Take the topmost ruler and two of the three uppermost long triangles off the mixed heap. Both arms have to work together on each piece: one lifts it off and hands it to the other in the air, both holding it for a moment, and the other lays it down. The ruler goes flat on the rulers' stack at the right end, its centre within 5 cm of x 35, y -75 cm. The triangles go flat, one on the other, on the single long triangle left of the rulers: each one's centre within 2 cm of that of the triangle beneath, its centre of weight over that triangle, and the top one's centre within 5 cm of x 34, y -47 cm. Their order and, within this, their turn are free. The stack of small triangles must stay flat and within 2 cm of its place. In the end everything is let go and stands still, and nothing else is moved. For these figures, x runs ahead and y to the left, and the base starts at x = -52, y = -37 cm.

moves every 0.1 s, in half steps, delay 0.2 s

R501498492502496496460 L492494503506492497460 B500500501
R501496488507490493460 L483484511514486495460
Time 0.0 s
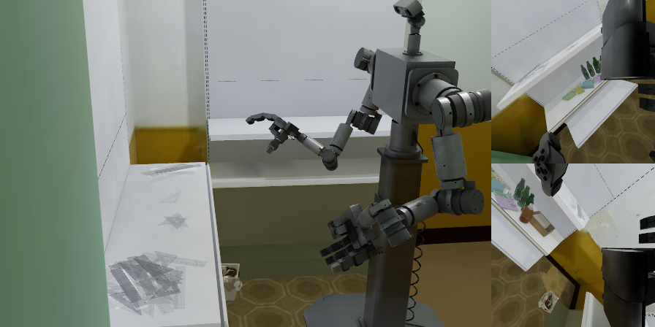C520 R521688825432570477526494404162e623662838 L567718623412535467466506594168e649666616 E500539

R501494488509490495481 L481482510516484497476
R501494490509492495493 L481484510516484495488
R501496486507490493500 L479482512517484493500
R501496488507490495500 L481482512514486495500
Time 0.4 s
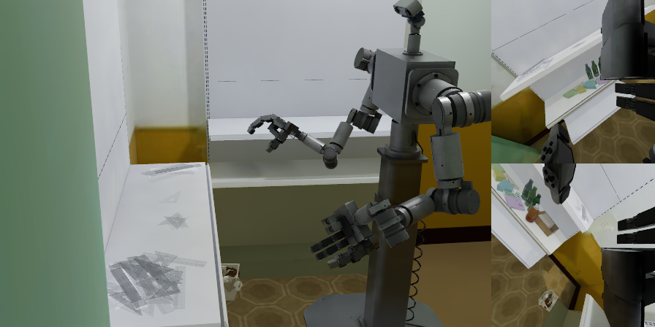C520 R521687822437574476531496405117e624662842 L564716623418541460456499590118e647666618 E500539

R501496490507492495500 L481484510514486497500
R501494486509490493500 L479482510516484495500
R501494488507490495500 L481482510514486495500
R501496488507492495500 L481482510514486497500
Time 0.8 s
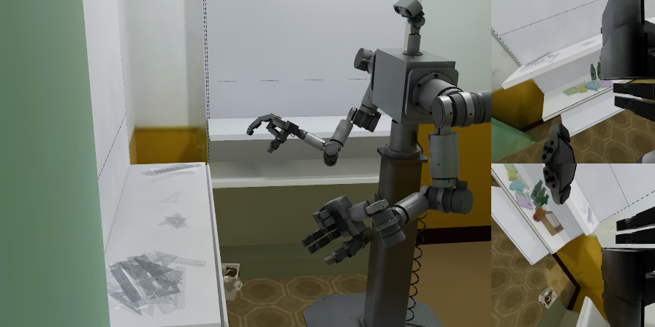C520 R521686818443579475539499408115e624661847 L559712625427551454443490581115e642666622 E500539

R501496486509490493500 L479482512516482495500
R501496488507490493500 L481484510516484495500
R501496490507492493500 L481482510514486497500
R501496486509490493500 L479482510516484495500
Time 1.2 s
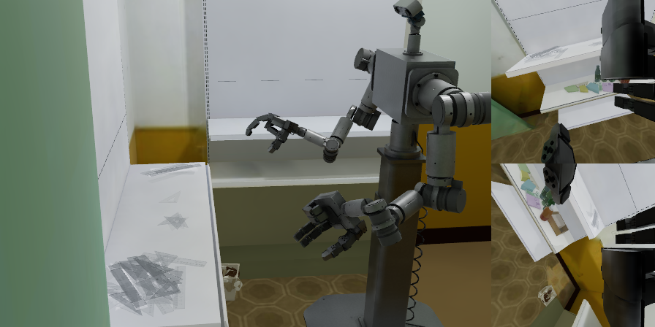C520 R521686815448582475545501411115e624660850 L556710627434558451433485573115e639665625 E500539

R501496488507490495500 L481484510514486497500
R501496488507490495500 L481482510514486497500
R501496486509490493500 L479480512516484495500
R501496488507492493500 L479482510514484497500
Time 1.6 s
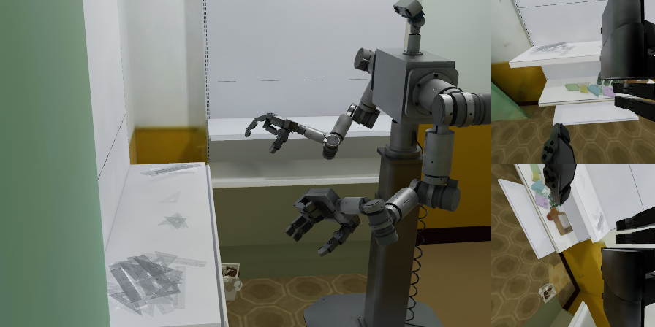C520 R521685811456586476552503415115e624659854 L552707628444567451422480560115e636664629 E500539

R501496488507492495500 L479482510514484497500
R499498486509490493500 L479482510516484495500
R499498488507492493500 L481482510514486495500
R501496488507492495500 L481482510514486495500
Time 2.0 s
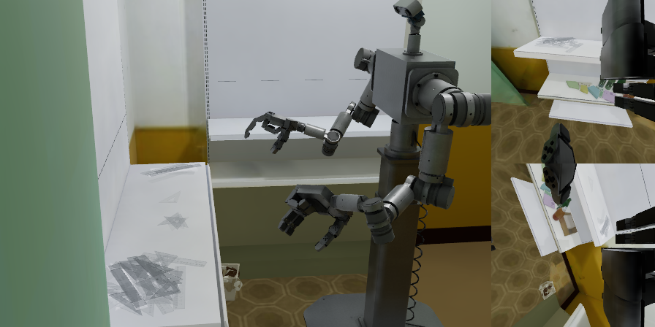C520 R521684807462590478558505419115e624658857 L547703630454575452414477546115e633663634 E500539

R501496486507490493500 L479482510514484497500
R501496488507490493500 L481482510512484497500
R501496488507490495500 L481482510514486495500
R501498486507490493500 L477480510516484495500
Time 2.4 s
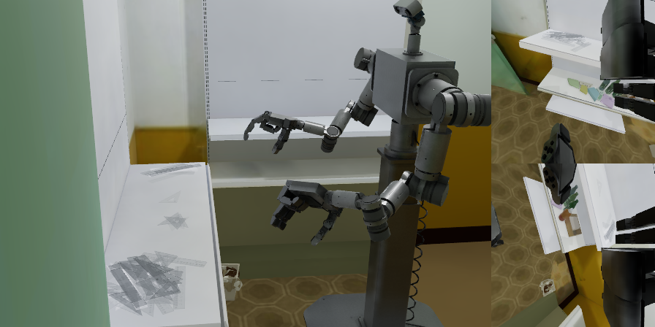C520 R522683803468593480564505424115e623656860 L543700632463581455408476531115e630661638 E500539

R501498488507492493500 L479482510514484497500
R499496488507492495500 L481482510514484497500
R499496486509490493500 L479480510516484497500
R501498488507490493500 L479482510514486497500
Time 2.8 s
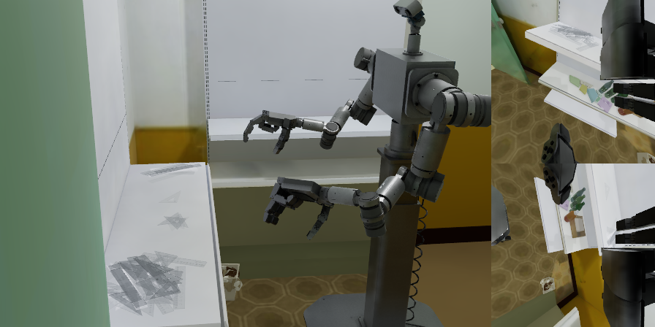C520 R522683800475595482570505429115e622655862 L539697633473588461404477515115e627659643 E500539

R501498488507490493500 L479482510514484495500
R501498486509490493500 L477480510514482495500e505498511
R501496488507492495500 L481482510512486497500e510504505
R499496488507492493500 L483484511512488497500
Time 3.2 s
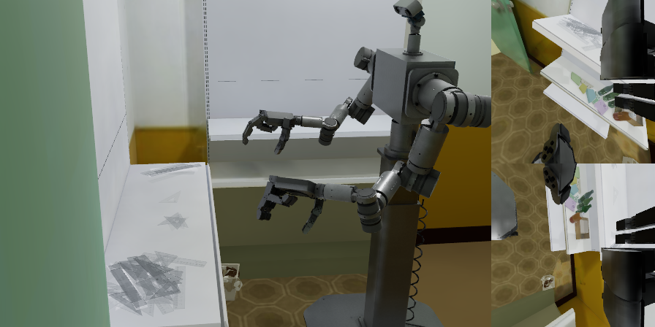C520 R522682796481597486576505435115e620654863 L534693635482593468402480498115e625656648 E500539

R499498486507490493500 L479482510514484497500
R501498486507492495500 L479480510514484497500
R501498490507492495500 L481482510514486497500e508502505
R501498488505492492500 L483484510512488497500e514508497
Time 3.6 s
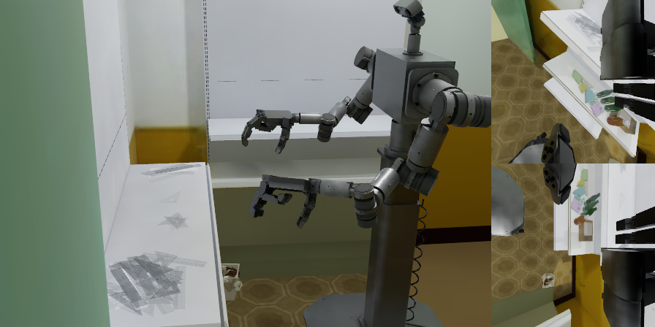C520 R522681793486598489580505440115e618653863 L531691636488596475402484487115e626655650 E500539

R501498490505494494500 L485486511510490497500
R501500492504494496500 L487488507508490499500
R501500492505494494500 L487486507508492499500
R501500494505496494500 L487488509508492499500e515512489
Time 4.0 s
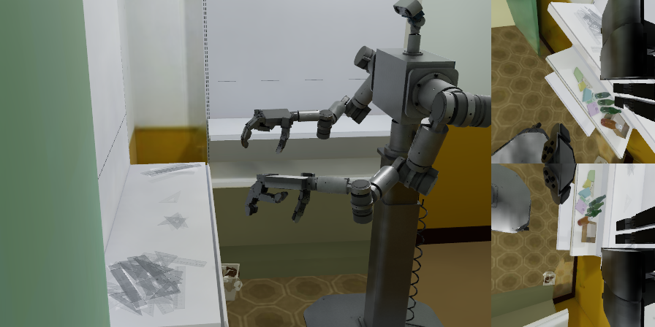C520 R522680790491599492583503445115e616652863 L528689637494598484404490474115e627655652 E500539

R499500494504496496500 L487488507506492499500e522518484
R500502496504496496500 L493492507504496498500
R500502496504496496500 L493492507504496500500
R500502496 L491490505506496501500
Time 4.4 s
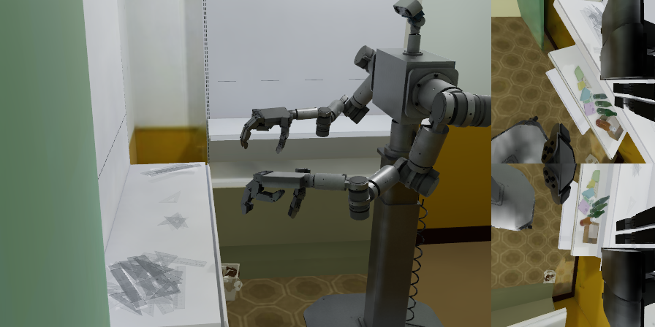C520 R522679789494600495585502447115e614651863 L525687638497599489406493467115e628656652 E500539

R500500498502498498500 L493492505504498500500e514514481
R500502500502496498500 L493492505502498500500e518518474
R500502500502496498500 L495496506502498498500
R500502500 L495494506504496498500
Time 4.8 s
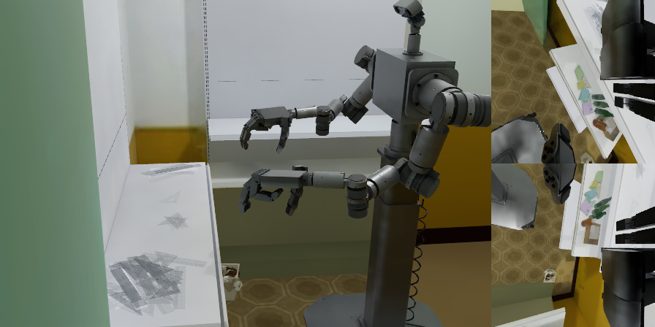C520 R522679788496600496586502450115e613651863 L524685638497600493407495463115e629656651 E500539

R500502500502500496500 L495494506
R500504500502498496500 L495494506502498500500e512512479
R500502500 L496494504e514516475
R502504500504498498500 L498498504500500500500
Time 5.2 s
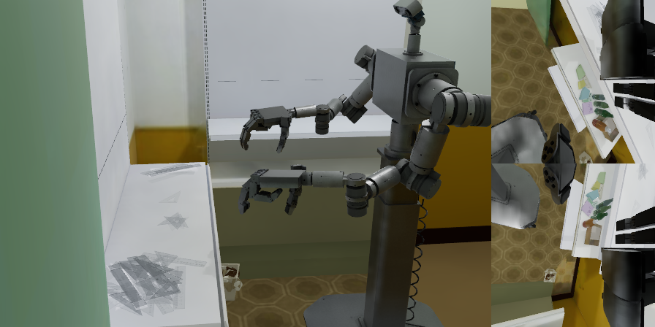C520 R522679787498600497587500451115e612650863 L523684639499600496409498458115e630657650 E500539

R502504500 L495496506502498500500
L495496506
R500502502502500498500 L495494506504500500500e508508483
R500502500 L495494506e508510479
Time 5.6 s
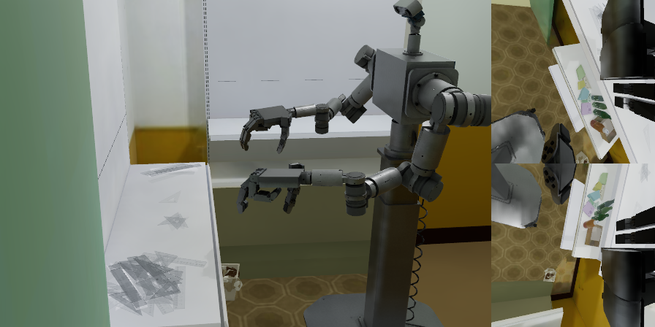C520 R522679786498600498588501452115e611650863 L522684639500600496410498457115e631658648 E500539

R500502500502498498500 L498496504500500500500
R500504500 L497496506502498500500
R500504500502498498500 L496496504502498500500
L497496506e505506486
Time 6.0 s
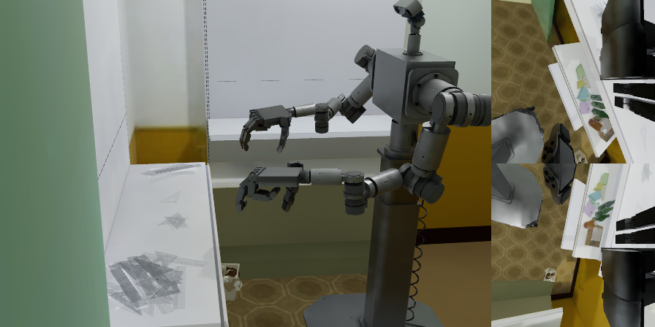C520 R522678786499600499588500453115e610650862 L521683639500600499411500455115e632659647 E500539

R500502504 L500496504e506508482
R502504504
R502504502
L500500504
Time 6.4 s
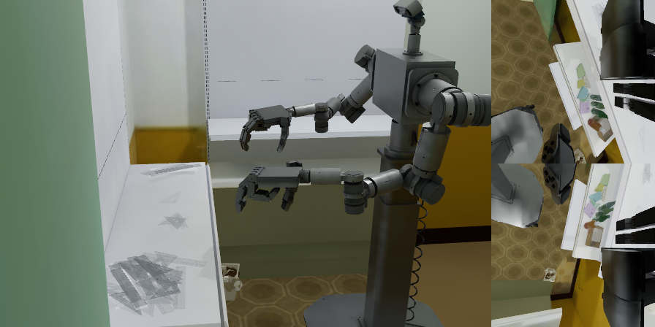C520 R522678785500600499589500454115e610650862 L521683639501600500411501454115e633660646 E500539

L500500504
hold
hold
hold
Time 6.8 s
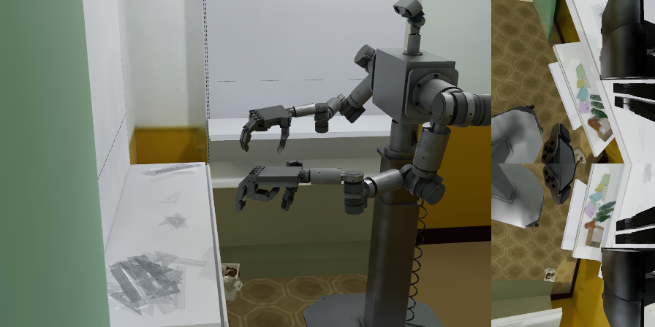C520 R522679785500600500589500454115e609650862 L521683640500600500411500454115e632660645 E500539

B505502501
B509504502
B514506503
B517507503
B519508503
B519508503
B519509503
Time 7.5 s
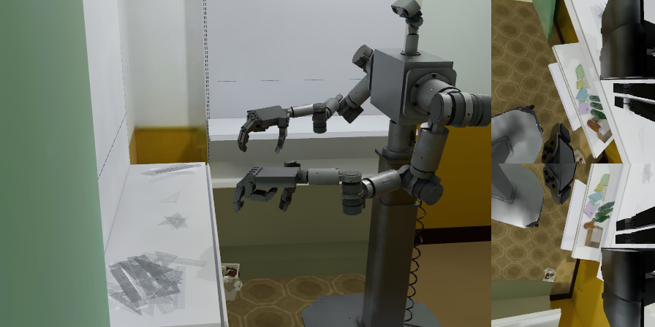C520 R519679783500600500589500455115e607650861 L518683638500600500411500454115e630660644 E500539

B518509503
B518509504
B518509504
B518509504
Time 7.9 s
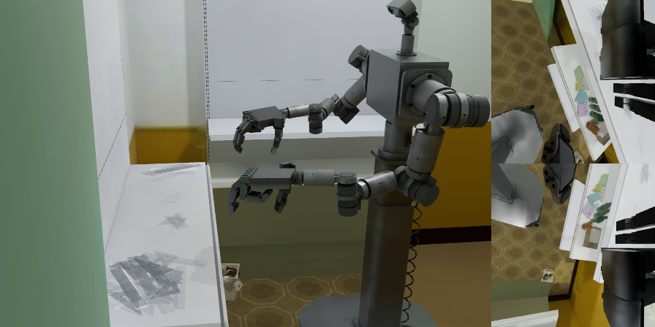C520 R514679780500600500589500455115e601650858 L514683634500600500411500453115e626660642 E500539

B519509503
B519509503
B519508503
B519508503
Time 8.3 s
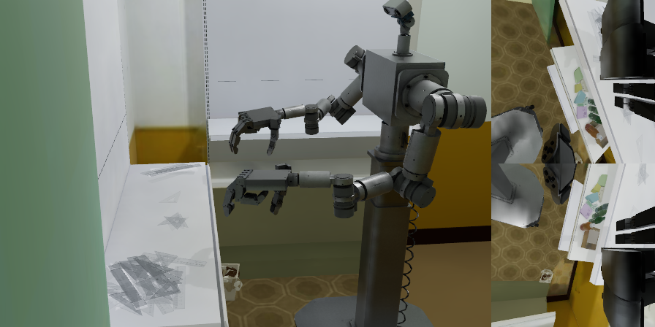C520 R510679777500600500590500456115e597650856 L511683632500600500412500453115e623660639 E500539

B518508503
B518509503
B518509504
B518509504
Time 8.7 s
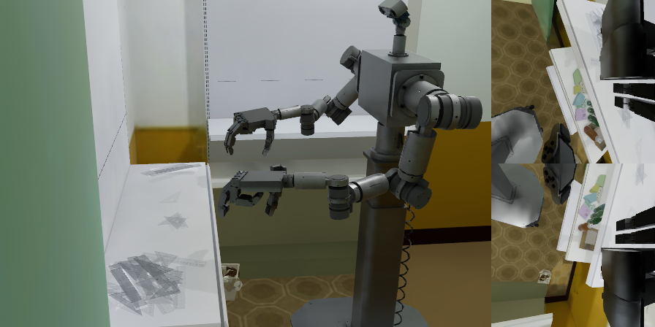C520 R506679774500600500590500456115e592650853 L507683629500600500412500453115e619660637 E500539

B519509503
B519509503
B519509503
B519509503
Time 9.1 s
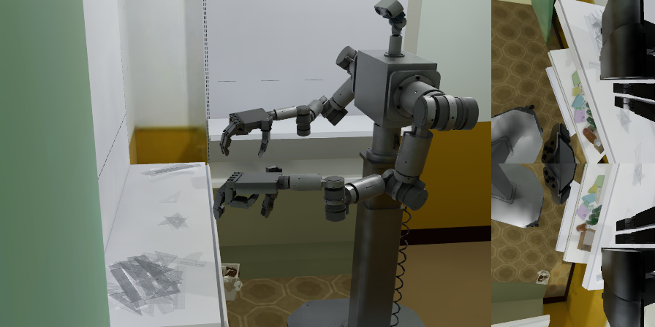C520 R501679771500600500590500457115e586650850 L503683625500600500412500452115e615660634 E500539

B519508503
B518508504
B518508504
B518509503
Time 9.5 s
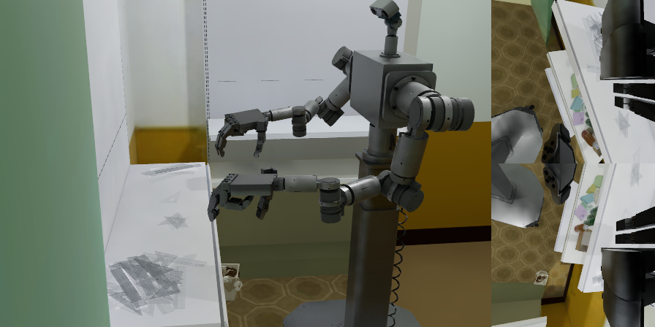C520 R497679768500600500590500457115e582650848 L500683622500600500413500452115e611660632 E500539

B518509503
B519509503
B519509504
B519509504
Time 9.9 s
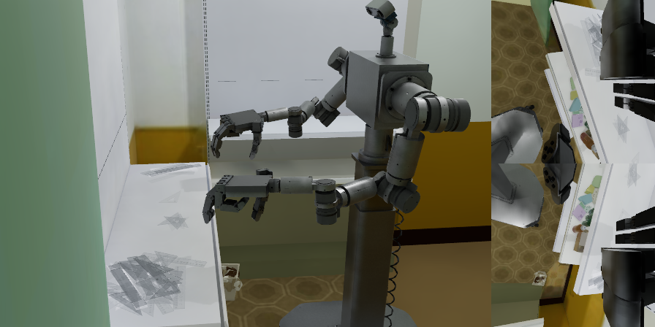C520 R492679765500600500591500458115e577649845 L496683619500600500413500451115e608660629 E500539

B519508503
B518508503
B518508503
B518509503
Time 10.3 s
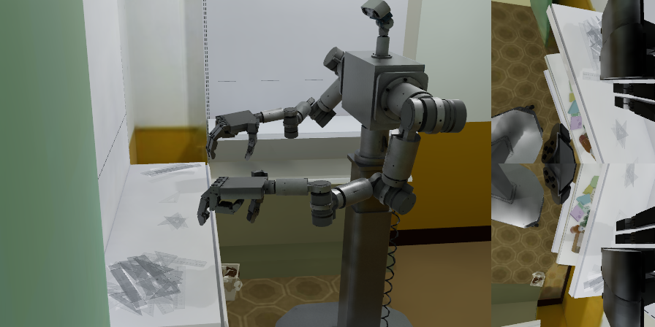C520 R487679761500600500591500458115e571649842 L492683616500600500413500450115e604660627 E500539

B518509503
B519509503
B519509504
B519509504
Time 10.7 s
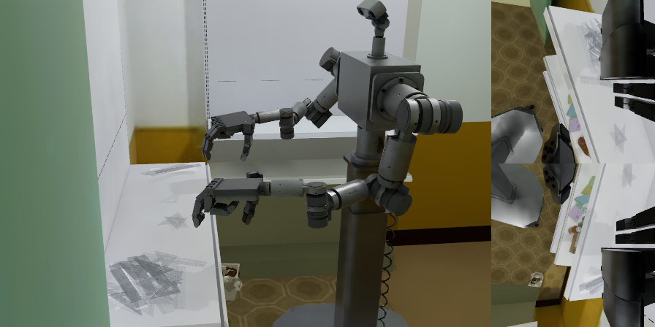C520 R483679758500600500591500459115e567649840 L489683613500600500413500450115e600660624 E500539

B519509504
B519509503
B518508503
B518508503
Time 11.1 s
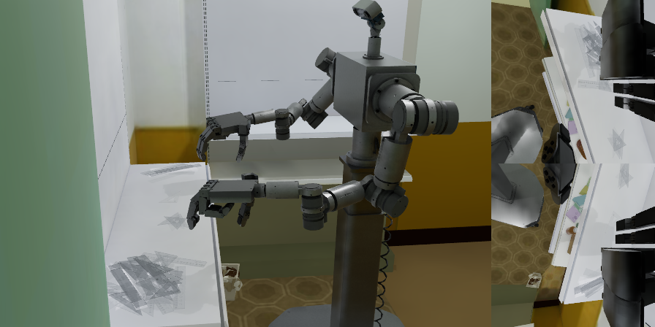C520 R479679755500600500591500459115e562649837 L485683610500600500414500450115e597660622 E500539

B518508503
B519509503
B519509504
B519509504
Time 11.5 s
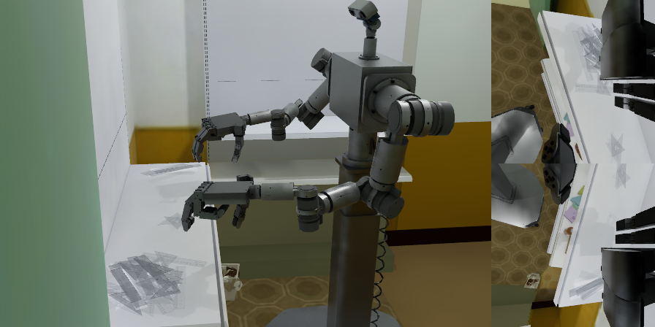C520 R474679751500600500592500460115e557649834 L481683606500600500414500449115e593660619 E500539

B519509503
B518509503
B518509503
B518508503
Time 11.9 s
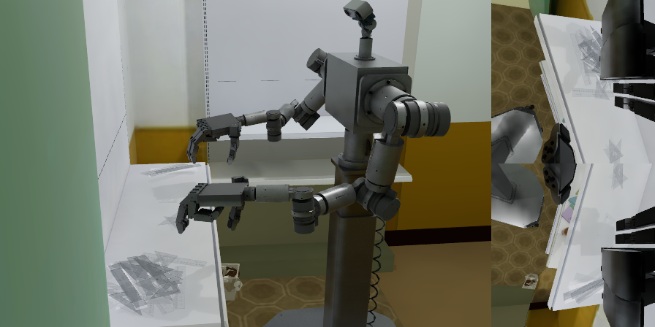C520 R470679748500600500592500460115e552649831 L478683603500600500414500449115e589660616 E500539

B519508503
B519508504
B519509504
B519509504
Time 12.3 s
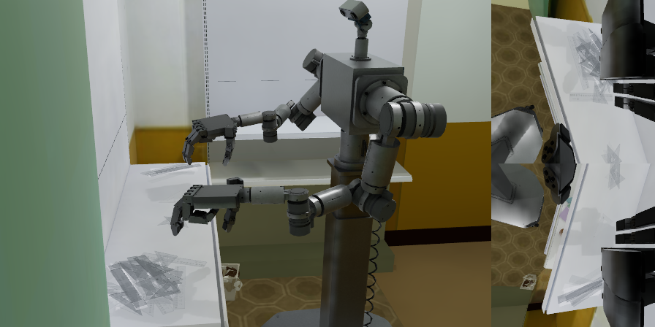C520 R466679745500600500592500461115e548649828 L475683600500600500414500448115e586660614 E500539

B519509503
B518509503
B518509503
B518508503
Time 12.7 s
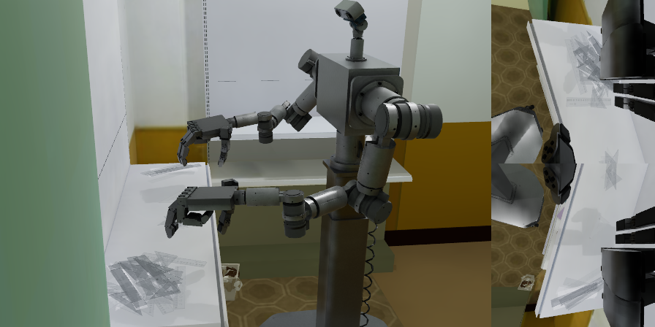C520 R461679741500600500592500461115e542649825 L470683596500600500415500448115e582660611 E500539

B519508503
B519508503
B519509503
B519509503
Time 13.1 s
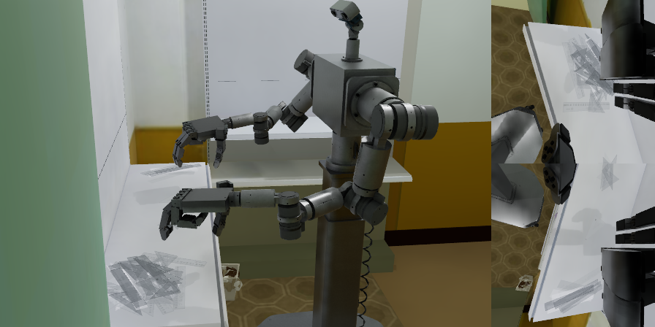C520 R456679738500600500592500462115e537649822 L467683593500600500415500447115e578660608 E500539

B519509503
B518509504
B518508504
B518508503
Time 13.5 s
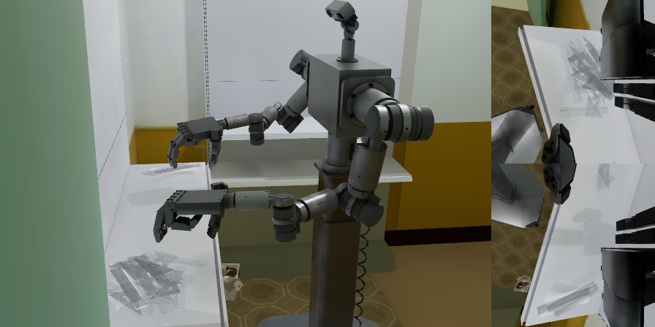C520 R452679734500600500593500462115e532649819 L463683590500600500415500447115e574660605 E500539

B519508503
B519509503
B519509503
B519509503
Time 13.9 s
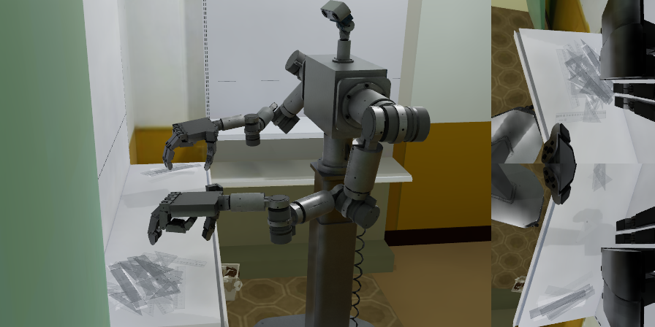C520 R448679732500600500593500463115e528649817 L460683587500600500416500446115e571660603 E500539

B519509504
B518509504
B518509504
B518508503
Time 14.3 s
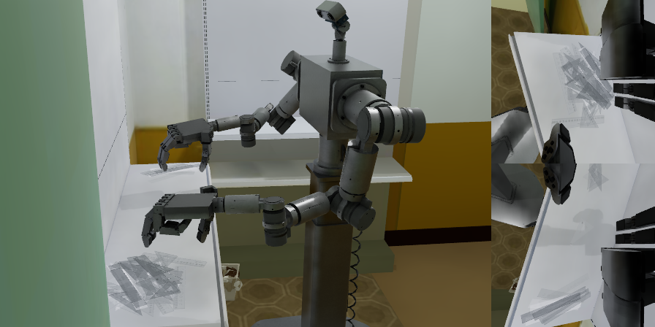C520 R443679728500600500593500463115e523649813 L456683583500600500416500446115e567660600 E500539

B519508503
B519508503
B519509503
B519509503
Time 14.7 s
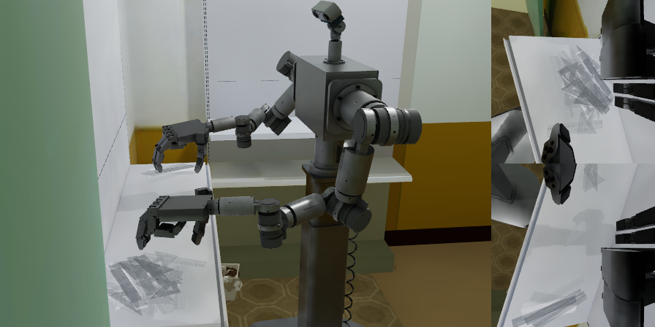C520 R439679724500600500593500464115e518649810 L453683579500600500416500445115e564660597 E500539

B519509503
B519509503
B519508504
B514506503
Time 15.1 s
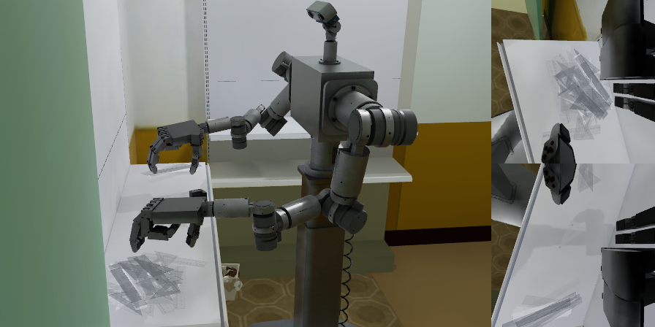C520 R435679721500600500593500464115e514649807 L450683576500600500417500445115e560660594 E500539

B509505502
B505503501
hold
hold
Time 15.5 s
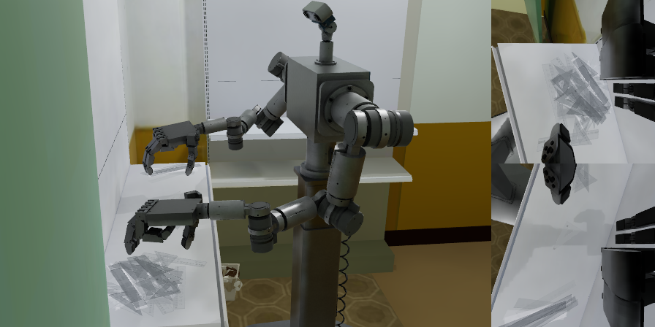C520 R432679718500600500594500465115e510649805 L447683574500600500417500444115e558660592 E500539

hold
L500506490502500500475
L500512480504502501475
L501514476502502500494
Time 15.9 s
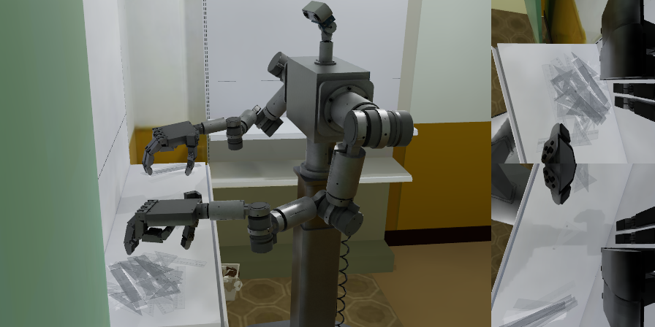C520 R432679718500600500594500465115e510649805 L447683573500600500417500445107e558660592 E500539

L501514474502502502500
L501514474504504503500
L501514476
L501512478502502502500
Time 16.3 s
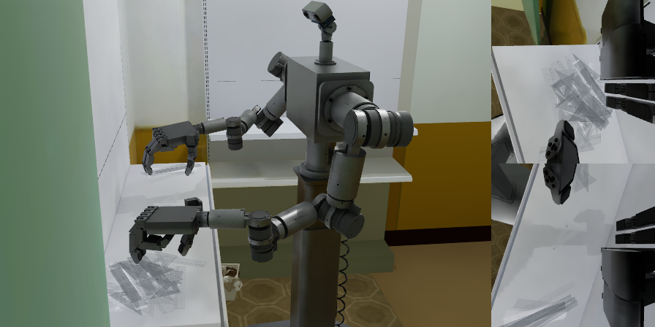C520 R432679718500600500594500465115e510649805 L448686569499600502416500446091e557661587 E500539

L501514478
L501514476502502502500
L501514476504504503500
L501514476
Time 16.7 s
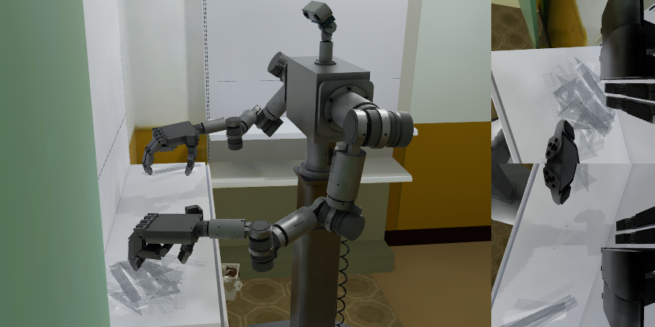C520 R432679718500600500594500465115e510649805 L448689564497600504415500448091e556661583 E500539

L501512474502502502500
L501512478502502502500
L500512480504502501500
L500508488
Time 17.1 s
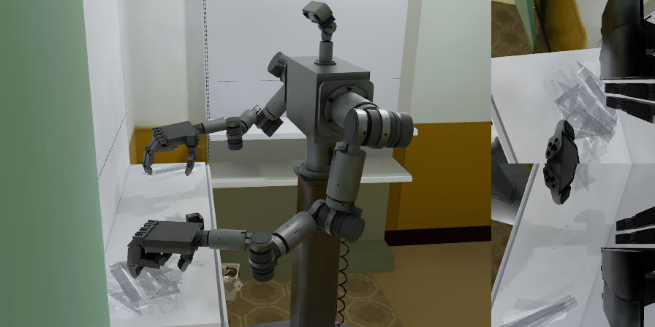C520 R432679718500600500594500465115e510650805 L448692558496600506413499450091e555661578 E500539

L501506486500502502500
L501508486
L499508484502502500500
L501506486
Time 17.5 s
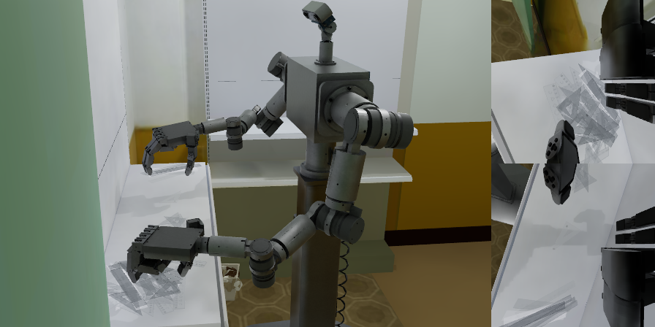C520 R432679718500600500594500465115e510650805 L448694555495600506413499451091e553660575 E500539

L500506488
L500506490502502502500
L500506490
L500504490
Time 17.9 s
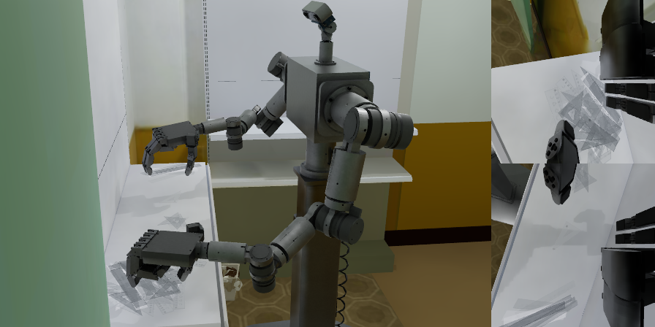C520 R432679718500600500594500465115e510650805 L448695553495600508412499452091e552660572 E500539

L500504492
L499504494
L501504494
L501504494502502500500
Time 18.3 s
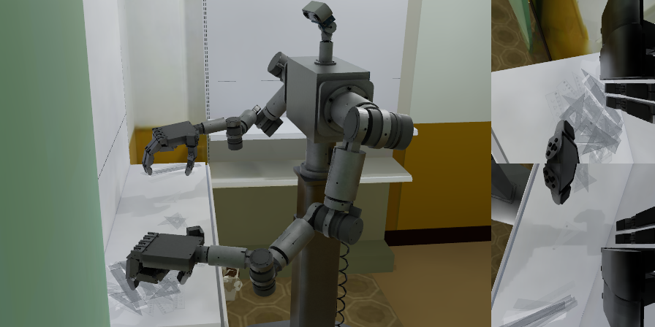C520 R432679718500600500594500465115e510650805 L448696551494599508412499453091e552659570 E500539

L499502494
L499502494
L501502496
L501502496
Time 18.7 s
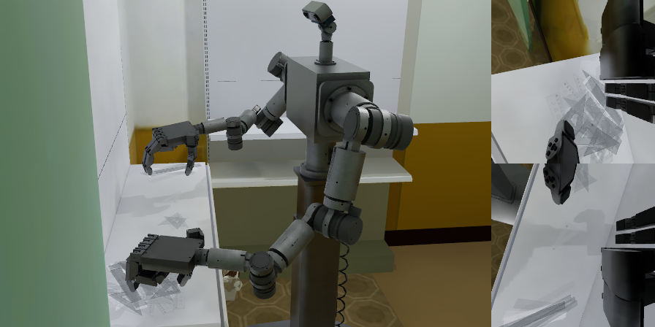C520 R432679718500600500594500465115e510649805 L448697550494599509411499454091e551658569 E500539

L499502496
L499502496
L501502496502500502500
L501502496
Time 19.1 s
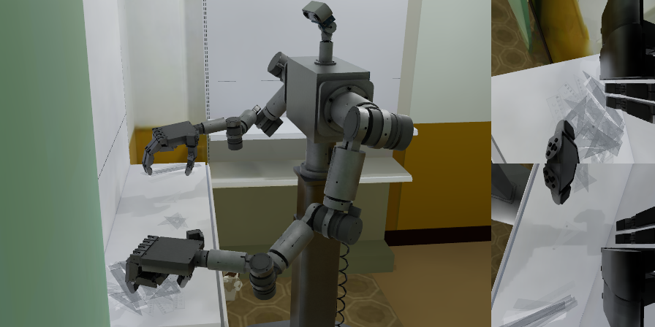C520 R432679718500600500594500465115e510649805 L448697549494599509411499454091e551658568 E500539

L501504496
L499502496
L499502496
hold
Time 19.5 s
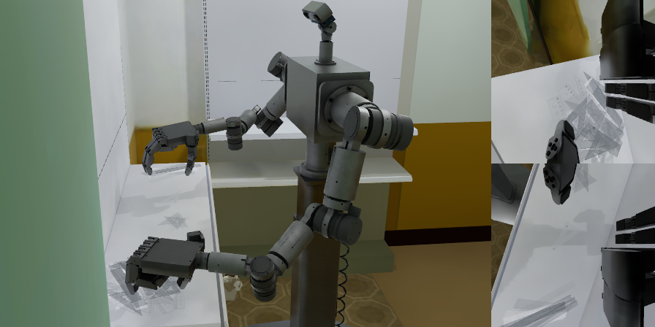C520 R432679718500600500594500465115e510649805 L448698548493599510411498454091e550658567 E500539

hold
hold
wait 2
L502508498500502500460
L503516496500502500460
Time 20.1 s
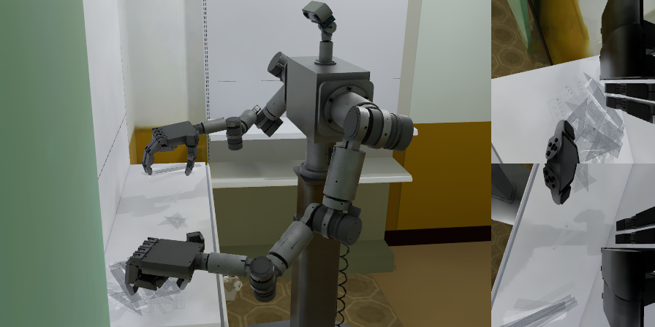C520 R432679718500600500594500465115e510649805 L448698548493599510411498454091e550657566 E500539

L501516496500500500472
L500512498500500500485
L502510500500500500495
L500508498
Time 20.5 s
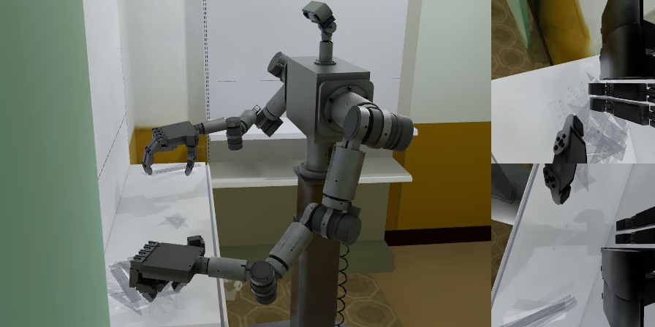C520 R432679718500600500594500465115e510649805 L449701548493599510411498455037e549657565 E500539

L500510498
L500510500
L500508500
L500508498
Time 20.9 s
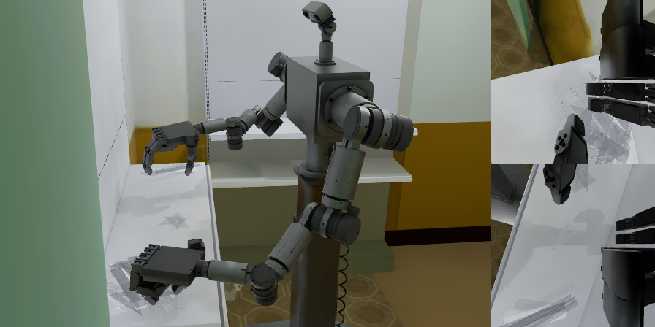C520 R432679718500600500594500465115e510649805 L449703547493599510411498455034e549656565 E500539

L500506498
hold
L500504500
L500506500
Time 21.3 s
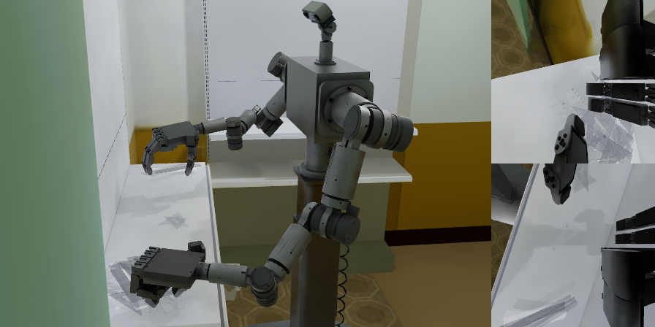C520 R432679718500600500594500465115e510649805 L449705547493599510411498455034e548656564 E500539

L500506500
L500504500
L500504500
L500504500
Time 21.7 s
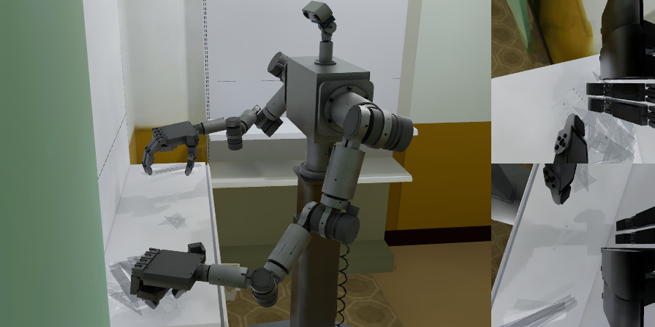C520 R432679718500600500594500465115e510649805 L449706547493599510411498455034e548656564 E500539

L500504500
L500504500
L500504498
L500504500
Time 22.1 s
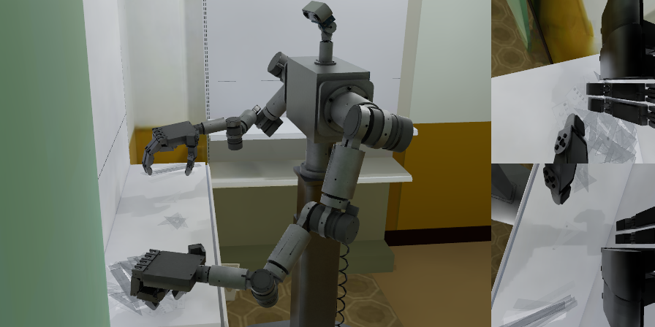C520 R432679718500600500594500465115e510649805 L449707547493599510411498455034e547655564 E500539

L500504500
L500504500
L500504500
hold
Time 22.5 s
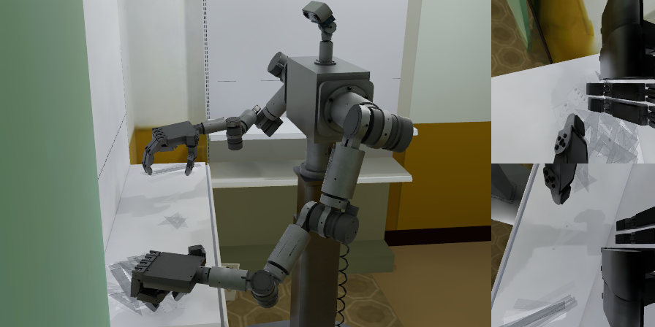C520 R432679718500600500594500465115e510649805 L449708547493599510411498455034e547655563 E500539

hold
hold
hold
L500502500500500502493
L502504500502498502493
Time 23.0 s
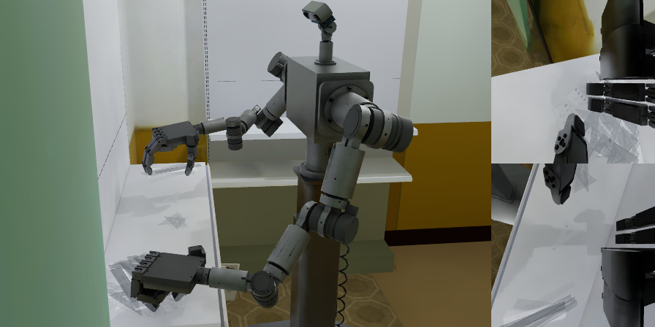C520 R432679718500600500594500465115e510649805 L449708547493599510411498455034e547655563 E500539

L502504500
L500504500
hold
hold
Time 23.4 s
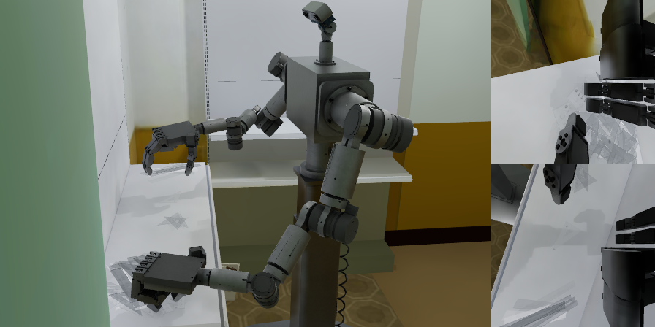C520 R432679718500600500594500465115e510649805 L449708547492599510411497454028e547655563 E500539

hold
hold
L500502500500498500485
L500502500500498500485
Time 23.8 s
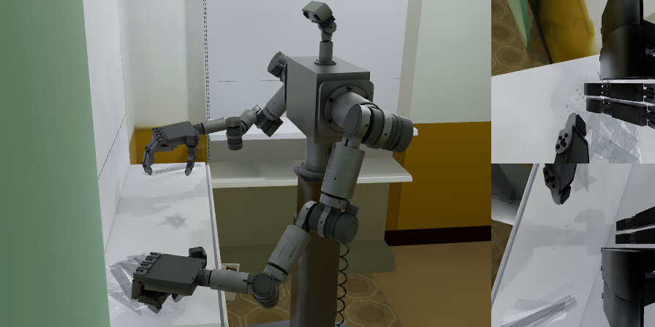C520 R432679718500600500594500465115e510649805 L449709547492599510411497454028e546655563 E500539

L500500502500500500495
hold
hold
hold
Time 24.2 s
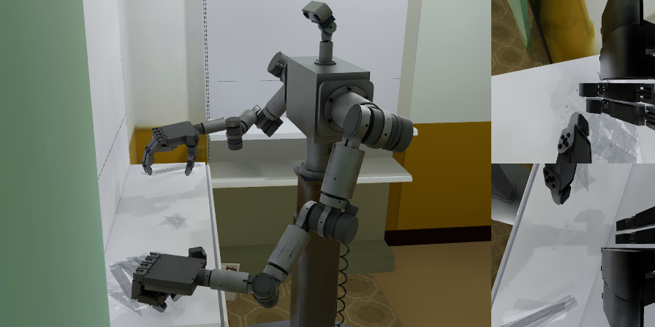C520 R432679718500600500594500465115e510649805 L449709547492599510412497453014e547655563 E500539

hold
L500492500
L500484500
L502480500
L500474500
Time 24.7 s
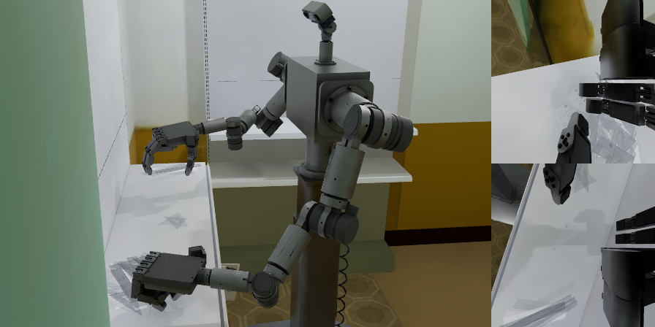C520 R432679718500600500594500465115e510649805 L449707547491599510412497453014e547656564 E500539

L500472500
L500474500
L500476500
L500476500
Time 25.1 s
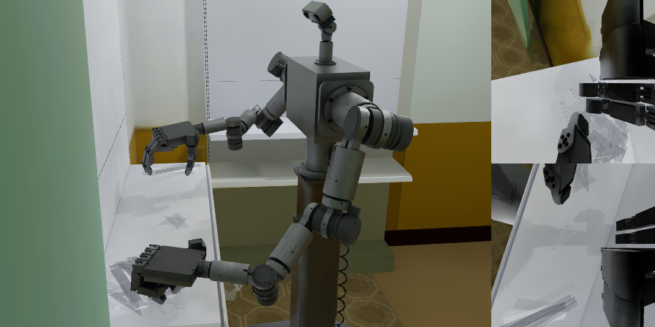C520 R432679718500600500594500465115e510649805 L449701547491599510412497453014e549657566 E500539

L500474500
L500472500
L500482500
L500496500
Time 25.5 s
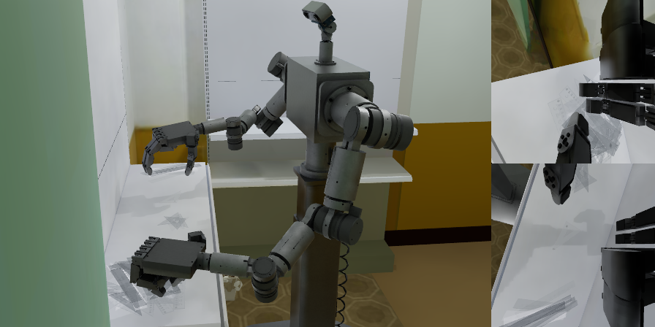C520 R432679718500600500594500465115e510649805 L449695547491599510412497453014e551658567 E500539

hold
hold
hold
R501498494500498500460 L501498513
R503498486500496500460 L503496525
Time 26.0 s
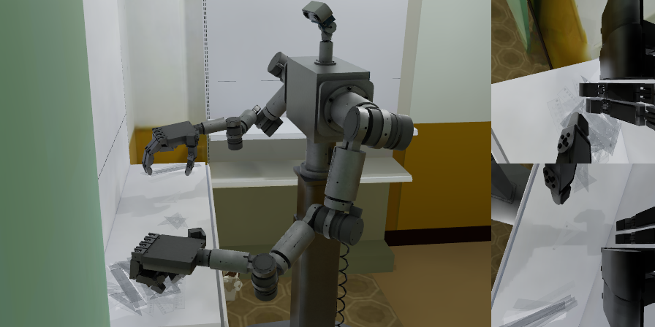C520 R432679718500600500594500465115e510649805 L449694546491599510412497453014e551659568 E500539

R504498482500494500489 L503498527
R504496482498494500500 L503496527500502502500
R506496483498496502500 L502496529
R506496483500496502500 L502496529
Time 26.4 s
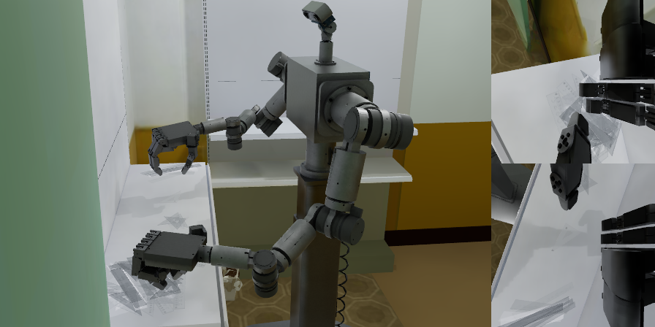C520 R432678715500600500595500468074e509649804 L450694552491599510412497453014e553660571 E500539

R506498483500494500500 L502496529498502500500
R503498486 L501498523
R503496486500496500500 L502496521
R504496482498496502500 L503496525500502502500
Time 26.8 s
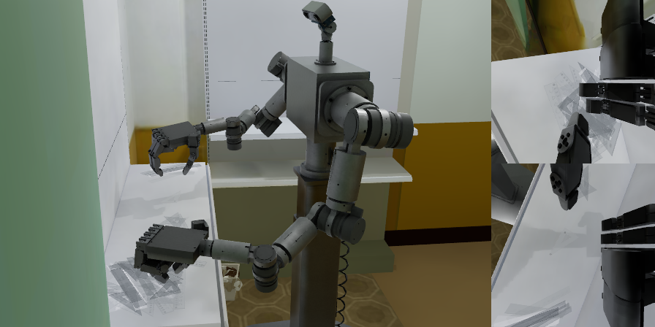C520 R434678712499600499596500471074e508649803 L450693558491599509411496454014e554661575 E500539

R504496482498496502500 L502496529
R503498484500494500500 L502496529
R506498483 L503496527500502502500
R504496482500496500500 L503496527
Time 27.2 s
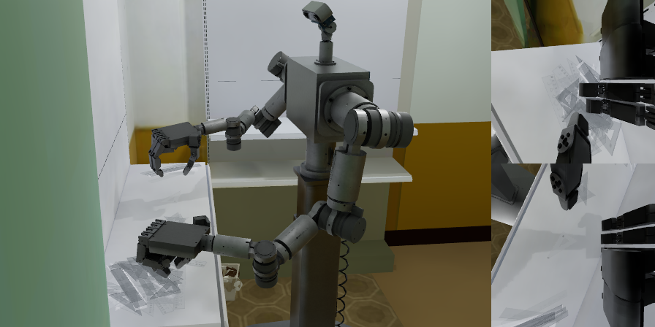C520 R434677709499600498597501474074e508649802 L450692562490599509411495455014e556661578 E500539

R504496480498494502500 L502496529500502500500
R503498486 L501498523
R505500487500496500500 L501498523498502502500
R505498485500494500500 L503496525
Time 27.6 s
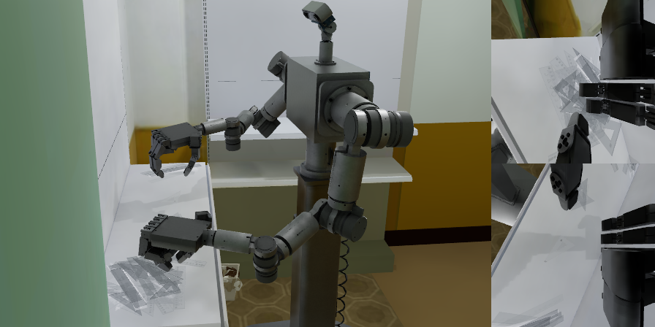C520 R435676705498600497597501478074e507649800 L451691569490599509410494457014e557661583 E500539

R504496482 L502494529
R504496482498496500500 L503496527500502500500
R504496482498494500500 L503496527
R503498484500494502500 L502496529500502502500
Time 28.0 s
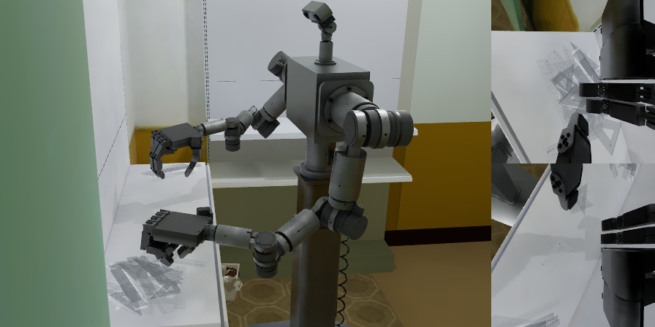C520 R436676701499600497598501481074e506649799 L451690574489599508410493458014e559662587 E500539

R506496483 L502496529
R505498487500496500500 L503496523
R503496484498494500500 L501496523500502500500
R503496484 L501496525
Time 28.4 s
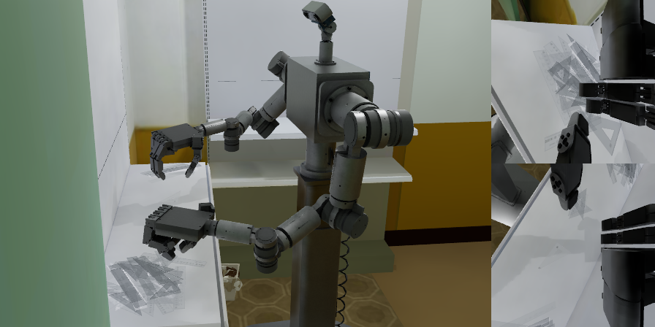C520 R437675698498600496599501485074e505649798 L452689580488599508409493458014e560661590 E500539

R504498482500496502500 L503496527498502500500
R504498482500494502500 L502496529498504502500
R503496484500494500500 L502496529
R504496482 L503496527
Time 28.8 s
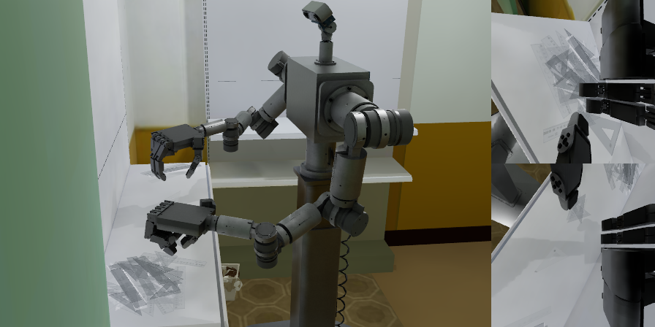C520 R438675695498600496599502488074e504649796 L452689585488599507409492460014e561661593 E500539

R504496482498496500500 L503496527
R505498487 L501496523500502500500e515506497
R503498486500496502500 L501496523e518506493
R504496482500494502500 L503498525498502502500
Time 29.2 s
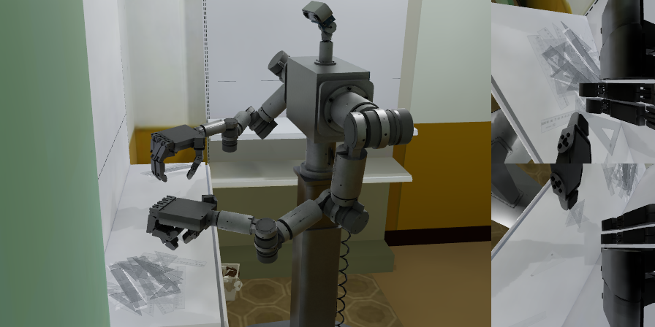C520 R439674691499600495600501491074e503648795 L452688591488599507408492461014e563660596 E500539

R506496483 L504496527
R505498485498496500500 L502496529500502500500
R504498482498494500500 L503496527e513504499
R504496482500494502500 L503496527500502502500e515504495
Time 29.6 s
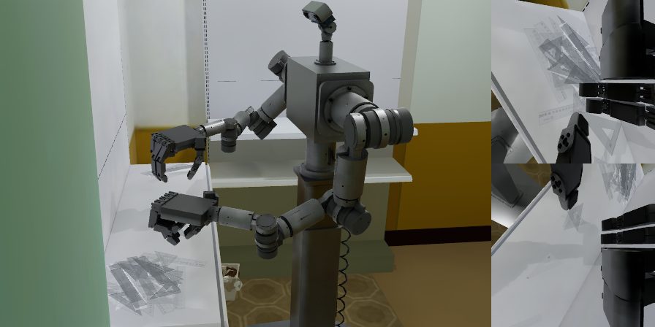C520 R440674687498600494600502495074e502648793 L453687597487599507408491462014e566661597 E500539

R504496482 L503496527
R503498486500496500500 L501496523
R505498487 L501496523500502500500
R503496484498496500500 L503496527498504502500e511504494
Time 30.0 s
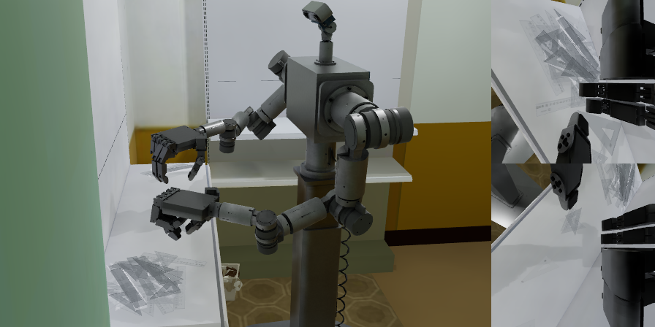C520 R441673684497600494600503499074e501648791 L453686602487599507408490463014e568661598 E500539

R504496482498494502500 L503496527e514506493
R503498484500494502500 L504496527
R504498482 L502496529
R504496482500496500500 L502496529500502500500
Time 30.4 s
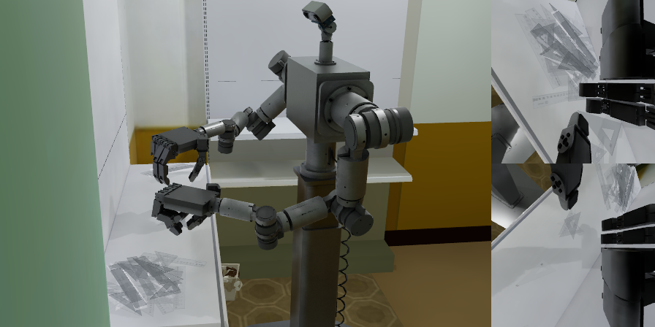C520 R442673681498600493600503503074e501648790 L454685608486599506407489465014e570661599 E500539

R506496483498494500500 L502494529e509504494
R503496486 L502496521500502502500e509506486
R503498486500496502500 L504498521
R506498483 L503496525500502500500
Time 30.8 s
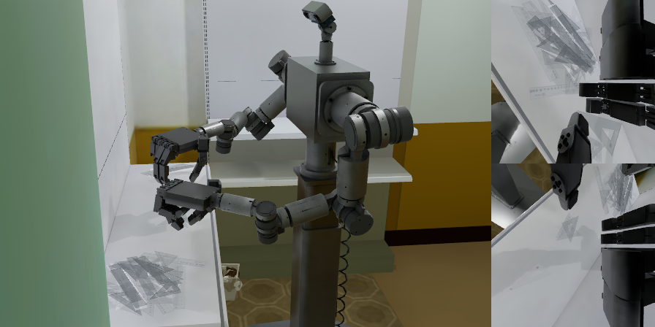C520 R443672677498600492600503506074e500648788 L454684613486599506407489466014e572661600 E500539

R503496484500496500500 L502496529500502500500
R504496482498494500500 L502496529498502502500
R504496482498494502500 L502494529e506504491
R503498484500496502500 L503496527500502500500e507506485
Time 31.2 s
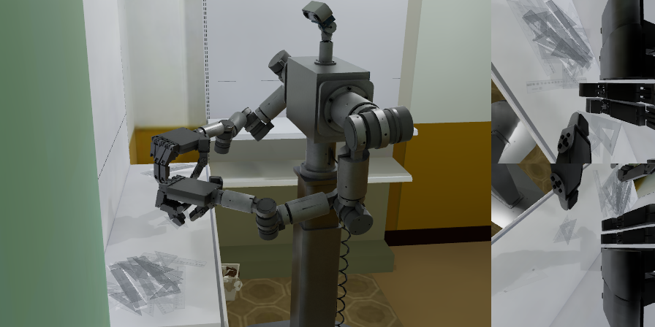C520 R444672674497600492600503509074e499647786 L454683618485599505406487467014e573660601 E500539

R503498484500496500500 L503498527
R505498487 L501496523500502502500
R502496488500496500500 L502496521
R503496486 L502496519e502504490
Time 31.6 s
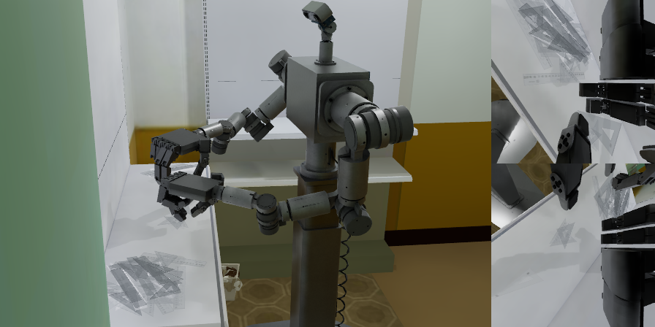C520 R445671671497600491599504512074e499647784 L455682623484599504406487468014e574661601 E500539

R502498488500496502500 L502496519500502500500e501506484
R502498488 L503498517
R502498490500498500500 L501498515
R504498493 L500498512
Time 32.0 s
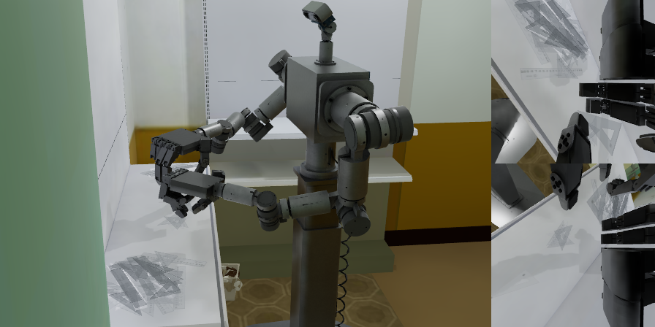C520 R446671668497600491599505516074e498647782 L455681628484599505406486470014e575661600 E500539

R501500494498498500500 L501498513500502500500e500504490
R502500492 L501498513e501504486
R499498494 L500498510
R501498494500498500500 L500498508
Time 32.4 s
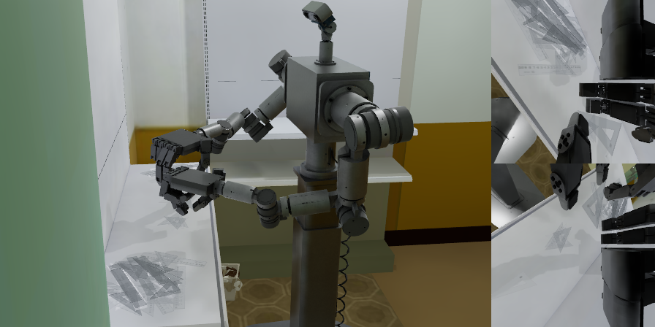C520 R446670666497599490598505517074e498647781 L455681631484599505406486470014e575660600 E500539

R501498494 L500500508
R501500496 L500498508
R501500496500498500500 L501498506500502502500e501504486
R501500496 L501500504e499506484
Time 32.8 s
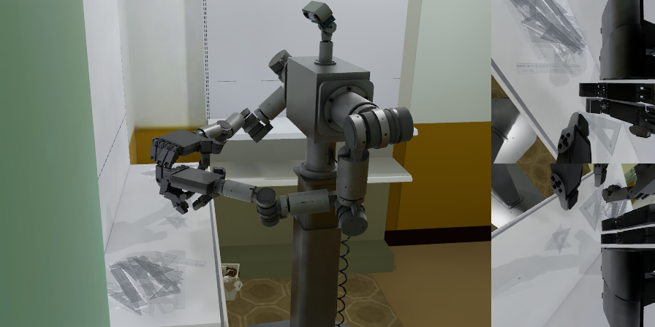C520 R447670665497599490598504518074e498647780 L455680632484599505406486470014e575660600 E500539

R501498496 L501500504
L501500506
R500500498 L501500504
R500500498500498500500 L501498504
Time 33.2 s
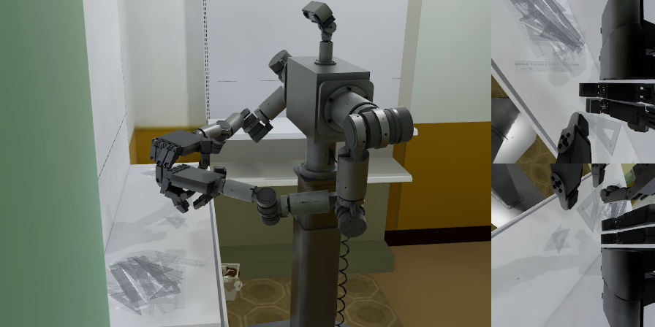C520 R446670665497599490598504518074e498647780 L455680633483598504405485471014e575661599 E500539

R501500496 L499498504
R501500496 L499498506e498504489
L501500504e499504487
R501498496 L501500504
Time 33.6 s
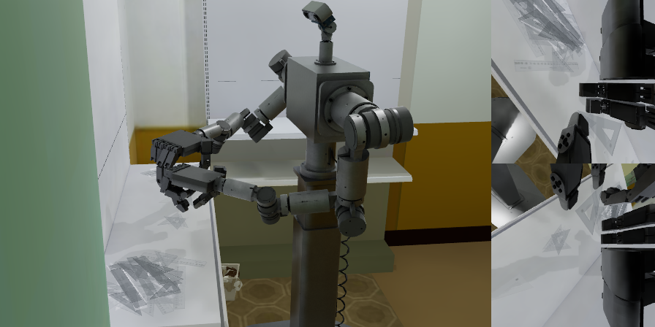C520 R447670664498599490598504519074e498647779 L455680635483598505405485471014e575661599 E500539

R501500496500498502500 L501500504
R501500496 L501498506
L499498504
hold
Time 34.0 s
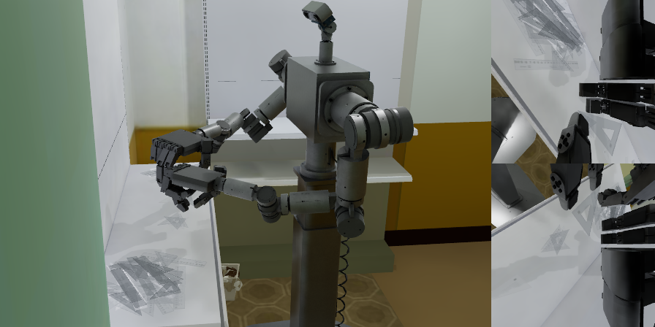C520 R447670663496599490598506520074e498647779 L455680635483598505405485471014e575661598 E500539

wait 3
R501504496
R502508492
R502508490502498498500
R502508492
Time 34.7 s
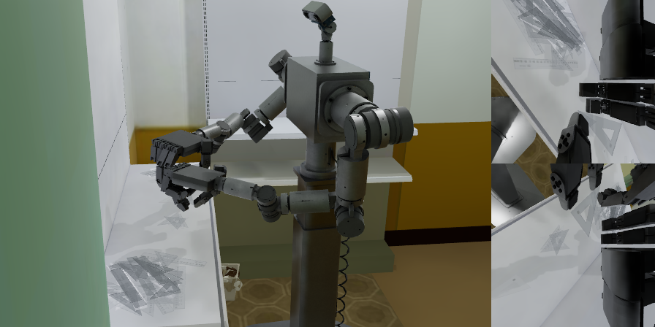C520 R447670662497599490598506520074e498647778 L455680636483598505405485471014e575661599 E500539

R501504494
R501506496
R501508496
R501506496502500500500
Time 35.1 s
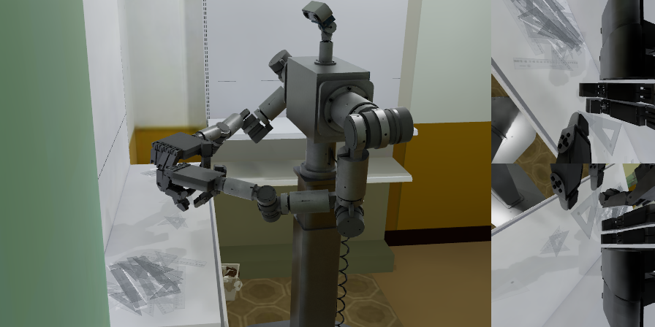C520 R448672661498600490598504521074e498647776 L455680636483598505405485471014e575661599 E500539

R501506494
R503506495
R500504498
R500504498
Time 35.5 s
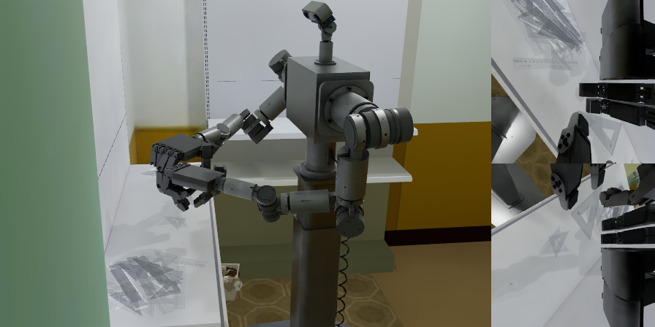C520 R447673660498600491598504521074e498647775 L455680636483598505405485471014e575661599 E500539

R500504500
R500504500
R500504498
R500504498
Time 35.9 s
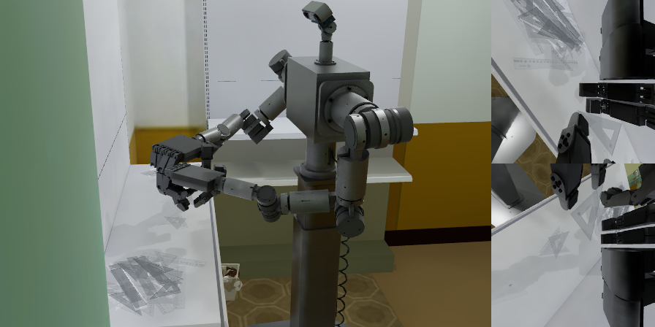C520 R448674660498600491598504521074e498647775 L455680636483598505405485471014e575661599 E500539

R500504500
R500506500
R500506500
R500506502
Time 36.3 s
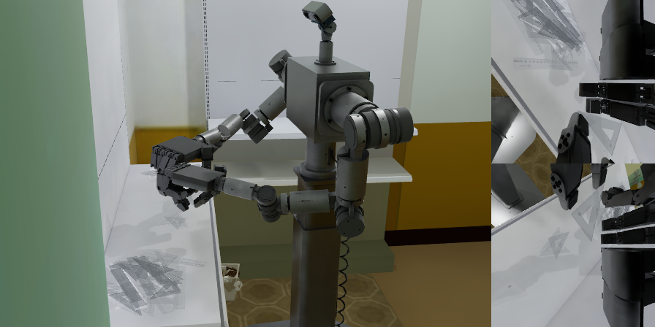C520 R448675659498600491598504521074e498646775 L455680636483598505405485471014e575661599 E500539

R500504500
R500504500
hold
hold
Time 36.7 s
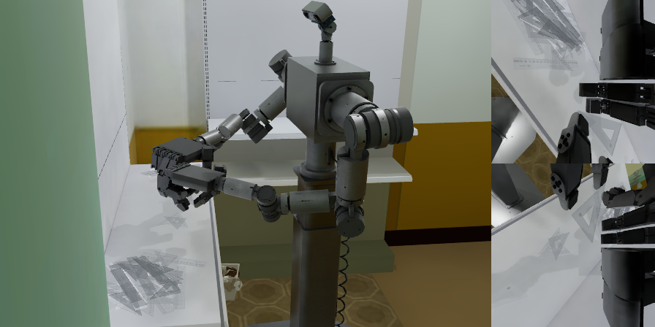C520 R448675659498600491598504521074e497646775 L455680636483598505405485471014e575661599 E500539

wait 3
R498502502502500500493
R498504502502500500493
R498504500
R496502501502500500500
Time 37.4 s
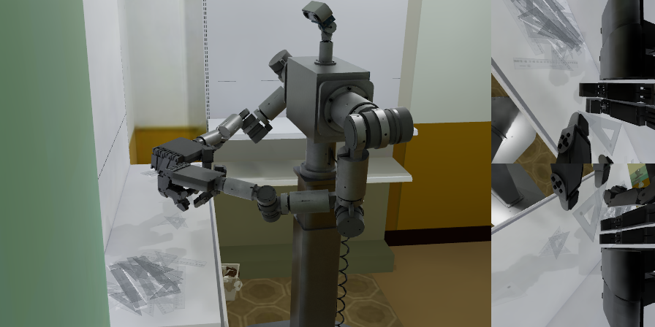C520 R448676659498600492598504521069e497646775 L455680636483598505405485471014e575661599 E500539

R495502503
R498502502502500500500
hold
hold
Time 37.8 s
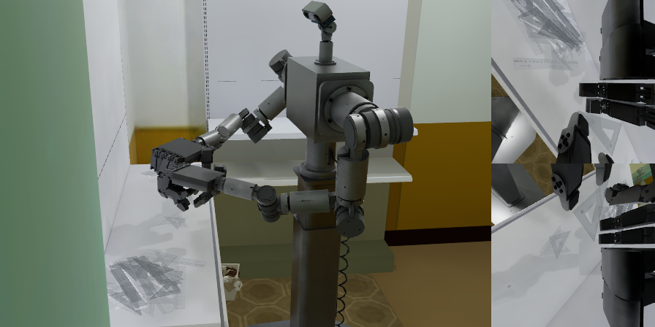C520 R447677660496600494598505521069e497646775 L455680636483598505405485471014e575661599 E500539

hold
hold
R503498496500500500495
R503496495498500498495
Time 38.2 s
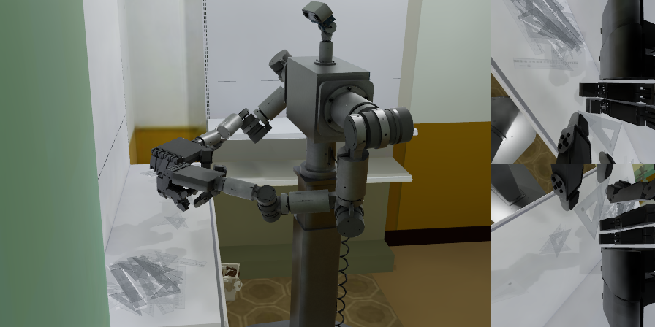C520 R447677660496600494598505521069e497646775 L455680636483598505405485471014e575661599 E500539

R503498496
hold
hold
hold
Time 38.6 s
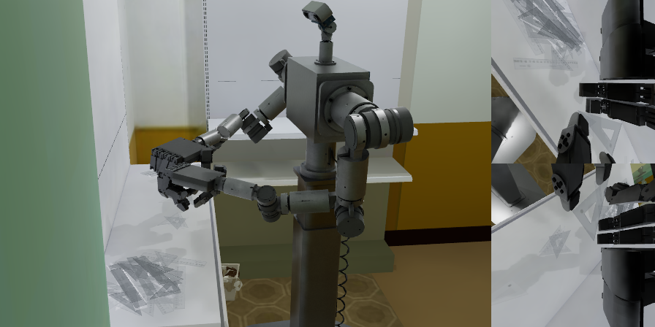C520 R447677659498600493598504521065e497646774 L455680636483598505405485471014e575661599 E500539

R500500500500500500489
R502500500500500500489
R502500500500500500495
hold
hold
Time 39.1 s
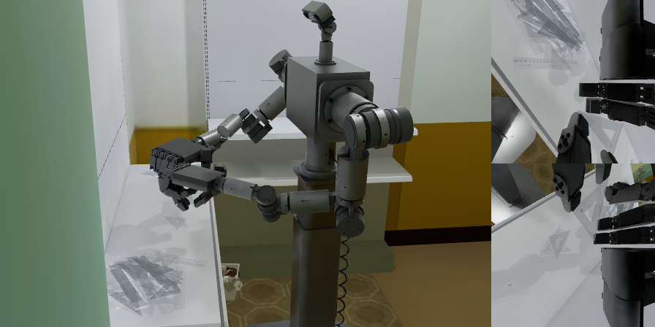C520 R447677660497600493598504521055e497646774 L456680636483598505405485471014e575661599 E500539

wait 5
R500500500500500500509
R500500500500500500509
hold
hold
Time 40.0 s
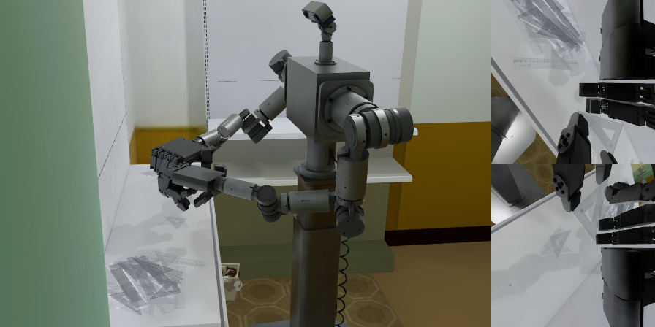C520 R447677660497600493598504521064e497646774 L456680636483598505405485471014e575661599 E500539

hold
hold
R500496500
R500494500
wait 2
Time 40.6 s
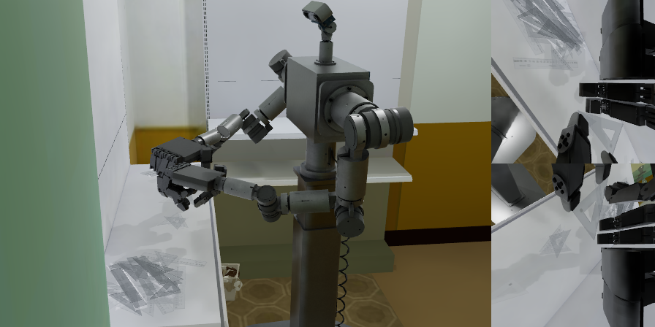C520 R447676660497600493598504521064e498646774 L456680636483598505405485471014e575661599 E500539

hold
hold
R500498500500500500489
R502498500500500500489
hold
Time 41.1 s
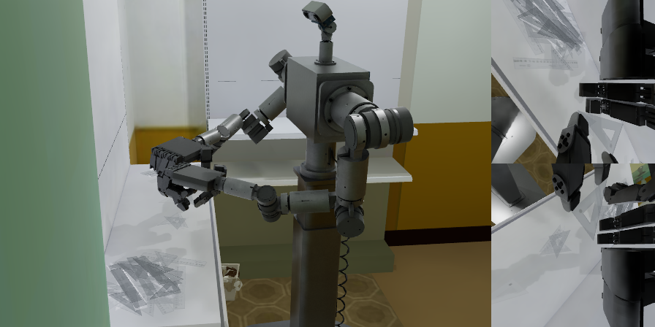C520 R447676660497600493598504521058e498646774 L456680636483598505405485471014e575661599 E500539

hold
hold
hold
hold
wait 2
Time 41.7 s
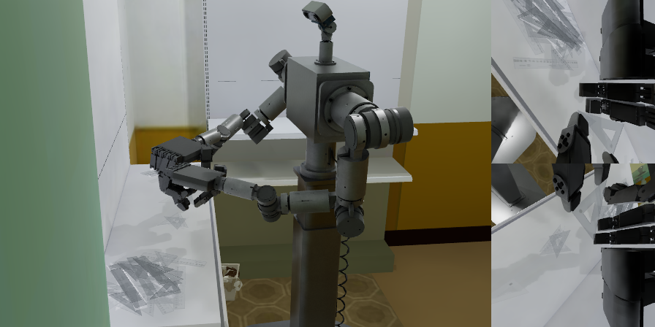C520 R447676660497600493598504521056e498646774 L456680636483598505405485472014e575661599 E500539

hold
L500500500500500500527
L500500500500500500527
L500502500500500500509
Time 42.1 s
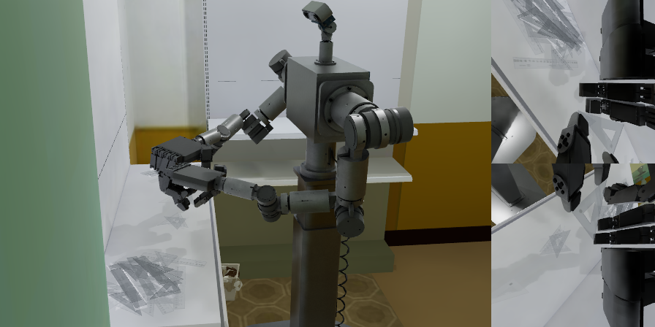C520 R447676660497600493598504521056e498647774 L456680636483598505405485472023e575661599 E500539

hold
hold
hold
hold
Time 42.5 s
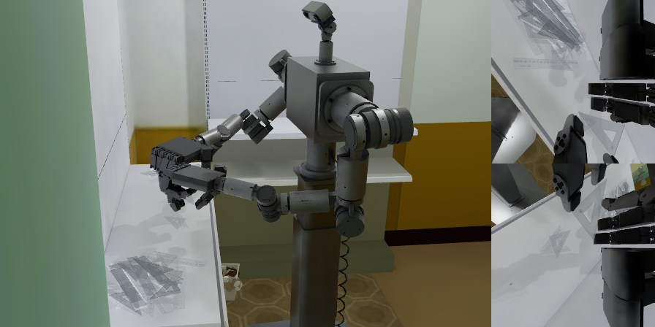C520 R447676660497600493598504521055e498647775 L455680636483598504405485471041e575661598 E500539

hold
R498500508 L500488498
R497500516 L501476494
R497500516 L502476492
R496502520 L500480488
R495502525 L501480484
R494502521 L501484486
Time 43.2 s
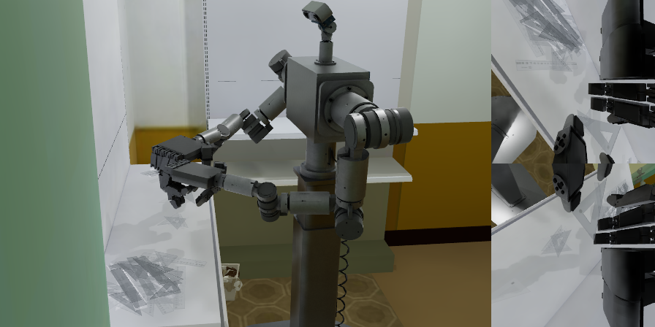C520 R448675662498600493598504521055e498647777 L456676635484599505405486471041e574662594 E500539

R494504519500510500500 L498494481498498500500
R495508523500518502500 L497498475498494500500
R503512523498520498500 L498500471498492500500
R503508517500516498500 L499500477500494500500
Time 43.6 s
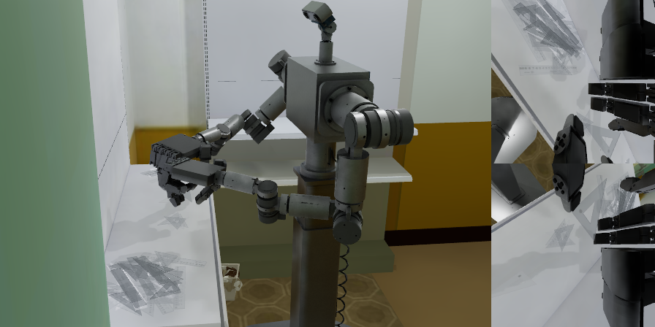C520 R445676667496600493599505516055e500649780 L456674631484599505406486470041e573663587 E500539

R503508515498514498500 L499502477500494500500
R500508518498514500500 L499504475502494500500
R500508520500516500500 L499506475500494500500
R500508520500516500500 L499506473500492498500
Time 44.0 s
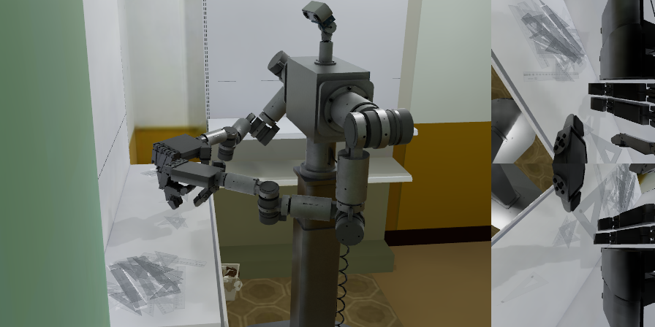C520 R445677672495600493600505502055e505653780 L455674624483599503408485465041e574664586 E500539

R501508515498512500500 L499504477
R499508516500512500500 L499504477500496500500
R498506518500514500500 L497504475502494500500
R500508518498516500500 L498506473502492498500
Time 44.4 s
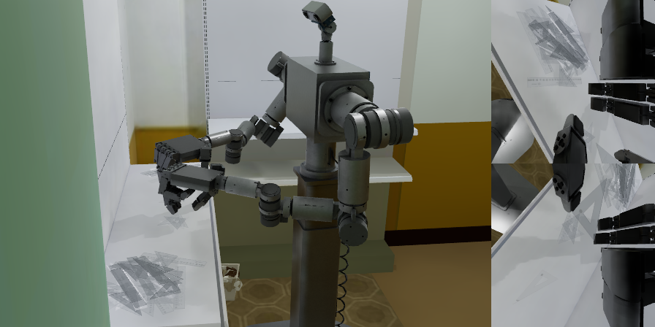C520 R444679676494600494599505491055e509655780 L455675619484599503409486461041e576664586 E500539

R498510520498516500500 L499506473500492498500
R499508516500514500500 L499504475
R499506516500514500500 L499504477500496500500
R500506518500514500500 L498506473500494500500e506500509
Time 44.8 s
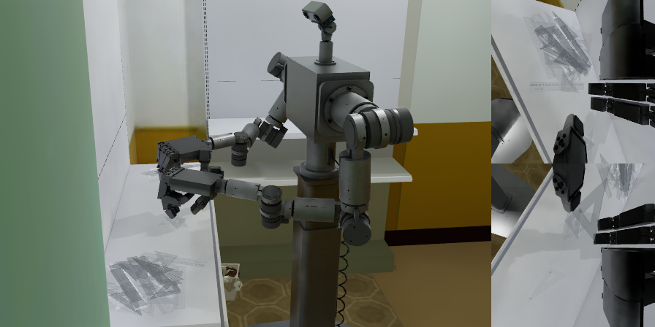C520 R444681680494600494598505480055e513657779 L455676614484599503411487457041e577664587 E500539

R500508520500514500500 L499506473502492498500
R498508520498516500500 L498506471500492498500
R499508516500514500500 L499504477
R499508516500512500500 L498502479500496500500
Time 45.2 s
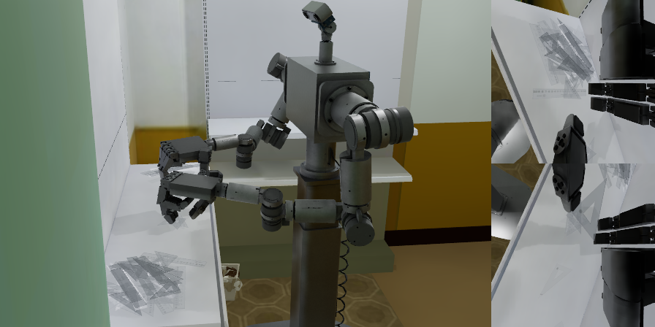C520 R444682684493600494595505469055e516659777 L454677608485599502413488452041e577664587 E500539

R498508518498514500500 L497504475500494500500e503498515
R498510520500516500500 L498506471502492500500
R498508518500516500500 L500506471502492500500
R499506514500512500500 L500504480500494498500e501502494
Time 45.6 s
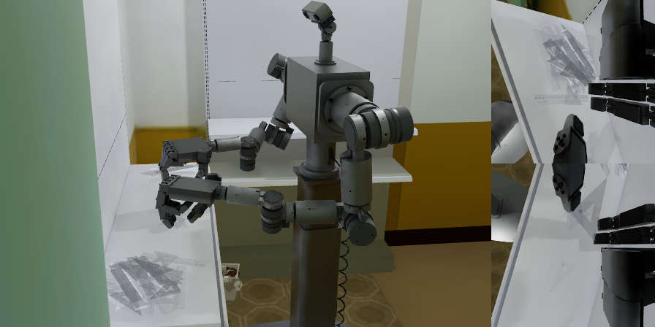C520 R443684688492600494591505458055e519660775 L454678603485599501415488448041e578664588 E500539

R499506516500514500500 L499504477500494498500e500502490
R498508520500516500500 L498504473500494500500
R498508520500514500500 L498506473500494500500
R498508520498516500500 L498506473500494500500
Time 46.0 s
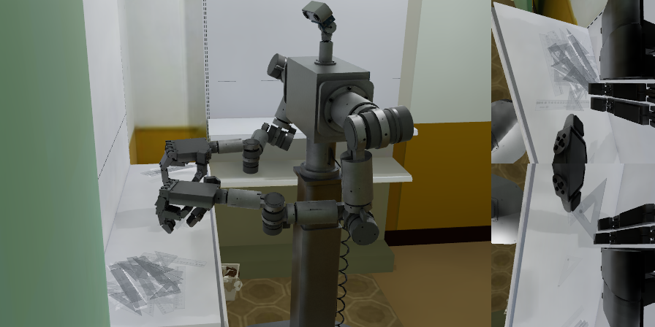C520 R442685692491599495586505450055e521660773 L454679598485599502417489445041e578664589 E500539

R499508516498514500500 L499504477
R499508516500512500500 L499504477500494500500
R498506518500514500500 L499506473500492500500
R498508518500516500500 L499506475502494498500
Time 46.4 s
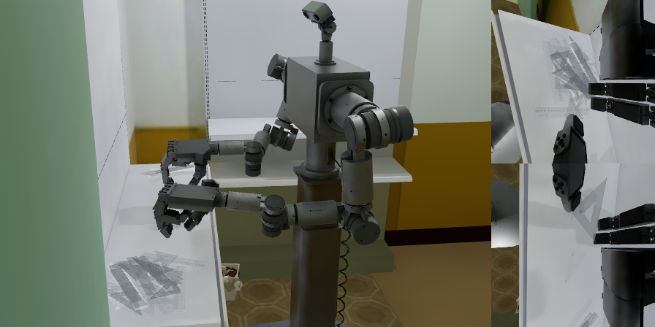C520 R442686696491599495580505441055e523661770 L453679593485599500420488441041e578664590 E500539

R498508518500516500500 L498504473500494498500e497502493
R497506516500514500500 L499504475
R497506516500512500500 L499504477500494500500
R498508520500514502500 L497506475500492500500
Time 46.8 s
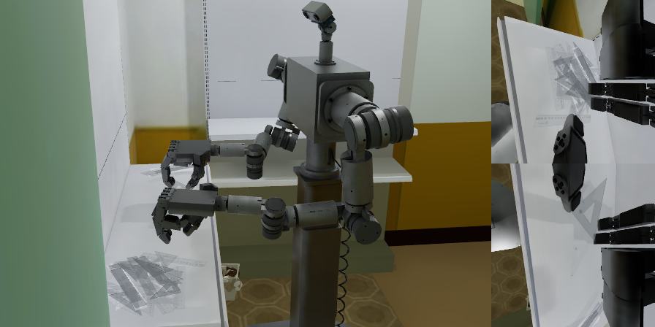C520 R441688700490599497572505431055e525660766 L453680587486599501423489437041e578664590 E500539

R497508522500516502500 L498506473502494498500
R498508520500516500500 L498504471502494498500
R499506516500514500500 L499504475
R499506516500514500500 L498504479500494500500
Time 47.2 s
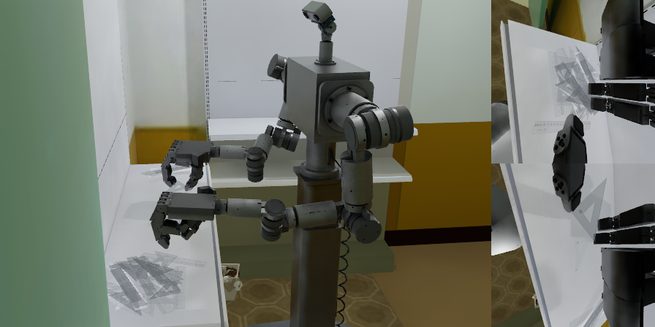C520 R441689704489599497565505424055e525660763 L452681582486599501425490434041e577664591 E500539

R496508518498514500500e489492485 L497506475500492500500e495496513
R496508520498516500500e487492485 L498504473502494500500
R496506520500516500500 L499504473500494500500
R497504516500512500500 L499504477
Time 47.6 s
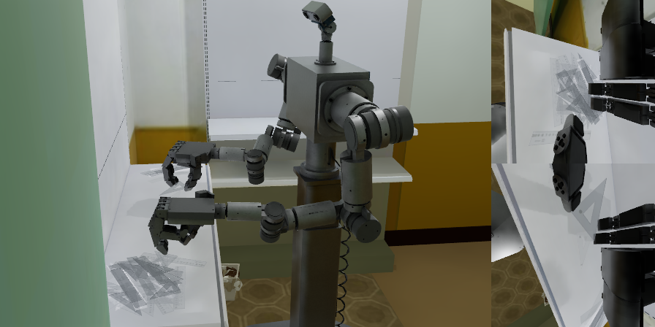C520 R440691709489599498554504416055e525659759 L452682576486599500429490430041e576664591 E500539

R499506516500512500500 L498506479502494498500
R498508520500516500500 L499510475500494498500
R496508520500518500500 L499510475500494500500
R496506520500516502500 L497510475500494500500e488494518
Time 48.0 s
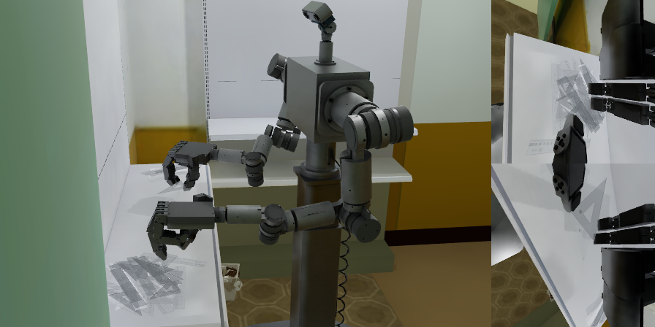C520 R440693713489599499545504411055e524657756 L452684570487599499432491427041e574664592 E500539

R497504514500512502500e486490489 L498508481502494500500
R499506516500512500500e484488488 L500510482
R494502517502512500500 L499514484
R496504518500514500500 L498516481
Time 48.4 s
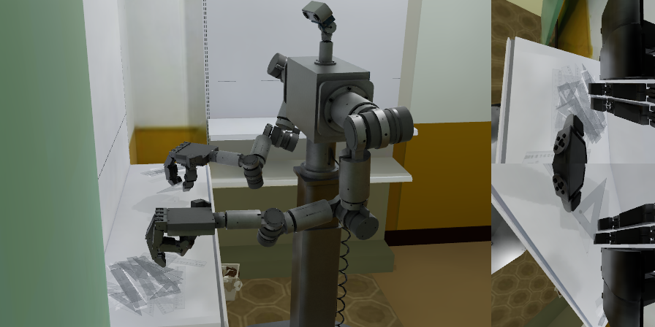C520 R439694716488599499535504407055e523655751 L451686566487599500434491425041e572663594 E500539

R497504514500512500500 L499514484
R498504512500510500500 L499512485
R498504512500510500500 L499512487
R498502508500506500500 L500508492
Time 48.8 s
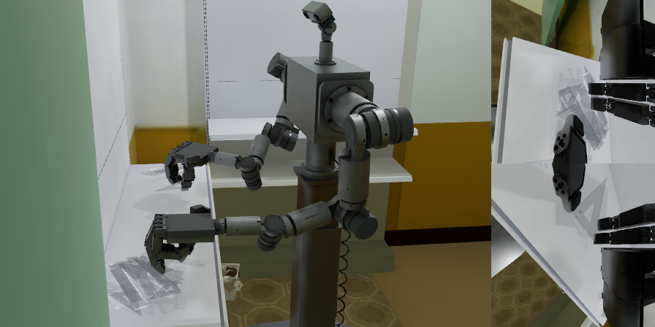C520 R439695720488599501527504404055e522653748 L451689563487599500434491425041e571663593 E500539

R499502506500504500500 L500506492
R498502508500506500500e487490495 L500508492
R500502508500508500500e487490493 L500510492
R496498507502506502500 L500508492
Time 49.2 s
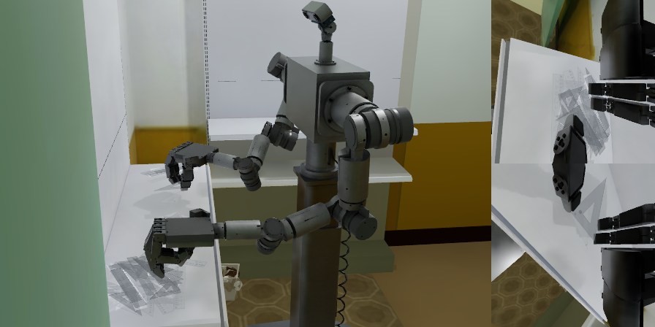C520 R439697721490599500521503402055e522651746 L451691561487599500434491425041e570663593 E500539

R497500505 L499506494
R499502506500504500500 L499506494
R499502506500506500500 L499506494
R500500500500500500500 L500500500
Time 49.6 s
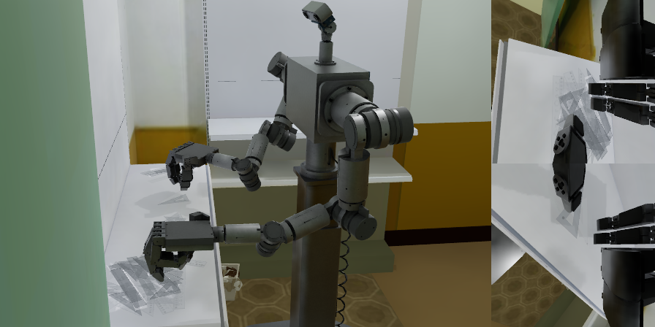C520 R438697723488599502518504402054e521650744 L451692560487599500434491425041e569663592 E500539

R500500500500500500500 L500500500
hold
hold
hold
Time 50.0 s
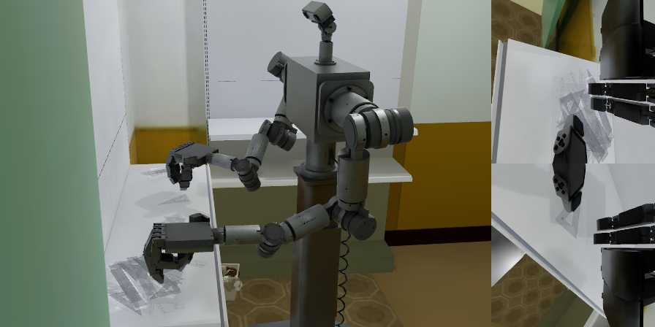C520 R438697724489599502516504401054e521649743 L451693559487599500435491425041e569663592 E500539

hold
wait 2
R506506499500502498519
R513512497501504496519
R515512495499506496506
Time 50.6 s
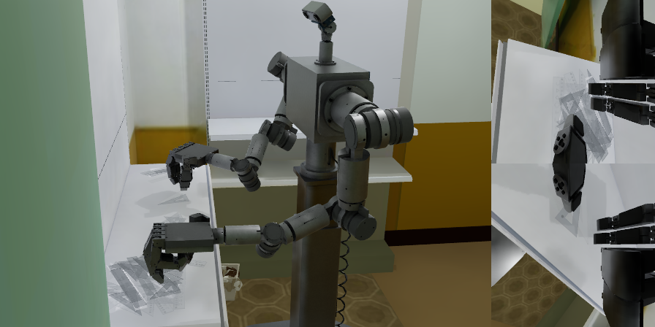C520 R439698724489599502516504401067e521649743 L451693559487599500435491425041e569663592 E500539

R511508496501504496500
R509508498501502496500
R509508498500504498500
R507508497
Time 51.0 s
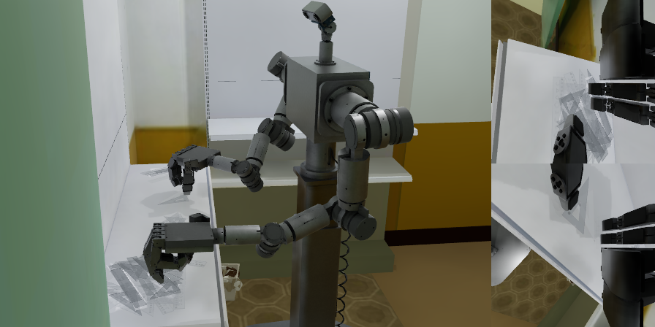C520 R442700723493600502513503401073e521647740 L451693559487599500435491425041e569663592 E500539

R503502496500502498500
R504504499
R504506499500504498500
R504506499e499488485
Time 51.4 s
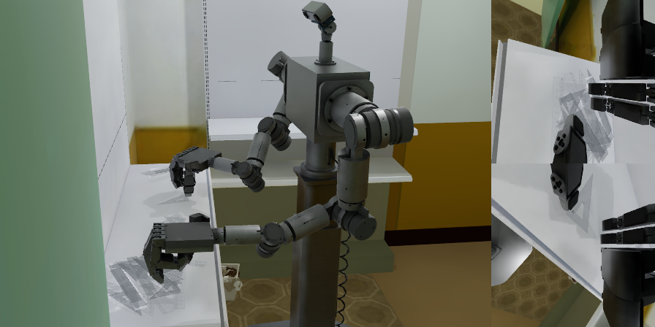C520 R443702723495600502510502401073e521645737 L451693559487599500435491425041e569663592 E500539

R503510496500502498500e499482485 Le497490505
R500496498 L500496500
hold
R500500500e484490499
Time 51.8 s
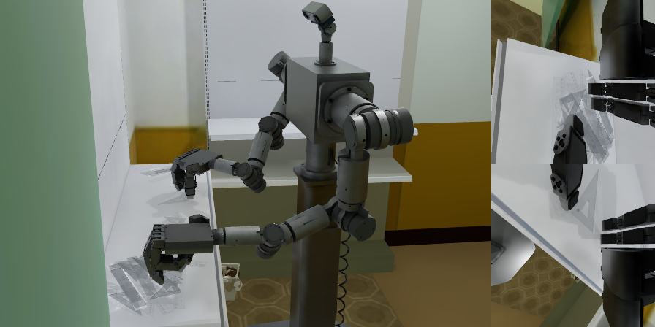C520 R445704722497600502509502400074e521643735 L451693559487599500435491425041e569664592 E500539

R500502500e480488498
R498502500
R498500498
R500502498e491488492
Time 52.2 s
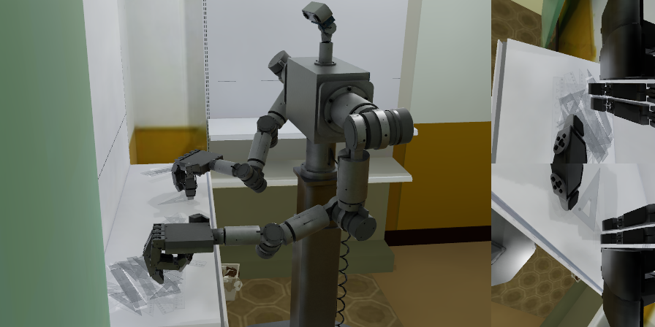C520 R445705722497600502509502400074e519643735 L451693559487599500435491425041e569664592 E500539

R500502498e489486494
R500500500
R500500500
R500502498
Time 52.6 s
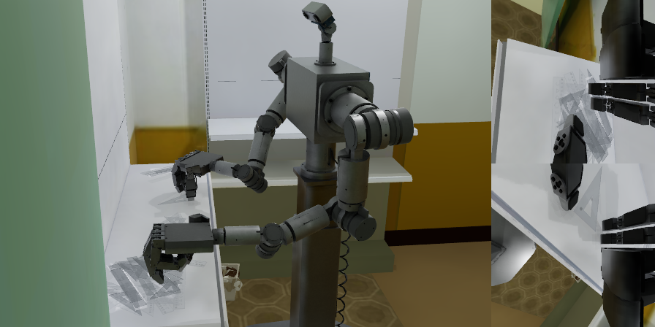C520 R445705722497600502509502400074e518642734 L451693559487599500435491425041e569664592 E500539

R500504498e496486489
Re496486489
R500502500
hold
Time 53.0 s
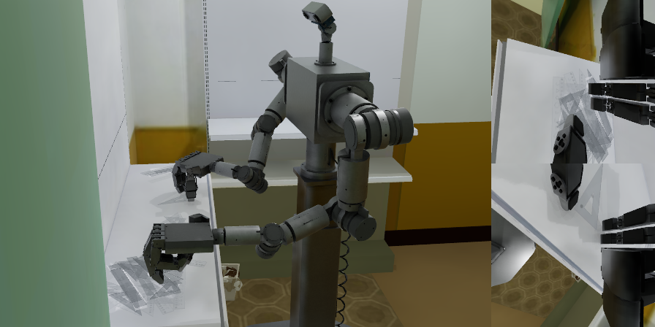C520 R445707723497600502508503400074e518641733 L451693559487599500435491425041e569664592 E500539

hold
hold
hold
hold
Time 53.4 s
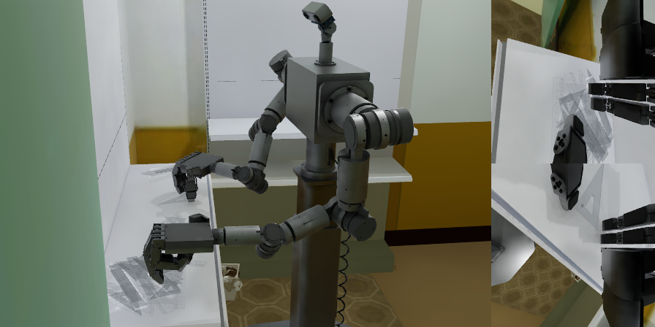C520 R446707722497600503508503400074e519641732 L451693559487599500435491425041e569664592 E500539

hold
hold
hold
R500500500
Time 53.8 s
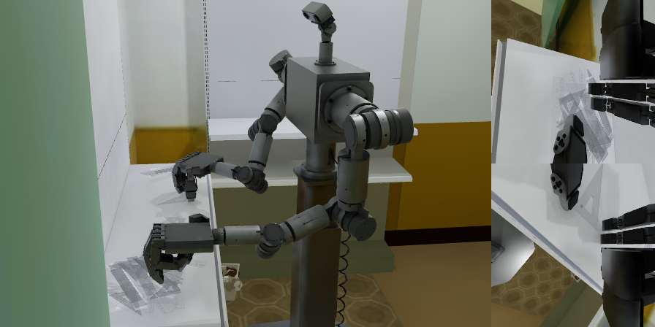C520 R445707722497600503508503400074e519641732 L451693559487599500435491425041e569664592 E500539

R500502502
R499502504498502500500
R501502504
R502502502
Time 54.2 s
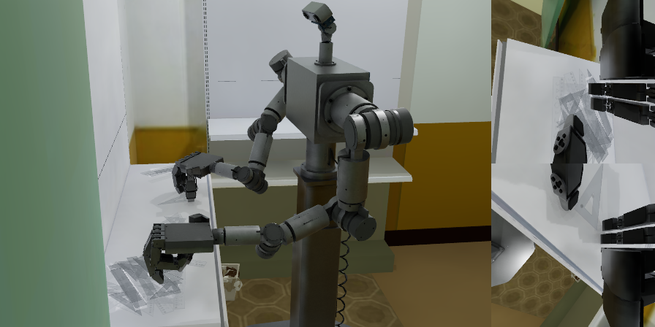C520 R445707722497600502508503400074e519641732 L451693559487599500435491425041e569664592 E500539

R500502500e489496504
R500504500e491496502
R500502502
hold
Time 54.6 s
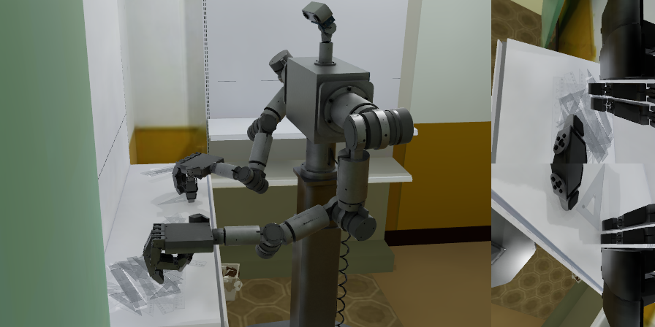C520 R445708722497600501508501400073e518640732 L451693559487599500435491425041e569664592 E500539

hold
hold
hold
hold
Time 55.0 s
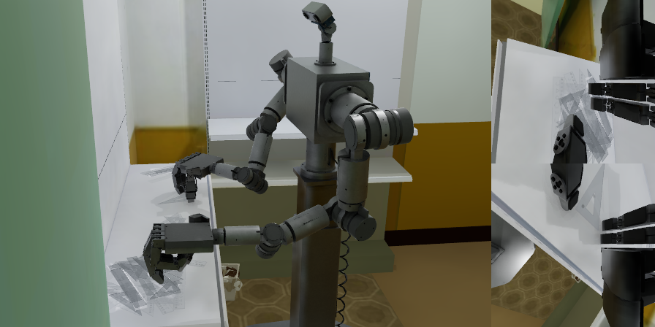C520 R445708723496600502508502400073e518640731 L451693559487599500435491425041e569664592 E500539

hold
R500500502500498500495
R501500504500498500495
R503502505
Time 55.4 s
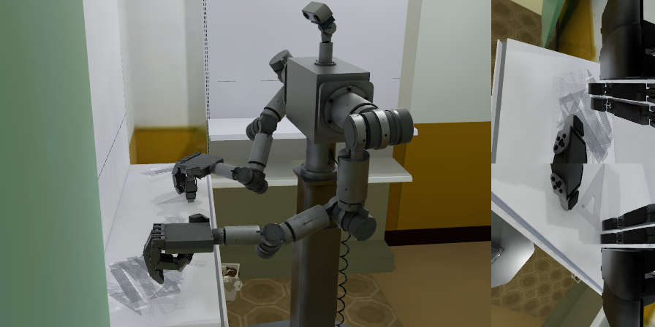C520 R445708722496600502509502400071e518640732 L451693559487599500435491425041e569664592 E500539

R501502504
R499502504
R499502504
hold
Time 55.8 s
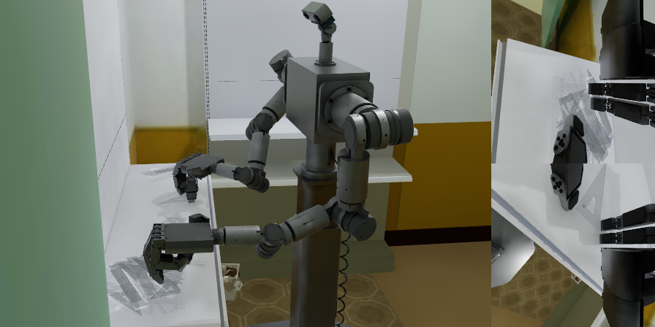C520 R446708723496600501509502400069e515640733 L451693559487599500435491425041e569664592 E500539

hold
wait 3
R500500502
R501500504
hold
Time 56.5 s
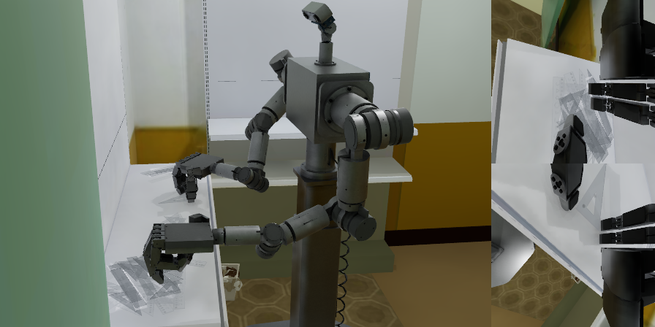C520 R445708723496600501509502400069e514640734 L451693559487599500435491425041e569664592 E500539

R499500504500500502500
R499500506
R501500504
hold
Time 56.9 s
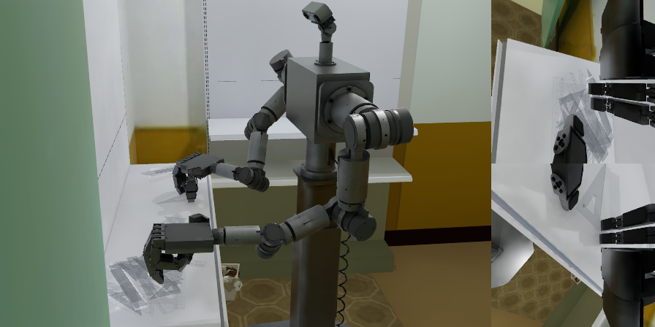C520 R445708724494600501509501400069e513639734 L451693559487599500435491425041e569664592 E500539

hold
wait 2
R500500498
R501500496
R501500494
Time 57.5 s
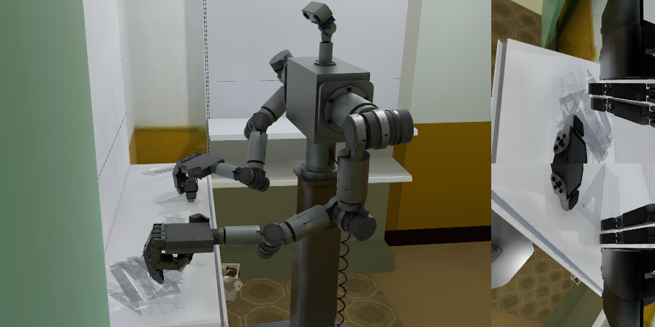C520 R445708724495600501509501400069e513640734 L451693559487599500435491425041e569664592 E500539

R501500494
R501500494
R501500494
hold
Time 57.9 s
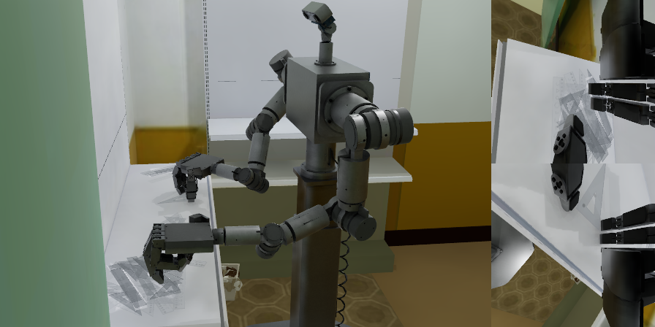C520 R445708723495600501509502400069e516640733 L451693559487599500435491425041e569664592 E500539

R501498496
R499498496
R499500494
R501500496
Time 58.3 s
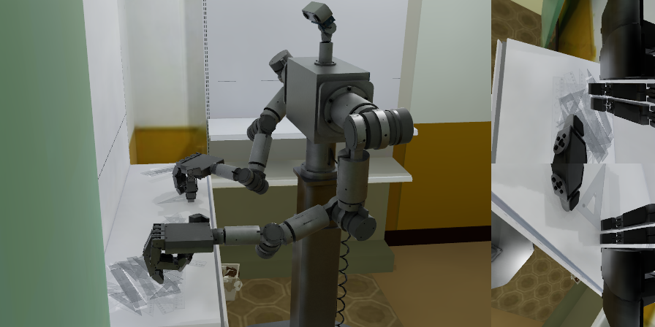C520 R445708723495600501509502400069e518641732 L451693559487599500435491425041e569664592 E500539

hold
hold
R500498498
R498494498
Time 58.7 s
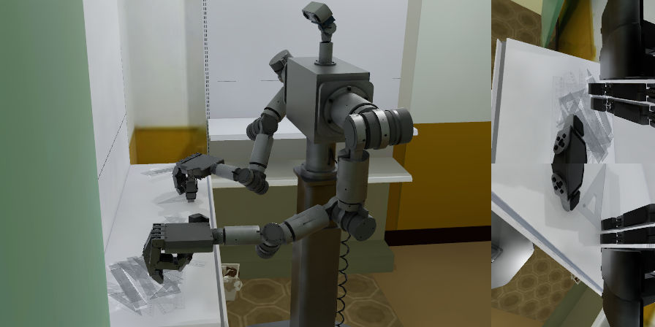C520 R445708723495600501509502400069e519641731 L451693559487599500434491425041e569664592 E500539

R498494498
R500494500
hold
hold
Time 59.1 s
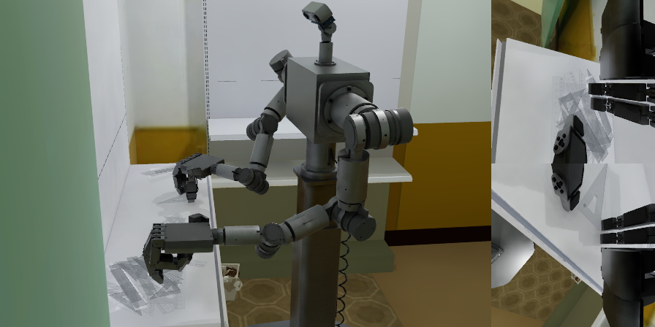C520 R446708723495600501509502400069e519641731 L451693559487599500434491425041e569664592 E500539

hold
hold
hold
hold
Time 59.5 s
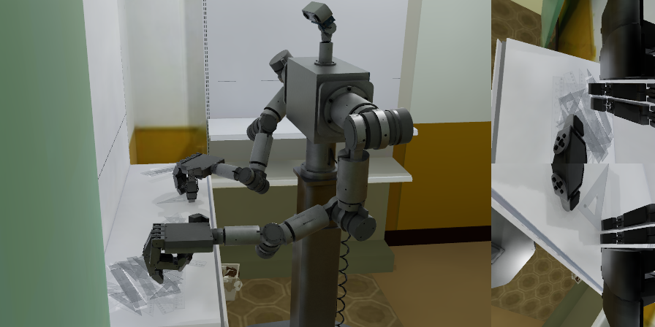C520 R446708722496600501509501400069e518640732 L451693559487599500434491425041e569664592 E500539

hold
hold
hold
R500496500
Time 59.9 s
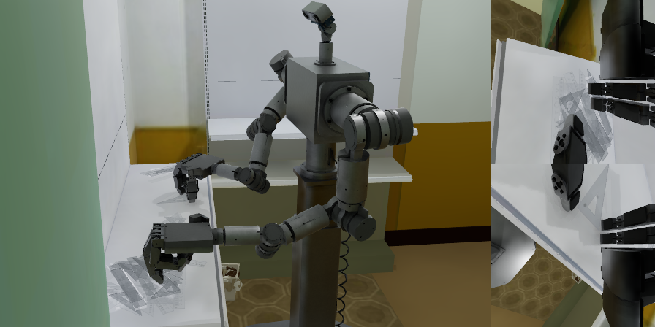C520 R446708722496600501509501400069e518640732 L451693559487599500434491425041e569664592 E500539

R500492500
R500492500
R500492500
R502494502498506498500
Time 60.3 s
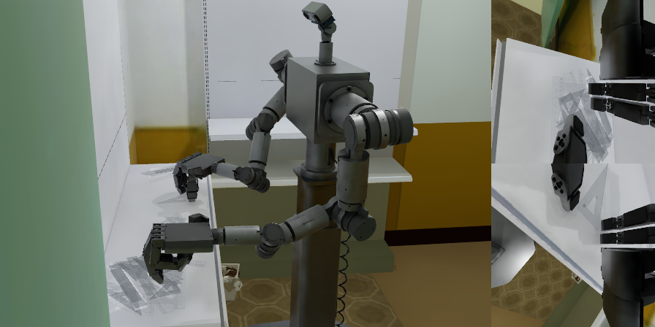C520 R446707722496600501509501400069e516639732 L451693559487599500434491425041e569664592 E500539

R501494504498512498500
R501496504498512500500e515514487
R502496498498510500500
R502502500498510498500
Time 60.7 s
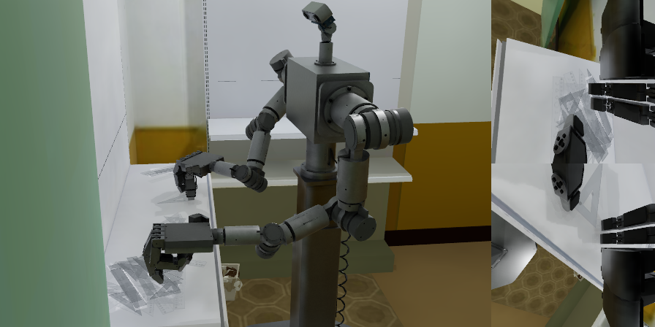C520 R446706724497600501502501400069e516639731 L451692559487599501435492425041e569665591 E500539

R500498502500508498500 Le510532482
R498504500
L500492502
L500490500
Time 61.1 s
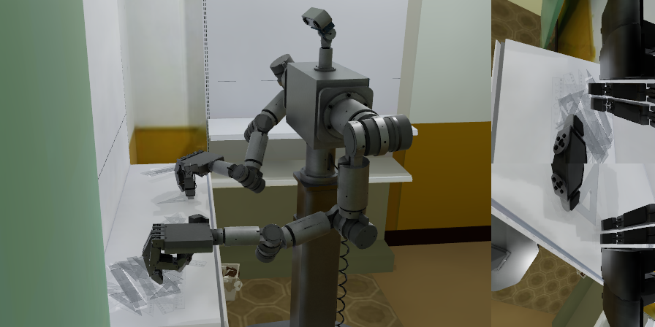C520 R446706724498600500497500400069e514640731 L450693559487599499434490425041e570669589 E500539

L500492500
hold
hold
hold
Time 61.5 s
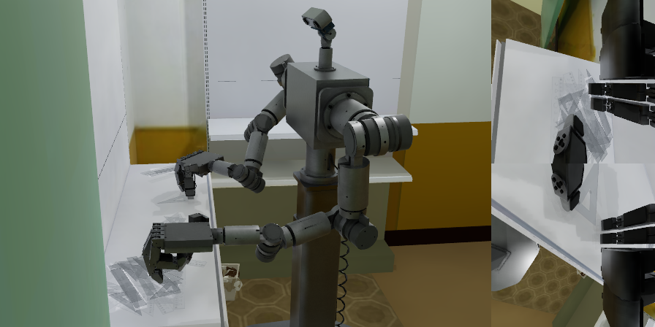C520 R446706724499600500497500400069e514640731 L450693559487599500435491425041e571669589 E500539

hold
hold
R500502498500500500505
R501502496500500500505
R501502496
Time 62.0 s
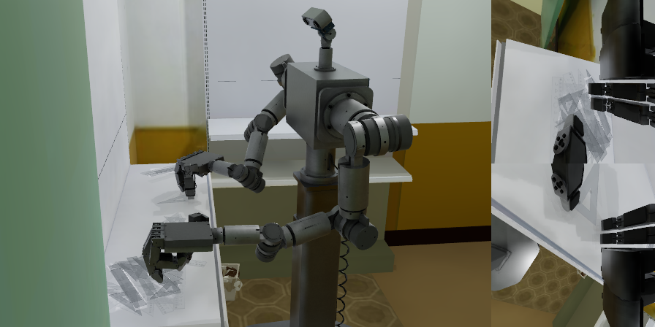C520 R447706724499600500497500400072e514640731 L450692559487599500435491425041e571669588 E500539

R501502496
R501502496e496514501 Le507520487
R501506496 L500506500
R503506496502500500500
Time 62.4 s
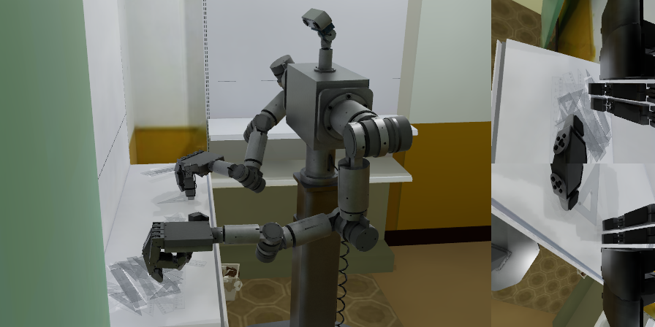C520 R446705723498600500497500400074e513641731 L450692559487599500435491425041e571671587 E500539

R503504496e496512501 Le508520483
R501508496
R500506498 L500496500
R500506498 L500494500e509516475
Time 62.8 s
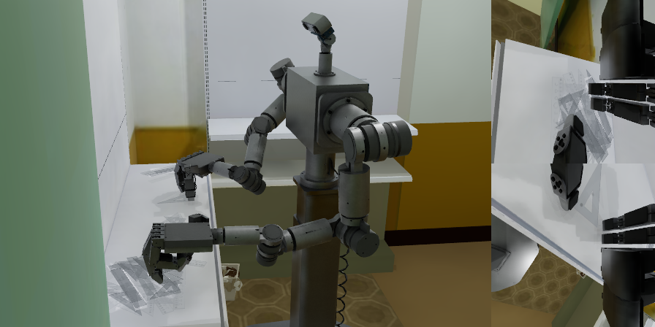C520 R446706722498600501498501400074e513643731 L450693559486599499434490425041e572674585 E500539

R500504498 L500494500e509516477
R500504500
hold
hold
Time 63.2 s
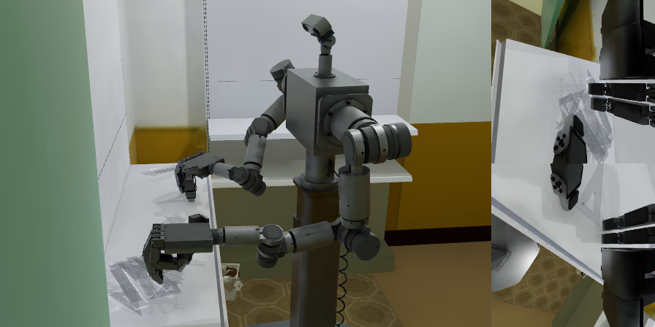C520 R447707722498600501497501400074e512644731 L451693559487599500434491425041e573675583 E500539

hold
hold
hold
hold
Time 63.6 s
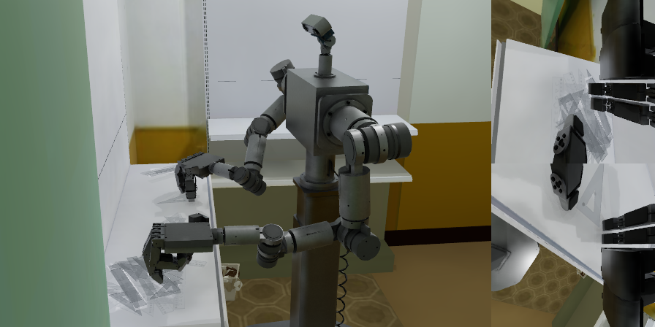C520 R447707722498600501498501400074e512644731 L451693559487599500435491425041e573676583 E500539

hold
R500502502500502500494
R499502504500502500494
R499502504
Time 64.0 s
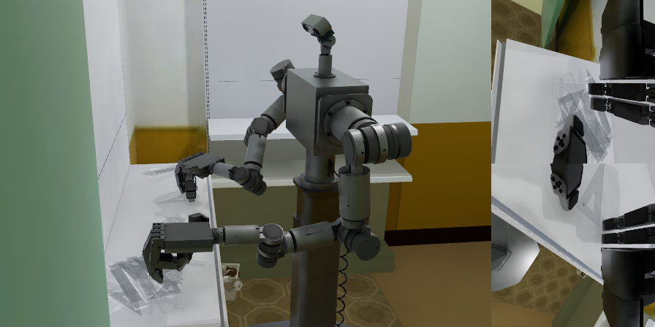C520 R447707722498600500497500400072e512644731 L451693559487599500435491425041e573676583 E500539

hold
R500502502
R499504504
R500506502
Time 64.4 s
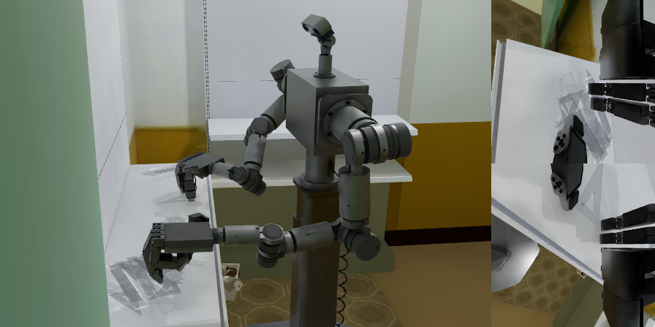C520 R447707723498600501497501400070e512644731 L451693559487599500435491425041e573676583 E500539

R500506502e515512499
hold
R502504500
hold
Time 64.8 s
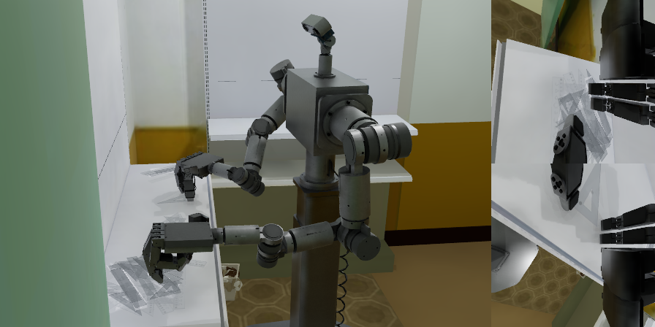C520 R446707724497600501497501400070e513645731 L451693559487599500435491425041e573676583 E500539

hold
hold
hold
hold
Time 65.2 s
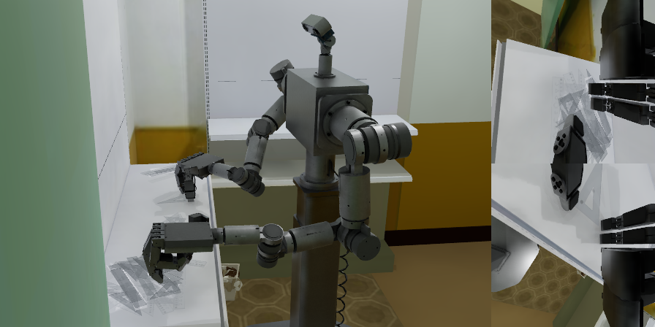C520 R446708724498600501496501400070e513645731 L451693559487599500435491425041e573676583 E500539

R500502498
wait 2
R500502498
R500504498
R500506498
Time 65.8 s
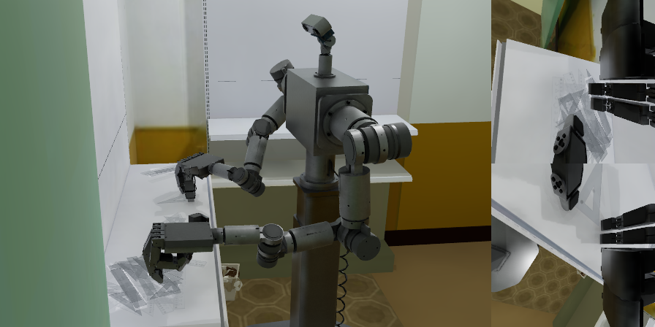C520 R447708723498600501496501400070e513645731 L451693559487599500435491425041e573676582 E500539

R500506500
R498506500 L500504500e504508493
R500502500
hold
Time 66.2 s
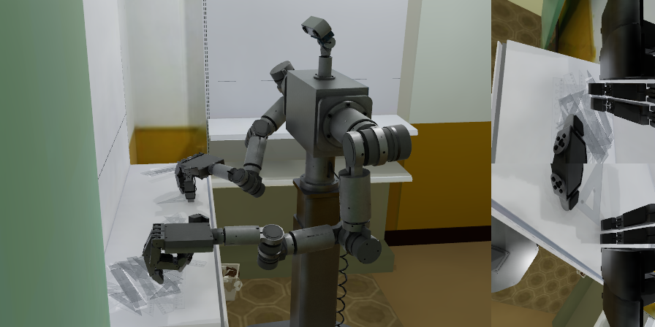C520 R446708723498600502497501400069e513646731 L451693559487599499435491425041e574677581 E500539

hold
hold
hold
hold
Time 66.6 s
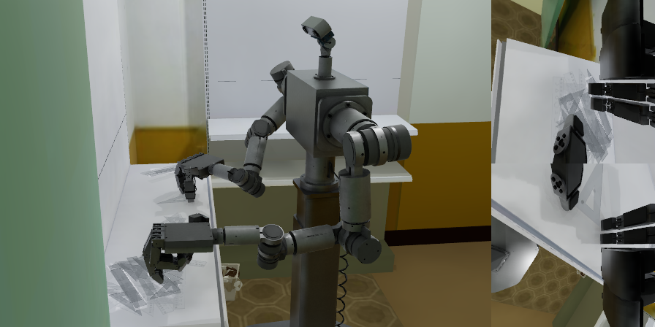C520 R446708723498600501497501400069e513646731 L451693559487599500434491425041e574677581 E500539

hold
R500502500500500500490
R500502500500500500490
hold
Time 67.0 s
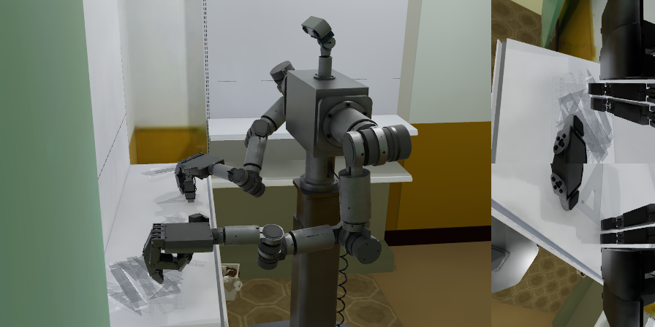C520 R446708723498600501497501400064e513646731 L451693559487599500434491425041e574677580 E500539

hold
hold
hold
hold
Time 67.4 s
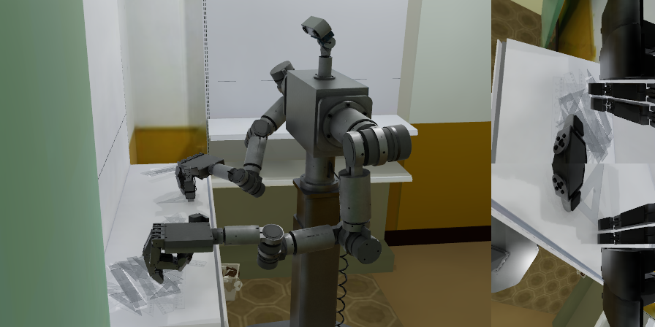C520 R446708723498600501497501400060e512646731 L451693559487599500434491425041e574677580 E500539

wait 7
R500498500500500500507
R500496498500500500507
R499496496
R499496496502500500500
R499498496504500501500
R499500494506502499500
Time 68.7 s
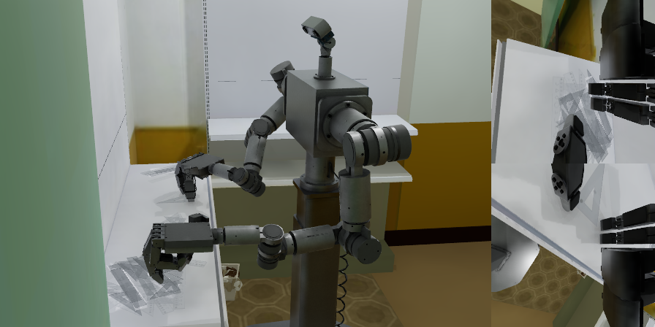C520 R447708723498600501497501400067e512645731 L451693559487599500434491425041e574678580 E500539

R499502496506502499500e494516501 Le510522451
R498506498500500500500 L500506498
hold
L502496500
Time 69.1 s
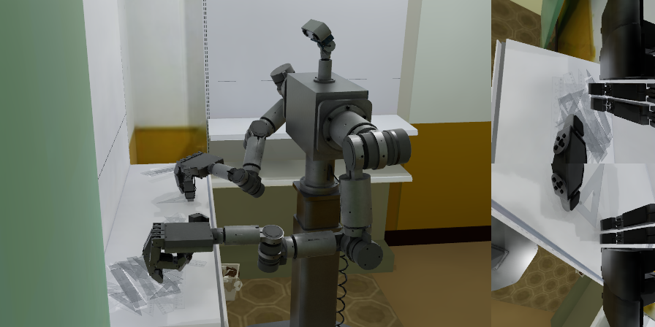C520 R446707722498600503498503400067e511647731 L450693559486599499434490425041e575680575 E500539

L502496500
hold
hold
hold
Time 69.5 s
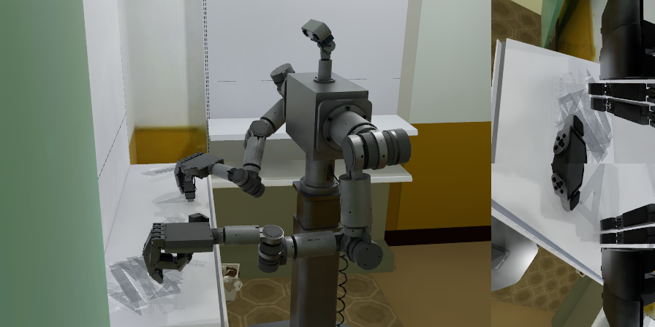C520 R446707722499600503497503400067e511647731 L451693559487599500435491425041e575680575 E500539

hold
hold
hold
R498500500502498500500
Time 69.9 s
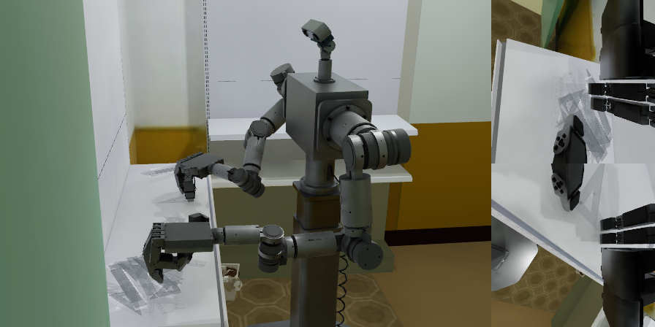C520 R446707722498600503497503400067e511647731 L451693559487599500435491425041e575680574 E500539

R496502499502494502500
R498502498
R498504500e505510503
R496504499502498500500
R500506498
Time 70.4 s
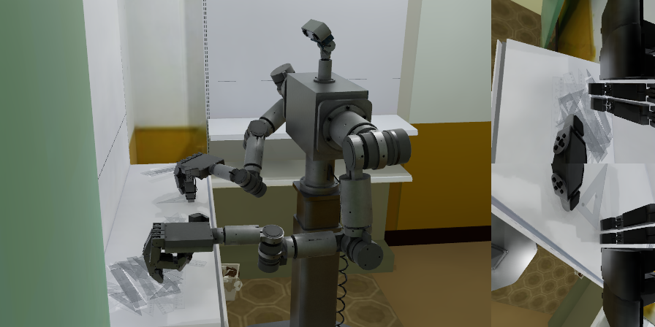C520 R446707721497600503500503400067e510647732 L451693559487599500435491425041e575680574 E500539

R500506500
R500506500
R500506500
hold
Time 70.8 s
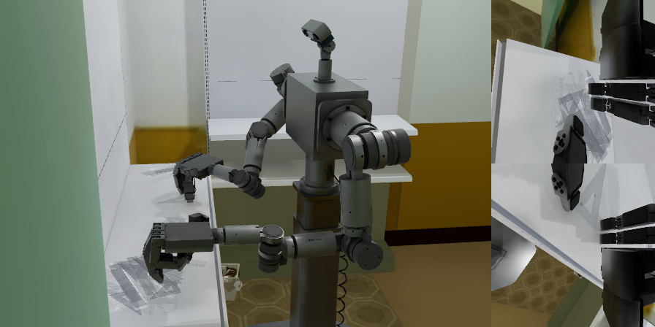C520 R445708722497600504500504400067e512648732 L451693559487599500435491425041e575680574 E500539

hold
hold
hold
R500500500500500500493
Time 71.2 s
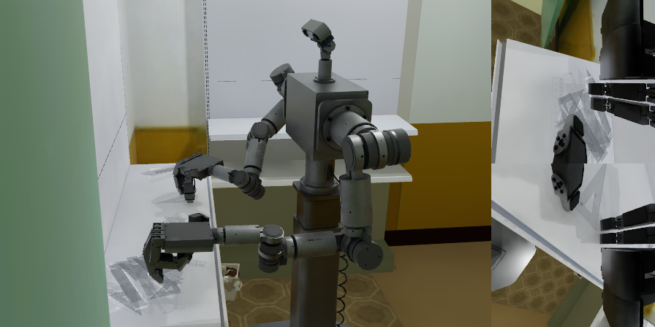C520 R445708722497600504500504400067e512649731 L451693559487599500435491425041e575680574 E500539

R500500500500500500493
hold
hold
hold
hold
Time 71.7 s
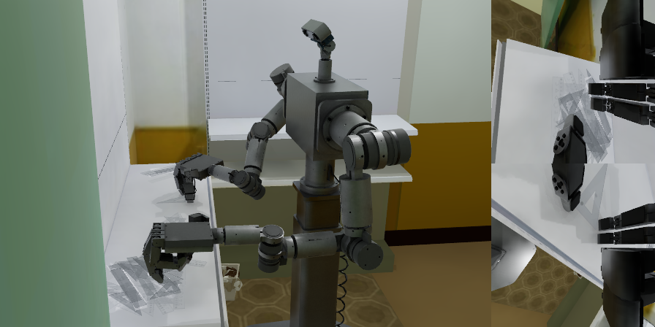C520 R446708722497600504501504400062e512648732 L451693559487599500435491425041e575680574 E500539

R500502502
R500504502496500499500
R500504502
R497502505500504500500
R497502505e520508490
R501502504500502500500
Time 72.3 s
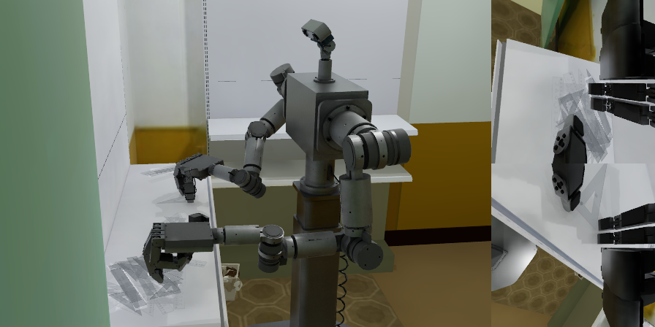C520 R445708722497600502500502400061e510648733 L451693559487599500435491425041e575680574 E500539

R501502506500504498500
R499502506
hold
R499502504500502500500
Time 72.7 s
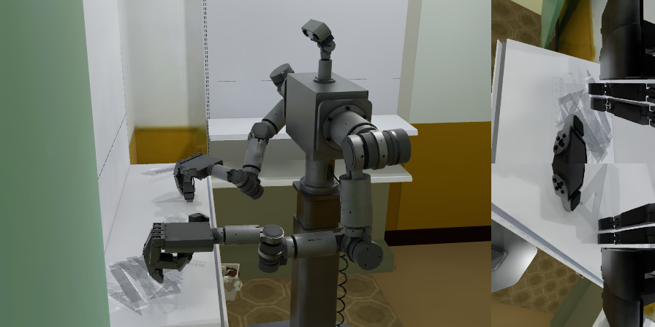C520 R445708723498600503498503400061e513649731 L451693559487599500435491425041e575680574 E500539

R499500504500504502500
R497500505
R497502504
hold
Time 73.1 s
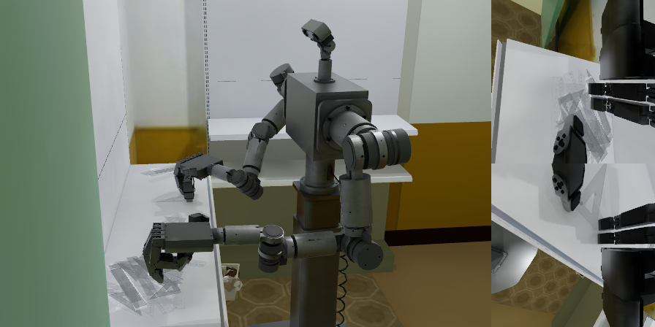C520 R445708723497600502496502400061e513649731 L451693559487599500435491425041e575680574 E500539

hold
hold
hold
R500502498500498500500
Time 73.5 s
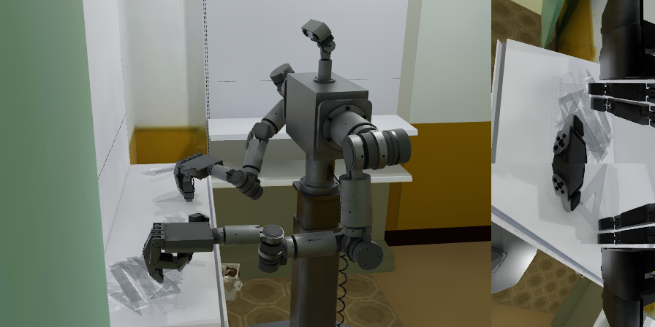C520 R445708724497600503496502400061e513649731 L451693559487599500435491425041e575680574 E500539

R501502496
R503502496500496500500
R501500494e483500511
R501500496500496500500
R501500494
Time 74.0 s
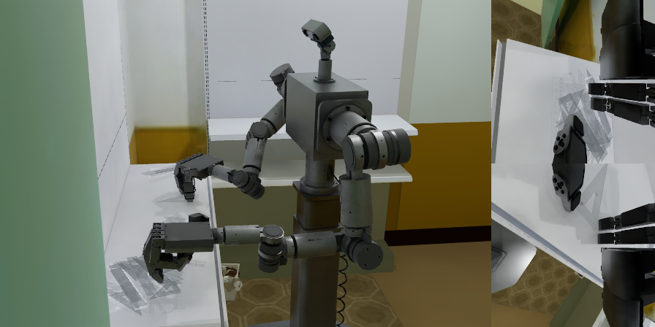C520 R445709723497600503498503400061e511648732 L451693559487599500435491425041e575680574 E500539

R503504496
R501500494500496500500
R501502494
R503504495500496498500e498510510
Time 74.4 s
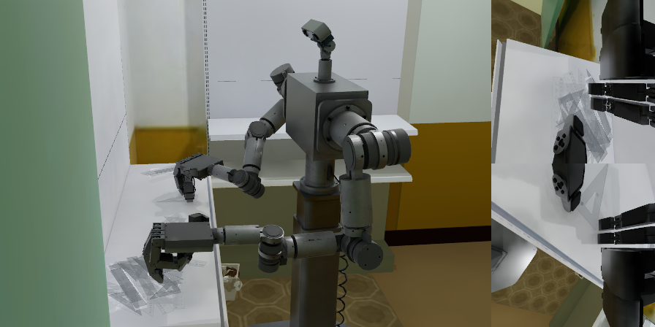C520 R445708722497600503500503400061e510648733 L451693559487599500435491425041e575680574 E500539

R501500496e496510511
R502502498498498500500
R501500496
R501500494500496500500
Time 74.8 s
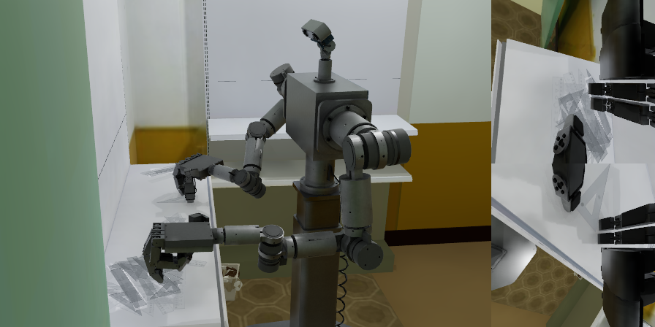C520 R446709721497600503503503400061e509649734 L451693559487599500435491425041e575680574 E500539

R501502494
hold
hold
hold
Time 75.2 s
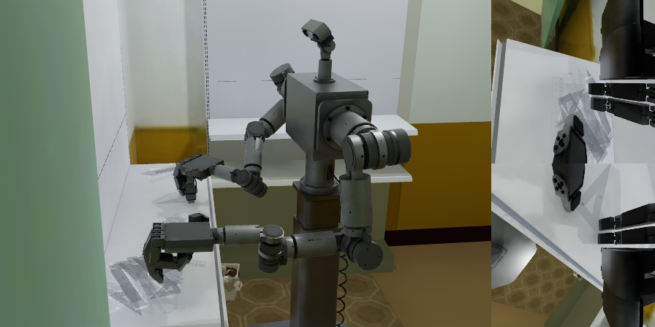C520 R446709721498600503504503400061e508648735 L451693559487599500435491425041e575680574 E500539

hold
R498496498
R497494495
R493494494500498502500
R489494496502496502500
R493496496
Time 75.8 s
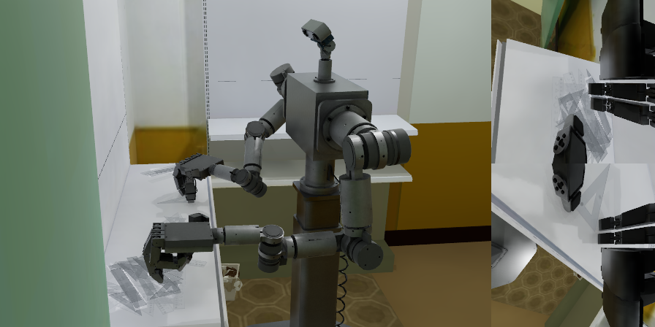C520 R446708721498600503504503400061e508648734 L451693559487599500435491425041e575680574 E500539

R493498496502498502500
R489498496504496503500e515512497
R489498496
R494500499502498502500
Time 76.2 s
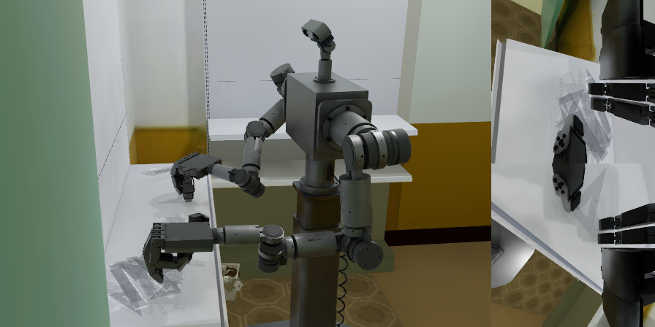C520 R443707720496600506507506400061e509648734 L451693559487599500435491425041e575680574 E500539

R496500497
R495500497502498500500
R493500496
R495500497502498502500
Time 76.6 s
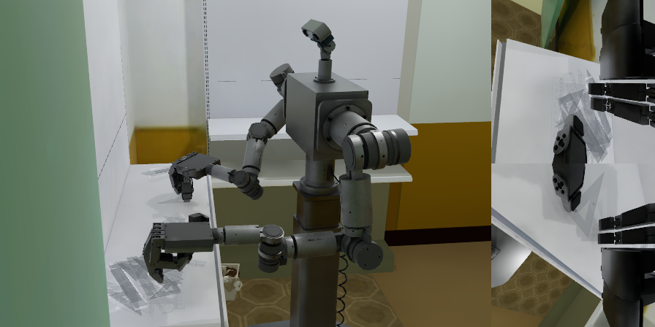C520 R442707720496600507508507401061e512650733 L451693559487599500435491425041e575680574 E500539

R495500497
R494500499502498500500
R494498499e498502502
R496500497502498502500
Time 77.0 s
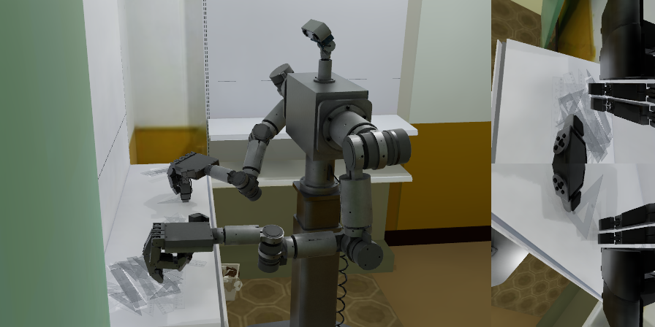C520 R441707720495600508509508401061e514650732 L451693559487599500435491425041e575680574 E500539

R496500497
R494500499
R494502499502498500500
R496502497
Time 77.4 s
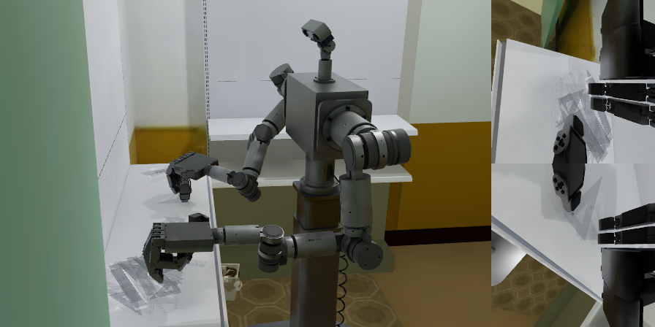C520 R440707720494599509509509401061e515650731 L451693559487599500435491425041e575680574 E500539

R496500497
R495500497502498502500
R496502497
R498504500
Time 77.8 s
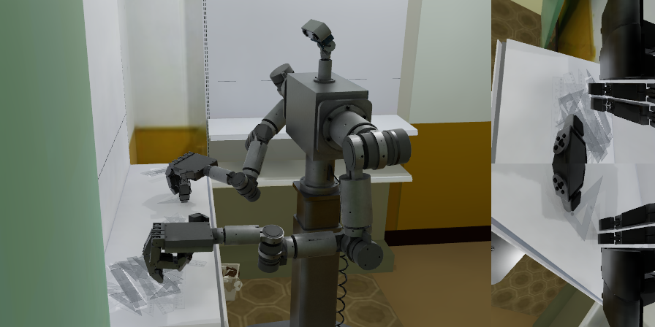C520 R439707720494599510510510401061e514650731 L451693559487599500435491425041e575680574 E500539

R496504499
hold
hold
hold
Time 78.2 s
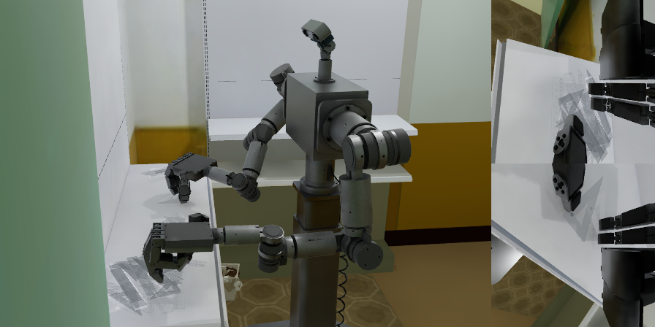C520 R438707719494599510511511401061e514650731 L451693559487599500435491425041e575680574 E500539

hold
hold
hold
R500502502
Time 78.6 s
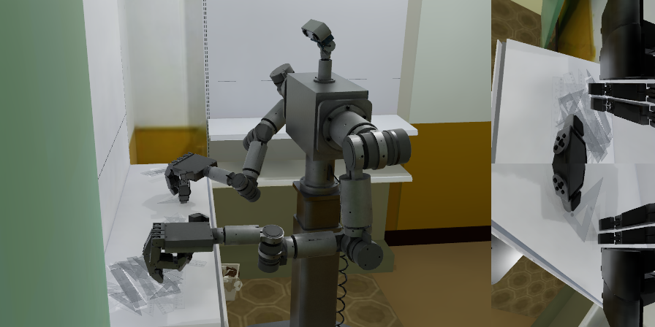C520 R439708719494599510511510401061e514649731 L451693559487599500435491425041e575680574 E500539

R499500506
R499500506
R499502504500502500500
R499502504500504500500e509504496
R499500504
R499502504
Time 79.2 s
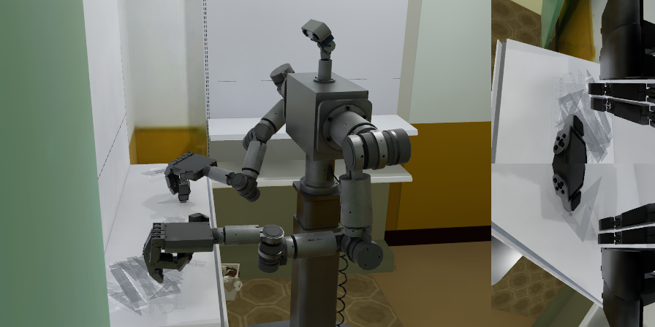C520 R438707721493599510510510401061e514649731 L451693559487599500435491425041e575680574 E500539

R497502504500502498500
R499500504
R499500504502502500500
R499502504
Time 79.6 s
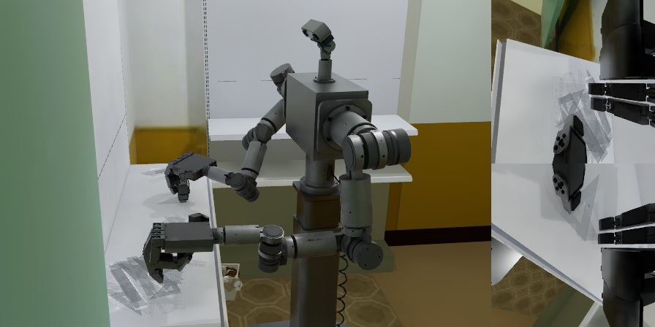C520 R438707721494599510509511401061e514649730 L451693559487599500435491425041e575680574 E500539

R499502504500504500500
R499502504
R497500504
R497500504
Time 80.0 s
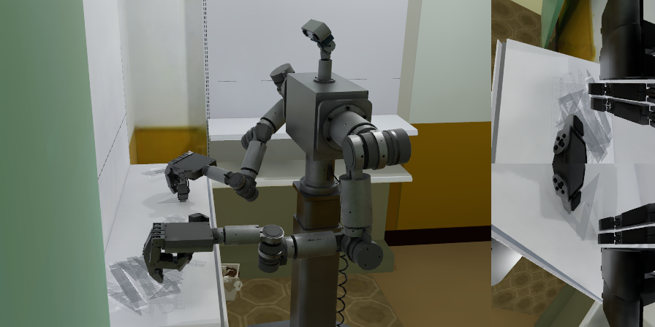C520 R438707722494599510508510401061e513649730 L451693559487599500435491425041e575680574 E500539

hold
hold
hold
hold
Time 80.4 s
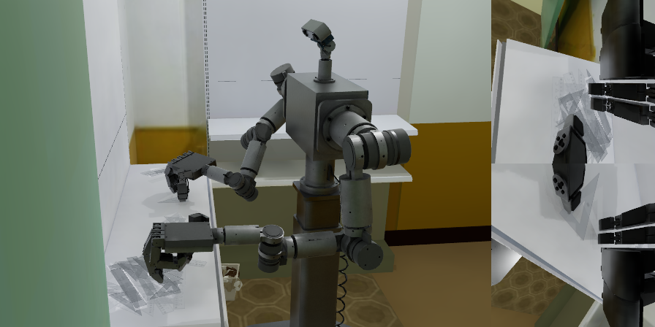C520 R438707723495599510507511401061e512648731 L451693559487599500435491425041e575680574 E500539

R500504500496500499500
R500504500490500498500
R502506500489500496500e439482538
R498504500489500496500
R500504498490500498500
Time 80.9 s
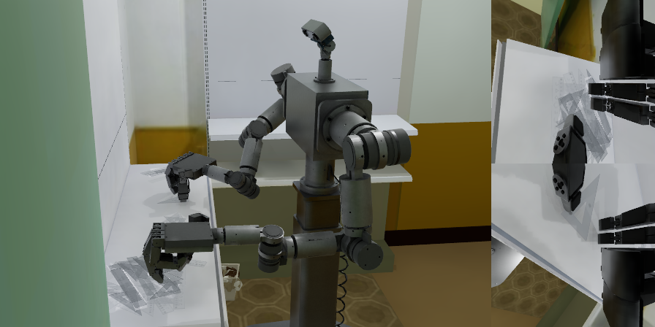C520 R438707722496600506508506400061e507646733 L451693559487599500435491425041e575680574 E500539

R501502496494498499500
R501502494e497514516
R502500492e506518509
R506504493496500499500
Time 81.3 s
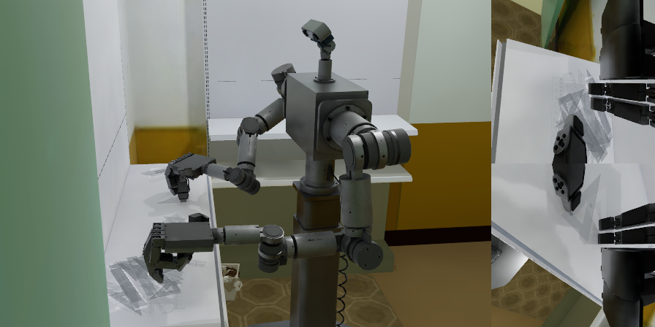C520 R438707721496600502509502400061e503645737 L451693559487599500435491425041e575680574 E500539

R502500490
R502500490498498500500
R502500490
R502498492500498502500e507512504
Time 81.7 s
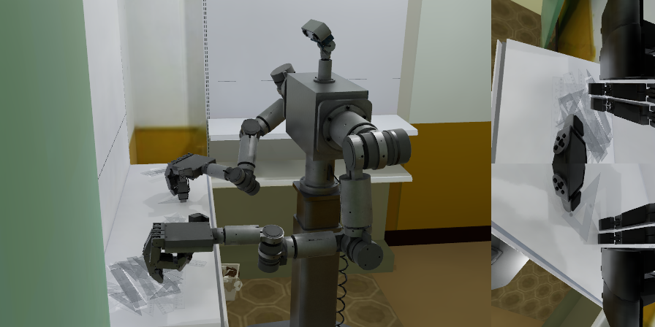C520 R438708721497600501509501400061e504647737 L451693559487599500435491425041e575680574 E500539

R501496494e507514506
R503498496500500500500
R501496496502498500500
R499494496
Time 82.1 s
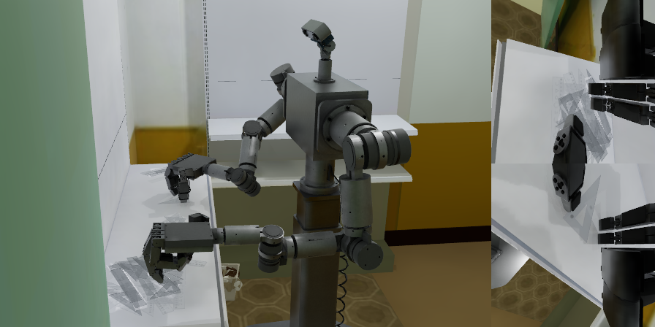C520 R439708720497600502510502401061e506648737 L451693559487599500435491425041e575680574 E500539

R499494496502500502500
R497496495504500503500e520510490
R497498493504498503500
R499500494
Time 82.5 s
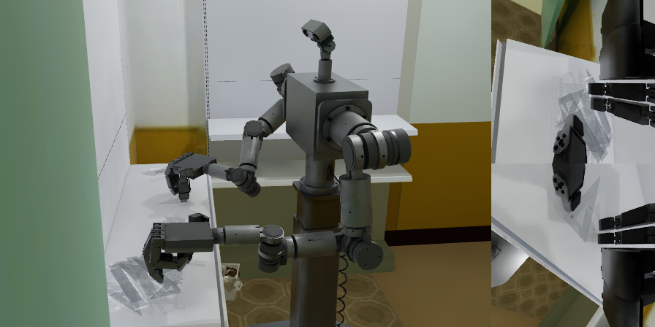C520 R439707719496600505511505401061e508649735 L451693559487599500435491425041e575680574 E500539

R499500496502498502500
R499500496
R499500494502498502500
R499498494504498503500
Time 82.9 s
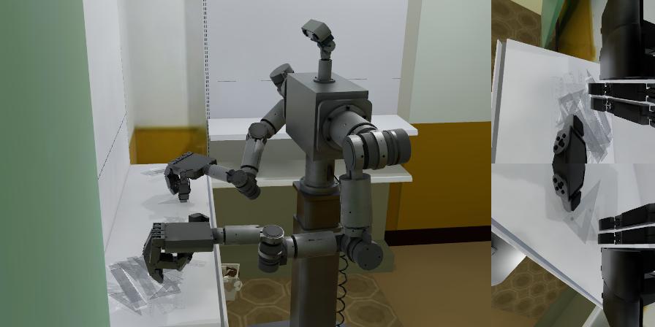C520 R439706718495600507512507401061e511650733 L451693559487599500435491425041e575680574 E500539

R499500494
R499500496
hold
hold
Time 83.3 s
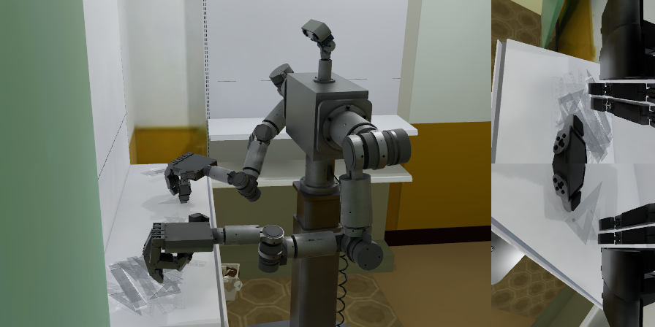C520 R439707717494599509513509401061e515650731 L451693559487599500435491425041e575680574 E500539

hold
hold
hold
hold
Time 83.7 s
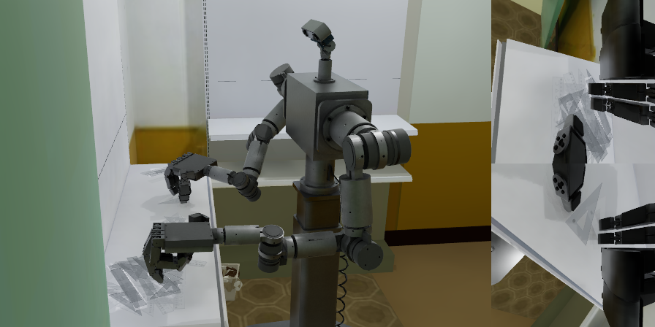C520 R439707717494599508513509401061e515650731 L451693559487599500435491425041e575680574 E500539

R500504502
R499506504
R499508504
R497508504
R499506504
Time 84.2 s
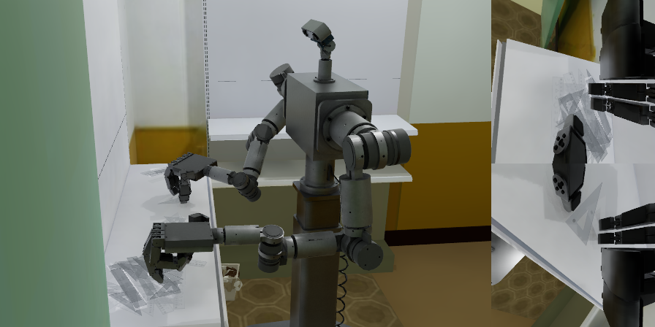C520 R439707717494599508513509401061e515650731 L451693559487599500435491425041e575680574 E500539

R499504504
R499506504
R499504506502502500500
R501502506
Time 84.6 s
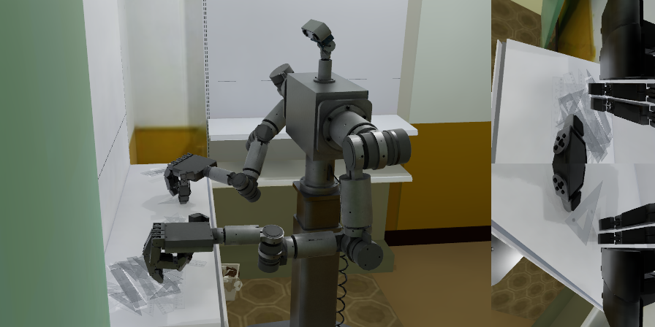C520 R438708718494599508514509401061e515651731 L451693559487599500435491425041e575680574 E500539

R499502506
R499502506500502500500
R499502506
R499502506
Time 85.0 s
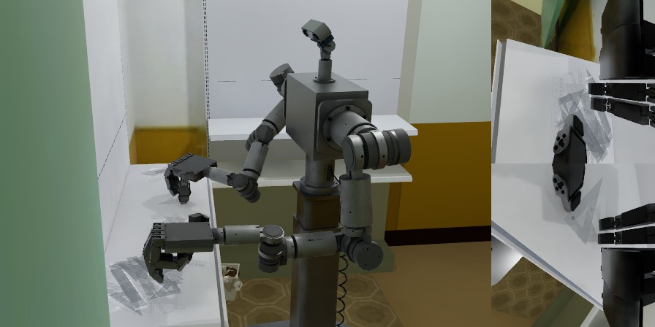C520 R438708718493599509512509401061e516651731 L451693559487599500435491425041e575680574 E500539

R499502506500502500500
R501502506
R499500504
R499502506500502500500
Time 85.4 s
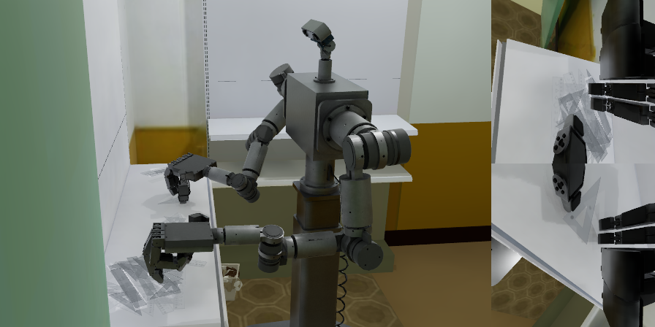C520 R438708720493599509511509401061e515651731 L451693559487599500435491425041e575680574 E500539

R499502506
R499502504
R501502504
R501502504500502498500
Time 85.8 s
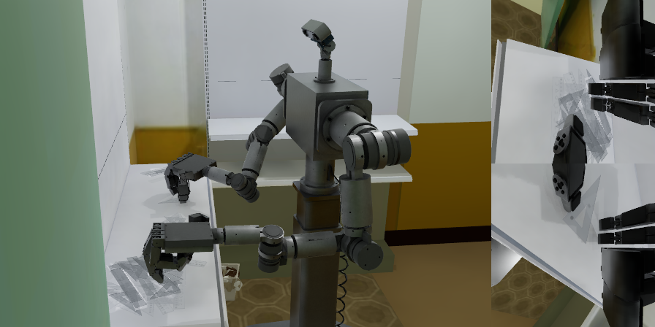C520 R438708721493599509510510401061e515651732 L451693559487599500435491425041e575680574 E500539

R499502506e497494495
R499500504
R499502506500502500500
R499504504
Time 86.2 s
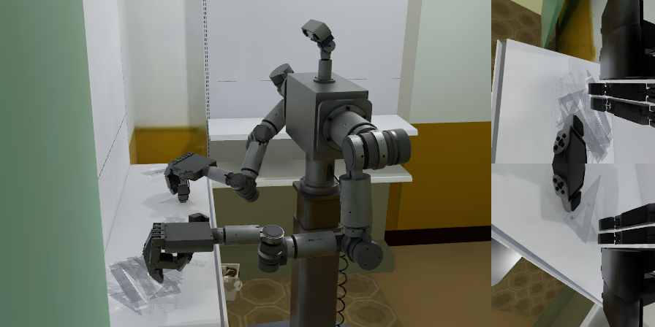C520 R438708721494599509510510401061e514651732 L451693559487599500435491425041e575680574 E500539

hold
hold
hold
hold
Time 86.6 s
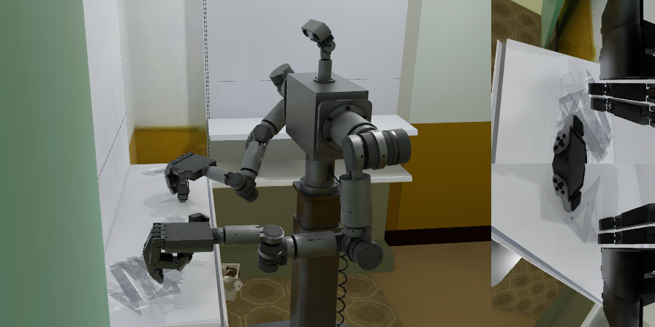C520 R437708722494599509509509401061e514651732 L451693559487599500435491425041e575680574 E500539

R499502506500502500500
R498500512500504500500
R497500514
R497500514500504500500
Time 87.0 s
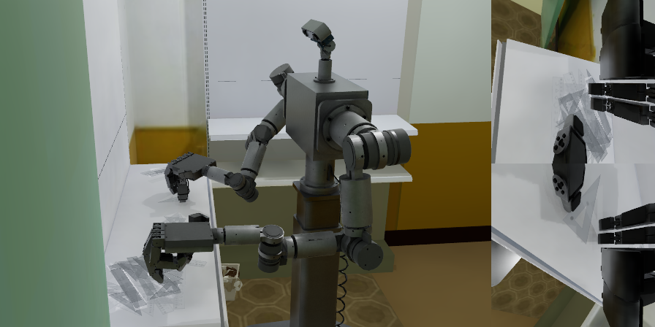C520 R437708723494599509508510401061e513651732 L451693559487599500435491425041e575680574 E500539

R497502514
R497502514500504500500
R497504516e489498506
R498500512
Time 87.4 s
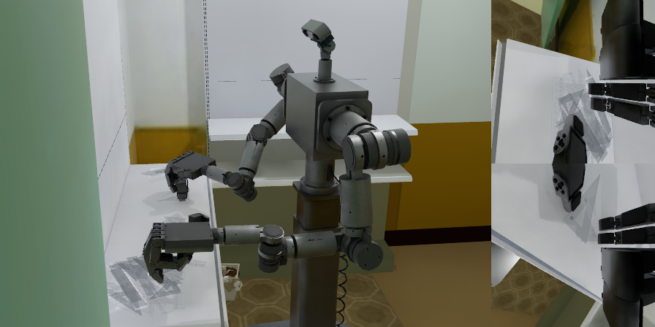C520 R437708726494599509505510401061e511651734 L451693559487599500435491425041e575680574 E500539

R500500512500504498500
R498502512e502502500
R499500506
R503500505
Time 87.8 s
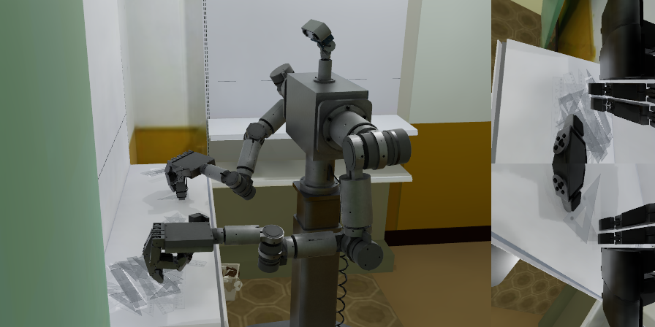C520 R436708728495599510503510401061e508650736 L451693559487599500435491425041e575680574 E500539

R508496500
R509496496502498500500e498498502
R517496495
R525496497504498501500
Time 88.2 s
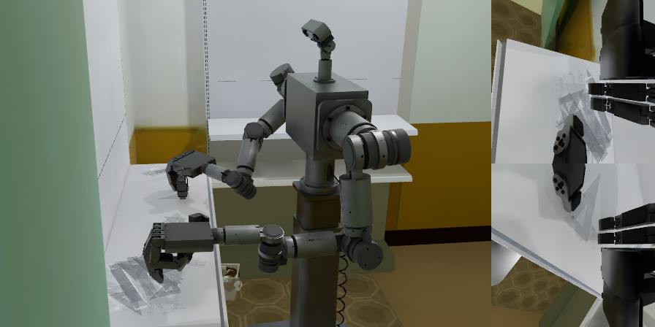C520 R438707728495599510503510401061e506650738 L451693559487599500435491425041e575680574 E500539

R516500499
R516500501
R522500504
R523502505502498498500
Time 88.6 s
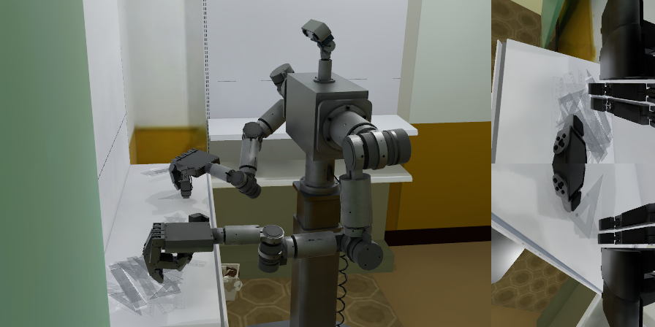C520 R442706728494599512504512401061e505650739 L451693559487599500435491425041e575680574 E500539

R516502503
R513502505
R515500507
R515500507e501516516
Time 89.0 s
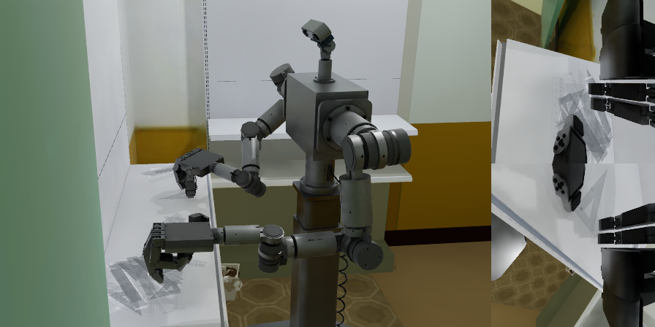C520 R446706729495599513505513401061e504651741 L451693559487599500435491425041e575680574 E500539

R515502507502498500500e503518515
R511506506
R505504507
R504502511
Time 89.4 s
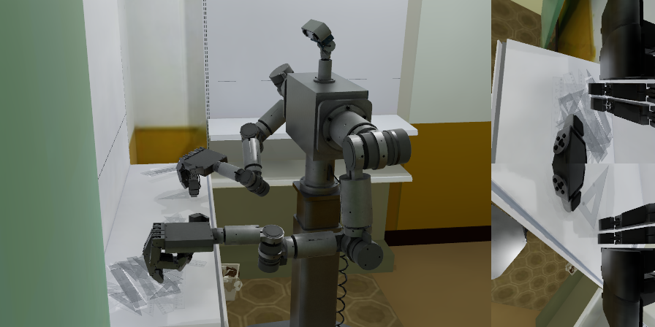C520 R448706730494599513505513401061e503653744 L451693559487599500435491425041e575680574 E500539

R504502511
R502502509500502500500
R502502509
R502502509
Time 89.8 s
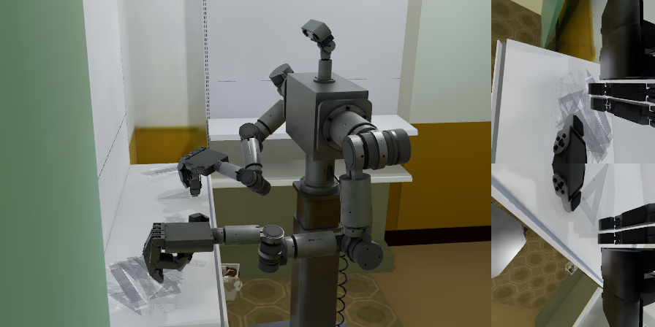C520 R449706732494599513505513401061e502653746 L451693559487599500435491425041e575680574 E500539

R502502509
R501502506
R501502506
R501502506
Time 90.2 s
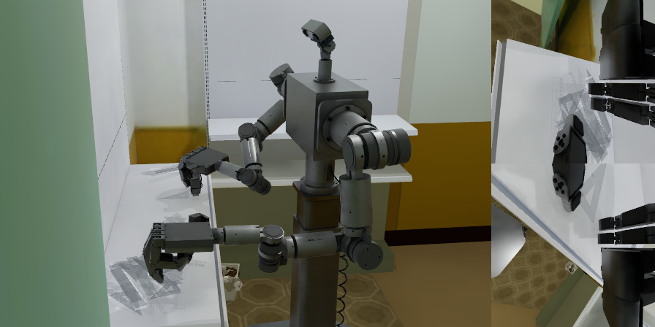C520 R449706734494599513505513401061e501654747 L451693559487599500435491425041e575680574 E500539

R499502506
R499502504
R499502504
R499502506500502500500
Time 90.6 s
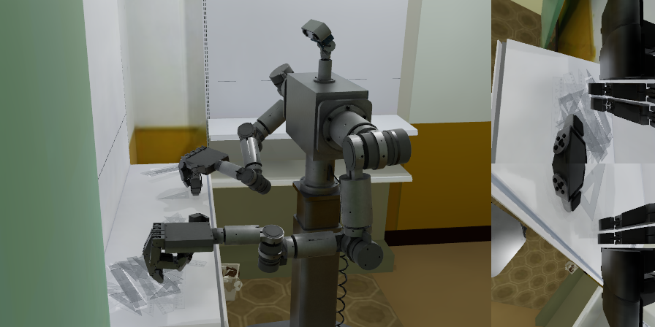C520 R449706735494599513505513401061e501654748 L451693559487599500435491425041e575680574 E500539

R501502506
R501502504
R499502504
R499502506
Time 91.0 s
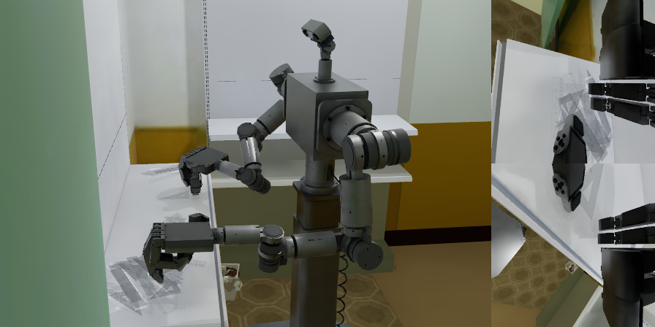C520 R449706736494599513504513401061e501654749 L451693559487599500435491425041e575680574 E500539

R501500506e505510507
R501500504e505510505
R502504502
hold
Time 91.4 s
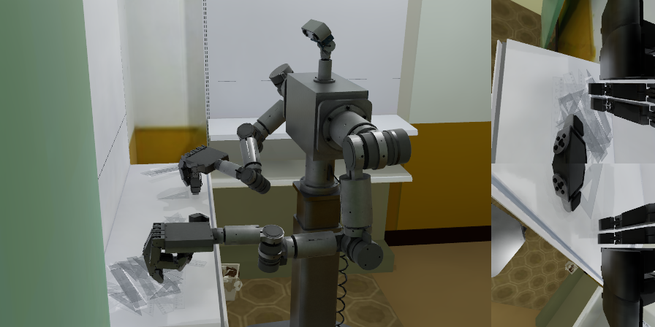C520 R449706737494599513504513401061e501655750 L451693559487599500435491425041e575680574 E500539

hold
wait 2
R492502498498496500508
R486502497495492497508
R484502497495492497500
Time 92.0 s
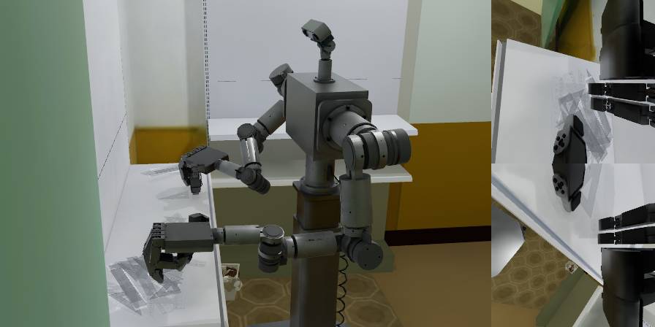C520 R449706737494599513505513401064e500655751 L451693559487599500435491425041e575680574 E500539

R486502497494494499500
R492502498
R492502500498496500500
R490502498496494499500
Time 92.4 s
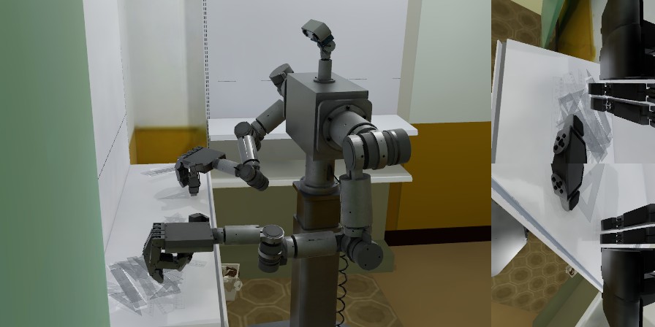C520 R446707736496600509510509401069e498654754 L451693559487599500435491425041e575680574 E500539

R490502498496494499500
R492502498496494499500
R492502500496494497500
R492502500
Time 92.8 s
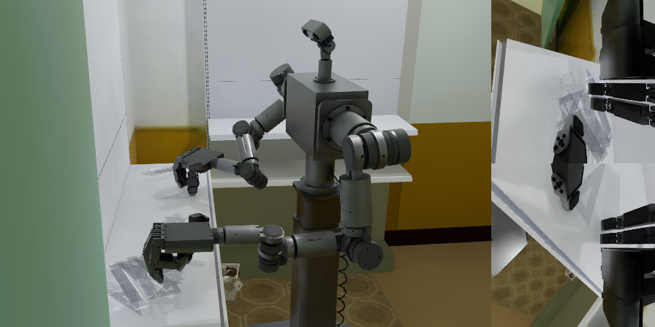C520 R444707736496600505515506401069e496654757 L451693559487599500435491425041e575680574 E500539

R494500499e504510509
R496502499498498500500e504512511
R498506500496496499500
R496502499
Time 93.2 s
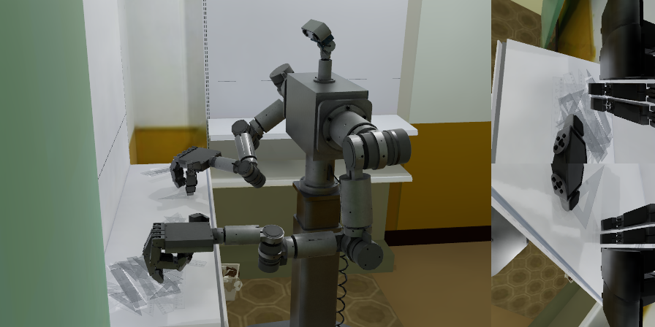C520 R443706735496600504517504402069e495654759 L451693559487599500435491425041e575680574 E500539

R496502499
R496502499498498500500
R496502499
R496502501498498500500
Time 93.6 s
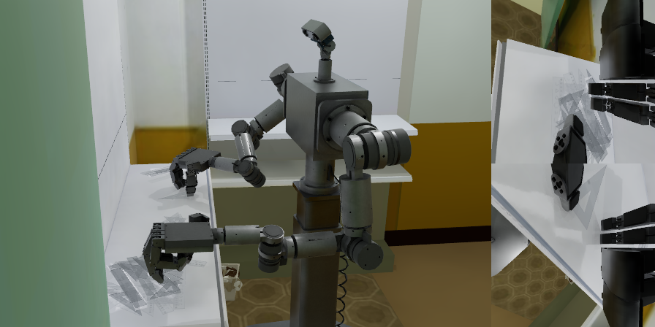C520 R442707735497600502519503402069e495655761 L451693559487599500435491425041e575680574 E500539

R496504499
R496506499
R498506500
hold
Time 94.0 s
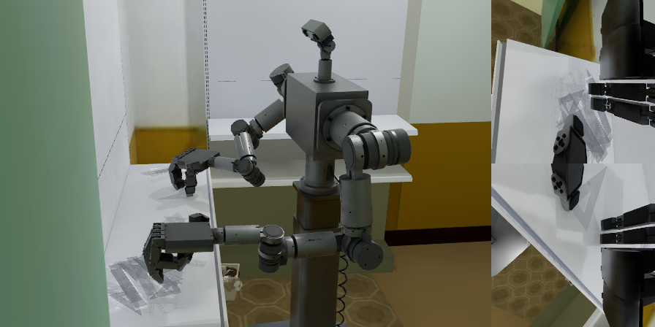C520 R441708735497600501520502402069e494654762 L451693559487599500435491425041e575680574 E500539

R500504500
R500504500
R500506500e507512504
R500504500e507510504
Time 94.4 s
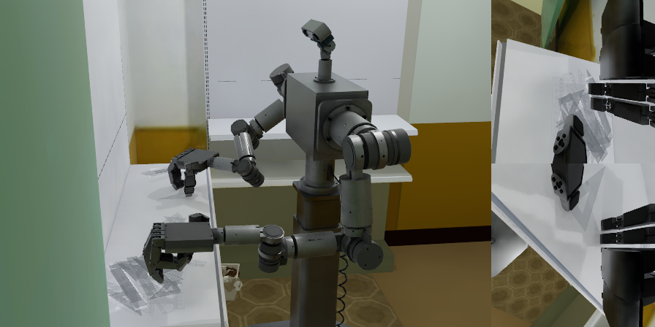C520 R441708735497600501519501402069e494655762 L451693559487599500435491425041e575680574 E500539

hold
hold
hold
R500504502500500500483
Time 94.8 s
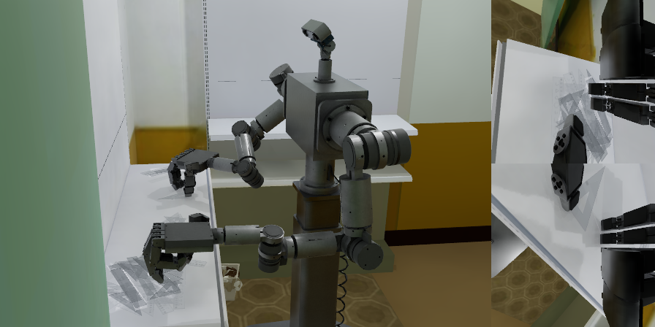C520 R440708735496600501520502402069e495656762 L451693559487599500435491425041e575680574 E500539

R500506502500500500483
R502506500500500498495
hold
hold
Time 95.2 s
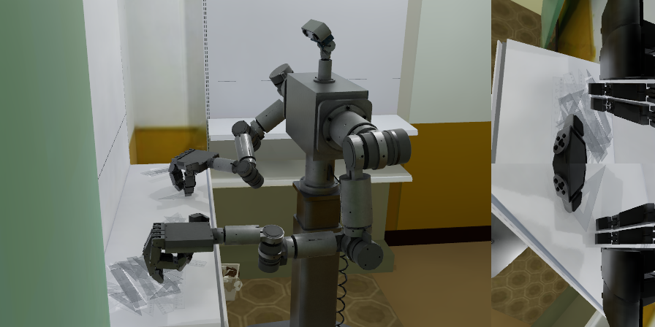C520 R440708735496600501520501402053e495656762 L451693559487599500435491425041e575680574 E500539

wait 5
R500502498
R501502496
R501502496
hold
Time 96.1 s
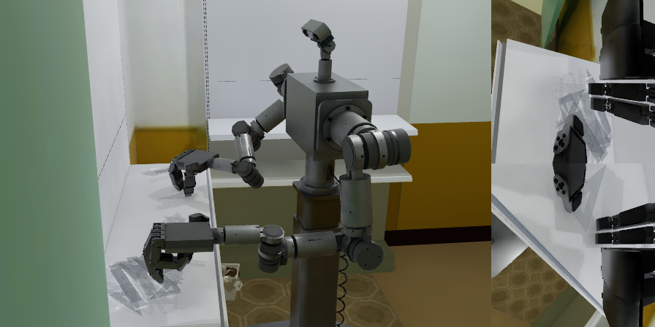C520 R440709735497600501519502402053e496656762 L451693559487599500435491425041e575680574 E500539

R501502496
R503502496
R503502495
R501502496502498502500
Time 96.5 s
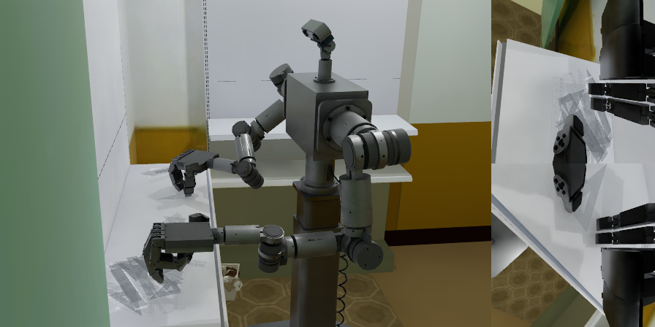C520 R441709734497600501519502402054e496656761 L451693559487599500435491425041e575680574 E500539

R501502496
R503502496
R501502496
R501502496
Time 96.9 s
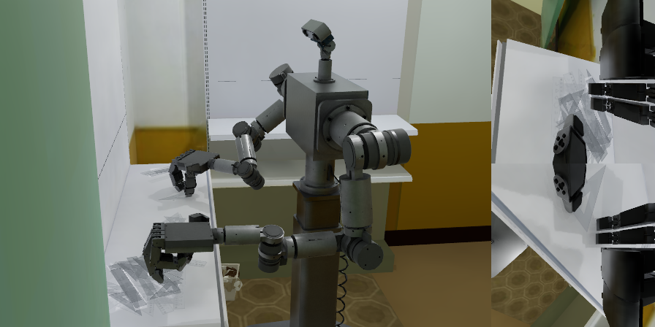C520 R441709733496600501520502402054e496656760 L451693559487599500435491425041e575680574 E500539

hold
hold
hold
hold
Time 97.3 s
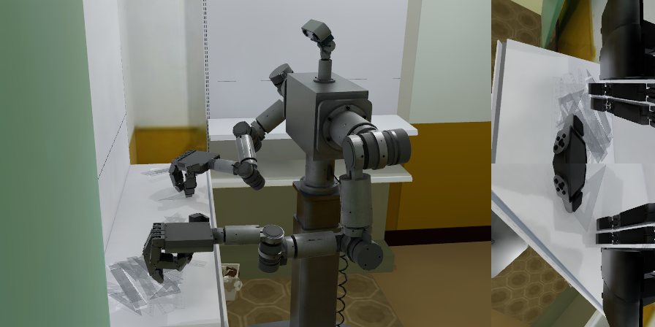C520 R441709733496600501520502402054e497656759 L451693559487599500435491425041e575680574 E500539

R501502496
R504502493
R504502491
R502502492498500500500
R504502493
R504502491
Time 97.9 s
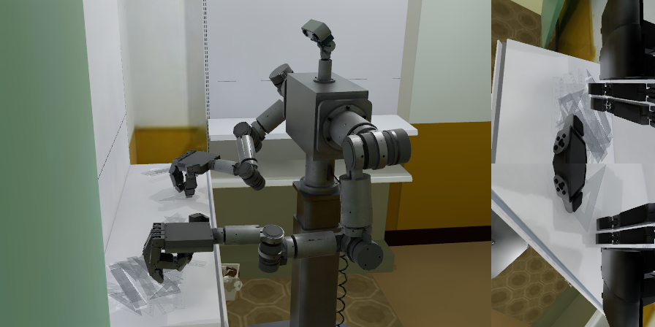C520 R442709732496600501520502402054e497656758 L451693559487599500435491425041e575680574 E500539

R502502490
R502500492
R503498496
R502496498
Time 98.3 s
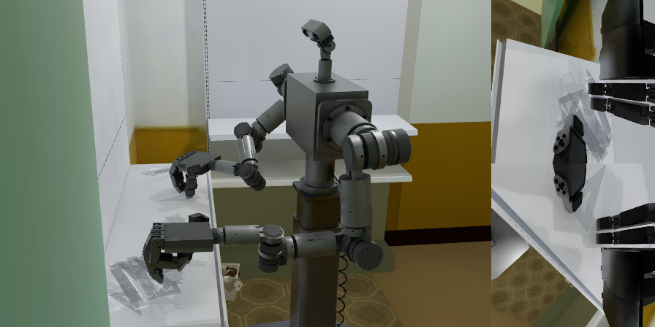C520 R442709730496600501520502402054e498656757 L451693559487599500435491425041e575680574 E500539

R502496498
R502494500
R505494503502502500500
R507496504
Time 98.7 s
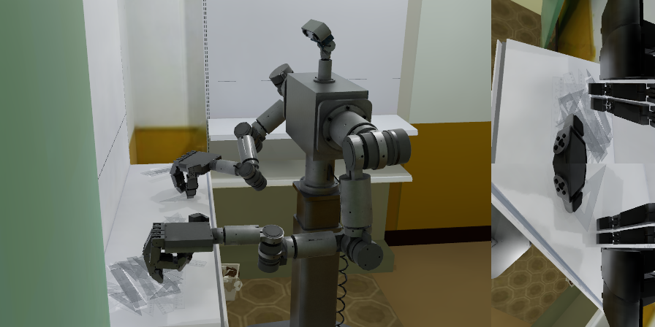C520 R444708729497600501520502402054e498656757 L451693559487599500435491425041e575680574 E500539

R506496501504500501500
R507498504
R508500502504500503500
R507500504504502503500
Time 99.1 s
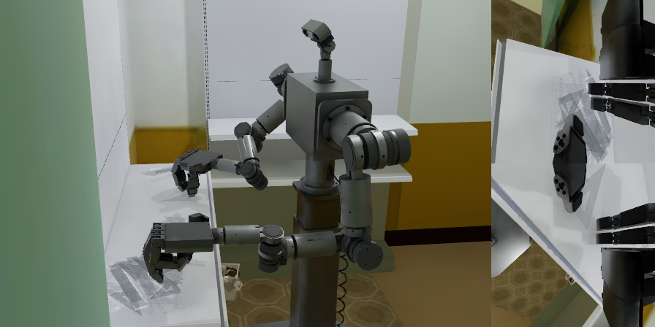C520 R445707730496600503519503402054e498656757 L451693559487599500435491425041e575680574 E500539

R507498504504502501500
R505500503
R506500501504500503500
hold
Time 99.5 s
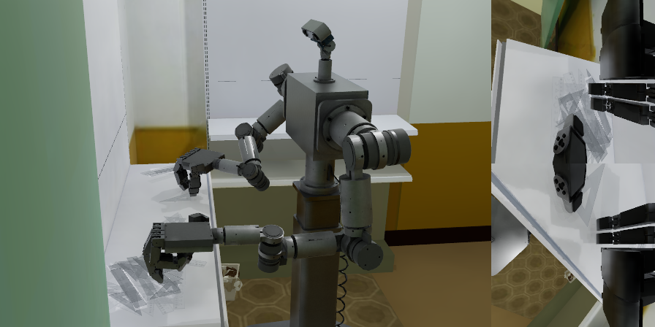C520 R446707731495600506518506402054e499656756 L451693559487599500435491425041e575680574 E500539

R502500500
R504500503
R504502501502500500500
R504502501
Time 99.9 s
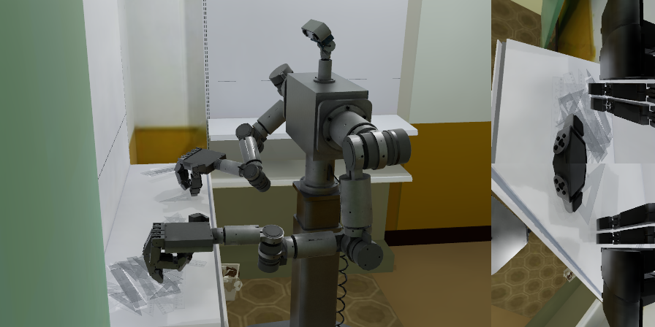C520 R447706731494600507518508402054e499657755 L451693559487599500435491425041e575680574 E500539

R504500501502502500500
R504500503
R504500501502500502500
R504500503
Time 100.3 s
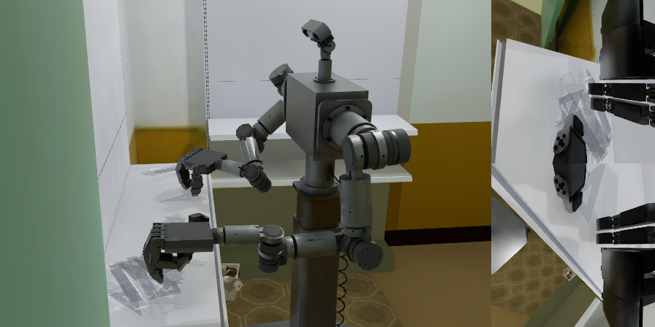C520 R448706732494599509517510402054e500657755 L451693559487599500435491425041e575680574 E500539

R504500503502500500500
R504500501
R504500501504500501500
hold
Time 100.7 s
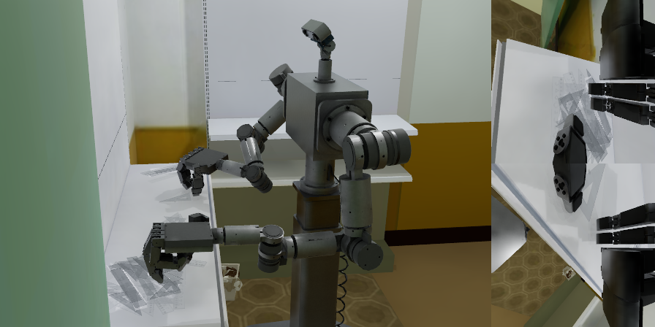C520 R449706732493599510517511402054e500657755 L451693559487599500435491425041e575680574 E500539

hold
hold
hold
hold
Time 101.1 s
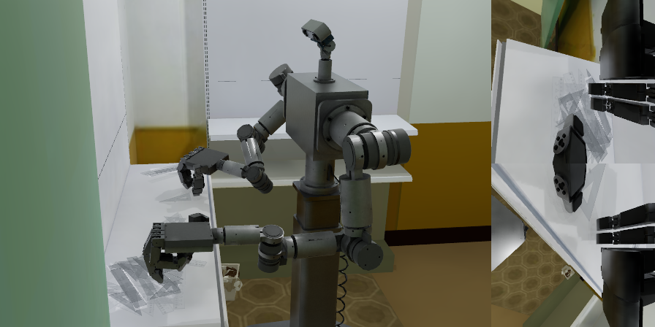C520 R449706732493599511517512402054e501657754 L451693559487599500435491425041e575680574 E500539

R502500500504510503515
R502500498509520504515
R501502496506514501505
R501502496
R498504498
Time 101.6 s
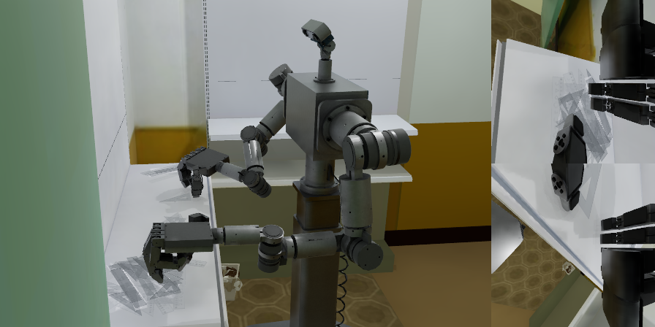C520 R450706732493599516509516402069e505657748 L451693559487599500435491425041e575680574 E500539

R496504499
R494504501
R491504502
R494502501
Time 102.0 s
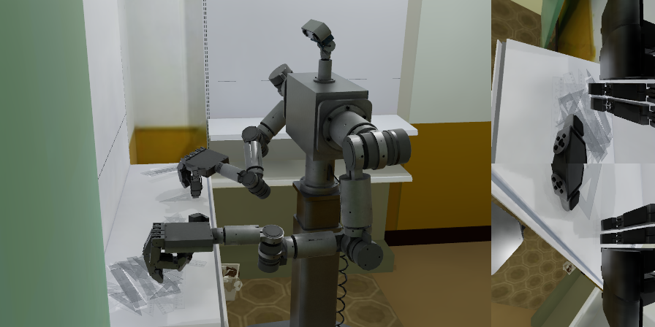C520 R449707732493599516508516402069e506657747 L451693559487599500435491425041e575680574 E500539

R496500501
R494500501
R494502501
R494502501
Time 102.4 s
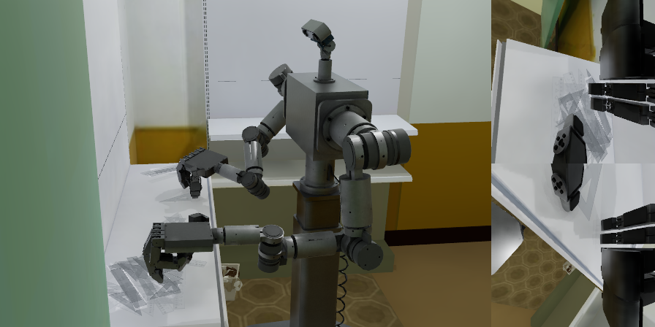C520 R448707732494599516508516402069e506657746 L451693559487599500435491425041e575680574 E500539

R496500499
R496500501
R496502501
R494502501
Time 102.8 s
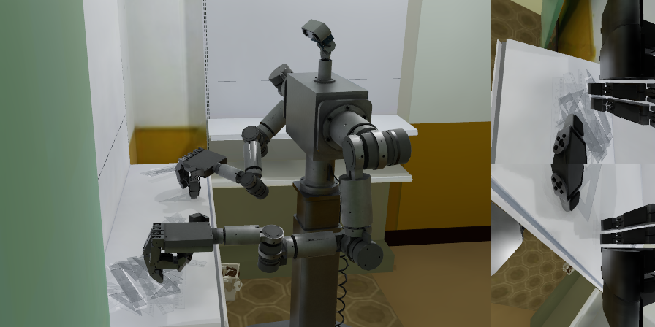C520 R447707732493599515508516402069e505656746 L451693559487599500435491425041e575680574 E500539

R496502501
R496502501
R496502501
R496500501
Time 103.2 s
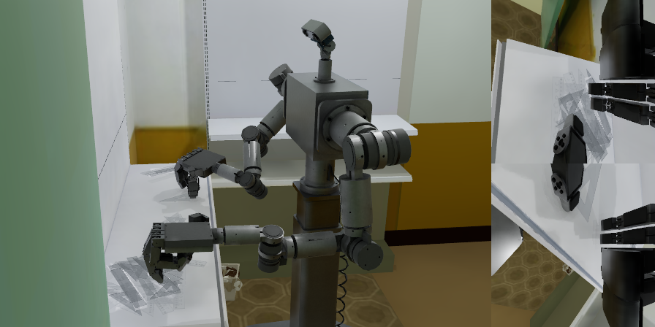C520 R446707732493599515508516402069e505656746 L451693559487599500435491425041e575680574 E500539

R496500501
R496502501
hold
hold
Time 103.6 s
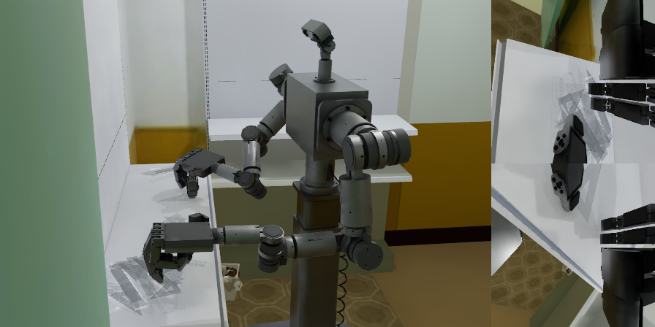C520 R445707732493599515508516402069e505656746 L451693559487599500435491425041e575680574 E500539

hold
hold
R500494500500500500521 L500512498500500500510
R500486500500500500521 L500524498500500500510
R500486498500500500507 L500524500
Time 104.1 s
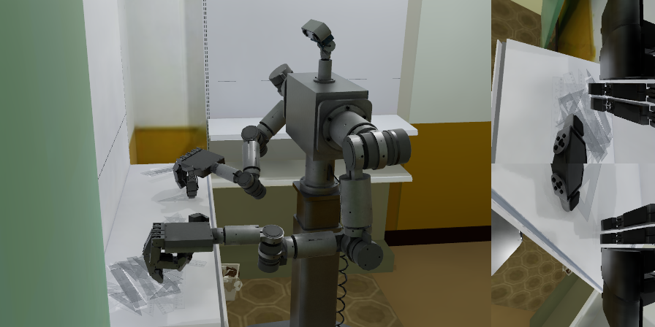C520 R445707732493598516508517402083e504656747 L450692559486599498434489425048e574680577 E500539

R496482497498490500500 L500526500
R491478496498482500500 L500528498
R488482500498484500500 L500524498
R488484500496486499500 L500518500
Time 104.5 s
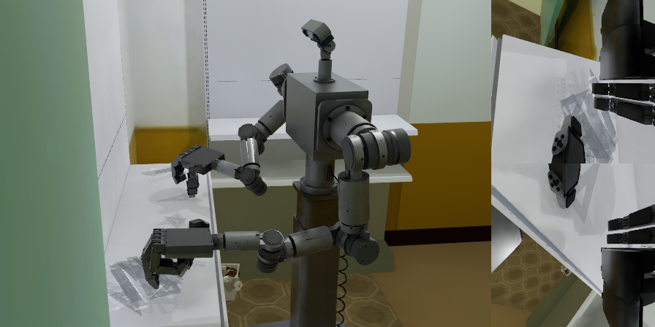C520 R445703732493599515513516402091e501655750 L450698558486599499434490425052e572679584 E500539

R486482499496486499500 L500518500
R486482499498488502500 L500516498
R488486500498488502500 L500514498
R490488498498490500500 L500510500
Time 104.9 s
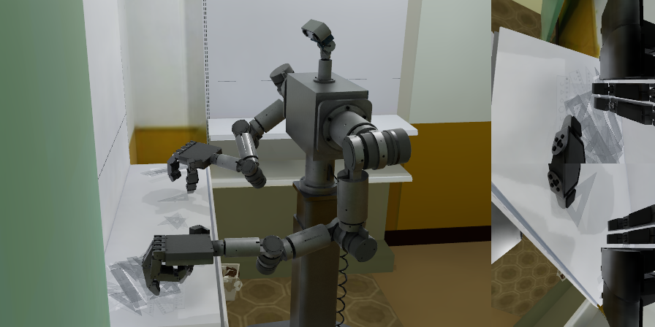C520 R442699731492599512524513404091e495653757 L451702558487599499434491425052e571678588 E500539

R490488498498490500500 L500508500
R492488498498490500500e497506526 L500508500
R492490500498492500500e499508524 L500508500
R494494501498494500500 L500506500
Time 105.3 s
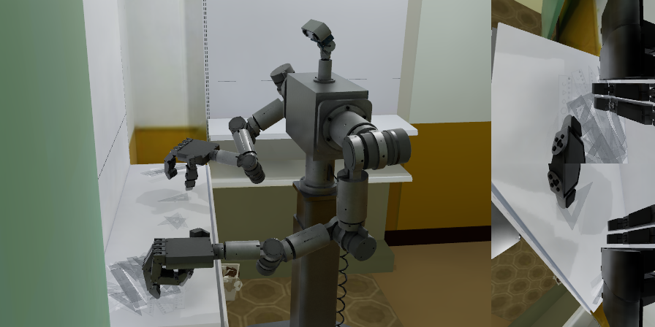C520 R439695730490599509533512406090e492651763 L451704558487599499434491425052e570678590 E500539

R494492501500494500500 L500504500
R494494499 L500504500
R494496499498496500500 L500504500
R496494499498494500500e503508517
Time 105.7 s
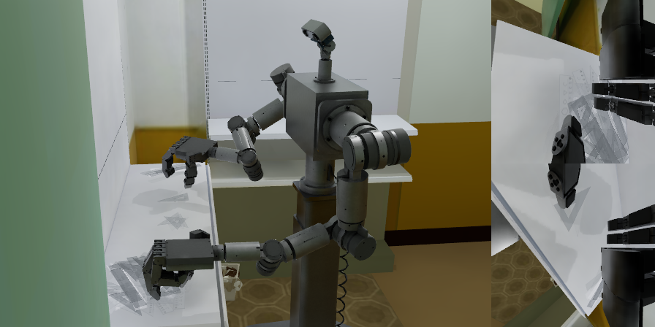C520 R438694730490599508536511408090e491652766 L451705558487599499434491425052e570678590 E500539

R496494501e505510517 L500504500
R496496499498496500500 L500504500
R496498499
R496496501500496500500 L500502500
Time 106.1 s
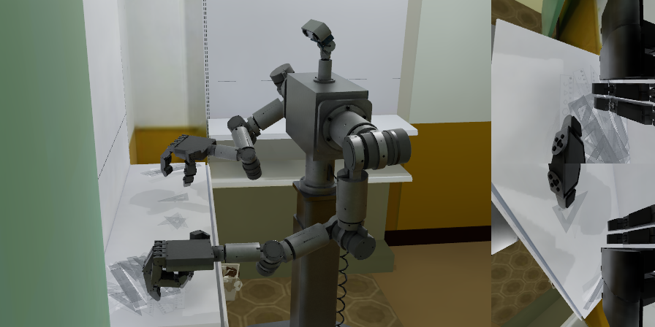C520 R437693730490599507540510409090e491652769 L451705558487599499434491425052e570678590 E500539

R498496500
R498498500 L500504500
R498498500500498500500e506510509
R496496499498496500500e507512514
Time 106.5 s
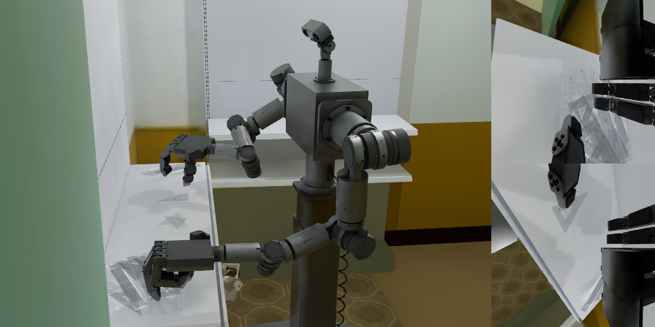C520 R437692730490599506542510410090e490652770 L451706558487599500434491425052e570678591 E500539

L500504500
R498498502500498500500 L500504500
hold
R498498500500496500500
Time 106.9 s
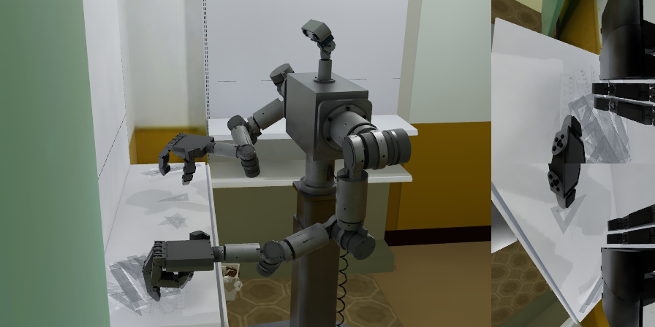C520 R436691730490599505544509411090e491653772 L451706558487599499434491425052e569678591 E500539

R496496499 L500504500
R496498501500498500500
Re507510506
Re507510504
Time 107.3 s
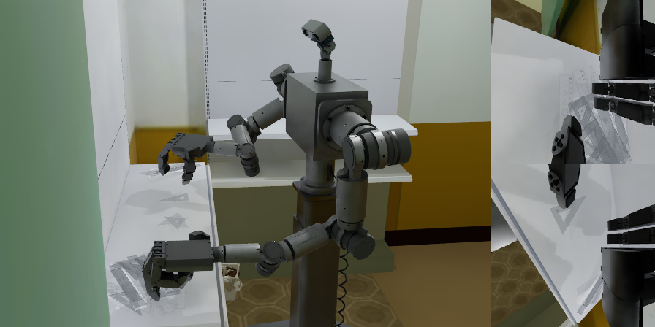C520 R436690730490599505546509412090e490653773 L451706558487599499434491425052e569678591 E500539

hold
hold
hold
hold
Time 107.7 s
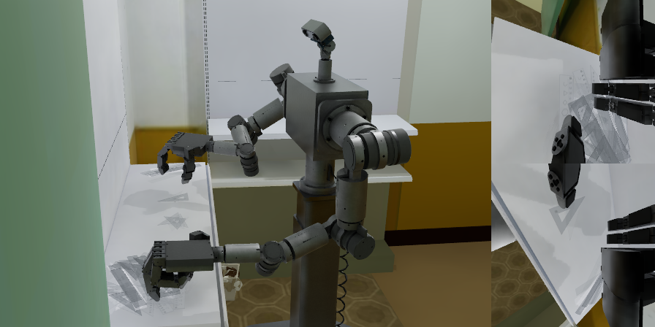C520 R435690730490599505546509412090e491653774 L451706558486599499434491425052e569678591 E500539

hold
L500504500500500500495
L500506500500502500495
L500506500
L500506500
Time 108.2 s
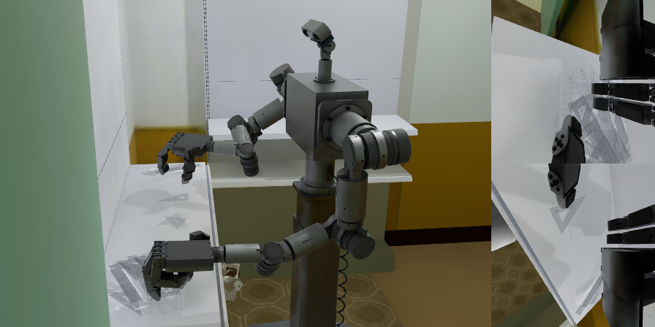C520 R435690730490599505546509412090e491653774 L451706558486599500434491425048e569678591 E500539

L500506500
L500506500
L500504500
hold
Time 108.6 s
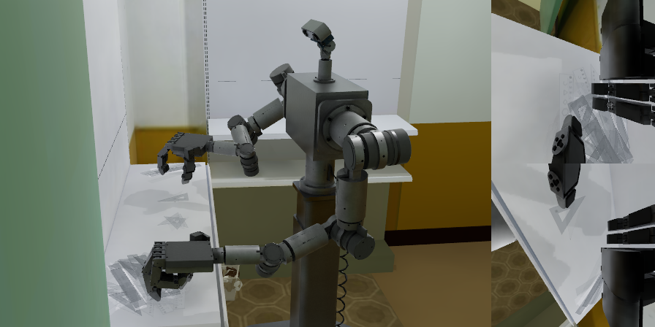C520 R435690730490599505546509412090e491653774 L450706558486599500434491426047e569678591 E500539

hold
hold
L500502500500500500483
L500502498500500500483
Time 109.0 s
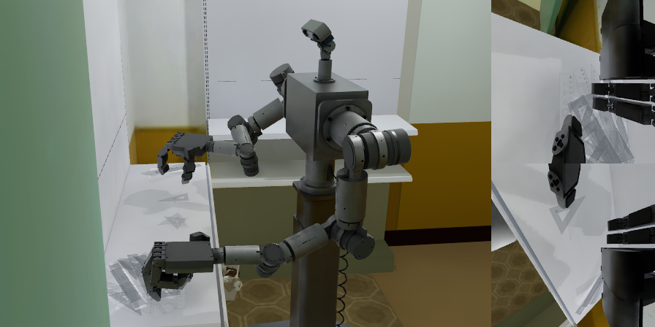C520 R435690730490599505546509412090e491653774 L450706558486599500434491426047e569678591 E500539

L500502498500500500494
hold
hold
hold
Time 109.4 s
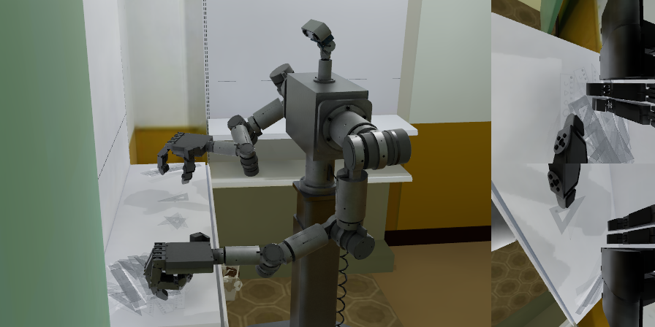C520 R435690730490599505546509412090e491653774 L451707558486599500434491426032e569678590 E500539

L500494500
L500486500
L500480500
L498474500
L498474498
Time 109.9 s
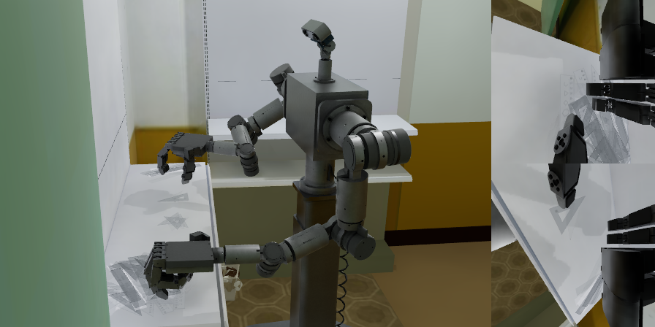C520 R435690730490599505546509412090e491653774 L451705558487599500434491425032e570678590 E500539

L500474498
L500476500e506504489
L500476500e507504487
L500474498
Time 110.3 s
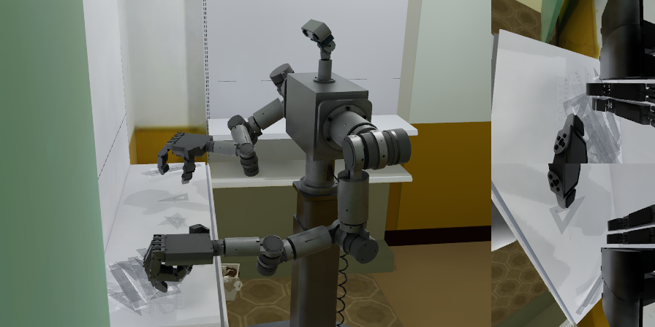C520 R435690730490599505546509412090e491653774 L451699558487599500434491426032e572679585 E500539

L500472500
L500482500
L500494498
hold
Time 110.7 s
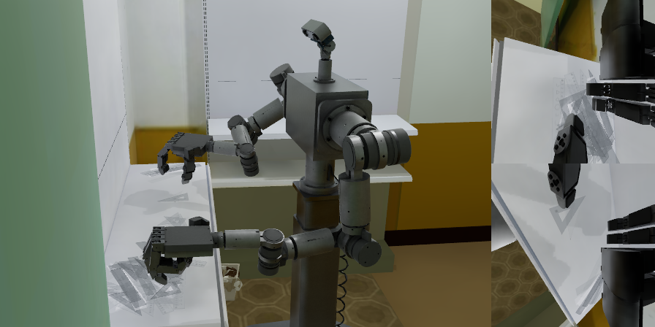C520 R435690730490599505546509412090e491653774 L451694558486599500434491425032e573680580 E500539

hold
hold
R502498488500494500471 L499498512e501500515
R505494478500490500471 L501496525500504502500e503500515
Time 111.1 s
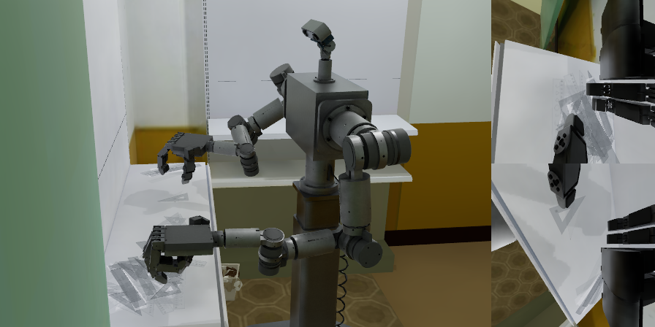C520 R435690730490599505546509412090e491653774 L451694558487599500434491425032e573680579 E500539

R505494477500488500492 L502496529
R505492477500488502500 L502496529500504500500
R505492477500488500500 L502496527500506500500e508502489
R505494477500488500500 L503496525
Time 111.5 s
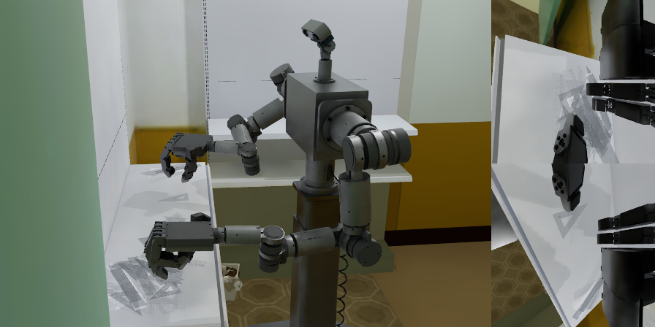C520 R436689726490599504552509415062e490653774 L451693562486599500433490427032e574680581 E500539

R501496486500492500500e509512506 L501498516
R503496486500492500500e509514506 L500498518500504500500
R506498481500490500500 L501496525500506498500
R505494477500488500500 L503496525
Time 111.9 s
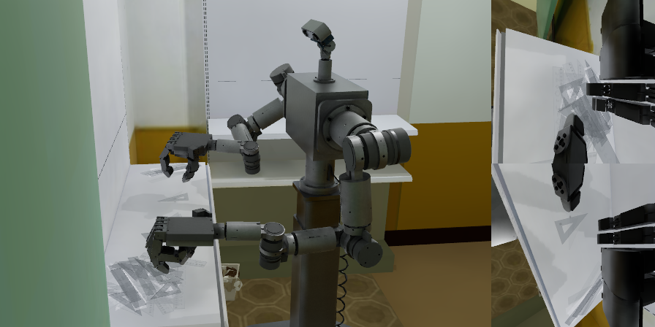C520 R437687721489599503559509420063e490653775 L451692567486599501430491429032e575680580 E500539

R503494476500488500500 L503496523496504499500e502502511
R503494478500488500500 L502496527498506500500e501500516
R505492477500488500500 L501496525500504500500
R503496486500494500500e507510504 L501498516
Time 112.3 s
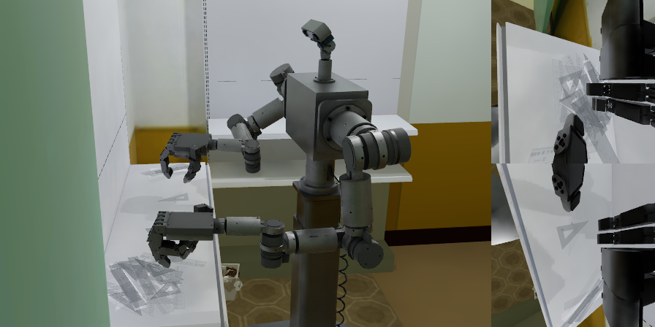C520 R438686716489599502566509426063e490653776 L452691573487599500428490432032e576680579 E500539

R503496486500494500500e509514504 L501498516500504500500
R504496480500490500500 L501496523
R505494477500488500500 L502496527500504500500
R505494477500488500500 L502496529500506500500
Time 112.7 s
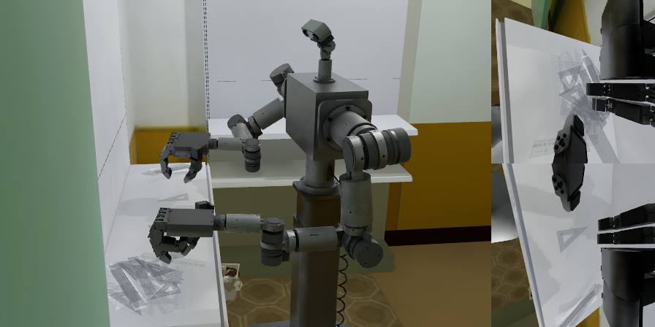C520 R439685712489599502571509430063e490653776 L452690577487599500426490433032e576680581 E500539

R503492476500488500500 L502494527
R503492476500488500500 L502494527500504500500
R503496486500492500500e507512506 L501498516
R503496486500492500500e509514506 L501498516500504500500
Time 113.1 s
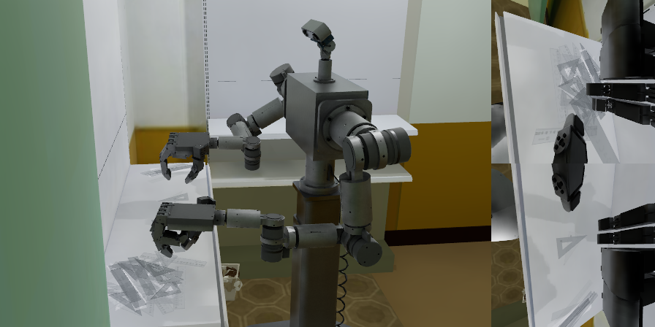C520 R440683706489599500577509437063e490652777 L452688583487599501424490436032e576680584 E500539

R504498480500490500500 L501496525
R505494478500488500500 L501496527498504500500
R505494477500488500500 L502496527500506500500
R503492476500488502500 L502494527
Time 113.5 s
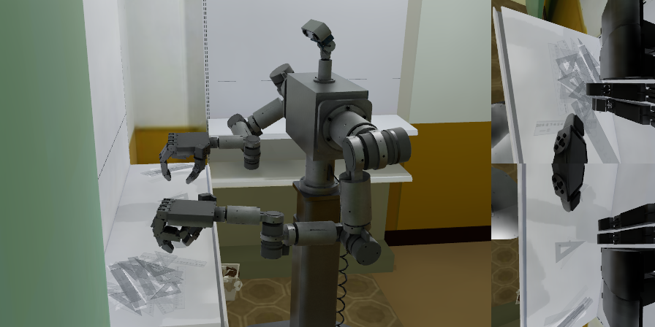C520 R441682702489599500582509443063e490652778 L452688588487599500422490438032e576679586 E500539

R503492476502488500500 L502496529500504500500e499496526
R502496488502494500500e507512504 L501498516
R503496486500494500500e511516506 L501498515500502500500
R504498480498490500500 L501496523498504500500
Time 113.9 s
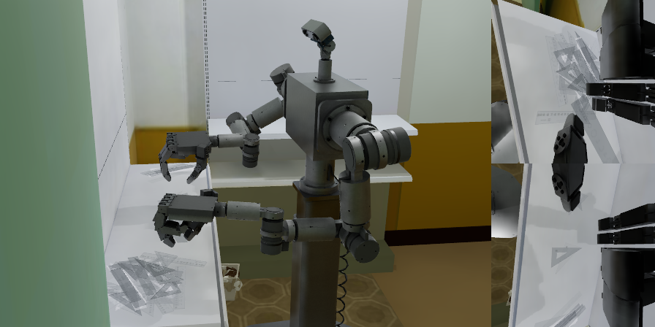C520 R441680698488599500586510449063e489651779 L453687593487599501420490441032e576679590 E500539

R505494478500488500500 L502494529500506500500
R505494478502488500500 L502494529
R503492476500488500500 L502496527500504500500
R503494476500488500500e503506505 L502496527500506498500
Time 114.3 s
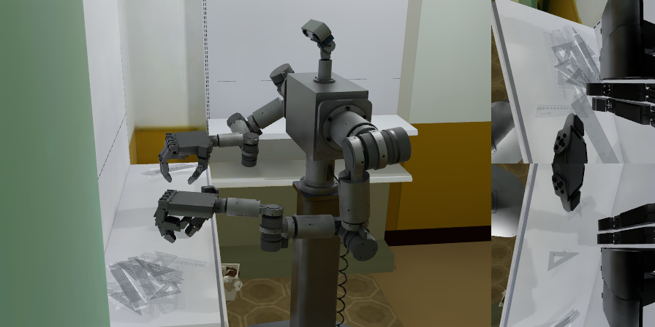C520 R443679693488599499590510457063e490652779 L453685598487599501418490443032e576678593 E500539

R501496486500492500500e509512504 L501498516
R502498488500494500500 L499496516500502500500
R504494480500490500500 L501496523500504500500
R503494476500488500500 L502496527500504500500
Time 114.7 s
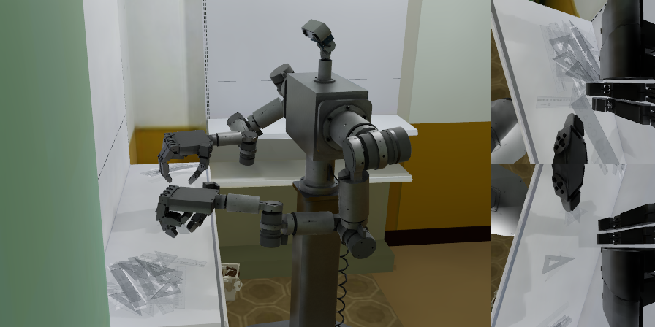C520 R443677690488599498592510463063e490652780 L454685603488599502417491446032e576677595 E500539

R503492476500488500500 L502496529500504500500
R503492478500488500500e504506503 L502494529500506500500
R505492477500488502500e508510502 L502494527e498500498
R503500486500494500500 L501498516e500504492
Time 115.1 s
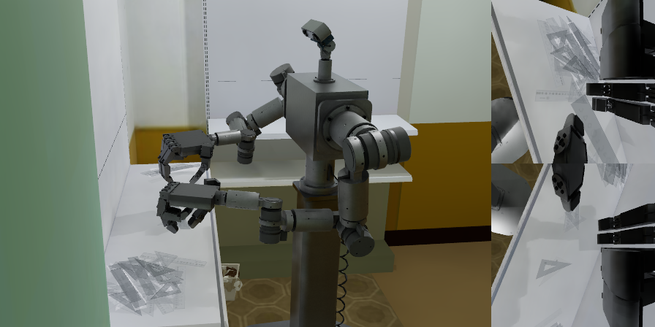C520 R444675684488599497596511473063e489651780 L454684608488599502415490449032e575676597 E500539

R503498486500494500500 L501500516498504500500
R504494480500490500500 L501496523498506500500
R503492478500488500500 L501494525
R503492478500488500500e504506501 L502496527500504500500
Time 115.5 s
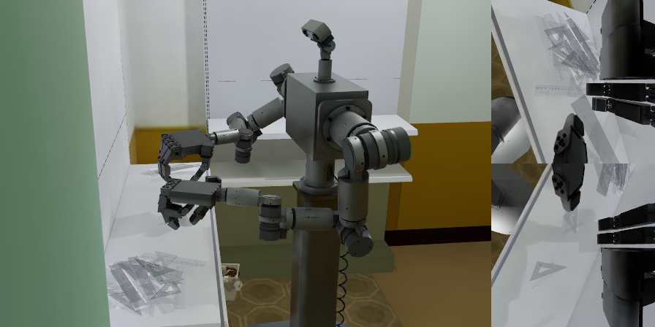C520 R445675681488599496597511479063e489651781 L454683613488599501413490451032e575676598 E500539

R502494480502490500500e508512500 L503496525500506500500
R502496482500492500500 L501496523
R504496482498492500500 L500498520500504500500e498504491
R503498486500492500500 L500498518e497504487
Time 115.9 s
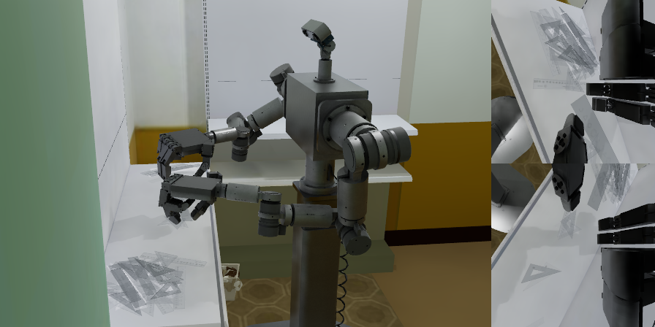C520 R446673676488599496599511487063e489651781 L455681618488599501412490453032e575675599 E500539

R503496486502492500500 L501498515
R501496488500494500500e507510497 L501498515500502500500
R500496490500494500500e511516498 L501498513
R502500490 L502498511500502500500
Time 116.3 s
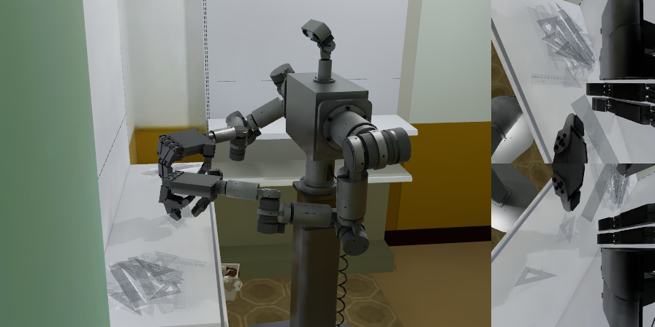C520 R446672673488599495599511493063e489651780 L455680622488599502411490455032e575675599 E500539

R502500490500496500500 L502498511e496504491
R502498490 L500498510500502500500e495504487
R501498494500496500500 L500500508
R501498494 L500500508
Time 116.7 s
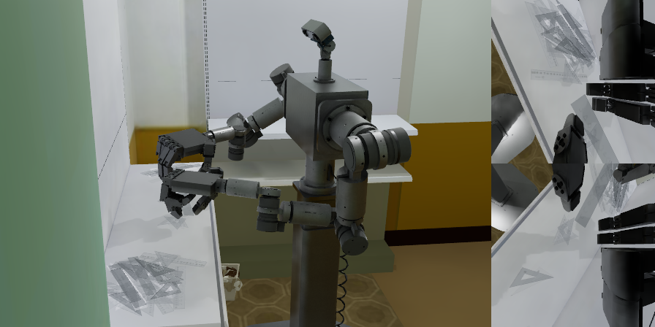C520 R446672671489599495599511496063e490652780 L455680624488599502411491456032e574675599 E500539

R501500494500496500500e509512498 L501500506500502500500
R501500494e511514498 L501500506
R501500494 L499500506
R501500496500498500500 L499500506
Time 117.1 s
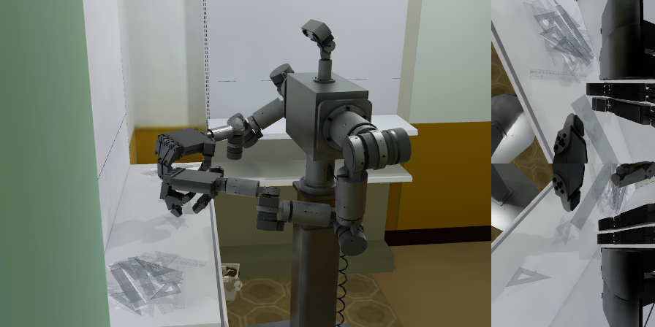C520 R446671670489599494599511498063e490652780 L455680625488599502410490457032e574675598 E500539

R501500496 L501500504e496504489
R499500496500498500500 L501500504500502500500e495506485
R501500496 L501500504
R501498496500498500500e506510499 L499500504
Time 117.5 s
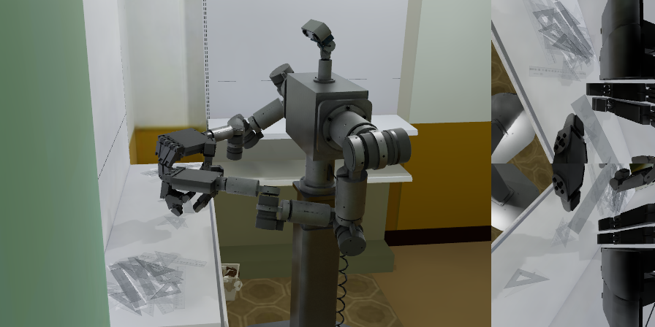C520 R447671669489599494599511500063e491653779 L455680627488599502410490457032e574675598 E500539

R501500496e508512500 L501500504
R501502496500498500500 L501500504
R501500496 L501500504500502498500
R501498496500498500500 L501502506e494504491
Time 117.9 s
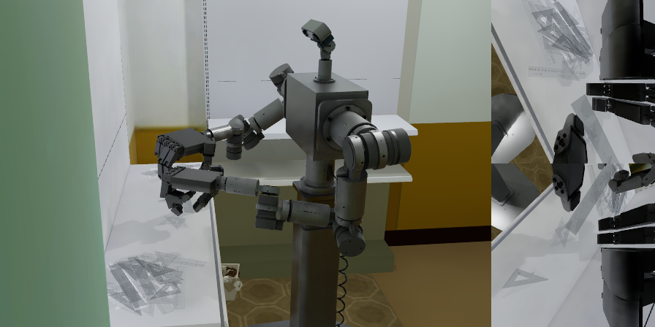C520 R447671668489599494599511501063e491653779 L455679627488599502410490458032e573675597 E500539

R501500496 L499500504e497504487
hold
hold
hold
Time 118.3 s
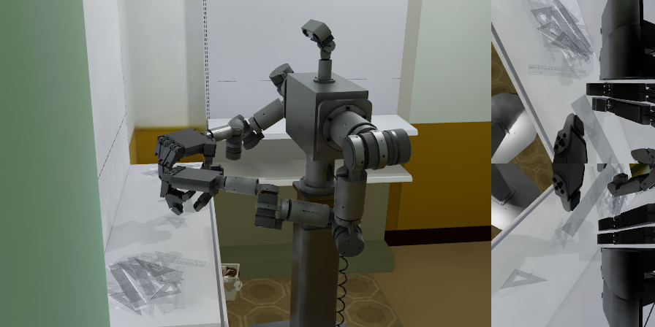C520 R447671667489599495599511502063e491653778 L455679629489599502409491459032e573675597 E500539

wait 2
R501506494500498502500
R502512490499498504500
R502516492499498504500
R502514492
R501510496500500502500
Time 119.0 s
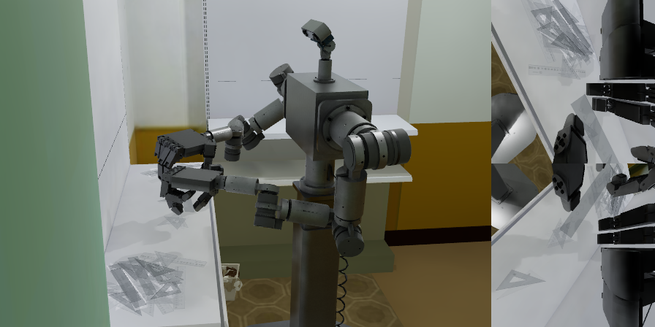C520 R447671666487599493599513503063e491654778 L455679629489599502409491459032e573675597 E500539

R501508496
R501510494500500502500
R503512495499500504500
R503512495
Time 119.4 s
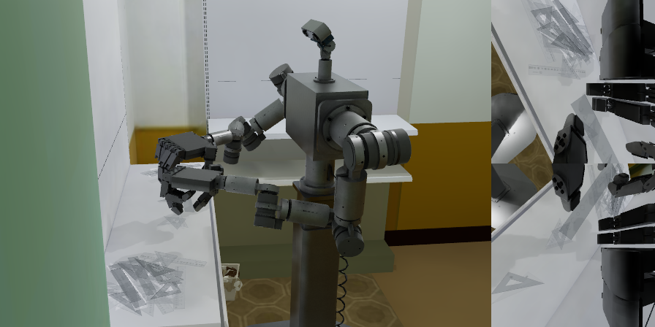C520 R447673665486599493599515503063e492655777 L455679629489599502409491459032e573675597 E500539

R501510496500498502500
R501506496
R500508498
R500508500
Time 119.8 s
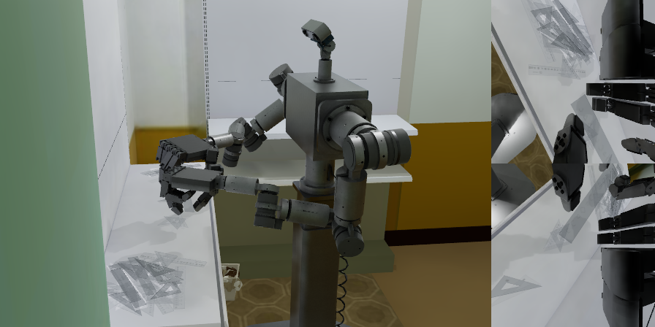C520 R448675663484598492599517504063e493656777 L455679629489599502409491459032e573675597 E500539

R500508500
R500506498
R500506498
R500506498
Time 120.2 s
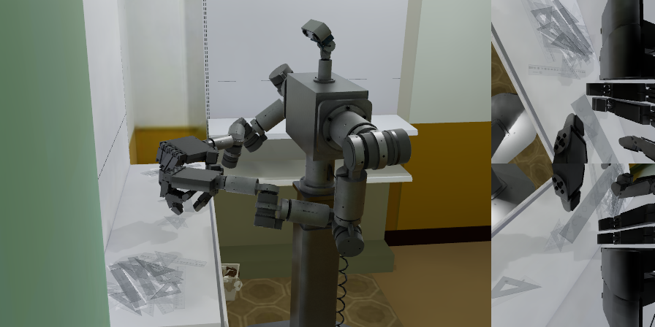C520 R447676664484598492599517504063e493656777 L455679629489599502409491459032e573675597 E500539

R500506500
R500506500
R500506500
R498506500
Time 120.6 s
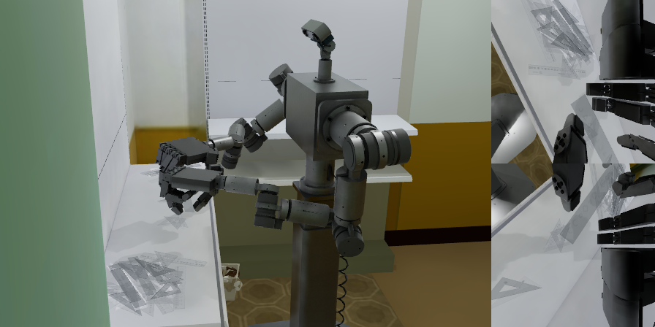C520 R447677663484598492599517504063e494657777 L455679629489599502409491459032e573675597 E500539

R500506500
R500506500
R500506500
R500506500
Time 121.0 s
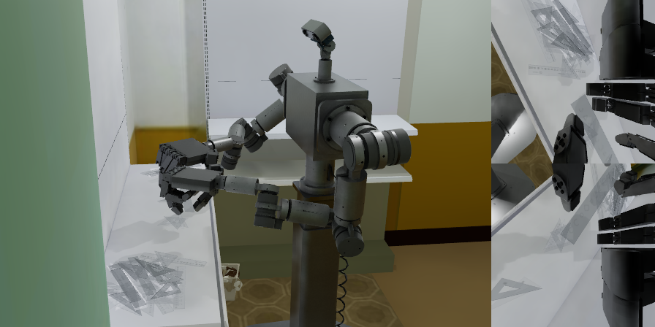C520 R447678663484598492599517504063e494657776 L455679629489599502409491459032e573675597 E500539

hold
hold
hold
hold
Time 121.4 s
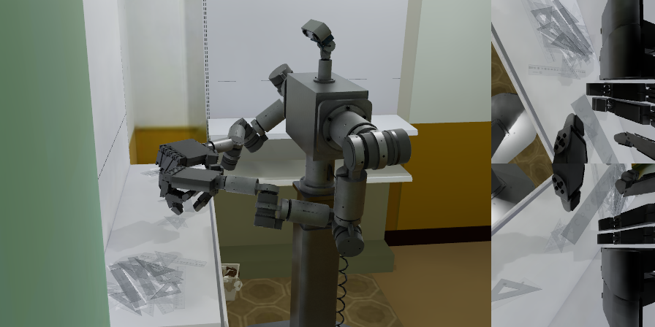C520 R447678663484598492599517504063e494657776 L455679629489599502409491459032e573675597 E500539

R500502500500502500480
R500504500500502500480
R500504500500500500495
hold
hold
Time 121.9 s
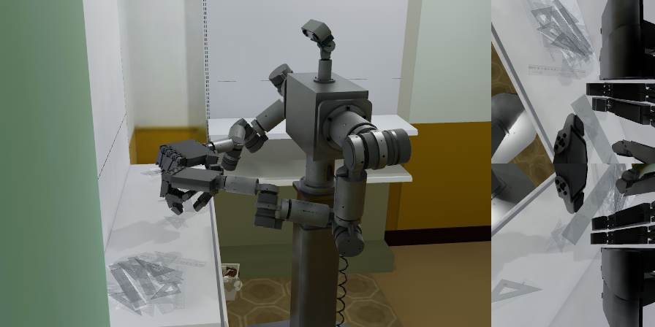C520 R447679663484598492599516504043e494657776 L455679629489599502409491459032e573676597 E500539

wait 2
R502502500502500500489
R502502500500500500489
R500502500500500500495
hold
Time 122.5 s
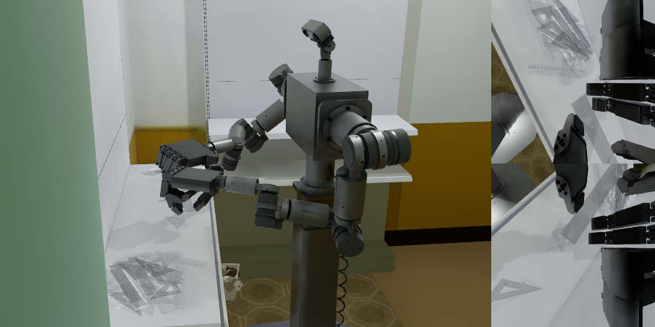C520 R447679663484598492599517503035e494657776 L455679628489599502409491459032e573676597 E500539

hold
hold
hold
hold
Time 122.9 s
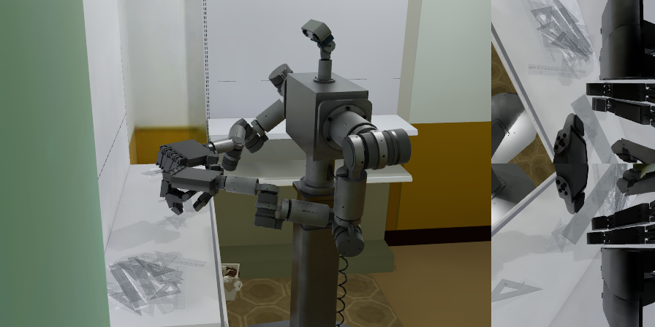C520 R447679663484598493599517503035e494657776 L455679629489599503409491459032e573676597 E500539

hold
hold
L500502500500500500536
L500502500500500500536
L500502500500500500512
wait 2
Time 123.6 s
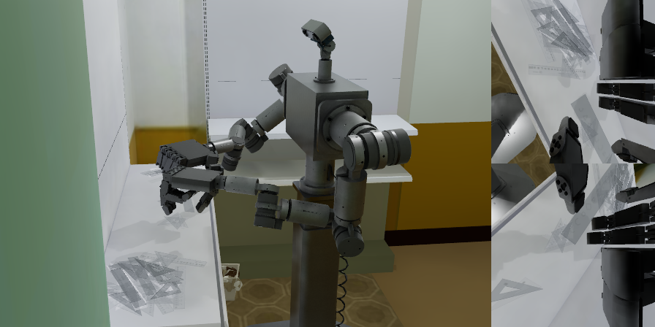C520 R447679663483598493599517503035e494657776 L455679629489599503409491459067e573675597 E500539

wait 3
R500500508 L500488498
R497500516 L501476496
R497502516 L499476494
R495504522 L500484492e494500499
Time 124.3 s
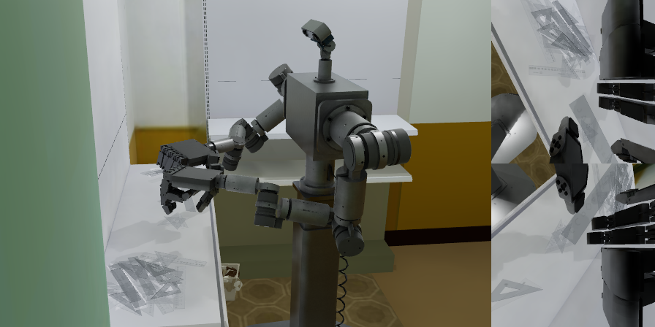C520 R448679664484598493598517504035e494657777 L455678628489599502409491459067e572675597 E500539

R497504526 L500484490e494504491
R496504530 L498484489
R498502520 L499490494
R495502522500504500500 L499498494500498502500
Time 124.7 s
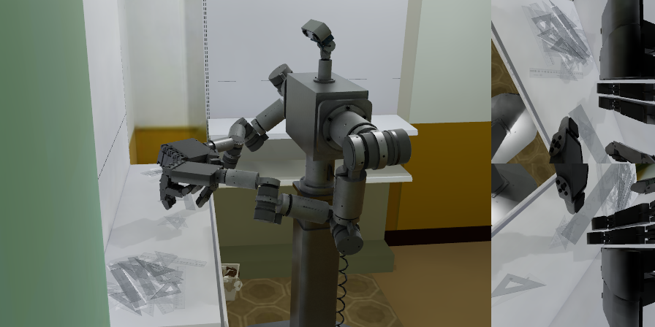C520 R447680669484598493598517504035e495658782 L456673627489599502409491459067e571675599 E500539

R497504526500508500500 L498500491500494500500
R498506528500510500500 L498502489500494500500
R501506527498508500500 L498500489500494500500e503502496
R499506526498508500500 L498500491498494500500
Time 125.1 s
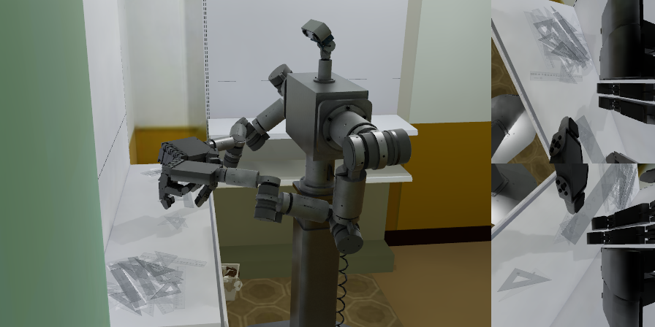C520 R447680674483598494599517500035e496659785 L455672625488599502411490456067e571674600 E500539

R498506528500510498500 L496500491498492500500
R500504520500506498500 L499502494
R500504518500504500500 L499502494500496500500e502504492
R497504524500506500500 L498504491500494502500e502506490
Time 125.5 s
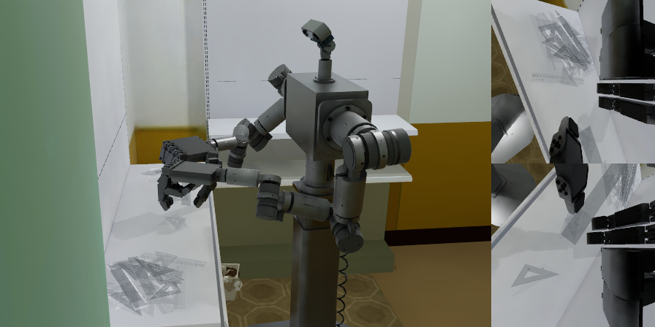C520 R446681679483598494598516494035e498660788 L455672623489599501413491452067e572674601 E500539

R498504528500508500500 L498504489
R498504528500508500500 L497504493500496500500
R500506529500508498500 L496504491500494500500
R498506528500506498500 L498504491500494500500
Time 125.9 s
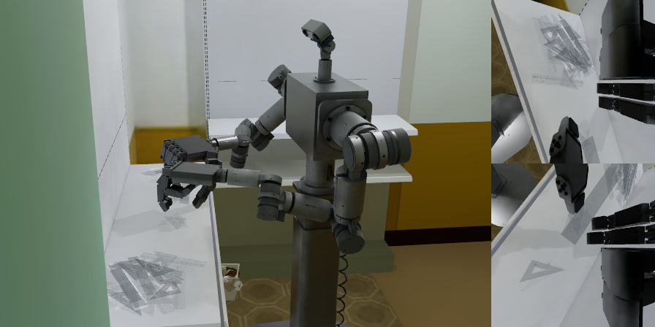C520 R446681685483598495598516489035e500661790 L454673621488599500415490449067e572674600 E500539

R499506526498506500500 L498504491500494500500
R499504524500508500500 L498504491500494498500
R499504526500508500500 L498504491500494498500
R499504526498506500500 L498504491500494500500e500506490
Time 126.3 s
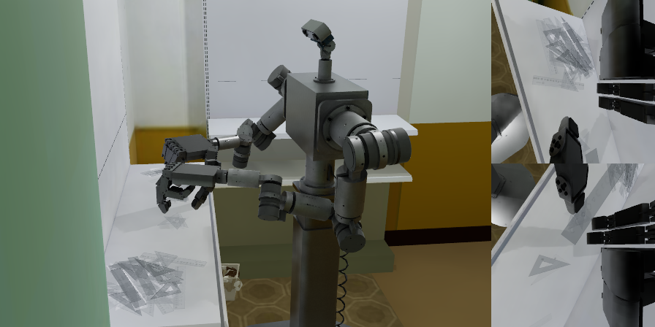C520 R446682691483598496597516483035e502662794 L453673619488599500417490445067e573674602 E500539

R498506528500506500500 L498504491500494500500e501506488
R498506528500508500500 L498506489498494500500
R498506528500508498500 L498504491500494500500
R498506528500506498500 L498504491500494500500
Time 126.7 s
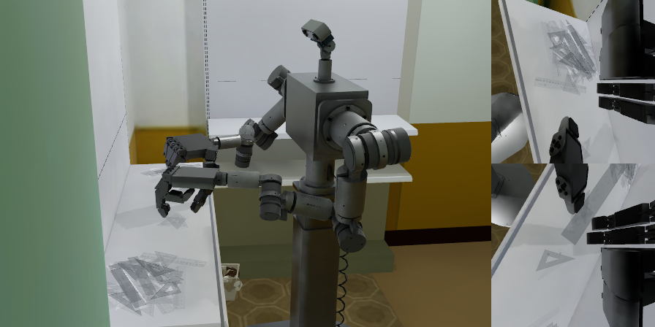C520 R445683696483598496596516478035e504663796 L453674617489599499420490441067e573674602 E500539

R498504528500506500500 L498504491
R499504526500508500500 L498504491500496500500
R499506524500508500500 L496504491500494500500
R499506526500506500500 L498506491500494500500
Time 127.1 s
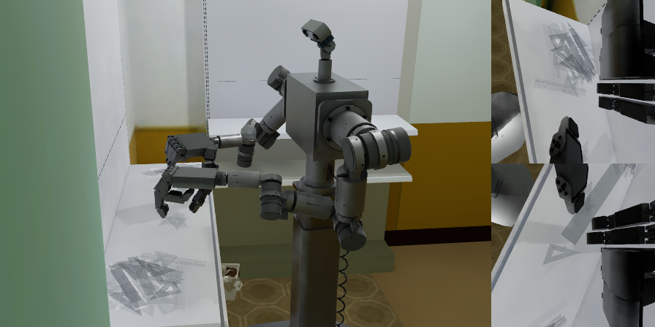C520 R445683702483599497595515473035e506663799 L453674615488599498422490439067e574673604 E500539

R498504528500506500500 L498506491500494500500
R498504528500508500500 L498504491500494500500
R498506528500508498500 L498504491500494500500e500502498
R498506528500506498500 L498504491500494500500e498502498
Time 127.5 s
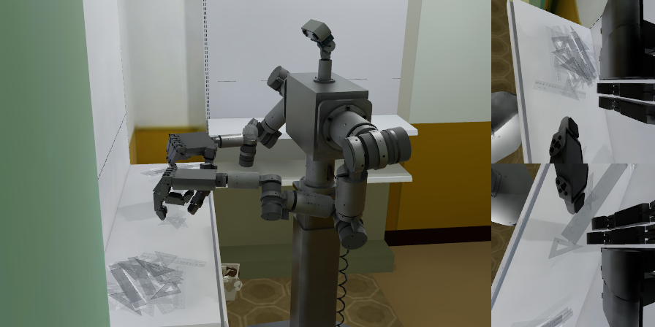C520 R444684707483599498594515469035e508664801 L452675614488599498424490435067e574672605 E500539

R498504528500506500500 L496504489498494500500
R499504524500506500500 L498504491498496500500
R499504524500508500500 L498504491500496500500
R499506526500508500500 L498504491500494500500
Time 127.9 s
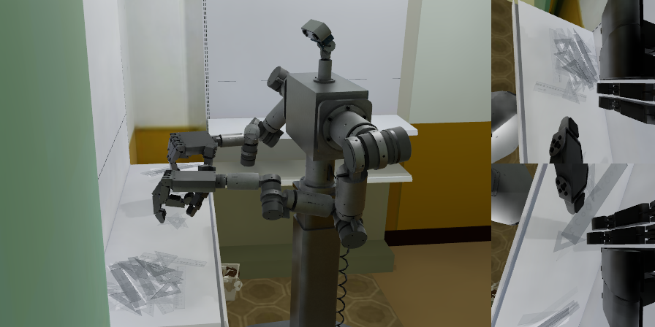C520 R444685714484599499592515464035e510664804 L451676611489599497427490432067e574672606 E500539

R500506529500506500500 L498504491500494500500
R498504528500508500500 L498504491500494500500
R498504528500508498500 L498506489500494500500
R498506528500506498500 L498506491500494500500
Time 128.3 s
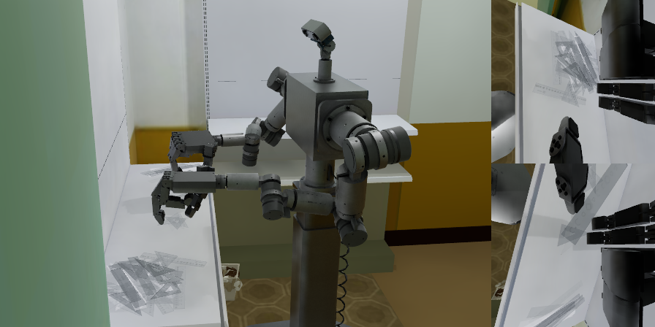C520 R443685719484599499590515459035e512664806 L451676610488599496430489429067e575671608 E500539

R498504528500508500500 L496504491500494500500
R499504526500508500500 L498504491500494500500
R499504524498506500500 L498504491500494500500
R498506528500506500500 L498506491500494500500e498500502
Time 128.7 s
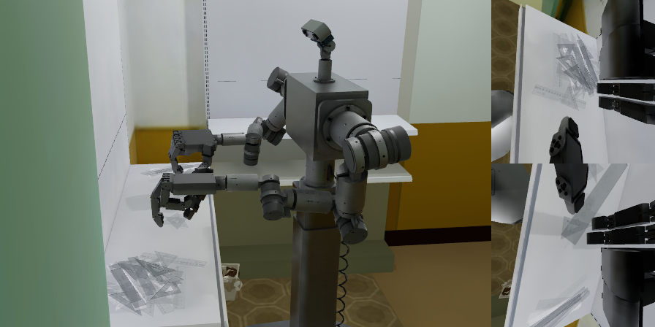C520 R443686725484599500587514453035e514664809 L450677607488599496434489426067e575670610 E500539

R498506528500506500500 L498506491e498500500
R498504528500508500500 L498504489498494500500
R498504528500508500500 L497504493500494500500
R499506526500508498500 L498504491500494500500e497498504
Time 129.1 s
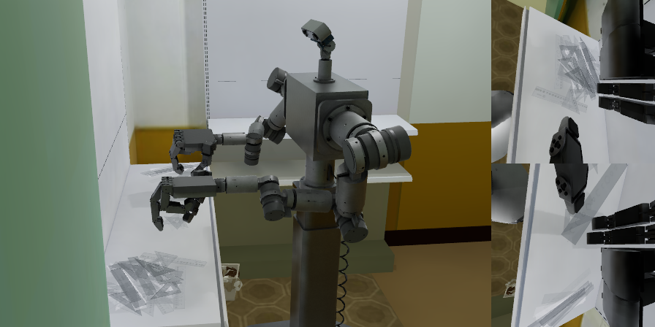C520 R442687731484599501585514449035e516663811 L450678605489599495437489423067e575669612 E500539

R498506528500508498500 L498504489500494500500
R499504524 L498504489498494500500
R499504526500506500500 L496504491
R498504528500508500500 L496504491500494500500
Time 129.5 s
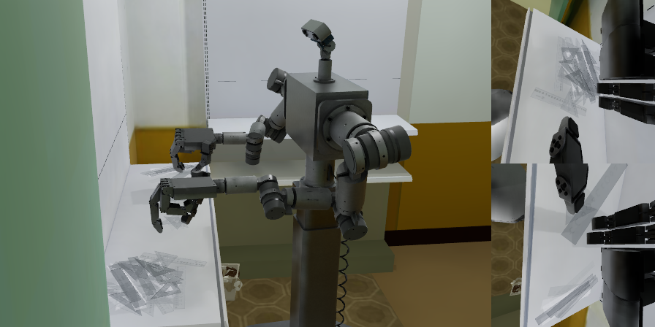C520 R442688737485599501582513445035e517663813 L449678603489599494440489421067e575668614 E500539

R498506528500508500500 L498504491500494500500
R498506528500508500500 L497504493500494500500
R498504528500506500500 L498506489500494500500
R498504528500506500500 L498504491500494500500
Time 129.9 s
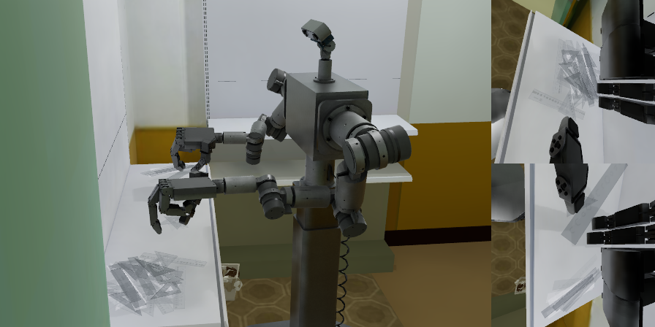C520 R442688742485599502579513440035e519662816 L449679601489599493444488418067e574666615 E500539

R498504528500508500500 L498504491500494500500
R499504524500508500500 L498504491498494498500
R499506524500506498500 L498504489498492498500
R499506526500506498500 L496500489498492500500
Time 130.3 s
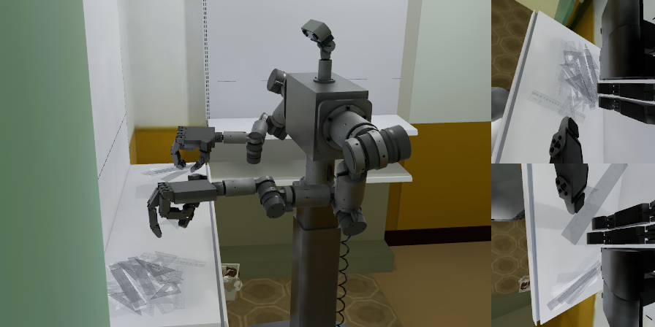C520 R441689748485599503576513436034e521660818 L449681600491599494446490416067e574665616 E500539

R500500531502508500500e511468506 L498498489498496500500e502470500
R500498518e507488504 L499500494e500490500
hold
hold
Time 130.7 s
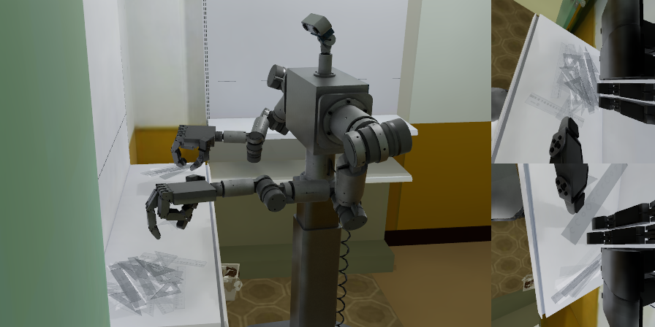C520 R441689753485599503573513433035e522656819 L448680598490599493448488415067e573661616 E500539

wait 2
R500500510498502500500 L499500496
R497502524498506500500 L498502491500496500500
R498502530500508498500 L498504489500494500500
R498502528500508498500 L498506489500494500500
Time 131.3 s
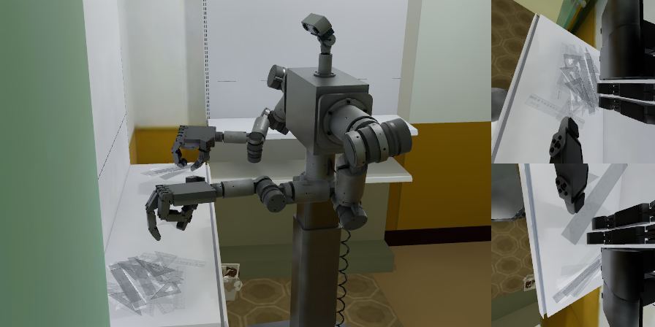C520 R441690754486599503572512432035e523655819 L448681597490599492449489415067e573660616 E500539

R498498528502506500500 L498504491500494500500
R498498528502506500500 L498504491500494498500
R498502528500508500500 L496506491500494498500
R498502518 L497502495
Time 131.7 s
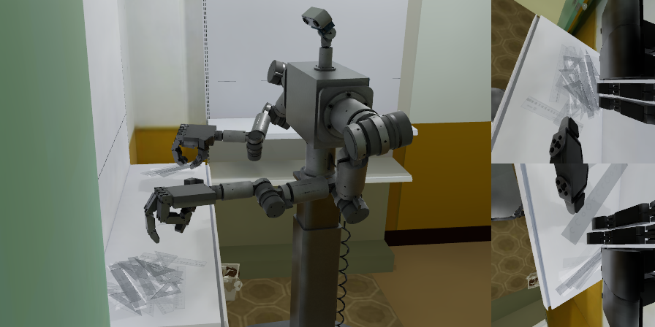C520 R440690761486599504568512428035e524651820 L447683594491599491452488413067e573656616 E500539

R498502518500504500500 L498502498502496500500
R499502524500506500500 L498504491
R498502528500508498500 L496506491502496500500
R499502526500508498500 L496504491500494500500
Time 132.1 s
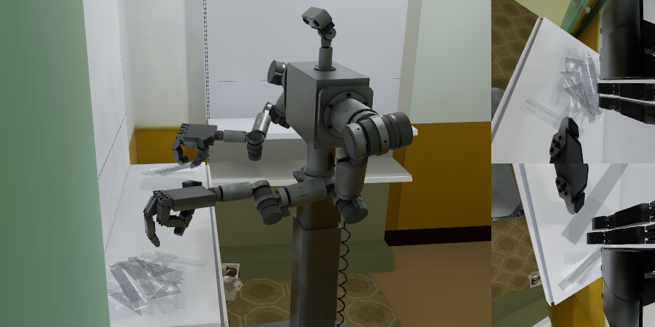C520 R440691765487599504565512425035e525650821 L447683593491599492455488412067e572656616 E500539

R498502528500508500500 L496504491
R498502528500506500500 L496504491500496500500
R498502528500506500500 L498504489500494500500
R498500518 L499504494
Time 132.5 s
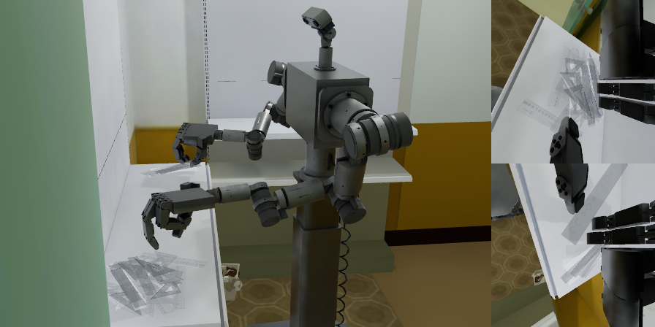C520 R439692772488599505561512421035e526649823 L446685590491599491458488410067e570656615 E500539

R498500518500506500500 L497502493500498500500
R499502526498508500500 L496504491500496500500
R498502528498508498500 L496504489500496500500
R498502528500506498500 L498504489500496500500
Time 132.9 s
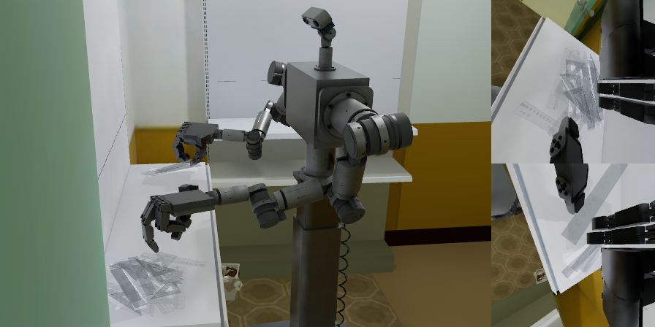C520 R439692776488599505557511419035e527648824 L446686589492599491460488409067e569656615 E500539

R498502528500506500500 L498504489500494500500
R498502528500508500500 L496506489
R498502528500508500500 L496504491500496500500e493506486
R501500516 L497502493
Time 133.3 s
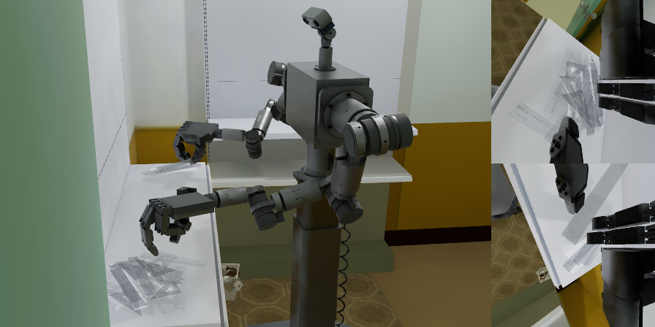C520 R439693782489599506553511416035e528647825 L445687586492599491463489408067e568656614 E500539

R500500518500504500500 L497504497500498502500
R497502524500506500500 L498506491
R498502528500508498500 L498506489500496500500
R498502528500508498500 L498506489
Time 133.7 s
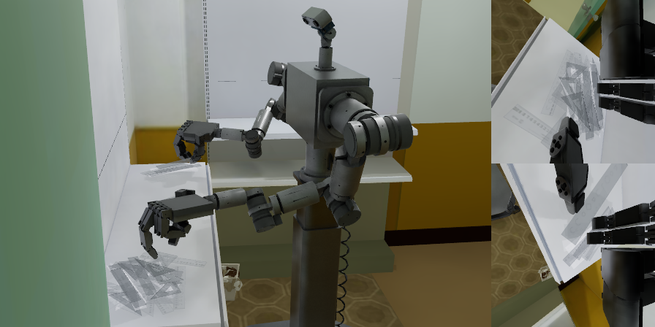C520 R438694787489599506549510414035e528647826 L445688585492599490466488407067e566657613 E500539

R498502528500508500500 L496506491500496500500e491506484
R498502528500506500500 L496506491500494500500e490506479
R499502524500506500500 L495506493
R498500518 L497502495
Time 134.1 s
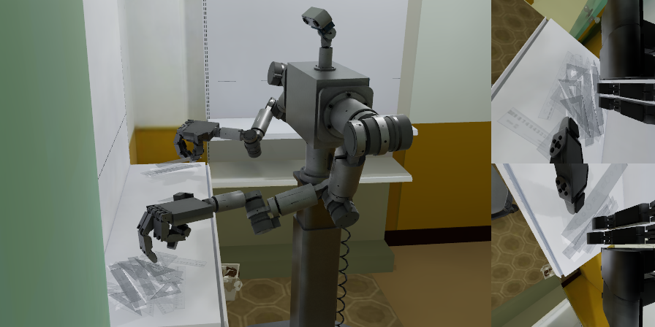C520 R438694792490599506545510411035e529646827 L444690582492599490469488406067e565658611 E500539

R499500516500504500500 L499504494
R500500518500506500500 L499506494
R498502518 L497506493
R499502516500504500500 L497506495e494508478
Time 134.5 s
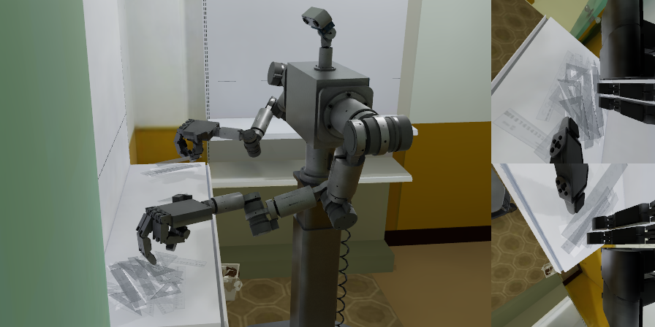C520 R438695797491599507541510409035e529645828 L444691581492599490469488406067e564659608 E500539

R499500514 L499504496e495508476
R499500512500504500500 L498504498
R499500512 L499502496
R498498510500502500500 L499502496
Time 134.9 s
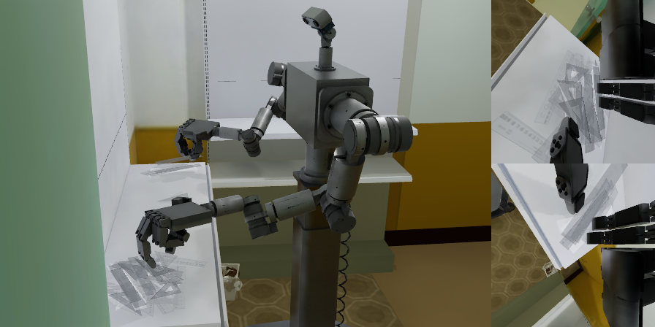C520 R437695800491599507539510408035e530645828 L443692580492599490470488405067e564660606 E500539

R500500508 L499502496
R500500508500502500500 L498502498e494504482
R498500508 L498502498e494504480
R498500508500502500500
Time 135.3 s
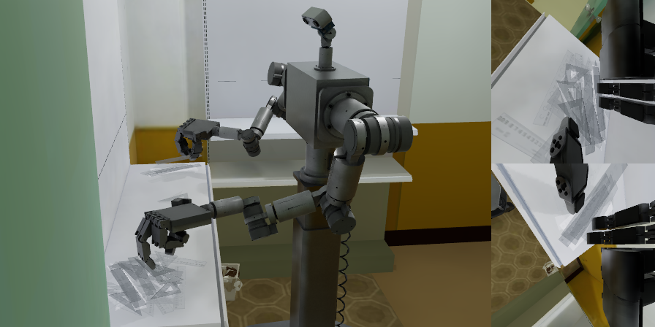C520 R437695802491599507537510408035e530644828 L443693580492599490470488405067e564660605 E500539

R501498506 L498500498
R501498504500502500500 L498502498
R499500504
R499500504 L500500498
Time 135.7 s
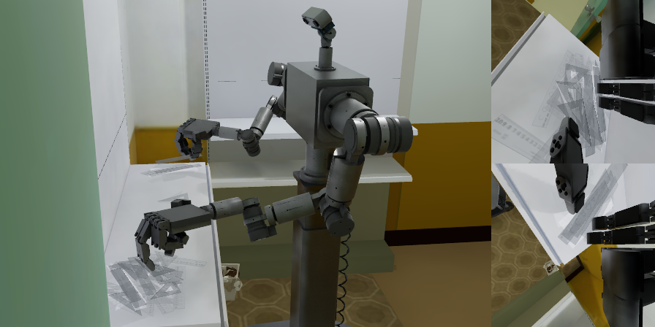C520 R437696804491599508536510407035e530644829 L443694579492599490470488405067e563661602 E500539

R499498506500502500500 L500500498e495502483
R499498504 L500502498e494504480
R499500504
R499500506500502500500 L500502498
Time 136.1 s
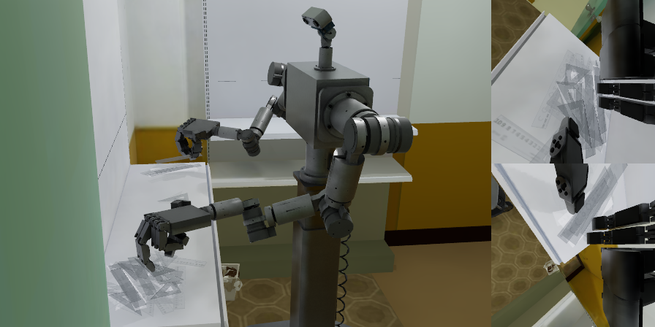C520 R437696804491599507535510407035e530644829 L443694579492599490470488405067e563662601 E500539

R499500504 L501502496
R499498504 L499502496
R501498504
R501500504500502500500 L500502498
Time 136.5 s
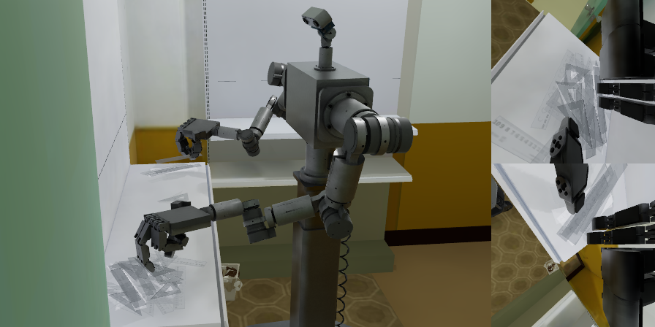C520 R437696805491599508534510407035e530644829 L443694579492599490469488406067e563662600 E500539

hold
Le495502487
Le495502487
hold
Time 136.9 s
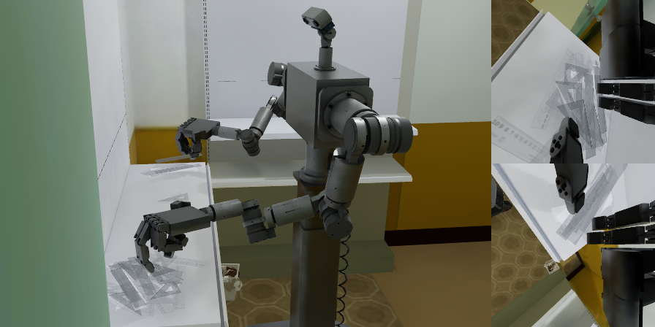C520 R437696806491599508533510406035e530644829 L443695578492599491470488405067e562662599 E500539

hold
hold
R498504500 L502508498500498500505
R496510501500502498500 L502514500500500500505
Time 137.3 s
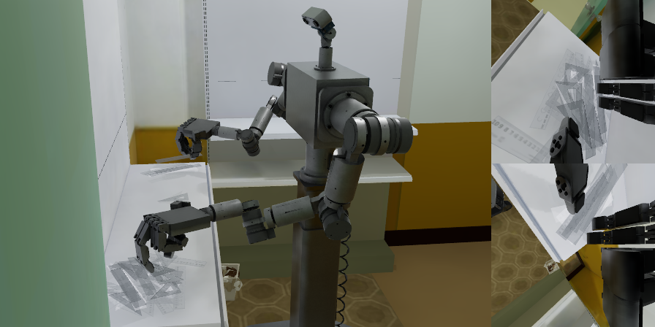C520 R437696806491599508533510406035e530644829 L443695578492599491470488405067e562663598 E500539

R496512501 L502514500
R496510499498502500500 L504512499
R498506500 L502508498
R498508498 L500508500498500498500
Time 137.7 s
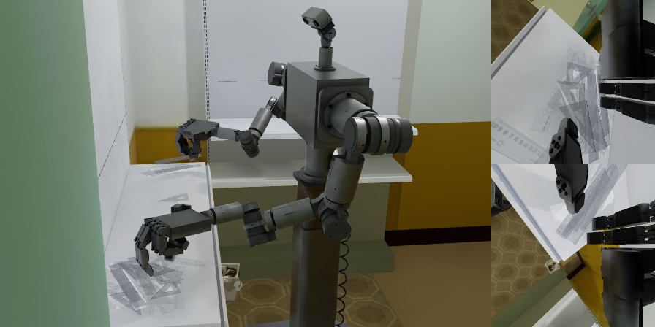C520 R436698807492599508532510406035e529645828 L443698578492599491470489405072e562663597 E500539

R498508500500502500500 L502510500
R498508500 L502508500e499504484
R498506500 L502508498e500504482
R498504500500502500500 L500506500500502500500
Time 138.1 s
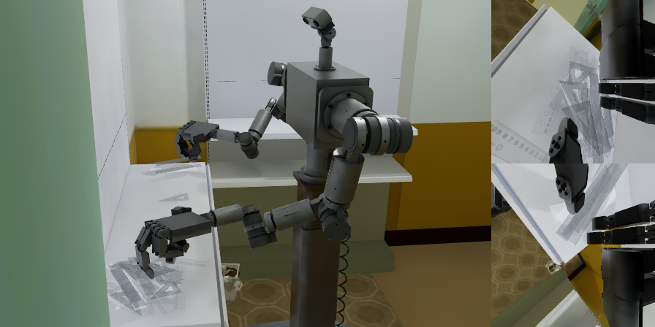C520 R436700807492599508531510405035e529646827 L443700579493599490470488405072e562663596 E500539

R500504500 L500506500
R500504498 L500504498
R500504500 L500504498
R498504500 L502504500
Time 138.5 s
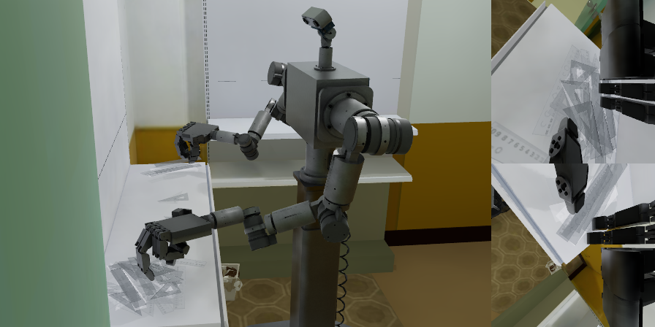C520 R436701807493599508530510405035e529647826 L443701579493599490469489406072e562663594 E500539

R498502500 L502504498
R500502500 L500504498
R500504500 L500504500
L500504500
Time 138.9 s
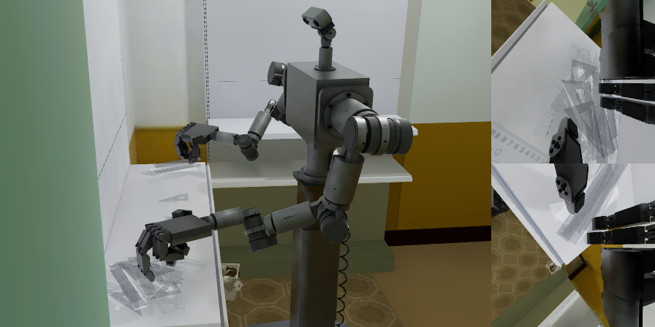C520 R435702807492599508530510405034e529648825 L444702579493599490469489406072e561664594 E500539

R500502500 L500504498
R500502500 L500504498
R500504500 L500504498
L500504498
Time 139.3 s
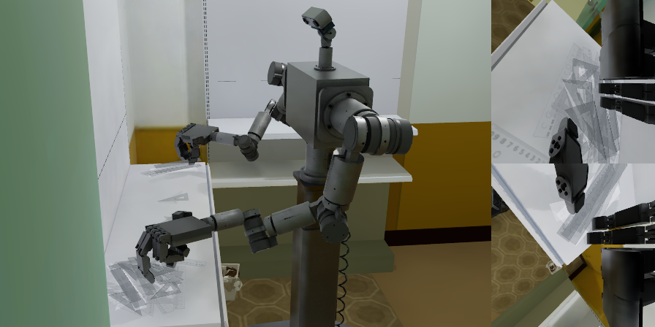C520 R436703807493599508530510405034e529648825 L444703579493599490469489406072e561663593 E500539

R500502500 L500504500
R500504500 L502504500
L502504498
hold
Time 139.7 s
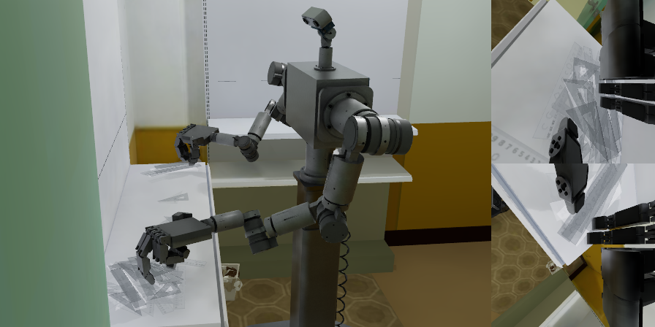C520 R436704807493599508530510405034e529648825 L444704579493599490469489406072e561663593 E500539

hold
hold
hold
R500500500500500500528
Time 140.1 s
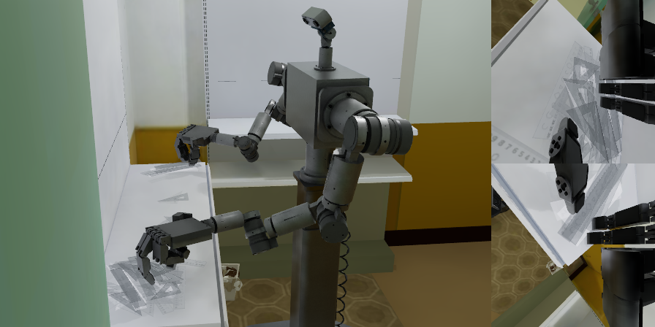C520 R436704807493599508530510405034e528648825 L444704579492599491469489406072e561664593 E500539

R500500500500500500528
R500498500500500500509
hold
hold
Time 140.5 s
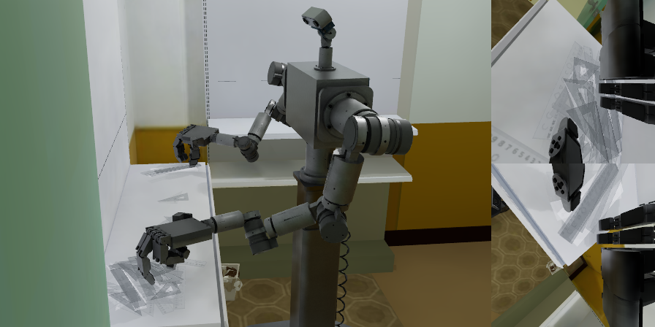C520 R436704807493599508530510405062e528648825 L444704579492599490469488406072e561664593 E500539

hold
R500488500
R500478498 L498500500
R498472500
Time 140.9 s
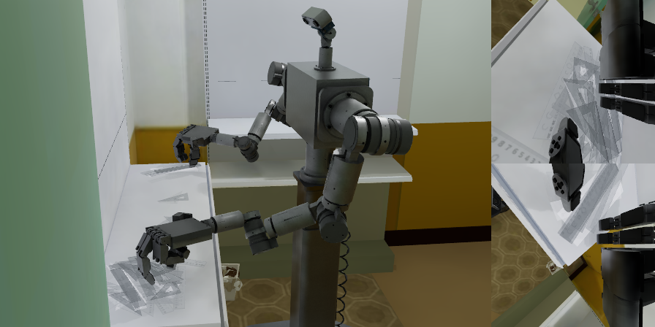C520 R436704807493599508530509405062e528648825 L444704579492599490469488406072e561664593 E500539

R500470500 L498500500500502500500
R500472500 L498500500
R500484500 L500500500
R500486500
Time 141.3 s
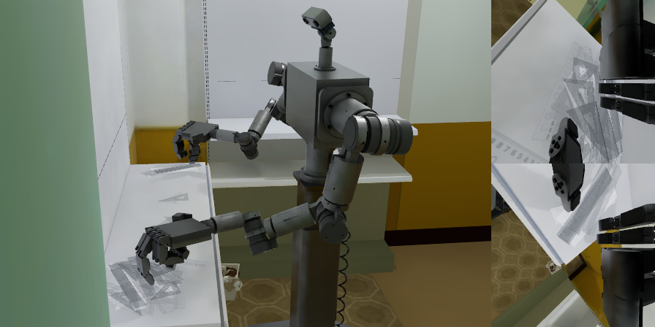C520 R436698806493599507531509405062e529647826 L443704578492599490468488406072e561664592 E500539

R500482500 L498500502
R500478500 L498502500
R500480502
R500484502
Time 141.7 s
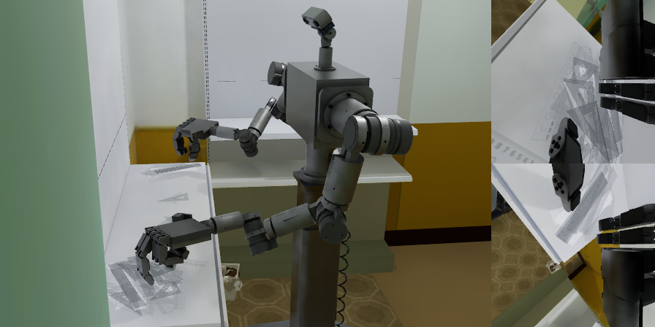C520 R436695806493599507530509405062e529646827 L443704578492599490468488406072e560664592 E500539

R500486500
R500488500
R500488500
R500488500
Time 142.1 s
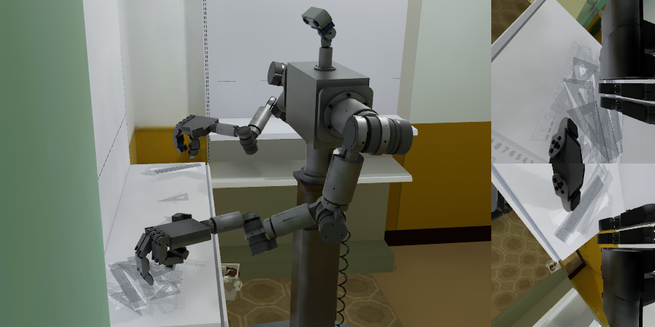C520 R436692806493599507530509405062e529645828 L443704578492599490468488406072e560664592 E500539

R500490500
R500490500
R500490500
R500490500
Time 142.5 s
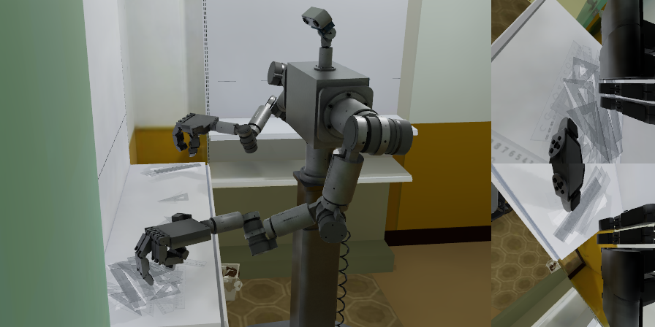C520 R436690806493599507530509405062e529644829 L443704578492599490468488406072e560663592 E500539

R500492502 L500500500
R498494500
R500494500
R500494500
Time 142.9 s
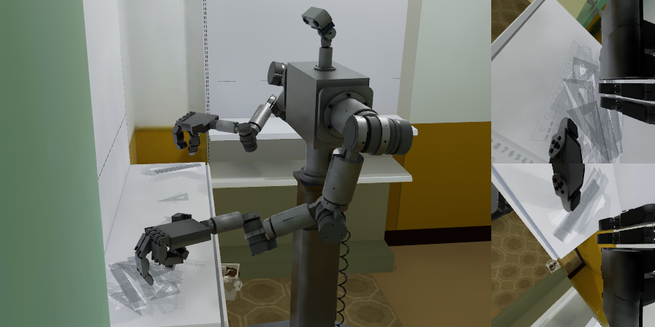C520 R436689806493599508530509405062e529644829 L443704578492599490468488406072e560663592 E500539

R500494500 Le498500489
R500494500 Le498500489
R500494500
R500494500
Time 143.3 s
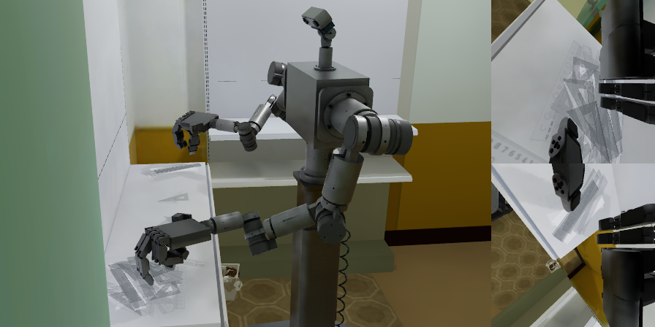C520 R436688806493599507530509405062e529643829 L443705578492599490468488406072e560664591 E500539

R500494500
R500494500
R500492500 L500500500
R500492502
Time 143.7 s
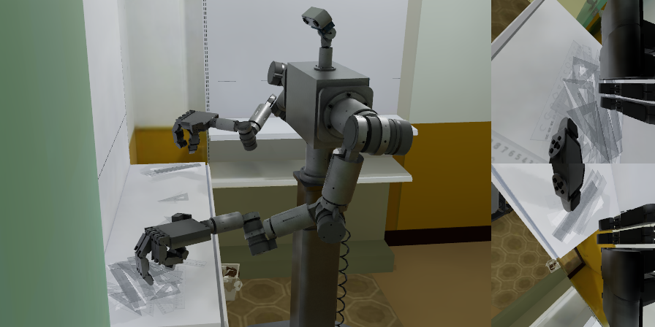C520 R436687806493599507530509405062e529643829 L443704579492599490468488406072e560664591 E500539

R500496502
hold
hold
hold
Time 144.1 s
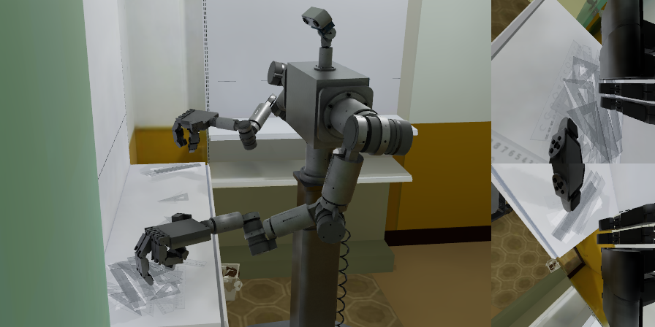C520 R436686806493599507530509405062e529643830 L443705579492599490468488406072e560664591 E500539

hold
L500498500500502500483
L500500500500502500483
L500500500500500500495
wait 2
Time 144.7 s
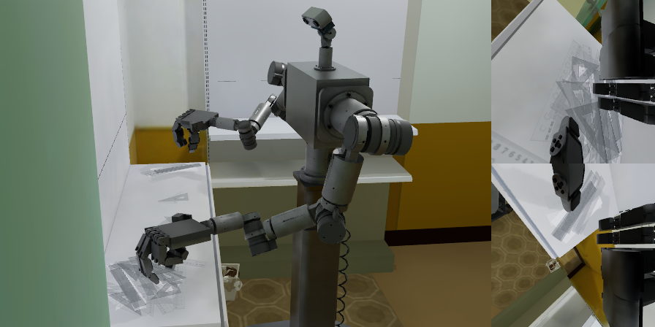C520 R436686806493599507530509405062e529643830 L443705578492599490468488406057e560664590 E500539

hold
L500492500
L500484500
L500478500
L500472502
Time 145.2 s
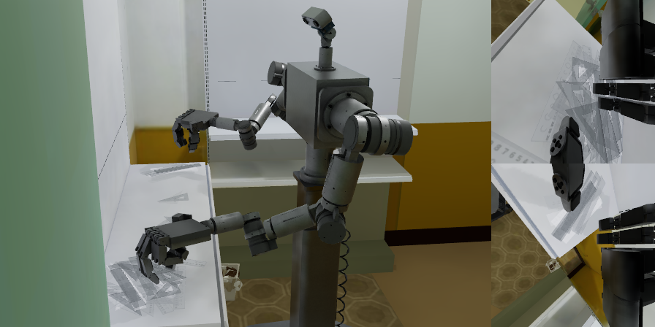C520 R436686806493599507530509405062e529643830 L443704578493599490467488406057e560664591 E500539

L500470502
L500470500
L500472500
L500474500
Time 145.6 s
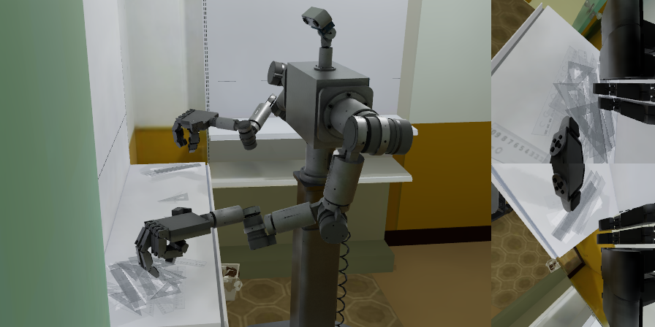C520 R436686806493599507530509405062e529643830 L443698578493599490467488406057e562664592 E500539

L500472502
L500470502
L500482500
L500494500
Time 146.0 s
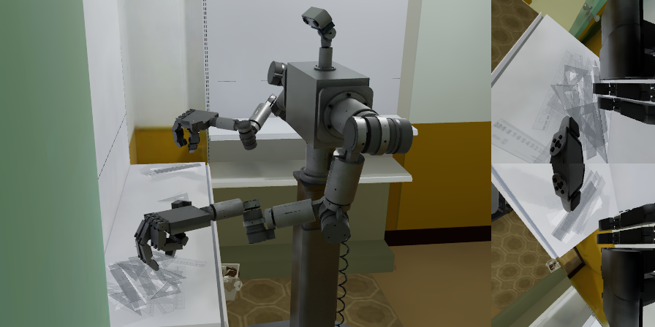C520 R436686806493599507530509405062e529643830 L443693578493599490467488406057e563664594 E500539

hold
hold
hold
R501498488500498500482 L501498504500504500500
R503496476500494502482 L500496510
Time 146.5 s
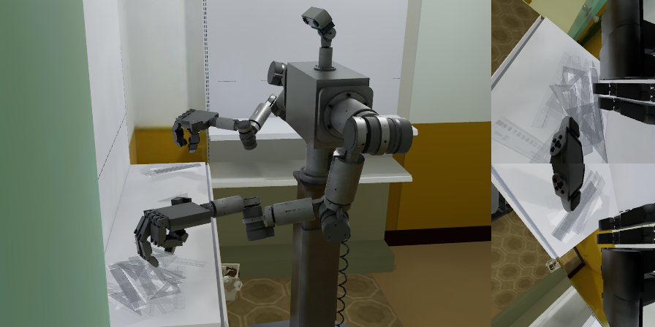C520 R436686806493599507530509405062e529643830 L443691578492599490468488406057e563664595 E500539

R504496472498494502494 L502496511500504500500
R504498472498494500500 L502496511500506500500
R502496470500492500500 L502496511500506500500
R502496472500492502500 L502496509500504500500
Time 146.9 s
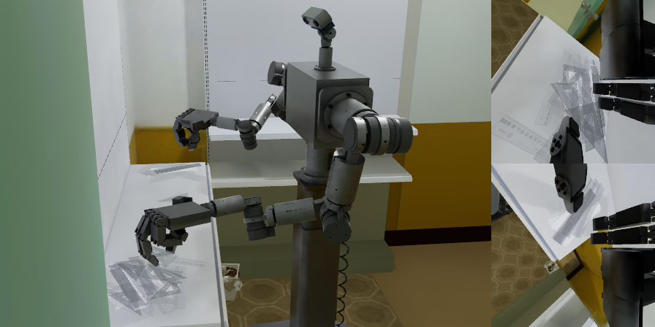C520 R436685802492599507533509406044e528643829 L443691581492599491464488407057e564664595 E500539

R502496472498494502500 L502496509500504498500
R503498478500496500500 L500498508500504498500
R503498476500494500500 L500498508500504500500
R503498474498494502500 L502496511500506500500
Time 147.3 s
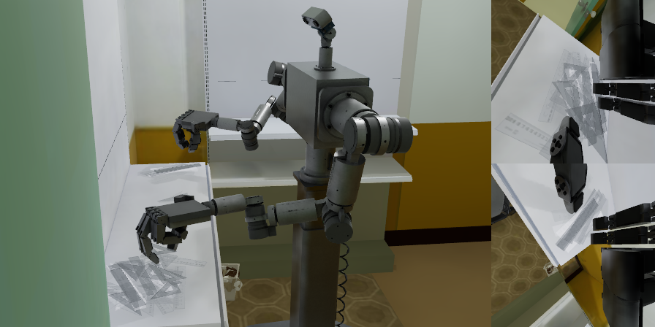C520 R436684796491599506538509408044e528645828 L444691582493599490461488409057e565664595 E500539

R504496472498494502500 L502496511
R502496472500492500500 L502496509500504500500
R502496472500492500500 L502496511500506500500e504502489
R504496472498494502500 L502496511500506498500
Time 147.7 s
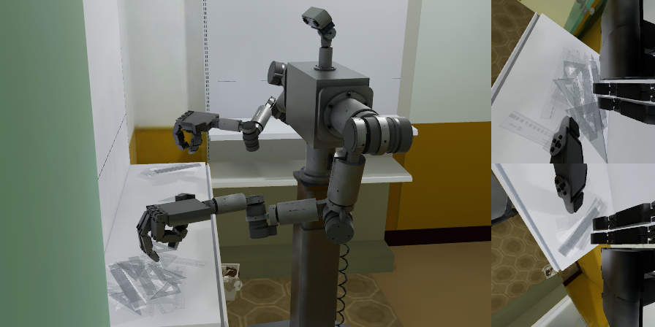C520 R437684791490599505542509410044e528646827 L444690585493599491458489410057e566665594 E500539

R504498472498494502500 L502496511500506498500
R503498476500494500500 L502496509
R501498476500494500500 L502496509500504500500
R501496474500494502500 L502496511
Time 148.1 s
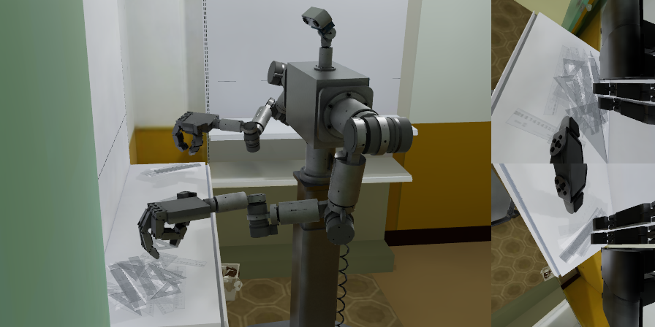C520 R438683785489599504546508412044e527647826 L444690587493599491454489412057e567665594 E500539

R504496472498494502500 L502496511500504500500
R504496472498494502500 L502496511502506500500
R502496472500492502500 L502496509500506500500
R502498472500492500500 L502496509500506498500
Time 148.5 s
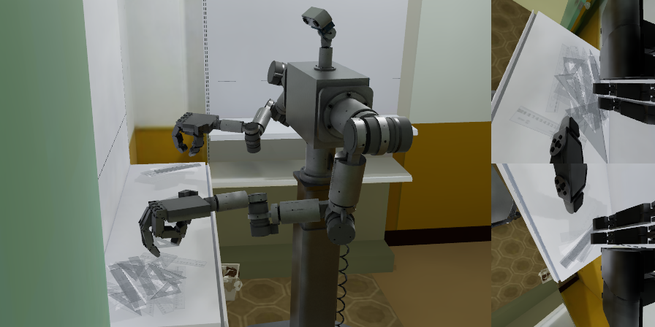C520 R438683779488599502550508414044e526648824 L445689589493599492451490413057e568665594 E500539

R503498474500494500500 L500496510
R503496478498496502500 L500498508500504500500
R503496476498494502500 L502496509e502502490
R501496474500494500500 L502496509500504500500
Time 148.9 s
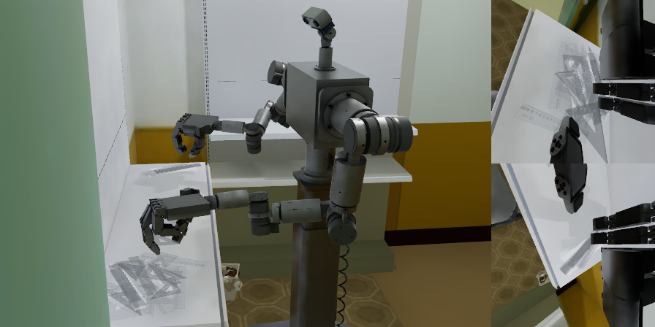C520 R439682775487599501554508416044e526649823 L445689591493600493448490415057e568666594 E500539

R502496472500494500500 L501496513500506498500
R502496470498492502500 L502496511500506498500
R504498472498492502500 L502496511
R503498474500494500500 L502496509500504500500
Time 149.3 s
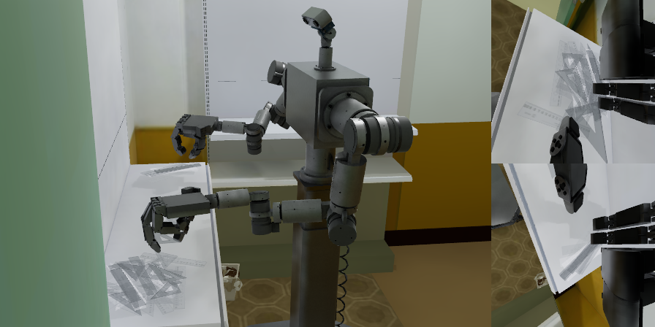C520 R439682768486599500559508419044e525650821 L446688594494600493444491417057e569666593 E500539

R502496472500494500500 L502496511500506500500
R501496476498494502500 L500496508
R503496478498494502500 L500496508500504500500
R503496474500494502500 L502496511500506498500
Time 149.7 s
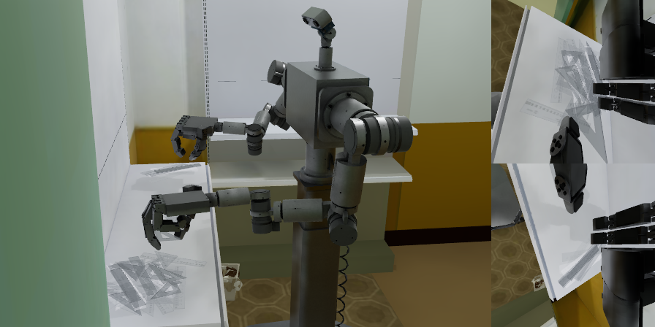C520 R440681763486599498562508422044e524651820 L446688595494600493442491419057e569666593 E500539

R502496472500494502500 L502496511500506498500
R502496472500492500500 L502496509
R504498472500492500500 L502496509500504500500
R504496472498494502500 L502496511500506500500
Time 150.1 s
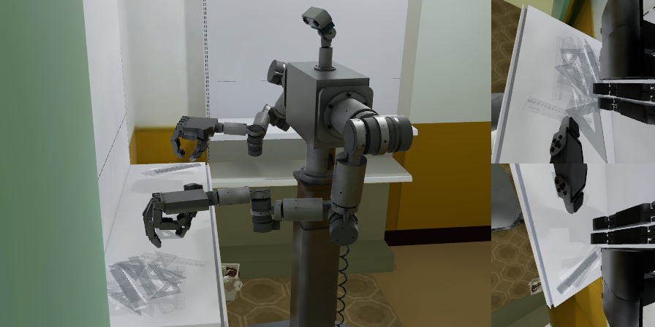C520 R440681758485599497565508425044e523652818 L446687597494600493439491421057e570666594 E500539

R502496472498494502500 L502496511500506500500
R501498476 L500498508
R503498476500494500500 L500498508502504498500
R503496474500492500500 L502496511
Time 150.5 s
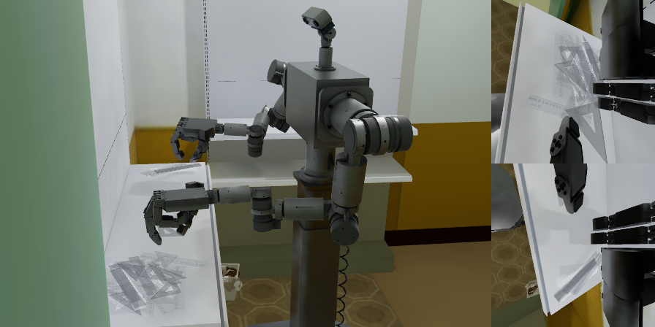C520 R441680751485599495569507428044e522653816 L446686600494600494436492423057e570666594 E500539

R501496474500494502500 L502496511500504500500
R502496472498494502500 L502496511500506500500e501500496
R504496472498492500500 L502496509500506500500
R504496472500492502500 L502496511500506500500
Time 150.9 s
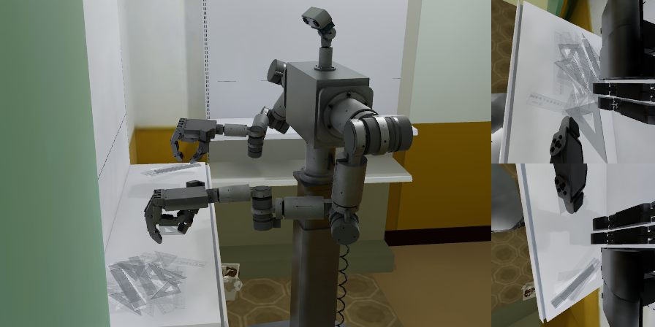C520 R441680746484599494573508432044e521654815 L447686602495600495433493426057e571666595 E500539

R501496474500494502500 L502496511
R501496478 L502496509500504498500
R503496476498494500500 L500496508
R504496472498492502500 L500496508502504500500e500498502
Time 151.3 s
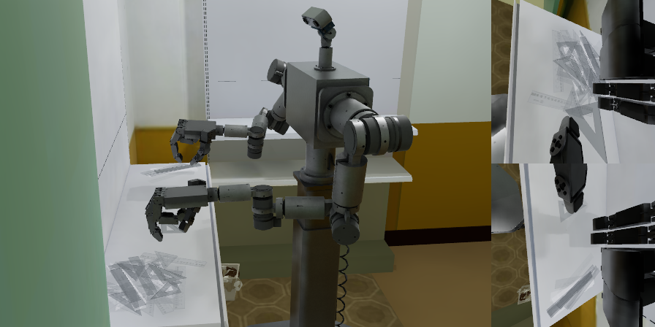C520 R442679740483598493576508435044e520654813 L447686604495600494430493429057e571666596 E500539

R501496474500494502500 L502496511500506500500
R502496472500494500500 L502496511500506498500
R504496472500494500500 L502496511
R503496474500494502500 L502496509502504500500e500498500
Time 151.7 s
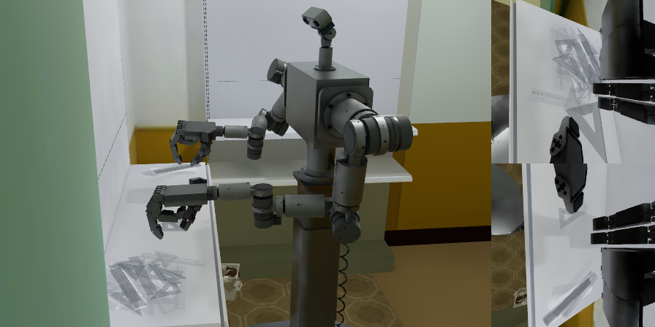C520 R442678735483598491578508438044e519655811 L447685606496600495428493431057e571665598 E500539

R502498472498492502500 L502496511e502498502
R501498476498494502500 L502496511500504500500
R503496478500494502500 L500496508500504498500
R503496474500494500500 L502496509500504498500
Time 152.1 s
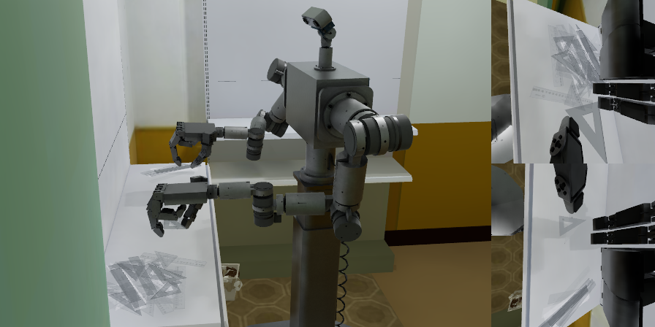C520 R443678729483598490582508443044e517656809 L448685608496600495426494434057e572664601 E500539

R502496472500494500500 L502496511502504500500e501488523
R502496470498492502500 L502496511502506500500
R504496472498494502500 L502496511e500480537
R503496474500494500500 L502498509500504498500
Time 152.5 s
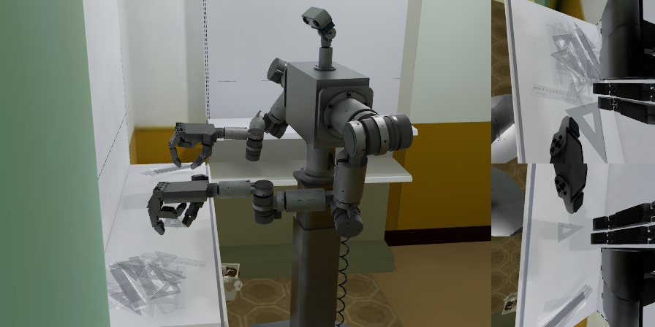C520 R444677723483598488584508447044e515656806 L448684611496600496423494437057e572661606 E500539

R502496472500492500500 L501496515502506498500
R501498478 L503500507e501508486
R503496478500496502500 L500496508500502500500e501516474
R503496474498494502500 L501496506496506499500
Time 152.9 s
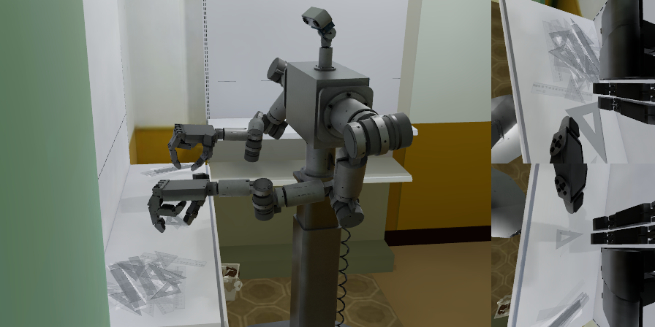C520 R444677718483598487587509451044e514656804 L449684613497600498421497439057e571658613 E500539

R502496472498492502500 L502494509502506498500
R502496472500492502500 L503496507502504498500e499508485
R502496472500494500500 L502498509500504500500e499516473
R504496472500494500500 L501496506496506501500
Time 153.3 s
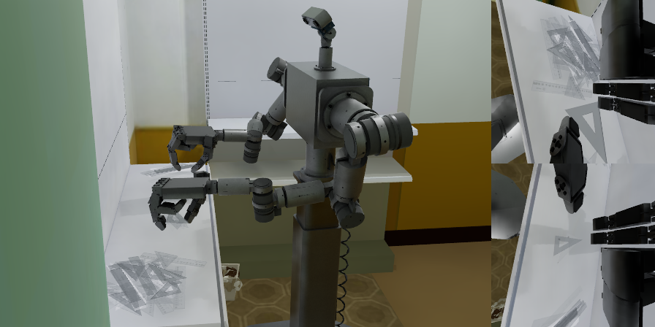C520 R445676712483597485589509455044e513657802 L449683615498600499419498442057e571659612 E500539

R504496472498494502500 L500496510
R503498478498494502500 L500496508500504500500
R501498478500494502500 L502496509e498510481
R501496474500494500500 L502496509500504498500e497512477
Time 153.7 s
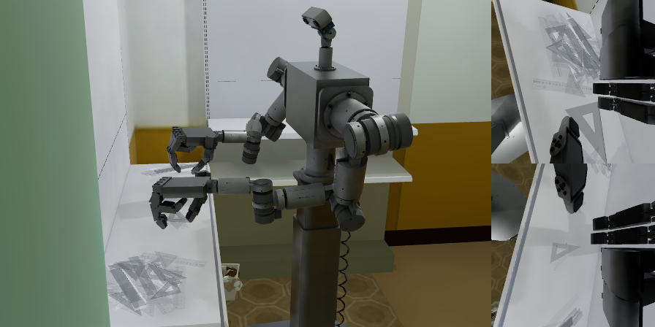C520 R445676706483597483591509459044e511657799 L450683617498600497417496445057e571660609 E500539

R504494472500494500500 L501496506498506500500
R504496472500494502500 L500496508500506500500
R502496472498492502500 L500498508
R502496472498492502500 L502496509500504500500
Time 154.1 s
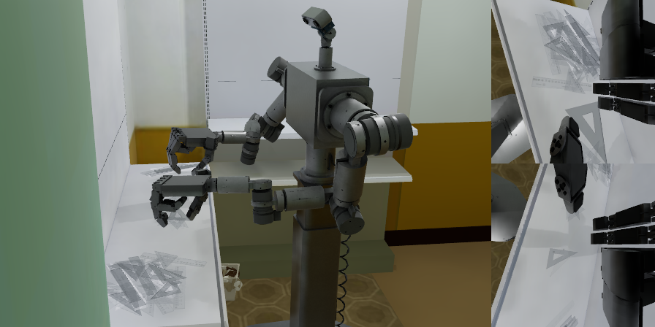C520 R446675702483597483592509462044e510657797 L450682619498600498415497447057e571661607 E500539

R501496474500494502500 L502496511500506500500e495506483
R503498478 L500496508e494508478
R503496476500494500500 L501496506498504500500
R504496472500492500500 L502496509498506500500
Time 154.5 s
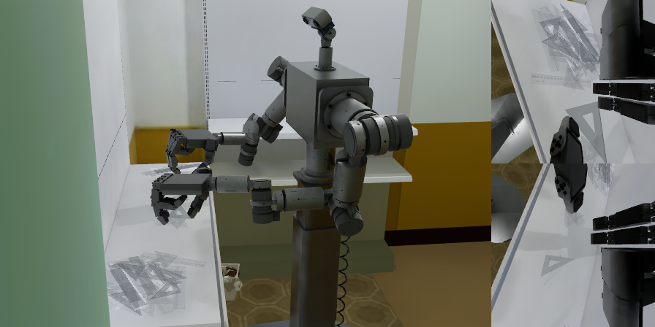C520 R446675695483597481594510467044e508656794 L450682621498600499413498451057e570662605 E500539

R502496472500494502500 L502496511500506500500
R502496472498494502500 L500496510e494506480
R501496474498492502500 L500496508500504498500e492506478
R502496472500492502500 L502496509498506500500
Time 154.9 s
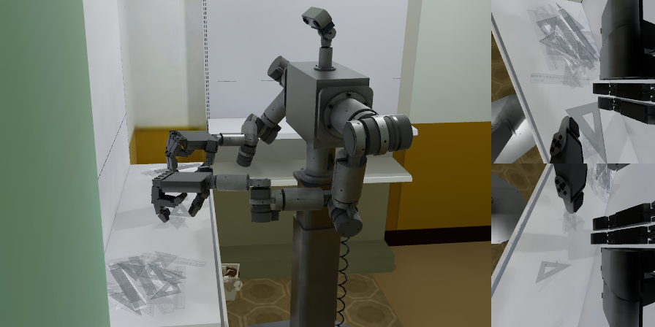C520 R447674690484596479595510472044e506656791 L450681624499600499411499454057e569663603 E500539

R502496472500494500500 L500494508500506500500
R503496478500496500500 L501496506
R503496478500494502500 L500496508500504500500
R503496474498492502500 L502496511e494504482
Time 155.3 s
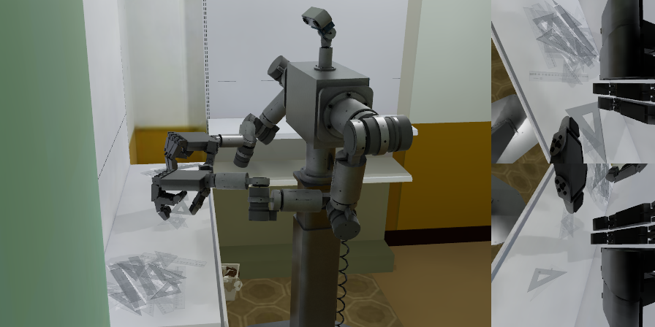C520 R447674684484596478597511476044e504655789 L451680625499600499410499457057e568664600 E500539

R502496472500494502500 L502496511500504500500e492504480
R502496472500494502500 L500498508498506500500
R504496472498492500500 L500496508500506498500
R501496474500494500500 L502494509500506500500
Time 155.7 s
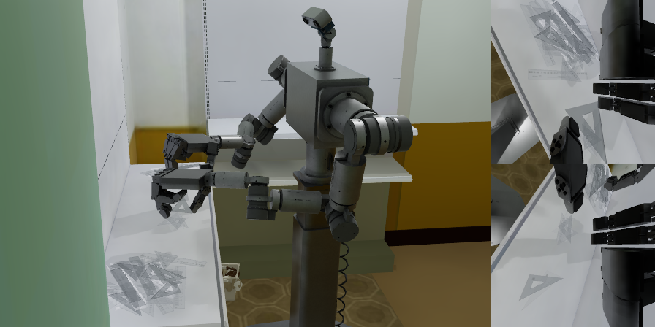C520 R448673678484596477598512481044e502654786 L451679627499600499408499460057e567664598 E500539

R501496474500494502500 L502496509
R503496476 L500498508500504500500
R502496480500496502500 L500496508e490502481
R502496480500494500500 L501496506500504498500e490502481
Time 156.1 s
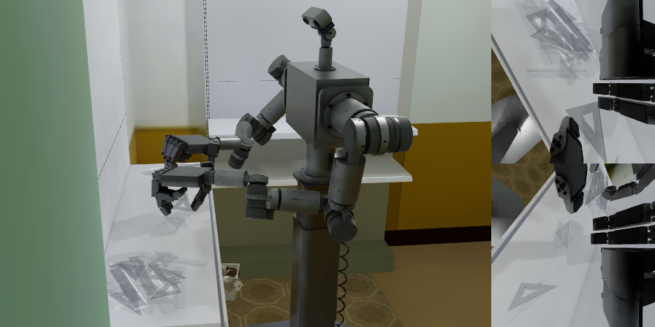C520 R449673673485596475598512486044e501653783 L451679629499600499407499463057e566664597 E500539

R500498482 L501498504
R501498484500496502500 L499496504
R503498484 L501496506500502500500
R501498488500496500500 L501498506e495500485
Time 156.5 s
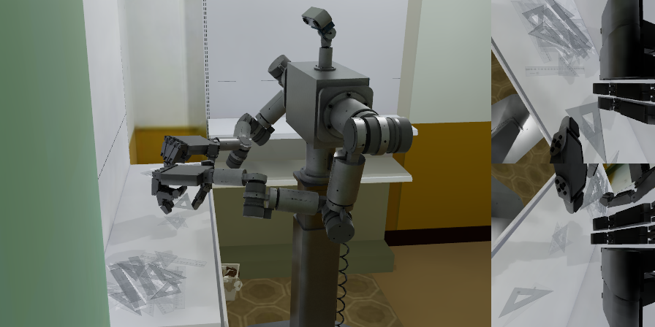C520 R449672669485596474599512489045e500653781 L451678631500600499406500466057e564664595 E500539

R503496486 L501498504500504500500e493502484
R500496490 L500500502
R500498490498498500500 L499498504
R500498490 L501498504
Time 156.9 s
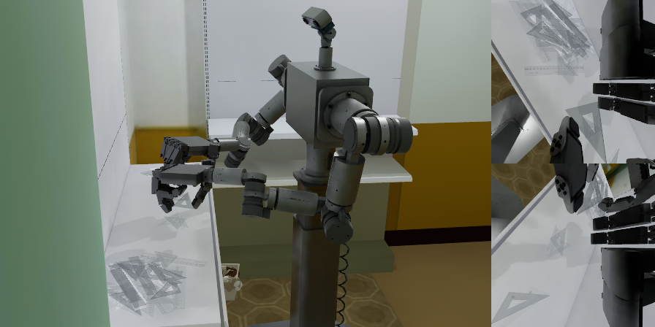C520 R449672666485596474599513491045e499652779 L452678632500600499405500468057e564664593 E500539

R502498492500498502500 L502498502500502500500
R502498492 L500498502e495500487
R499498494 L500498502
R501498494500498500500
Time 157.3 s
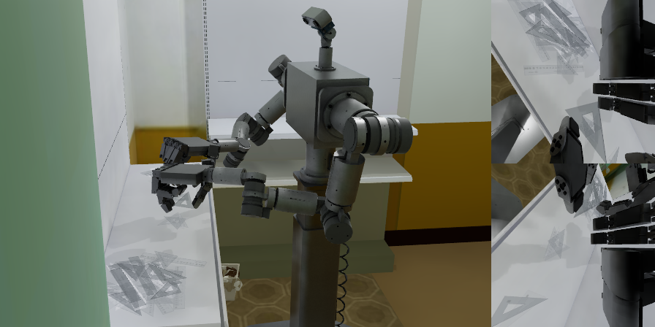C520 R449672665485595473599513492045e498652778 L452678633500600500405500468057e563664593 E500539

R501498494 L500498502
R499498496 L500498502500502500500
R501500496 L502498502
R501500496500498500500
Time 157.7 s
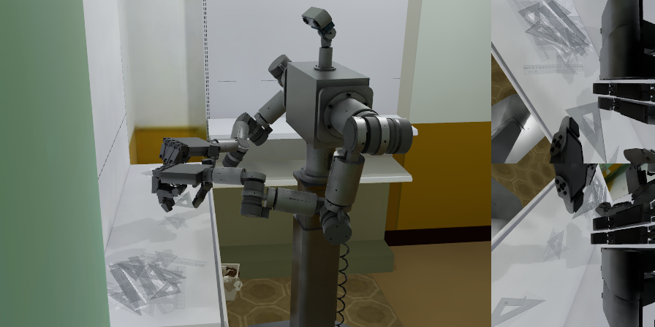C520 R449672664486595473599513493045e498651777 L452678633500600500405500469057e563664592 E500539

R501498496 L500498502
R501498494 L500498502
R501498494 L501498504500502500500
R501498494500498500500 L501498504
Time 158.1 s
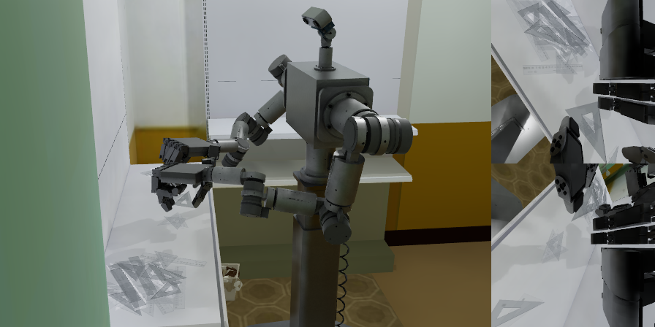C520 R450672663486595473599513494045e498651777 L452678633500600500405500469057e563664592 E500539

R499498496
R499498496
Le494500489
Le494500491
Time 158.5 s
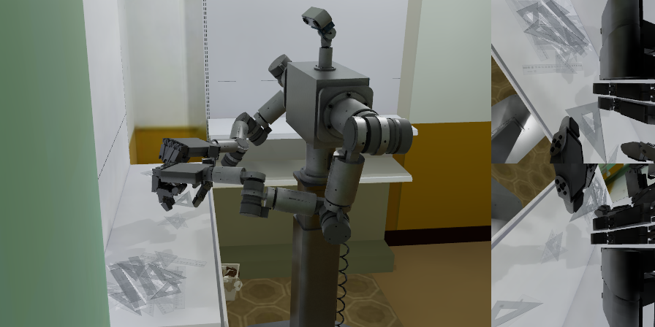C520 R449672662486595473599513495045e497651776 L452677634500600500405500470057e563664592 E500539

hold
hold
hold
hold
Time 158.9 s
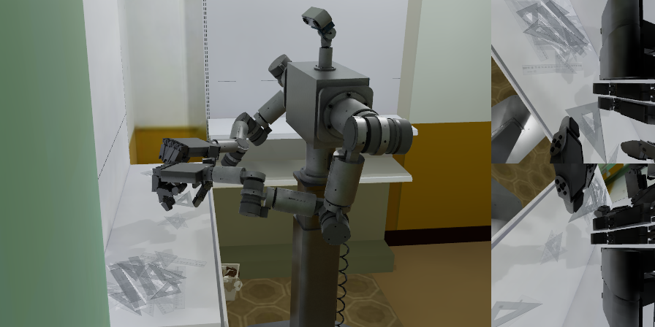C520 R450671661486595473599513495045e497651776 L452677634500600499405500470057e562665591 E500539

R501506494500498502500
R502510490
R504510493
R504510493
R501506494
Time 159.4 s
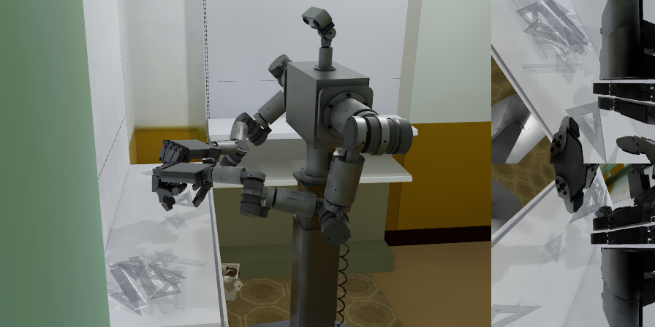C520 R450673660485595473599514496045e497651775 L452677634500600500405500470057e562665591 E500539

R501504496
R501506494
R501508494
R503508496498500500500
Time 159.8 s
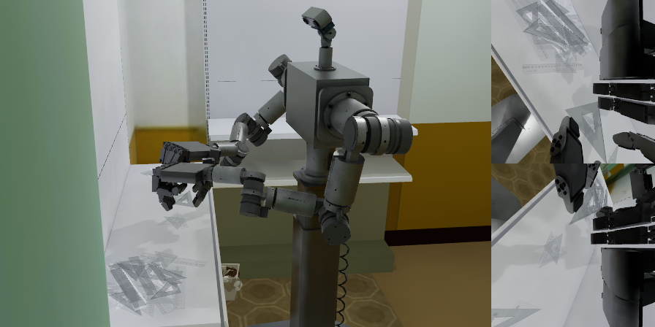C520 R450674659485595473599514496045e498651774 L452677634500600500405500470057e562665591 E500539

R503506496
R501504496
R500504498
R500504498
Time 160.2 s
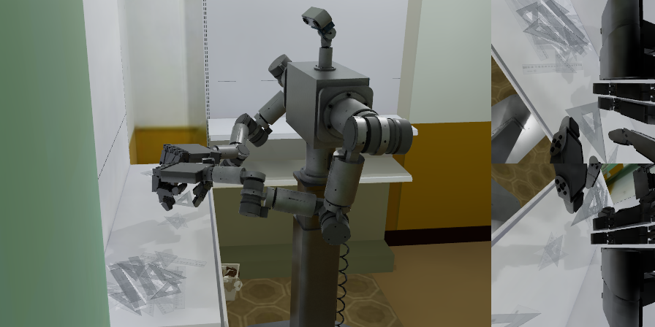C520 R450676658485595472599514496045e498651772 L452677634500600500405500470057e562665591 E500539

R500504498
R500504498
R500504500
R502504498
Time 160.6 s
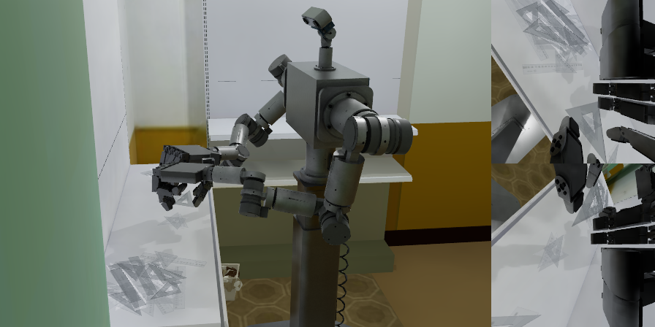C520 R450677658485595472599514496045e498651772 L452677634500600500405500470057e562665591 E500539

hold
R500502500
R500504500
R500504500
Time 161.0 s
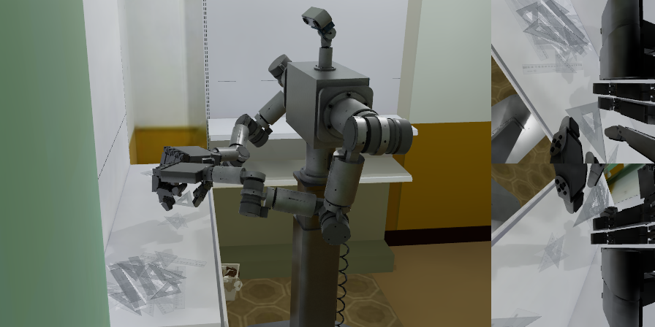C520 R451678658486595472599514496045e499651772 L452677634500600500405500470057e562665591 E500539

R500504500
R500504500
R500504500
hold
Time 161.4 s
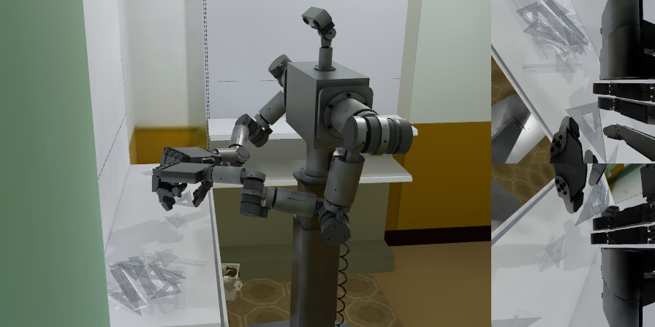C520 R450679658485595472599514496045e499651771 L452677634500600500405500470057e562665591 E500539

hold
hold
hold
R500500500500498502486
R498502500500498502486
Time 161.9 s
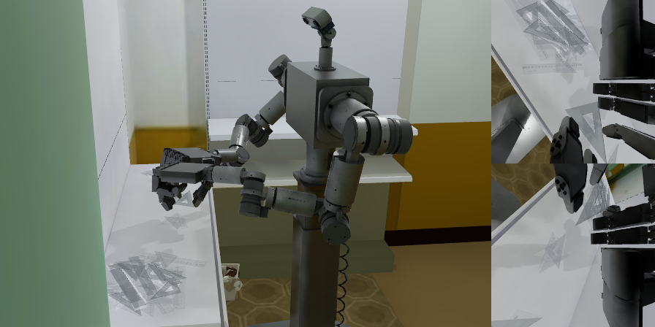C520 R450679658485595472599514496045e499651771 L452677634500600500405500470057e562665591 E500539

R496504501500498500495
hold
hold
hold
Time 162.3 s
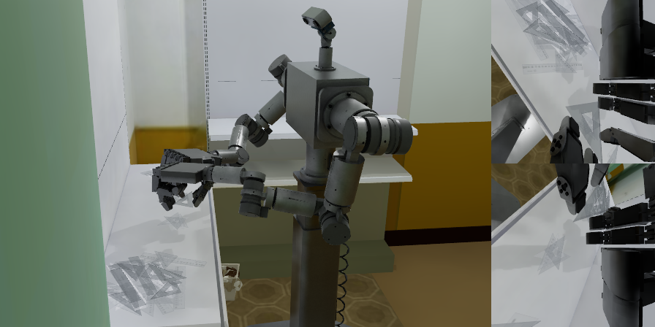C520 R451680657486595471599514497032e498651771 L452677634500600500405500470057e562665591 E500539

hold
hold
R500498500500500500507
R500500500500500500507
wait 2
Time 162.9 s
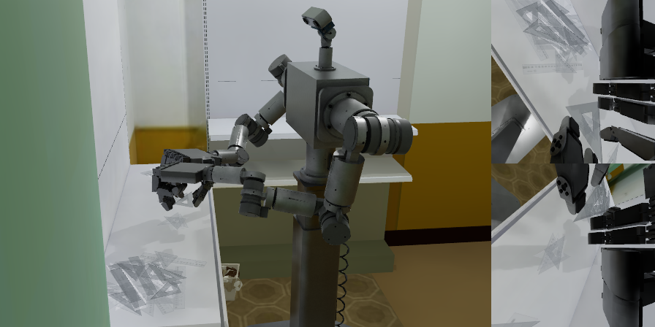C520 R451680657486595471599514497039e498651771 L452677634500600500405500470057e562665591 E500539

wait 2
R502500500498504500500
R504502501496508499500
R504502501498508500500
R504502499498508500500
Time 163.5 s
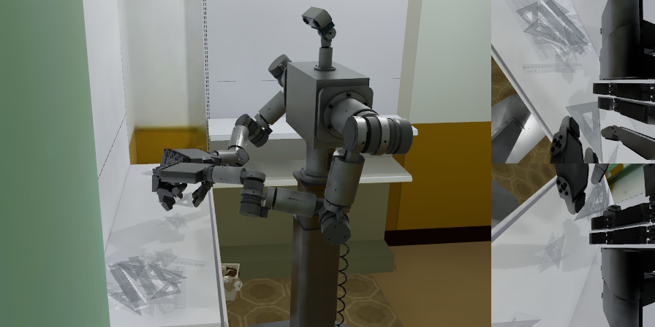C520 R450680658485594470599514494039e499652771 L452677634500600500405500470057e562665591 E500539

R504502499496510499500
R504502501498508500500
hold
hold
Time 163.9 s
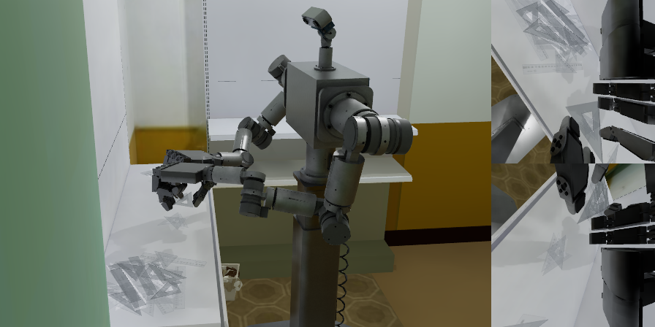C520 R451681658483594470598514489039e502654769 L452677634500600500405500470057e562665591 E500539

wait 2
R498496500498500500500
R498494500498498498500
R498494502
R496494501498498498500
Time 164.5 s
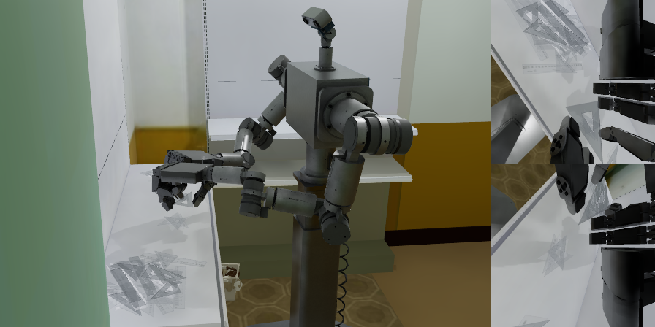C520 R452681657484594470599513489039e502654769 L452677634500600500405500470057e562665591 E500539

R498496502
hold
hold
hold
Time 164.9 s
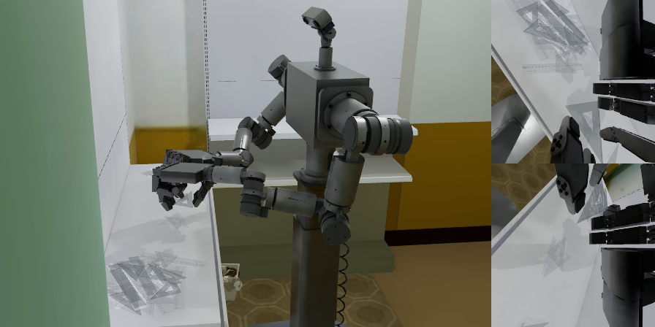C520 R452680657485594469599512490039e502653769 L452677634500600500405500470057e562665591 E500539

hold
R498498500500500500493
R496498499500500500493
hold
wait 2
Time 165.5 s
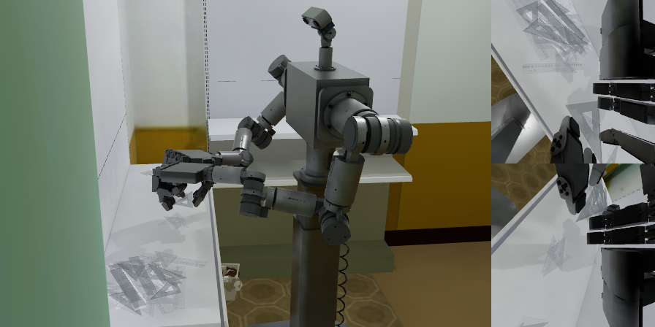C520 R451680657485594469599512490033e501653769 L452677634500600500405500470057e562665591 E500539

hold
R500498500500500500486
R502498500500500500486
R502498500500500500494
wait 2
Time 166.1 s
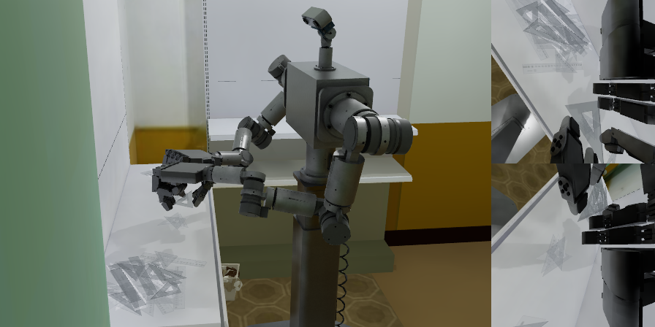C520 R451680657485594469599512490021e501653769 L452677634500600500405500470057e562665591 E500539

hold
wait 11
L500498502500502500523
L500498500500502500523
L500500500500500500507
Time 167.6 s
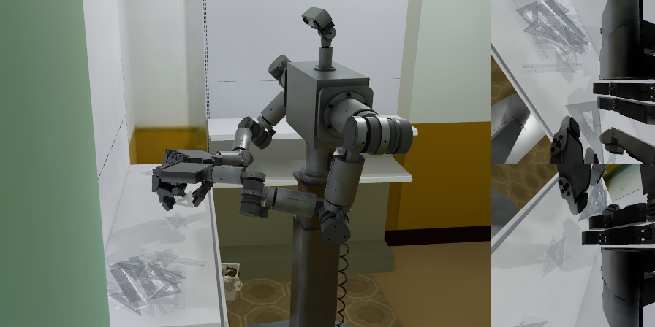C520 R451680657485594469599512490021e501653769 L452677634500600500405500470064e562665591 E500539

hold
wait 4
R498500508 L501486496
R497500516 L501474494
R497500516 L499474494
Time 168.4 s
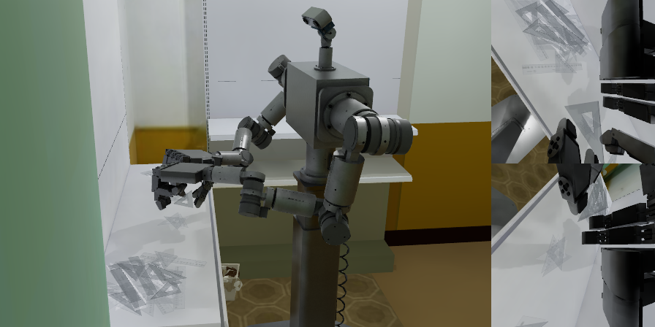C520 R451680658485594469599512490021e501653770 L452677634501600499404500471080e562664590 E500539

R496500520 L500478492
R493502525 L502480492
R492504529 L502480490
R494502517 L501488494
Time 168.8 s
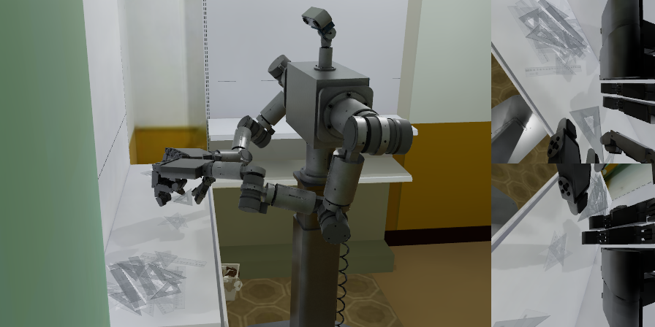C520 R450680662485594469599512490021e501653774 L453673632501600499404500471080e561664592 E500539

R492502517500498500500 L501494494
R491504523500494500500 L504494493
R488506526500494500500 L504494491
R486504528500494500500 L504494491
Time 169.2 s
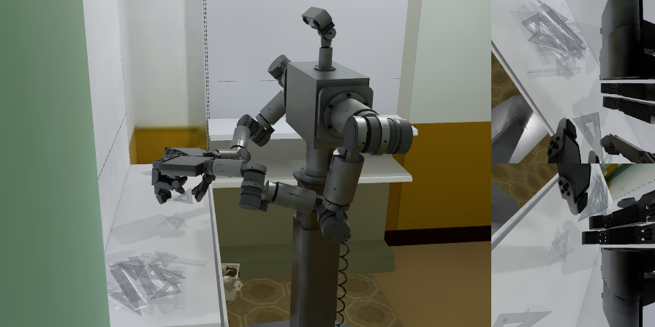C520 R449681666486594468599512492021e499653779 L453670631500600500404500471080e561664592 E500539

R488504528502494500500 L502494492
R488504526502494502500 L502496492e497500485
R488506526500494502500 L504496491e497502485
R486506526 L504496491
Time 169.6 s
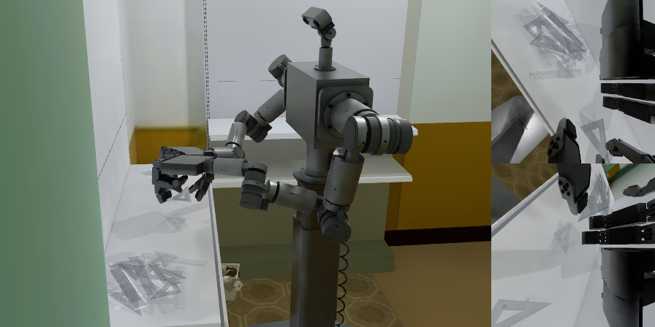C520 R446682672488594467599512497021e497650785 L454670629501600500404501471080e561664591 E500539

R486506528502496500500 L504498491
R488506526500494500500 L504498491
R484506527500494500500 L504498491
R486506526 L504498491
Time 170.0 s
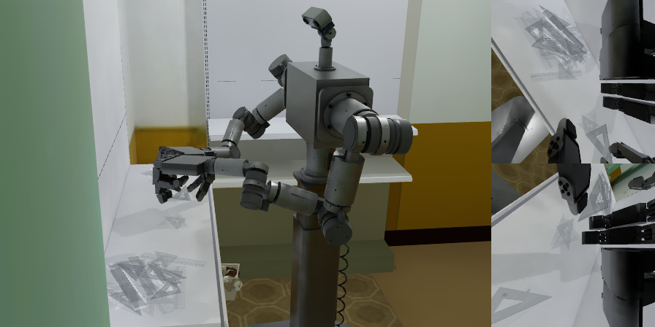C520 R444683677489593466599512501021e495647790 L454669627500600499404500471080e561665589 E500539

R486504528502496500500 L504498491
R492502517 L501498494
R490502518500496500500 L501498494
R489506522 L504498493
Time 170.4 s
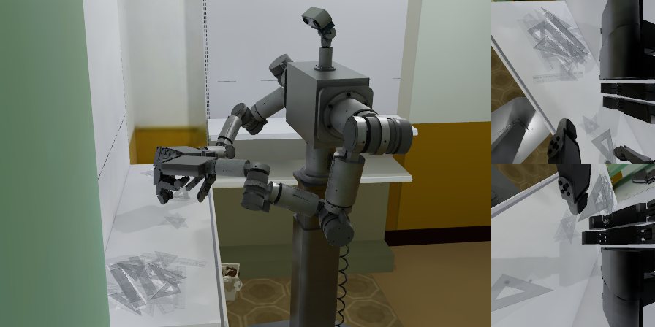C520 R442684682491594466599511504021e494645794 L455669626500600499404500471080e561665588 E500539

R484506527502496502500 L504498491
R488506526502494500500 L504498491
R486506528502496500500 L504498491
R486506526500496502500 L504498491
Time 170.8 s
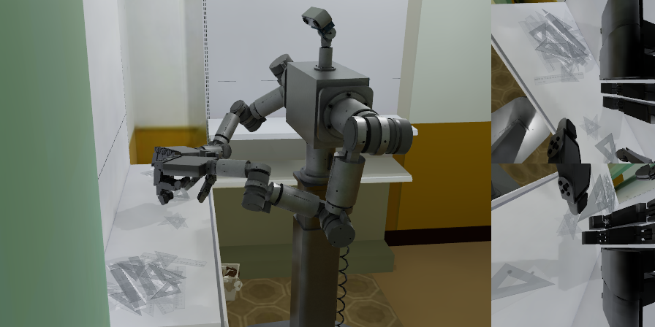C520 R440686686492594466599511507021e493642796 L456668624500600499404500471080e562665587 E500539

R486504526500494502500 L504498491
R490504518 L503498495
R490502518500498500500 L501498494
R491504523500496498500 L504498493
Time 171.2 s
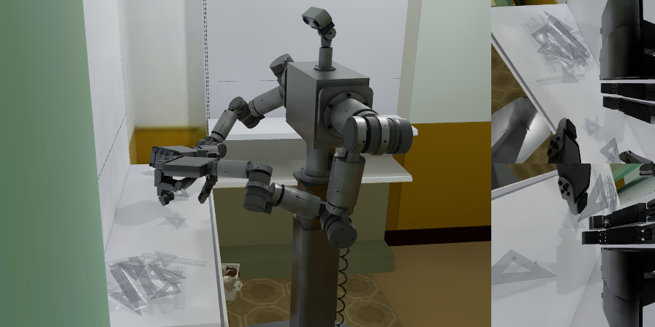C520 R437687692493594466599512511021e491639799 L457668622500600499404500471080e562666586 E500539

R486506526502496500500 L504498491
R486506526502494502500 L504498491
R486506526500494500500e505498507 L504498491
R486504528500496500500e505502507 L504498491
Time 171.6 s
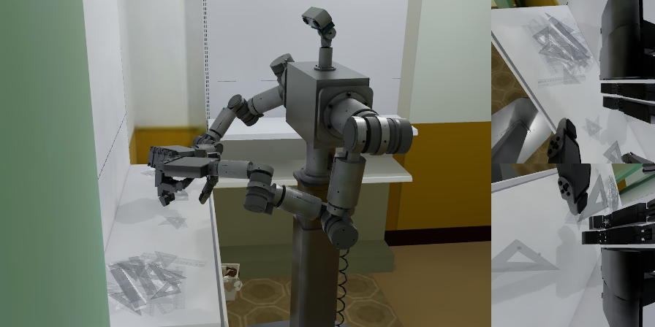C520 R435688696495594466598511515021e490637800 L457668620500600499404500471080e563666585 E500539

R486506528500496500500 L504498491
R490504516 L501498494
R490504516502498500500 L501500494
R489504522500496500500 L504498491
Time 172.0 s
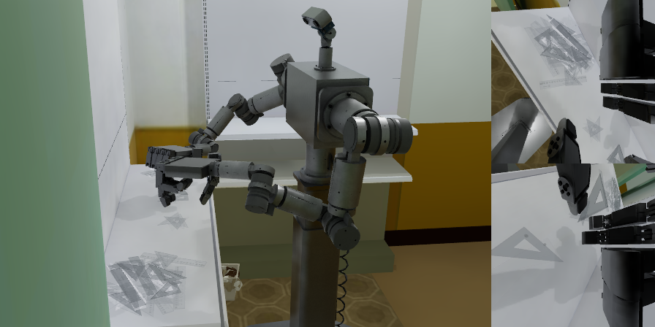C520 R433690702496594466598511518021e490636801 L458668619500600499404500471080e563667583 E500539

R486506526500494502500 L504498491
R488506526 L504498491
R486506526502496500500 L504498491
R486506526500494500500 L504498491
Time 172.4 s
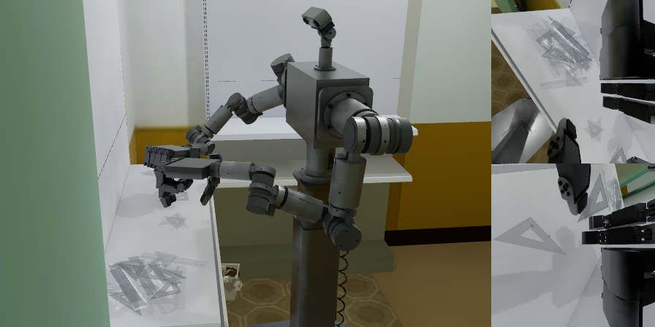C520 R431691706497594465597511521021e490636801 L459668617500600499404500471080e563667582 E500539

R487504524500494500500e503508495 L504498491
R492504519e506508499 L503498495
R492504517500498500500 L503498495e501498506
R489504522500496500500 L504498491
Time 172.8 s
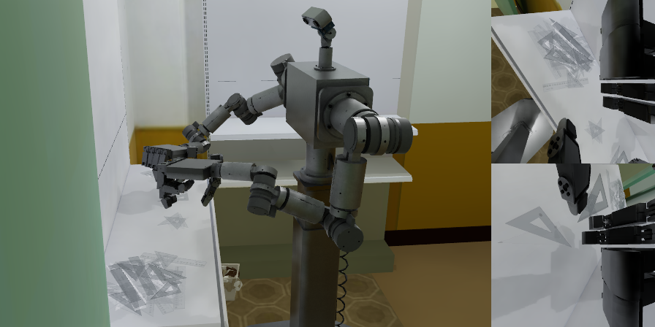C520 R428692712498594466596511525021e489636799 L460667615500600499404500471080e564667581 E500539

R489506524500494500500 L504498491
R489506524502494500500 L504498491
R487506524502496502500 L504498493
R487506524500496502500 L504498493
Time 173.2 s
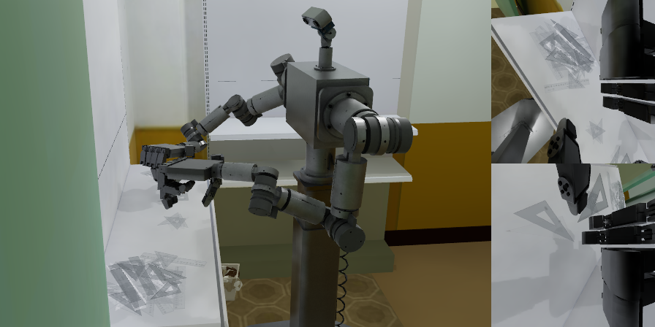C520 R426693717500594465595510529021e489638796 L460667614500600499404500471080e564668581 E500539

R490506520500496500500 L504498491
R493506515 L502498492
R493506513502496500500 L501498494
R493506515 L503498495
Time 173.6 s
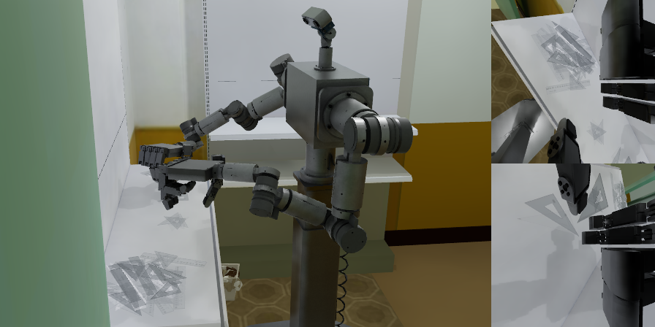C520 R424694721501594465595511531021e490642789 L461667612500600499404500471080e564668580 E500539

R490508516500496500500e494526499 L502502492
R492506517 L501500494e475528503
R493508515500496502500 L499502494
R492502511 L501500496
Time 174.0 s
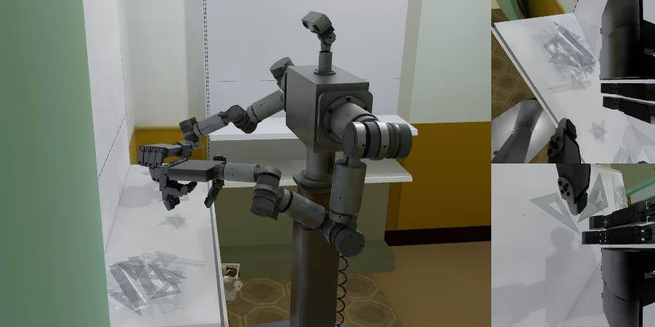C520 R423696724503594466593509535021e489646787 L462667611501600499404501471079e562672580 E500539

R494506511e499520496 L501502496
R496504509500498500500 L501502496
R496506507 L499502496
R496504507500496500500
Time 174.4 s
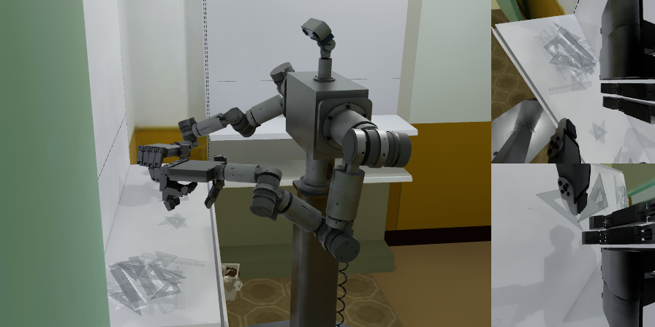C520 R421696727502594466593510535021e488649788 L462667610501600499404500471079e559675580 E500539

R494506507 L500502498
R496506507 L501502496e495508495
R499502506 Le497500495
R497502505
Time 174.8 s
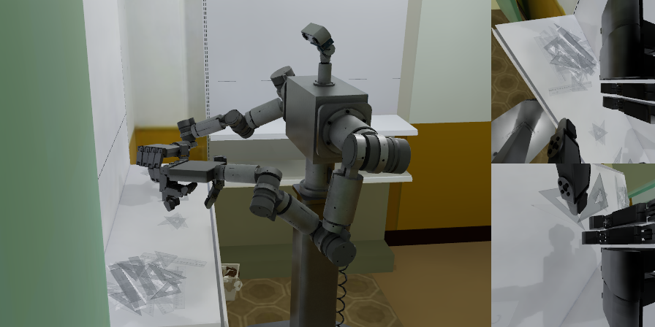C520 R421697728503594466592510537021e487651788 L463667610500600499404500471079e557677580 E500539

R497504505
R497504505500496500500 L500500498
R499504506
R497506505 L499504496e508496493
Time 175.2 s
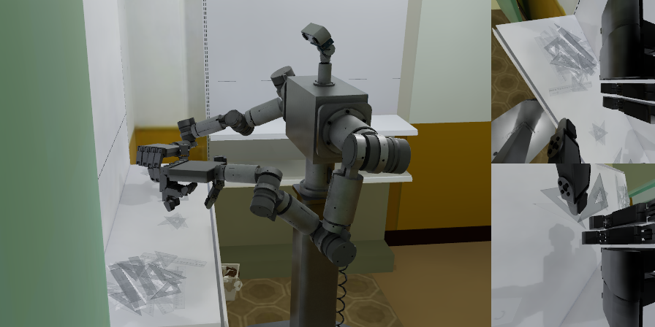C520 R421696729504594466592510537021e487651789 L463666609501600500404501471079e556678579 E500539

R497502504 Le511488494
R500508510 L502494498
R499504506 L502492498
R497502505 L502492498
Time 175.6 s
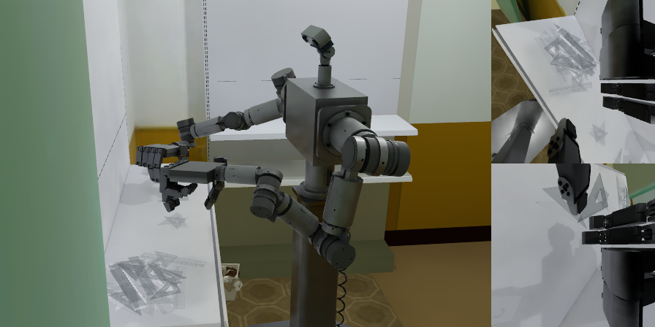C520 R420697730503594466592511538021e486652790 L463667609500600499404500471079e556679578 E500539

R499502506500498500500 L500496498
R499502504 L500496498
Le505490495
Le505492495
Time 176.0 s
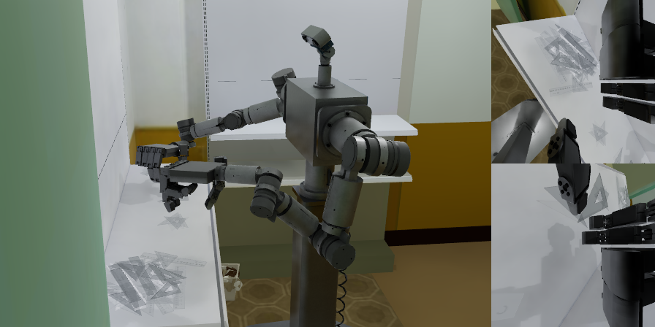C520 R420697731503594465592511538021e486652791 L463667609500600499404500471079e556679578 E500539

R501504504
hold
R498494500
R498496502
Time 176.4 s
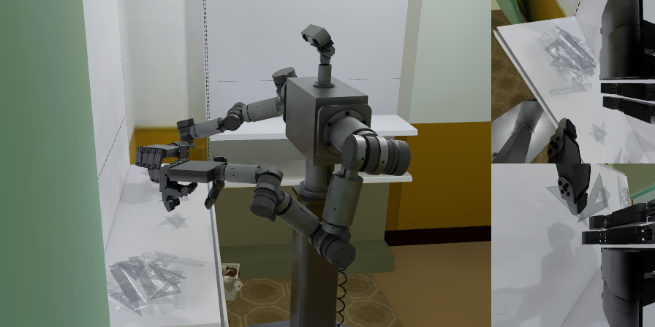C520 R420698731504594466592510539021e486652791 L463666608500600499404500470079e556678578 E500539

hold
hold
hold
hold
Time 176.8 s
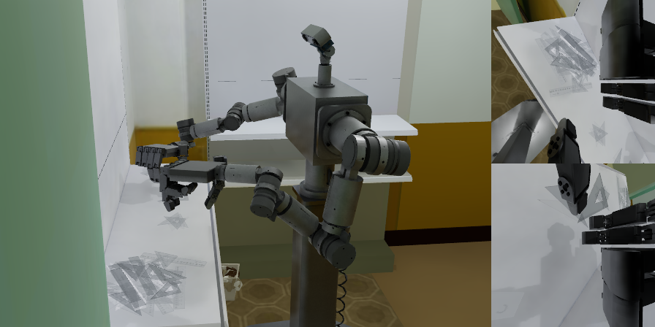C520 R420698731504594466592511539021e486652791 L463666608500600499404500471079e556678578 E500539

R500506500504498499500
R500514500508498500500
R500514500510500502500
R500512500508500502500e522530501
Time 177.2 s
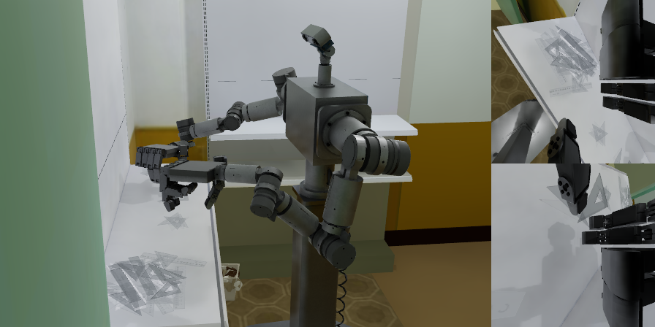C520 R420699731504595468592509539021e486653791 L463666608500600499404500471079e556678578 E500539

R500504498e522532501
R504510501506500501500
R500510502508500500500
R500510500506500501500
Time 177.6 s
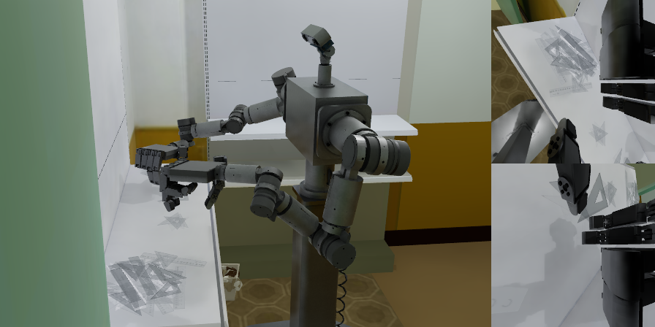C520 R419701732503596474592508540021e489657791 L463666608500600499404500471079e556678578 E500539

R500508498506500501500
R500506498
R500506500504500501500
hold
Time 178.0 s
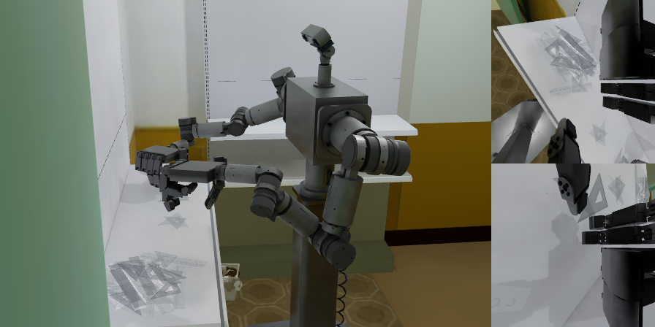C520 R419703732503597477592507540021e490659791 L463666608500600499404500471079e556678578 E500539

R502504500
R502504500
R500504500
R500504498
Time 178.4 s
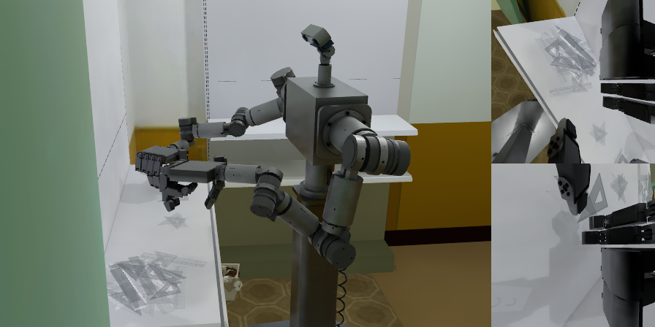C520 R419704732502598478592506539021e490659790 L463666608500600499404500471079e556678578 E500539

R500502498
R500502500
R500502500502500500500
hold
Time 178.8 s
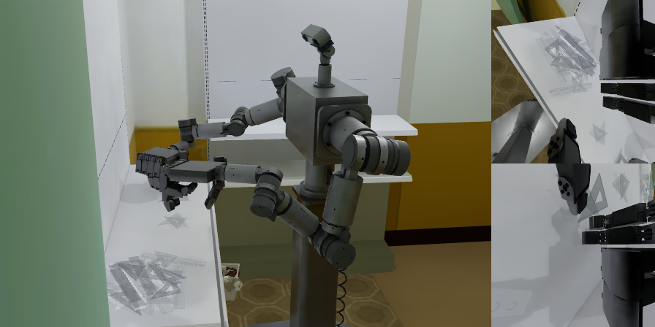C520 R419705732503598479592506539021e490658790 L463666608500600499404500471079e556678578 E500539

R500502500e493490496
R500504500e488486498
R500502498
R500502498
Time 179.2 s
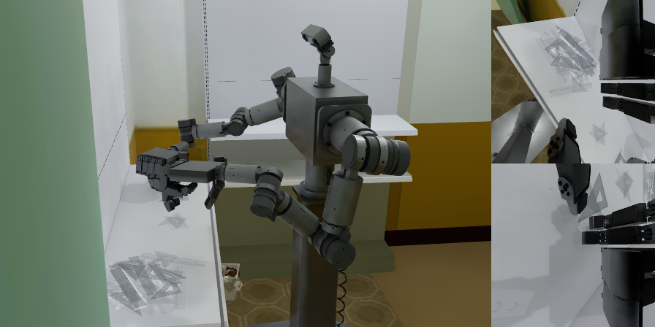C520 R420707732503598480592506540021e489658790 L463666608500600499404500471079e556678578 E500539

R500502498
R498502500
hold
hold
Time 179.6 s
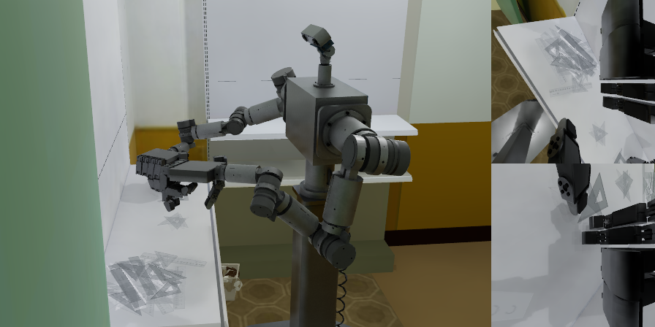C520 R419707732502598479592506539021e488657789 L463666608500600499404500471079e556678578 E500539

hold
hold
R500498500500500500523
R500498500500500500523
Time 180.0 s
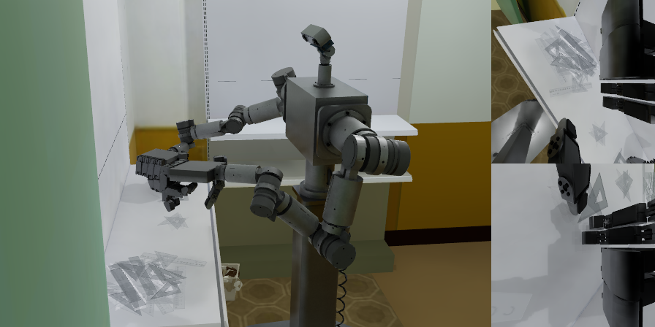C520 R419707732503598479592506540021e488656789 L463666608500600499404500471079e556678578 E500539

R500498500500500500508
hold
hold
hold
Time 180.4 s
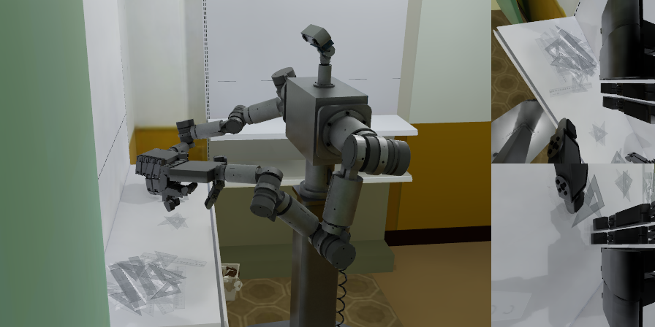C520 R419707732502598479592506540044e488657789 L463666608500600499404500471079e556678578 E500539

R502488500
R500478500
R500474500e516518501
R500472500
R500472500
R500474500
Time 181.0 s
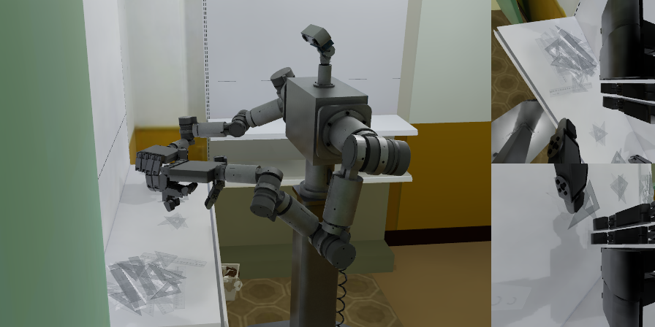C520 R419702732503598479592506540044e491660789 L463666608500600499404500471079e556678578 E500539

R500472500
R500472500
R500476500
R500474502
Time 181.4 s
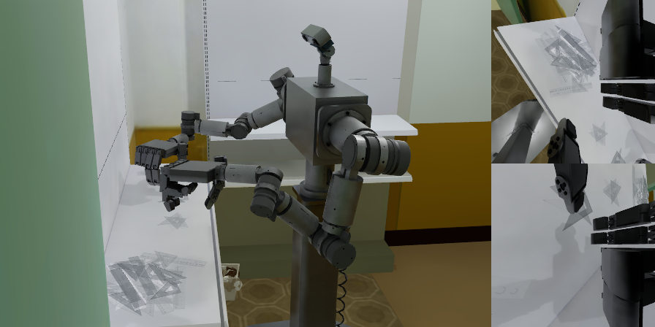C520 R419696732502598479592506540044e493662789 L463666608500600499404500471079e556678578 E500539

R500472502
R500472500
R500470500
R498482500
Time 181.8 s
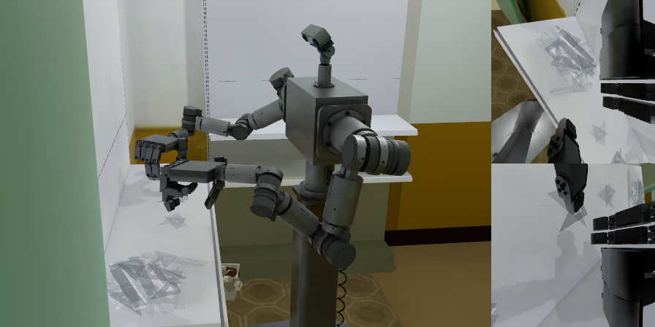C520 R419691732502598479592506540044e494663789 L463666608500600499404500471079e556678578 E500539

R498496500
hold
hold
hold
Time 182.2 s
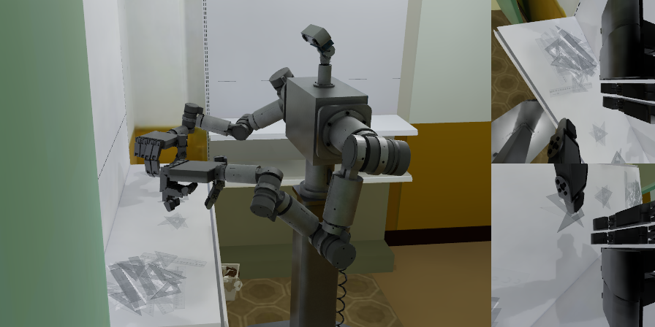C520 R419688732502598479592506540044e494663789 L463666608500600499404500471079e556678578 E500539

hold
hold
hold
hold
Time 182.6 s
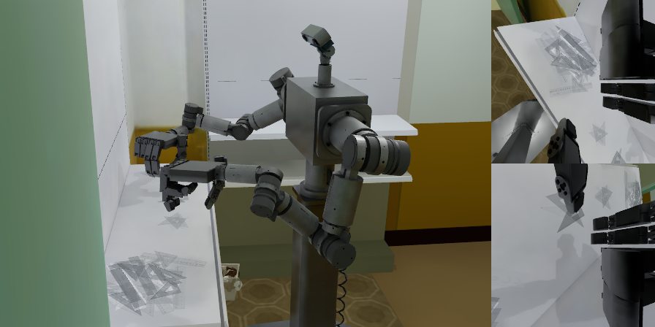C520 R419688732502598479592506540044e494663789 L463666608500600499404500471079e556678578 E500539

hold
hold
hold
hold
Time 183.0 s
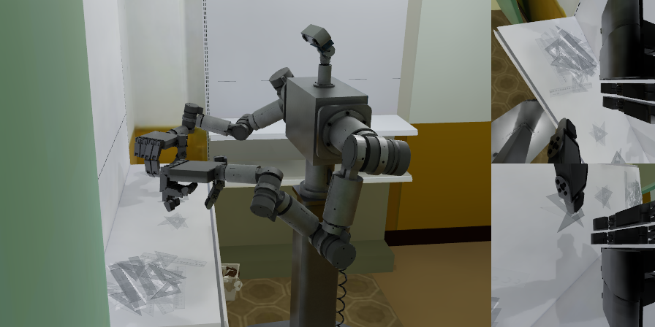C520 R419688732502598479592506540044e494663789 L463666608500600499404500471079e556678578 E500539

hold
hold
hold
hold
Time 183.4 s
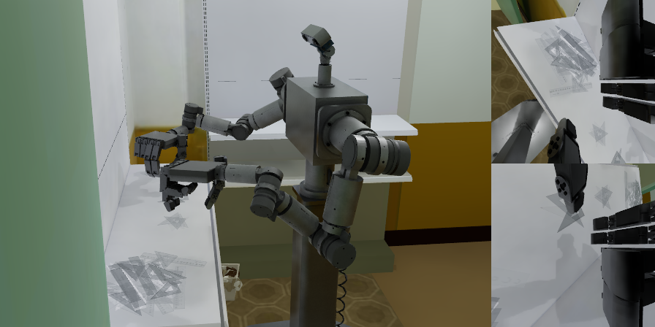C520 R419688732502598479592506540044e494663789 L463666608500600499404500471079e556678578 E500539

done
